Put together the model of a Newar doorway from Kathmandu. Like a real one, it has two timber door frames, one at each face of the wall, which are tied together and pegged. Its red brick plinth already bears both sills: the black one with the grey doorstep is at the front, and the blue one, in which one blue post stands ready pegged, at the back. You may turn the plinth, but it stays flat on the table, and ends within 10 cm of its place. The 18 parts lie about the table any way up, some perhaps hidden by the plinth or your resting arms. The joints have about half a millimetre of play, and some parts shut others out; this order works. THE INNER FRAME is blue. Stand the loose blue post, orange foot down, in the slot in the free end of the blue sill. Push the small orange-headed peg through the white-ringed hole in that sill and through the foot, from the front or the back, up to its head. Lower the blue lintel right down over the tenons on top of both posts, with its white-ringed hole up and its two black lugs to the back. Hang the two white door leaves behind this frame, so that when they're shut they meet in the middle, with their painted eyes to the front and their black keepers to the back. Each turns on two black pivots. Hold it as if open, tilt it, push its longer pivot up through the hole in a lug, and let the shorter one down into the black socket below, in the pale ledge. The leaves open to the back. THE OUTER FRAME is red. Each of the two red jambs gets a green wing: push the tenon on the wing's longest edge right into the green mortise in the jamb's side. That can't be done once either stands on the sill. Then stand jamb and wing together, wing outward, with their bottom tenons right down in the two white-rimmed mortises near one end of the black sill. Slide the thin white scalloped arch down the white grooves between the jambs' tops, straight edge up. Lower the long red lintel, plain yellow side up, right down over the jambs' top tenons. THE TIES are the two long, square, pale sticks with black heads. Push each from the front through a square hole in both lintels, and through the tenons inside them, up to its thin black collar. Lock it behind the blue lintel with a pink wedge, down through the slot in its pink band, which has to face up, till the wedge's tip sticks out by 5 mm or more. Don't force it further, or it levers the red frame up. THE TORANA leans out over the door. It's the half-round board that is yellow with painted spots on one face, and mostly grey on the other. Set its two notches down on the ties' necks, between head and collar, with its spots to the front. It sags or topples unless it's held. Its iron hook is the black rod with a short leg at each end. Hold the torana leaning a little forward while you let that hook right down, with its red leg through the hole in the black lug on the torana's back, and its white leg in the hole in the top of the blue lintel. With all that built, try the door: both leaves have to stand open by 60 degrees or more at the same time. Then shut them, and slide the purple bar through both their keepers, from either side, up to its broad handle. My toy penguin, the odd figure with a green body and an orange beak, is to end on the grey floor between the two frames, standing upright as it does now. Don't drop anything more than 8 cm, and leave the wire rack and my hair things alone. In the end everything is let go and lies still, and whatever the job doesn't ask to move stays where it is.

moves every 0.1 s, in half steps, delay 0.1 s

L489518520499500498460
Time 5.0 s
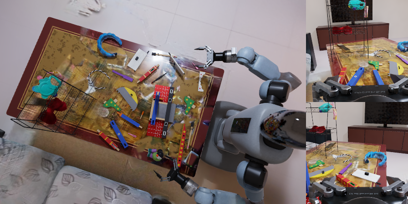C582 R559793363404526506506499600104e710804322 L504794210422528556559501581104e646803144

L477536542498498494460
L473544555497498493460e447492466
L474542557498500494472e441482458
L476548556495502493484
L473548555497500493493
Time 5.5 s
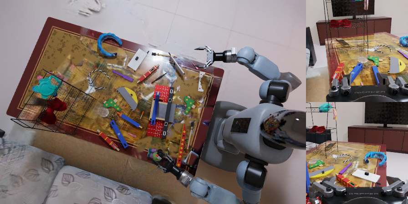C582 R559793363404526506506499600104e710804322 L499803220422532554557500582051e636803140

L471544556497498493500e428500485
L471544556497498493500e423492478
L474544557496500495500
L473544555496500495500
L472546553497500493500e428510509
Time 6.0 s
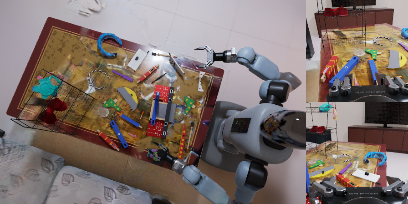C582 R559793363404526506506499600104e710804322 L492815233423538551556500583047e619805139

L471544554497498493500e424504506
L470546552495498493500
L473544555498500494500
L471544554498498494500e436514529
L470546552495498493500e431506527
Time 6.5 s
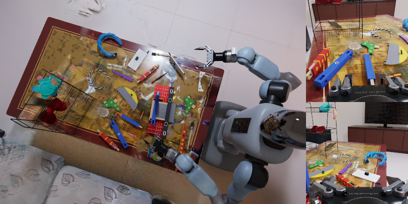C582 R559793363404526506506499600104e710804322 L485826246425544549554499584047e604810145

L470544552493500494500
L473542548498498494500
L481528532e456496514
L481522521499500498500e454482498
L474520515
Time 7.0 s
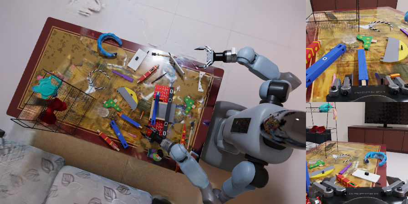C582 R559793363404526506506499600104e710804322 L479835257426548547553498585047e591812152

L477520518497500499500
L483518516e463486505
L486512513e461478495
L485510506
L488510507499498498500
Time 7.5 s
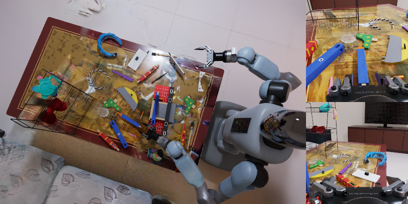C582 R559793363404526506506499600104e710804322 L474839261426549546553500585047e583808153

L490510507e474486500
L491510508e470480495
L489508505
L493506503
L496502502
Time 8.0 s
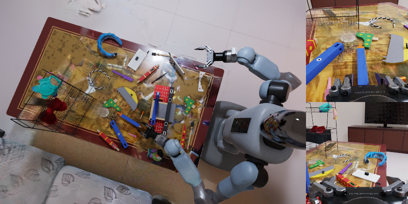C582 R559793363404526506506499600104e710804322 L472841263426550546552499585047e578807153

hold
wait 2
L476514515
L458526524
L457528521
L465524515e469494520
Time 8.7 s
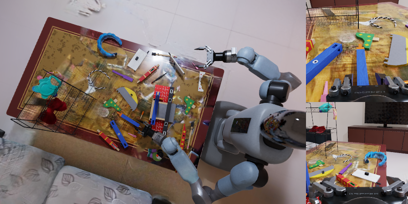C582 R559793363404526506506499600104e710804322 L467844266426550546553499585047e575808157

L471520512e471490514
L476518510
L480514509
L484510509
L486508508
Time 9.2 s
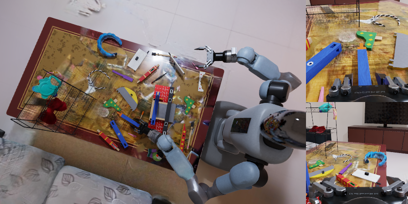C582 R559793363404526506506499600104e710804322 L461848269426550546552499585047e570807162

L493506505e485488500
L493506505e484486498
L489506500
L487508501
L492506506
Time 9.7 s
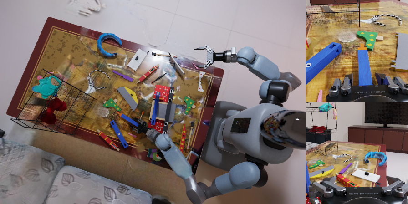C582 R559793363404526506506499600104e710804322 L458850271426550546552499585047e567806163

L495502504
hold
hold
hold
L500500500500500500460
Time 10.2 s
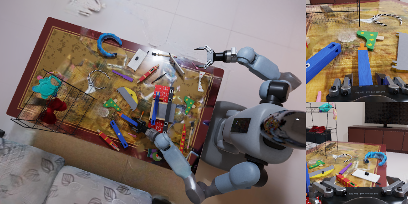C582 R559793363404526506506499600104e710804322 L457850271426550546552499585047e567806164

L500500500500500500460
L500500500500500500465
L500500500500500500477
L500500500500500500477
L500500500500500500477
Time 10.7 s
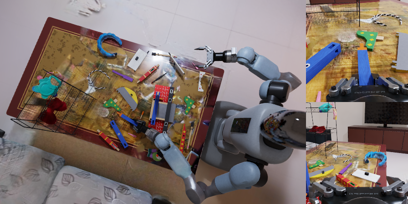C582 R559793363404526506506499600104e710804322 L457850271426550546552499585024e567805164

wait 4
R497504493499498498500 L503470503498506501490
R493508483498496496500 L505442507496512502490
R493508483e519468533 L501434508497510503490
R491508480498496496500e522458543 L507444512491516510490
R492518475499494492500 L519456518485526515490e471450469
R490514472499492494500 L520460516480526519490e470446469
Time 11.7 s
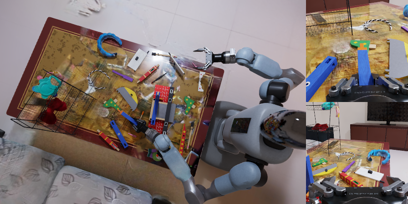C582 R557795360404528504504500600104e712799328 L459840274430550551562506578024e563801160

R489512474499492494500e510464544 L518462516480524524490
R489512474498494494500e511454552 L521468519480522526490
R491516473499494494500 L521472515480520526490
R490516472499494494500 L521474513481518528490
R489512474498494494500e500462546 L518474512482518529490
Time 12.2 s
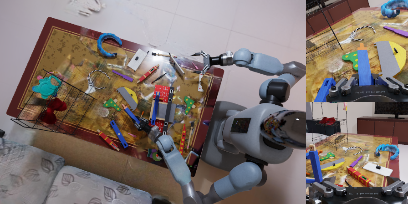C582 R555798354406533498498501600104e713792337 L463832277430545556571535561024e559791155

R488510472498492494500e499450555 L519478509482518529490e489466483
R491518473499492492500 L518478507484516529490e489468483
R492516475499494492500 L516478506484516529490
R490514476499494494500e491460545 L516480506484516529490
R489510474498494496500e491448551 L514482503483516531490
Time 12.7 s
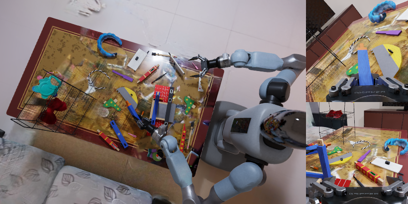C582 R552801348408538492493503600104e711785347 L467826279428535560565562543024e557785151

R491518473499494492500 L516484502485516530490
R492518475499494492500 L516484502485516530490
R490512476498494494500e481462543 L513484501485516530490
R490512476498494494500e481452547 L513484499484516529490
R492518475499494494500 L510486498484516529490
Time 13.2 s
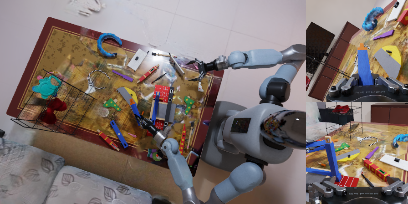C582 R549804341411543487488505599104e708775358 L471822280429523567549584523024e556780148

R492516475499494494500 L510486498484518529490
R490514476499494494500e471462540 L508490494484518529490
R489512479499494494500e469454544 L505490491484518529490
R491516478499494494500 L506490493484518529490
R491516478498494494500 L505488491484518529490e507488486
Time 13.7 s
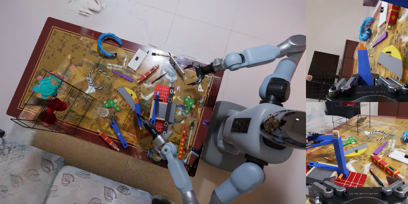C582 R547807335414547482483507598104e701766368 L474819280437516576527596502024e556775145

R490514476498494494500 L507490491485518526490e507488486
R489514479499494494500e459452537 L504492490484518524490
R491512478499494494500e455444538 L504492490482520525490
R491514480499494494500 L502488488483520527490
R491516478499494494500 L502490488482520525490
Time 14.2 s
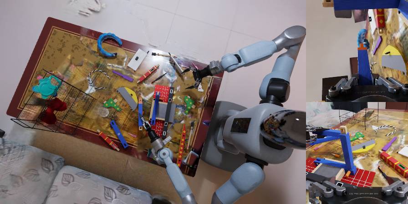C582 R544810328418551476478509597104e691755377 L478816280449514585501599485024e557771142

R489514479499494494500 L504490490482520523490
R491514478499494494500 L504488490480520524490
R491516480499494494500 L504490490482522523490
R492518482499494494500 L504488490482522523490
R494520481501494493500 L501490487481522521490
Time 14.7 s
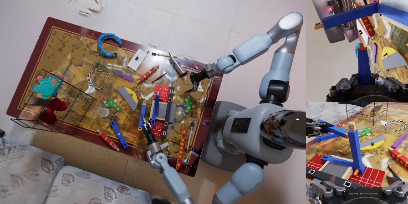C582 R541813322422555471473513595104e674736384 L481815278464520591475592470024e556765141

R491516480501494493500 L503488488481524521490
R489514479499494494500 L502488488481524521490
R489512479498494494500 L502488488480524519490
R491512478498494494500 L504486490482524519490e493490503
R489512479499494494500 L506484493482524519490e492490506
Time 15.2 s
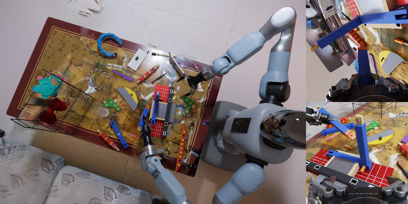C582 R539817316427559466469515594104e658724385 L484814276481532593451579462024e554760141

R488512477499494494500 L507484495481524517490
R488512477498494496500 L507482495481526517490
R490512476498494496500 L506486493481526517490
R490514476499494494500 L506488493481526517490
R488510477499494494500 L508486494480526515490
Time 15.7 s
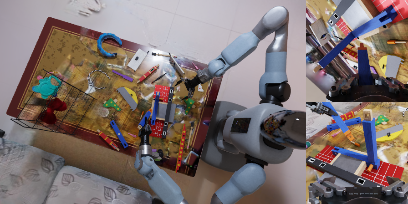C582 R537820310432562462465518592104e647720384 L487812273497548588431562464024e550755144

R488510477498494494500 L511486495482528514490e475456524
R488512477498494494500 L511484495483528516490e474448526
R489514479499494494500 L509488492481528517490
R489512479500494496500 L511486495481528517490
R488512477498494496500 L512488497484528518490
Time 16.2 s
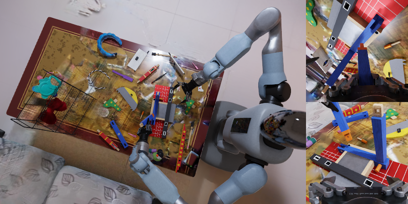C582 R534823304437565457461521590104e636717382 L491811271511564576415545474024e545746150

R488512477498494494500 L514486498484528518490e483444527
R486512478498494494500 L516488497484528518490e486436528
R486510478499494494500 L516488496485528521490
R489512479499494494500 L516488496487528521490
R488510477498494496500 L522490500487528521490
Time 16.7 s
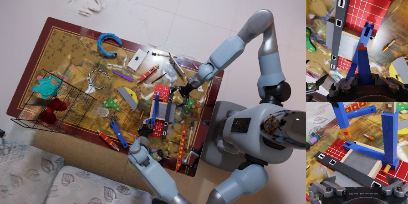C582 R532826298443568453457524587104e627717380 L494809270516577562404527492024e541734157

R488512477498494494500 L524490505488528523490e498448520
R490512476498494494500 L526494504490528524490e503448512
R486512478500494496500 L524498501490526528490
R491510484500496496500 L520512500495516519490
R493504490 L517520504499508507490
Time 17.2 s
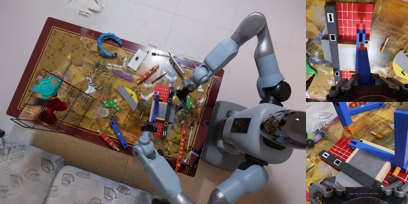C582 R529829292449570450454527585104e619717377 L498808270511585551401505513024e541725160

R495504493499498498500 L508526499499504503490
R497502493 L506520499e501492502
R496502495 L507518501501502502490e502488504
R498502494 L506516499500502504490
R496502495499498498500 L509514501
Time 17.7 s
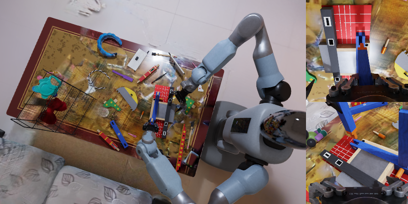C582 R528830291450570449453528584104e616717376 L499813270509586550401501515024e541724160

R496502495 L507512501501504502490
R497502497 L504510500
L504506500
L504502500
hold
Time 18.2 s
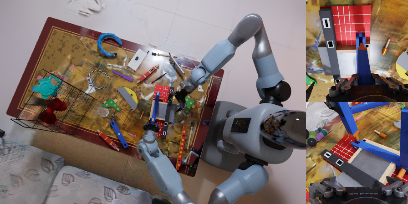C582 R528831290451570448453529583104e615717376 L500815270508586550401500517024e541724160

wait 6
L500504500
L499508498
L501510497
L498510496
L499510498
L499508498
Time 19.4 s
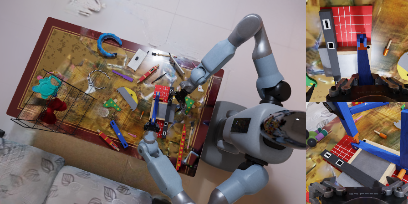C582 R528831290451570448453529583104e615717376 L500817270509586550402500517024e541725160

L499508498
L497506499e502490504
L499508498e500490504
L500506500
L501506502
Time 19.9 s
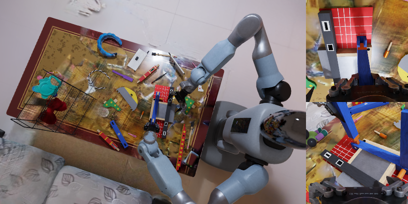C582 R528831290451570448453529583104e615717376 L500819269509586550401500517024e541725160

L501506502
L501506502
hold
hold
hold
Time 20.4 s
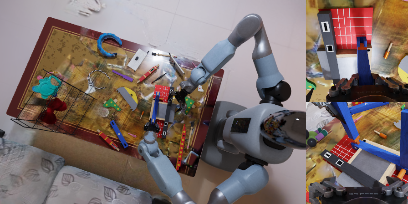C582 R528831290451570448453529583104e615717376 L500820270509586550402500517024e541725161

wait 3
L500506500
L500512500
L500516500
L500516500
L500512500
L500512500
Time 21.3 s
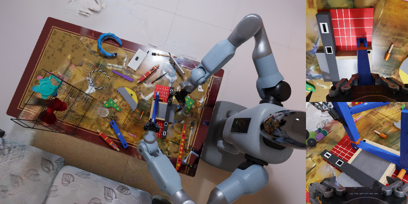C582 R528831290451570448453529583104e615717376 L500823270509586550401500517024e540726161

L500514500
L500512500
L500504500
hold
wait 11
R500500500500500500460 L500504500500498500514
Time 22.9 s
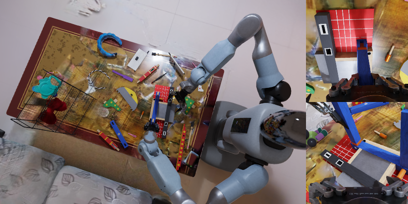C582 R528831290451570448453529583104e615717376 L500825270509586550401500517024e540727161

R500500500500500500460 L499504498500498500513
R500500500500500500460 L501502497500500500511
R500500500500500500460
R500500500500500500466
R500500500500500500479
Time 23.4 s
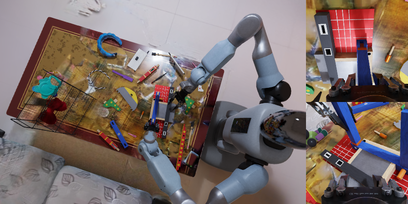C582 R528831290451570448453529583043e615717376 L500825270508586550401500517036e540727161

R500500500500500500493
hold
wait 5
R493470479513492499500 L496464480
R485440461526482500500 L491428458
R467418447529474501500 L483406451
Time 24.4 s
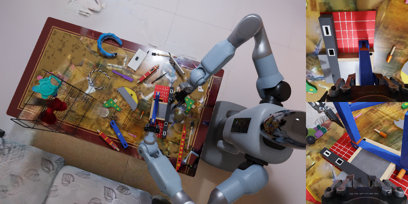C582 R527828288454574451451524583029e612714373 L501821267509586550402501517036e542726159

R458426457527474497500 L488408451
R441438473521476498500 L498438455509494505500
R433448485516480496500 L509464459514490507500
R433458496513482495500 L522482460513492505500
R425466503507482495500 L524490470516492506500
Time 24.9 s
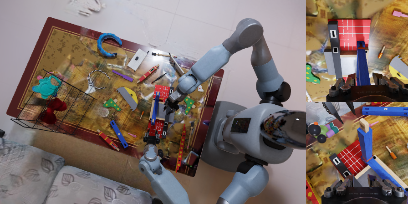C582 R517813279469585458433512574029e601700358 L500805254504583556401496512036e553723144

R421480514502484495500e450488439 L525500472518488506500
R417488520501486493500e447496436 L530508472518488506500
R442494522503492497500 L521504487510494504500
R444506528500492500500 L522504484510494502500
R445522530497484499500 L521504478515492505500
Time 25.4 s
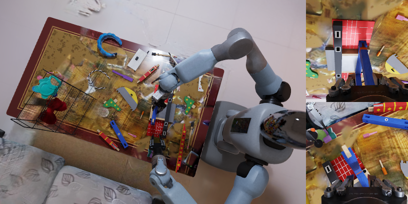C582 R501809280479587455424514563029e590699345 L505804248495575566401490503036e566732130

R432526535496484500500 L524508470518488506500
R453514528498492501500 L519508483512492503500
R459524532500488504500 L524508481512492503500
R459538532499476509500 L525506472518488507500
R461546536501480506500 L527510471517488504500
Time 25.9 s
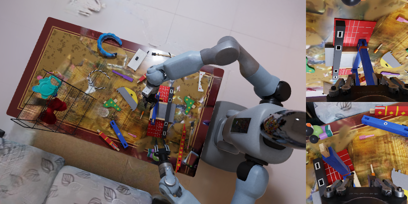C582 R490814286485585450414514549029e581709342 L509805242484565575401485492036e582741121

R473546533505480511500e480560504 L532510469519488505500
R479546528506476515500e488554512 L531506465523486508500
R490534513501484508500 L525512472517488504500
R494530502502492506500 L519506483510494502500e547506493
R498528494502494506500 L513504486508494503500e537500495
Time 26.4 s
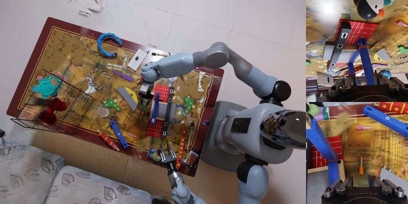C582 R484825292486586450406505534029e576722341 L515807234473551582404482480036e603751115

R501530493 L511506485508494503500
R504526494501496502500e500528511 L511506489507496501500
R502522499e502528514 L509506490504496500500
R500514496500498500500 L507504491504496500500
R500514496501498502500 L506502493504496500500
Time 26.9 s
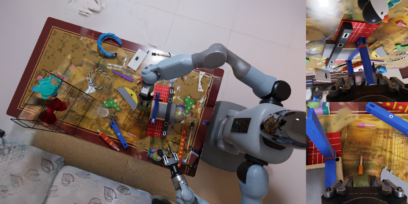C582 R484831291486586451405502530029e576727342 L518807231469545584405481475036e611752114

R498514496501498502500 L505504491504496500500
R502518499501496502500 L506504493503498503500
R502512499e503520512 L504504494
R503506501e505516511
hold
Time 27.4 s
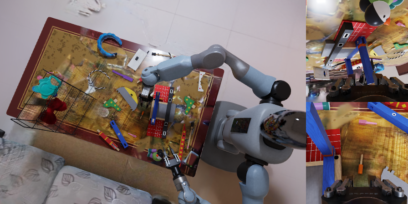C582 R484834290485586451404499528029e575730342 L519808230467542584406481473036e615753114

hold
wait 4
R493526488500496500500
R488546477500490500500
R490550476499490498500
R488540488
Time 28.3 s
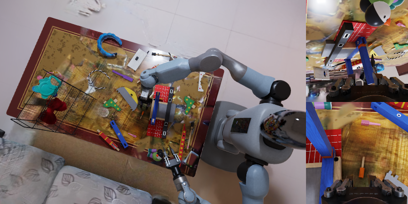C582 R483840286488586450403500523029e573735340 L519808230467542584406481473036e615753114

R489534494e495538493
R494528492e499534498
R496520484
R496516491
R496514491
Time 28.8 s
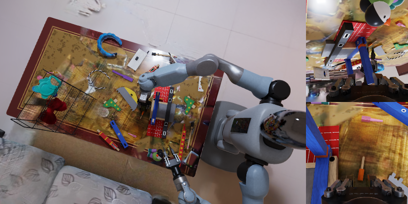C582 R481847283489586450403501523029e571743337 L519808230467542584406481473036e615753114

R496508495
R497508497
R496512495e502522504
R497514493e503526501
R498508490
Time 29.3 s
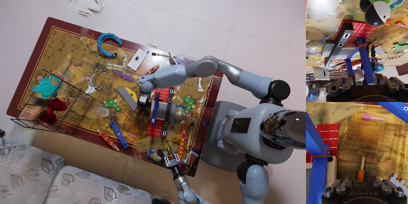C582 R481850282489586450403500522029e571746336 L519808230467542584406481473036e615753114

R497504499
hold
hold
hold
R500500500500500500471
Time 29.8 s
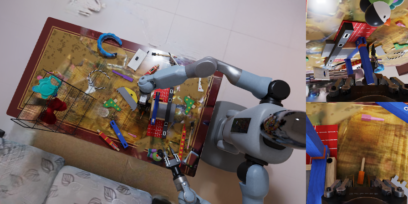C582 R481850281489586450403500523029e571748336 L519808230467542584406481473036e615753114

R500500500500500500471
R500500500500500500482
R500500500500500500489
R500500500500500500489
R500500500500500500489
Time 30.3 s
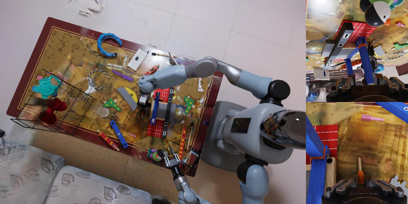C582 R481850281489586450403500523012e571746336 L519808230467542584406481473036e615753114

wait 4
R503458507507500501490
R508414514512500503490
R514396522524502510490
R527412528531504511490
R549426518531504513490e543408545
R555430516530506515490e548416542
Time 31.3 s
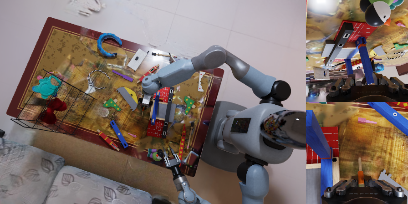C582 R483831288481593468404489527012e577728344 L519808230467542584406481473036e615753114

R568430502523508518490
R577432491521508524490
R582452478509506522490
R580468464499504518490e550456531
R577478467496506517490e543446514
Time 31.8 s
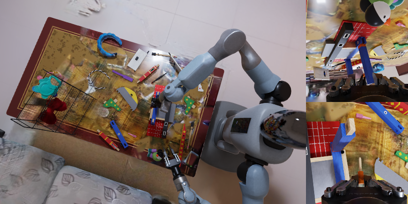C582 R498816289460591486412467533012e590713356 L519808230467542584406481473036e615753114

R571488468491510515490
R572504459482514510490
R556508463485512506490e514498512
R548514460485516500490e499488494
R539516464481522497490
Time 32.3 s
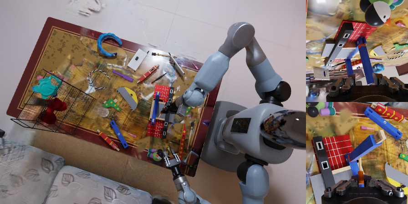C582 R513814280449584482421463549012e597710360 L519808230467542584406481473036e615753114

R536524461480526493490
R529524462479528492490e477498477
R520524465483528490490e473478462
R513524479488528488490
R504522483490530487490
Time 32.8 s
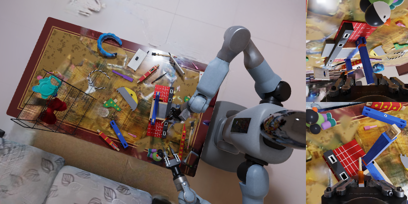C582 R520820271451585480434479572012e592710356 L519808230467542584406481473036e615753114

R499520483490532487490e470498465
R497518482490530487490e471496462
R493518490494530485490
R491518493496532484490
R489514489495532487490
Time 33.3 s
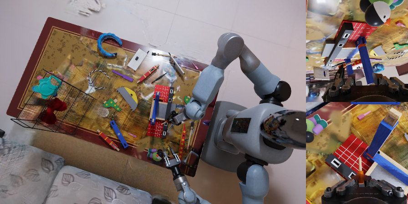C582 R521825267459590486456493590012e585712348 L519808230467542584406481473036e615753114

R486514493496532486490
R486516493497532484490e472544486
R482514494497532484490e472558490
R484516494497532482490
R481516495499532483490
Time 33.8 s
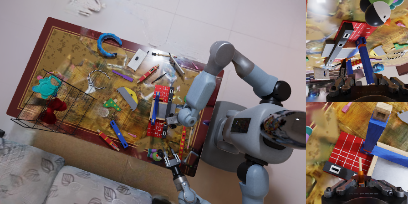C582 R519830265470595494483501599012e578721343 L519808230467542584406481473036e615753114

R478516499500534485490e475588493
R477518503502532484490e479646507
R483526496496532480490
R487528495496524486490
R490526498499512492490
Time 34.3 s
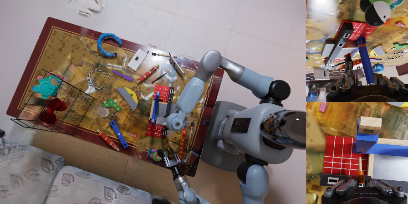C582 R515834265484599501511500599012e573743340 L519808230467542584406481473036e615753114

R496522500500506496490
R496518502
R496516502501504497490
R499516503501506497490
R499518503e500520496
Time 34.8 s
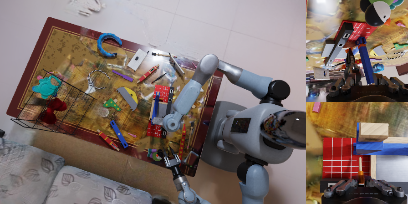C582 R513839264487599502516501599012e571748337 L519808230467542584406481473036e615753114

R500518504501504497490e500522496
R500510500
hold
hold
hold
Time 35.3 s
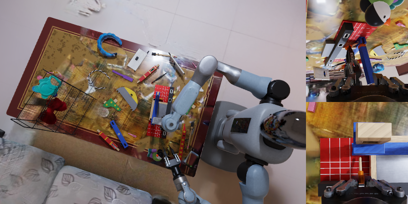C582 R513842265489599502519500598012e571751337 L519808230467542584406481473036e615753114

hold
R501502502502500504490
R501504502501500508490
R503508501502498510490
R503510503504498509490
R504510500504498509490
R504510500502498510490
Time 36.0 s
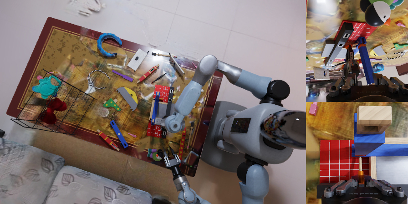C582 R512842265481598504518499598012e572751338 L519808230467542584406481473036e615753114

R504510500502500510490
R504510500502500510490
R504508500503498512490
R503508503504498514490
R503508503504500514490
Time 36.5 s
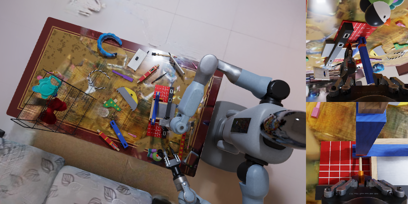C582 R512844265471595506518499598012e573752339 L519808230467542584406481473036e615753114

R505508502503500512490e498484501
R505508502503500512490e498480501
R502506504504498514490
R504508498504498514490
R504508498502500514490
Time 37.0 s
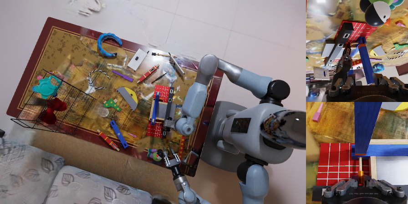C582 R512845265459591509518499598011e573750339 L519808230467542584406481473036e615753114

R504506500502500514490
R504506500504498514490e494482492
R503506501503498507490e493476490
R498502501
R493500503
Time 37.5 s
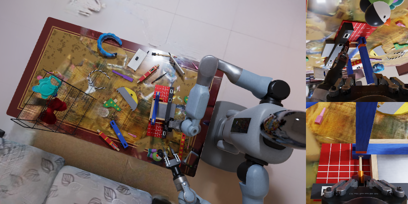C582 R513847265450586510518499598011e572749338 L519808230467542584406481473036e615753114

R493500503
R493500503
R493500503
R494500502
hold
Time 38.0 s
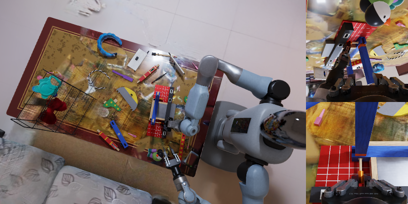C582 R511847265450586510518499598011e572748338 L519808230467542584406481473036e615753114

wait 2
R492500501
R488500503
R486500504
R486500502
R484500503
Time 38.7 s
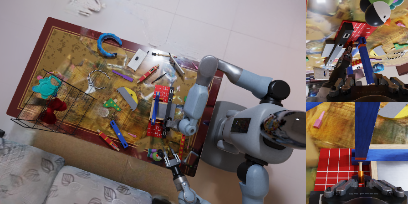C582 R509847266450586510518499598012e572748338 L519808230467542584406481473036e615753114

R484500503
R486500504
R486500504502500499490
R486500502
R484500503
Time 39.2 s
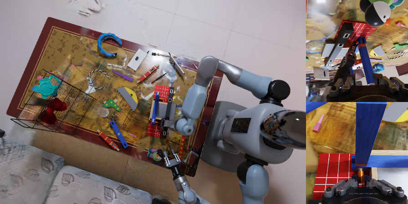C582 R505847266450586511517498598012e571748337 L519808230467542584406481473036e615753114

R492500501
hold
hold
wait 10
R496500502501500502514 L500500500502498499512
R496500502501500502513 L500500500502498499512
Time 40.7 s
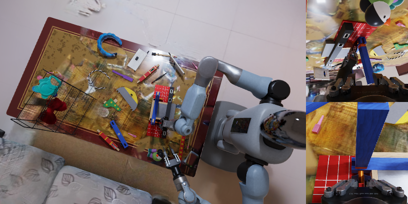C582 R504847267450586511517497598012e571748336 L519808230467542584406481472038e615753114

R498500501501500502510 L500500500500500500508
R504502500
R504502500
R504502500
R504502500
R504502498
hold
R513484505500498500500 L483506516507494486500
R526468511 L465510530512488473500
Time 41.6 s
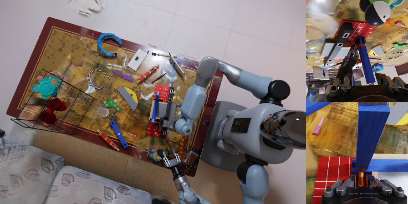C582 R504846267449586511517497598023e571747337 L518808230466541585406483471047e613752114

R529460512498496501500 L457514531514484470500
R530458509 L457516527514484470500
R529462518499494503500 L461518525512484471500
R527464523498492505500 L460518523512484471500
R528470530497492503500 L463516526514484470500
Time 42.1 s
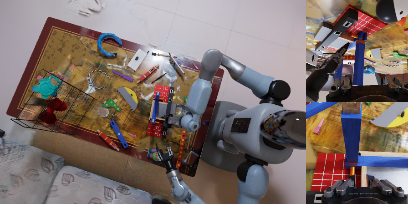C582 R511837271448585509514498599023e575742345 L509810239466539585410513458047e596747116

R530472531499490503500 L463518525512482471500
R527474534499490503500 L464520524511484469500
R528474536499490503500 L464520524511484469500
R525476539500490504500e544464547 L461518521512482471500
R526476537498490505500e547466545 L466520521514482470500
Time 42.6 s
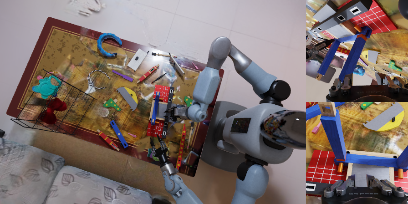C582 R517830280445583503506500600023e585736358 L499813246463538585425542449047e580742122

R526476541499490503500 L466522521512484471500e456502523
R524478542499490503500 L466522521512484471500e459508522
R520478542498490505500 L466518521514482470500
R522480543500490504500 L467518520514482470500
R523482544499490503500 L466516521514482472500
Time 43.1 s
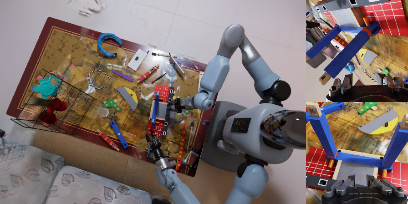C582 R522824291441581497496501600023e600730370 L491816253461537584449567446047e568741128

R521482543497490503500 L466518521512482473500
R518484547498490505500 L467520519512484473500
R517484545500490504500 L468516518514484472500
R516486548499490503500 L468518518514482472500
R514486548497490503500 L471518519514482472500
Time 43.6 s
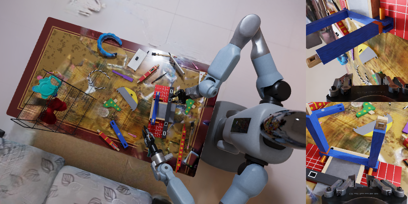C582 R526820302439578490486502599023e619728380 L483819259457536583478584451047e559742134

R513488551498490505500 L471518519514482470500
R510490550498490505500 L470516517514484470500
R508492551497490503500 L470514517514484472500e482522519
R507492553500492504500 L469518515514482472500e485526515
R503494558500492504500 L474518515516482471500
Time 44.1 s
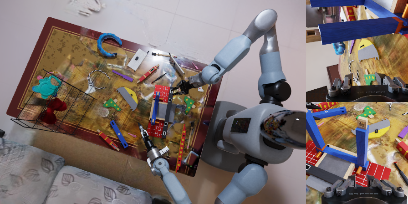C582 R529817314437575482475503597023e640730386 L475823264454537581509592463047e553745140

R501498554497490503500 L474516515516482471500
R497498560498492505500 L473516514514482472500
R499500559498492505500e548498499 L476516515515484474500
R498502557498490505500e536496498 L476516515515484474500
R493502560500490504500 L475516513514482472500
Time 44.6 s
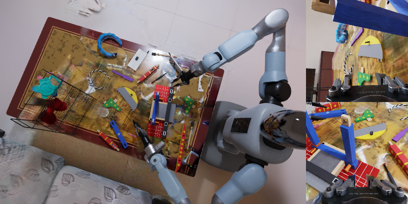C582 R530817326436572473465503594023e654732387 L469826268451537579537591481047e549750145

R491504560500492504500 L475514513516482471500
R488504559498492505500 L476514510517482473500
R488508559498492505500 L476516510514482472500
R486510560500492504500 L477516512514482472500
R487514557499492503500 L477512512517482473500e497528512
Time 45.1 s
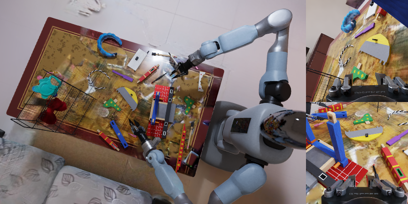C582 R528817339436568466455502589023e658733387 L463829272448539576561579502047e546754149

R486514558497492503500 L477516508517482473500e498530510
R485516556500492504500 L477516508516482471500
R485520556500492504500 L480514509516482471500
R483520553499492503500 L479512507515482474500
R483522557499494503500 L479514507515482474500
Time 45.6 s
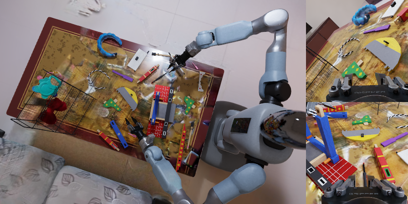C582 R524821351437565458446502584023e654733387 L458832275445540573577559525047e544759153

R480520554500492504500 L479512507517482473500
R480524554501492502500 L481512506516482471500
R477526553501494502500 L480514504514480472500
R476526551500494504500 L481512506515480474500e501528513
R476526545499494503500 L482512508515482474500e501530513
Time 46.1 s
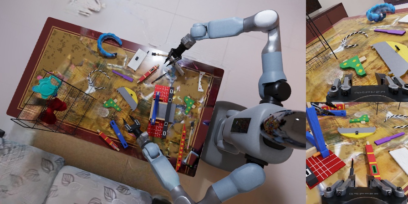C582 R519826362438562452439501580023e644733387 L453834277443544570582534546047e543763157

R473526544499494503500 L483512505516482471500
R468528527 L480512504516480471500
R469530515501498502500 L482512503513482475500
R479518502 L488510503509488485500
R486512504 L485510506503494492500
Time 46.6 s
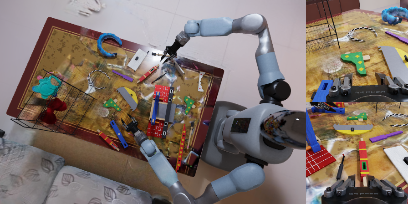C582 R512833368439561449436500576023e632737385 L449837279443548567579507561047e542768160

R488510503 L487516510501496493500
R487508499 L485512511502496495500
R489506500 L488510507
R492504501 L489512505502498495500
R492504501 L490512507502498495500
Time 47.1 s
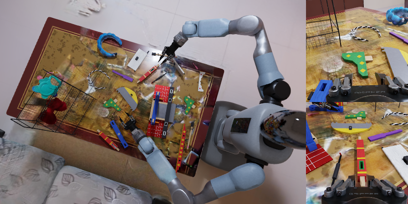C582 R510835368439561449436500577023e628739384 L445839282443549566577503564047e541770164

R489504500 L489510505501496497500
R491504499501498502500 L492510506500496496500
R496502500 L496508502
L497502499
hold
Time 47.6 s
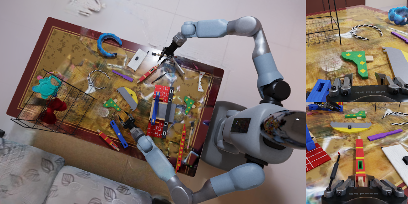C582 R509837369439561449435500576023e626740384 L444841283443550566576500565047e540771167

hold
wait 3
R480518484498498501523
R467534473498498501523
R469536472499498498516
R475528482
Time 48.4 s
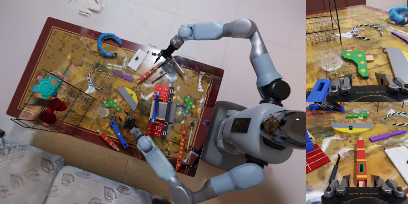C582 R504841364440560447434500575044e621743382 L444841283443550566576500566047e540771167

R477522488
R481518486
R485514491
R486512493
R489510494
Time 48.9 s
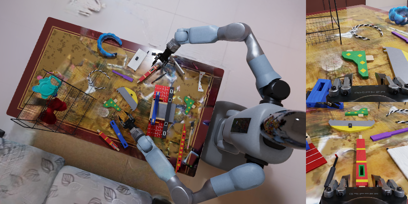C582 R500846361440560447434500575046e615746380 L444841283443550566576500566047e540771167

R492504497
R493504499
R492506497
R491510493
R491506495
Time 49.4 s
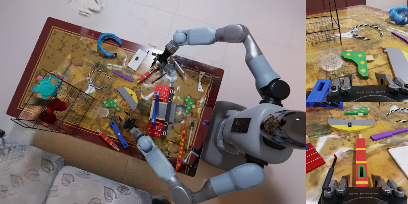C582 R498847359440560447434500575046e613747379 L444841283443550566576500566047e540771167

R496502500
hold
hold
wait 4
R500500500500500500460
R500500500500500500460
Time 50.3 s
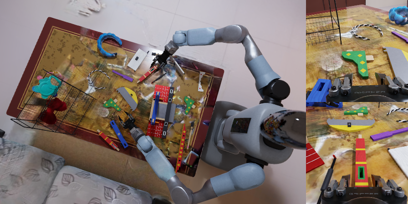C582 R497848359440560447434500575040e612748379 L444841283443550566576500566047e540772167

R500500500500500500466
R500500500500500500477
R500500500500500500477
R500500500500500500477
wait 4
L482516519
L469528535
L471528538
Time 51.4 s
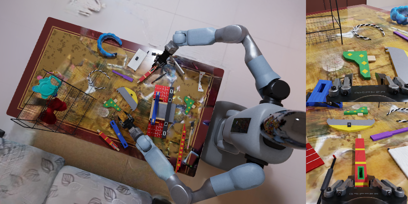C582 R497848359440560447434500575024e612748379 L441843285443550565575500566047e539772170

L476526525
L478522520
L484518520
L488516518
L490514513
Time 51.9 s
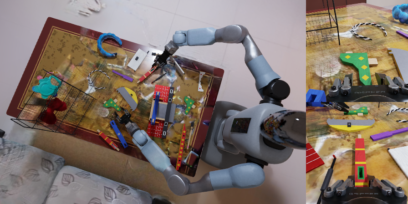C582 R497848359440560447434500575024e612748379 L436847292443550565575499566047e537775181

L492512512
L498508510
L498506510
L497508512
L497510514e503514518
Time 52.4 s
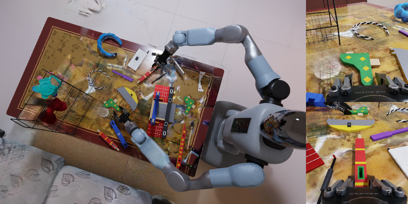C582 R497848359440560447434500575024e612748379 L433849293443550565575500566047e536777185

L498508510e504514514
L501506506
L502502504
L504502505
L504502505
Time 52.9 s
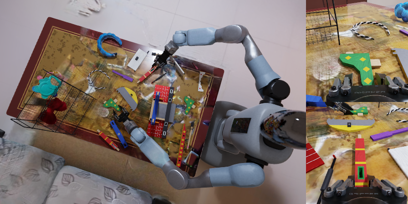C582 R497848359440560447434500575024e612748379 L432850295443550565575500566047e537778187

L504502505
L504502505
L504502505
L503502503
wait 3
L501500502501500502460
L501500502501500502460
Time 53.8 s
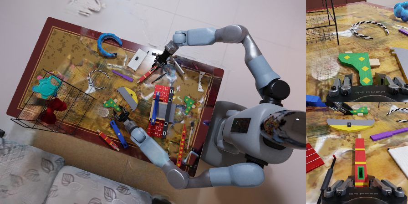C582 R497848359440560447434500575024e612748379 L433850295443550565575500566042e537778187

L501500502502500499464
L501500502500500500476
L500500500500500500476
L500500500500500500476
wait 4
R502472495498498501490 L504458500500506504490
R504446490494494502490 L508416499499510509490
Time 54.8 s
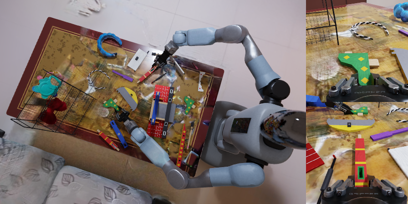C582 R497847359440560447434500575024e613747379 L433850295443549566576500565025e537778186

R505430487493492503490 L516406497497518519490
R508430488493490503490 L530424500495524524490
R516430491493486505490 L544442496493526525490
R523432497494484507490 L544440492494526527490e513482444
R533440501494482507490 L547436489492526527490e514480442
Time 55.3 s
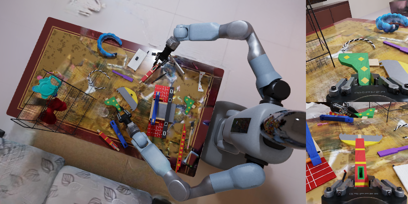C582 R501831356445555438427503568024e617742381 L440832294448543574585518550025e537770174

R540446503496482506490 L549434488494524527490
R541454504497486503490 L549432488493522525490
R541458500497486503490 L548436486492520523490
R532470497499488503490 L537450491494516518490
R533482490498490501490 L539452490494516516490
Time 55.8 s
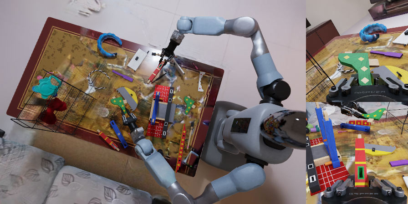C582 R511820356452551429418502557024e623739383 L451817290454538580586540531025e541763161

R542488480497488499490 L545446488493518518490
R542492480497490497490 L538446486494516518490e520484461
R540494477495490498490 L543450488494516518490e521488463
R543496473495488498490 L548448486493516518490
R539498475497490497490 L545450488494516518490
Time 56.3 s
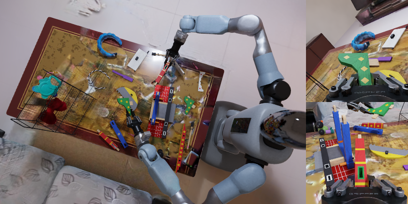C582 R521817352459550423413505549024e627737384 L461806286460537584582555515025e545758152

R535500470497490497490 L549450492494516518490
R537504460497490497490 L556456489493518520490
R533506464497490497490 L549458492494516518490
R527506460497492497490 L552464495494516518490
R524508453497494497490 L563464499494520522490
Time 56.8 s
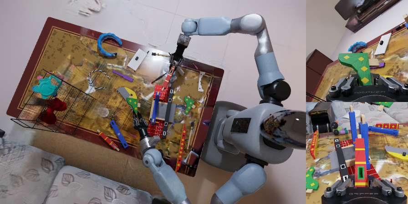C582 R529818344467548419409508542024e630737385 L474796283466536587573568500025e550753144

R519506457497494499490 L552472500496516517490
R515508454497494499490 L553476506496518517490e517504484
R514510446497496499490 L564480508494522522490e517506484
R514508457 L549482508498514516490
R509508455497498499490 L552490510500514515490
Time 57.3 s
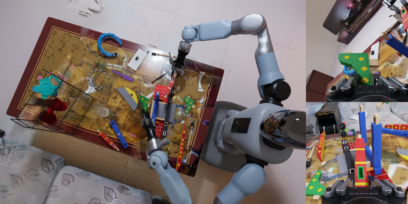C582 R533820333471547417408510538024e631737385 L488790284475536590559580485025e554752139

R499512446 L563494517499520522490
R502510454 L551498513498516516490
R502510454496500500490 L549504518500516515490
R496514450 L558508523500518522490
R502512454 L552510519500514515490
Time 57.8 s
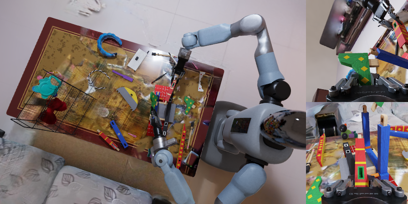C582 R532823322469545416408510539024e630737385 L500790288482533593541588477025e556752138

R500510454497500497490 L552512526500516515490
R497514451497504497490 L555516531502518521490
R499510452495502498490 L551516528503516516490e495522509
R500504459495502498490 L549524529502514514490e494528511
R494500466497504497490 L549524534503514518490
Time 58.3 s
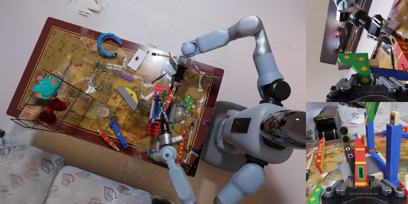C582 R531825311468543416409512541024e627738384 L513794294490530595522593472025e554755140

R496496465497504497490 L552526535503516516490
R499496477 L530516520501510508490
R499496483 L517520510502504506490
R498496486 L511526506502504506490
R497494484497502499490 L514530507502504504490
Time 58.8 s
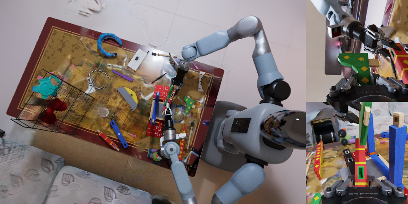C582 R530825306466542416411514543024e626739384 L522799300495528596509596473025e552759143

R496494486 L508522508
R500494489 L507518506501502502490
R500496489 L504514505
R498496490 L503514503501502502490
R497496493500502500490 L503514503
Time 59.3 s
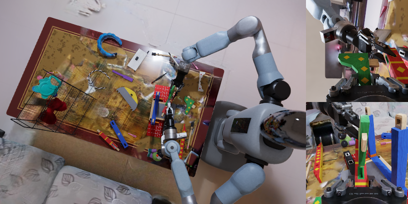C582 R529825304466542416411515544024e626738384 L524804302497527596506596473025e552761144

R497494493 L505514502502502504490
R501494491 L503510503
R500496496 L501506502
hold
hold
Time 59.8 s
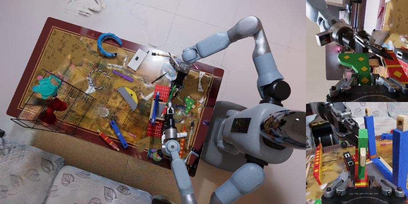C582 R529824302465542416412515544024e626738384 L525807302498526597504596474025e551763145

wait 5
L501504497502500499490
L501508497504498498490
L503514497504498498490
L504514494504498500490
L502512495
L500510496
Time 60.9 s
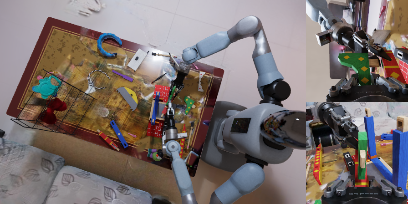C582 R529824302465542416412515544024e626738384 L526808302497522597504597478025e552764145

L498508496
L498508496
L498510496
L498508496
L500508496
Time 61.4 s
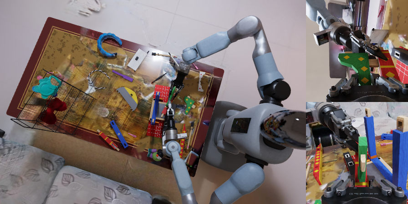C582 R529824302465542416412515544024e626738384 L525810301496522597504597478025e552765145

L501510497
L501508497
L501506497
L501506497
L501506497
L501506497
L499504498
L499504498
L499504498
L499504498
hold
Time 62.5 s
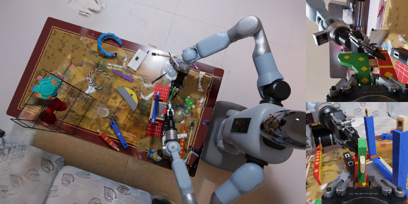C582 R529824302465542416412515545024e626738384 L525811301496522597504597478025e552765145

hold
hold
hold
L500502500
L500504500
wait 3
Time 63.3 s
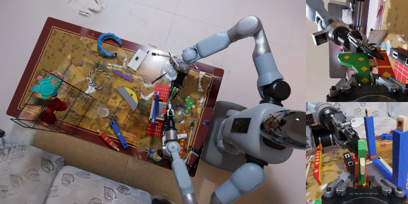C582 R529824302465542416412515545024e626738384 L525812301496522597504597478025e552765145

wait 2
L499502498500500500514
L499502498500500500509
L500502500500500500507
L499506498
L499506498
L499504498
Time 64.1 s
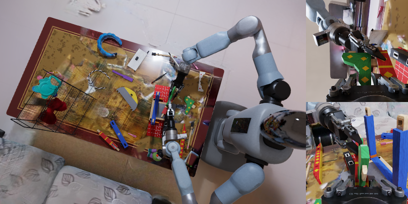C582 R529824302465542416412515545024e626738384 L526811301497521598504598479032e553765144

L499504498
L499504498
L498496470492498492500
L500486444486496487500
L498476455481492482500
R501504502 L503468486481492476500
R503506503 L507462501481494476500
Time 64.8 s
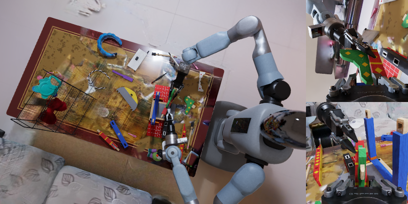C582 R529823302465541416412515544024e626738384 L525812292496535594519592467033e556759139

R503506501 L502462499480494478500
R501504502 L503462501479494476500
R501504502 L503462501481492476500
R503504501 L503462503482492477500e483494516
R503504501 L503466501479494476500e479496522
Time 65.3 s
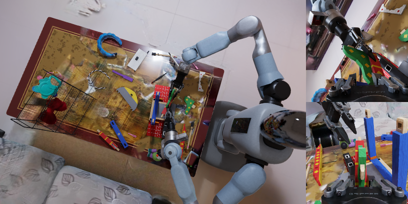C582 R529823302465541416412515544024e626738384 L525807290500555584544575451033e553754141

R503504501 L502464504481494476500
R503504501 L494464501479492476500
R505510502503506512490 L496466500479490476500
R510514502505510526490 L494466501479490476500
R518514497508514529490 L496468500479492476500
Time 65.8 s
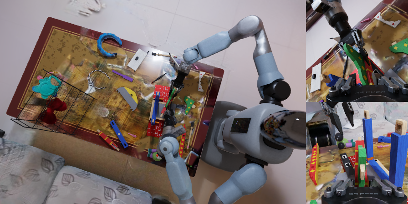C582 R528824303459540418412507547024e629739385 L526802288510571570564549441033e546751149

R520514491511516526490 L492468501479492476500
R519504488512518523490 L494468501479490476500
R520504485514520522490 L494470501479490476500e472484547
R521500482513522521490 L496472500478492474500e475480548
R524500479512524519490 L494470501480490474500
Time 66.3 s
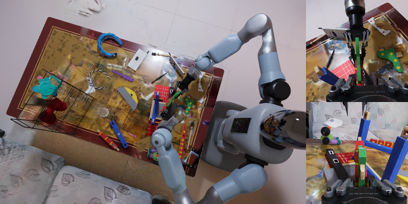C582 R530825303436537433424479561024e640740387 L527798286524580554577518439033e539745160

R522494475514524518490 L491470499479490476500
R523490468513524516490 L493474499478490474500
R521478463517520519490 L494474501478490474500e484442550
R520472459520518517490 L493474499478490474500e488436549
R513462458520512522490 L488484498486494488500
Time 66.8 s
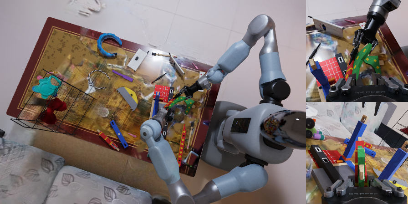C582 R532822300416532456446455571024e644744387 L527792285541582540582485445033e534737172

R507456456520506526490 L490492502
R498460470516506528490 L499494503
R496462476515504531490 L502494504e507460501
R493468483515504531490 L501494502e507450501
R490472487513504531490e432516483 L496496500
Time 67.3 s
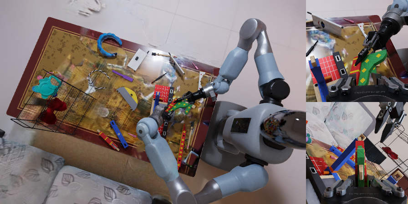C582 R532810293407515467466431564024e634748386 L526791285544581538583480448033e533730175

R487474495514506533490e426514479 L499494503
R489478494516506532490 L502494506
R495492498508504518490 L502494504e507460506
R494494501506502515490 L502494504e509452507
R490484502509504522490e465514484 L498496501
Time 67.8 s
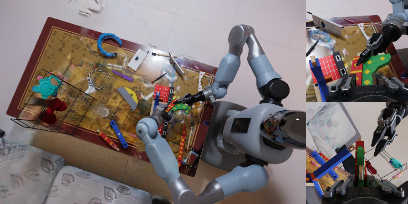C582 R529804291404494471487419558024e621753382 L526791285544581538583480448033e534724176

R489486500509504520490e464516483 L502496504
R493494499509504516490 L502496506
R493494503510506513490 L502496506e508464508
R494490501510504513490 L502494506e511458511
R492488501508504514490 L497496499
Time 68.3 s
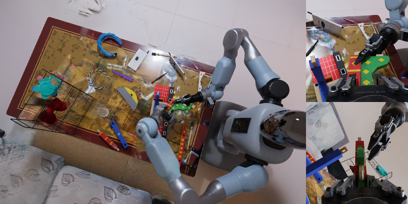C582 R526800292405482474503414551024e615757379 L526791285544581538583480448033e535719177

R494492502507504510490 L501496502
R498496501504502505490 L502496506
L502496504e504484505
L502496504e504484505
L502496504
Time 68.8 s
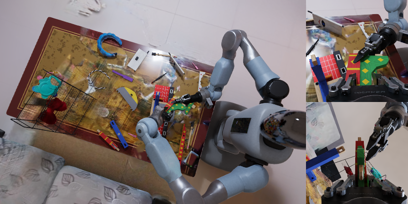C582 R525799292406478475508412547024e613758378 L526791284544582538583480448033e536716178

L502496504
L502496504
L502496504
L502496504
L502496504
L503498503
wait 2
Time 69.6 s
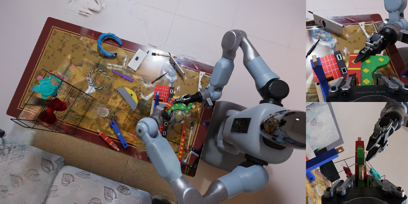C582 R525798292406477475509412547024e613758378 L526791285543582538583480448033e537715178

hold
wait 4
L500500500500500500540
L500500500500500500540
L500500500500500500540
L500500500500500500533
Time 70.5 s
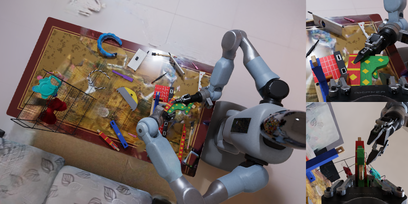C582 R525798292406477475509412547024e613758378 L526791285543582538583481448069e537715178

L500500500500500500521
L500500500500500500510
hold
hold
hold
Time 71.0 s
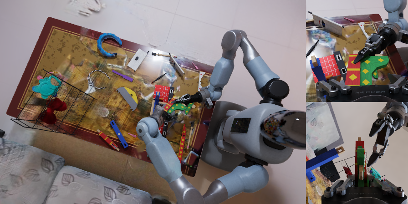C582 R525798292406477475509412547024e613758378 L526791285543582538583481448095e537715178

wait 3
L488486498498504496500
L476472495499510494500
L482494503
L498522510e500492515
L516534513e499492513
L519534509
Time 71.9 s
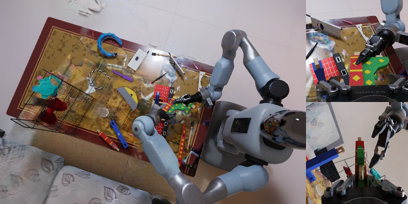C582 R525798292406477475509412547024e613758378 L525790286547581536580479444095e536714182

L519530509
L518528507
L516524506
L509514505
L508512503e502490510
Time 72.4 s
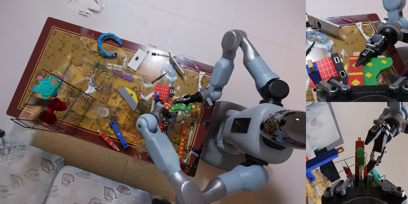C582 R525798292406477475509412547024e613758378 L528796288547581536580479444095e535715183

L506512504e502488510
L507514501
L508514503
L509514505
L508512503
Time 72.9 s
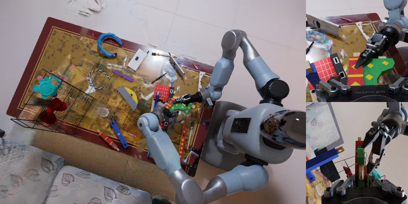C582 R525798292406477475509412547024e613758378 L530798289546581536580479444095e535714185

L504506500
hold
hold
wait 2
L500502500497500499460
L500502500500500500460
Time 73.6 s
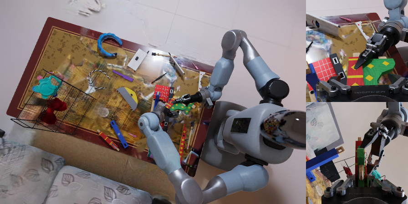C582 R525798292406477475509412547024e613758378 L530799290547581536580478444090e535714185

L498500501500500500460
R500496496 L500500500500500500460
R501496497 L500500500500500500460
R501496497 L498500501500500500460
R501496497
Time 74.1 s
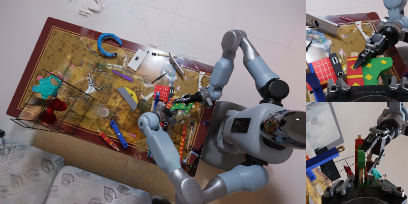C582 R525799292406478475509412547024e613758378 L530800290547581535580478444069e535714185

R501496497
R501496497
R501496497
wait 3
L491500495500500500514
L486500488500500500507
L481502486501498502505
R497504503 L487502490
R497506503 L487500490
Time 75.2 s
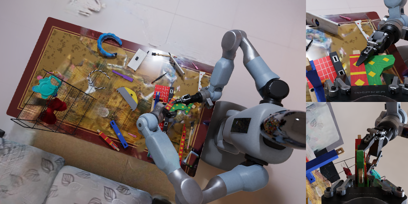C582 R526798291406477475509412547024e613758378 L529800288547581535580478444076e535714185

R498504505 L487500490
R498504505 L486500487
R498506505 L486500487
R498506505 L492500491e503490503
R498506505 L495500493e502490506
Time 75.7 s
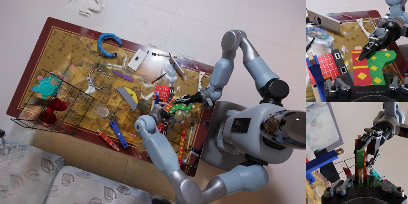C582 R526798291406477475509413548024e613758378 L526800286547581536580478444076e535714184

R498506505 L498498496
R498506505 L499496498
R500504504
R501504502
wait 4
L500500500499500498460
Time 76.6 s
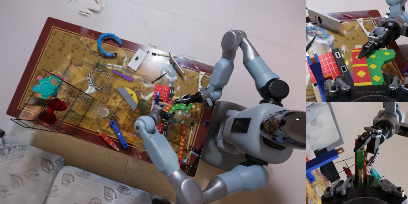C582 R525798292406477475509412547024e613758378 L525800286547581536580478444076e535713185

L500500500499500498460
L498502501500500500460
L496502502501500502460
L496502502501500502460
L496502502500500500460
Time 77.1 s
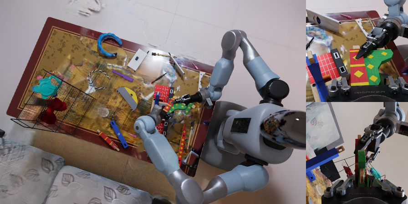C582 R525799292406477475509412547024e613758378 L526799286548581535580477444056e535713185

L496502502
L496502502
L496502502
L496502502
L496502502
L496502502
L496502502
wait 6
R500498500498500501514
R500498500498500501514
R500498500500500500512
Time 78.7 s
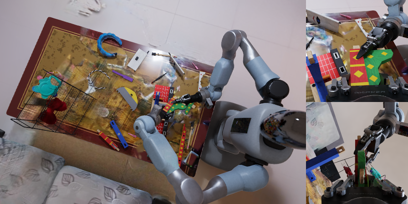C582 R526798291406476475509413548029e613758378 L525800286548581535580477444056e535713185

R495508509 L504498498
R495510509 L504498498
R496510510 L504498498
R496510510 L504498498
R496510510 L504498498
R494510511
R504524535
R517538556
R521546569
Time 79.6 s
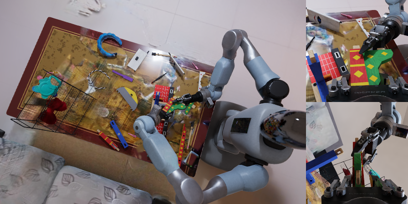C582 R527799294407476474509413549037e615758379 L525800286547581535580478444056e535713185

R523548564507500497500
R527552563512498497500
R521548554512498497500e541496515
R511534532512496497500e531496511 L499504492498510512490e508476509
R504524516513494499500 L496508484497520523490e513464514
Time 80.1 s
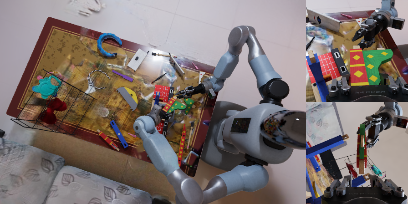C582 R534808306407478470507410543037e624755382 L525800285547581535579478443056e536713185

R504520509514492498500 L497508484494526527490
R504524509516492497500 L499508483494526527490
R504522509514492498500 L497508484494526527490
R504522509514494498500 L497508484494526527490
R505522511514494498500 L497508484494526527490
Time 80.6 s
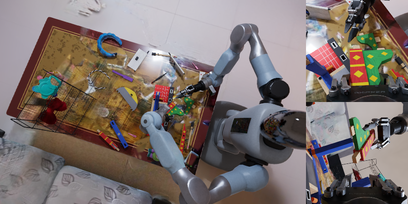C582 R536812306411482459503406533037e626752384 L524802280533592522569493428056e539704187

R504522509514492498500 L499508483495526524490
R502522510514492498500 L499508483495526524490
R504522509514494498500 L499508483494526527490
R504522509516494497500 L499508483494526527490
R504522509516492497500e513488505 L501508482494526527490
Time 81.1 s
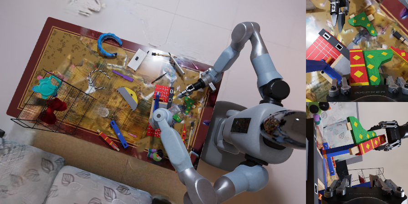C582 R538816305414488450500402522037e627749384 L522804275514598511551503414056e543698188

R503520512515492500500e512490503 L499508483494526527490
R503518512515494500500 L502508484493526525490
R502520510514494498500 L501510482495526524490
R504520509514492498500 L501510482495526524490e511486491
R504520509514492498500 L500508480493526525490
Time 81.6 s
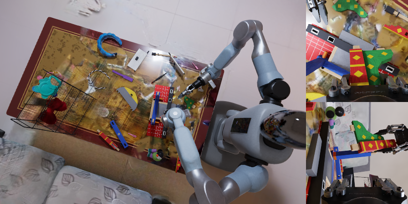C582 R540820305419495441499400510037e628745385 L520806271492599505529508405056e547692187

R502520510514494498500 L499508483494526527490
R504520509514492498500 L499508483494526527490
R503520507514492498500 L503510481493526525490
R502520510514494498500 L500510480493526525490
R503520507514492498500 L500510480493526525490e508492494
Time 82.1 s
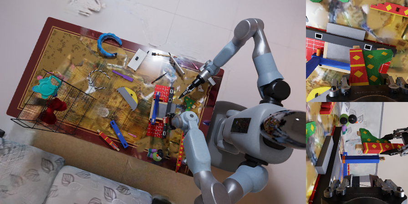C582 R542824304425504434498400497037e628741384 L519808266469595505505507400056e550687186

R503520507515492500500 L500512480493524525490e505496496
R501520508515492500500 L503514481495524524490
R502516510511496500500 L505526487495516515490
R498512510506498499500 L506532493498508505490
R499510509506500498500 L502530499
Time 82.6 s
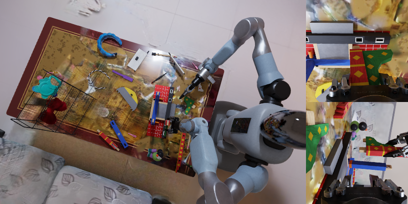C582 R544827304430510429498401487037e626738384 L518812262453588508486501401056e552686187

R498510510506500498500 L501526497499504503490
R499506507 L502522499
R499508507504500500500 L502520499
R499508507 L501516502
R497508508 L501516502499502503490
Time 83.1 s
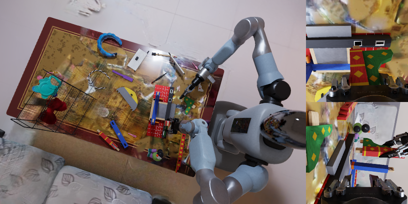C582 R544828304432513428498401484037e626737384 L518817261452587508484501401056e549688190

R498508510504500498500 L498516501
R498508510 L503512501
R496506510 L501506502
R497506508
R497506508
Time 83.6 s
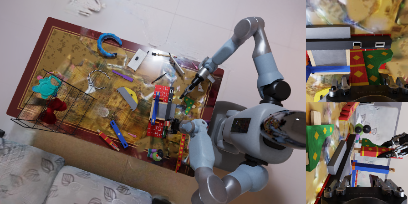C582 R544829304432514428498401483037e626737384 L518819261451587508484500401056e548689191

R496504506
R496502506
R498502505
hold
hold
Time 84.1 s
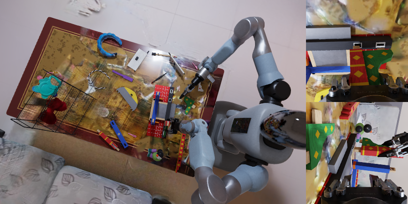C582 R544829305432514428498402483037e626737384 L518819262451587508484500401056e548689192

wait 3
L500500500496500502490
L500502500493500503490
L503504501492500501490
L503504501492498501490
L500504500
L501506502e490514498
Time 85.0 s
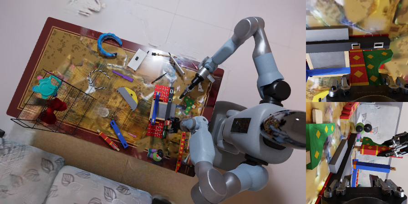C582 R544829305432514428498402483037e626737384 L518820262449586503484494402056e548689197

L499506498e487516490
L500508500
L500506500
L500506500
L500506500
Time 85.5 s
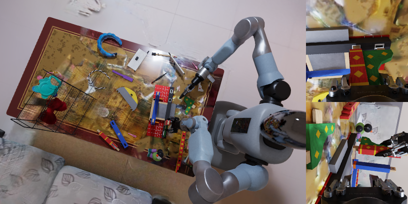C582 R544829305432514428498402482037e626737384 L518822262449586503484494401056e546692197

L499508498
L499506498e492512492
L500502500e494510492
hold
hold
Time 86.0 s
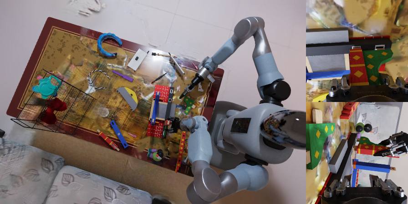C582 R544829305432514428498402482037e626737384 L518823262449586503484494402056e544693197

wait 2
L499506498
L499512498
L499516498
L498516501
L500512500e490516496
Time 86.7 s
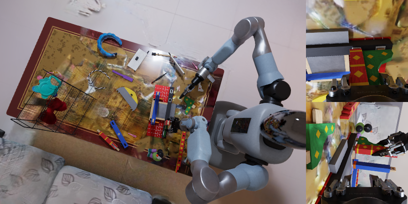C582 R544829305432514428498402482037e626737384 L518825262449586503484494401056e543695198

L500512500e489518494
L500514500
L499510498
L499504498
hold
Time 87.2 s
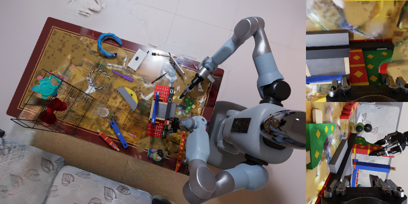C582 R544829305432514428498402482037e626737384 L518828262449586503484494401056e542698198

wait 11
R500500500500500500536 L500504500500502500514
R500500500500500500536 L500504500500502500513
R500500500500500500526 L502504499500500500511
R500500500500500500508
hold
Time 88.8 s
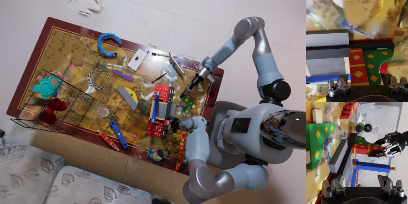C582 R544829305432514428498402482073e626737384 L518828262449586503484494401067e542698198

hold
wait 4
R503500501506502493500 L516474497
R507500501512504486500 L532448497
R509492496511502485500 L536432502
R506490493506500489500 L523456503
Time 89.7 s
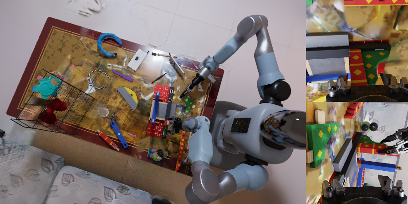C582 R544830306432523431491403477073e629732384 L522822261449586502485493401068e544694196

R507492495507502491500 L523458499e514486470
R510496498511504485500 L534448492e520482461
R511492495512504482500 L542436495503504501500
R506490493507500491500 L525458498
R508492494509500490500 L499488472503510503500
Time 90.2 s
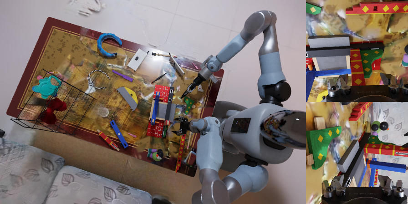C582 R546829306434538435478408469073e633723383 L530810260449586503483494402068e549689187

R511498500515504483500 L483506444504516505500
R510490493511502485500 L485512435504514505500
R510492493509500485500 L476518443503512503500
R509496496513502484500 L461524449503512503500e517534412
R508492494513502484500 L452526449504512505500e518542410
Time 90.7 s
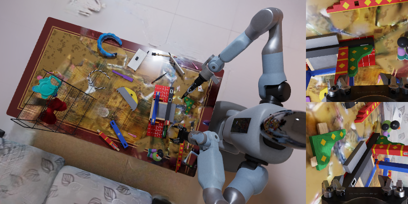C582 R548829307438553442464416460073e635714381 L524811249446583514471497404068e554691169

R508492492507500491500e508478492 L474520465503508501500
R509494496509500490500e506480493 L471518467501506502500
R508496499512502486500 L450516469504510505500
R508492492513502486500 L439522459503508503500
R506494493507502491500 L457514470
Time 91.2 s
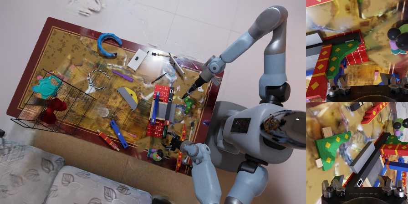C582 R550829307445567450453426453073e636706378 L514816240445581522461498408068e559698153

R506492493507500491500 L454512474503504503500e515526463
R508496499511502485500 L442514477504510505500e518534455
R506490493513500484500 L431520464503508503500
R504492494509500492500 L455512476
R504494494509500492500 L450510475502504504500
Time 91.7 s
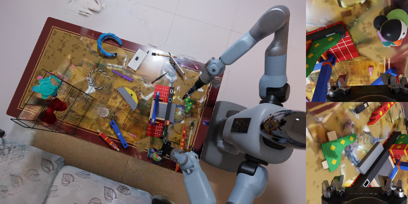C582 R552828307452577458443436448073e632698373 L501820234445579528454499411068e562704144

R509498496511502485500 L439512480502508506500
R507492495513500486500 L425518467502506504500
R503494497508500492500 L453512476
R502494495507500491500 L449510478501504502500
R508496499511502485500 L441514484503508503500
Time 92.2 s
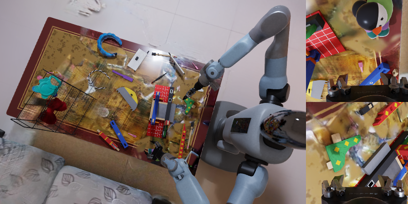C582 R554828307461586466435448445073e628691367 L489823230445576533448500415068e562707142

R503492497515502485500 L425518471502506504500e488524497
R501494497509500492500 L449512478e492520497
R501494497508500492500e487490486 L448508481502502504500
R505496502512502486500e480486478 L438510487503508503500
R501494497513502484500 L423516478502506504500
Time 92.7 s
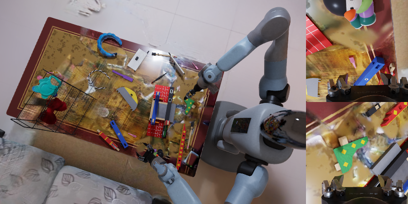C582 R557827307471593476427463442073e624686361 L475826227446574539442501418068e559711143

R497494497509502490500 L446508481
R499494498509500492500 L450508484501504502500
R506496499512502486500 L437510490503508503500
R504494498513502486500 L419512478502506506500
R497496499509500492500 L447510483
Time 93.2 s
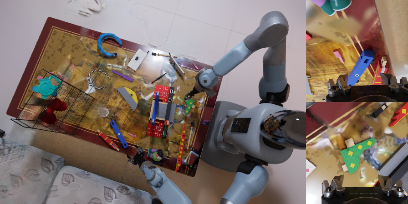C582 R559826308483598486422479441073e617682353 L460829224447572544438501422068e553714148

R499498498507500491500 L446508486499502503500
R506502499512502486500 L437510494501506502500
R503500497512502486500 L427510487502506504500e471530523
R500500496507502491500 L446508486e481526512
R497510499504500494500 L460512493
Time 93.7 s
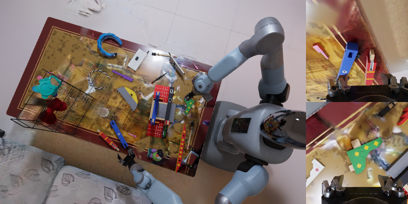C582 R560826308494600495419493442073e610680346 L446832222447571547434501425068e547719154

R499518498505500496500e476518506 L467516505
R501520497e478522509 L471516508501502502500
R499516494501500497500 L476514504
R498512496 L479510502
R498510496501500497500 L482506503
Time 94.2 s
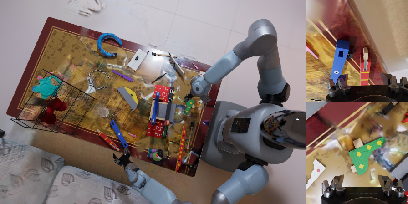C582 R561830308498600499418497442073e606683345 L439836223447570548433500425068e542723158

R501510497 L484506504
R499508498501500497500e490518513 L486506502
R499508498e491520515 L486506504
R498508494502500499500 L486504502
R498504496 L492502501
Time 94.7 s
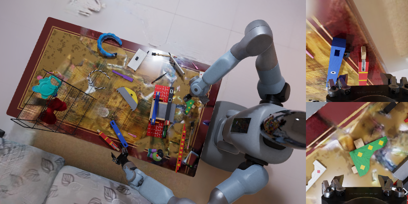C582 R561832308500600500418500443073e604685346 L436837224447570548433500425068e540725161

R498502496 L496500500
hold
hold
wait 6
L487520514500502500479
L474538526500502500479
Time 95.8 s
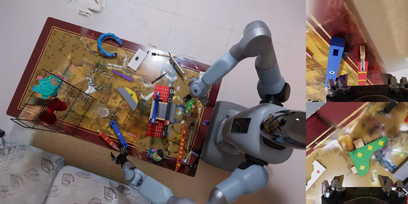C582 R561833308500600501418500443073e603686346 L435838225447570548433500426065e539727163

L473540524498500501485
L476532515
L479526511
L483522511
L486518508
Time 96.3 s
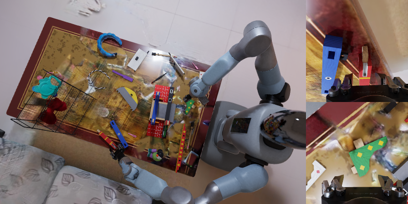C582 R561833308500600501418500443073e603686346 L429846231447570548433500426047e534734171

L488514507
L489512505
L494506502
L494506502
L493510505
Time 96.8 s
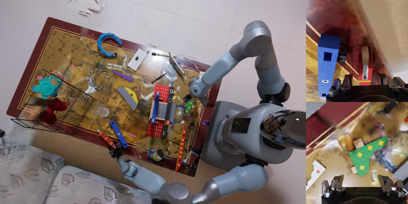C582 R561833308500600501418500443073e603686346 L427849232447570548433500426047e533737174

L494512507
L494508502
L497504499
hold
hold
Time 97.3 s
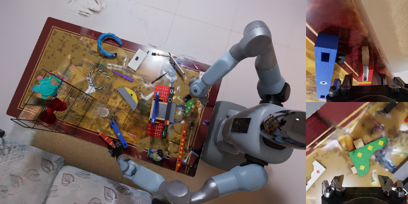C582 R561833308500600501418500443073e603686346 L426851234447570548433500426047e532739176

hold
L500502500500500500460
L500502500500500500460
L500500500500500500465
L500498500500500500477
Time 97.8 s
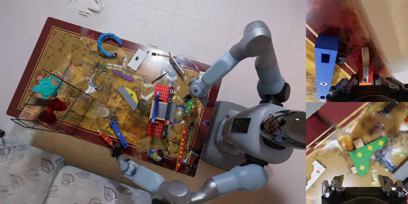C582 R561833308500600501418500443073e602686346 L426851233447570548433500426024e532739176

L500498500500500500477
L500498500500500500477
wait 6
R501528497
R501552497
R506554499
R503544503e476542521
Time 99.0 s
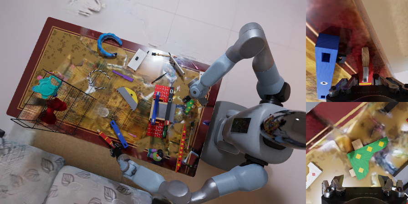C582 R560839307499600500418500442073e599690346 L426851234447570548433500426024e532739176

R502538504e484542524
R504532498
R502524499
R501518502
R501516502
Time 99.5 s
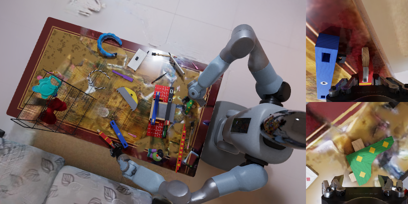C582 R561847307500600500418500442073e594697349 L426851234447570548433500426024e532739176

R502510504e500518515
R502510504e501520517
R502514499
R503516501
R501510502
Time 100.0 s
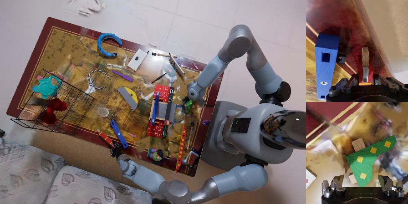C582 R561850307500600500418500442073e593701351 L426851234447570548433500426024e532739176

R501504502
R502502504
hold
hold
hold
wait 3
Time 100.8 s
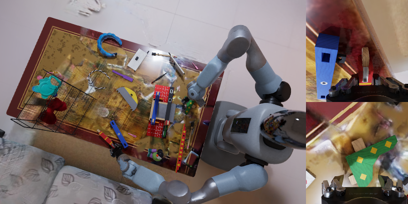C582 R561851307500600500418500443073e592702351 L426851234447570548433500426024e532739176

hold
hold
hold
R498500501499498498500
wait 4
R502500499500500500460
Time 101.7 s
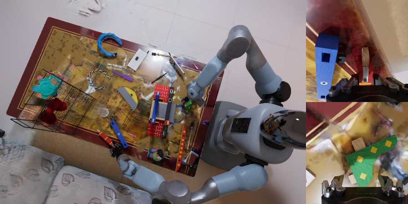C582 R561851307500600500419500442073e592702351 L426851234447570548433500426024e532739176

R502500499500500500460
R500500500500500500460
R500500500500500500460
R500500500500500500460
R500500500500500500460
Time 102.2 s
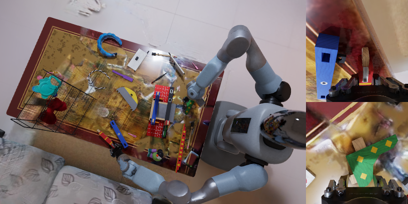C582 R561851307500600500419500442051e592702351 L426851234447570548433500426024e532739176

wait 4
R500494500 L507472501501498497490
R497488499 L516444502503494497490
R497482499499500503490 L516424506506492498490
R497488499 L515454509
R497488497 L529464512508494492490
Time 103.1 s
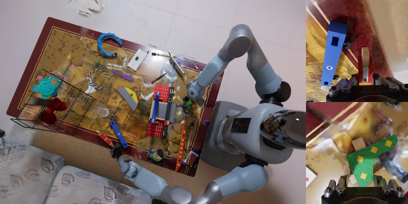C582 R561849308500600500419500442051e593700351 L428841233446570547436502423024e535731171

R495484498 L546460511510486487490
R495480498e514494512 L550446516512484486490
R497480497499498503490e516494513 L556444524515484485490
R496480495 L559448521517484484490e535480444
R497482497 L551458518514486487490e531490450
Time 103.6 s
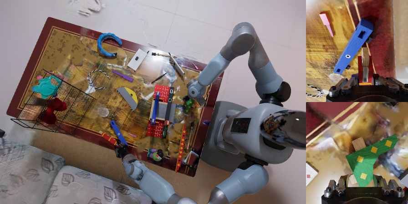C582 R560846308499600500419499442051e596699352 L439830235448572546449517416024e541723161

R495480498 L552460519515486485490
R495478498 L558458519516484482490
R494482496499498503490 L545462514514486487490
R490486498498498505490 L550464516514488487490
R488486498496498506490 L560464514516484482490
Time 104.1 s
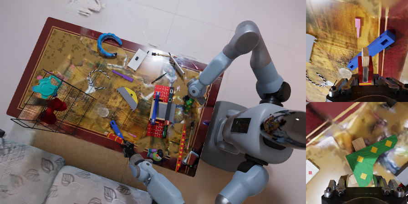C582 R559842308498600500419498441051e599696353 L452821237451573548465534413024e549720150

R489488500 L547470515514488487490
R490488502498496505490 L547468515514488487490e529512462
R486488504498496505490 L557466511518484481490
R490490502 L547470513514490487490
R486490502498498505490 L547474513514488487490
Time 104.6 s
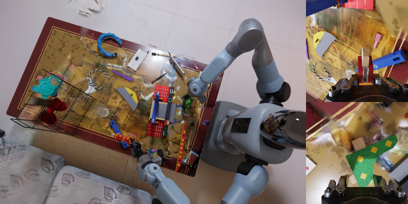C582 R556839309494600498421494439051e602695354 L465813239455573551483550415024e557722140

R482488503499496507490 L559470510518482481490
R488490503 L545476509513490486490
R490490502498498505490 L546474511514490487490
R486488502497498508490 L558472508518484481490
R490492502 L544480507513490486490
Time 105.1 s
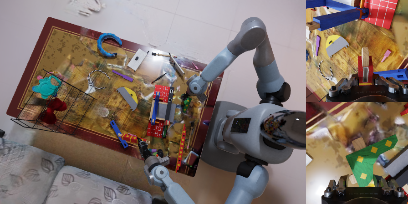C582 R553837309489599496423489437051e604694356 L477808241459572555503562421024e564725133

R489490500497496503490 L544480507513490486490e530532472
R486488502498496505490 L559476505517482480490e542542465
R486490504 L544484507514490487490
R486490504498498505490 L547484508514492487490
R482488503497496508490 L558480504519484479490
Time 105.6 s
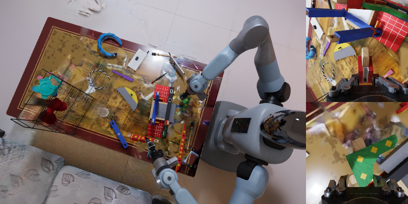C582 R550834310486599494425486435051e606693357 L490803241463571560521570431024e573732126

R480486504497496508490 L570480507520482476490
R482486503497496508490 L570482507520484476490
R481486506497498508490 L570486505522484475490
R483486505499498507490 L566488502522482475490
R480486504499496507490 L567490504521484474490
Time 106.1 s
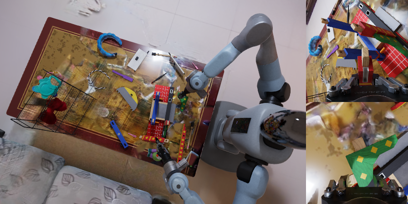C582 R546832311480598492428480433051e610693359 L506800242468567567547573451024e586743119

R479484502497496508490e517504515 L567492504521486474490
R480484504497496508490e518506516 L564496503521484474490
R479484502497496508490 L562500504521484474490
R478484500497496508490 L562504504521486474490e561522491
R477484503497496508490 L560506503521484472490e562512493
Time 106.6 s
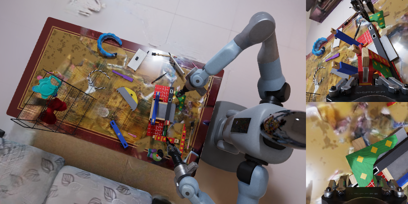C582 R542829312475596489432474431051e613693362 L523799243473560576570566474024e602755116

R480484504497496508490 L556512500518484471490
R478484505497498508490 L555512503519486472490
R480484504497498508490 L553514506521486472490
R480484504497496508490 L551516507521484472490
R481486506497496508490 L549518508521484472490
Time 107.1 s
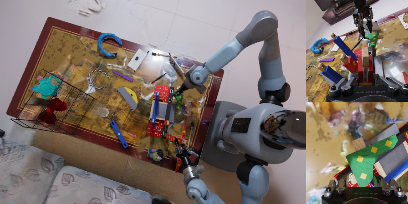C582 R537825313469594485437468429051e616694364 L536801243476551582587548495024e617760115

R479486507497498508490 L548518510522486469490e546494502
R480486504497498508490 L542520513522486469490e536486502
R480484504497496508490 L540524511520486470490
R481484506497496508490 L539524514520486470490
R479484507497496508490 L536522517521486472490
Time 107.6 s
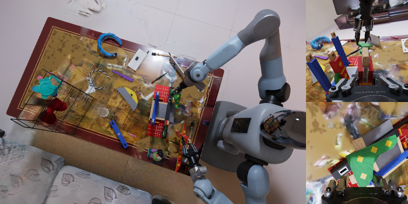C582 R532822314464591482442462428051e619695366 L546805246476541588596523515024e628761116

R480486504497496508490 L531522522521486472490
R480484504497498508490 L527522523522484471490e497490497
R481484506497498508490 L524522527522484471490e485492495
R481484506497496508490 L525528528520486470490
R481486506499496507490 L518524532521486472490
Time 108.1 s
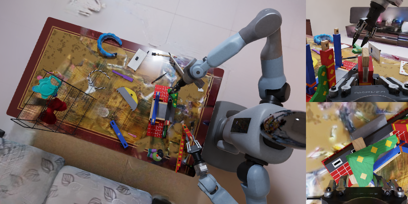C582 R528819315458588478447457427051e621696367 L553810252472529591595493531024e630761116

R478484505499496507490 L512522534523486473490
R480484504497496508490 L509520537523486473490
R478484505497498508490 L506520539521486474490
R482486503497498508490 L502516545524484475490e506572524
R482486503497496508490 L498514546526484474490
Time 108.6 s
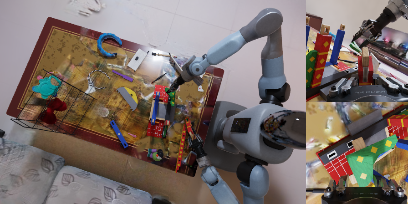C582 R523816316454585475452453426051e623697369 L555815261466518592585464539024e627771119

R490490502496496506490 L493512551526484474490
R496494502498498505490 L490512552524484475490e576612576
R500498500498498505490 L486508558525486476490e588616595
R500498496 L479504559527484478490
R501498497497498503490 L474504561528484479490
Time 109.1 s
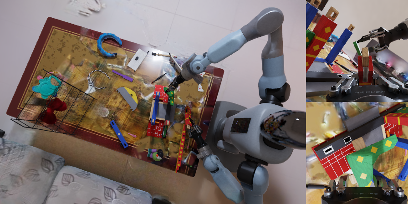C582 R522814317450582472457449426051e625698371 L553817275455506589568437538024e640796136

R501496497e511510511 L473506559524488481490e590582646
R502498499499498503490 L476504541518490486490e566552615
R500498496 L473500524509492492490
R499496494 L474498522507496495490
R498496494497500503490 L476494521507498497490e508524555
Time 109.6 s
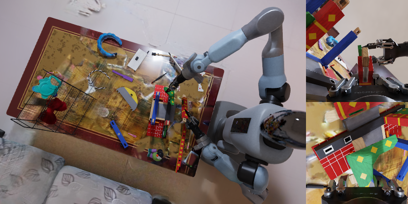C582 R522814317449581471459448425051e626700372 L547816286448497585556424532024e655811162

R498496496 L481498517e514518553
L482498510503496497490
L486500508
R499498498 L489500511503498497490
R499498498 L489500511
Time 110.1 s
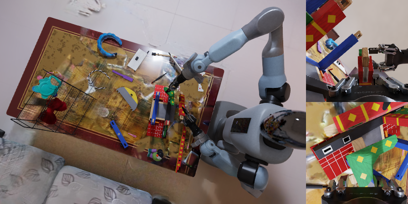C582 R522814317448580470459447426051e627700373 L542815290446495584554422531024e655816171

L489500511504500498490
R499498498501498502490 L491500508
L495502504
hold
L500504500
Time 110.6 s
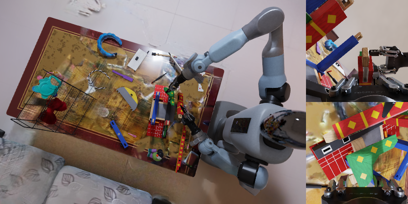C582 R522813316448580470460446425051e627700373 L540814292446494584554421529024e654817173

L500504500
hold
hold
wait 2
R504502498
R507506497498502501490
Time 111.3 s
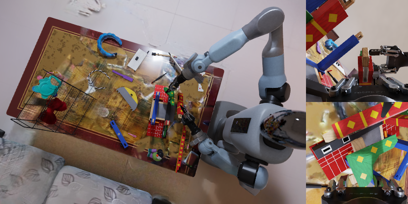C582 R522813316448580470461446425051e627700373 L540815292446494584553421529024e654818173

R512508497
R514508496
R511506495
R507504497
R506504499
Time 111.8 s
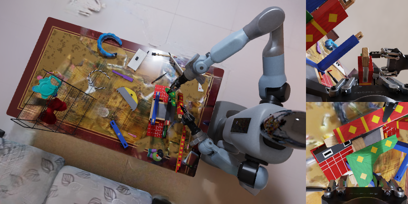C582 R524815316447579470460446426051e629701374 L540815292446494584553421529024e654818173

R506504499
R507504497
R507504497
R507504497
R507504497
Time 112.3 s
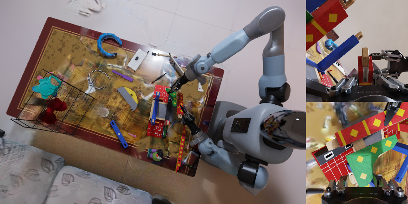C582 R526816315447579470460446426051e629701374 L540815292446494584553421529024e654818173

R506504498
hold
hold
hold
R506504499
R510506498
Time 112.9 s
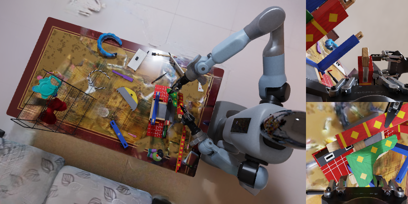C582 R526816315447579470460446426051e630701374 L540815292446494584553421529024e654818173

R514508496
R514508496
R510506498
R510506498
R510506498
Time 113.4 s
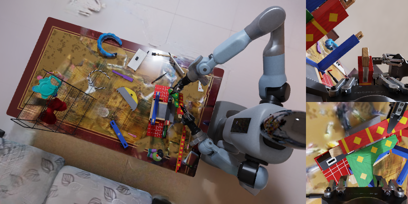C582 R529818314447579470460445426051e630702375 L540815292446495584553421529024e654818173

R510506498
R504504498
hold
hold
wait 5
R503502501500500500514
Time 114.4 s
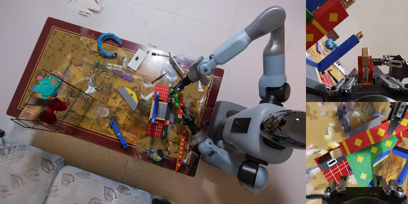C582 R530818314447579470460445426051e631702375 L540815292446495584553421529024e654817173

R503500501500500500509
R502500499500500500506
hold
R496496502
R496496502
R496496502
R496496502
R518478507507496506500
R538458512511490511500
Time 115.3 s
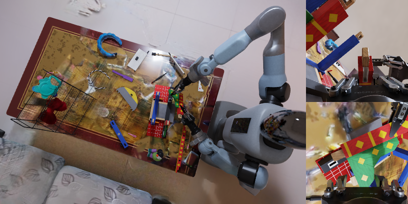C582 R531818314447579470461446425059e632702375 L540815292446494584553421529024e654817173

R535458511515486515500
R520468516521482519500
R512476512519484518500
R509480511515488515500
R508484508512488512500 L513492475497508503490
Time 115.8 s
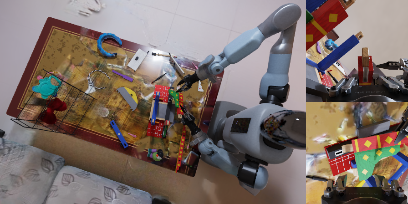C582 R537810318440576475479455413059e646701376 L540815292446494584553421529024e654817172

R508486508510490509500 L526484450494516507490
R508488508508492509500 L525484437491516510490
R505486507508492509500 L525488435489514509490e506464443
R507486506508492509500 L523496432485514506490e509460444
R505486507510492509500 L520498430484514504490
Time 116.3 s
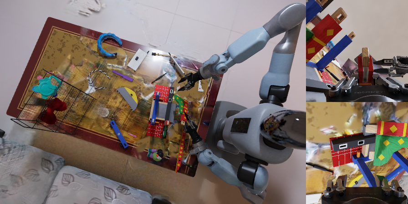C582 R538807321435572477491463408059e652701377 L546812279458497591562426526024e653810159

R507488506510492509500 L520496429483516505490
R505486507511490511500e530512505 L520494429482518503490
R505486507508490509500e530514505 L518494436482516503490
R506484508509490511500 L515488437477516503490e458418405
R507482510513490514500 L515484433475518502490e442398394
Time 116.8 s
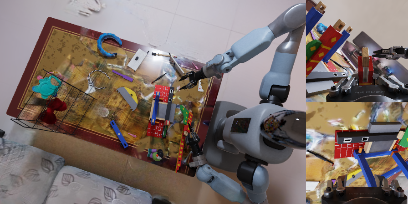C582 R540804323431569478502472404059e659703377 L552810262472510595567431527024e649797141

R506490504508494508500 L510492457482514503490
R506488504508492508500 L504490468481514502490
R507482510514488512500 L500480463474518500490e429422439
R509482511514488513500 L482470477470520506490e389410432
R508482509514486513500 L472478496466520506490
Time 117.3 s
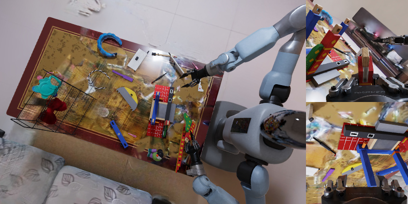C582 R541800325426564479513484402059e666704377 L553805252486529595572437529024e633777123

R508484509512488512500 L460480523473516507490
R507484510509490511500 L452478544480512509490e329388477
R505486507508492509500 L455488543481508506490e337358489
R505488507510492509500 L461500547483506507490
R507488506510492509500 L461500556488504507490
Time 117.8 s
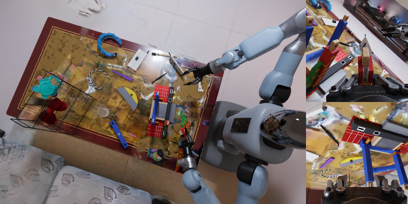C582 R543796328422559478524496403059e672702374 L544800260495547588579447532024e595752118

R506488508508492509500 L462504555487504505490
R506488508508490509500 L467504555489504505490
R507488510510492509500 L469504561492502506490
R505486511511492511500 L473504564492502508490e419450571
R502496488507494506500 L480502565494504507490e429468569
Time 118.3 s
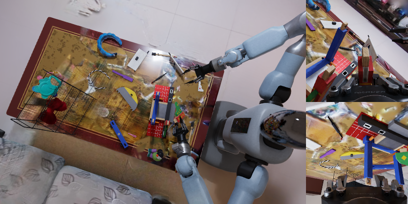C582 R544793330419554477532508405059e674699372 L536800276496554584582453534024e566722133

R499508472 L482500571496504506490
R498510460 L483500568496504506490
R497512458 L488500568496504506490
R495512458 L489500567497504508490
R495510463 L494500563497504508490e459502557
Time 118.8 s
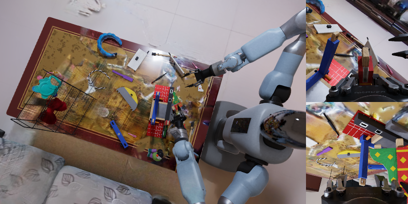C582 R544796323418553478532510406059e672702375 L534799293497557582585459532024e550714151

R497506473 L495500544498502505490e472510536
R495506478 L493500535499504507490
R493506479 L487502531498502510490
R494506481 L486502530497502508490
R496506484 L489502524498502505490
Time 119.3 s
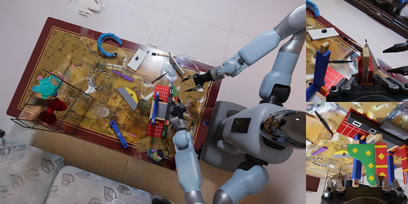C582 R543798317418553477533510406059e667707378 L534800304496559581589465530024e544713162

R497504488 L488502518498500505490
R497502488 L489500515498500505490
R497502488 L492500517500500504490
R496502491 L489500515500500504490e492508512
R496502491 L491502515500500504490
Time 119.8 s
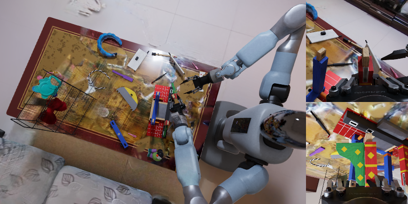C582 R542799315419553477533510406059e663709380 L533800308495560580591469529024e542712167

R497500493 L492500512
R498498496 L494500507
L492498501
L492498501
L492498501
L492500501
L492500501
L494498501
L494498501
L494500502
L494500502
L494498501
L494498501
L494498501
R486510493501500502519 L494498501
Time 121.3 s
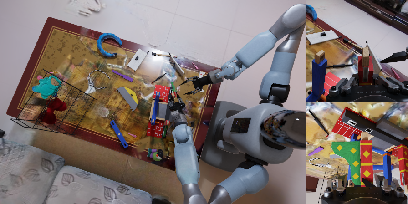C582 R542799314418553477533510406059e660709380 L532801310495560580591470529024e541713169

R475522487501500502519 L494498501
R474528489501500497513 L494498502
R473526492 L496500502
R481514497
R485514500
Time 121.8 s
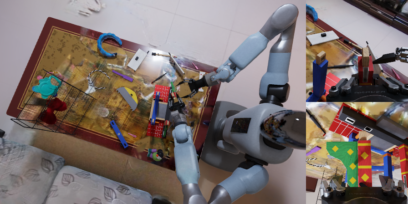C582 R536803311418553477533510406077e648708380 L532800310494560580591470529024e541713169

R482512499
R482514499
R489510500
R492508501
R489508500
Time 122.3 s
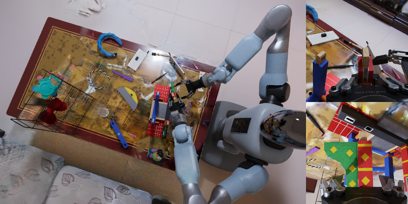C582 R533806310419553477533510406077e642708380 L532800310494560580591470529024e541713169

R487510499
R487510499
R489510500
R494506502
R499504503
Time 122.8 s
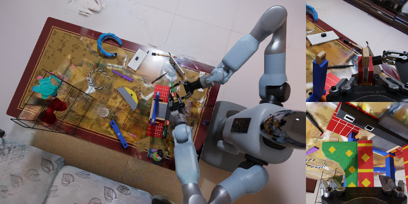C582 R530807309419553477533510406077e637708379 L532800310494560580591470529024e540713169

hold
hold
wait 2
R499500503500500500460
R499500503500500500460
R500500500500500500460
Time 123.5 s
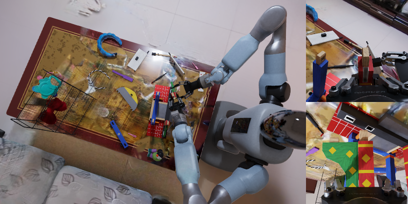C582 R530808310418553477533510406061e637708379 L532800310494560580591470529024e540713169

R501500497500500500460
R501500497500500500460
R501500497500498500460
hold
hold
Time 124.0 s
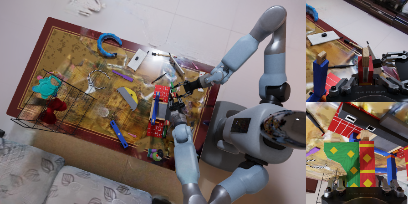C582 R529808310418553477533510406056e637708379 L531800310494560580591471529024e540713169

hold
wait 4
L500500500500502500514
L500500500500502500514
L500500500500500500511
R498500505 L497502497
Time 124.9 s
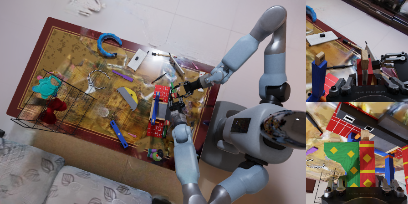C582 R530808309419553476534510407056e637708379 L532800310495559580591470528035e540713169

R498500505 L497502497
R497500503
hold
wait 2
L501484476
L503466451
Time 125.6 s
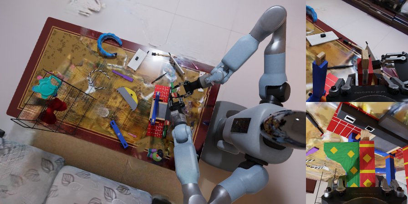C582 R530808309419553477534510406056e637708379 L532800309494560580591471528036e541713168

L504454442
L505472465
L511490460497500503500e524510455
L520502439491500504500e533518440
L517500447494500502500
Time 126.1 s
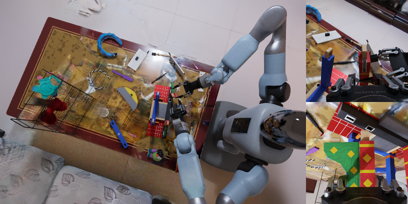C582 R530808309419553477534510406056e636708379 L533794297493562579591472530036e548712155

R497500499497512508490 L520522465493500505500
R495498498495522513490 L523552468487500505500
R505506487494516507490 L527550476489500505500
R503504486493516509490 L523552477489500505500
R496500491493522514490 L528560473487500505500
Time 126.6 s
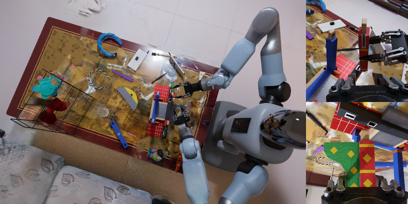C582 R528807310412546487520510402056e629712379 L537802288489567573592480533036e552715149

R503506486495518509490 L525552476488500503500e489522500
R502506484495518509490 L527554476488500503500e489526500
R497502488492522512490e447576498 L525558472487500505500
R499506487493516509490e468582507 L527552476488502503500
R499506492493518509490 L527552476489500505500
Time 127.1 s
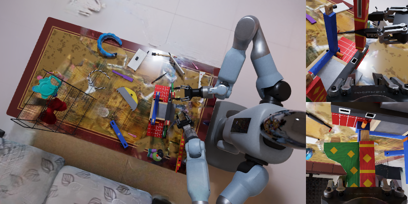C582 R527806309406535503499506400056e613725377 L542815281485574565593488535036e549719150

R496502495494520511490 L522554475489498505500
R497504488495516509490e467580490 L531552476488502503500e483524511
R498504494498510505490e503572507 L516528487493502503500e491522504
R499518498497506503490 L515524489496500500500
R498528501 L509524490494500502500
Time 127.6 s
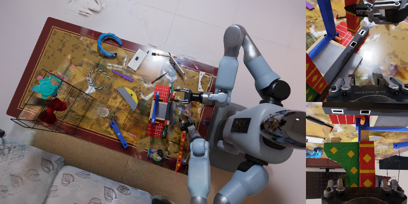C582 R526807308405528515485501401056e606742375 L546826276482579559593495536036e546722153

R500532500500502500490e513556505 L512526488
R501526502e524560510 L511520491496500502500
R501522502498504501490 L509520490
R500516500 L510516493496500500500
R500516500 L508516494
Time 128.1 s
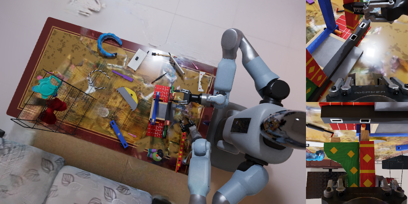C582 R526813308405527517483500402056e608752376 L548831273480580556593498537036e544724155

R500516500e509528501 L509514496496502502500
R500516500500502500490e509532501 L508514492
R500510500 L507510495e497510499
L504506498
hold
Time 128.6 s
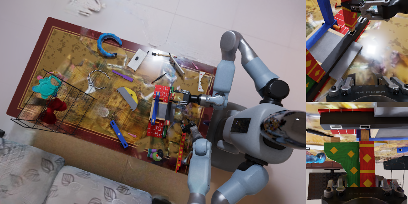C582 R526816308405527518481500402056e608757375 L549833272480581554593499536036e543725156

hold
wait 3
R500506500
R500512500500502500490
R503510501
R502508499
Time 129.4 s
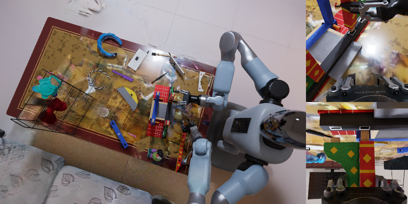C582 R526817308405526519481500402056e608758375 L549833272480581554593499536036e543725156

R500506500
R501508502
R501508502e507512501
R502510499e507512501
R501510502
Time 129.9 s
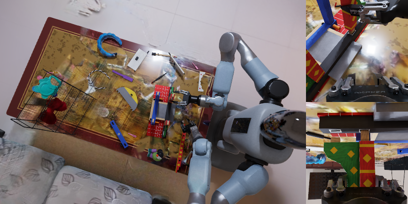C582 R526819308405526519480500402056e608760375 L549833272480581554593499536036e543725156

R501508502
R500508500
R500508500
R500506500
hold
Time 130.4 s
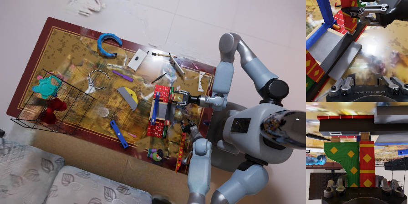C582 R526820308405526519480500402056e608761375 L549833272480581554593499536036e543725156

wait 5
R500506500
R500512500
R500516500
R500516500
R500512500
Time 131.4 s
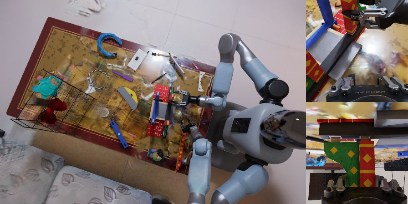C582 R526822308405526519480500402056e608762374 L549833272480581554593499536036e543725156

R500512500
R500514500
R500512500
R500506500
hold
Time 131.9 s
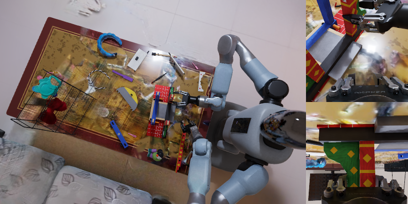C582 R526825308405526519480500402056e608764374 L549833272480581554593499536036e543725156

hold
hold
R500502500500498500514 L500500500500500500531
R500502500500498500513 L500500500500500500531
R500502500500500500511 L500500500500500500521
L500500500500500500506
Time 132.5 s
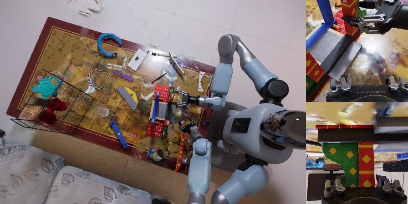C582 R525825308405526518481500402066e608764374 L549833272480581554593499536064e543725156

hold
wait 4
R511492500 L485492480496514502500
R519486498 L473486462493528503500
R524484496 L453480450492530506500
R524484496 L453480450493530505500
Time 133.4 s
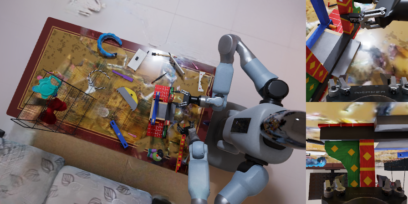C582 R528824308405526519481500402068e609764374 L547832267487583554598501522067e548722150

R524484496 L452480453493530505500
R525484498 L453480450493530505500
R524488505498498501500e523494512 L454480452493530505500
R520490511e516482513 L456480452493530505500e523462497
R520492516498498501500 L454480452493530505500e515462505
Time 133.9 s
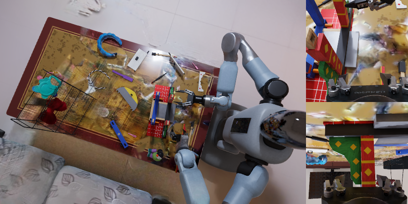C582 R533820308405525518481499402068e615764377 L538828255501586551599505490067e558717141

R520492516 L455480450492532506500
R521494519499498503500 L456480452492532506500
R519492518 L456480453492532506500
R516494522 L456482452493532505500
R510488518 L456482452493532505500e498498505
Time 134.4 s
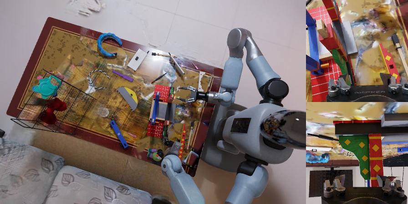C582 R538818313404524517482498402068e622760381 L529823243512590542591507459067e560709143

R503484518499502498500 L457482451491530504500e493500505
R500482520 L460480456493530503500
R497478519500504500500 L459482454493532505500
R498480520 L458482453493534505500
R494478518500502500500 L460482452493532503500
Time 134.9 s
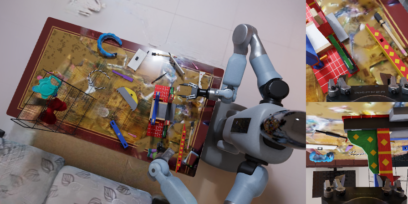C582 R538814318405525519480498402068e628755384 L520818230520593531574507433067e558708146

R493478520499504498500 L458482453491532504500
R490476517500502500500 L460482452492532506500e488504512
R487476514503498501500 L461482454493532505500e489504511
R491486510 L476490475496518502500
R493488509 L478492474494516502500
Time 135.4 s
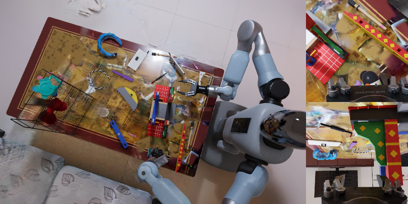C582 R536809323405525520479499402068e632750385 L511814219524595518551504414067e556707150

R493488509 L480490469494522502500
R492486512502498499500 L477490471496520502500
R493490505 L487496484498510501500
R495492504 L494510492498506501500
R497494503 L499518494498506501500
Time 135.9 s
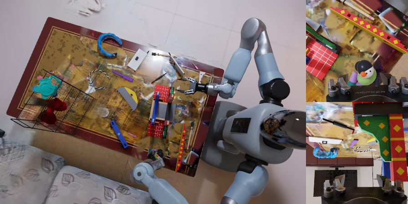C582 R535807325405526520480500402068e636748386 L507813213524596511538501408067e554706152

R496492506 L502518495498506501500
R495492504 L502514495
R497492503 L505516496499506498500
R497494503 L505516496499506498500
R497494503 L502516495500504500500
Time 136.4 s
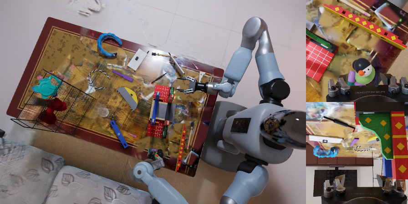C582 R534806326405526520480500402068e637747386 L507817212524597509534500406067e553707153

R497496503 L501510497
R498496501 L504506498
L504502498
hold
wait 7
L504530500500506500500
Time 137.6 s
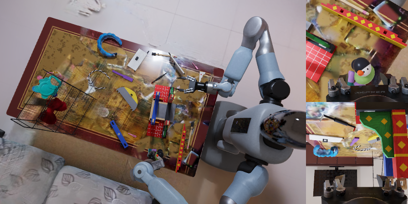C582 R534805326405526519480500402068e638746387 L507819211524597509533501406067e552708153

L507554501500512500500
L513554501499510498500
L510540504
L509532505e492530491
L509528505e495532487
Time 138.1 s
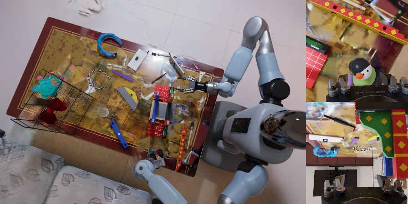C582 R534805326405526519480500402068e638746387 L508829211524597507527500404067e550712154

L507524506
L504520505
L503516503
L503508503
L502508504e499518492
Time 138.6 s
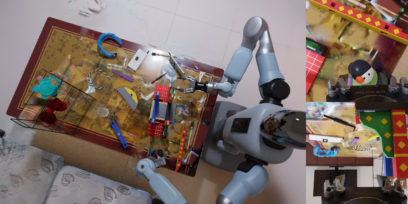C582 R534805326405526519480500402068e638746387 L510834211525597507527500404067e548716152

L501512502e498522490
L505516502
L503512503
L502504504
hold
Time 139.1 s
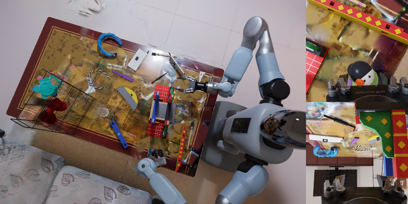C582 R534805326405526519480500402068e638746387 L511837212525597507527500404067e548719151

hold
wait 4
L498500501500500500460
L498500501500500500460
L500500500500500500460
L499502498500500500461
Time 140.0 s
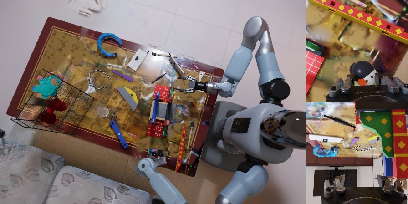C582 R534805326405526519480500402068e638746387 L511836212525597507527500404040e548719151

L499502498500500500461
L499500498500500500461
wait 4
L500502500500500500528
L500502500500500500528
L500500500500500500524
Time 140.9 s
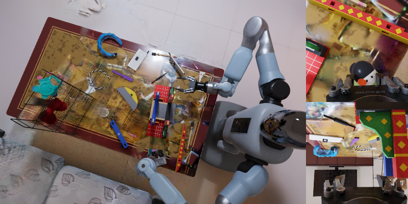C582 R534805326405526519480500402068e638746387 L511837212525597507527501404051e548719151

L500500500500500500508
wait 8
L503500501
L507500501
L507500501
hold
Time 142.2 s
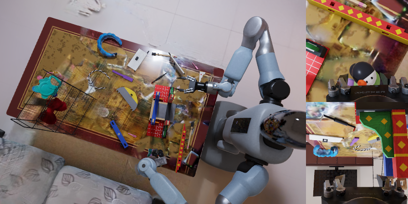C582 R534805326405526519480500402068e638746387 L511837212525597507527500404066e548719151

hold
hold
L500500500500500500460
L500500500500500500460
L500500500500500500460
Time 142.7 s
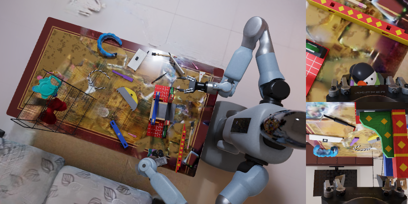C582 R534805326405526519480500402068e638746387 L511837212525597507527500404048e548719151

L500500500500500500461
L500500500500500500461
L500500500500500500461
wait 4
L487458505499494503490
L476414510500488504490
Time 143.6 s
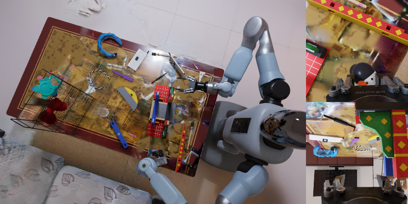C582 R534805326405526519480500402068e638746387 L511835212525597507528500404040e549719151

L456402534504478509490
L444414552507468510490
L443426561508464508490
L446434566509464505490
L454448561509468505490
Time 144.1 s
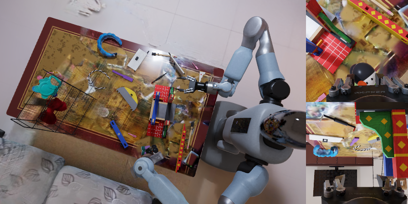C582 R534805326405526519480500402068e638746387 L501815223517597517551506414040e551712152

L458460555509472505490
L467470545508478503490
L464476548509478501490
L459480557511474500490
L463484546509478501490
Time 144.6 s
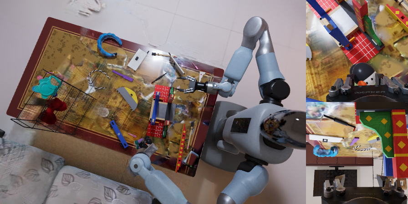C582 R534805326405526519480500402068e638746387 L491807237509596528570513430040e549710157

L462494544510478502490
L457502553510474502490
L464504548509480501490
L464512548509482501490e478528516
L456522551510476502490e476536515
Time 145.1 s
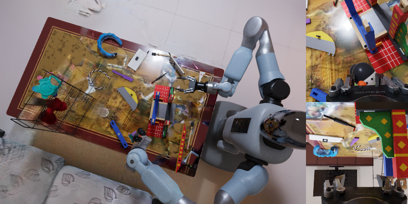C582 R534805326405526519480500402068e638746387 L482806249501593537583520447040e545711162

L460526554512476502490
L467530555512480502490
L467536555510480502490
L472538557509480501490
L483524537506486499490
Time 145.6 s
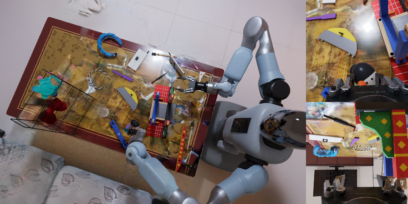C582 R534805326405526519480500402068e638746387 L472813263491589545591526468040e539719167

L489524540506486499490
L484528555509480501490
L491536567508478499490e480542524
L504528570507476497490e482542523
L517522575509474496490
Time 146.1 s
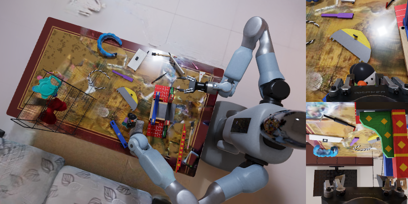C582 R534805326405526519480500402068e638746387 L467821275482586548595527487040e535725172

L521516565507480497490
L536510559503480492490
L544502557502476488490
L545498555502482490490e493488535
L554494540498484490490e497474534
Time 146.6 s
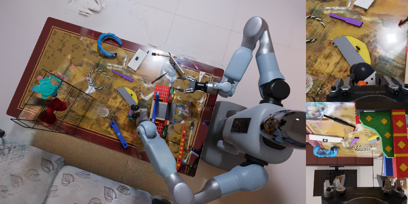C582 R534805326405526519480500402068e638746387 L474823290476585546597521510040e533730179

L559490527493482488490
L569486534493484488490
L568486523491488489490e514410559
L569486508489490489490
L564484503489490489490
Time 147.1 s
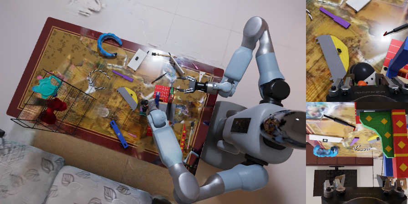C582 R534805326405526519480500402068e638746387 L490821297480590538596510525040e534716190

L545490505492494492490e523436544
L546492500493496494490e523444538
L554492494492494491490
L560492498492496491490
L550492500492496492490e527452538
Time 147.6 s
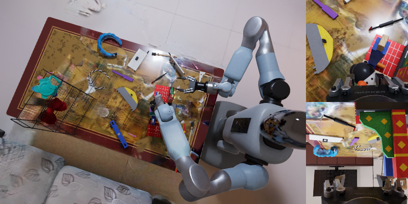C582 R534805326405526519480500402068e638746387 L504819296487594530595504531040e539702199

L534506499493498494490e526458541
L521516498
L516520496497498497490
L517516499e514484527
L513514501e516480532
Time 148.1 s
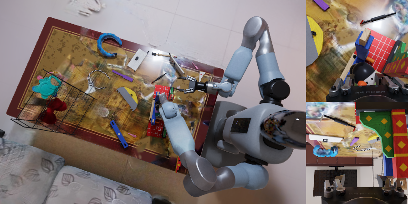C582 R534805326405526519480500402068e638746387 L512821296490596526594501534040e542696205

L508510499
L510512498499500498490
L512512502
L512512502498500496490e507492521
L507508501e509492520
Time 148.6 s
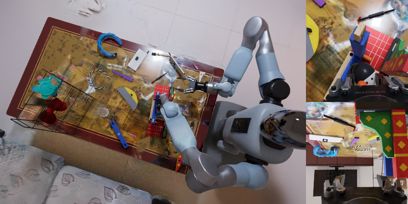C582 R534805326405526519480500402068e638746387 L514824296491596525594500534040e544694209

hold
L495496504
L498496505
L500496504
L500498504
L500498504
L500498504
L500498504
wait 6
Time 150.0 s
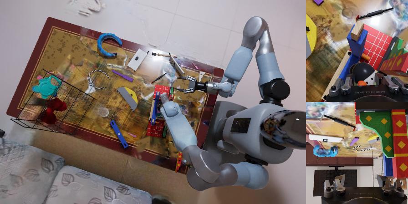C582 R534805326405526519480500402068e638746387 L515825296492597524594499534040e545693212

hold
L500504500
L500508500
L499510498
L499512498
L498512496
L498512496
L498512496
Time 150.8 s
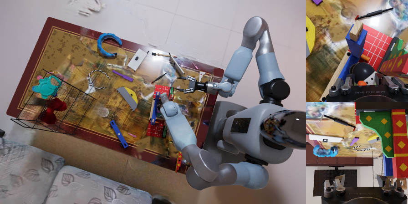C582 R534805326405526519480500402068e638746387 L515826296492597525594499533040e544694212

L498512496
L498508496
L498504496
L498502496
L498502496
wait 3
L499502498500500500518
L500502500500500500518
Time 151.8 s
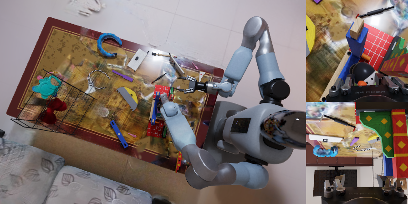C582 R534805326405526519480500402068e638746387 L515828296492597525594499533041e544695213

L500502500500500500515
L500500500500500500505
hold
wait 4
L511464476501500502500
L523430451
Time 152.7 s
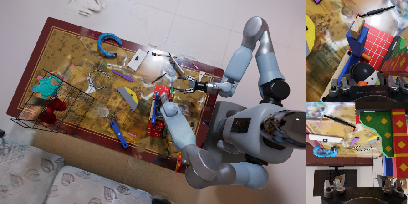C582 R534805326405526519480500402068e638746387 L515827295492597525594500533056e545694212

L491420478508496514500
L460430513515494526500
L445456513511494521500
L438476498507494510500
L427484492506492508500
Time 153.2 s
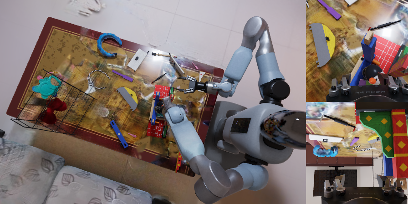C582 R534805326405526519480500402068e638746387 L508812293477592531592510537056e550686202

L427490486506492508500
L429496480503492507500
L429498476503492503500
L431500471503492503500
L431504464503492501500
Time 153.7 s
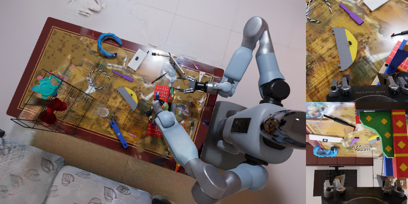C582 R534805326405526519480500402068e638746387 L490810288470590532589515543056e548688199

L435506465503494501500
L435508458503494501500e493510494
L438510457502494499500e494510496
L438512452500492500500
L443512453502494499500
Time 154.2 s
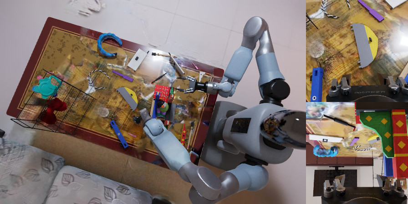C582 R534805326405526519480500402068e638746387 L474812278468589532587514548056e546692196

L446516449504494498500
L445516447504494498500
L451520445
L452520444504496498500e490518487
L453522442505496496500
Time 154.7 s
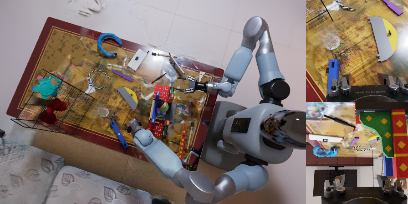C582 R534805326405526519480500402068e638746387 L461816266468589533585512551056e542697191

L456522438505496496500
L459522435506496498500
L465524437506498498500
L468528435505498496500
L472528438507498495500
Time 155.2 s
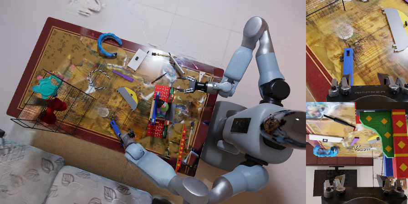C582 R534805326405526519480500402068e638746387 L452822251470588537585507552056e540703186

L477524445507500497500
L482518458
L485524476504500498500
L489526489e488534488
L492528491503500497500e489532489
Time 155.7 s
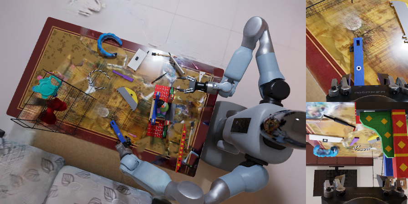C582 R534805326405526519480500402068e638746387 L448828241472587541585503552056e538710181

L492520497
L490516498
L494512501
L496512502504500498500
L496512502
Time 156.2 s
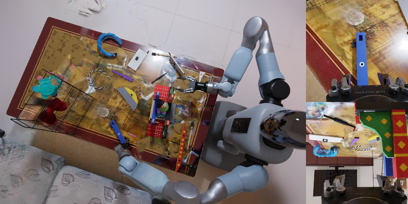C582 R534805326405526519480500402068e638746387 L446833239474587542585501552056e536715181

L495514498
L496508500
hold
hold
hold
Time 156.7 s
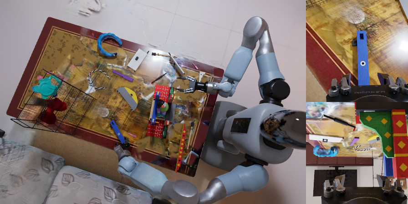C582 R534805326405526519480500402068e638746387 L445835239474587543585500552056e535718181

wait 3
L493526514502502499493
L486546523502502499493
L489550520500500500495
L489538515
L488530514
L489526511
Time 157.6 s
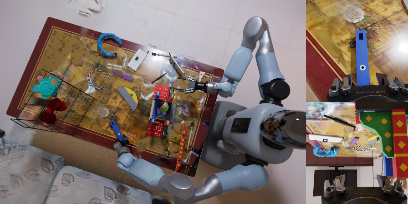C582 R534805326405526519480500402068e638746387 L443844244475586544586499552050e532725186

L491520508
L492516508
L494514507
L497508503e498514496
L497508503e498514496
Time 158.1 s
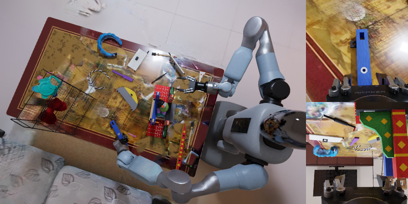C582 R534805326405526519480500402068e638746387 L441849246474586544586499551050e530730189

L494510502
L496514502
L497510503
L498504501
L497502499
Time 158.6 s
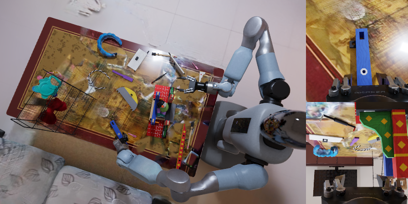C582 R534805326405526519480500402068e638746387 L441851247474586544586499552050e530733189

hold
hold
hold
hold
L500500500500500500460
L500500500500500500460
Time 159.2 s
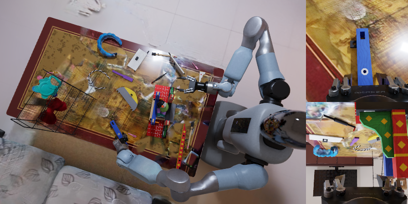C582 R534805326405526519480500402068e638746387 L440851247474586544586499552045e530733189

L500500500500500500461
L500500500500500500473
L500500500500500500473
L500500500500500500473
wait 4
R499492494500494500500 L505470502
R498484486498490501500 L511440506500504500490
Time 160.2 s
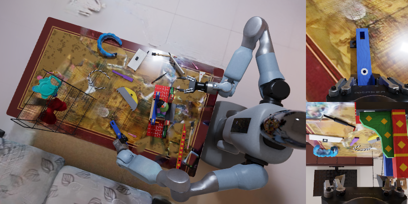C582 R534805326405526518481500402068e639746387 L441851247475586544586499552028e530732189

R498480486496492502500 L508428508
R500480485496492502500 L524440516500508500490
R499480483496490502500 L543452525500514500490
R498480486496490502500 L549456529500514500490e515462474
R498480486496490502500 L549454529500514500490e515466474
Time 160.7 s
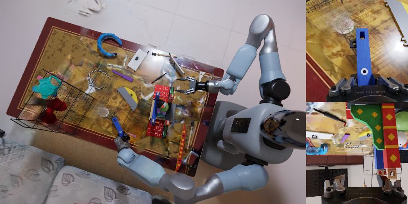C582 R533800322404525509489496401068e645743387 L447836252477586545589500545028e533720186

R500480485494492502500 L551452533502516499490
R500480485495492504500 L550454535500516500490
R497480484497490503500 L548456532500516500490
R497480484496490502500 L552456530500516500490
R498480486496492502500 L550456531500516500490e515474483
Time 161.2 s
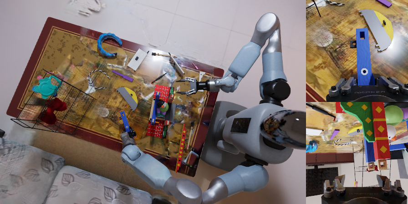C582 R533795317403523500498492400068e652741388 L459825259484586548595500533028e537712183

R498476486497492503500 L551456533500516500490e515476483
R497476484497490503500 L550454535502516499490
R497478484496490502500 L549454534502516499490
R496478486496492502500 L548454532500516500490
R497476484495492504500 L551454533500516500490
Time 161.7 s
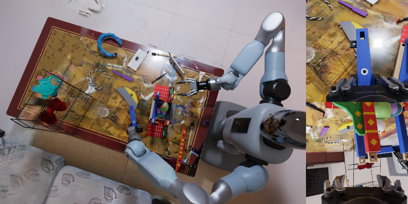C582 R532791313403522491507489401068e658740387 L471815267491586550598499519028e540705181

R497476484495490504500 L551456533501516502490
R498478486496490502500 L550456531500516500490
R497476488497492503500 L553454534500516500490
R496476486497492503500 L547454534501516502490e513482495
R496478486496490502500 L550456531500516500490e513484495
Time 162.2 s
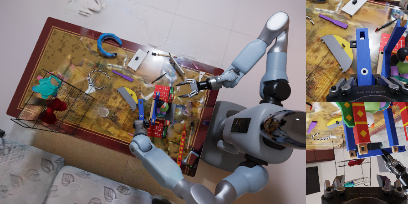C582 R532785309404519482516485402068e662740387 L483804275498586551600500505028e544698181

R496476486497490503500 L551456533500516500490
R495478489497492503500 L548456532501516502490
R497480488496492502500 L548456532500516500490
R496480491497492503500 L545460529500514500490
R496482491497494503500 L537464526501512502490
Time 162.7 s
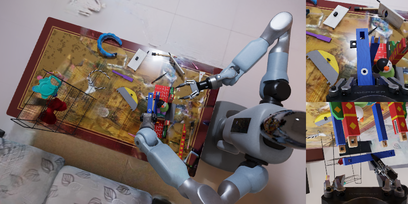C582 R532780304405517472525482405068e665740386 L495793283505586551600499491028e547693182

R495486493498496501500 L532472519500510500490
R497490497 L519486509
R498490496499496503500 L511506506498504501490
R498490494 L510518504
R497490497498498501500 L511522506500504500490
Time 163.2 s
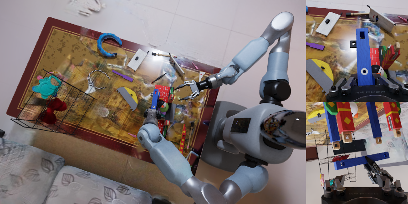C582 R532778302406515468529481406068e666740386 L501789287508586550599500485028e549691183

R498490494498496501500 L510518504
R498492496 L508516503
R497492499501498502500 L509514505500502500490
R498492496 L509514505
R497494497498498501500 L509514505500504500490
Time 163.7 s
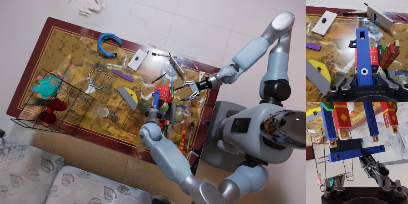C582 R532776301407514466531480407068e666739386 L503793288509586550599499484028e547692184

R497496499 L508510503
L504504500
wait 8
L500506500
L500512500
L500510500
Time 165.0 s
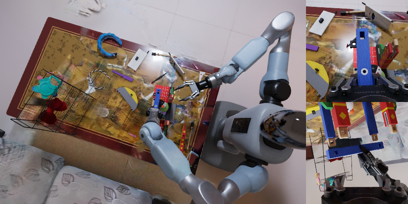C582 R531775301407514465532479408068e666739386 L504795289510586550598500482028e547693185

L500508500
L497508499
L497510499
L497510499
L497510499
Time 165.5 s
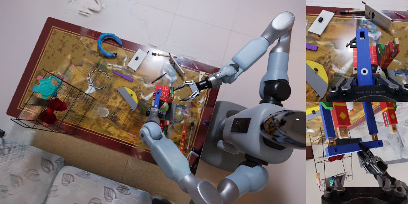C582 R531775301407514465532479408068e666739386 L504797289510586550598499482028e546693185

L497510499
L499510498
L499512498
L499508498
L500506500
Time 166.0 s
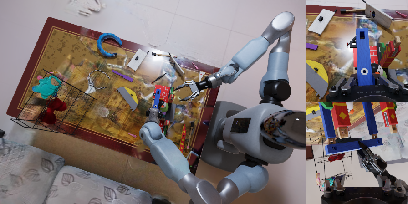C582 R531775301407514465532479408068e666739386 L504799289510586550598500482028e546694185

L502504499
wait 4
L500510500
L500516500
L500512500
L500510500
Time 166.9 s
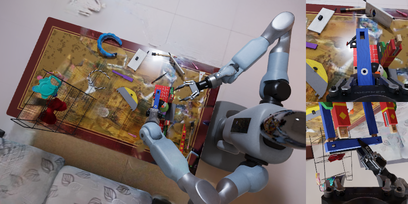C582 R531775301407514465532479408068e666739386 L504801289510586550598499482028e545695185

L500512500
L500512500
L500512500
L500514500
L500512500
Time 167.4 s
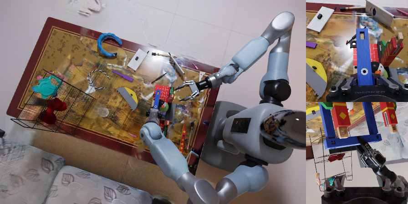C582 R531775301407514465532479408068e666739386 L504803289510586550598499482028e544696186

L500506500
L500504500
L500504500
L500504500
L500504500
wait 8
L502504499500500500514
L502504499500500500513
L502504499500500500511
L497498499
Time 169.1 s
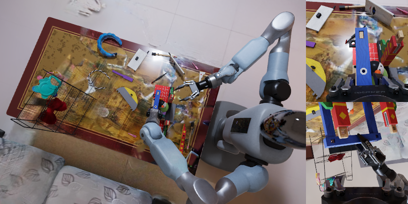C582 R531775301407514465532479408068e666739386 L504805289510586550598499482038e544696186

L497496499
L497496499
L497496499
L497496499
L497496499
R502500504 L496470486
R503500507 L495444472
R505500513 L490430467
R504500509 L493456479
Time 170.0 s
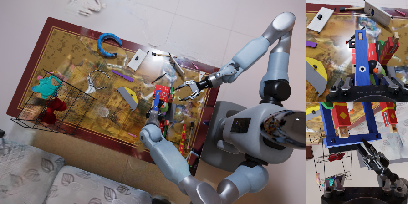C582 R532775301408514465532479408068e668740386 L504798285510586550598499482040e546694183

R504502509 L522470501504498500500e511498469
R504502509 L550470516508498499500e514500461
R504502514 L563462525512500497500
R505502513 L564478529512502497500
R505502513 L565494531513500499500
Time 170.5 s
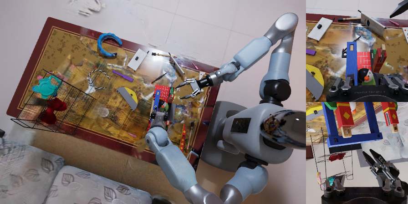C582 R533775304408514465532479408068e672740385 L512789287510583555599500483040e550692175

R505502513 L571500533512500497500
R502502510 L551498522507502497500
R501502508 L548504521508502499500
R504502509 L554508529511498500500
R505502513 L572516532511500495500
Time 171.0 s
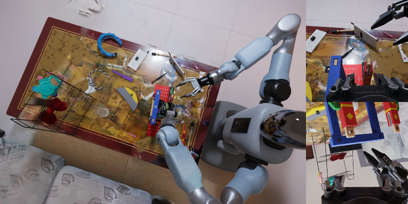C582 R534775306408514465532479408068e675741384 L525789294509577563599501484040e551693171

R504502509 L550512520507502497500
R504502509 L547516519506500498500e487524490
R504502509 L553520528510498498500e482530493
R504502514 L572530530511500495500
R502500510 L546520517506502498500
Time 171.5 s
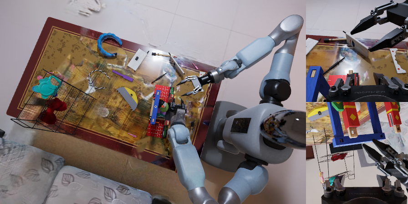C582 R535775308408514465532479408068e679742383 L538793301510572569599501485040e548698170

R502500510 L545524518506502498500
R504500509 L548530527510500498500
R505500513 L567542526509500496500e469542515
R504500509 L546526515e479532507
R502500510 L544528516505502496500
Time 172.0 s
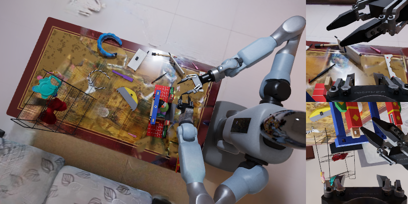C582 R536775310408514465532479408068e682743382 L550800307510567574599501485040e543704173

R504500509 L542536523508500499500
R504500514 L560548524507500497500
R501500508 L543532514
R502500510 L540534513506502498500e477540518
R505500511 L540540522508500499500e472556525
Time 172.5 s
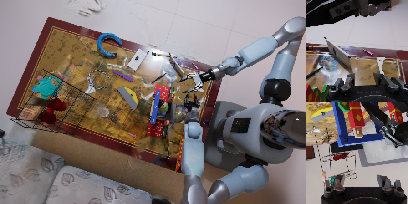C582 R536775312408514465532479408068e685744381 L559808312511562578599501486040e538711179

R505502513 L557554521507500495500
R503502507 L539532514505500496500
R501502508 L536536513505500496500
R505502511 L537546521508500499500
R504500516 L550560520506500498500
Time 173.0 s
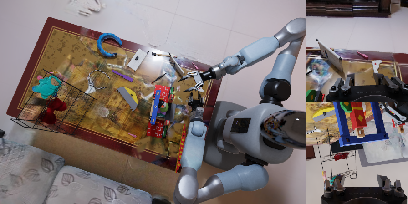C582 R537775314408514464532479408068e687744380 L569818317511556582599501486040e532723186

R502500510 L529540512
R501500508 L527540512504500498500e489558520
R504502509 L526548521506498499500e489576526
R505502513 L536558519505498496500
R504502509 L526538515
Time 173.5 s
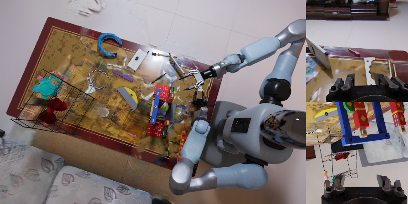C582 R538775316408514464532479408068e690745378 L578830322511552585599501486040e529737195

R503500507 L511532517
R503500507 L506528524503500501500
R501502508 L506526524e502538519
R501502506 L503522518e500536511
R502502504 L503516516
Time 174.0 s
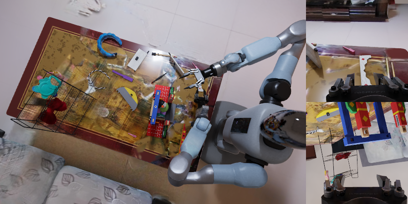C582 R539775318407514465532479408068e692745377 L582837326512551585599500486040e528747202

R502500504 L502512514
R502500504 L500512511502498499500
R502502506 L498512512
R502502506 L500512511
R502502504 L500510511
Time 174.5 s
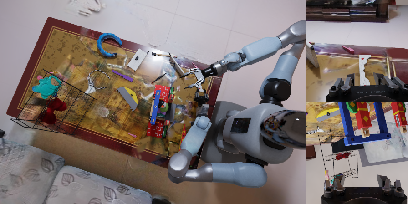C582 R539775319407514465532479408068e692746377 L583840329512550586599500487040e529752204

L499506507e502520495
L498502505e501516491
L496502502
L496500502
L494502501
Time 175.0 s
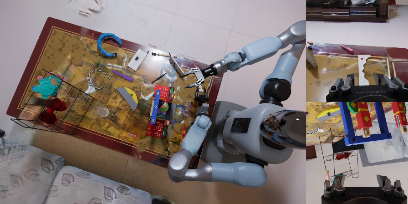C582 R539775319407514465532479408068e693746377 L584841330512550586599500487040e529755205

L494502501
L496502500
L496500502
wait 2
L496502500
L496502500
hold
L500516526500500500492
L500530546500500500492
L504528546500500500494
L500524537e510548513
L503518532e512552502
L501516528
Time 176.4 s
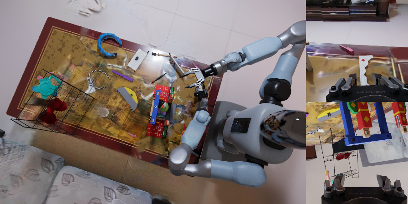C582 R539775319407514465532479408068e693746377 L584847339512550586599500486032e531762210

L499512524
L502510519
L502508514e509532496
L501506508e507534486
L499504509
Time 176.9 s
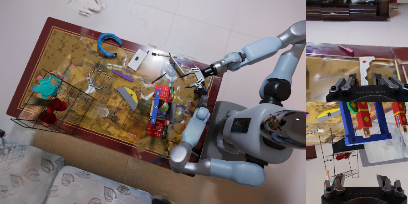C582 R539775319407514465532479408068e693746377 L585849343512550586599500486032e532768212

L498506512
L502508514
L503506512e508526494
L502502506e507524491
hold
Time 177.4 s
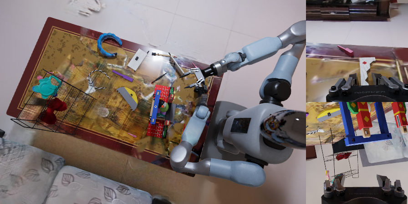C582 R539775319407514465532479408068e693746377 L585850346512550586599500487032e534773211

hold
hold
L498502501500500500468
L498502501500500500468
L500500500500500500479
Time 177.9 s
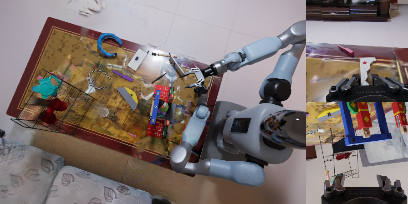C582 R539775319407514465532479408068e693746377 L585850346511550586599500487017e534773211

L500500500500500500487
L500500500500500500487
L500500500500500500487
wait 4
L496472495500500504490
L490442491501500506490
L492424492503500507490e489478470
L481434480505502517490e492482460
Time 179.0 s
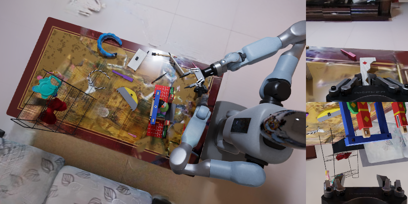C582 R539775319407514465532479408068e693746377 L583844345509550586599503487014e533770209

L473442466506502524490
L474460470502500521490
L477460471503502523490
L469456463505502528490
L474466470505500522490e496480465
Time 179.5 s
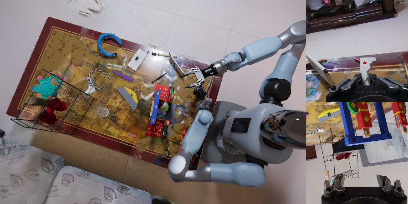C582 R539775319407514465532479408068e693746377 L575832338500548588596524487014e531763200

L479466470502502521490e500482463
L470458465505502526490
L473462472505500522490
L476468469502502521490
L469458463505502526490
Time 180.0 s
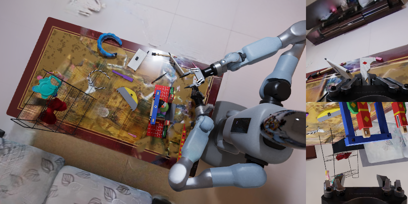C582 R539775319407514465532479408068e693746377 L567823330490544589589544488014e530756191

L471464469503500523490
L479466470503502523490
L468458466505502528490e508476453
L471468469502500521490e508484457
L476468469502500521490
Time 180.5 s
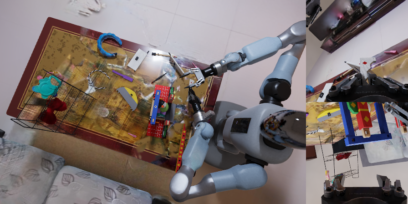C582 R539775319407514465532479408068e693746377 L558814321481537591576564489014e531748181

L470458465505502526490
L472468470504500520490
L472468470503500523490
L467460464504502529490
L471466469502500521490
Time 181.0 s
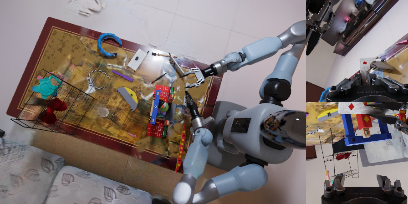C582 R539775319407514465532479408068e693746377 L550805314474529592560579491014e533742172

L472466470504500520490
L468458466505502528490
L470468469502500521490e522484456
L472468470502500521490e526488454
L468458466505502526490
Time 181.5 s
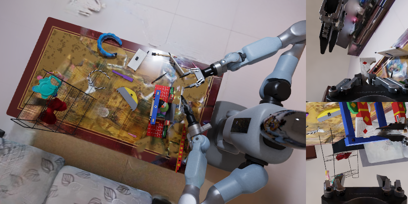C582 R539775319407514465532479408068e693746377 L542796306470520593542591494014e539735161

L472468470504500520490
L470468469502500521490
L465460465504500529490
L468466470503500523490
L469472472503500518490e529498462
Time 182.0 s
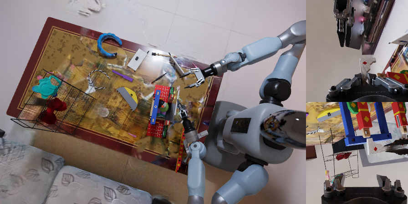C582 R539775319407514465532479408068e693746377 L534786297467510594520598497014e546732150

L469470472505500522490e531502461
L468474470504498520490
L479482481501500513490
L486502488501500508490
L491516493
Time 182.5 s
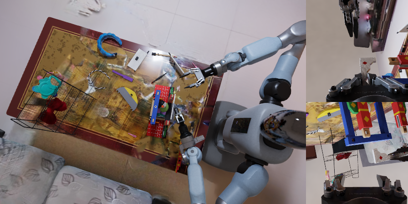C582 R539775319407514465532479408068e693746377 L528780292466502594505600500014e551731143

L493526494499500503490
L497518497
L497518497500500504490
L497516497
L497518497
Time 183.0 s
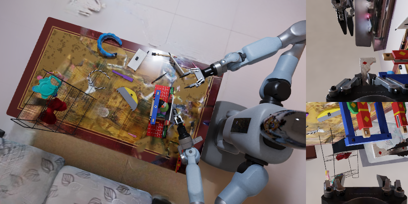C582 R539775319407514465532479408068e693746377 L527784290466500594501600500014e550733144

L497514497501500502490
L497510499
L500506500
Le503506497
hold
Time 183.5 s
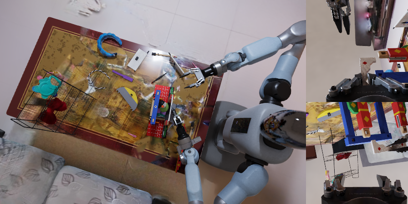C582 R539775319407514465532479408068e693746377 L526787290466500594500600500014e549734145

hold
hold
hold
L500504500
L500508500
L500512500
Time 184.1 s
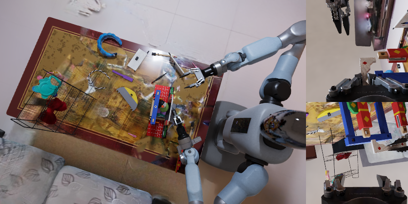C582 R539775319407514465532479408068e693746377 L526787290466500594500600500014e550735145

L501512502
L501514502
L500514500
L500514500
L498516501
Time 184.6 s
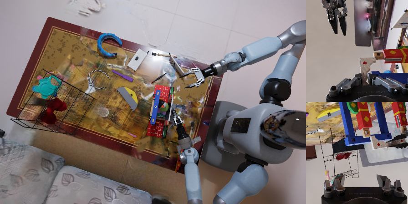C582 R539775319407514465532479408068e693746377 L526790290466500594501600500014e548736146

L498516501
L498516501
L500516500
L500516500
L500512500
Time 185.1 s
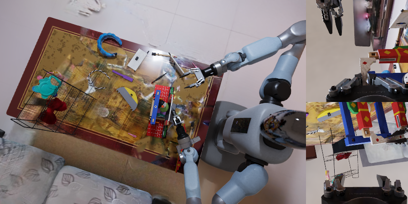C582 R539775319407514465532479408068e693746377 L526794290466500594501600500014e547738147

L498510501
L500508500
L500508500
L500508500
L498510501
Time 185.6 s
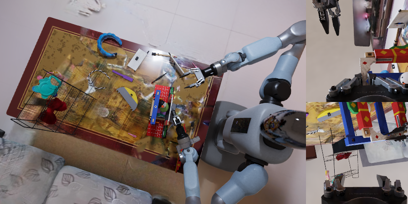C582 R539775319407514465532479408068e693746377 L526796290466500594501600500014e546739148

L498510501
L500508500e501510497
L500504500e503508497
hold
hold
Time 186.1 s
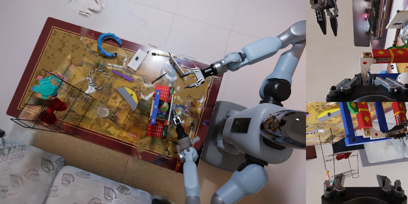C582 R539775319407514465532479408068e693746377 L527797290466500594500600500014e546741149

hold
L498508501
L498516501
L501518502
L501516502
L501516502
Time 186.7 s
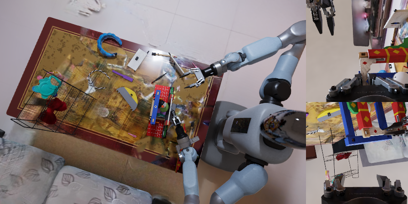C582 R539775319407514465532479408068e693746377 L526800290466500594501600500014e545742150

L500516500
L500510500
L500510500
L503512501
L503510501
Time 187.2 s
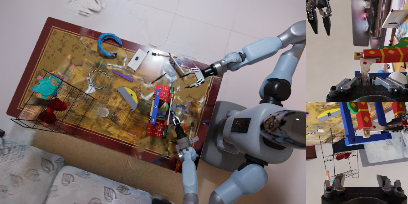C582 R539775319407514465532479408068e693746377 L526803290466500594501600500014e544744151

L501510502
L501512502
L500512500
L500504500
hold
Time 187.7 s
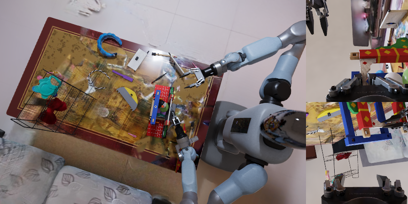C582 R539775319407514465532479408068e693746377 L526805290466500594500600501014e543745152

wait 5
L500502500499500498536
L500502500499500498536
L500500500500500500529
L501496502500500500510
L501496502
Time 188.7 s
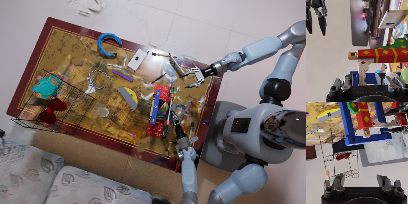C582 R539775319407514465532479408068e693746377 L526807290466501594501600500047e544745152

L503494501
L503494501
L503494501
L503496501
L503496501
R501502493504494494500 L512496473
R505504485507488491500 L522496445
R502498484509486490500 L525496431
R500498489506492493500 L517492458
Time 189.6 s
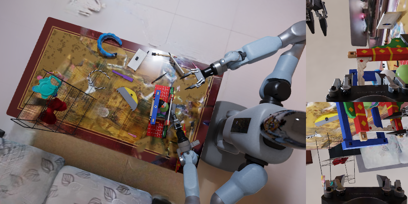C582 R540776317411520460536480409068e692746377 L529807282466501594501600499047e548744146

R500496489506490493500 L513498458500498489500
R503504481510486487500 L518502445497500482500
R500498485511486489500 L515506439495498483500e582492426
R502498480510484487500 L511504443494496476500e598498424
R505502476513480484500 L508506442493494468500
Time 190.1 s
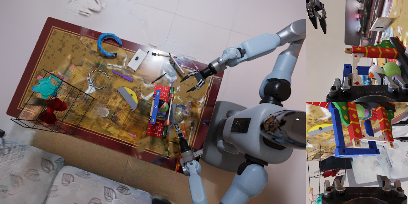C582 R541778312418533452544482412068e688745379 L532810268466510593514599495047e564742132

R504500474515478483500 L507504440492494466500
R502500475515480483500 L507504440490494467500
R502500475513480484500 L505502439491494469500
R504500472512478482500 L503500440494494470500
R502500475514478481500 L503502440491494469500
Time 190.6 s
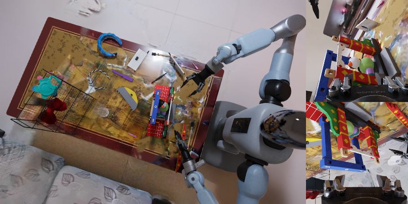C582 R544780305436552443558483420068e675740384 L535816252469531590546588486047e597747116

R501500476515478483500 L503506440491494469500
R501500476515480483500 L505506439491496469500e555494496
R501502478514480481500 L503512436489496468500e539484499
R502500475512478482500 L502514432487494469500
R501502476515480483500e427410486 L502516432489494468500
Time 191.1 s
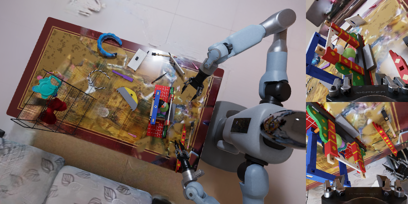C582 R546781297459568439570481432068e656730386 L538820236478548585572567481047e615749114

R501506478516480480500e427394472 L500516433489494468500
R504506479516480480500 L499518431487494469500
R501506482514480481500 L500516433487494469500
R502506480514480481500 L500518433489494468500e488480498
R500506480514480481500e426416442 L500518433489494468500e482478499
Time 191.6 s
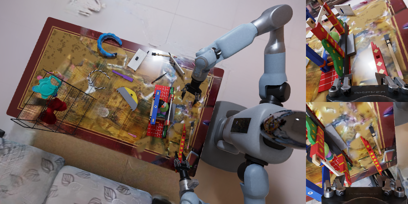C582 R548783290485581443579475444068e637709379 L541824219493562578590538478047e618747114

R502506480516480482500e426418434 L502520432486494467500
R497504493511490491500 L498512460492496482500
R499502492507490491500 L497510467494496485500
R502504488508488488500e458448442 L504510464493498479500
R500506485509488490500e457438429 L498510460492496482500
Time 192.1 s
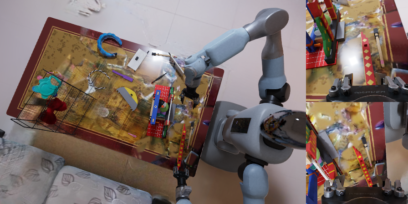C582 R550784285504586450583469454068e622694367 L543828206506568573597514479047e614744114

R497502497507494495500 L496506476496498491500
R499502498506496493500 L499512494498498494500
R501502493506494493500e478464448 L502518504498498494500
R499504494504494494500e479456440 L504520505498500494500
R498502501505496496500 L502516506498500494500
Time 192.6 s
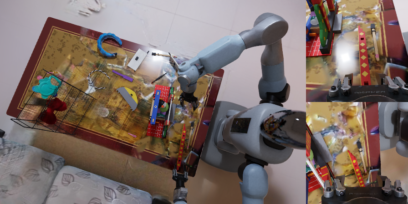C582 R550784282513588455584466458068e615684354 L543832203511570571598505480047e611744114

R498502501505496496500 L502514504
R500500496505494496500e485472450 L502514504498498496500
R499502494503494497500e485468443 L502514504498498494500
R498502501505498496500 L502510504
L499506503
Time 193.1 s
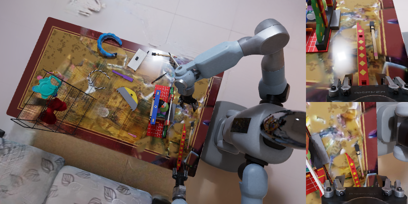C582 R551785281519589458585464461068e611678343 L544835203514570570598500481047e607744114

L498502501e494492501
hold
hold
hold
hold
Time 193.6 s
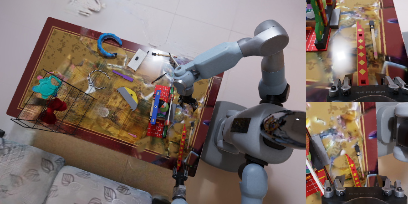C582 R550785281519589459584463460068e611677342 L544836203514571570598499481047e606743114

hold
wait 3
L505520522
L507538538
L516538539
L514532529
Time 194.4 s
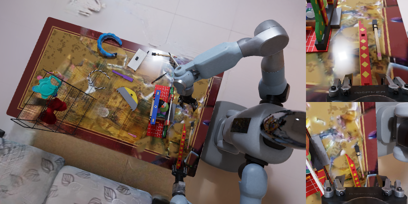C582 R550785281519589459584463460068e610677342 L544840208513570570598501482047e602743115

L511526526
L511522521
L509518516
L507516512
L507514512
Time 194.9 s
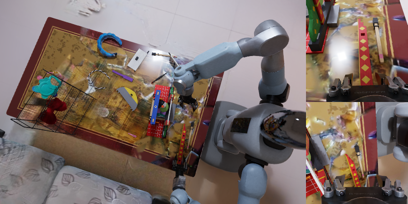C582 R550785281519589459584463460068e610677342 L545846214513570570598500481047e596743116

L507508506
L507508506
L506510508
L507512510
L505508507
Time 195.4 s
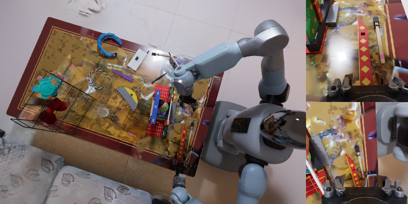C582 R550785281519589459584463460068e610677342 L546848216513570570598500481047e594743116

L503504503
hold
hold
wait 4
L502500499500500500460
L502500499500500500460
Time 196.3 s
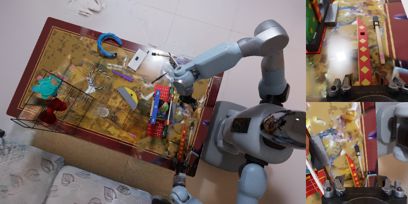C582 R550785281519589459584463460068e610677342 L546849217513570570598500481042e593743117

L500500500500500500464
L500500500500500500475
L500500500500500500475
L500500500500500500475
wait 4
R501504497500498500482 L502470504502502504490
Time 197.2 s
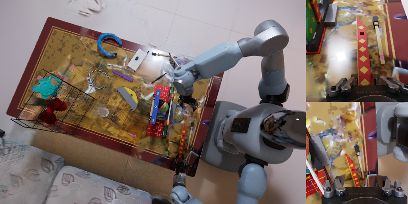C582 R550785281519589459584463460068e610677341 L546849217513570570598500481026e594743117

R502510495500498500482 L501442508502502506490
R502510495500498500488 L497432514503500507490
R501512493e495490478 L498446531506504519490
R502514490e494488475 L504458546511506530490
R503516497 L510462554514508533490
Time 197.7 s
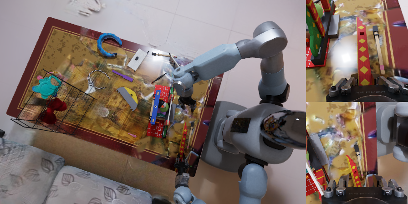C582 R551787280520589459584463461051e609677340 L546838220507570571597511479026e601743115

R503516497 L512464554511508532490
R504516494 L512466554511506532490
R503518492502498499500 L513464555513508531490e514486498
R503516492 L516466552512508529490e506484499
R502516490 L515468550511508532490
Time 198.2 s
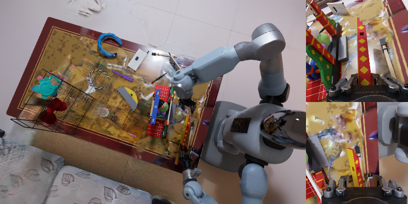C582 R551791279520589460584463461051e607677338 L547830233491563578588542476026e607741114

R502514490 L516466552511506532490
R504516490 L516468552511506530490
R504516490 L516468552511508530490
R507514491 L514468553511508530490
R507514491 L514468553511506530490
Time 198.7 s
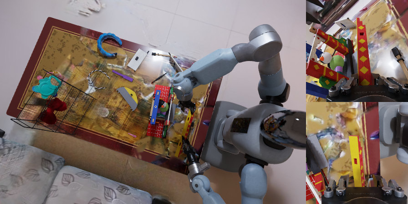C582 R552795277520589460584463461051e605678337 L549822246478551584569568477026e606740114

R504514490 L516468552512508529490
R503510492 L513482531507506517490
R503508492 L508486525505504513490
R503508492 L504480531506504519490
R503508492500498500500 L510480533508504518490
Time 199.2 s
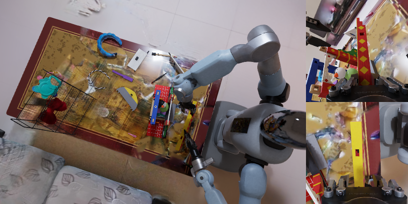C582 R552798276520589460584463461051e604679337 L550817255473539588552583479026e599741115

R502506495 L508488518504502509490
R500504496 L508492514503502507490
R500504496 L504488516504502509490
R502504495 L505490517504502509490
R502504495 L504490516504502509490
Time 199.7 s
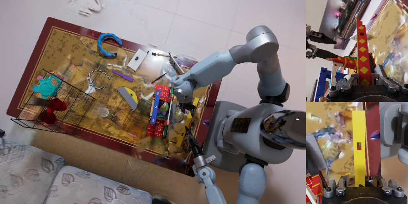C582 R553800275521589460584463461051e603679337 L551813260470533590542589481026e593742117

R502504495 L506492515503504507490
R502504495 L504492514503502507490
R502504495 L501490513503502507490
R500502496 L503494507
hold
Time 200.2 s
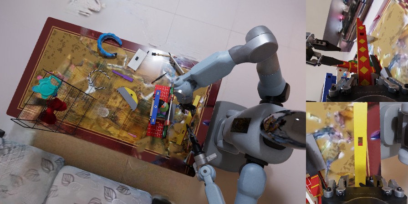C582 R553801275521589460584463461051e603680337 L552812263470529591536592483026e589743118

hold
hold
hold
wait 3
R505518491499500498500
R509536485
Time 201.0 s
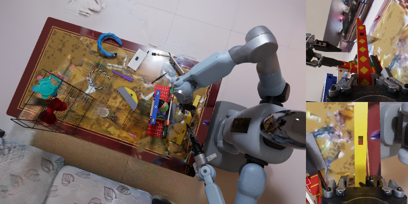C582 R553801274521589460585463462051e602680337 L552811264470528591535592483026e589743118

R511528489
R511522489
R505524487
R510526487e484520509
R506514493e490516513
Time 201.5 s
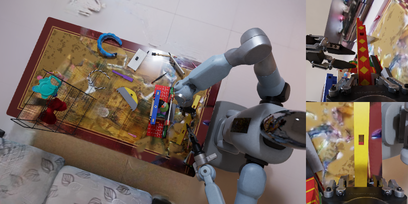C582 R555808271521589460584463462051e598683336 L552811264470528591535592483026e589743118

R505512496
R503512497
R506514493
R506514493
R506514493
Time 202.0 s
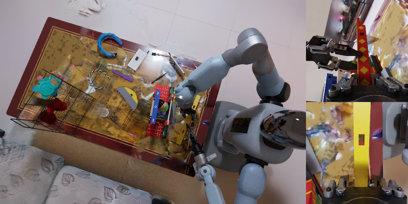C582 R556812269521589460584463462051e596685338 L552811264470528591535592483026e589743118

R504512494
R503508497e493512509
Re496510510
hold
hold
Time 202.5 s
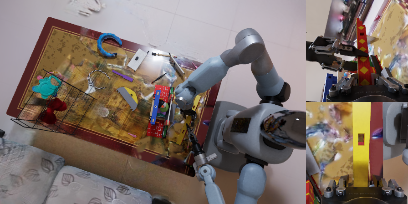C582 R557814268522589460584462462051e595687339 L552811264470528591535592483026e589743118

hold
hold
R500500500500500500460
R500500500500500500460
R500500500500500500460
R500500500499500498473
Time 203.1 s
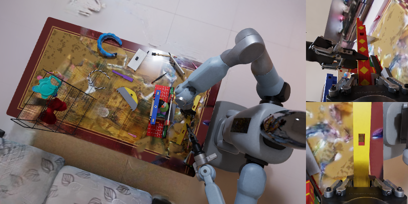C582 R556814268521589460584463462028e595687339 L552811264470528591535592483026e589743118

R500500500499500498473
R500500500500500500473
hold
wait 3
L500500500500500500514
L500500500500500500514
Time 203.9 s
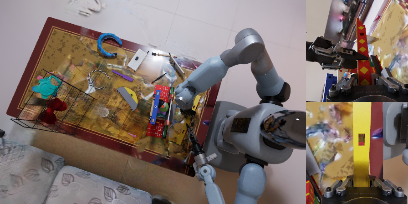C582 R556814268522589460584462462028e595687339 L552811264470528591535592483026e589743118

L500500500500500500512
hold
hold
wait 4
L508494473
L516484445
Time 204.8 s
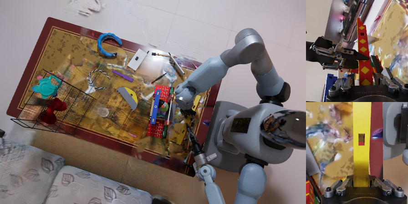C582 R557814268522589460584462462028e595687339 L553811263471528591535592483039e591743118

L515478433
L510486457
L487472475494500501500
L471452482489504500500
L460434482491504504500
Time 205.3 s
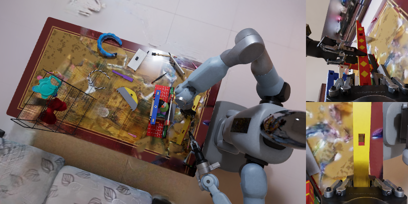C582 R556814268522589460584462462028e595687339 L554806252472532591536591480039e612738114

L453438492489504505500e515496500
L445444499486504504500e482502499
L446448506486506504500
L461466501491504504500
L457466501491504504500
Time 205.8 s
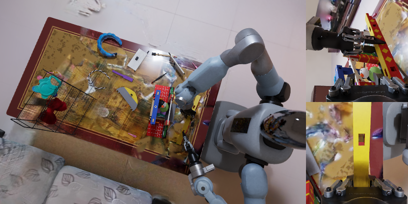C582 R556814268522589460584462462028e595687339 L543793251475541588535588469039e614739114

L446464501487504501500
L431452501484506504500
L452468499490504502500
R480484509502496506490 L446470501490502502500
R459470517504490514490 L439472500485504500500
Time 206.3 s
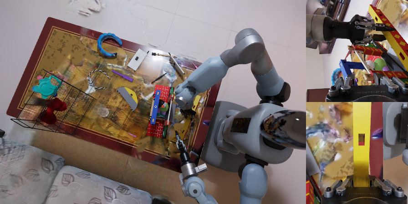C582 R556814269522589460585463462028e595687339 L532785251480551584533584457039e601743115

R446462521504488520490 L425460503484506503500
R467474510501492513490 L445472499490502502500
R467472510502494510490e510496509 L446478501492502501500
R459466517504492514490e514494507 L437484501485504500500
R449458517503490518490 L421476503483506501500
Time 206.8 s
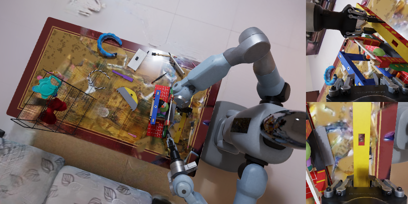C582 R547806273514593465591474469028e598684338 L519780251484561577531578445039e584744120

R468472511503494512490 L446480501490502502500
R469470513503494512490 L444492502490502502500
R460464519504490514490 L435504499485506500500
R450454521505490517490 L421500503482506499500e419510554
R469470513503496512490e508500509 L445498499489500500500e450514536
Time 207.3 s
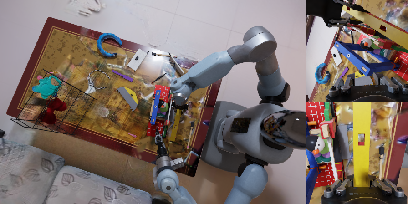C582 R537798278505595469596487475028e602681338 L504779252488572569527569433039e568743128

R471468512504496509490e507502512 L477496503
R466466517505494511490 L494502496
R461462516504494514490 L497502497
R471468514502494510490
R480494509502496506490
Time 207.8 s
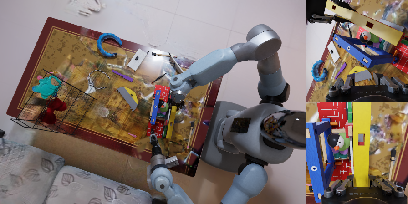C582 R529789282498596473598497480028e604680339 L499778252488573567527567431039e562744132

R485514506
R493524503502498504490e490520517
R493520505e492520521
R497516499
R496514502
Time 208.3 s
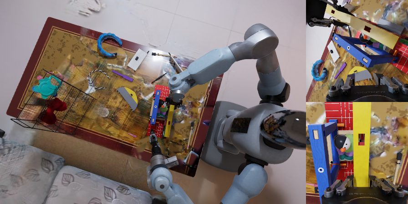C582 R526792284495596474598500482028e603682341 L499778252487573567527567431039e562744132

R494514502501500502490
R493514503
R497512503
R501506502e498510512
Re500508511
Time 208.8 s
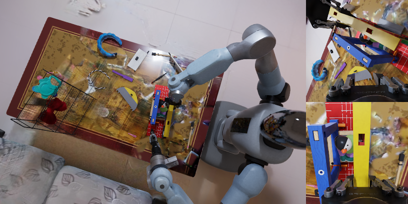C582 R525794284494596474598501481028e602683341 L499778252487573567527567431039e562744132

hold
hold
hold
hold
hold
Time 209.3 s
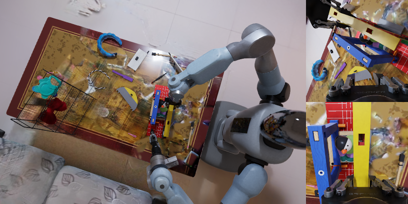C582 R525795284494596474598501482028e602684342 L499778252487573567527567431039e562744132

hold
R500506500
R502512499501498502490
R500512500
R502508499
R498506501
R498508501
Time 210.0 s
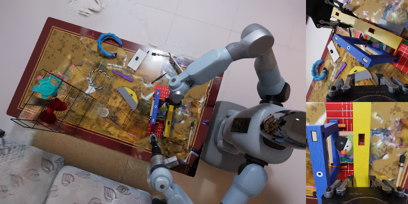C582 R525797284494596474598501482028e601685343 L499778252487573567527567431039e562744132

R498508501
R500508500
R500508500e495512509
R500510500e496512510
R499506498
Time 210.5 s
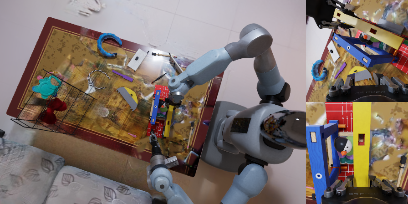C582 R525798284494597475598502482028e600686344 L499778252487573567527567431039e562744132

hold
hold
hold
R500506500
R500512500
R500510500
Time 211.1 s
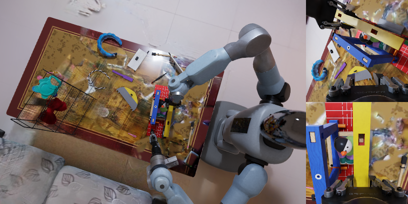C582 R525800284494596474598502482028e600687344 L499778252487573567527567431039e562744132

R500510500
R500512500
R501510502
R501512502
R501514502
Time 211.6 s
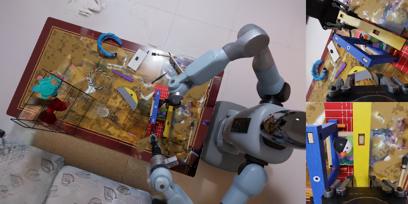C582 R525802284494596474598502482028e599688345 L499778252487573567527567431039e562744132

R503512501
R503506501
hold
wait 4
R500502500500500500514
R500502500500500500513
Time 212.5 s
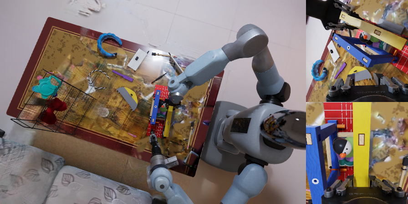C582 R525803284494596474598502482029e598689345 L499778252487573567527567431039e562744132

R500500500500500500511
hold
hold
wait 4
R506462508499506498500
R511422517497512497500
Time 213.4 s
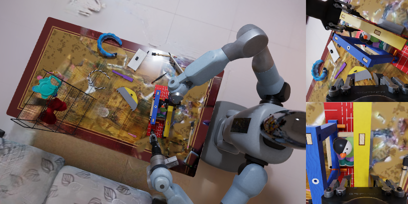C582 R526802284494596474598501482040e599688345 L499778252487573567527567431039e562744132

R510428513495524498500
R512458503493534494500
R521480498492534491500e528470488
R518484497492534492500e529462477
R519490503496534491500
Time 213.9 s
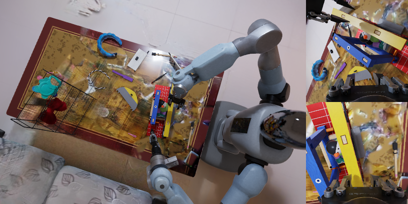C582 R530790285493595469590493457040e608682346 L499778252487573567527567431039e562744132

R522494501495534489500
R520496500493536490500e524472479
R520496500492534491500e526462463
R519498505495534489500
R519500505495534487500
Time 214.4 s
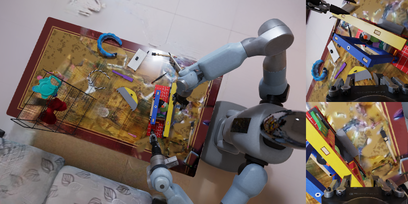C582 R535788284492593465570481432040e614675341 L499778252487573567527567431039e562744132

R522502501493534488500e519470464
R522504501493534488500e519466453
R521504504495534487500
R521506504495534487500
R520508502494532485500
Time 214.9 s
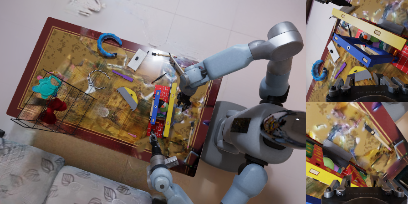C582 R539789283491591460542468415040e618669334 L499778252487573567527567431039e562744132

R522508501492532486500
R520510502492534486500e511486476
R522510501494532485500
R522512501493532483500
R524514501493532483500e508498503
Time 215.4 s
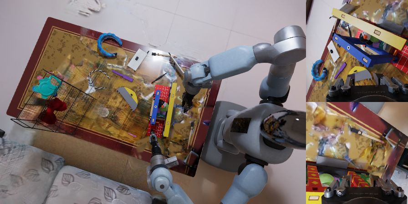C582 R544790282490589456510457410040e621666329 L499778252487573567527567431039e562744132

R524516501493532483500e508504518
R524514494489532485500
R524518496490530482500
R524520501492530482500e502508521
R522520500492532482500e506514539
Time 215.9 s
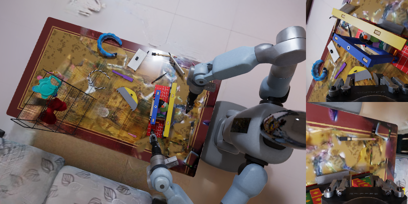C582 R550794282489587452476450416040e622665328 L499778252487573567527567431039e562744132

R523520492489532483500
R524522494490530482500
R524526501491530480500e500516535
R523528499491530480500e502526556
R523526492488530481500
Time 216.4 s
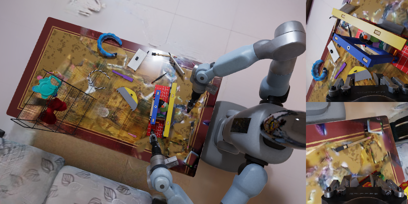C582 R554800281488584448445450433040e622668335 L499778252487573567527567431039e562744132

R525526492488528481500
R524530496490530481500e497526545
R523532499491530478500e498532553
R525530492489528479500
R521532493490528481500
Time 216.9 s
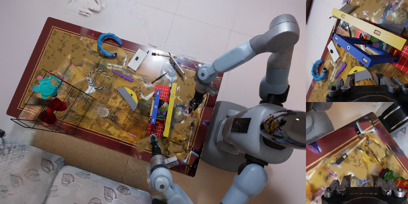C582 R559806280487581443421457457040e621674345 L499778252487573567527567431039e562744132

R524534494489528479500e487528531
R524536496488528477500e488532538
R524536494488528477500
R523538497489528479500
R523540497489530479500
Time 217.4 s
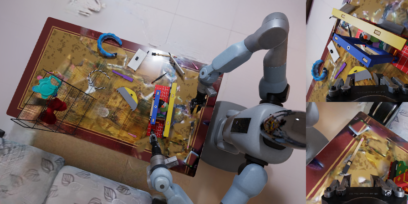C582 R564815278486577438406470484040e617681351 L499778252487573567527567431039e562744132

R522542495488530477500
R524544494488528477500
R522550495488526477500
R521550493488526477500e475554534
R512534497494516485500e489538526
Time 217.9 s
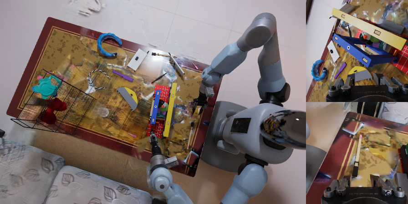C582 R569826277485573434401490512040e610689356 L499778252487573567527567431039e562744132

R502524490497508493500
R496524484498504496500
R500526485498504496500
R499520487
R498516490497502499500
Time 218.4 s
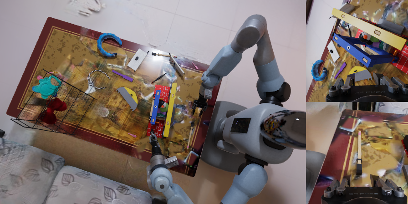C582 R570833275485573433402497519040e605697359 L499778252487573567527567431039e562744132

R496514491497502499500
R496512491
R498510490499502498500
R499512492
R498510494499502498500
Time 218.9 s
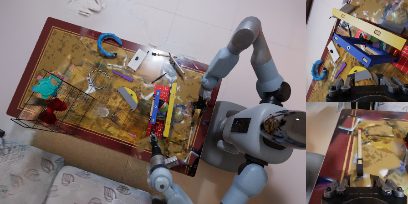C582 R570836273485572432402499521040e602701359 L499778252487573567527567431039e562744132

R497504497e501510508
Re503506507
hold
hold
hold
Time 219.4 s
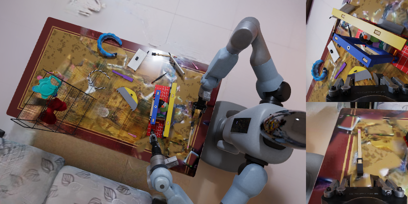C582 R570837272485572432402500522040e601703360 L499778252487573567527567431039e562744132

R495520478500500500493
R491538463500500500493
R494538461498498501495
R492532471
R494526476
R493522479
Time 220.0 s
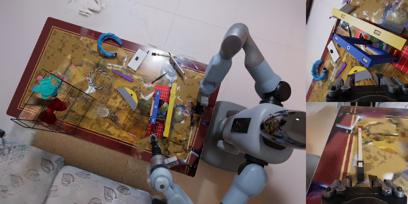C582 R568845265485572432402499521034e593710357 L499778252487573567527567431039e562744132

R495518483
R496514486
R497512488e494518502
R498506494e500512504
R495506493
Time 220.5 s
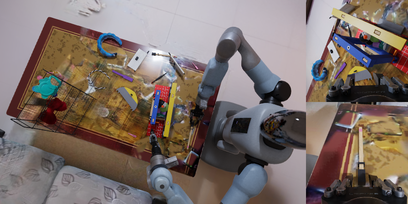C582 R568849261485572432402500521034e589715356 L499778252487573567527567431039e562744132

R494508492
R496510491
R497508493
R498504496
hold
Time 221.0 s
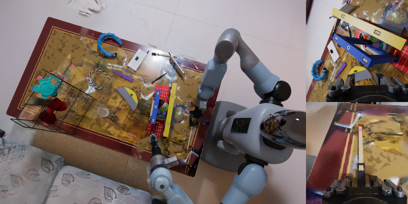C582 R567851259485572432402499521034e587717355 L499778252487573567527567431039e562744132

hold
hold
R498500501500502500466
R498500501500502500466
R500500500500500500478
R502500499500500500485
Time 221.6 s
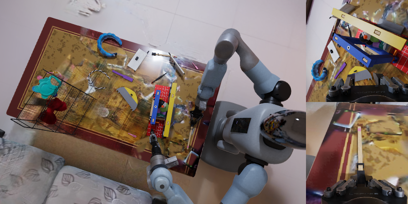C582 R567851260484572432402499522016e588717355 L499778252487573567527567431039e562744132

R502500499500500500485
R502500499500500500485
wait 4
R502460504496502495490
R503422507491506493490
R499428513483514492490
R508454518477520486490
R509474527475522482490e560524559
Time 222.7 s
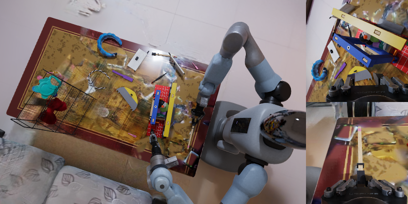C582 R568839261483566427404507528016e596712361 L499778252487573567527567431039e562744132

R506476525475522482490e559528557
R506478524476522484490
R506476524476522484490
R506478525473522483490
R506478525473522483490
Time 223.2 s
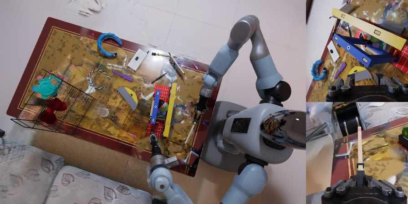C582 R570832266477550417414530542016e611718374 L499778252487573567527567431039e562744132

R507480527476522484490
R506476525476520484490
R508476525475522482490
R506478525476522484490e566530528
R508478523473522483490e567532526
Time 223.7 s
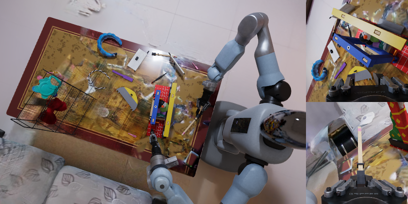C582 R571825272467535412429553547016e625724381 L499778252487573567527567431039e562744132

R508476523473522483490
R508476523476520484490
R509476522475520482490
R509476522473522483490
R509476522473522483490
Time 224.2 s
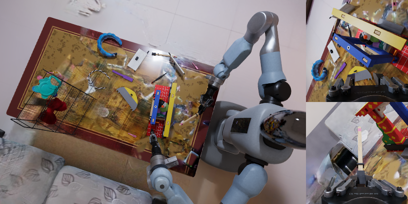C582 R573818278454520413448573544016e641730386 L499778252487573567527567431039e562744132

R511476521473520483490
R509476522474520485490
R508476523476522484490e576520500
R509474522475522482490e584520497
R507470521473522483490
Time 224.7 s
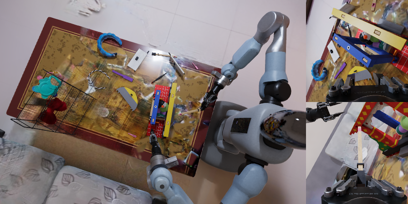C582 R575812284440509421468589533016e657734387 L499778252487573567527567431039e562744132

R507472521474520485490
R507472521474522485490
R508470523474522485490e509480496
R509470520474520485490
R509474520474520485490
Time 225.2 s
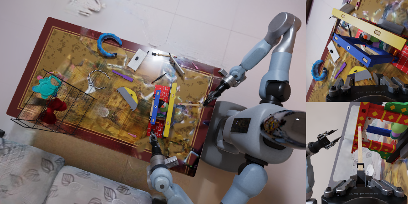C582 R577805290426501433488598515016e670735385 L499778252487573567527567431039e562744132

R501482513482514488490
R494490507491508493490
R491490508494506496490
R491492508492506497490
R490492507492504497490
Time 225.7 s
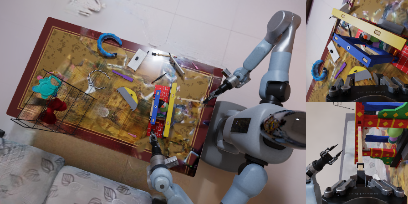C582 R576802294419499441497600503016e666730385 L499778252487573567527567431039e562744132

R491492508495504498490e494496501
R495492504
hold
hold
hold
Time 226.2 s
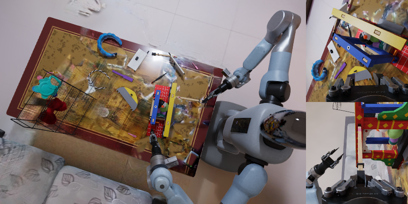C582 R574801295418499443498600500016e666730385 L499778252487573567527567431039e562744132

R494500502
R489500505497500499490
R489500505
R491502504
R493502503
R493502503
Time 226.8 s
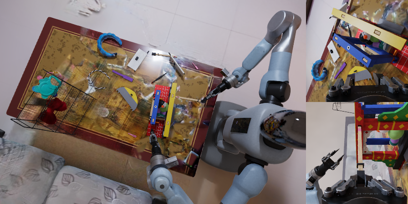C582 R572800295418498443499600499016e667731385 L499778252487573567527567431039e562744132

R493502503
R491500504
R491500504
R493500503
R494502502
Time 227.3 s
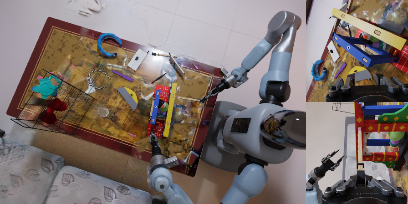C582 R571800295418498443499600499016e668732385 L499778252487573567527567431039e562744132

R496502502
hold
hold
hold
R491500504
R480500504
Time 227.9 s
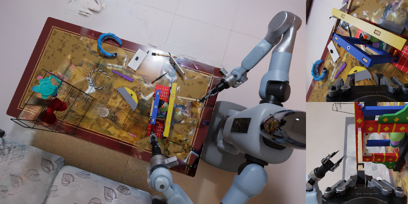C582 R570800296418498443499600499016e669733385 L499778252487573567527567431039e562744132

R476500506
R476500506
R476500506
R475500506
R475500506
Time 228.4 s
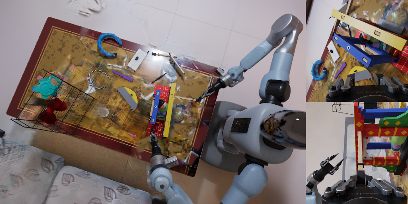C582 R564800296418498443499600499016e677740383 L499778252487573567527567431039e562744132

R473500509
R472498512
R475498508
R475498506
R475500506
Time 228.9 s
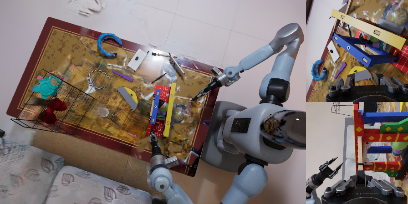C582 R558800298418499443499600499016e689755378 L499778252487573567527567431039e562744132

R476500506
R481500506
R484498504
R484500504
R484500504
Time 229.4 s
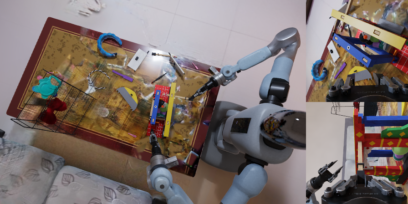C582 R553800299418499443499600499016e691763375 L499778252487573567527567431039e562744132

R484500504
R488500503
R494498502
hold
hold
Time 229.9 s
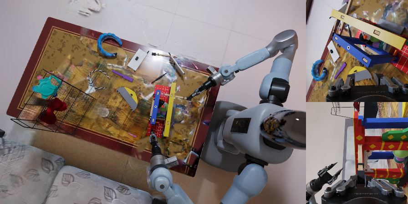C582 R551800299418498443499600499016e691766374 L499778252487573567527567431039e562744132

hold
R501500502
R503500503500496500490
R502500504
R494500507
R493500503
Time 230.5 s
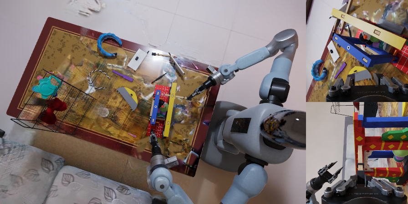C582 R551800299419498441499600499016e690765375 L499778252487573567527567431039e562744132

R492500501
R492500501
R493500503
R493500503
R492500501
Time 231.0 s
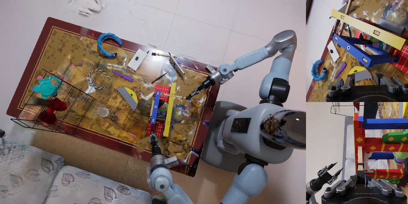C582 R550800300419499441499600499016e690767374 L499778252487573567527567431039e562744132

R494500501
hold
hold
hold
R490500502
R480500504
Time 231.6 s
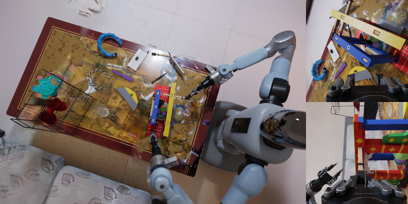C582 R548800300419499441499600499016e689770374 L499778252487573567527567431039e562744132

R476500504
R476500504
R476500504
R476500504
R484500504
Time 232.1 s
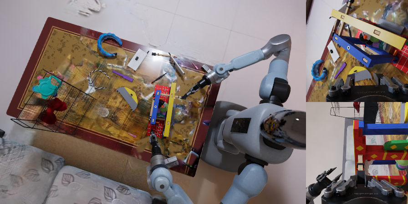C582 R542800301419498441499600499016e687776372 L499778252487573567527567431039e562744132

R486500504
R486500502
R484500503
R486500502
R486500504
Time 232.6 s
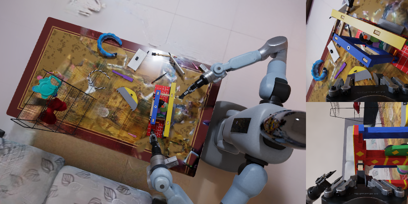C582 R539800302419498441499600499016e685780371 L499778252487573567527567431039e562744132

R486500502
R488500503
R496500502
hold
hold
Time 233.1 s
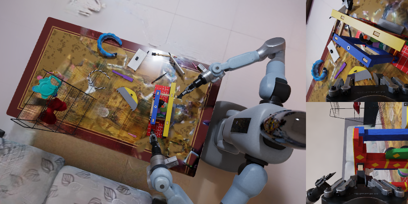C582 R536800302419498441499600499016e683783371 L499778252487573567527567431039e562744132

hold
hold
R498500501500502500514
R498500501500502500513
R500500500500500500510
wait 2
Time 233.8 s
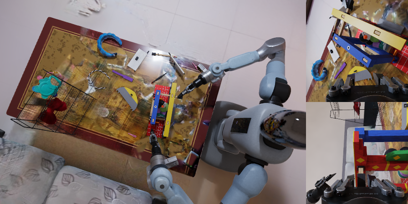C582 R536800302418498442499600499027e684782371 L499778252487573567527567431039e562744132

hold
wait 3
R521496519502500499500 L518502497505496485500
R544490538506498498500 L534504492506492469500
R550488546511498495500 L536508487507488465500
R545486544513496495500 L534508488507488466500
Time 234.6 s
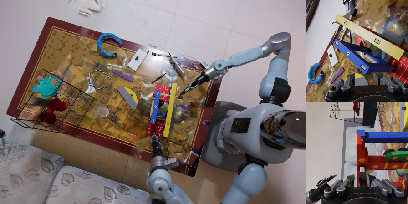C582 R542799308419501442500600501027e684768375 L504778252495572569539565435039e563745131

R537484545517494493500e401234557 L538508486507488466500
R530486546522492491500e365216529 L538508488507488465500
R528496545528490488500e402284489 L538508488507488465500
R521498550526494489500 L538508488507488466500
R513492551522496491500 L538510488507488466500
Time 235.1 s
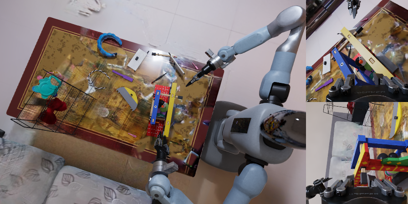C582 R549794320423516438506598518027e667716381 L514779249509566575565553445039e568745128

R511490552522494491500 L542510491507488465500
R509492553524494490500 L544510490507490465500
R505496552525494492500e511456474 L543510488507490466500
R504498550523494492500e513472479 L541510489509488464500
R500498552523496492500 L542508491509488464500
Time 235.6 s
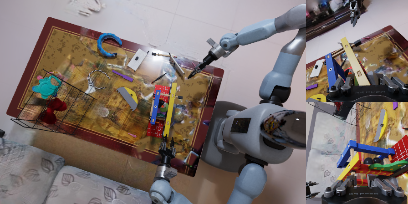C582 R552793332429535439512592538027e665697373 L524780246520555581584533457039e575745124

R498502551525494492500 L542510491507490466500
R497504549522494491500 L544510490507490466500
R493504551522494491500 L544510490507488465500
R492508549523494492500 L544508490507488465500
R490510548523494492500 L544508490507490465500
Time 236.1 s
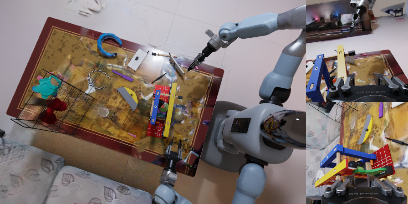C582 R552794344435552444517581556027e662689368 L534781244526540588595507468039e584744120

R489512546522494491500e457470481 L544508490509490464500
R485512546525494492500e449468478 L542508491509488464500
R485516546525494492500 L544510490507488465500
R482520545522494491500 L544510492507490465500
R480520545522494491500 L544508492509490464500
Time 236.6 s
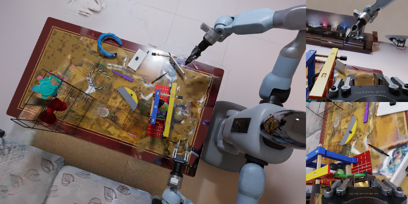C582 R549798356443568454519566573027e652683364 L544782241527524593595479478039e593741117

R478522544522494491500e434482478 L544508492509490464500
R477526542522494491500e426482475 L544508490507490465500
R474528541522492491500 L544508492507488465500e527466497
R472530542522494491500 L544508492509488464500e525464498
R468532542523494492500 L546508491509490464500
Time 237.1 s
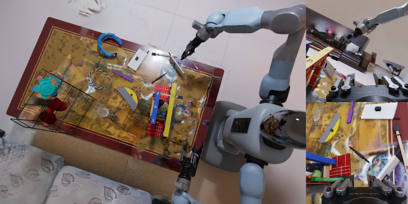C582 R543804367452580465520549585027e637681360 L553783238522509597586451485039e601736115

R467534540522494491500 L544506492509490464500
R467536540522494491500e423506476 L544506492509490464500
R463536540522492491500e421508473 L546504491509490464500
R463540540524492490500 L544504492509490464500
R461542541524494490500 L544504492509490466500
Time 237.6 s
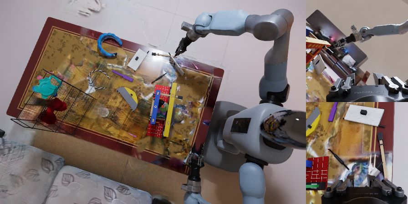C582 R535813377460590480518529594027e620683355 L563784236512495599567427488039e607729115

R457544536523494492500 L544504492509488466500
R454546535521494493500 L542504491509488464500
R474528520511496495500 L529502496505494476500
R476526515509496496500 L525502498505496481500
R473530518511496495500e454526483 L524500496506494478500
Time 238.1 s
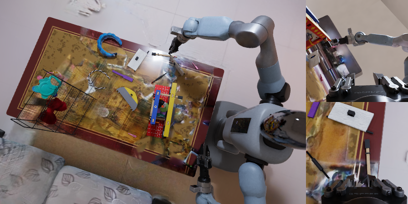C582 R526822385467594494515512598027e606689352 L572785234501487599547413488039e609724116

R471534514511496495500e451528482 L526502495506492478500
R483518511507498497500 L516500497503496488500e491488504
R489516511 L514498498504498490500e491490504
R486516508504500498500 L513498499503496488500
R487518505506500498500 L513500501503496488500
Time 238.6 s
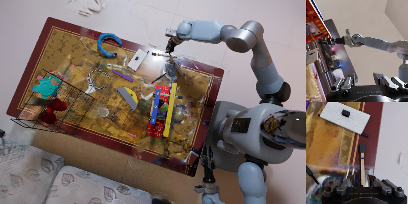C582 R521828388470595499513505599027e598694350 L576785232495484599535407487039e608722117

R486514502 L513500499502498490500
R488512503502498499500 L510498498503498492500
R491512504 L509498501503498492500
R490512502504498498500 L509500501501498493500
R490512502 L511498500503498492500
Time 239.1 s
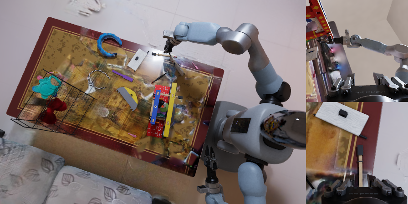C582 R518832389471596502513502599027e595697349 L578786232491483598529405486039e608721117

R494508501 L506498499502498495500
R498504501
hold
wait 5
R492528501
R488552503
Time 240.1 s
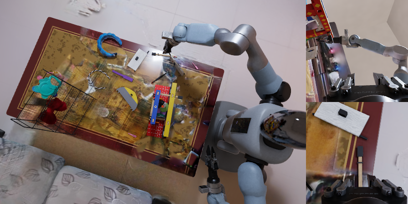C582 R517834390471596503512501599027e593699349 L579786232490482598526405485039e607721117

R492554501
R490542502
R488532503e496530517
R490528502e501526517
R492522501
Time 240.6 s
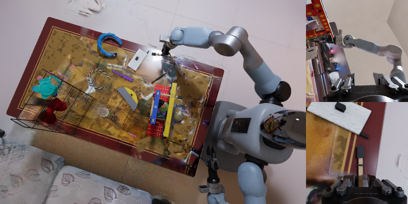C582 R514845390471596503512501599027e589708351 L579786232490482598526405485039e607721117

R494518501
R496516502
R496508502
R496508502
R496510502
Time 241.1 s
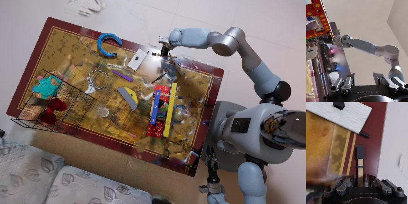C582 R513849390471596502512501599027e588711353 L579786232490482598526405485039e607721117

R496514500
R496510500
R497504499
hold
hold
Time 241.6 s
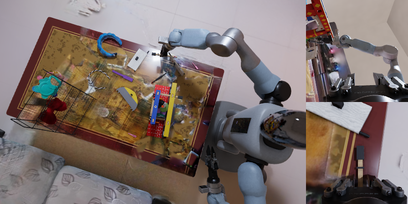C582 R513851390471596502512501599027e587713353 L579786232490482598526405485039e607721117

hold
R497500499502500499473
R500500500502500499473
R502500499500500500483
R502500499500502500491
R503500501500502500491
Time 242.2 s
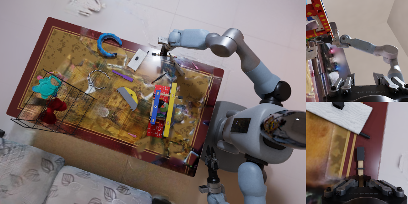C582 R512851390471596503512500599010e587713352 L579786232490482598526405485039e607721117

R502502499500500500491
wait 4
R494474511502494499491 L501500502500500500494
R489446524504488500491 L499502503499500498494
R479426537508488503491 L500504504
R487454525505494502491 L502502504
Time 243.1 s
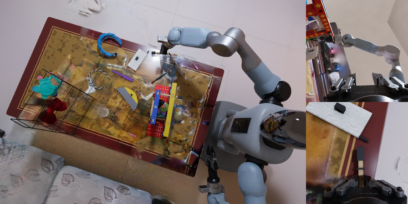C582 R511845392471596503507499600010e588711352 L579786232489483598525404486034e607721117

R483458516507488501491 L500502504499500498500
R480446515509476501491 L500504504498498496500
R471438519509478505491 L500504504
R472438510507476506491 L500504504499500498500
R472436495507470501491 L501504506497500497500
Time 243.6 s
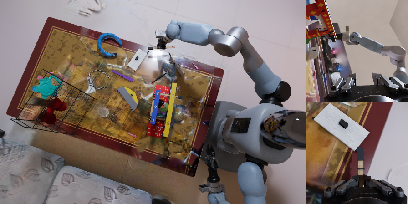C582 R506832396468595504490493599010e589706350 L579787233488484598524404487034e607721117

R475448498505480502491e512484502 L502502504
R475450487503478503491e516482506 L500502504
R479450470502472504491 L500504504499500498500
R473454472502478506491 L500504504
R480458467500480504491 L500502504499500498500
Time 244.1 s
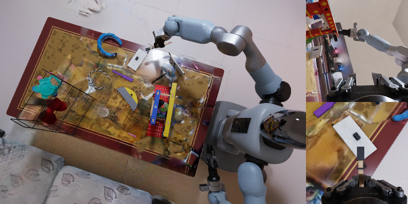C582 R501820391466594500468489594010e591701349 L579788234487486598522403489034e607721117

R484458452499474503491 L500504504498500496500
R481458456499476503491 L500502504
R484462452499478503491e515484505 L500502504
R486464447499476503491e521484508 L500504504499500498500
R483460440496476506491 L500504504498500496500
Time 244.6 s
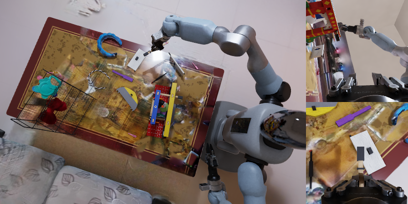C582 R497811380466594492448488585010e593697347 L579789235487487598520403490034e606721117

R486464441498476505491 L502502506
R493466438497476503491 L501502506499500498500
R491464432497476503491 L500504504499498498500
R494466435497476503491e517486504 L500504504499498498500
R498468434497476503491e518488507 L502504506498500496500
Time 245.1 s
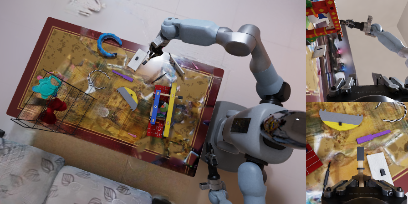C582 R494802364465592482431488571010e595692345 L578790236485489598519402492034e606721117

R496466430495476504491 L501502506
R496478456499486503491
R499480457499486503491 L499502503499500498500
R504476444499480503491e515490505 L500502504
R503470431497476503491e516490506 L502502504
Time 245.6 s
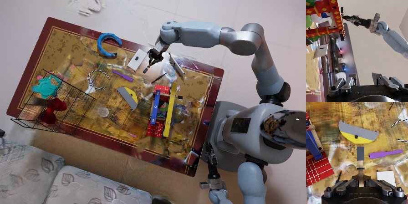C582 R494796350467591474420487558010e598689345 L578791237485490598517402493034e606722117

R502478454497486503491 L502502504499500498500
R505482456499484503491 L500504504
R509478444499478503491 L500502504
R509472429497476503491 L500502504499500498500e506500499
R507480456499486503491e512496508 Le508500499
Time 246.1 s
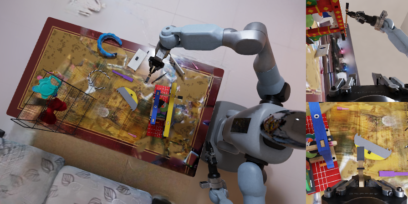C582 R496791335469589466411486543010e600687345 L578792238484491598515401494034e605722117

R510484457501486502491e514496512 L499500503499500498500
R514478442499480503491 L500504504
R517474428497474503491 L500504504497500499500
R510482457499484503491
R513486460501486502491 L499500503
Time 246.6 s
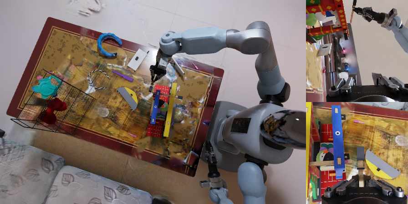C582 R499786322473588461405484527010e603685344 L578793239484493598514401495034e606722117

R520482446502480504491e513494505 L499502503499500498500
R525478431500474504491e513494505 L500502504
R528478432497474503491 L501502506498500496500
R531482435502474504491 L501502506
R530484437502476504491 L501502506
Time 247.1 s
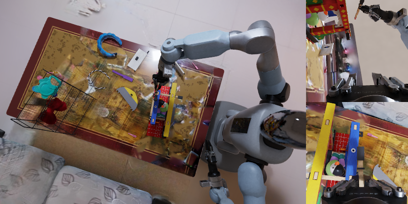C582 R505782307479587456402480508010e605683344 L578794240483495598512401497034e606722117

R532484437502474504491e508496503 L500504504499498498500
R535488439503474503491e507500506 L500504504
R535488439501476502491 L500502504498500496500
R539490442501474502491 L500504504
R541492443503472503491 L501502506
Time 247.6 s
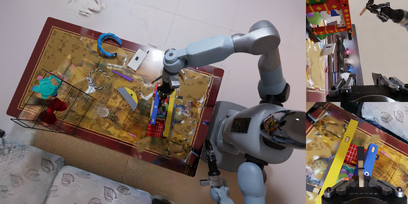C582 R513779292487588454404477485010e607681343 L578795241483496598510401498034e605723117

R540494451503476503491 L500504504499500498500
R542498452505476502491e504500505 L500502504
R546500450505472502491e503504507 L501502506498500496500
R541498452503476501491 L501502506
R543504458505476502491 L501502506
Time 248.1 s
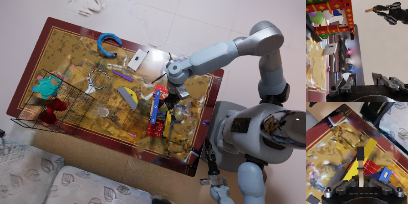C582 R524778279495589455411476462010e607679342 L578796242482498598508400499034e605723117

R551506457505472502491 L499504509497500499500
R543504462504476500491e498504505 L499502507
R543510469507476501491e495508509 L501498506
R552514463505472502491 L498502505499498498500
R545512468504478500491 L500502504
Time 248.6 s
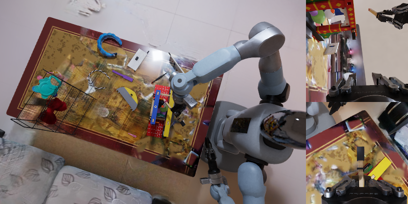C582 R535780270504591460422477441010e607679341 L577796243481499598507400501034e605724117

R543516473507478501491 L501502506
R551520472510470502491e490504496 L501504508499500498500
R543516478507478501491e489512505 L501502506
R543522479506478499491 L501502506499500498500
R551530483511472500491 L499504507
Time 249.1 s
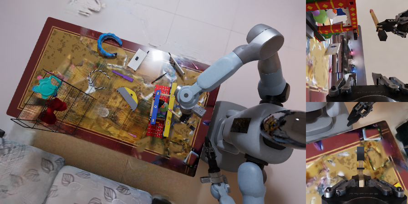C582 R546784263510594467438480424010e605680339 L577797245481501598506400502034e604725117

R541524485508478499491 L501500506
R539526490508480499491e479516502 L501502506499500498500
R540534492511476500491e476522504 L499502507
R543532488507478497491 L499500507
R533526495506484498491 L500500504499500498500
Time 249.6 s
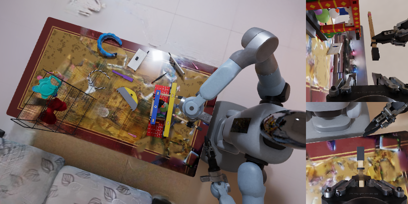C582 R557792260517596478455488411010e600682338 L577798246480502598504400503034e603725117

R526524500506488498491 L500500504
R523524497506490498491e477524508
R516520497506494498491e476530515 L499500503
R516514497503496497491
R511510500502494499491
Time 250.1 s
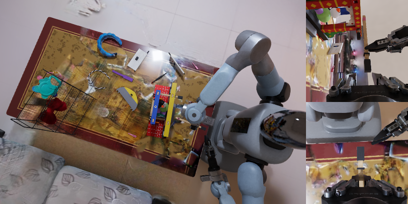C582 R563797259520597485464493407010e596686337 L577799246480503598503400503034e603726117

R509512501502494499491
R511512500504496498491e485524511 L499500503
R511512500504496498491e482528514
R509508496
R504504500
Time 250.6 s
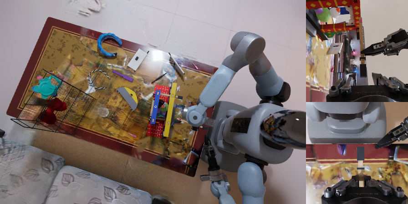C582 R566800259522597488468495405010e593689339 L577799247480502598503400503034e602726116

hold
hold
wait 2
L495504519
L493504535
L498498531
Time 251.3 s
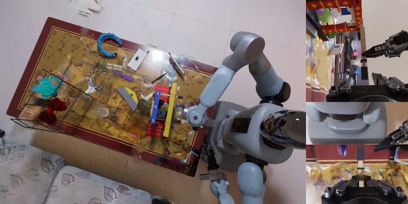C582 R566801260522597488468495405010e593690339 L576800249480503598503400504034e601728116

L499496524
L497498523
L499496522
L499496513
L500498511
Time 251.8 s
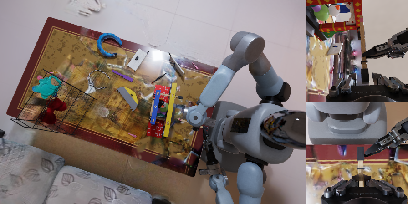C582 R566801260522597488468495405010e593690339 L575800255480503598503400503034e596734117

L499498513
L498498516
L498498516
L499498513
L501496508
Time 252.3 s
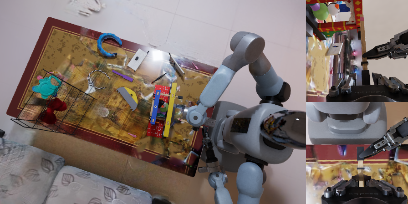C582 R566801260522597488468495405010e593690339 L575800258480503598503400503034e593737117

L502496504
hold
hold
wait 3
L500500500499500498467
L500500500499500498467
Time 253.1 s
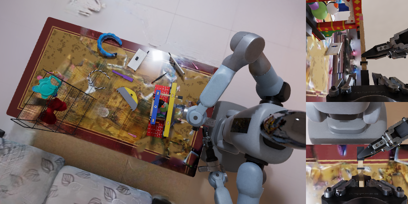C582 R566801260522597488468495405010e593690339 L575800259480503598503400503028e593737117

L502500499500500500478
L501502497500500500485
L499502498500500500486
L499502498500500500485
L501502497
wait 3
R500500500500500500514
R500500500500500500514
R500500500500500500511
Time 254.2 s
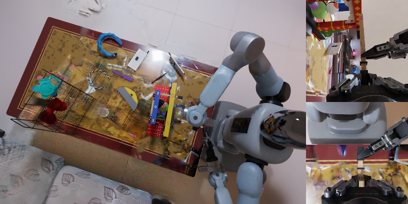C582 R566801259522597488468495405015e593690339 L575799259480502598503400503016e593737117

hold
hold
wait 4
R481476506500500504500 L499510492509502501490
R463452511499498509500 L498520481518504501490
R456442510498500512500 L497532477518504501490
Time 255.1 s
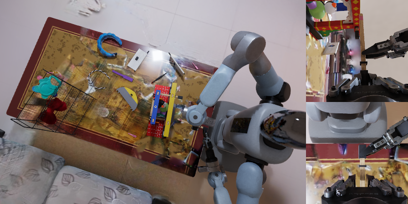C582 R564798261521597488468495405022e594689339 L575799258481497598503400498016e591739118

R450452510498500516500 L500532474516504502490
R442458512500500520500 L505530470518504501490
R439460511499500522500 L506530467518502501490
R439460511499498522500e515498515 L507526471509500501490
R440460512498498520500e513500516 L506522473503498501490
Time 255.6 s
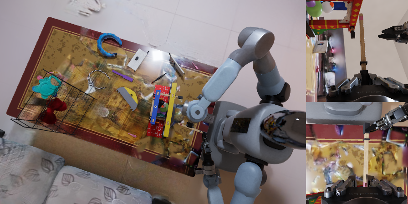C582 R550787264504599488470489405022e599685342 L576805251484480597504402481016e582749120

R441462510498500520500 L506514473503496501490
R437462511499500522500 L503508486498494501490
R437460511499498522500 L500500500491492499490
R440460512498498520500 L498490505488492498490
R442460512498500520500 L492480521490490496490
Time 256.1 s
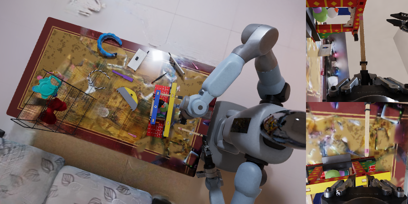C582 R534777268486598487474483405022e603685345 L576808247479483596506401484016e583748120

R440460512498500520500 L485474537488490497490
R446462510500500520500 L485468541490490496490
R466474506498500512500 L488472527495494498490
R473480503498498510500e500508511 L489478520498496496490
R470480506498500512500e498510512 L483486516497494497490
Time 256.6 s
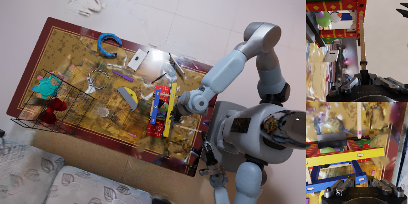C582 R521769271471595486477479405022e605684346 L573804253472494596503400495016e587743118

R473482503499500509500 L485484515497494497490
R478486500499498507500 L487486514
R483488501499498507500 L488488512499496498490
R487490501 L491490510
R489492500500500504500 L493490509
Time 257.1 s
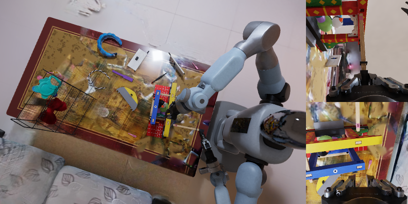C582 R515766272464592485479476405022e605686348 L570803256468498595501400498016e588742118

R487490501 L491492510499498498490
R489492500500500504500 L493492509
R487492501 L495490509500498500490
R495494498 L496494506
R499496498 L498494505
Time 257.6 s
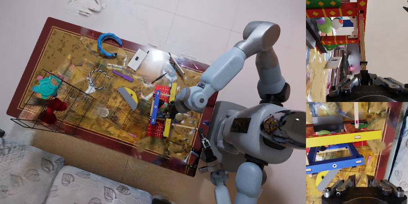C582 R512764273461591485479476405022e605686348 L568802257466499594500400499016e588742118

L500494504
L500494504
L499496503
L499496503
L499496503
L499496503
L499496503
L499496503
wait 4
L494500502
L488500503
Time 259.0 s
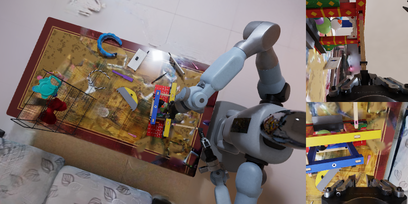C582 R512764273461591485479476405022e605686348 L568801257466499594500400499016e588742118

L492500501
L494502501
L494504501
L491502499
L491504499
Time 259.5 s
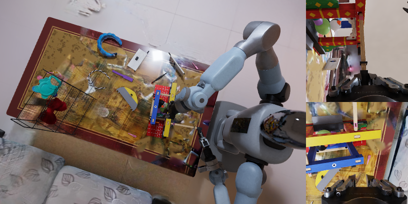C582 R512764273461591485479476405022e605686348 L566801258466498594500400498016e588743118

L491504499
L491504499
L491502499
L491502499
L493502499
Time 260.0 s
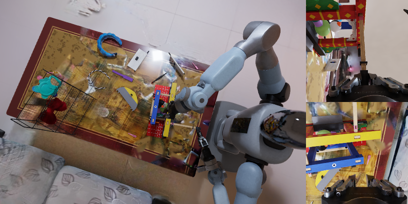C582 R512764273461591485479476405022e605686348 L564801258466499594500400498016e587743118

L495504498
L497504499
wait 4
L489502500
L479500502
L476500504
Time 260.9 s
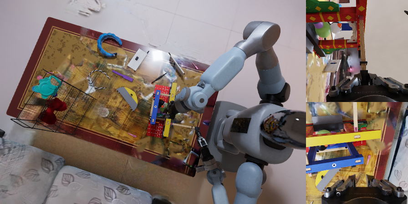C582 R512764273461591485479476405022e605686348 L562801259466499594500400499016e587743118

L476500504
L476500504
L476500504
L476500504
L476500504
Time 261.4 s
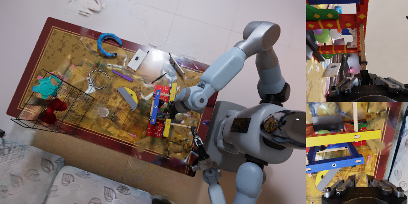C582 R512764273461591485479476405022e605686348 L556801260466499594500400499016e586744119

L476500504
L476500504
L476500504
L476500504
L484500503
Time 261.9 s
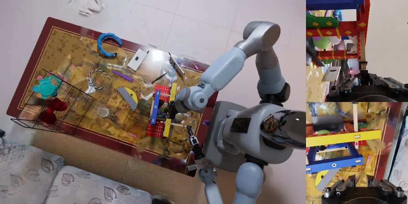C582 R512764273461591485479476405022e605685348 L550801261466499594500400499016e585745119

L486500502
L486500502
L484500503
L486500502
L486500502
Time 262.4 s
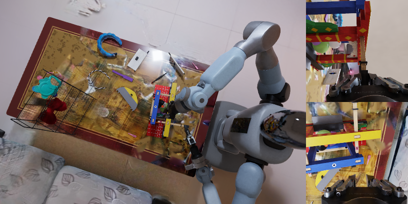C582 R512764273461591485479476405022e605685348 L546801261466499594500400499016e584746120

L484500503
L488500503
L494500502
hold
hold
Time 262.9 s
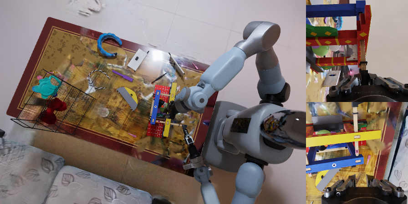C582 R512764273461591485479476405022e605685348 L544801262466499594500400499016e583747120

hold
L504500498
L506500498
L504500498
L499500498
L496500500
L494500501
L492500501
L494500501
L494500501
L492500501
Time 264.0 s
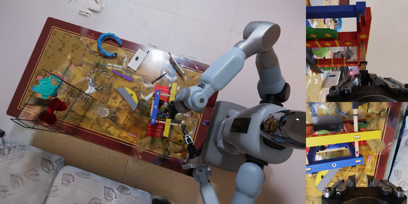C582 R512764273461591485479476405022e605685348 L543801262466499594500400499016e583747120

L494500501
hold
hold
hold
L492500501
L482500503
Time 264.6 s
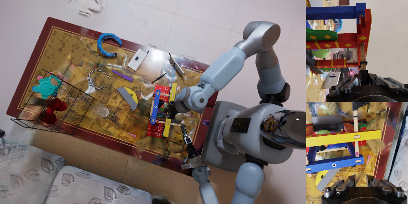C582 R512764273461591485479476405022e605685348 L542801262466499594500400499016e583747120

L477500503
L477500503
L477500503
L476500506
L486500502
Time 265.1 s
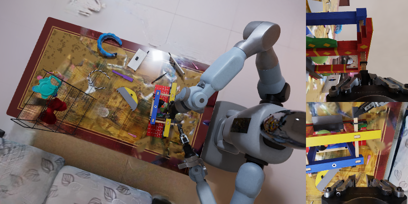C582 R512764273461591485479476405022e605685348 L536801263466499594500400499016e581748121

L487500501
L487500501
L486500502
L486500504
L484500504
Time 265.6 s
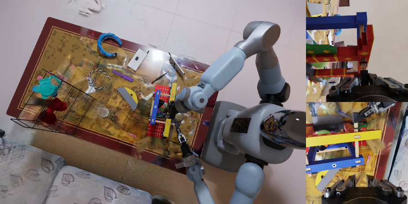C582 R512764273461591485479476405022e605685348 L533801264466499594500400499016e580749122

L486500502
L492500501
L496500500
hold
hold
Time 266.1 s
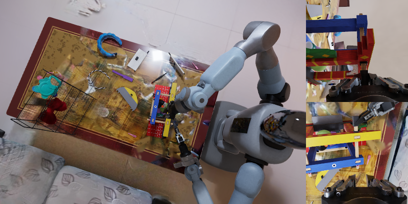C582 R512764273461591485479476405022e605685348 L531801264466499594500400499016e579750122

hold
L500500500502500499516
L500500500502500499516
L500502500500500500513
hold
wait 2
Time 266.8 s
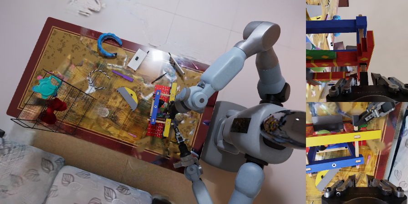C582 R512764273461591485479476405022e605686348 L530801264466498594500400498030e580749122

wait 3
R496500502499500503500 L515504474496500502500
R495500504498500505500 L527508445493500503500
R496502506 L530510437491498504500
R496502506498500505500 L522516449482496510500
R494502507497500508500 L517524458474496515500
R497504508496500506500 L509526464471494519500
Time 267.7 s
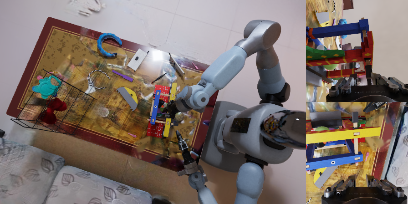C582 R511763273457589484481473405022e606686350 L535805252465507593507401510030e590741118

R497504508498500505500 L504526468471494519500
R495504509498500505500 L501524471470494517500
R495504509496500506500 L495524472471494519500
R493504509496502506500 L487522475471496519500
R495506509498502505500 L484524477471496519500
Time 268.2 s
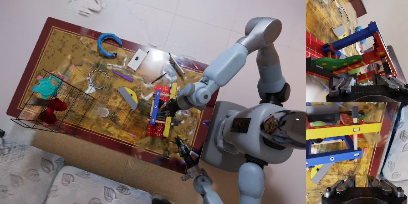C582 R509763275452585481483470406022e609688354 L534813243457526586523411538030e598735116

R495504509499500507500 L476520480471494519500
R495504509497500508500 L475522482471494519500
R495506509496500506500 L470522485472496521500e484500503
R498506510498500505500 L467524488471496519500e476506504
R496504510498502505500 L462526492470496517500
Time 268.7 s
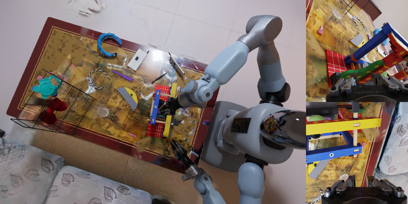C582 R508763276446582479486466407022e611690357 L526821237447541574535431563030e597735116

R495504509496502506500 L458522494471496519500
R495506509496500506500 L450522495472496521500
R495506509498500505500 L444522496471494519500
R495504509498500505500 L438524496471494519500
R495504509496500506500 L435524499472496521500
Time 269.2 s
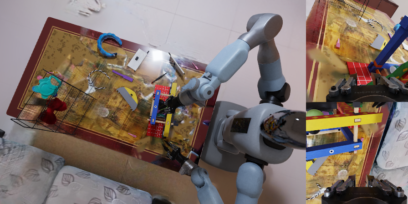C582 R506763278441578477488463408022e613692360 L514829234435550558541458581030e588742118

R497504508 L459514500483498511500
R499506507499502503500 L460512502484498509500
R496504506498502505500 L441518499476496515500
R498504505 L450514504482498514500
R499504507499500503500 L450514504485498511500
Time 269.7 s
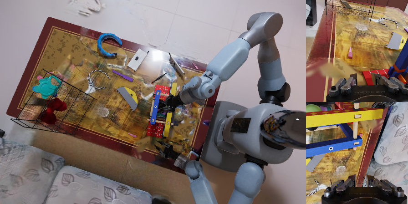C582 R505763279438575476489461409022e614694362 L501834234428551546542481588030e578752123

R496502506498500505500 L440518502481496512500
R497506508 L437514505482496514500
R499506507499500503500 L449516507488498507500e475540524
R496502506 L458514509493498503500e484534518
R498504505 L466514508
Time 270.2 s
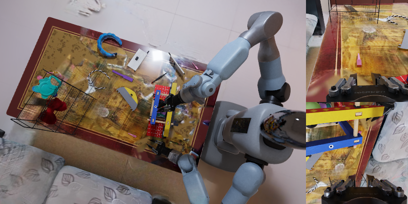C582 R505764280435572475491460409022e615695364 L488838235422551537541497591030e570760129

R497504503499502503500 L475512508496500502500
R498504505 L480508504
R502504504 L483504505
R500502504 L484504504499500503500
R497502503 L484504504
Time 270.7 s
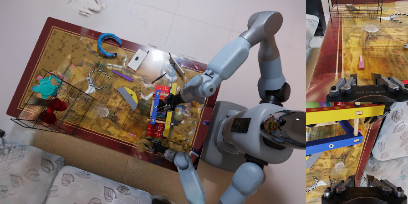C582 R504764280434571475491459409022e615695365 L482841237421551536541499591030e567764132

R497502503 L486504504
R497502503498500501500 L486504504
R499502503 L491502504
R500504504 L496500502
R500504504
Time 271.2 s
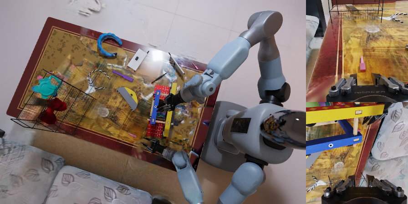C582 R504764280434571474491458409022e616696365 L480842237421550535541500591030e565766133

R500502504
R499502503
R499502503
R499502503
R499502503
R499502503
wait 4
L476514510
L457526521
L455526517498498501500
L463522509
L469518509
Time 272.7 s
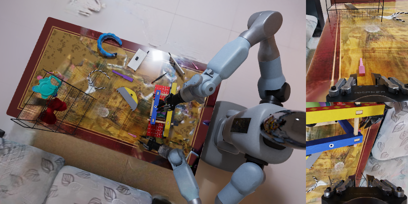C582 R504764281434571474491458410022e616696365 L473846241421550535541500591030e562770138

L473516507
L476512506
L482510503
L484508503
L490506502
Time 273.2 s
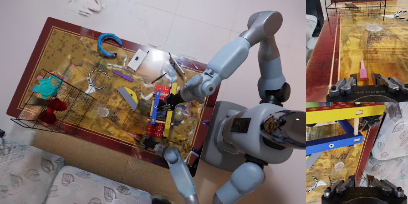C582 R504764281434571474491458410022e616696365 L467849243421550535541500591030e559772141

L490506502e502512504
L491508504e502514506
L491512504
L492510501
L496504500
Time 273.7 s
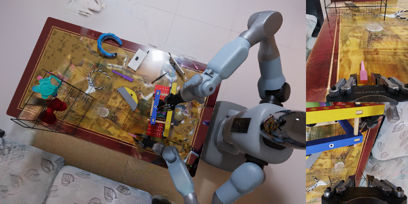C582 R504764281434571474491458410022e616696365 L465850244421550535541500591030e558774143

hold
hold
hold
L500502500498500501470
L500502500500500500470
L500502500500500500481
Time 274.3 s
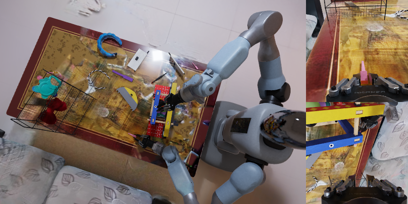C582 R504764281434571474491458410022e616696365 L465851244421550535541501591016e558774143

L499502498500500500488
L499502498500500500488
L499502498500500500488
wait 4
L502470499500506504490
L501440502499512507490
L500444504497522512490
L503464512494530518490
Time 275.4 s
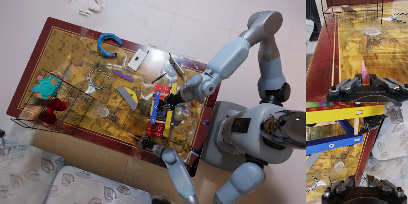C582 R504764281434571474491458410022e616696365 L465844245422548540547503588013e560771140

L505488502488528518490
L502492499486526519490
L503490501486528519490
L501492497486526519490
L498490496484524520490e512496488
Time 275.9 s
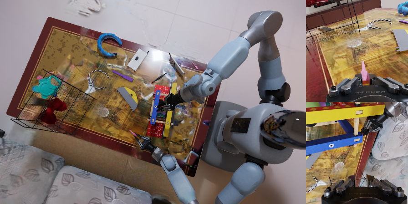C582 R504764281434571474491458410022e616696365 L466840247427540556567522571013e562767136

L501492497484524520490e511498491
L500492496484524520490
L500492496483524520490
L500488496483522522490
L501486497483522522490
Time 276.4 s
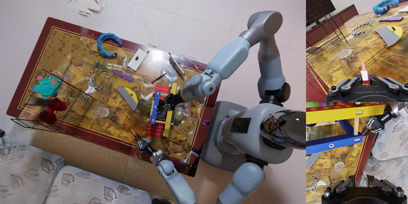C582 R504764281434571474491458410022e616696365 L468838247435536567575545549013e564765134

L501488497483522522490
L499484498483522522490
L500486496482522523490
L500484496482522525490
L500484496484522524490
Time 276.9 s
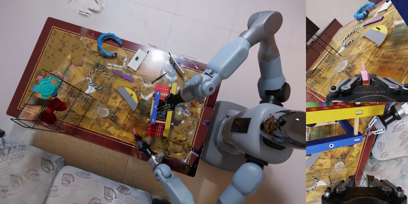C582 R504764281434571474491458410022e616696365 L469835248443535575571566524013e564762133

L502484495483520522490
L499482494482520523490
L503480497482522525490
L501480497482520525490e507498495
L502482495482520523490e507498495
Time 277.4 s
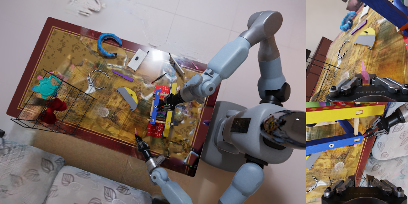C582 R504764281434571474491458410022e616696365 L471832247451536580557582497013e564760132

L503480497484520524490
L500480496484520524490
L502476499484520524490
L501474497484520524490
L504474498484522524490
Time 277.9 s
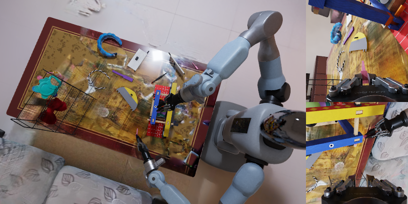C582 R504764281434571474491458410022e616696365 L473828247459540582535590474013e565758131

L502474499482522525490
L502472499484522524490
L504470500484522524490
L502470499484520524490
L503468503486522523490
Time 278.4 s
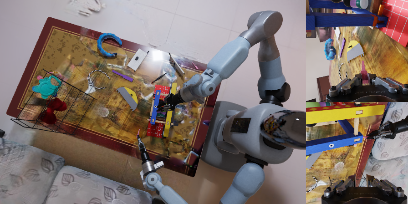C582 R504764281434571474491458410022e616696365 L475824246467546583508589454013e565756131

L509466507486524523490
L507466506486524523490
L508464508487524525490
L508464508487524525490
L511464511486526523490
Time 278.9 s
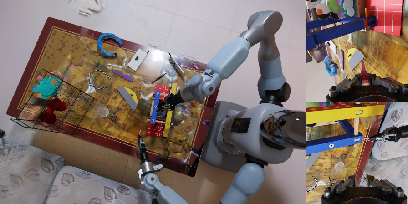C582 R504764281434571474491458410022e616696365 L477818246475552582478579443013e564753131

L510462513488526523490
L511462517488526523490
L510464513487526521490
L511462517488528523490
L510460518488528523490
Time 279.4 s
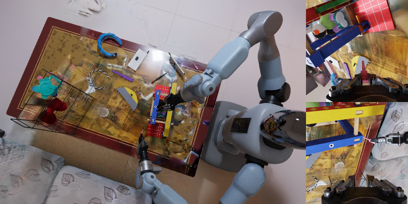C582 R504764281434571474491458410022e616696365 L480811248484559579449564442013e562751133

L511460517489526520490
L511462517489526520490
L513464516487528521490
L514462518487530521490
L512462519488530523490
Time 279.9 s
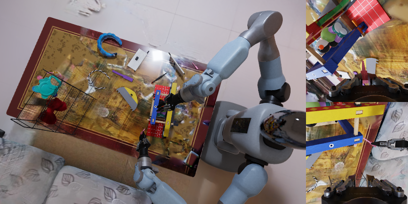C582 R504764281434571474491458410022e616696365 L484803252492566575425546452013e557743136

L512462519489528520490
L515462520490530517490
L513460521489530520490
L512460523489530520490e482446529
L515460526490530517490e482438534
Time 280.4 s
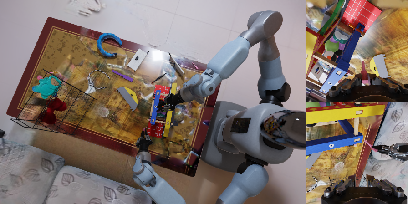C582 R504764281434571474491458410022e616696365 L488795256499573569408526471013e553734142

L514462522488530518490
L515460524488530518490
L516460528490532517490
L517460530490532517490e486438545
L515464531487530516490e489432550
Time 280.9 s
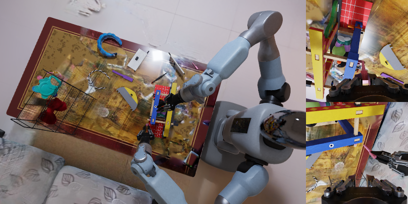C582 R504764281434571474491458410022e616696365 L492786262506580560401510497013e548722150

L518466532485532515490
L511488521489520511490
L503508512496508506490
L504518505
L509518507498504501490e499482513
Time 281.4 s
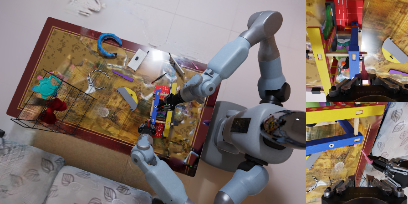C582 R504764281434571474491458410022e616696365 L494783267507585552401500513013e546712159

L509516507496506502490e501476517
L506514504494504502490
L504512505496504502490
L506510504
L506506504
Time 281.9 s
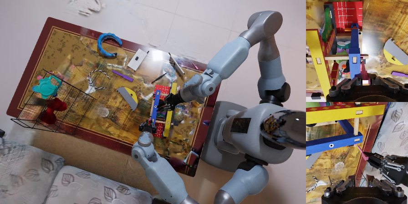C582 R504764281434571474491458410022e616696365 L495787269508586550401499516014e545710162

L503502501
hold
L503502503
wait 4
L503504501
L502508499
L502512499
L502512499
L502510499
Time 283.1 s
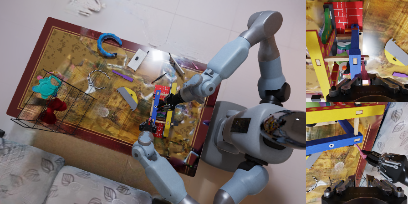C582 R504764281434571474491458410022e616696365 L495789269508587550401500517014e545710162

L501508497e505488502
L501508497e505486502
L501508497
L503506501
L503506501
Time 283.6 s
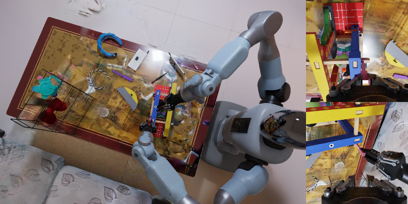C582 R504764281434571474491458410022e616696365 L495791269508587549401500517014e545709163

L503508501
L503508501
L502506499e503490503
Le503490503
hold
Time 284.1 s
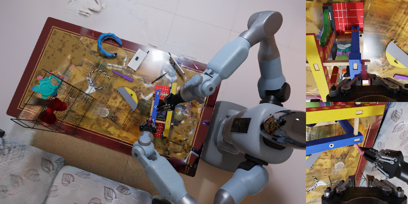C582 R504764281434571474491458410022e616696365 L495792269508586550401500517014e545709163

hold
hold
L503504501
L503510501
L502514499
L502516499
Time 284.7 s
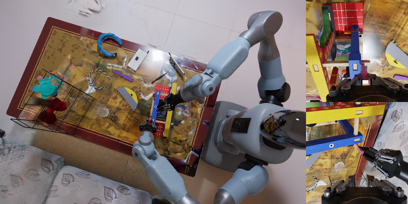C582 R504764281434571474491458410022e616696365 L495793269508587549401499517014e545709164

L502516499
L501514497
L501510497
L500506500
hold
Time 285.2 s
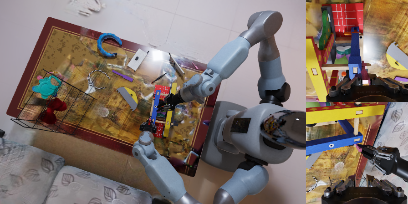C582 R504764281434571474491458410022e616696365 L496796269508587549401500517014e545710164

hold
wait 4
L499500498500500500514
L499500498500500500513
L499500498500500500510
hold
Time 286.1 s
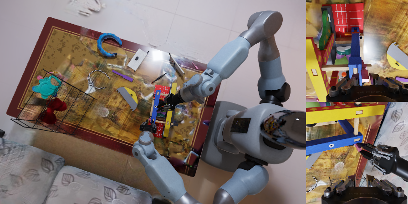C582 R504764281434571474491458410022e616696365 L496796269508587549401500517024e544710163

hold
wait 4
R518506516510488498500 L501490497503500501500
R533510532518474497500 L499480494504500500500
R536512539520472496500 L501474493504500500500
R538516538520474496500 L502474495505500502500
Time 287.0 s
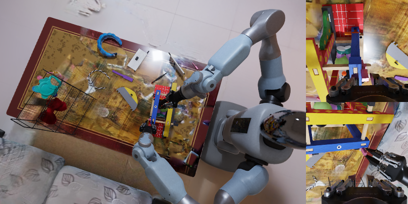C582 R508765285439574473502467406022e619697367 L495794268508586551401499517025e545710162

R537518536520472496500 L502474495505500502500
R540520537521472493500 L505476496504502500500
R538520538521472493500 L505474496504502500500
R535520537520472496500 L500474496505500502500
R535522537520472496500e533462486 L502476499507500501500
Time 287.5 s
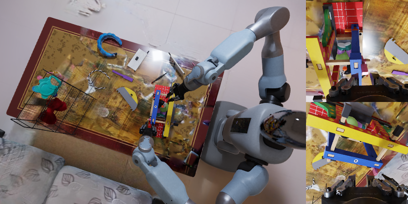C582 R518770295449582474526485405022e626698371 L495788266508584554401498517025e548710158

R538524534519472494500e544408449 L507480501509502501500
R540524544524474494500 L508482503512502502500
R538524549524474494500 L509484505512502502500
R540528544522472495500e524454464 L509484505509502501500
R539528542522474495500 L507482506509500501500
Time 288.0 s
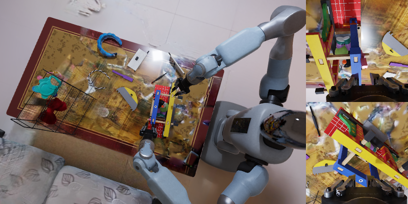C582 R528777304460589477551501414022e634685363 L496784266507579561402495517025e550711153

R541530539521474493500 L507480506510500502500
R542530537521472493500e513478479 L507482506510502502500
R540530537522472495500e514468470 L509482505512502502500
R541530539522472495500 L509482505511500500500
R542534539521472493500 L509484505509500501500
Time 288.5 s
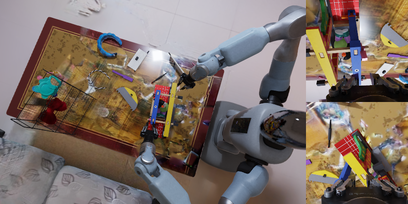C582 R537784315468594487571514432022e638678358 L497780266506573568402493517025e552713149

R541534535519472494500e506464458 L507484506510502502500
R541534535519472494500e504454444 L506484504510502502500
R543534545524472494500 L506484504509500501500
R543538540521472493500 L509484505511502500500
R543538534521472493500e498480470 L509484505512502502500
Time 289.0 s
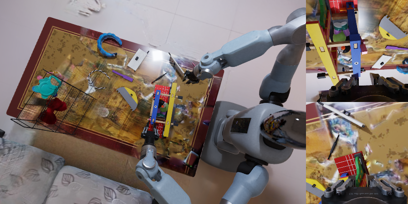C582 R547793325475597498587522457022e639672350 L498776267506567574402490517025e554716145

R543540536521472493500e496480469 L508484503509500501500
R542540539522472495500 L509484505509500501500
R544540538521472493500 L507482506510502502500
R545540535521472493500 L507484506510502502500
R543542536521472493500 L507484506511500500500
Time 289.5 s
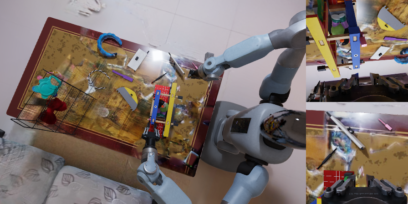C582 R557802335478597511596523486022e638669346 L499771267505561579402487516025e556718142

R543544534519472494500 L509484505511500500500
R545546533519472494500 L508484503509502501500
R547548534521472493500 L509484505509502501500
R547550534520472491500 L508484503509500501500
R547550534520472491500 L508484503510500502500
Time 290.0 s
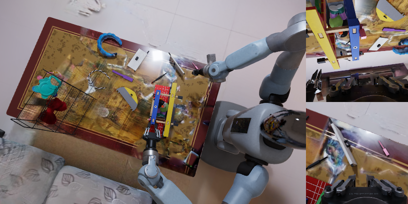C582 R566813346477594524597520516022e634668343 L500767268505554584402485516025e558721140

R548550536521472493500 L507482506512502502500
R550552535521472493500 L507484506511502500500
R548552532518474492500 L506486504509500501500
R542546528516478491500e428514470 L506486504507500501500
R535536520512484493500e432512464 L508490503506502499500
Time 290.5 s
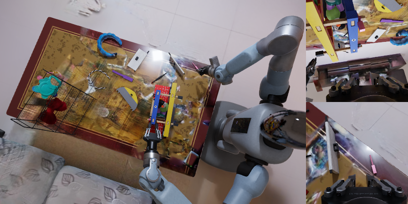C582 R575825355473590535590510543022e622671340 L501764268505547588403483515025e560723137

R525528518509488496500 L506492504
R519526514507490497500 L503494503504500500500
R516524513506492498500e453518481 L503492503
R513520510504494498500e454514474 L505496502
R511516511505496496500 L505496502
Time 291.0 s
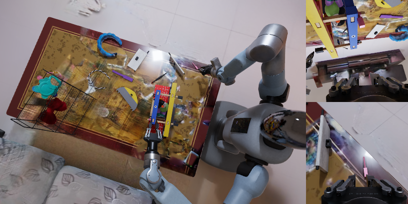C582 R579831359471587539585505553022e608675335 L501762268505544590403482514025e560724136

R509514507 L503494503503500501500
R505512507504496498500 L503494503
R504512509504494500500e470514485 L503494503
R505512507e470514480 L503494503502502499500
R507506506 L503496503
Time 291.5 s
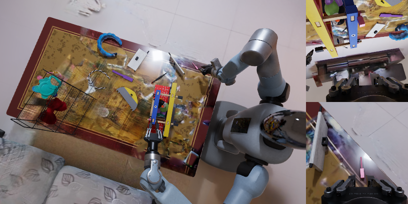C582 R580834361470586541583502556022e602678333 L501761269505543590403481514025e561724136

Le499510498
hold
hold
hold
hold
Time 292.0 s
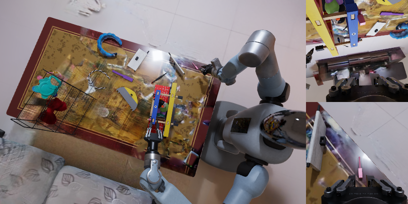C582 R581835361471586541583502556022e599680332 L502761269506542590403481515025e560725136

R495528509502496499500
R491550515504492498500
R495548513501494497500
R495538513e459540496
R491530515e463534490
R493526514
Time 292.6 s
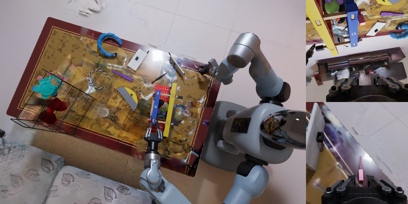C582 R579844364469586541581501559022e591689334 L502761269506542590403481515025e560725136

R494522511
R495518509
R497514508
R498508505e488512492
R497508503e487512490
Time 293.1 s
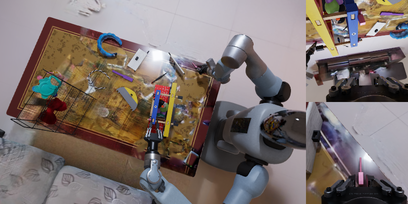C582 R577849367470586541581500559022e587694335 L502761269506542590403481515025e560725136

R498512505
R496514506
R498510505
R499504503
hold
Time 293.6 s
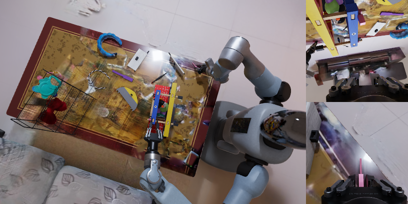C582 R577851368470586541580500559022e585696334 L502761269506542590403481515025e560725136

hold
hold
R502502499500500500477
R502502499500500500477
R500500500500500500487
R500500500500500500491
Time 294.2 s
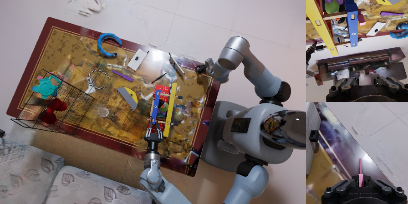C582 R577851368470586541580500559010e586695334 L502761269506542590403481515025e560725136

R500500500500500500491
R500500500500500500491
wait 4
R495456493496504502491
R489412489493508505491
R471406484488516512491
R466426475480524515491
R456440469477524516491e604438534
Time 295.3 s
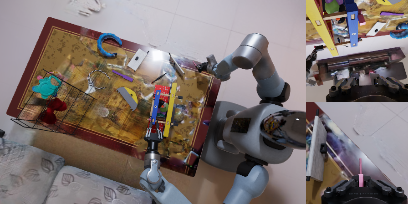C582 R574837365469588537586508551010e597681331 L502761269506542590403481515025e560725136

R455446467477524516491e604454545
R454448468477524516491
R452448468477524516491
R454450468477524516491e576484531
R454450468477524518491e572490532
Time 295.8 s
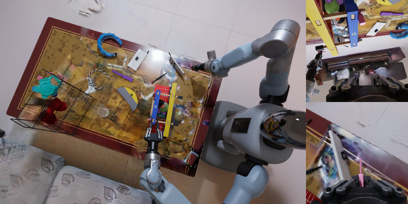C582 R564824357465590525592529526010e620671338 L502761269506542590403481515025e560725136

R454452468477524518491
R456454469477524516491
R456454469477524516491
R456454469477524516491
R455456467478524516491
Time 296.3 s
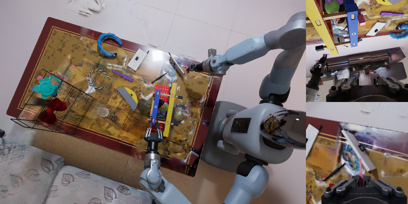C582 R554813349457589515589544496010e634670345 L502761269506542590403481515025e560725136

R456458469478524516491
R456458469477522516491
R457458470477524516491
R456460469478524516491
R455462467478524516491
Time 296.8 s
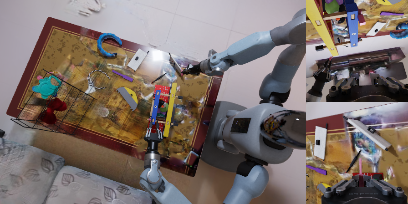C582 R543803342447585508578552465010e642672351 L502761269506542590403481515025e560725136

R458464468477524516491
R460466467477524516491
R460466467478524514491
R460468467478522514491
R458468468477522516491
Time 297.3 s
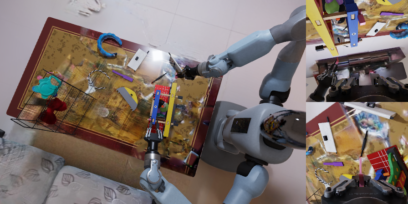C582 R533795334437578504559551438010e644676356 L502761269506542590403481515025e560725136

R460470467477524516491
R461472464478524514491
R463474464478522514491
R461474464477522516491
R462474466477524516491
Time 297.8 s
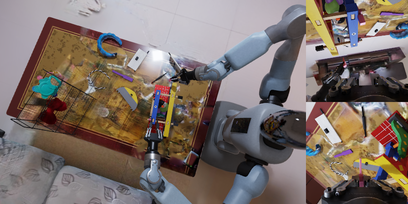C582 R523787327428569504535542416010e640680360 L502761269506542590403481515025e560725136

R464478465478524514491
R463478464478522514491
R461478464478522514491
R461478464478522514491
R461480464477522516491
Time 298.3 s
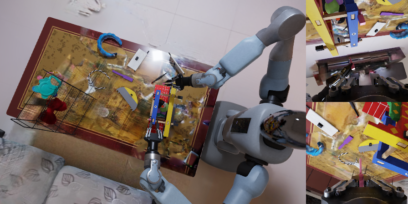C582 R513781319420560508509525404010e630683360 L502761269506542590403481515025e560725136

R461482464476524515491
R461490464478524514491
R461490464478522516491
R479500476486512508491
R490514487494504502491
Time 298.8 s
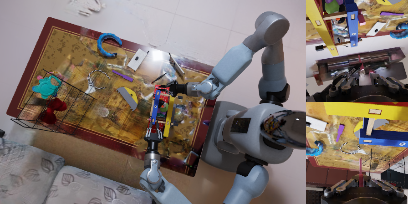C582 R503778312415551514486505401010e616686357 L502761269506542590403481515025e560725136

R493522494496504502491
R495526493
R495522493498502501491
R498518496
R498518496498502501491
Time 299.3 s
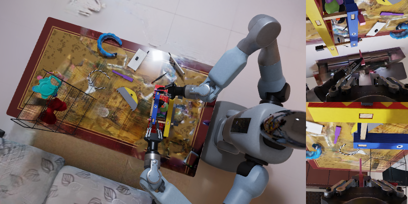C582 R502782311415550515483502401010e611688356 L502761269506542590403481515025e560725136

R498516496
R498518496498502501491
R497514499e487518505
R499510498e492514508
hold
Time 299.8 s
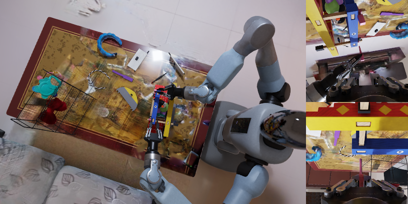C582 R501786310415549516482501402010e607691355 L502761269506542590403481515025e560725136

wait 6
R500504500
R500510500
R500514500500498500491
R501514502
R501512502
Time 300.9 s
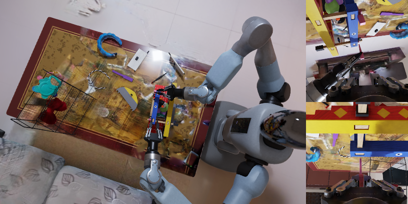C582 R501787310414549515483501402010e606693356 L502761269506542590403481515025e560725136

R501510502e496516510
R501510502e497518512
R503510501
R500508500
R500506500
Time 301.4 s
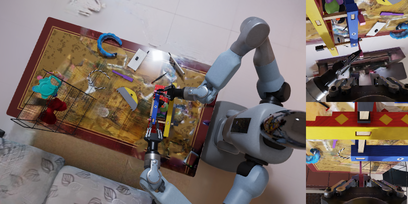C582 R501790310414549515483501401010e605695358 L502761269506542590403481515025e560725136

R500508500
R500508500e496516510
R501508502e498516510
R503506501
R502506499
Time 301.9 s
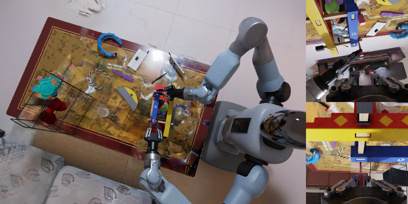C582 R501790310414549515483501402010e604697359 L502761269506542590403481515025e560725136

R502506499
R503506501
R503506501
R502506499
R502506499
R503506501
R503506501
R502506499
R502506499
R503506501
R503502501
R502500499
R502496499
R500490500
R500488500
R501490497
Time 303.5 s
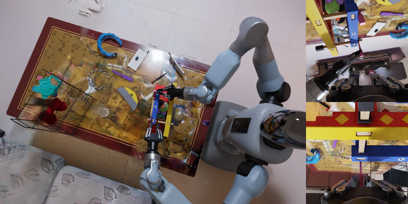C582 R501790310415550516482501402010e605697359 L502761269506542590403481515025e560725136

R501494497
Re501508506
Re501508506
hold
hold
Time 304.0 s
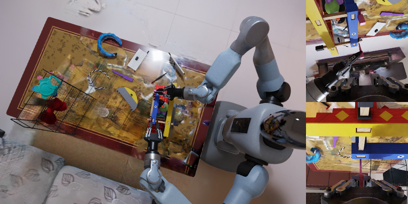C582 R501788310414549515483501402010e606697360 L502761269506542590403481515025e560725136

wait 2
R502502499502502499491
R502504499
R500506496
R499506498
R500508500
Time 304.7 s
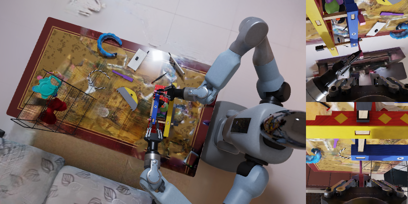C582 R501789310415550516482501402010e605697359 L502761269506542590403481515025e560725136

R499508503e497514508
R499510503e498516510
R501510502
R501512502
R503510501
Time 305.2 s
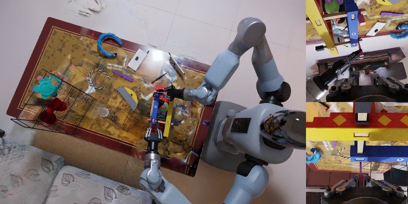C582 R501790310414549516482501402010e604699360 L502761269506542590403481515025e560725136

R503510503
R503510503
R503510503
R503510503
R503510503
R503510503
R503510503
R503510503
R503510503
R503510503
R503510503
R503510503
R503508503
R503504503
R503502503
R503500503
R503496501
R500490500
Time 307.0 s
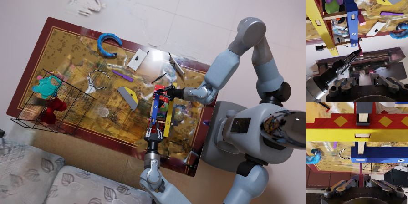C582 R501791310415550516482501402010e604699360 L502761269506542590403481515025e560725136

R497484499
R497484499
R497488499e502504506
R498492501e501506506
R499496498
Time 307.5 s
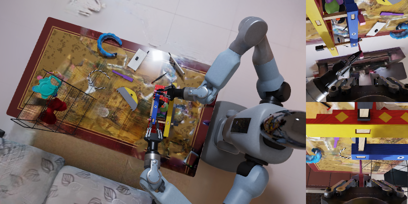C582 R501789310415550517482502402010e605699361 L502761269506542590403481515025e560725136

R499496498
R499496498
R499496498
R499496498
R499496498
R497496499
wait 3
R497498499
R497500499
R499504498
R500506500
R501508502
R501510502
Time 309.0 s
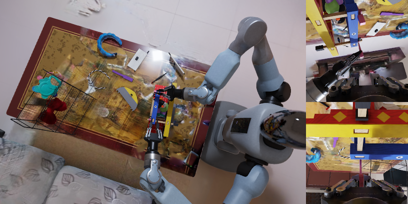C582 R501789309415549516482501402010e605700361 L502761269506542590403481515025e560725136

R501512502
R501512502
R502510504
R502508504
R502508504e495510504
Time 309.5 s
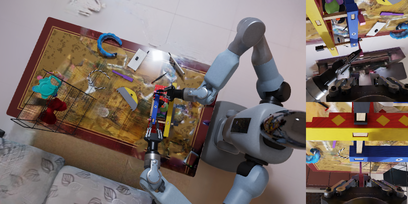C582 R501790309414549516482501402010e604701361 L502761269506542590403481515025e560725136

R502508504
R502508504
R502508504
R503508503
R503506503
R503506503
R503506503
R503506503
R503506503
R503506503
R503506503
R503504503
R503502503502502499491
R504500505
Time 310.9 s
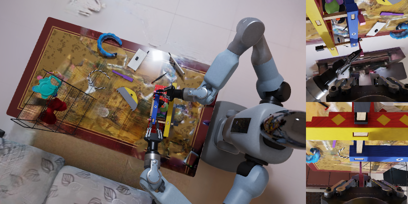C582 R501790309414549516482501402010e604701361 L502761269506542590403481515025e560725136

R503498503
R503496503
R503492501
R499486498
R497484499
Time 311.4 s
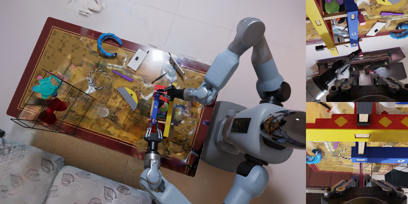C582 R501790310415550517481502402010e604701361 L502761269506542590403481515025e560725136

R497486499
R497488497
R498490496
R498490496
R498492496
R497492497
R497492497
R497492497
R498492496
R498492496
R497494499
R497494499
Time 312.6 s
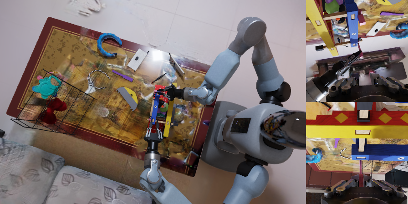C582 R501789310415550517481502402010e605700361 L502761269506542590403481515025e560725136

R499494498
R499494498
R497494499
R497494499
R499494498
R499496498
R497494499
R499494498
R497494499
R496494500
R497498499
R497500499
R497502499
R499504498
R499506498
R499506498
R498506501
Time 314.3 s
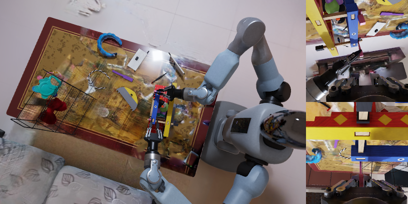C582 R501790310415549517481502402010e604701361 L502761269506542590403481515025e560725136

R498506501
hold
hold
hold
hold
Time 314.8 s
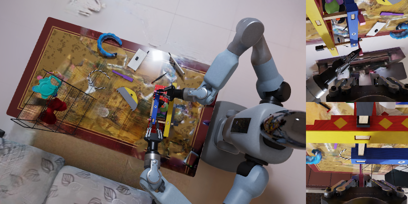C582 R501791310415549517481502402010e603702361 L502761269506542590403481515025e560725136

R500504500
R500510500
R500514500
R500514500
R500514500
R503514501
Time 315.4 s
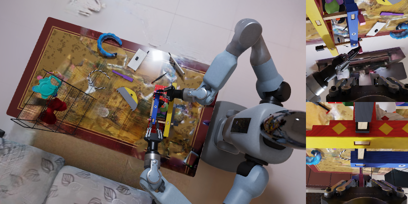C582 R501794310415549517481502402010e602703361 L502761269506542590403481515025e560725136

R503508501e495514504
Re496512506
hold
hold
hold
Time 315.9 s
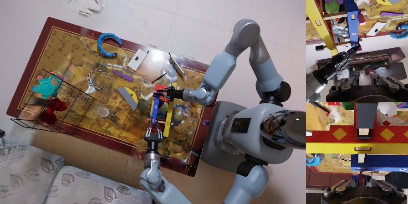C582 R501795310415549517481502402010e601704361 L502761269506542590403481515025e560725136

R500498500500502500520
R500500500500502500520
R499500498500500500516
hold
hold
hold
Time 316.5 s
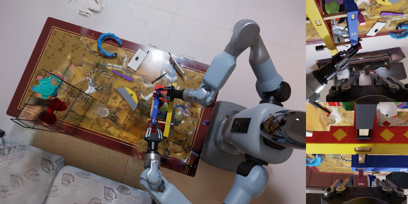C582 R501795310415549518481502402028e601704361 L502761269506542590403481515025e561725136

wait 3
R508476503493508499500 L512508503495494493500
R516454506488514498500 L525516509488488488500
R495452515482520499500 L539518514486490487500
R478470525479526496500 L540516513486490487500
R466476532477530497500 L538518512486488487500
R468482531477530497500 L538518512486490487500
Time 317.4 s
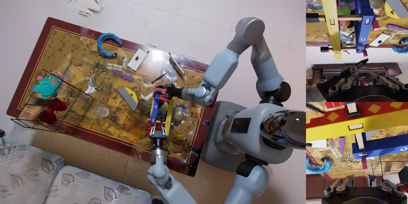C582 R500788314420555525464489407028e604704363 L507765271501552586400494505025e562724135

R472486531475530498500 L538518512485490485500
R473488529475530498500 L538518512486490487500
R476492530477530497500 L539518514486490487500
R476494530477530497500 L539518514486490487500
R480498530476530495500 L539518514486490487500
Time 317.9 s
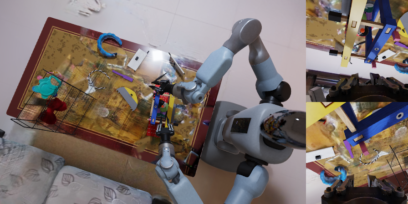C582 R494785321430564532440473424028e602707363 L516770273500562578401508494025e562721136

R482498529476532495500 L538518512486490487500
R486500528477532497500 L538518512484490487500e496450526
R487502525477530497500e488524503 L536518513484490487500e497438529
R491508525476530495500 L534522507484490487500
R491510525474530496500 L534522507483488485500
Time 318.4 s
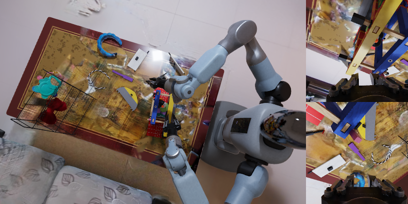C582 R491786327442574534422462451028e599712363 L525775276501572569404520481025e560712142

R494512527476530495500 L534522509483488485500e499442538
R496514528476530495500 L534520509484490487500e504432544
R500516526476530495500 L531520506484490487500
R502518525476530495500e500504500 L532520508484490487500
R504520524477532497500e501502502 L532522508484488487500e511430556
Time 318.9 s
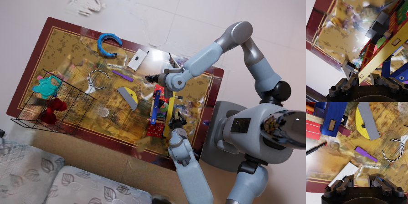C582 R491790332455584529411458482028e597717364 L533780279505580559410529467025e560699151

R504520529479532496500 L534522507484488487500e519422566
R510526524476530495500 L530522505482488488500
R510528524474530496500 L528522505484488487500
R514530522476530495500e514426477 L529522507484488487500
R514530527479532496500e512400462 L527520508484488487500e524440577
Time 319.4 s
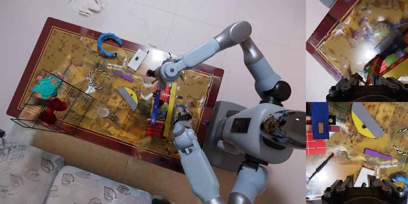C582 R493796336465592519409462516028e598718365 L542785281510587548419536453025e562684166

R518526542483534496500e513420469 L527518508484488487500e528440582
R520528546483532496500 L522518506484488487500
R524538531480530493500 L524520505484488487500
R524540527478530494500 L527520508486488487500
R525540528479530496500 L527520508484488487500
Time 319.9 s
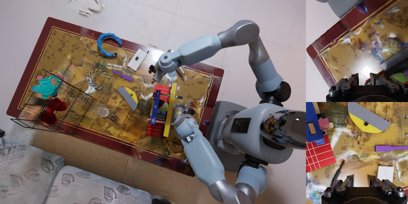C582 R497805341473596508416473547028e601705361 L551790284518591538431539439025e566674183

R529542527479530496500e512496508 L525520509484488487500e509482563
R532548523478530494500e513502510 L525518509484488487500
R534550525478530494500 L527520508486488487500
R538556523478528494500 L533518512487490484500
R539558516480526493500e516518522 L528516510487490486500e467524519
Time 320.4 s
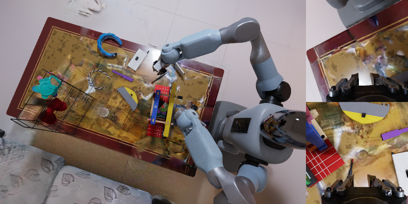C582 R504815346477597494432489572028e604706364 L559795285526593527444537426025e563674193

R529542507487516495500e506500504 L520510511493494490500
R518538506495508498500 L511508506494496496500
R509534501497506499500 L510508504494496496500e472524496
R512536497497504497500e486494487 L508508503494496496500e463534485
R507528497497504499500e482482479 L510504509498496494500
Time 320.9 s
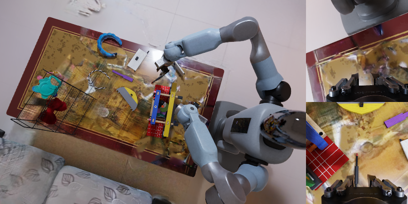C582 R509826346478597487441498581028e605709367 L563798286531593522451535421025e558679196

R507522506499502498500 L507502506
R508520503 L503502503497498499500e475528487
R507520501499502498500e485486480 L503504503e466536482
R507518501e480478474 L507502506500498496500
R507516506502502499500 L506502504
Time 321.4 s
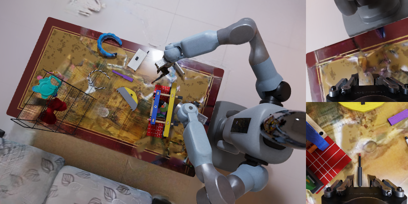C582 R509831346478596485442500582028e602707363 L565798287533592521453535419025e552685193

R506514504 L502502504499498498500e479526492
R507510501e490492487 Le480524489
R505506502e492490486 L502498504
R506502504
R504502500
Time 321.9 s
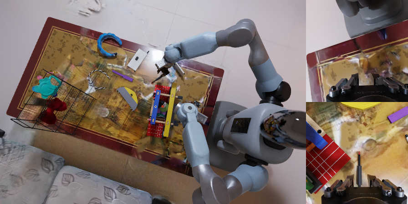C582 R510832346478596486443499582028e599705360 L565799287534592520454535418025e549688192

R504502500
R503502501
R503502501
R504502500
R504502500
R503502501
R503502501
R503502501
R503502501
R499532498
R496556495
R497558493
R492542492e470516480
R491532493e470510476
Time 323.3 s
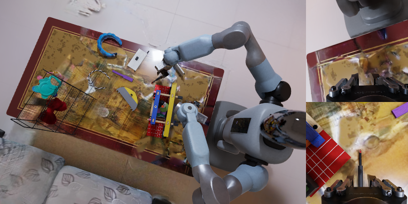C582 R509841345478596485443500582028e596710359 L565799288534592521454535418025e549688192

R496530502
R497526503
R497522499
R497518499
R497510499e487500484
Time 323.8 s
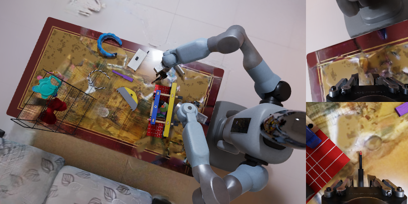C582 R508848344478597486443499582028e591712356 L565799288534592521454535418025e549688192

R497508499e486498482
R498510501
R499514503
R498514501
R500506500
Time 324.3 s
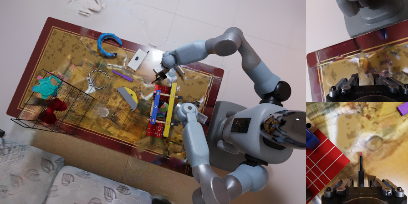C582 R507850344478597486443499582028e589713354 L565799288534592521454535418025e549688192

hold
hold
hold
R500502500499500498486
R497502499499500498486
R498502501500500500490
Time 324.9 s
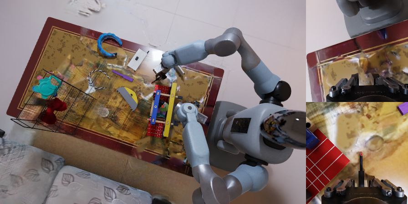C582 R507851344479597485443500582021e588714354 L565799288534592521454535418025e549688192

hold
hold
hold
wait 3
R500502500500500500485
R500502500500500500485
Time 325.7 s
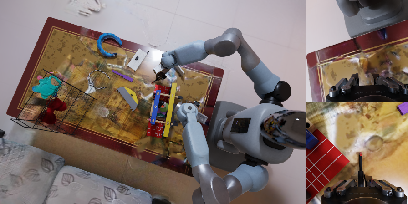C582 R507851344479597486443500582013e588714354 L565799288534592521454535418025e549688192

R500500500500500500489
R500500500500500500489
R500500500500500500489
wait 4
R508472503503498501490
R515442505505496502490
R514430507506496504490
R531440506514490507490 Le479530485
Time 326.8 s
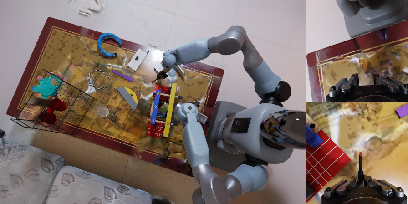C582 R508844344477597487442497581012e591708354 L565799288534592521454535418025e549688192

R550448505523484508490 Le473536483
R541468494515488505490 L506500504
R540474492514486507490 L503502503
R550470500522480510490e539444485 Le486524493
R560464492523476512490e548440484 Le482530488
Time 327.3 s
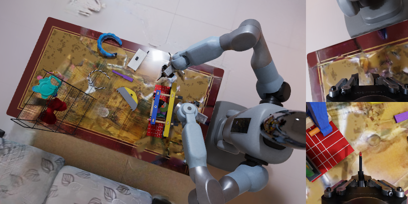C582 R516833346470595500433479572012e601695353 L565799288534592521454535418025e546693189

R561466489521474513490
R563472489519476514490
R562474487519476514490
R560476483517474515490 Le485526491
R558476482515472515490 Le482532488
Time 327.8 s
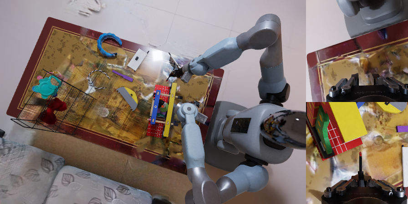C582 R529824344455589510424456548012e613683351 L565799288534592520454535418025e543696188

R558478482513472514490
R556480483511474515490e556486515
R553482482509474516490e557492521
R554484479507472517490 Le489524494
R552484478507472517490 Le485528491
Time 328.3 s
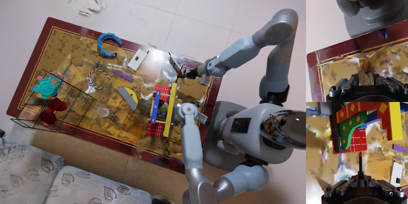C582 R541818340439579505423439521012e626678354 L565799288534592520454535418025e541700187

R552488480504472516490
R549490477502472514490
R546492480502472514490
R543492478500472515490e535510522 Le490522496
R543494479498472516490e532516525 Le489526494
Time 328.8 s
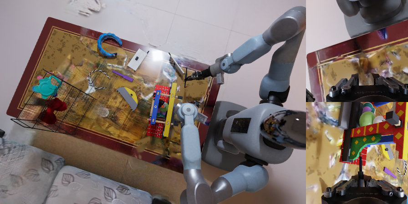C582 R552814332428568488432427497012e635678356 L565799288534592520454535418025e540704185

R540496477495472515490
R538500477495474513490
R534502479493474514490
R536504476491472515490 Le492520497
R533506475491472515490 Le490524496
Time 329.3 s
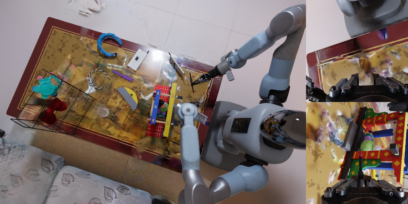C582 R562812323425555463447417484012e639683363 L565799288534592520454535418025e538707185

R530508474490472513490
R530510472489472511490
R527512471489472511490e513552540
R525512466487472510490e513560542
R522510465485472511490 Le492520497
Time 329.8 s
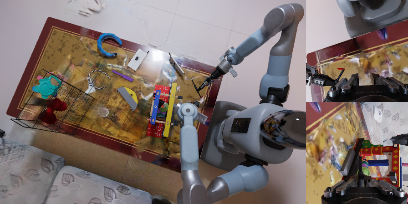C582 R570813313433541438462410481012e640695373 L565799288534592521454535418025e537710184

R521514463485470511490 Le490524498
R520518461484472509490
R518520460482472508490
R518522455482472508490
R511524460485476506490 L509528501
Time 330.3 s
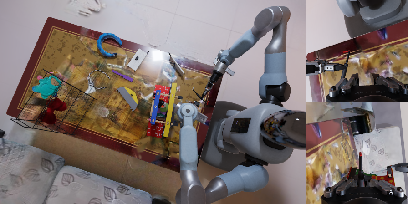C582 R577816300451524416474404488012e639713381 L565799288534592521454535418025e536714183

R509522466486480504490 L519556503501498502500e482548503
R509520470488482503490 L530564500e480556504
R505514481494490501490 L528538499501500497500
R503514481496492500490 L520530502
R502514480494490501490 L518532506
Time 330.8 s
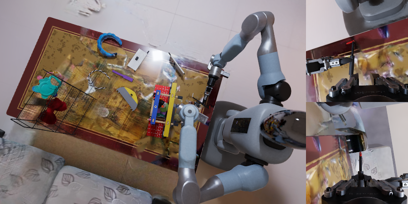C582 R580820292464513408479402494012e630726383 L568809289532592522456535418025e533721184

R502516480494490501490 L519532503
R500514485496492502490e485528500 L516526502
R502512488496494502490e494524502 L514522503
R499510492 L514518503
R501508491497496499490 L513516501
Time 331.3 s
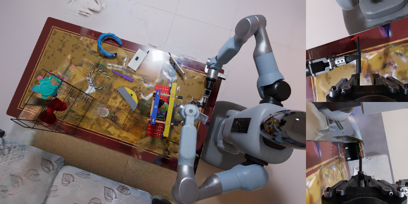C582 R580823288470509405480402498012e625732383 L570816290532592522456535418025e532725186

R500506489 L511514500e494518502
R499508492498496501490 L512514502e495520504
R499508494498496501490 L512512502
R498504496e505512502 L509508501
Re510506504 L507504501
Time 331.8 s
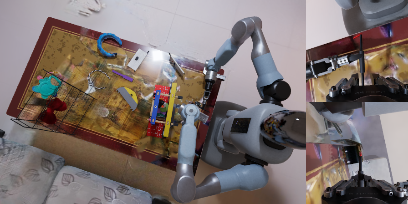C582 R581824286473507404480402499012e622735382 L571819290532592522456535417025e531728187

L506502499
L506500499
L506500499
L506500499
L504500500
L504500500
L504500500
L504500500
L504500498
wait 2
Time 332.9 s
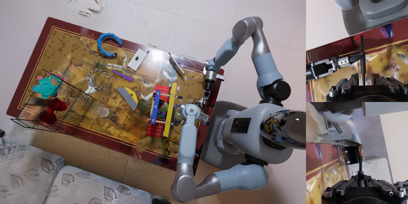C582 R581824286473507404480402499012e623736383 L572819290532592522456535418025e531728188

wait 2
L505512502500498500500
L509524505500496500500
L512528503
L510518502
L505514502
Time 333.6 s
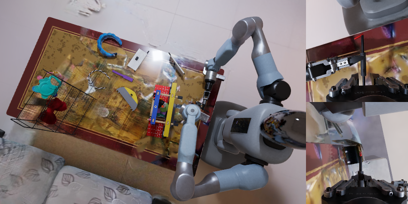C582 R581824286473507404480402499012e623736383 L573823291532592523457535417025e530730189

L505514502
L506516504
L506514504
L506516504
L503514503
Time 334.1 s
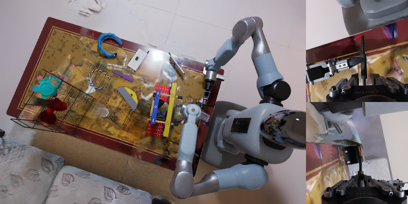C582 R581824286473507404480402499012e623736383 L575826292532592523457535417025e530731190

L501508502
hold
hold
hold
L498500501500498500475
L498500501500498500475
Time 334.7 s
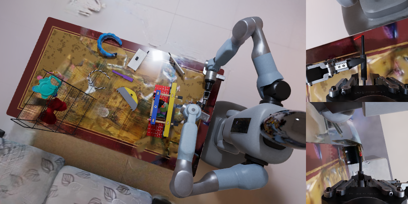C582 R581824286473507404480402499012e623736383 L575827292532592522457535417020e530732191

L500500500500500500485
L500500500500500500489
L500500500500500500489
L500500500500500500489
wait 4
R500500500500500500514
R500500500500500500514
R500500500500500500511
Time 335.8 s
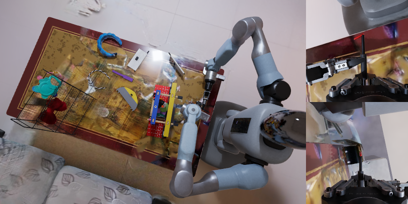C582 R581824286473507404480402499017e623735383 L575827292532592523457535417012e530732191

hold
hold
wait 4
R504500531503502503500
R508498560509504507500
R506500569511506506500
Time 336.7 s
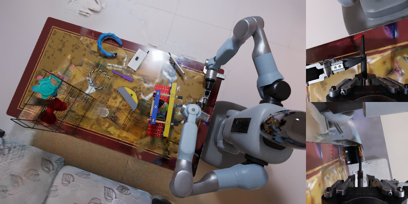C582 R581824289473508404481402497024e626734383 L575827292532592523457535417012e530732191

R498498568515508509500
R496500571521510513500e588476513
R494500557518508512500e578484510
R493496555516508513500 L493510525495488504490
R495498565519508514500 L485520547489478511490
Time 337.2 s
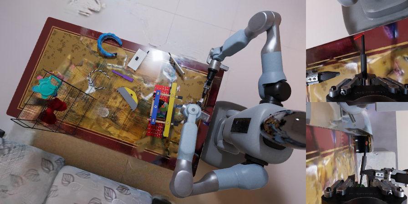C582 R581825306465519408490402483024e643728386 L575828293531592523459535416012e530732192

R496498556515508511500 L492518543491482510490
R494498557518510512500 L489518541491482510490
R493500566521510515500 L482522549488476512490
R495498554515508511500 L488516544491482510490e502516560
R494498557515508511500 L486516543491482510490e503524558
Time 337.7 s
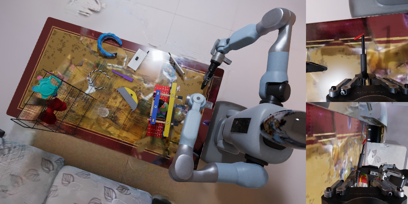C582 R580825321456529415499405468024e656723385 L572833305518597519472523407012e530732209

R496500567521510515500 L485522552489476511490
R497500555518508512500 L492516547493482509490
R497500555517508510500 L486516545493482509490
R495500561518508512500 L483520546489478511490e515528567
R497500555517508510500 L488520544491480508490e518534562
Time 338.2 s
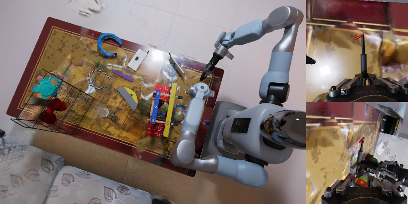C582 R578825336446537424506412453024e660717383 L568837316505599513488514402012e532735224

R499500544512506508500 L495526528495488504490
R501500532509504507500 L495532513497494503490
R499500529509504505500 L498532505
R500500522508504503500 L498526505e502534504
R499500518506502504500 L496522506500496500490e501536502
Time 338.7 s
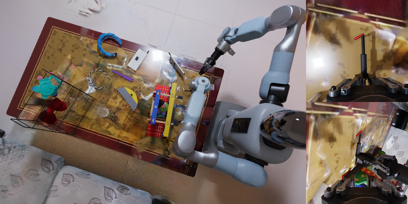C582 R578825345440541431509418443024e661713382 L566844321500600510495510401012e534742233

R501502513503502503500 L502518504
R501500513503502503500 L499514503
R501500513503502503500 L497514503499498503490
R499500513 L499516503e503546501
R500500511503502501500 L506514504
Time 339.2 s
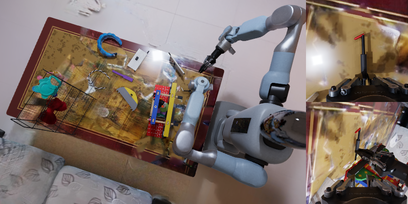C582 R578825349438542434510421440024e661712381 L566848322499600509497509400012e535749233

R501500506 L503506503
hold
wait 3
L500504500
L503508501
L503510501
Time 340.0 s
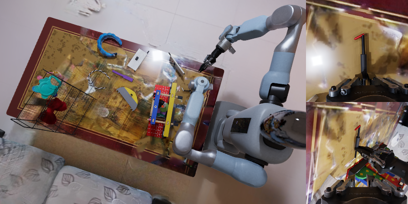C582 R578825350437542435510421439024e661712381 L566849323499600509497509400012e535752234

L504508498
L500506500
L500506500
L498504501
L500502500
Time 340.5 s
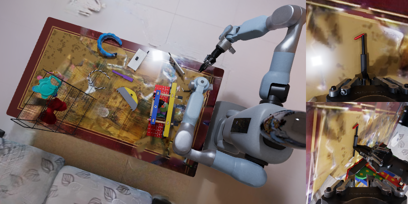C582 R578825350437542435510421439024e661712381 L566851323499600509497509400012e535755233

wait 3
R500500500500500500505 L500502500500498500514
R500500500500500500505 L500502500500498500513
L500500500500500500510
hold
hold
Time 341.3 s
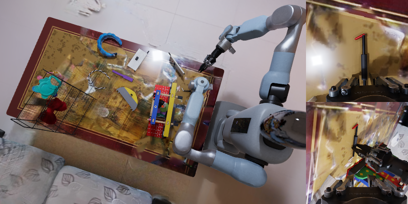C582 R578825350437542435510421439029e661712381 L566851323499600509498509400023e535755233

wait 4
R473490494508496503500 L503478481
R444480487513492505500 L504454464502498499500
R434472482514490507500 L504442464
R438480483514492507500 L501448456506498498500
R438484481514492507500 L500454448506498499500
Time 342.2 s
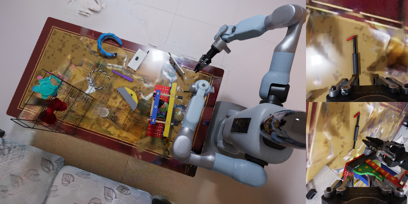C582 R567822348439546436515427433029e658710381 L567843316500600510500510400023e532751226

R435484480514490507500 L497456441506496499500e481460430
R435486480516490506500 L500454444507498497500e486456430
R434490482516490506500 L488454442506496499500
R436490482514490507500 L487454445506496499500
R435494484516490506500 L489452448506496499500
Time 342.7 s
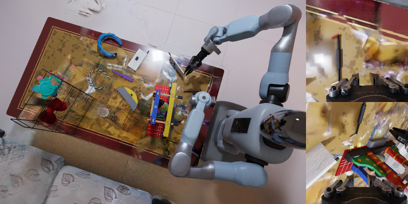C582 R551818344441551438525438425029e651709381 L565833301501599515504515401023e529743208

R432496483516490506500 L486452447506496499500
R432494483516492506500 L486452447508496499500e506460417
R433498485516492506500 L483450449507496497500e511458417
R432498483514490507500 L475448452506496499500
R431500486514490507500 L474450454506496499500
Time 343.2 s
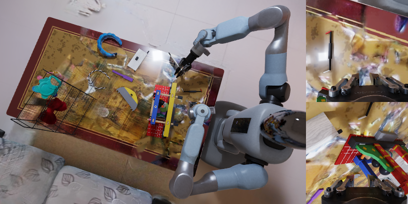C582 R534818340443556441534451420029e637707378 L560821288502598520508520402023e530735187

R431504486516492506500 L475448456508496499500
R431504486516492506500 L469448459508496499500
R432504483516492506500 L468448459508494499500e532472426
R431506486516492506500 L465448463508494499500e534470431
R432508483516490506500 L459446465507494501500
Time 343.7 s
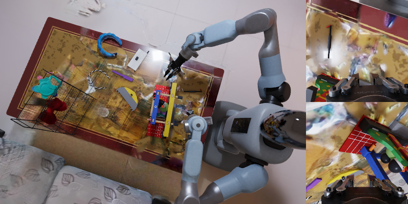C582 R517819336444561445543464417029e621706374 L553809277503597526512525404023e536731168

R431508486516492506500 L459448465506494499500
R431510486516492506500 L457446470508494499500
R431512486514492507500 L450446475508494499500
R433514485514492507500 L449446476508494499500
R433516485516492506500 L448446479508492499500e527480467
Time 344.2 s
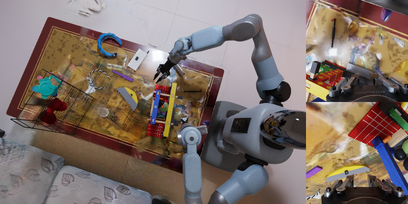C582 R500822332444566449550478416029e606708367 L543796268504595531516530406023e543728154

R432516483516490506500 L445446482506492499500e525476472
R431516486514492507500 L443448483507492501500
R434520487514492507500 L442450486508494499500
R435522486514492507500 L441448488508494499500
R440520486513494505500 L442452492506492499500
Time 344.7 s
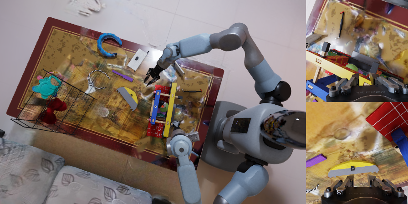C582 R484826328444569454558492419029e593712358 L530784264504593537521535409023e548725149

R459514491509496505500 L463466494504494500500e511476495
R470516491 L470474500e509472501
R475520491503500501500 L468478501503498501500
R477520486 L468478503504496500500
R480514489503498501500 L475482502
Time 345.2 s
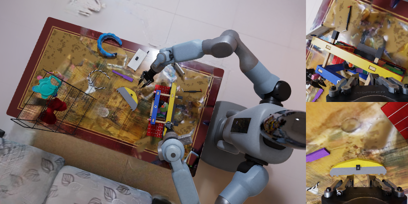C582 R475831325444570457560498420029e586718353 L521777263502592540524538411023e549721149

R484512494 L482484503e504476505
R486510493e497518503 L484486504e506472504
R488508492e498518505 L483488501502498499500
R489508494 L486488502
R490508496501500502500 L486488502
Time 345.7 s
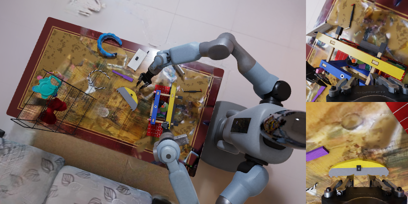C582 R472834324444571457561499420029e583722352 L517774263503591541525539411023e550718150

R491508493 L488490503e508478503
R493504494 L492492501e509478501
R494500496 L494496501
R497500497
R498500496
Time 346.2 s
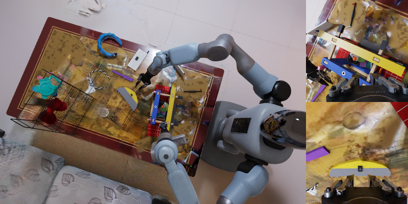C582 R470835323444571457560500420029e582724351 L515773263503591541526539411023e550715151

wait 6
R483520485
R470536476
R472538475502498499500
R474528485
R476522490
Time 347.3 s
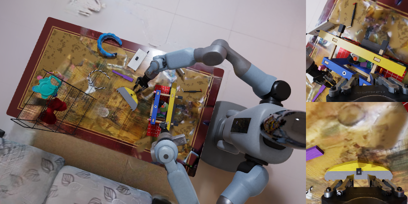C582 R466842319444571457561500421029e578730348 L515772263503591541526539412023e550715151

R482522488e496536500
R488518492e500532504
R487510495
R488510498
R494506496
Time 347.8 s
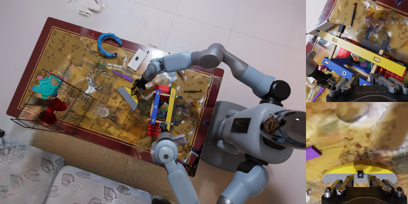C582 R462846316444571457561501421029e576737346 L515772263503591541526539412023e550715151

R496506495
R493508494e502518506
R492510492e502524504
R492506497
R494502502
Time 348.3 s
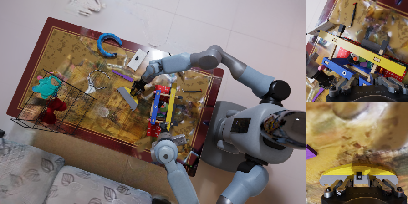C582 R460848315444571457561501421029e576741346 L515772263503591541526539412023e550715151

hold
hold
hold
hold
R502500499500500500471
R502500499500500500471
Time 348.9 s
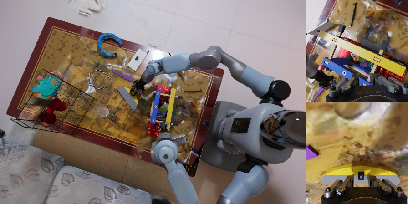C582 R460848315444571457561501421023e576742346 L515772263503591541526539412023e550715151

R500500500500500500482
R500500500500500500488
R501498502500500500488
R501498502500500500488
R500500500
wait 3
R501484502
R501470502
R498460501
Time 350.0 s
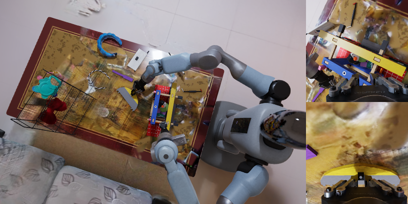C582 R460847315444571457561500421013e576741346 L515772263503591541526539412023e550715151

R498460501
R500476500
R498490501
hold
hold
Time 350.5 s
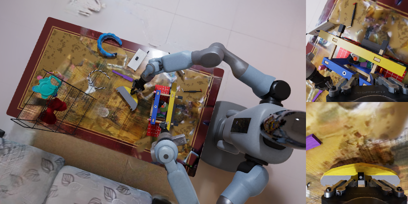C582 R460841315444571457561501421013e577735347 L515772263503591541526539412023e551715150

hold
R503470492 L508500492502496499500
R506440484497500499490 L514502487504492498500
R504422479 L519504483503492497500
R510426476497498499490 L520504485501494497500
R516432471498498496490 L520504485501494497500e520492481
R515430470498500496490 L520506485503494497500e522492480
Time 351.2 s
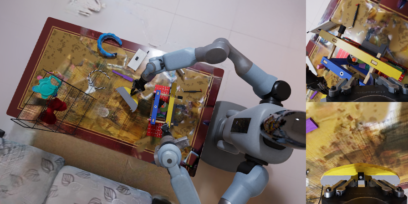C582 R462827310445571456561498421013e580725349 L518772261502590544532541414023e553717146

R507454480e516478513 L512506486
R511458480497500499490e518480516 L512506488499496498500
R518450477 L517504489501494497500
R519430468497500497490 L520504485501492497500
R510454478 L512504488
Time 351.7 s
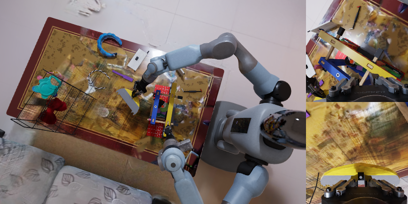C582 R466814305447572455561495421013e584716351 L521773258501589545537541417023e557716142

R512458482499502498490 L513504490501496497500
R521450478498502496490 L516506487503494497500e519496483
R522430469498502496490 L519506483503494497500e523498482
R514456481 L512504488
R517460480499500498490 L511504491499496498500
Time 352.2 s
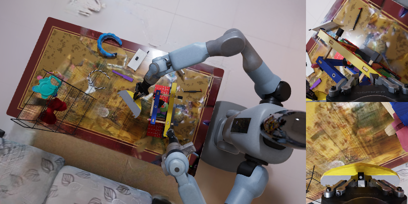C582 R470801299448573455559492420013e589707351 L524773255501588547542542420023e561717138

R525452476498502496490e523474508 L516506487500494496500
R524432470498504496490e528466505 L522506484500492496500
R515456479 L513506490
R519460479499502498490 L515504489502498499500
R530454479498506494490 L518504486503494497500
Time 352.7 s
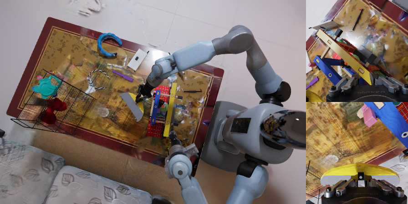C582 R475790294450574456557490418013e594700351 L527774253500588547547542422023e564719135

R532436469498504496490 L519506483503492497500
R520460481 L513506490
R522464480499504498490e521460482 L513504490499496498500e513498490
R534456479499508494490e527450478 L517504489501494497500e519500488
R540444472502506495490 L518504486501494497500
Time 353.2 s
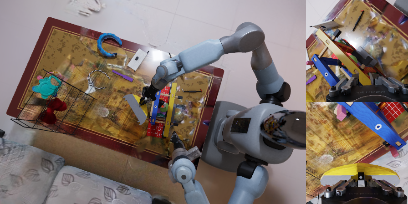C582 R482779288451576457552486416013e599692350 L530774250499587549552542426023e568722131

R523466484 L513506490
R530470483498506496490 L513504490501496497500
R542462480499512492490e537450474 L518506486501494497500
R548448471499510494490e545440463 L520506485501494497500
R529470486504506498490 L515504489
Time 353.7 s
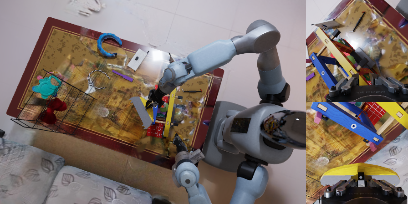C582 R491768281452578459544482412013e607682345 L533775247498586550557542429023e572724128

R535482491502508495490 L513504490501496497500
R552478484499514492490 L516506487501492497500
R562466476499514494490e555450466 L520506485502492495500
R538480488502508495490e536466472 L515506489
R541492494502512495490 L513504490501496497500
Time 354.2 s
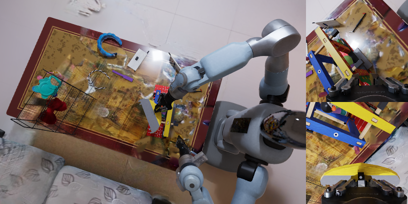C582 R502761276452580464535479409013e617672339 L536775244498586551562542433023e576729125

R557496491499518492490 L516506487501494497500
R573492482500518489490 L520506485501494497500
R543498493501512493490 L513504490
R542508497501512493490 L514506492500496500500
R558518497498518490490e533488497 L516508491501494497500
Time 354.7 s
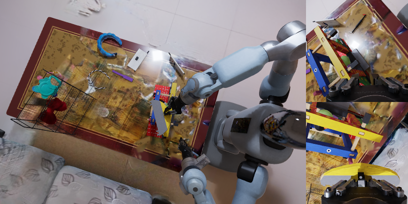C582 R515759273454583469520476405013e627666333 L539776242497585552566541437023e579733123

R570520492500520489490e539490499 L519510490503494497500
R570528490497518488490 L519510490501494497500
R565534490496516486490 L519512490501494497500
R564540497496518486490 L519512490501494497500
R538524501499512492490e507506517 L513508495
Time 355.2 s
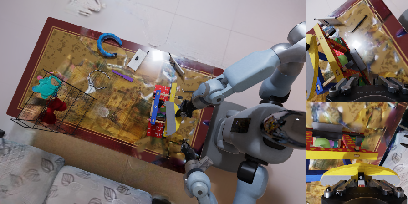C582 R531766271459587474500471404013e634663332 L543778239495584554570541442023e583739120

R538530501500510489490e496512526 L513508495501498497500
R544540492494514485490 L516510491501494497500
R557552491495514483490 L518512490501492497500
R534534499498508490490 L514508496
R532536499497506488490e484512518 L515508494502498499500
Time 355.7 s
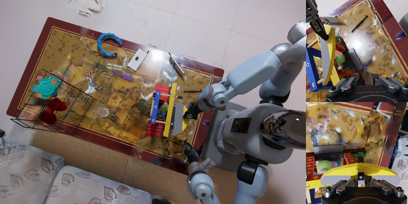C582 R542775270466591475486469406013e634664333 L546780238494584554574540446023e587744119

R540546496494510481490e473516522 L518512490501494497500
R546554491493510479490 L518512490501494497500
R540554487492508477490 L520512491501494497500
R543560484492508471490 L521514489503492497500
R529544492495506478490e454526520 L518512492503494497500
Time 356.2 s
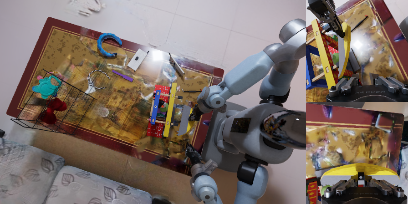C582 R552787267480594472473467409013e627667336 L549782236493583555578539451023e591750117

R519538488492502477490e444534526 L516516497501496497500
R518536477490500472490 L513520499499496498500
R512530486493500479490 L512516502
R502522488495498483490e448540522 L509518505501498497500
R502522484495496478490e440550528 L507520506
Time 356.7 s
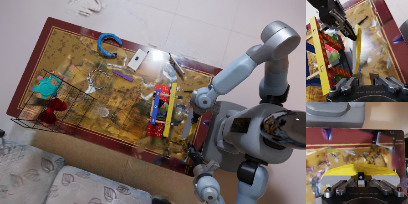C582 R558796264500594467466469411013e614673338 L552785235492583556580539454023e595754117

R500518478494496481490 L509520505
R496512486495498489490 L506514504500498500500e509490496
R496508491496498491490e466540523 L506514504e509490496
R494510492497496488490e462552527 L508514503
R492508486495496489490 L506514504
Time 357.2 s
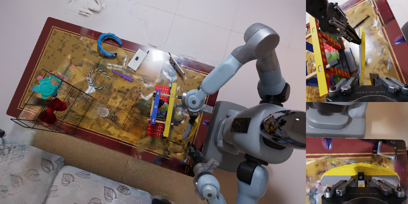C582 R559800261515592464465471411013e603683343 L552788236491582556581539456023e597754116

R490508487495496489490 L506514504499500498500
R492508491497494488490e461552516 L506514504
R492508492499496492490e465558526 L506512504
R494502492 L505508502
R497500497 L504504500
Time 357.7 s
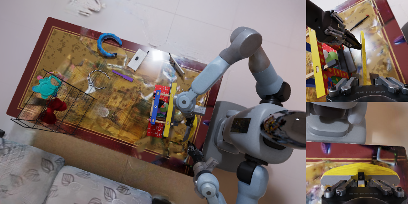C582 R558802258525589463466472410013e594694346 L553791237492582556582538456023e597753116

L504502498
L504502498
L503502501
L503502501
L502502499
L504502498
L504502498
L502502499
L503502501
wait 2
L502520510
L500536522
L506542524
L505538522
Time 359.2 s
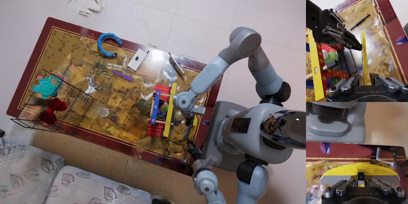C582 R557802258525589463466472410013e594695346 L552795240491582557581539457023e595751116

L504536520
L503536518
L505534517
L504528516
L505524511
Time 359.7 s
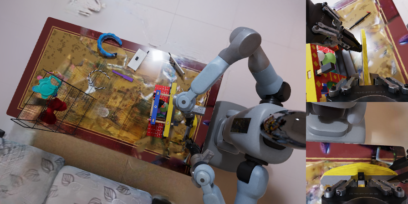C582 R557802258525589463466472410013e594695346 L551803246491582557581539456023e589746118

L504514505
L504512505
L501512506
L503516507
L501514508
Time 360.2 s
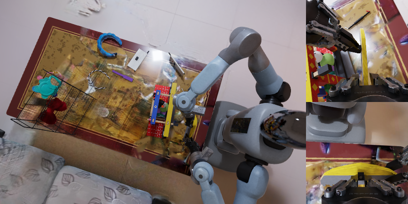C582 R557802258525589463466472410013e594695346 L552806248492582556581538456023e586743119

L501514506
L499510503
L502506499
hold
hold
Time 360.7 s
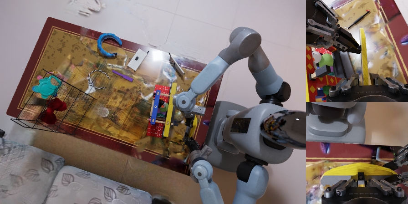C582 R557802258525589463466472410013e594695346 L552808249492582556581538456023e584742120

hold
L500502500500498500477
L500502500500498500477
L503502501502500499486
L503500501502500499493
L503500501500500500493
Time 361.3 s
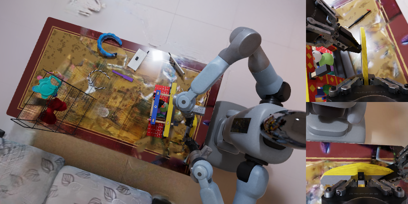C582 R557802258524589463466472410013e594695346 L551808249491582556582538457008e584742120

L503500501500500500493
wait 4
R500500500500500500514
R500500500500500500514
R500500500500500500511
hold
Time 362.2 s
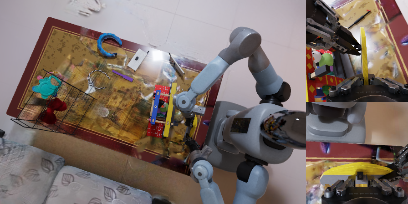C582 R557802258524589463466472410024e594695347 L552808249491582556582538457008e584742119

hold
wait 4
R490478517497504499500
R480456535496508500500
R473454540499510503500e530514544
R475470548496516502500e535530561
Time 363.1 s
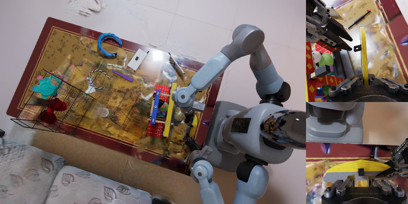C582 R555797262524589460463471412025e598695350 L552808249491582557582538457008e584742119

R473480555488524503500
R479490548492520501500
R484492548494520501500
R477488558492524501500e548536556
R478492551492520501500e539540551
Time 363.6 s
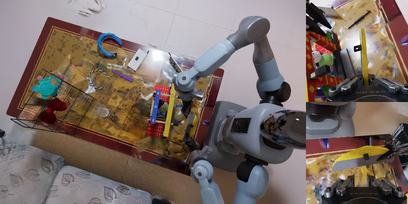C582 R549792275514586451448464422025e608700363 L552808249491582557582538457008e584742119

R481492543492520501500
R475486554492524501500
R479490548492520501500
R480492550492520501500e539530531
R475488558492524501500e547534534
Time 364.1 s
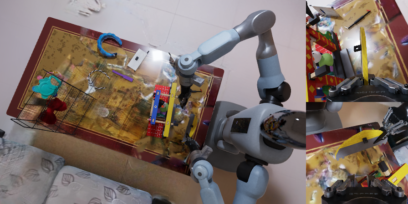C582 R544789287503582442436457436025e619707373 L552808249491582557582538457008e584742120

R479490548494520501500
R482490540494518502500 L493472509502498495493
R480490545492520501500 L486444519504496490493
R479490552492522501500 L473432522505496491493
R481494543494518501500 L468436527507494491493
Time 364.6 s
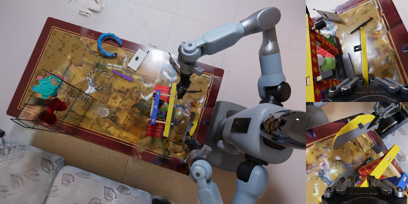C582 R538786299491577437426453452025e628713379 L551802252496581558585534459008e581739121

R487494531496512502500 L465440530506492489493
R489494526496510502500 L463442531506490489493
R488496527496512500500 L459446537509490490493
R488496527496512500500 L456450540510488487493
R488496527496512502500 L456456540510488487493
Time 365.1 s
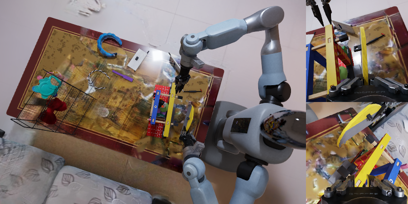C582 R535784306483575436422450463025e634715381 L544787261501577564591526468008e572732126

R488496529496512502500 L452468544508486488493
R488496529497510499500 L451480549509486485493
R489496526497510499500 L456488545508488488493
R493498518498508501500e511516506 L469492529505492491493
R495498515498506501500e509516507 L485512515
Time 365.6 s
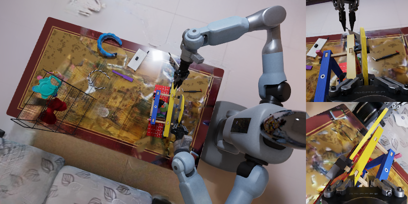C582 R532783312477572435419449472025e637717383 L534780272503571570597516480008e564726133

R496498510497504499500 L490528507
R495498513497504499500 L497534503499498498493
R495500513498506501500 L497526503e498490505
R498500510 L502520504e500484504
R499500507 L501516502
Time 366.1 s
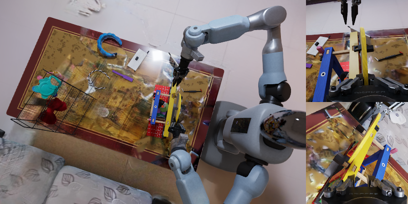C582 R531782315474571435418448476025e639719384 L531786274502570571597515482008e562725135

R498500505500502500500 L499514503502500499493
R499500507 L500516504
R499500507500504500500 L499518503
R498500505 L498512501e498486505
L500506500e500486504
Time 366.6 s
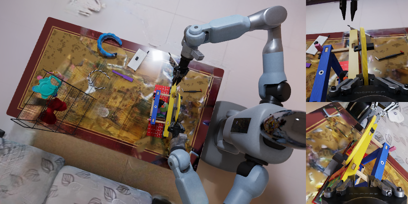C582 R530782317472571435418447478025e640720384 L531790274503570572597514482008e561725136

hold
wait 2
L500504500
L500508500
L500512500
L500514500
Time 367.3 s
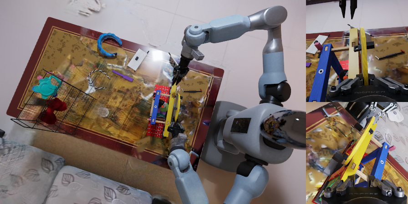C582 R530782317472571435418447478025e640720384 L531791274502570572597515482008e561724136

L502512499
L502508499
L500508500e502488504
L503510501e502486504
L502508499
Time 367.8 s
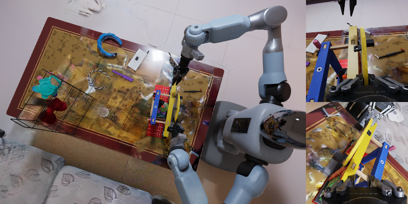C582 R530782317472571435418447478025e640720384 L531793274502570572597515482008e561723136

L502506499
L503508501
L503508501
L503506501
L503504501
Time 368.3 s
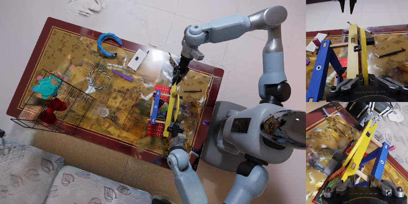C582 R530782317472571435418447478025e640720384 L530795274502570572597515483008e560723137

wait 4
L502504499
L502506499
L502506499500498504493
L504506498501498508493
L509506496501500508493
L509506496501500508493
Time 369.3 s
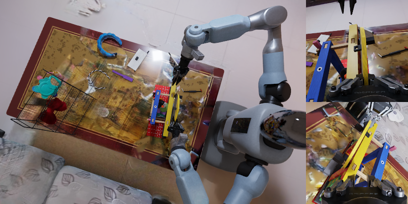C582 R530782317472571435418447478025e640720384 L530795275499569573597520483008e561723136

L507506497499500509493
L507506497499500509493
L507506497501500508493
L507506497501500508493
L507506497
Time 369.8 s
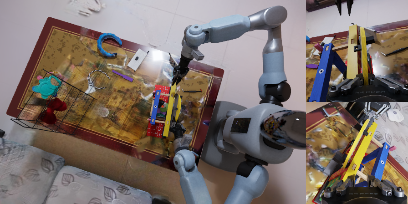C582 R530782317472571435418447478025e640720384 L531795275492567574594529484008e563725134

L507506495
L503504497
L503504497
L503506497
L503504497
L503504497
L503504497
L503504497
L503506497
L503504497
L502504499
L502504499
R515518500512490502500 L502504499
R532536499523480503500 L502504499
R541540494528474504500 L501504497
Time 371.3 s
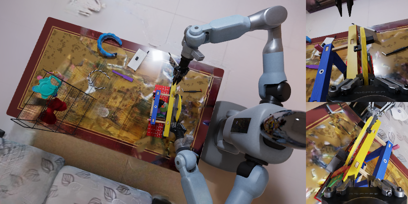C582 R532785318474574438419448472025e640719384 L531795275491567574594530484008e564725133

R542540491529474503500 L501504497
R540540492529474503500 L502504499
R542542491528474504500 L502504499
R543542493528476504500 L501504497
R542542491528474504500 L501504497
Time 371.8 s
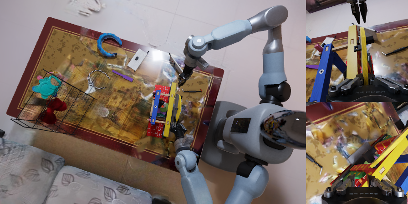C582 R542796318483588456431457442025e639717383 L531795275491567574594530484008e564725133

R542542491528474504500 L502504499
R544542490529474503500 L502504499
R544542492529474503500 L501504497
R544542490528474504500 L501504497
R543542493528476504500 L502504499
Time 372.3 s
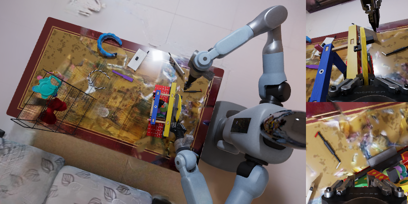C582 R551806317486596478448474419025e636714381 L531795275491567574594530484008e564725133

R544542492529474503500 L502504499
R544544492529474503500 L501504497
R546544491529474501500 L501504497
R548546490529474501500 L502504499
R546544491528474504500 L502504499
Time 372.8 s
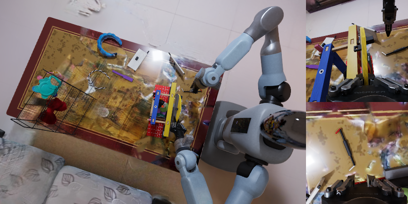C582 R560817317484599502468496405025e629712379 L531795275491567574594530484008e564725133

R549546492527476502500 L501504497
R549546492529476501500 L501504497
R544542492528476499500 L502504499
R541536494523478499500 L502504499
R531528496518484501500 L501504497
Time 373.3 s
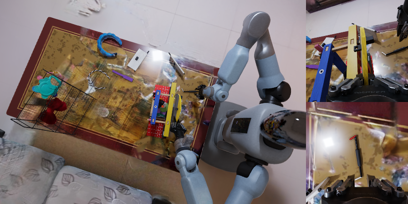C582 R569827317478595523488521403025e615710372 L531795275491567574594530484008e564725133

R525526498513488499500 L501504497
R519524498508490499500e460486467 L502504499
R513520501506494499500e464482467 L502504499
R510514502507494501500 L501504497
R509514501507494501500 L501504497
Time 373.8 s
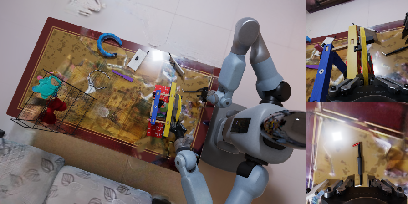C582 R573833316475592530496530405025e603708365 L531795275491567574594530484008e564725133

R513516501506494499500 L502504499
R512514502506494499500e469490468 L502504499
R509510501506496498500e473482468 L501504497
R504504500 L501504497
L502504499
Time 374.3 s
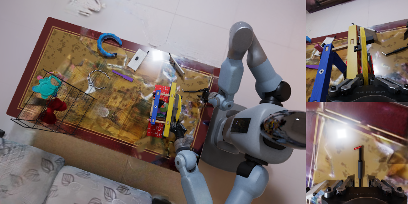C582 R575836317473590534500535406025e597707360 L531795275491567574594530484008e564725133

L502504499
L501504497
L501504497
L502504499
L502504499
L501504497
L501504497
L502504499
L502504499
L501504497
L501504497
R485522511491498504500 L502504499
R472538521483498507500 L502504499
R481536528486502504500 L501504497
R485530517494498511500 L501504497
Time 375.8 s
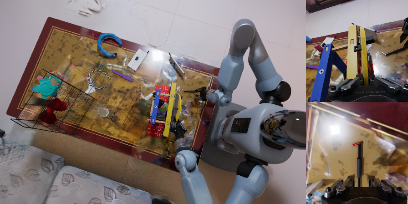C582 R571840319470592526501528404025e601709364 L531795275491567574594530484008e564725133

R485528511500496515500 L502504499
R502522506501498506500 L502504499
R498516505501498506500 L501504497
R491516504500496511500 L501504497
R498518505499498509500 L502504499
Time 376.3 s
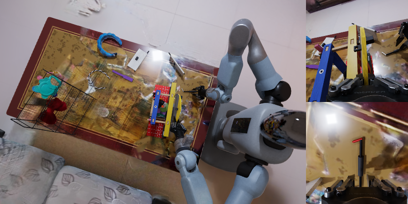C582 R567845321459588524500526404025e601714366 L531795275491567574594530484008e564725133

R500514504501498506500 L502504499
R496512506501498506500 L501504497
R495514504501498508500 L501504497
R496514506501498508500 L502504499
R500512504 L502504499
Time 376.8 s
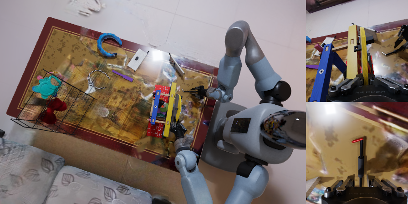C582 R565849321452584523501526404025e599718366 L531795275491567574594530484008e564725133

R502506504 L501504497
L501504497
L502504499
L502504499
L501504497
L501504497
L502504499
L502504499
L501504497
L501504497
L502504499
L502504499
L501504497
R498502501500500500489 L501504497
R494506502500500500489 L502504499
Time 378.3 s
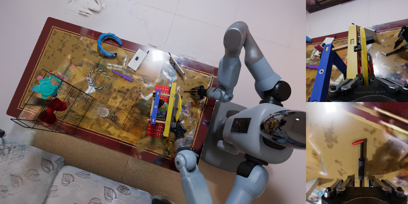C582 R566850322451584523501527404024e598720366 L531795275491567574594530484008e564725133

R496506502501500502492 L502504499
L501504497
L501504497
L502504499
L502504499
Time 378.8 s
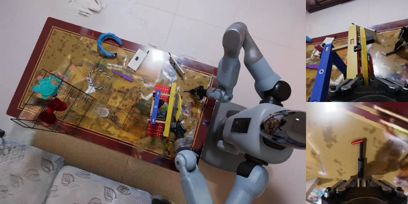C582 R565851322450584523500527404015e598721366 L531795275491567574594530484008e564725133

L501504497
L501504497
L502504499
L502504499
L501504497
L502504499
L502504499
L501504497
R500500500499500498485 L501504497
R500500500499500498485 L502504499
R497498499498500501489 L502504499
R497498499498500501489 L501504497
R497500499500500500489 L502504499
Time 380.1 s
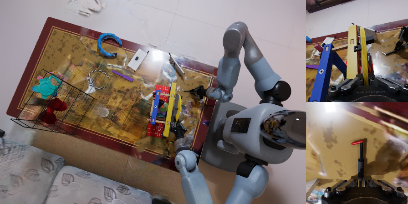C582 R565851322451584523501527404012e598720366 L531795275491567574594530484008e564725133

R500500500 L502504499
L501504497
L501504497
L502504499
L502504499
L501504497
L501504497
L502504499
L502504499
L501504497
L501504497
L502504499
L502504499
R487456501496504500490 L501504497
R475412502489508500490 L501504497
R469396498479514502490 L502504499
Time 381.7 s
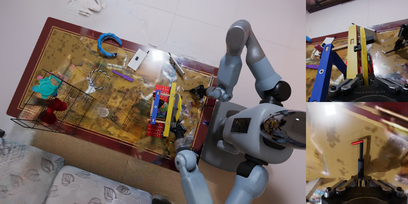C582 R565846323453585522499525403012e604717368 L531795275491567574594530484008e564725133

R480404498472520501490 L502504499
R480406500470522500490 L501504497
R477404501470522500490 L501504497
R467400505470522502490 L502504499
R462396507472522501490 L502504499
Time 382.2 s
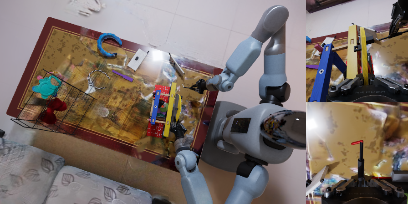C582 R561823322459591508481500402012e636705377 L531795275491567574594530484008e564725133

R455392511471522499490 L501504497
R448388511470522500490 L502504499
R439390511470522500490 L502504499
R433392507470520500490 L501504497
R428402498468518501490 L502504499
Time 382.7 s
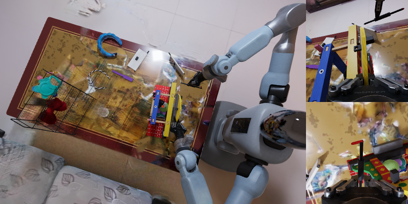C582 R552797322463592489463474411012e653704378 L531795275491567574594530484008e564725133

R426412490468516503490 L502504499
R429430476466512501490 L501504497
R431444466464510502490 L502504499
R437460464467508503490 L502504499
R443470459467506503490 L501504497
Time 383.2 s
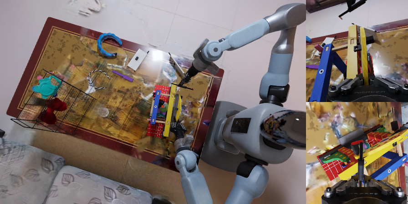C582 R535779315460585465454448428012e648701377 L531795275491567574594530484008e564725133

R464482472477504501490 L501504497
R467488468477504501490 L502504499
R457484451469504504490 L502504499
R470494465479502502490 L501504497
R472498464478502500490 L502504499
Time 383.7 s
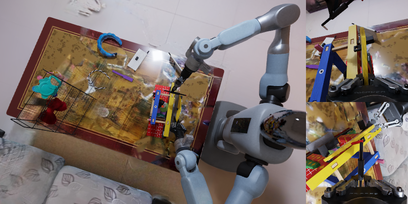C582 R525774304457573447453431445012e641704378 L531795275491567574594530484008e564725133

R462492447468502503490e465532510 L502504499
R474500463477502503490e473530509 L501504497
R475506463477502503490 L501504497
R471508452474500505490 L502504499
R478516457478500500490 L502504499
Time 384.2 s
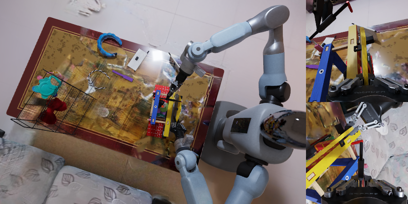C582 R517773293454557432455419462012e634709379 L531795275491567574594530484008e564725133

R487522475487500499490 L502504499
R491526484492500501490 L502504499
R493528490 L501504497
R496522491496500500490 L501504497
R497518493e492522506 L502504499
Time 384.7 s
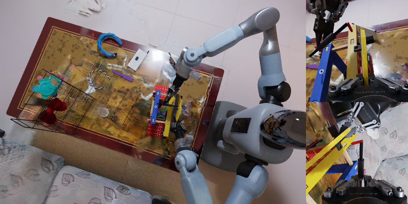C582 R515779287454550427456416470012e628714379 L531795275491567574594530484008e564725133

R496516495496500502490e494522507 L502504499
R494512496 L502504499
R497514497 L502504499
R496512495497500499490 L501504497
R497510497 L501504497
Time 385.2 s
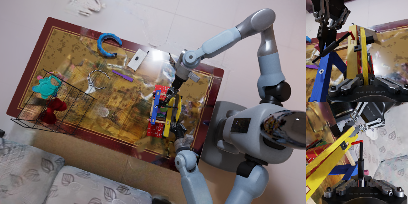C582 R514783286454548426456415471012e626717380 L531795275491567574594530484008e564725133

R497504499 L502504499
L502504499
L502504499
L502504499
L501504497
L501504497
L502504499
L502504499
L501504497
L502504499
L502504499
L501504497
L501504497
R500502500498502501490 L502504499
R499506498496502500490 L502504499
R504510498495500498490 L502504499
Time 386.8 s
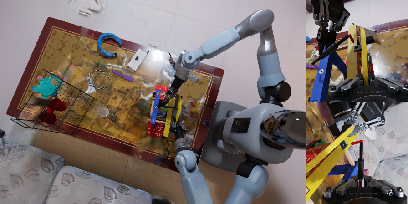C582 R513784286453547425456414473012e626718380 L531795275491567574594530484008e564725133

R502510499495500498490 L502504499
R500504500 L501504497
L501504497
L502504499
L502504499
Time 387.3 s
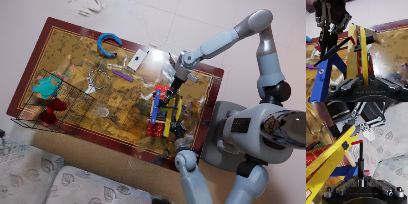C582 R514785285453545424455414476012e625719380 L531795275491567574594530484008e564725133

L502504499
L502504499
L501504497
L501504497
L502504499
L502504499
L502504499
L502504499
L501504497
R500504500 L501504497
R500508500 L502504499
R498508501 L502504499
R498508501 L502504499
R498506501 L502504499
L501504497
L501504497
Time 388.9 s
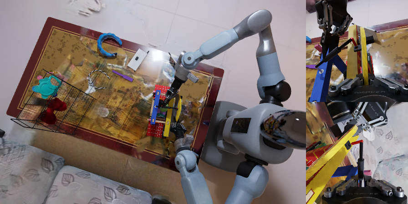C582 R514786285453545424455414476012e625720380 L531795275491567574594530484008e564725133

L502504499
L502504499
L501504497
L501504497
L502504499
L502504499
L501504497
L502504499
L502504499
L501504497
R500502500 L501504497
R500506500 L502504499
R500508500 L502504499
R500510500 L501504497
R500508500 L502504499
R500508500 L502504499
R500508500 L501504497
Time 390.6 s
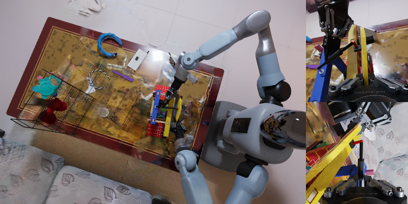C582 R514789285453545424455414476012e624720380 L531795275491567574594530484008e564725133

R500508500 L501504497
R500506500 L502504499
L502504499
L501504497
L501504497
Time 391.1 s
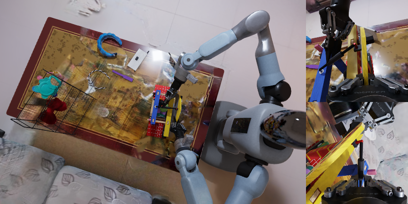C582 R514790285453545424455414476012e624721380 L531795275491567574594530484008e564725133

L502504499
L502504499
L501504497
L502504499
L502504499
L501504497
L501504497
L502504499
L502504499
R500498500500500500535 L501504497500500500514
R500498500500500500534 L502504499500500500513
R500500500500500500528 L502502499499500498510
R500500500500500500510 L498496501
L496496502
L494494502
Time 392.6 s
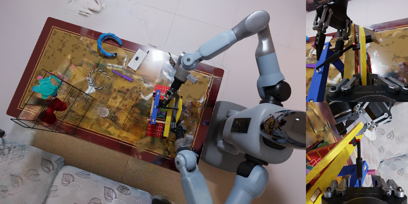C582 R514790285453545424455414476046e624721380 L532796274492568573594529483019e564725133

L496494502
L496496502
L496496502
L498496501
R514484522498504496500 L499484487
R526470546497508493500 L501470471
R529460557495510493500 L501464467
R531468557493514488500 L495464467
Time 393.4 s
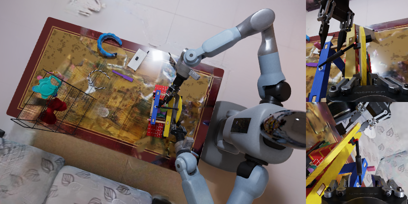C582 R517787292452546425451415479046e631720382 L532793270492568573594529483019e567727130

R529476559490520482500 L489466463500500500500
R522484543493516488500 L486472471
R523490544493516488500 L469480472497496499500
R530492555489520483500 L460486467493496494500
R521494545493516488500 L461486475495496498500
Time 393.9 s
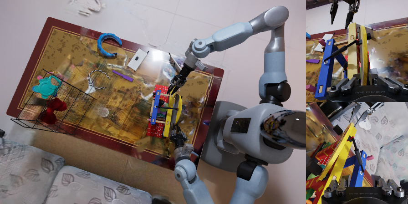C582 R523782305447547429438422494046e646722385 L530788262494570571595526483019e573730126

R521498543492516486500 L455498482497496497500
R527498554489520483500 L451510482495498493500
R521500545493516488500 L457510486496498495500
R522502541493516488500 L456514488496498495500
R526506552490520482500 L451522486492498492500
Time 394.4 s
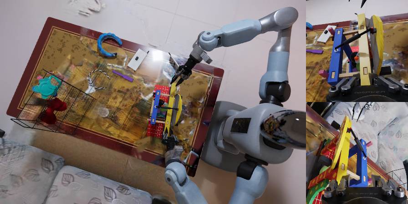C582 R529782318443549435428431511046e660727386 L520789258496573568596521483019e570727129

R521506545492516486500 L456518488495498493500
R519508544493514488500 L459520491498498494500
R525514554489520485500 L454528489495500493500
R520512548490518487500 L461524490496500495500
R521514543492516486500 L460526493498500494500
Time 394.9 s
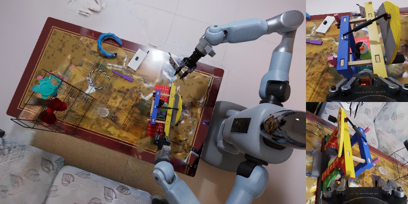C582 R535786331440552440423443528046e671734385 L510795255501576565597514482019e563723134

R523520553491520484500 L460532493497500493500
R518518549493518488500 L462528492
R520522546492516486500 L463530494498500496500
R524528551489518485500 L464536496498504494500
R521524550490518487500 L465532495498502494500
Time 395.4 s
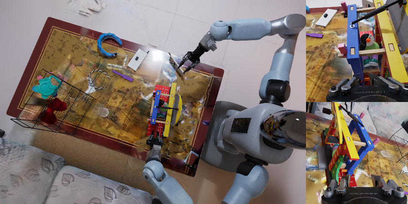C582 R541791342438557445421457544046e678741383 L502803254505578563598509481019e557722141

R522528547492516486500 L467532499498502496500
R524534551491518484500 L466538501498504496500
R520534548492518486500 L470538502e472520527
R520536548492518486500 L470536500498502496500e473524524
R523542549491518484500 L472536505498504496500
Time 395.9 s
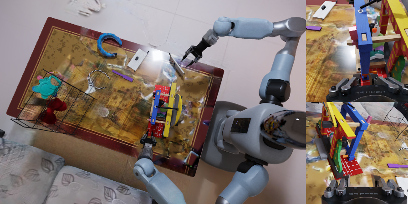C582 R547799355438561451425471559046e684746381 L495812254511578561597505477019e549723149

R523544549489518485500 L470536506499504498500
R525544548490518487500 L473536507499506498500
R526548550492518486500 L472538510498506496500
R526552550491518484500 L473536514499506498500
R522554547491518484500 L474534515497506499500
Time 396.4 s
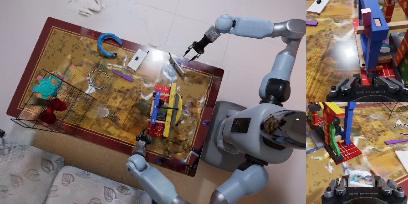C582 R552811367439565455432486572046e686748380 L489822257516579559596501472019e542728158

R521556545492516486500 L475530517497508499500
R517550541493514488500 L476524521498508501500e476526541
R513536531496510491500 L479516513
R502532514498506494500 L484512513498504501500
R493532503498506496500 L487510514498506501500
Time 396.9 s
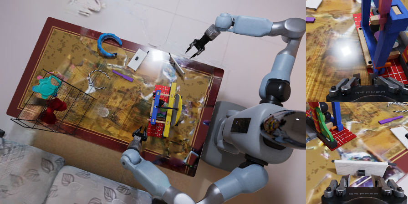C582 R556822376440569458440497580046e685747380 L485828260520580556594500466019e536732167

R494532501 L487510516498506501500
R496526500498502496500 L489508509
R496520502 L491506508498502501500
R496516502 L492504508498504501500
R498516501499502498500 L493504509
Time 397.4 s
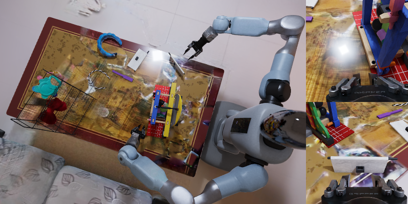C582 R555828376441570459442499581046e681743382 L483831263523581554593499462019e533734173

R497516499 L492504506
R496516500 L492504506499502503500
R498512501 L494502507
R501506502 L497500503
hold
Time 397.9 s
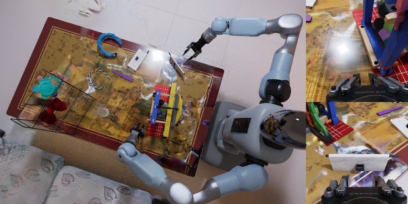C582 R554832376441570459443500582046e677741383 L482832265523582553592499461019e532735176

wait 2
R482520488
R469538478499502498500
R476542475
R482536484
R484530487
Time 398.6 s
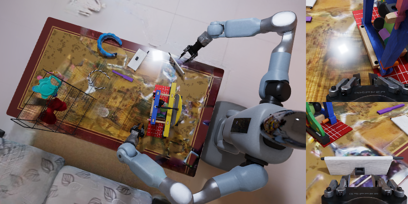C582 R548838372441570459443500583046e668736385 L482832265523582553592500460019e532735176

R486524488
R490520491
R491516493
R493512494
R496506495
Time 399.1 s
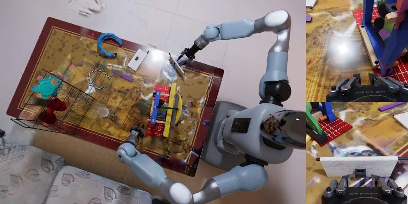C582 R545843370442570459443501582046e660734387 L482832265523582553592500461019e532735176

R494506496
R491508495
R491508495
R492506497
R495502498
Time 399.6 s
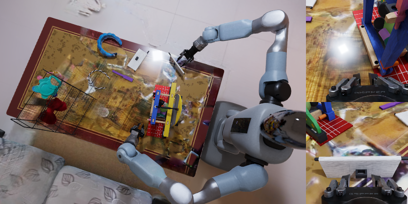C582 R544845369442570459443501582046e657734387 L482832265523582553592500461019e532735176

hold
R498496501
R497496499
R497496499
R498496501
R498496501
R497496499
R497496499
R497496499
R497496499
R497496499
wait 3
R498500501500500500460
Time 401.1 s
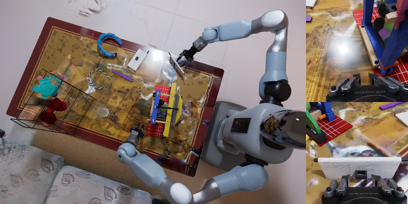C582 R543845368442570459443501582046e657734387 L482832265523582553592500461019e532735176

R498500501500500500460
R500500500500500500466
R501500502500500500477
R500500500500500500477
R500500500500500500477
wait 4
R484464504502498506490
R468428507505496511490
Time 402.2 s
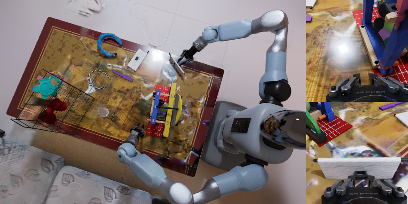C582 R543844369442570460443500582024e656734387 L482832265523582553592500461019e532735176

R440436502510492519490
R429466496514488527490
R450490495510490518490
R453498496511492517490
R436492492515488526490
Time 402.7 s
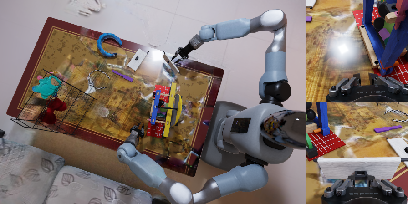C582 R529834369433563461439482577024e653733387 L482832265523582553592500461019e532735176

R459496489510490518490
R460500493510492518490
R443494487515490526490
R433490476517486530490
R438492476516486528490
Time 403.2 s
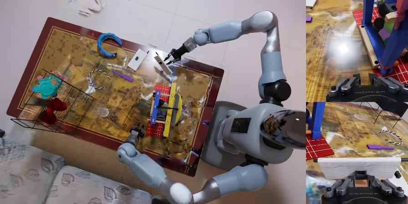C582 R515831365424552461438459567024e642734386 L482832265523582553592500461019e532735176

R440494477516486528490
R441492473517486530490
R445492469517488530490
R447492468517488530490e462538492
R450492465516486528490e464544491
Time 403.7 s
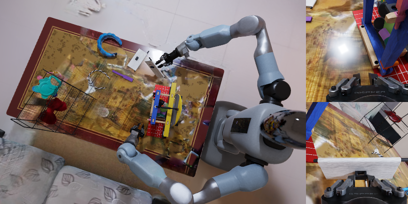C582 R500828358417536458445433550024e628738384 L482832265523582553592500461019e532735176

R452492464514486529490
R454490459515486531490
R456492458515488531490
R459492454515488531490
R462492451517486530490
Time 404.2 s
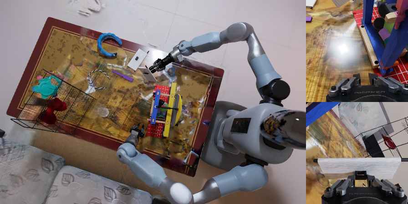C582 R488825347415519451462413532024e617748381 L482832265523582553592500461019e532735176

R464492450517486530490
R466490449517488530490
R468492446517488530490
R471492443517488530490
R474492439517488530490e444518461
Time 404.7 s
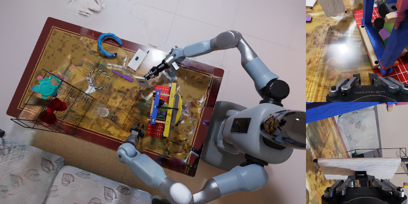C582 R480822333418504442485402514024e606756374 L482832265523582553592500461019e532735176

R478490438515486531490e442516455
R486496432516486528490
R491500443515490524490
R497502458511492517490
R509510475506496508490e480498483
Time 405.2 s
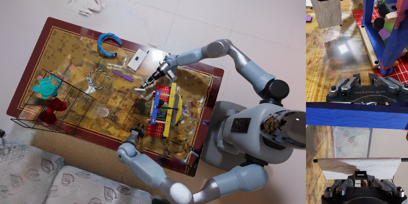C582 R476819316426493433510400500024e595760365 L482832265523582553592500461019e532735176

R519516483502498506490e487494490
R524522481
R519516483503498501490
R517512489
R514510492
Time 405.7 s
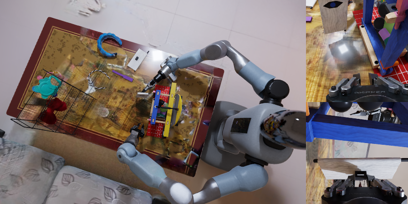C582 R479822312427491432514401497024e593760363 L482832265523582553592500461019e532735176

R514510492501498502490
R513510490e490498491
R512512493e490496491
R509508492
R505502496
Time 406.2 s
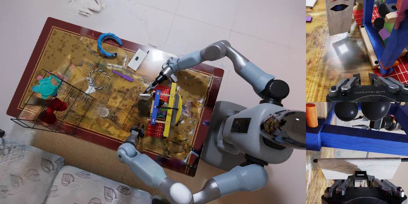C582 R482824310428491431515401497024e592760363 L482832265523582553592500461019e532735176

hold
hold
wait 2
R506502498
R512502497
R516502497
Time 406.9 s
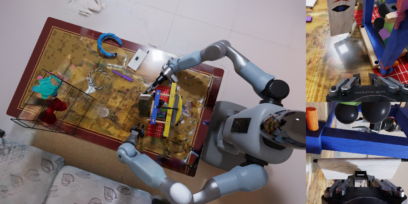C582 R483824310428491431515401497024e592760363 L482832265523582553592500461019e532735176

R516502497499500498490
R509500496
R509502496
R512502497501500497490
R510504498
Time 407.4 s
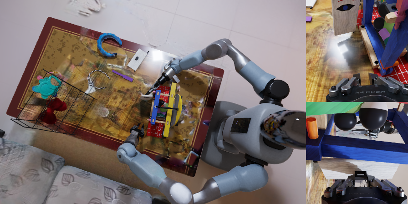C582 R486824309428491431514401497024e593758364 L482832265523582553592500461019e532735176

R506502498
Re493494494
Re493496494
hold
hold
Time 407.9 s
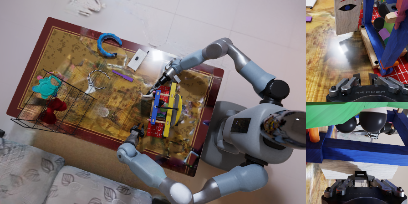C582 R487825309428492431513401497024e593757365 L482832265523582553592500461019e532735176

hold
R499496498
R501492497
R502490499499500498490
R503492501
R500494500
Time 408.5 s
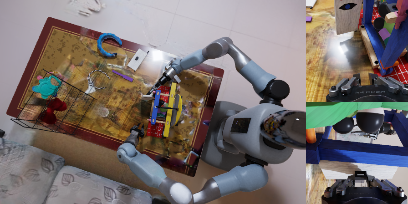C582 R487824309428493431513401497024e593756365 L482832265523582553592500461019e532735176

R500494500
R500494500
R499494498
R497494499
hold
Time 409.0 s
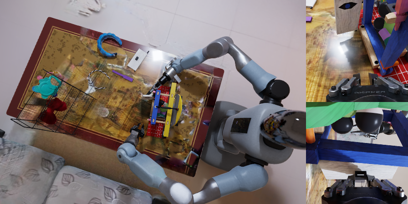C582 R487823309428493431512401497024e594755365 L482832265523582553592500461019e532735176

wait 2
R500492500
R502488499499500498490
R504486498
R504488498
R504490500500500496490
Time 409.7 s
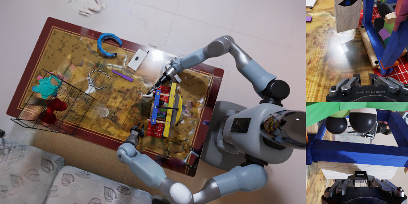C582 R488821309428493431512401498024e594753366 L482832265523582553592500461019e532735176

R504490500
R502492499500502496490
R503502501
R504502498498500496490
R504502498498500494490
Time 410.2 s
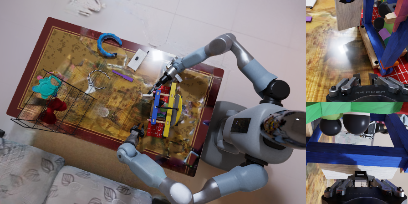C582 R488819309427495432509400498024e596750368 L482832265523582553592500461019e532735176

R504504500499500494490
R503504501e494486496
R503504501500500496490e494486496
R504504500499500494490
R504504500499500494490
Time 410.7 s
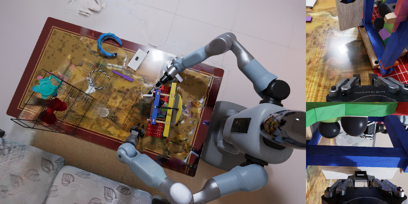C582 R489820308427497432505400499024e595748368 L482832265523582553592500461019e532735176

R504504500499500494490
R504504500
R504504500500500496490
R503504501
hold
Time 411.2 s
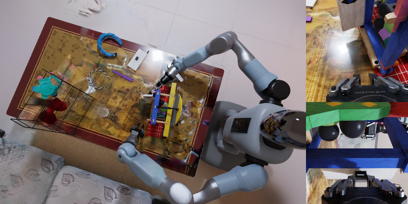C582 R490820308427500432501400499024e596746368 L482832265523582553592500461019e532735176

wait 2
R500506500
R500510500
R500514500
R500514500
R502512499501500497490
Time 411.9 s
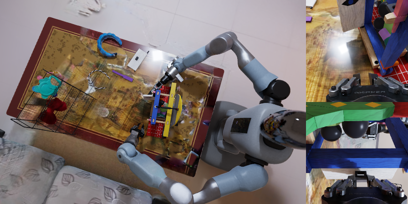C582 R490821308427500432500400499024e595747368 L482832265523582553592500461019e532735176

R502514499
R502514499
R502512499
R502512499
R502512499
R502512499
R502512499
R502512499
R502512499
R502512499
R502512499
R502512499
R502512499
R502512499
R503512501503500497490
R505514502504500494490
R505514502504500494490
R503506503
R503506503
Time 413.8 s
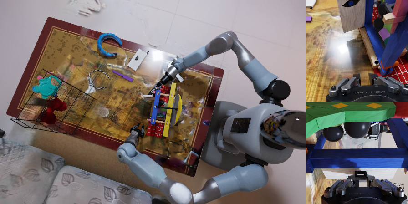C582 R490822308427503432498400498024e595746368 L482832265523582553592500461019e532735176

R503506503
R503506503
R503506503
R503506501
R503506501
R503506501
R503506501
R503506501
R503504501
R503504501
R503504501
R503504501
R503504501
R503504501
R501506502501500502490
R500506500500502504490
R500504500
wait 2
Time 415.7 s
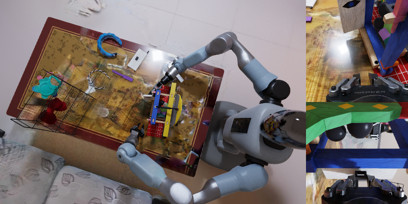C582 R490823309427502432499400498024e595747368 L482832265523582553592500461019e532735176

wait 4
R499500498500498500514
R499500498500500500513
R500500500500500500511
R499492498
R496490500
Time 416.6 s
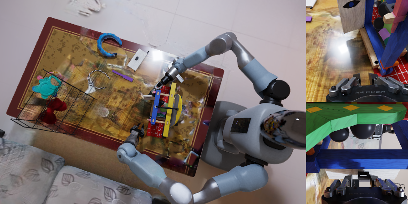C582 R491825308427503432499400497036e596747368 L482832265523582553592500461019e532734177

R496490502
R496490502
R496490500
R496490500
R511490526504502500500 L500474515500502500500
R526492550512504497500 L501448528499504503500
R522494547512506497500 L498446531502504504500
R506494534516506496500 L503446533502506504500
R496496532523506492500 L506446534500506504500
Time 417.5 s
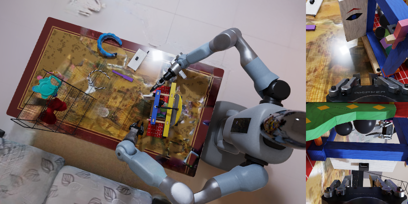C582 R495825316425510435496401489037e600742371 L481824269522582552591501459019e532731178

R491490530520506496500 L505450533500506504500
R492490527520506496500 L508450534500506504500
R493496534525508492500 L507446536500504504500e500484511
R491490530519506494500 L506450534500504504500e500488511
R491490525520506496500 L509452535500506504500
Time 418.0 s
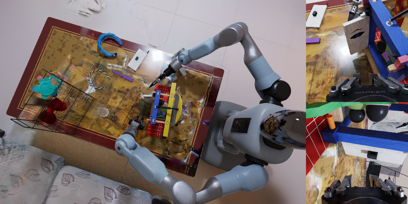C582 R493826325423529443488406469037e603731372 L482811277521583551590505456019e533725181

R493498534525508494500 L510448539500506504500
R493490525517506495500 L507452536500506504500
R491490525519504494500 L506452534500504504500
R493498534525506494500 L507446538501504506500
R489490526520506496500e507472497 L509450535501506506500
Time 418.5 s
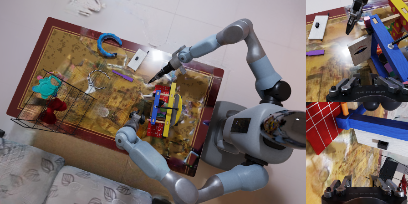C582 R492827334422544455479415452037e604721371 L483799285520584550588508452019e533721185

R493494525519506494500e507474495 L511452537500506504500
R490494533524506494500 L511450541499504507500
R490490524520504496500 L509454535501504506500
R493494525520506496500 L511454537501506506500
R492498532525508492500 L515452539499506507500
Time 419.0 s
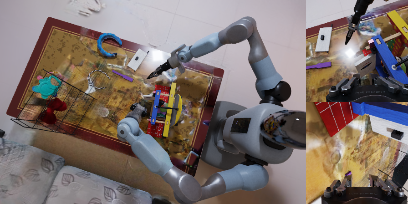C582 R490828342423556470471428437037e604714368 L485787294517585549585512449019e534714191

R492494523519506494500 L512454538501504506500
R490490524520504496500 L514456538501504506500
R493498535525506492500 L515454541499504507500
R491492525520506496500 L516456539501506506500
R489492526520506496500 L518458538501506506500
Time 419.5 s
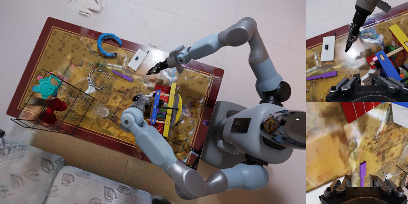C582 R488828350426566487463444426037e601707362 L489776303515586548582517445019e536709197

R494500533525508492500 L520456542499506509500
R490494524520504496500 L522460541499506509500
R489494526520504496500 L523464540501504508500
R492498538525508492500 L525464544499504509500
R489492524520506496500 L529468542499506507500
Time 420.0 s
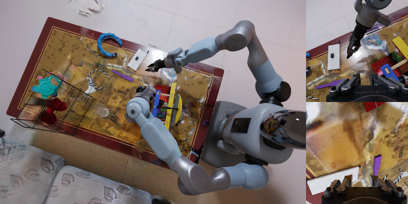C582 R488830359431572506455463419037e596703356 L493767313510587548579522442019e538704202

R488492527520506496500 L531472543501506508500
R492498538525508492500 L532470545502504510500
R489494526522506495500 L534476540499506509500
R490498528520506496500e486508488 L539484542499508509500
R492502532521506493500e486514493 L534488540500506511500e503498516
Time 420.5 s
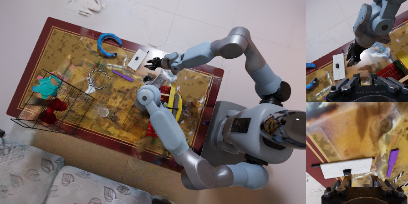C582 R486829367436573525448483416037e590702347 L501760323506587548574528439019e541699208

R488498523517506495500 L539488542499506509500e503500516
R488494507510502498500 L529494527
R484504509506500499500 L520502517501502502500
R482512514e495526515 L518504516500502504500
R484514513504502498500e498530520 L525504518500504504500
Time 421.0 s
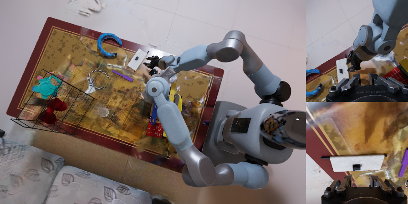C582 R484831372440572535445496416037e586705345 L506758330502587548571533437019e542698211

R485508511503502501500 L522502517
R484504504503500501500 L516502513499502503500
R487504505 L514502513500502504500
R487504505502502499500 L516502513e494508501
R488506507e499520513 L517504510e494512501
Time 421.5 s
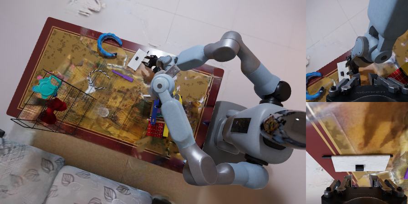C582 R482833376441571538444499417037e585710347 L510758334500587549569535437019e542698212

R489506505503500501500e503520518 L517504510500504500500
R494502502 L509504505
R493498494 L506502504
R494494496 L505502502
R497494497 L505502502
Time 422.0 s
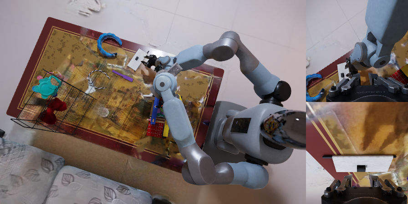C582 R480835377442571540444500417037e584713349 L511758335500587549568536436019e542699213

R496496495 L505502502
R496496495 L505502502
R497496497 L505502502
R496496495
R496496495
R497496497
R497496497
R497496497
R497496499
hold
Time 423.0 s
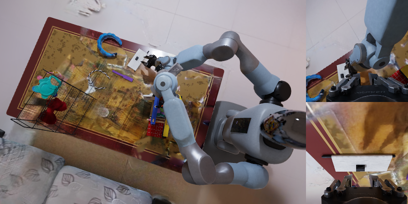C582 R480835377441570540444500417037e584713349 L512759335500588548568536435019e542699213

hold
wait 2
R482522510500500500509
R469538520500500500509
R470540521500500500507
R474530520
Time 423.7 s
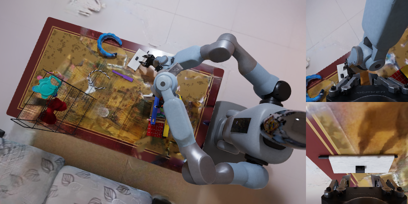C582 R476839379441571539444500417044e582718349 L512759335500588548567536435019e542699213

R476524515e493542509
R481522512e497540512
R488520512
R489516511
R490514507
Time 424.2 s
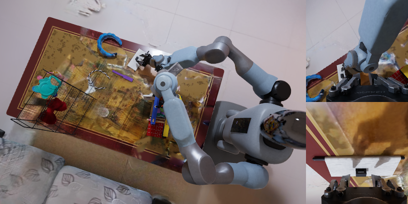C582 R471844383441570540444499417046e581727350 L512759335500588548568536435019e542699213

R494508501
R494508501
R493510503e502522510
R493514503e503526512
R496512506
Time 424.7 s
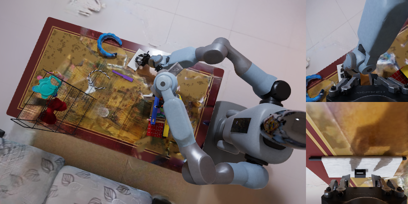C582 R469846383441570539444499417046e580730350 L512759335500588548568536435019e542699213

R499506503
hold
hold
hold
R499502498501500497460
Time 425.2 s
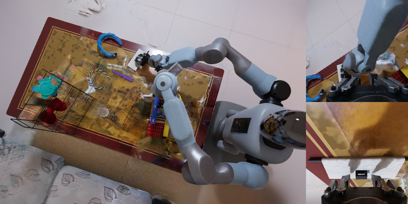C582 R469847384441570539444499417046e580732351 L512759335500588548568536435019e542699213

R499502498501500497460
R499500498500500500466
R503502501500500500477
R501502502500500500477
R500502500500500500477
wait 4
R508472503503500501490 L498504501500498500508
R513442505504498500490 L496508502499498503508
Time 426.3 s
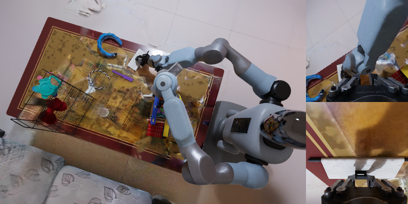C582 R469847384441571540444500417024e580731351 L512759335500587548568536436020e542699213

R513422510506496499490 L498512501498500501505
R509452507 L500510500
R525462507515494500490 L497510499498500501500
R541454511525490498490 L494510501
R538456508521490498490e526456511 L496510500496500502500
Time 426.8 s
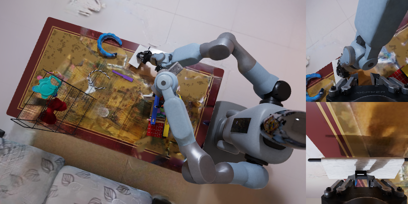C582 R473833385439566544448508415024e584720352 L512761335499588548567536435026e542699214

R537458506523488499490e523460508 L494512501
R545456503529486501490 L494514501497500503500e494512507
R547454498532484499490 L492516501497498503500
R549458499534484499490 L499516503496500502500
R546460496534484499490 L496516502
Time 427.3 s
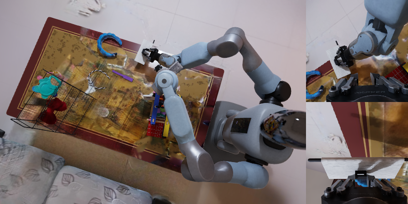C582 R482821387433553551458530414024e589708351 L510764336496589545567536435026e541701216

R544462496533484497490 L494516501496498502500
R541464494534484499490e506478489 L491516499496498502500
R540466496534486499490e507486497 L494514502497500503500
R540476492532486499490 L492516501497500503500
R535472490534484499490 L492516501496498502500
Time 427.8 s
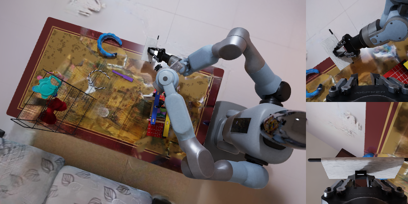C582 R492811386425536555470556423024e589702347 L510768336494590542566535434026e541701218

R534476488534484499490e498498494 L494518501496498502500
R532476489534486499490e502506510 L492516501497498503500e495514509
R534486488532488499490 L492516501495500504500e493516509
R528486479534484499490 L499516503
R526490480534484499490e490518502 L497514503498500501500
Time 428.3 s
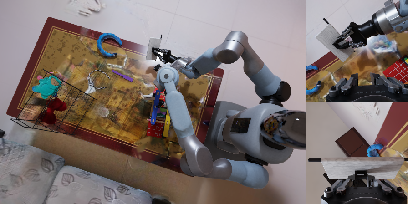C582 R499804381417519552480578441024e586702343 L508772337491592539565535433026e541703220

R524490481534486499490e500522520 L492514501496498502500
R523494482532488499490 L494516502
R517496473532484499490 L494516501496498502500
R517500473534484499490e491530510 L491516499
R517500473534486499490e501532528 L493516503497500503500
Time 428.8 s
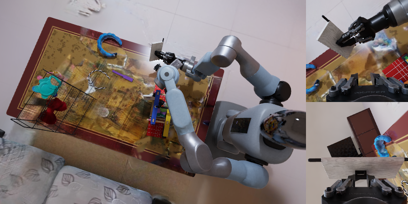C582 R503801374410504543488593466024e583708343 L508775338490592537565534432026e541704223

R515502474532486499490 L493516503
R509504466532484499490 L495516504
R509506470533486501490e594564640 L493516503e491520504
R507504475530490505490 L493516503e492520506
R501510462531486502490 L500516504
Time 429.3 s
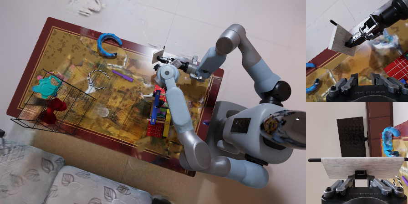C582 R506802366404493528491600496024e593720362 L507779339488593535564534431026e540707224

R501510461533484501490e528546536 L495514504
R497514462533486501490e521544528 L495514504
R496516465529488501490 L495514504
R496512476518492501490 L494510502498498501500
R496510480513494501490e512524512 L496508500
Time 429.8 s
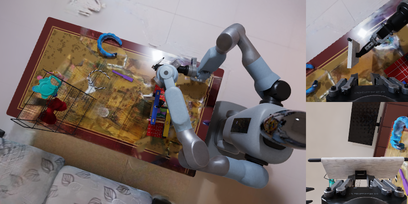C582 R505805355402487513490597521024e598730369 L506783340489593536564534432026e539709226

R494512481513494501490e519528520 L496506500
R495510487510498502490 L496506500
R495506487507498501490 L496504500e494514501
R495504487507496501490 L496504500e494514501
R495504487507496501490e520518516
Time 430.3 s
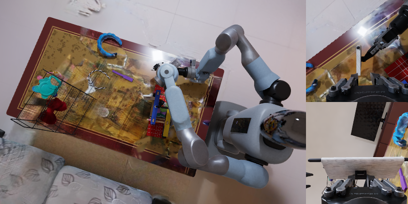C582 R504808351401486507488595530024e599735370 L506784340488593535564534431026e539710227

R497506488509496501490e526522520 L495502498
R498506494 L493502499
R495502493503498501490 L495502498
R496500495 L495500498
R497498499e507502506 L497500499
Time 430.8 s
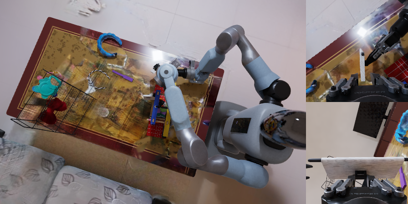C582 R503810348401485504487593534024e601738372 L506785341488593535565534432026e539711227

R500498500e509502505
R501496502 L495500498
L495500498
L497500499
hold
L497500497
L497500497
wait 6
L496520506
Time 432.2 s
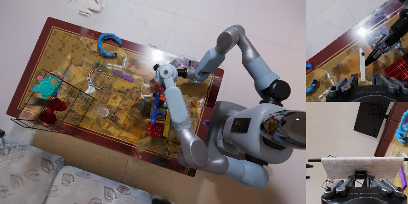C582 R503810348401485504487593534024e602738372 L506784340488593535565534432026e539711227

L495538513
L495544515
L497536514
L495528513
L496524510
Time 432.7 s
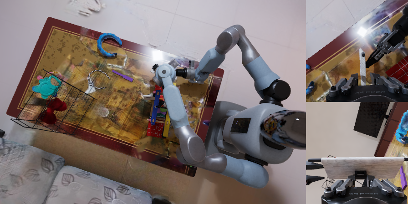C582 R503810348401485504487593534024e602738372 L505792343488593535565534432026e538716229

L497520508e495524509
L498512505e496520506
L503510507
L499510507
L501514506
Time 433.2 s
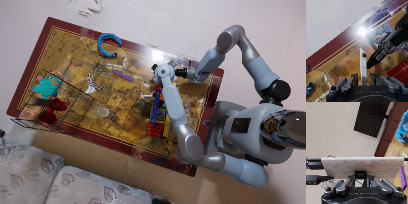C582 R503810348401485504487593534024e602738372 L504796344488593535565534432026e537719231

L499514507
L498512505
L500506504
hold
hold
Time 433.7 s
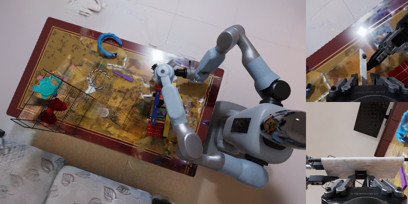C582 R503810348401485504487593534024e602738372 L504799345488593535565534432026e537721232

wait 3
L500500500500500500473
L500500500500500500473
L500500500500500500484
L500500500500500500491
L500500500500500500491
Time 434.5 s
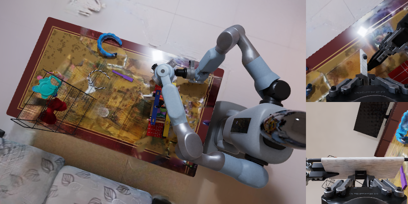C582 R503810348401485504487593534024e602738372 L504799346488593535565534432010e537721232

L500500500500500500491
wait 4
R501500502500500500514
R501500502500500500514
R500500500500500500512
hold
hold
hold
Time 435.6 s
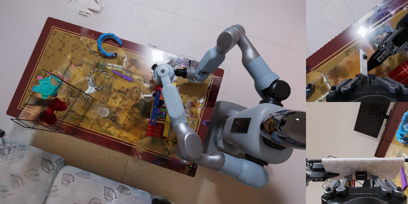C582 R503809348401485504487593534037e602737373 L504799345488593535565534432010e537721232

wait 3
R522490491499498492500 L472502490497506503491
R544476481496496486500 L443504479496510506491
R548474480495494487500 L437506475496506506491
R535466470491492484500 L436508466494508507491
R527460467491492478500 L439506463494512507491e491520489
R520456465491492480500 L441506464496508506491e488524488
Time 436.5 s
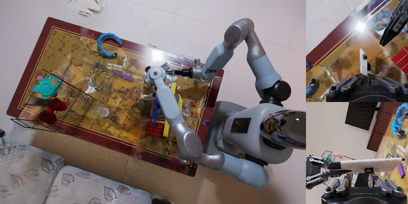C582 R511804343400497500497596529038e607723373 L492800340486594532556534424010e537722232

R522460465491490480500e510392461 L449508461496510506491
R524460464491490478500e507382445 L448508455492514508491
R522462469493492479500 L451506456493512505491
R522466469493492479500 L449506452493510505491
R523466466491490478500 L450508443490514507491
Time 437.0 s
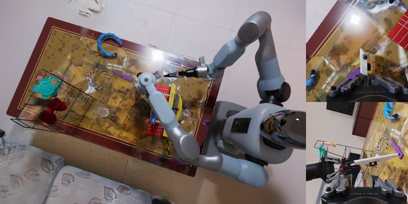C582 R516794334402516491514597521038e612697363 L479802331484594530544533417010e535725229

R519466468492490482500e532414443 L456508447492512506491
R520468470494492481500e534418436 L461508445492512506491e490512476
R523470468492492477500 L465510437489516505491e488512471
R519470472492492482500 L475508446490514502491
R519472472494492481500 L478506442489512505491
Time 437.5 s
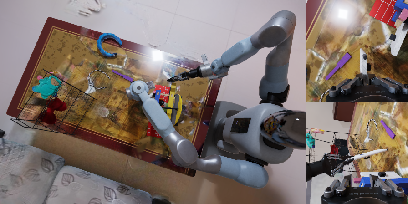C582 R522787325408534481532594515038e623677350 L469804316483596523530527409010e533727224

R522476469492492477500 L482508432489514505491
R516474471493492483500 L483506435488514503491
R517478473493492483500 L492506436488514503491
R520480470492492477500 L498506434488516503491
R513478475494492481500 L499506435487514501491
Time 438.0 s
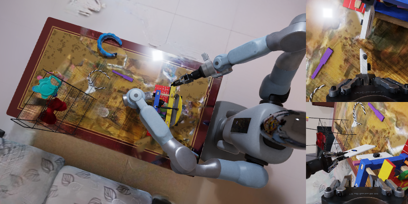C582 R527783316418550470549587511038e635667340 L466806301483597516517519403010e532725216

R512478473493490483500 L507506439487514501491
R517484469491490480500 L513508434487516501491
R512482473493492483500 L512506436489512500491
R514486470492492482500e527500508 L522508439489512500491
R515490470493492479500e525508524 L530510444489512500491
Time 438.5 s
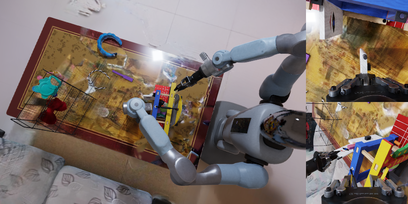C582 R532780308432561460564577509038e641663334 L467808284483598508506509401010e531723205

R512486471493492483500 L528510447490510498491
R505490485495494493500 L518506471495506498491
R504496490497496493500e511514532 L520508485
R507502486496496491500e513520540 L524512490498502501491e505482487
R505498485495496493500 L526514489e506480489
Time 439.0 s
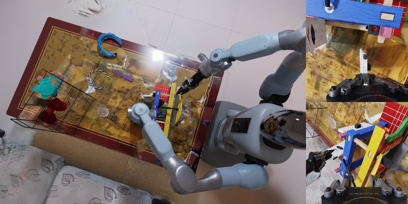C582 R536779302443567453572568509038e645665339 L473811276484599504500504400010e531721197

R504500490497498493500 L519510488
R503500492498498494500e506518530 L516510491
R503500492498498494500e511524541 L514508492
R503500492498498494500 L515506494
R501500493498498496500 L512506493498502501491
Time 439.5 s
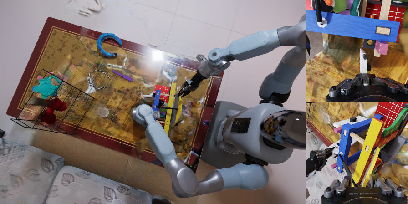C582 R537779300448569450576564509038e647669346 L477814274484599503499503400010e532718195

R504500494498498496500e501516523 L512506493e504486498
R502500495e506520530 L509504496e504484500
L503500497
hold
hold
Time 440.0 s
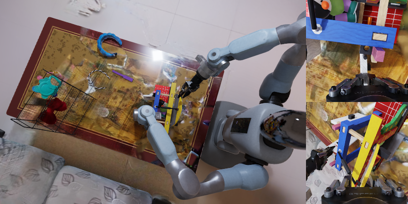C582 R538779298450570449577563509038e647671350 L479815273484599502499502400010e533717194

hold
L506500499
L513500499501500497491
L516500497
L513498495
L514498496499500498491
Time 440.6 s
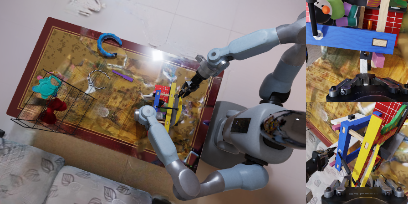C582 R538779298450570449578563509038e647671350 L481815273485599503498503400010e533716193

L514500496
L507500497
L504498498e503490503
Le502490506
hold
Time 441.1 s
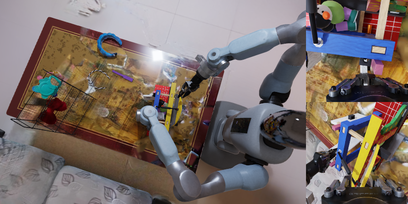C582 R538779298450570449578563509038e647671350 L484815273486599503499503400010e534715193

hold
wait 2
L499500498499502498491
L497500499498502496491
L495500498
L495502498
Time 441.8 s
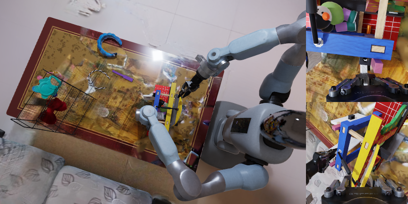C582 R538779298450570449578563509038e647671350 L484814273487599502497502400010e534715194

hold
hold
L499496498
L499492498
L499490498
L499488498
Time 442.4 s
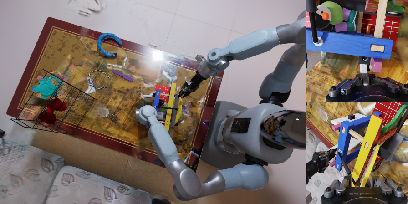C582 R538779298450570449578563509038e647671350 L484814272488599502498502400010e534715194

L499492498
L499496498
hold
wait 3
L500494500
L502490499502498499491
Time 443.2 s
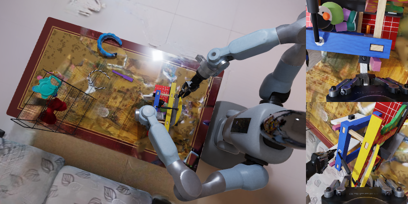C582 R538779298450570449578563509038e647671350 L484813272487599502498502400010e534714193

L502486499
L502488499
L500488500499500498491
L502488499e506482508
L498492501e505482513
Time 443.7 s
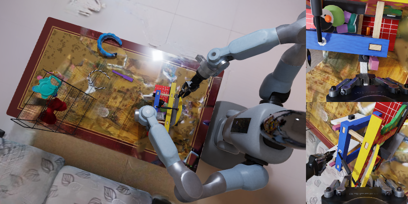C582 R538779298450570449578563509038e647671350 L485810272489599503498503400010e534713193

L497498499499500498491
L500504500498500494491
L498504501
L498504501498500496491
L500504500499500494491
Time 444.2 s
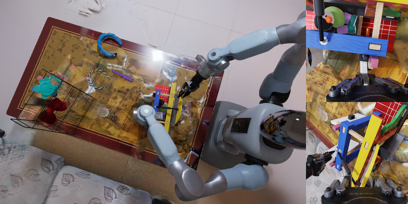C582 R538779298450570449578563509038e647671350 L485809272492600502498502400010e535711195

L498504501
L498504501498500496491e503492516
L500504500498500494491e502490521
L497502499498500496491
L497502499498498496491
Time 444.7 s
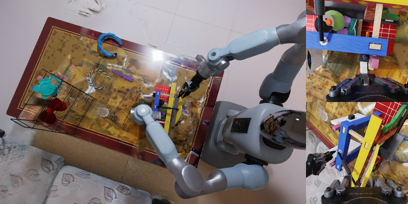C582 R538779298450570449578563509038e647671350 L485810272497600501498501400010e535711198

L498504501498500496491
L498504501
hold
hold
hold
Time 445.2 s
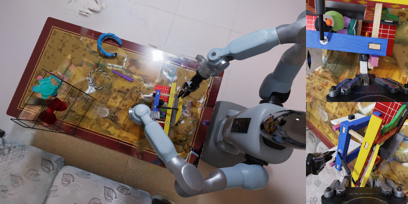C582 R538779298450570449578563509038e647671350 L485810272498600501498501400010e535711199

L500506500
L500510500
L500512500
L500512500
L500512500
L500512500
L500510500
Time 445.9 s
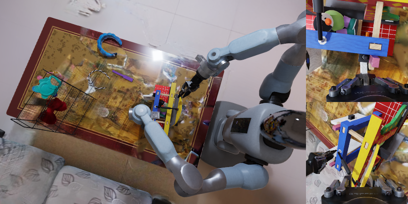C582 R538779298450570449578563509038e647671350 L485812272499600501498501400010e534712199

L500504500
hold
hold
L500502500499498498514
L500502500499498498513
L500502500500500500510
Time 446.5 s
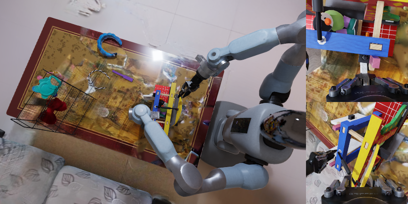C582 R538779298450570449578563509038e647671350 L485813272499600500498500400015e534712199

hold
hold
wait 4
L500460500
L501420497
L497406493501488497500
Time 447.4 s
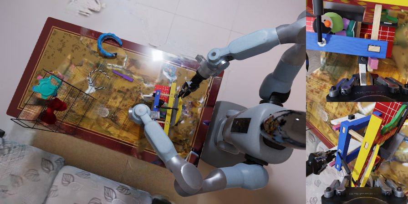C582 R538779298450570449578563509038e647671350 L486809271500600499498499400021e535711199

L497418482501476493500
L494450475501470491500
L492474475501470493500
L492512475501470493500e505488496
L492534475503470492500e504492498
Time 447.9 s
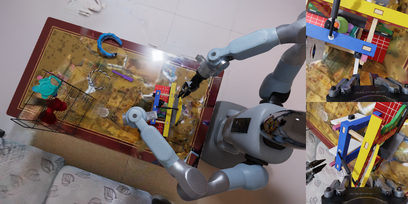C582 R538779298450570449578563509038e647671350 L486796267507600501520500402021e537706197

L491526480498482496500
L496524491499492498500
L498526501
L501530497500496500500e502494510
L503526497e505490511
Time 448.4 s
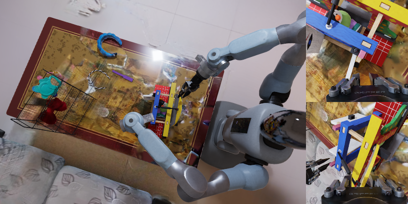C582 R538779298450570449578563509038e647671350 L485803264509600503532500405021e537706197

L502518495
L502514499499498498500
L501514502
L500516500
L498514501500498500500e502492510
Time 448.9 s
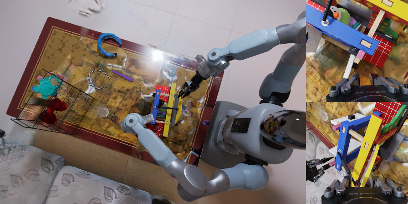C582 R538779298450570449578563509038e647671350 L485807263510599503533500406021e537706198

L500510500e505490511
hold
hold
L502500504
L502500504
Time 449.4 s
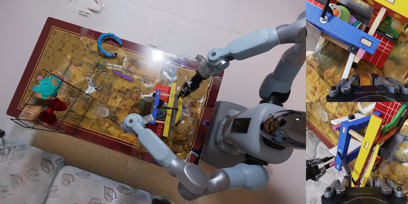C582 R538779298450570449578563509038e647671350 L485809263510599503534500406021e537705200

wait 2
L500500515
L501498528
L496498532
L491500530
L491500530
L496500532
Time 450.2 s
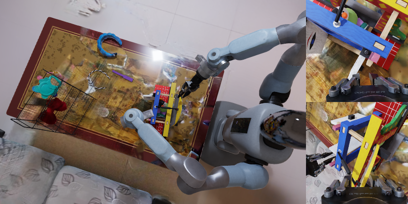C582 R538779298450570449578563509038e647671350 L485809270510599503534500406021e537706205

L503498532
L507500532
L512500529
L517500530
L521500524
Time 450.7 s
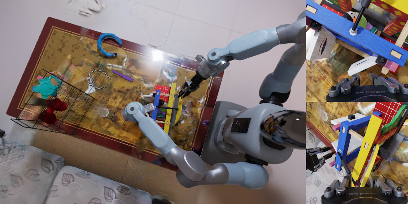C582 R538779298450570449578563509038e647671350 L486809277510599503534500406021e537707211

L524500520
L517498515
L514498512
L513498510
L512498508
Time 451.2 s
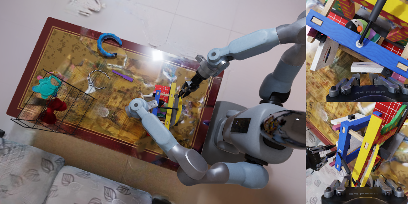C582 R538779298450570449578563509038e647671350 L490809281510599503534500406021e537706212

L509498507
L511500506
L511500506
L513498505
L508498503e498502490
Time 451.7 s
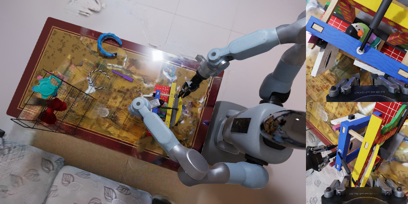C582 R538779298450570449578563509038e647671350 L493809282510599503534499406021e538706212

L503498503e496504491
hold
hold
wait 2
L478470514506496498500
L453440528509494496500
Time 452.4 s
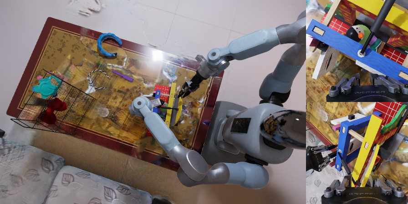C582 R538779298450570449578563509038e647671350 L494808283511599504534500406021e537706212

L462428559519490494500
L487436582526484489500
L499464581527484486500
L500486576528486488500
L501498549518490492500
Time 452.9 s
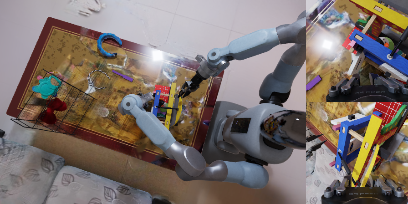C582 R538779298450570449578563509038e647671350 L489795299518596523545513412021e536711215

L502514547516490491500
L500526556519488490500
L502532551518490490500e484548498
L507532536510494493500e487540499
L505528528507496497500
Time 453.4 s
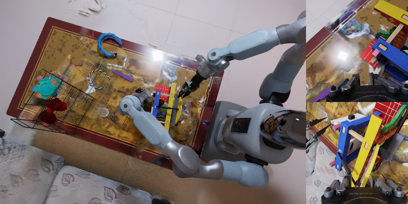C582 R538779298450570449578563509038e647671350 L490800312522589539553522418021e533719216

L503526518506498498500
L506522515
L506518515
L504512514502498499500
L500512511
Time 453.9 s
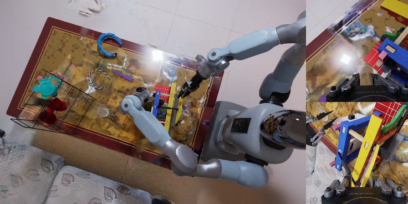C582 R538779298450570449578563509038e647671350 L491806316523588542555524420021e532724217

L502512510502500499500
L504514509
L502512510502500499500e496518495
L501506506e496514495
L502500504
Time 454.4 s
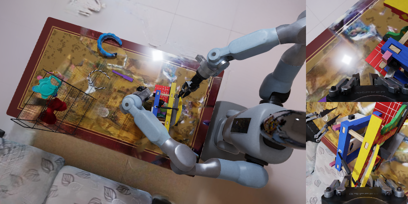C582 R538779298450570449578562509038e647671350 L492809318524587543556524420021e532726217

hold
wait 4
L497498488
L498498475
L493500468
L490502472
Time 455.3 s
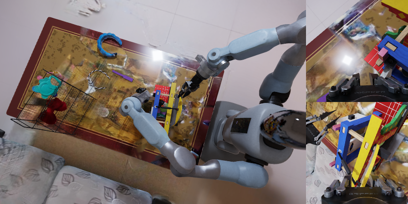C582 R538779298450570449578562509038e647671350 L491808315524587544556525421021e531726214

L491502469
L491502465e495502463
L499502461e496500456
L509502466
L515504468
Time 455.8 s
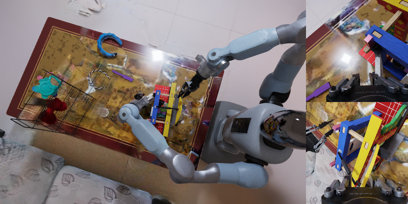C582 R538779298450570449578563509038e647671350 L489808306523587544556525421021e530726207

L515502470
L519502472
L518502477
L515502485
L515502489
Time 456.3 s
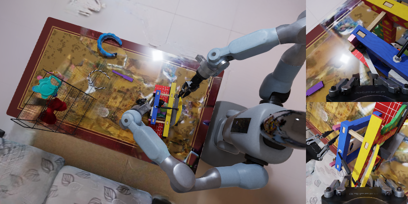C582 R538779298450570449578563509038e647671350 L492808300524587544556525421021e531724198

L516502491
L514502492
L512504493
L514504492
L512502493
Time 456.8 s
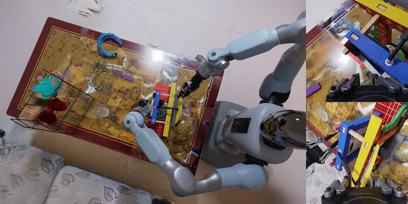C582 R538779298450570449578563509038e647671350 L495808298524587544556525421021e531723195

L508502494
L504502498
hold
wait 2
R483490511494514496508 L487488495500498500500
R464478522489528494508 L474472489501496497500
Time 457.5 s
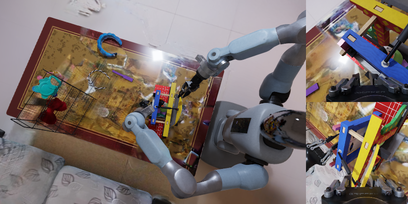C582 R537778299449570449578562507039e647671350 L496808297524587544556524421021e531722194

R455480528491532493506 L464460487501494497500
R454486526491532493500 L462460488501492497500
R456494523491532493500 L475460482500490496500
R456500523491532493500 L485462474499486492500
R456502523489532494500e477504503 L489464470499484492500
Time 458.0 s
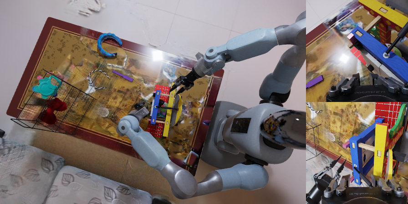C582 R526775305440569459580556476045e644670348 L489800292524586545563522425021e532721193

R456504525489532494500e476506504 L489466470499484492500
R456506523489532494500 L496470471498486490500
R454508524491532495500 L498476470500486489500
R456512523491532493500 L496480471501484491500
R456514523489532494500 L497482468498484490500
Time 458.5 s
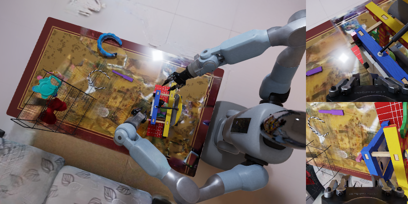C582 R515777312433569472571547447045e637670347 L487792285525584548575515435021e533718187

R454516524489532494500 L501484471498486490500e509484481
R456520523491532493500 L501488471500486489500e510484478
R454522524491532493500 L499494468500486489500
R456524523489532494500 L500496470498486490500
R454526524489532494500 L503498471498486490500
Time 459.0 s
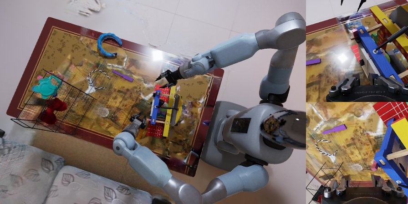C582 R503781319431571485553536423045e626672345 L487789277526582551584507446021e535716180

R454528524489532494500 L504500472500486489500
R454532524491532493500 L505504470500486489500
R454536524491532493500 L505508472500486489500
R453538522489532494500 L504510474502486488500
R454538524489532494500e446538506 L504512472502486488500
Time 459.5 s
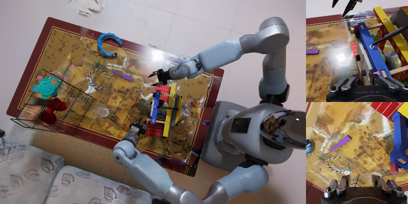C582 R492790326433574499529524407045e612678344 L487789270527580554591499458021e537717173

R454542524491532493500e445544508 L505518472499486487500e508500479
R453544522489532494500 L506520473499486487500e507500482
R453548522489532494500 L506522473500486489500
R452550525489532494500 L505522472500486489500
R452552525490532496500e445562504 L509528475501488487500
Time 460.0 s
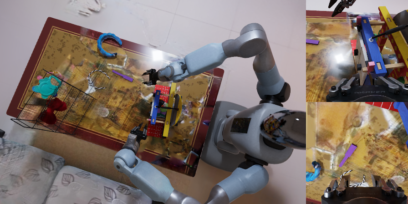C582 R481802332439579510500513401045e598688344 L488793263527577558595489470021e539718167

R453552527491532495500e447570507 L510532476501488487500
R471534512494520496500 L506524482499492492500
R468532511492518497500 L505520485499492494500
R464544517490526496500 L506524484502490490500
R470540517494520496500e467558505 L506524484501492491500
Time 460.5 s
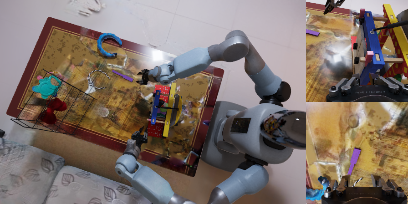C582 R472813337446583517477505403045e587701343 L489799258528574561596481479021e540721163

R471540514494518496500e471562508 L506528484499492492500
R466548517492524497500 L508528488501492493500
R468550518494522496500 L506532484501492493500
R472540512495512498500 L508528488501494493500
R477532512498508501500e484552504 L506520493499496494500
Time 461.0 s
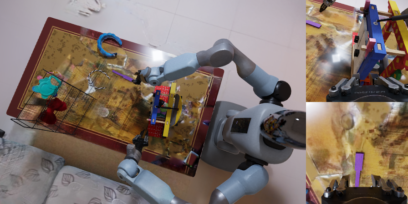C582 R465825341453586521460501408045e579716342 L490805254528572563596475486021e541724159

R484528509e491548508 L504518494500496496500
R489526500497504499500 L502514495
R491520504 L502512495501498497500
R490514502 L503510497
R492514501497502499500e496528506 L503508497501498497500
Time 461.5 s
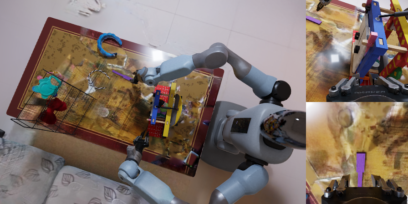C582 R462831343454586523457501410045e576725342 L491809253529571564595472488021e542726158

R492514501e499530507 L500508496
R494514502 L500510496499498498500
R494514502 L501508497
R496508500 L502504499
R498504496
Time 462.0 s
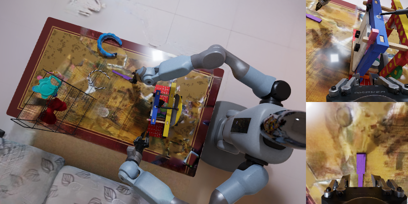C582 R460834344455586522456500410045e575730342 L491810252529571565595471489021e542727158

hold
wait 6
R483524507
R469542515
R469548520
R483524520
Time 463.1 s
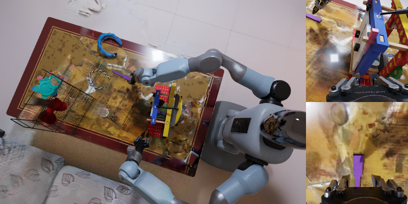C582 R456840344455587521457500410045e572736339 L491810252529571565595471489021e542727158

R487518516
R486522513e493542488
R488528512e494546485
R491524508
R490514507
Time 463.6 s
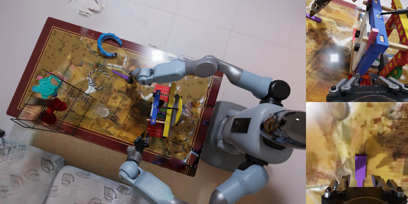C582 R453846347455587522456500410045e570745335 L491810252529571565595471489021e542727158

R492512506
R496508506
R497508508
R495510509
R494512507
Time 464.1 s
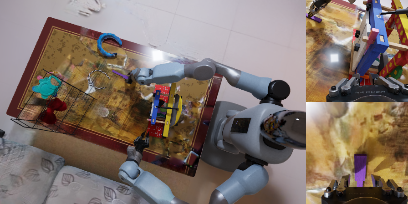C582 R451849348455586522456500410045e569749332 L491810252529571565595471489021e542727158

R496510506
R498504505
R500500504
R500500504
hold
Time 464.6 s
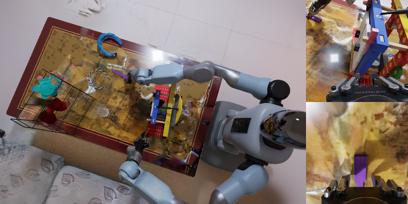C582 R450850348455586522456500410045e569752330 L491810252529571565595471489021e542727158

hold
hold
hold
R500500500500502500460
R500500500500502500460
R500500500500502500466
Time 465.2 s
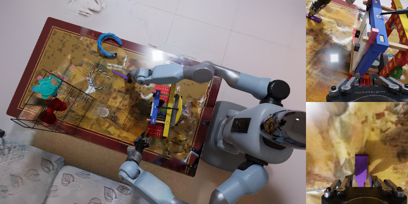C582 R450850349455586522456500410029e569752330 L491810252529571565595471489021e542727158

R500500500500500500477
R500500500500500500477
R500500500500500500477
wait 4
R500470496498502501490 L489496500502496510525
R499440492 L477492503502496521525
R493422488495502504490 L478484505504498524517
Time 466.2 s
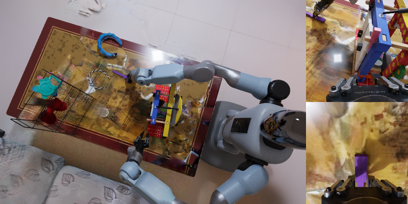C582 R451847348456587523455500411024e569749331 L489811252524572565597476492035e543727156

R492430471491506508490 L481480510504498524500
R492440456485510511490 L480482509504496524500
R492446445482508510490 L481482510504498524500
R490446446482510510490 L480482509502498525500
R490446446481512512490 L477482508503498527500
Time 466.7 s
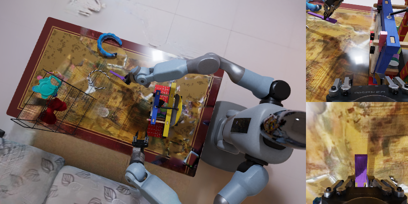C582 R448831340451585517448487415024e571738337 L482808253505574568600498495046e548726149

R490452446481510512490e513490525 L482480508504498524500e519512472
R493456447481510512490e512496523 L482482508504496524500e519514472
R490456441479514513490 L479482511505496526500
R492460445482510510490 L484486509503498523500
R491458443483510511490 L481482510504498524500
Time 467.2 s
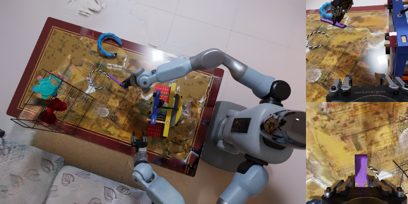C582 R446820327443581509442468425024e574735342 L476804254485571569598521499046e552727143

R490456446479514513490 L475482508504498529500
R493466449482510510490 L483484507503498523500
R491466447483510511490 L482484510503498523500
R489464444479514513490 L475480508502496530500
R493470449483510511490e503514507 L483486507503498523500e508516488
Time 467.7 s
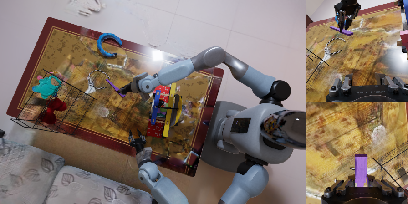C582 R443810314435576504438450439024e575734343 L469800256466563570590544504046e555729140

R493474447483510511490e502518506 L484488509503498523500e506520489
R491474439477514512490 L473484507504494529500
R493478449482508510490 L487488510502498521500
R493480447483508511490 L487488510502498521500
R489478439478516514490 L473482507504496531500
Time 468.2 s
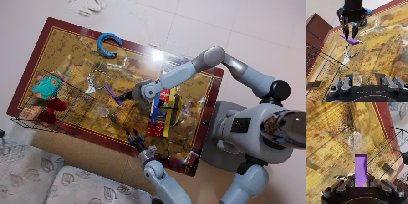C582 R440803302427569499439435455024e575737343 L463797257451552569578562508046e557732138

R495486448482510510490 L485492506502498521500
R494488446484506509490 L487498505501498517500
R491486454483512511490 L477488508502496525500
R493488447483510511490 L482492510502498521500
R496496454486506508490 L485502517501500513500
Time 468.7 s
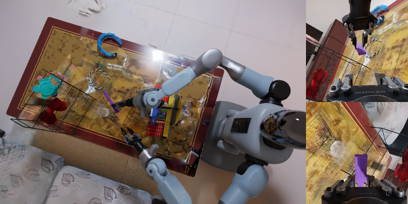C582 R438799289420560498442423473024e573742341 L456793258438538568561578513046e556734138

R496498471490506507490 L480504519499500509500e481514517
R497498477492506506490 L479506518501500506500e483514516
R499500477493504503490 L479502511
R498500481494504502490 L483500511500500504500
R497498484494504502490 L485498511
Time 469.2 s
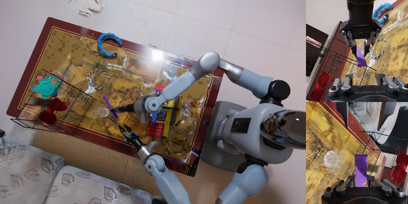C582 R437799282417556497445418482024e572746339 L452794262435534568556582513046e552736142

R498498486494502502490 L488500512500500504500
R497496488495502504490 L487500510
R497498488495504504490 L487500510500500504500
R500500489 L490498507
R499498494 L497498503
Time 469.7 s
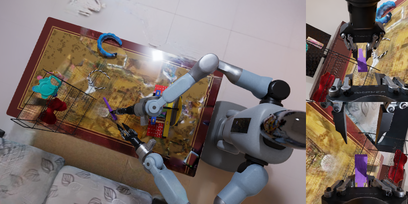C582 R436799280416554498447416486024e571748337 L449794264434532568554583513046e550736144

L498496501
L498496501
L499496503
L499496503
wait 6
L485506515500496500500
L472510527497496499500
L482512523
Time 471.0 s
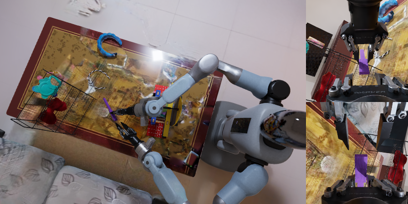C582 R436799279416554497447416487024e571748337 L447794266433532567553584514046e548737146

L481510510
L481514510
L483512516
L491508508
L492506506
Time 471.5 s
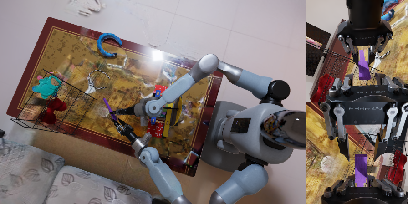C582 R436799279416554497447416487024e571748337 L443796270433532566553584513046e543737152

L490506507
L491506508
L491508508
L491508508e493514509
L492506508e496514506
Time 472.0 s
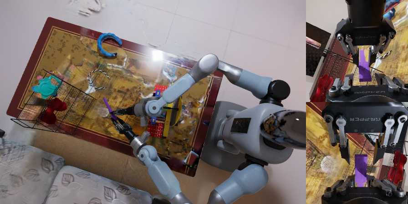C582 R436799279416554497447416487024e571748337 L441797273433532566553584513046e542738155

L496506502
L500506500
L499504498
L499504498
hold
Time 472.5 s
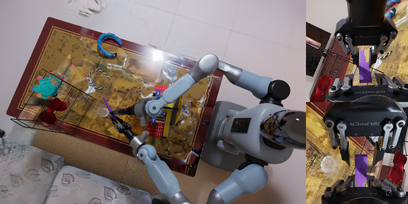C582 R436799279416554497447416487024e571748337 L440798273433532566553584513046e541739155

hold
hold
L500502500500498500460
L500502500500498500460
L503500501502500499466
L503500503502500499477
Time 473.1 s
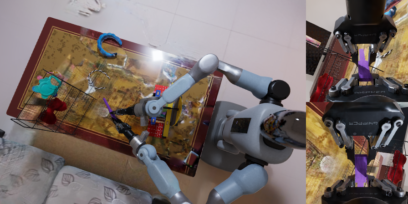C582 R436799279416554497447416487024e571748337 L439798273432533566553584514024e541739156

L503500503500500500477
L503498503500500500477
L503498503
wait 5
R500502500500500500514
R500502500500500500514
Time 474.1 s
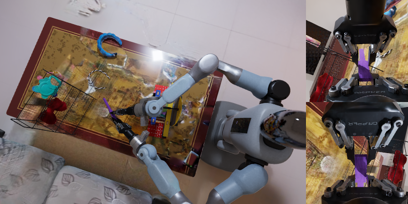C582 R436799279416554497447416487024e571748337 L440798273432533565553584514024e541739156

R500500500500500500511
L497500497
L497500497
L497500497
L497500497
hold
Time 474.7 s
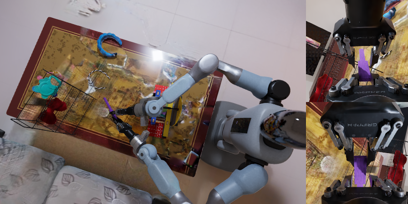C582 R436799279416554497447416487036e572748338 L440798273432533566553584514024e541739155

hold
R528490510498498494500 L516510487501510506490
R554480520498496490500 L534520473502518514490
R550474520499496492500 L532532463500514511490
R546486522497492484500 L538536467502516510490
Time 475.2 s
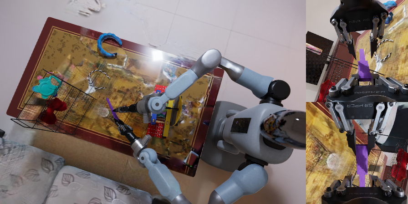C582 R443797283418558496443419487036e574745343 L444799270435527571548587510024e544741152

R550500535496490476500 L546530470503522516490
R528492540497494484500 L532534467499514509490
R531496537499494483500 L529532466499514509490e518524477
R545502540498490475500 L541526468503520516490e520528476
R529496542497494484500 L526530465502512510490
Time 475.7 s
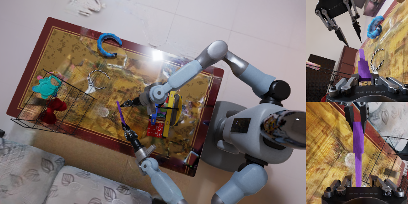C582 R454798290432572488430431484036e580739351 L454805265447518583538592504024e548745146

R527496543497496482500 L527530467500514511490
R544504542495490474500 L541526468503520516490
R526494546497496484500 L526534463499512509490
R525496548497496484500 L526534465499512509490
R543502540496490476500 L538524467503520516490
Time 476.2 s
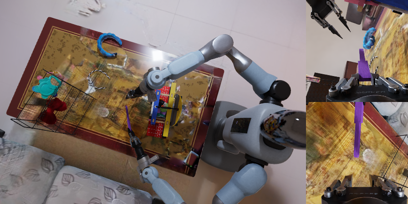C582 R463798301447583482419444481036e584735356 L463811257458511590528596501024e551749143

R526496546499496483500 L527530467500514511490
R525496544499496483500e503480501 L525532466500512511490e506524498
R543502545496490476500 L540528466503520516490
R528500545498496481500 L525530468500514511490
R523500544499498483500 L520526470500512511490
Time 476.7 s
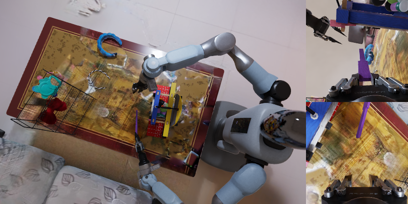C582 R473799311466591477411461476036e585731357 L472816250472504596515599500024e551754143

R533502536498492479500 L531522476501516513490
R529502542497494482500 L528528473500514511490
R512500528499500492500e497482493 L515518483501506506490
R510502519499500492500e496478491 L515516489500504504490
R518502521502496488500 L522512491500506504490
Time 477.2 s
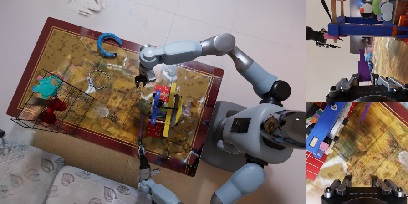C582 R480799318480594473408473473036e584730355 L478820245482501598506600500024e551757144

R515502524501498491500 L519512490500506504490
R510500519499498494500 L516510491500506504490e491496510
R511502515499498494500 L512510493e489494511
R509502511499498494500e495482489 L513510495499504503490
R510502509499498494500e495478487 L513506495500504504490
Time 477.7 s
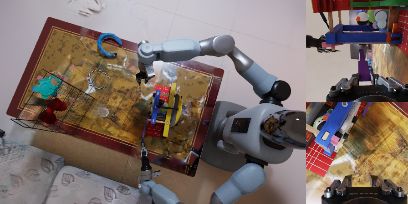C582 R483799322488595472407479470036e583728353 L483822243487500599502600500024e550757145

R508500518502498495500 L512508497500504504490
R506500515 L511508495
R503502507 L506508498
R503504501 L504504498
Re498492494
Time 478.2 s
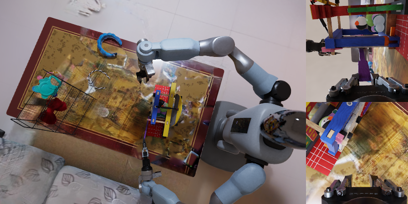C582 R485799325491596472407482469036e582726352 L485823242489499599500600501024e549757146

Re498492494
hold
hold
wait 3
L504502505
L507502510
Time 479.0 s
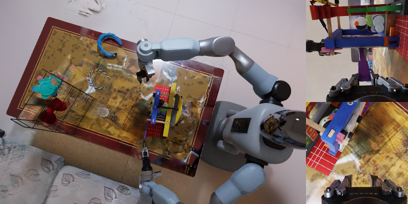C582 R485800325491596473406482469036e582725351 L485823242489500599500600500024e550757146

L507500512
L507498512499498498490
L507498512
L508496514500496500490
L505496513
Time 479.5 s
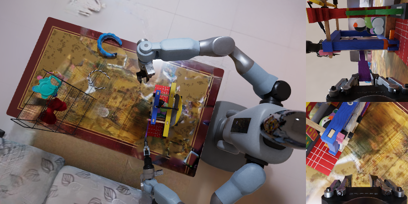C582 R485800325491596473407482469036e582725351 L487824245488501599501600499024e550757145

L504496509
L499496509e489494511
L499496509e488492512
L503496512
L500496511
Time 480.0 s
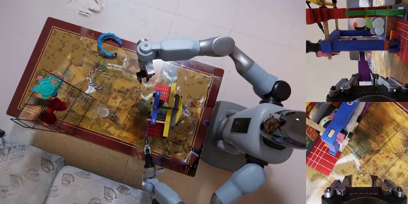C582 R485800325491596473407482469036e582725351 L488824246487501599501600499024e550755145

L500498511
L500498511
L501498508
L501500506
L500500504
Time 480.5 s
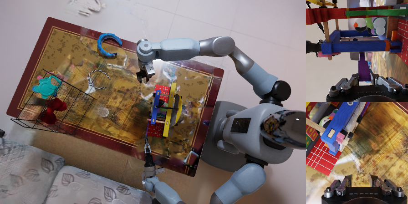C582 R485800325491596473407482469036e582725351 L488824248487501599501600499024e549755145

L500500504
hold
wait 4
L502500510
L502500521
L507500527
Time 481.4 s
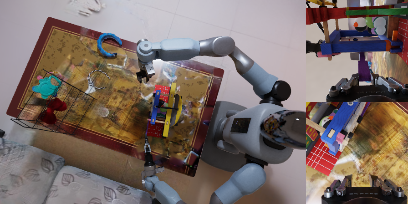C582 R485800325491596473407482469036e582725351 L488824250487500599500600500024e549755146

L507500527
L507500527
L505498528
L505498517
L504500514
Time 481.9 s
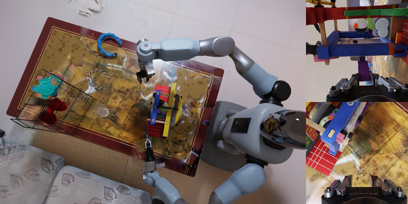C582 R485800325491596473407482469036e582725351 L489824256487501599501600499024e548756148

L504500514
L505500517
L505498517502502499490e490496513
L504498516e488496514
L504500514
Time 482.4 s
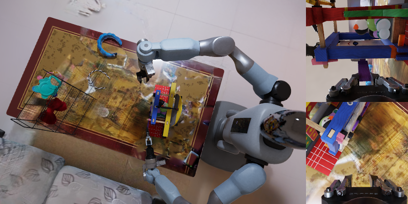C582 R485800325491596473407482469036e582725351 L490824260487500599501600500024e546756149

L502500510
L501498508
L501498502
hold
hold
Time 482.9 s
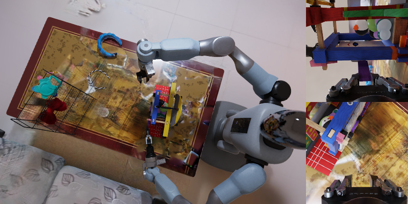C582 R485800325491596473407482469036e582725351 L490824262488500599501600500024e545755151

hold
L500498500498502501490
L501500502
L500500504
L501500506
L501500508
L501500508
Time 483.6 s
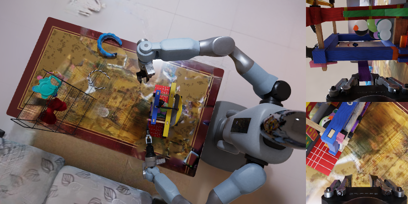C582 R485800325491596473407482469036e582725351 L490824262488501599500600499024e545755151

L503500507
L503500507
L504500509
L503500507
L502500504
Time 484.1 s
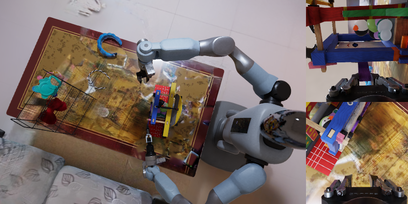C582 R485800325491596473407482469036e582725351 L490824264488501599500600499024e545755151

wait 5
L503500507
L504500514
L505500517
L505500517
L504500509
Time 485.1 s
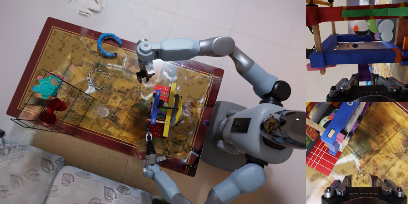C582 R485800325491596473407482469036e582725351 L491823267488501599500600499024e544755152

L504502509
L503502512
L504500509
L504500509
L503500512
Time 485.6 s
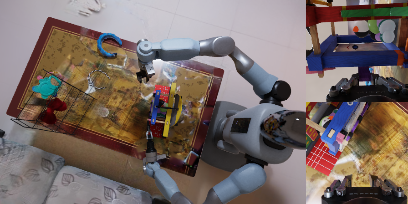C582 R485800325491596473407482469036e582725351 L491823269489501599500600499024e543756153

L504500509
L503500507
L503500507
L503500507
L503500507
L503500507
L505500507
L505500507
L503500507
L503500507
L505500507
L505500507
L503500507
L503500507
L505500507500500500514
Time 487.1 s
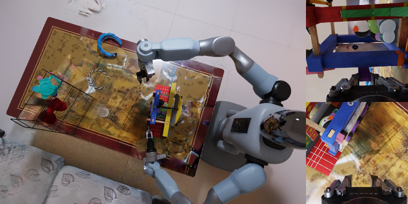C582 R485800325491596473407482469036e582725351 L491823270488501599500600499024e543756154

L505500507500500500513
L505500507502502499511
hold
L496502495
L496500495
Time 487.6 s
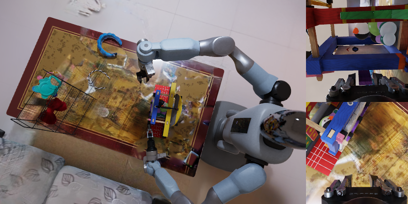C582 R485800325491596473407482469036e582725351 L492824271489500599501600500036e543756154

L497500497
L497500497
L497500497
L499496468
L503494440
L502496432
L503498462
L505470456
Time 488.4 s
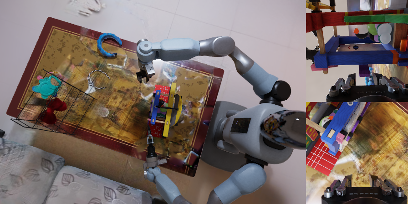C582 R485800325491596473407482469036e582725351 L492823261489500599500600500036e546754149

L508442436500498500500
L499456451
L502484488
L507498506
hold
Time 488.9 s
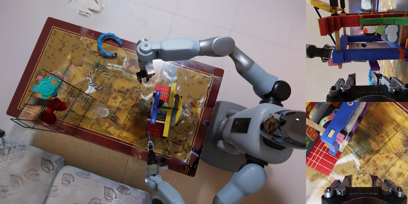C582 R485800325491596473407482469036e582725351 L493816253487500599500600500036e552750142

hold
hold
hold
hold
hold
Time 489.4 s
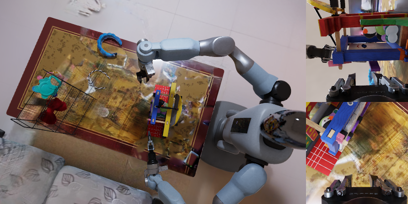C582 R485800325491596473407482469036e582725351 L493816253488500599500600500036e552750142

hold
hold
hold
hold
hold
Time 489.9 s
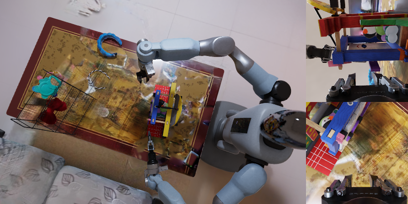C582 R485800325491596473407482469036e582725351 L493816253488500599500600500036e552750142

hold
hold
hold
hold
hold
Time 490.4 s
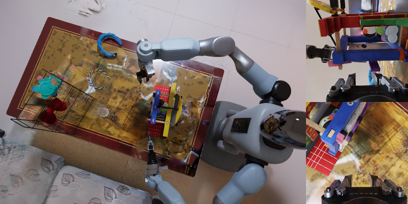C582 R485800325491596473407482469036e582725351 L493816253488500599500600500036e552750142

done
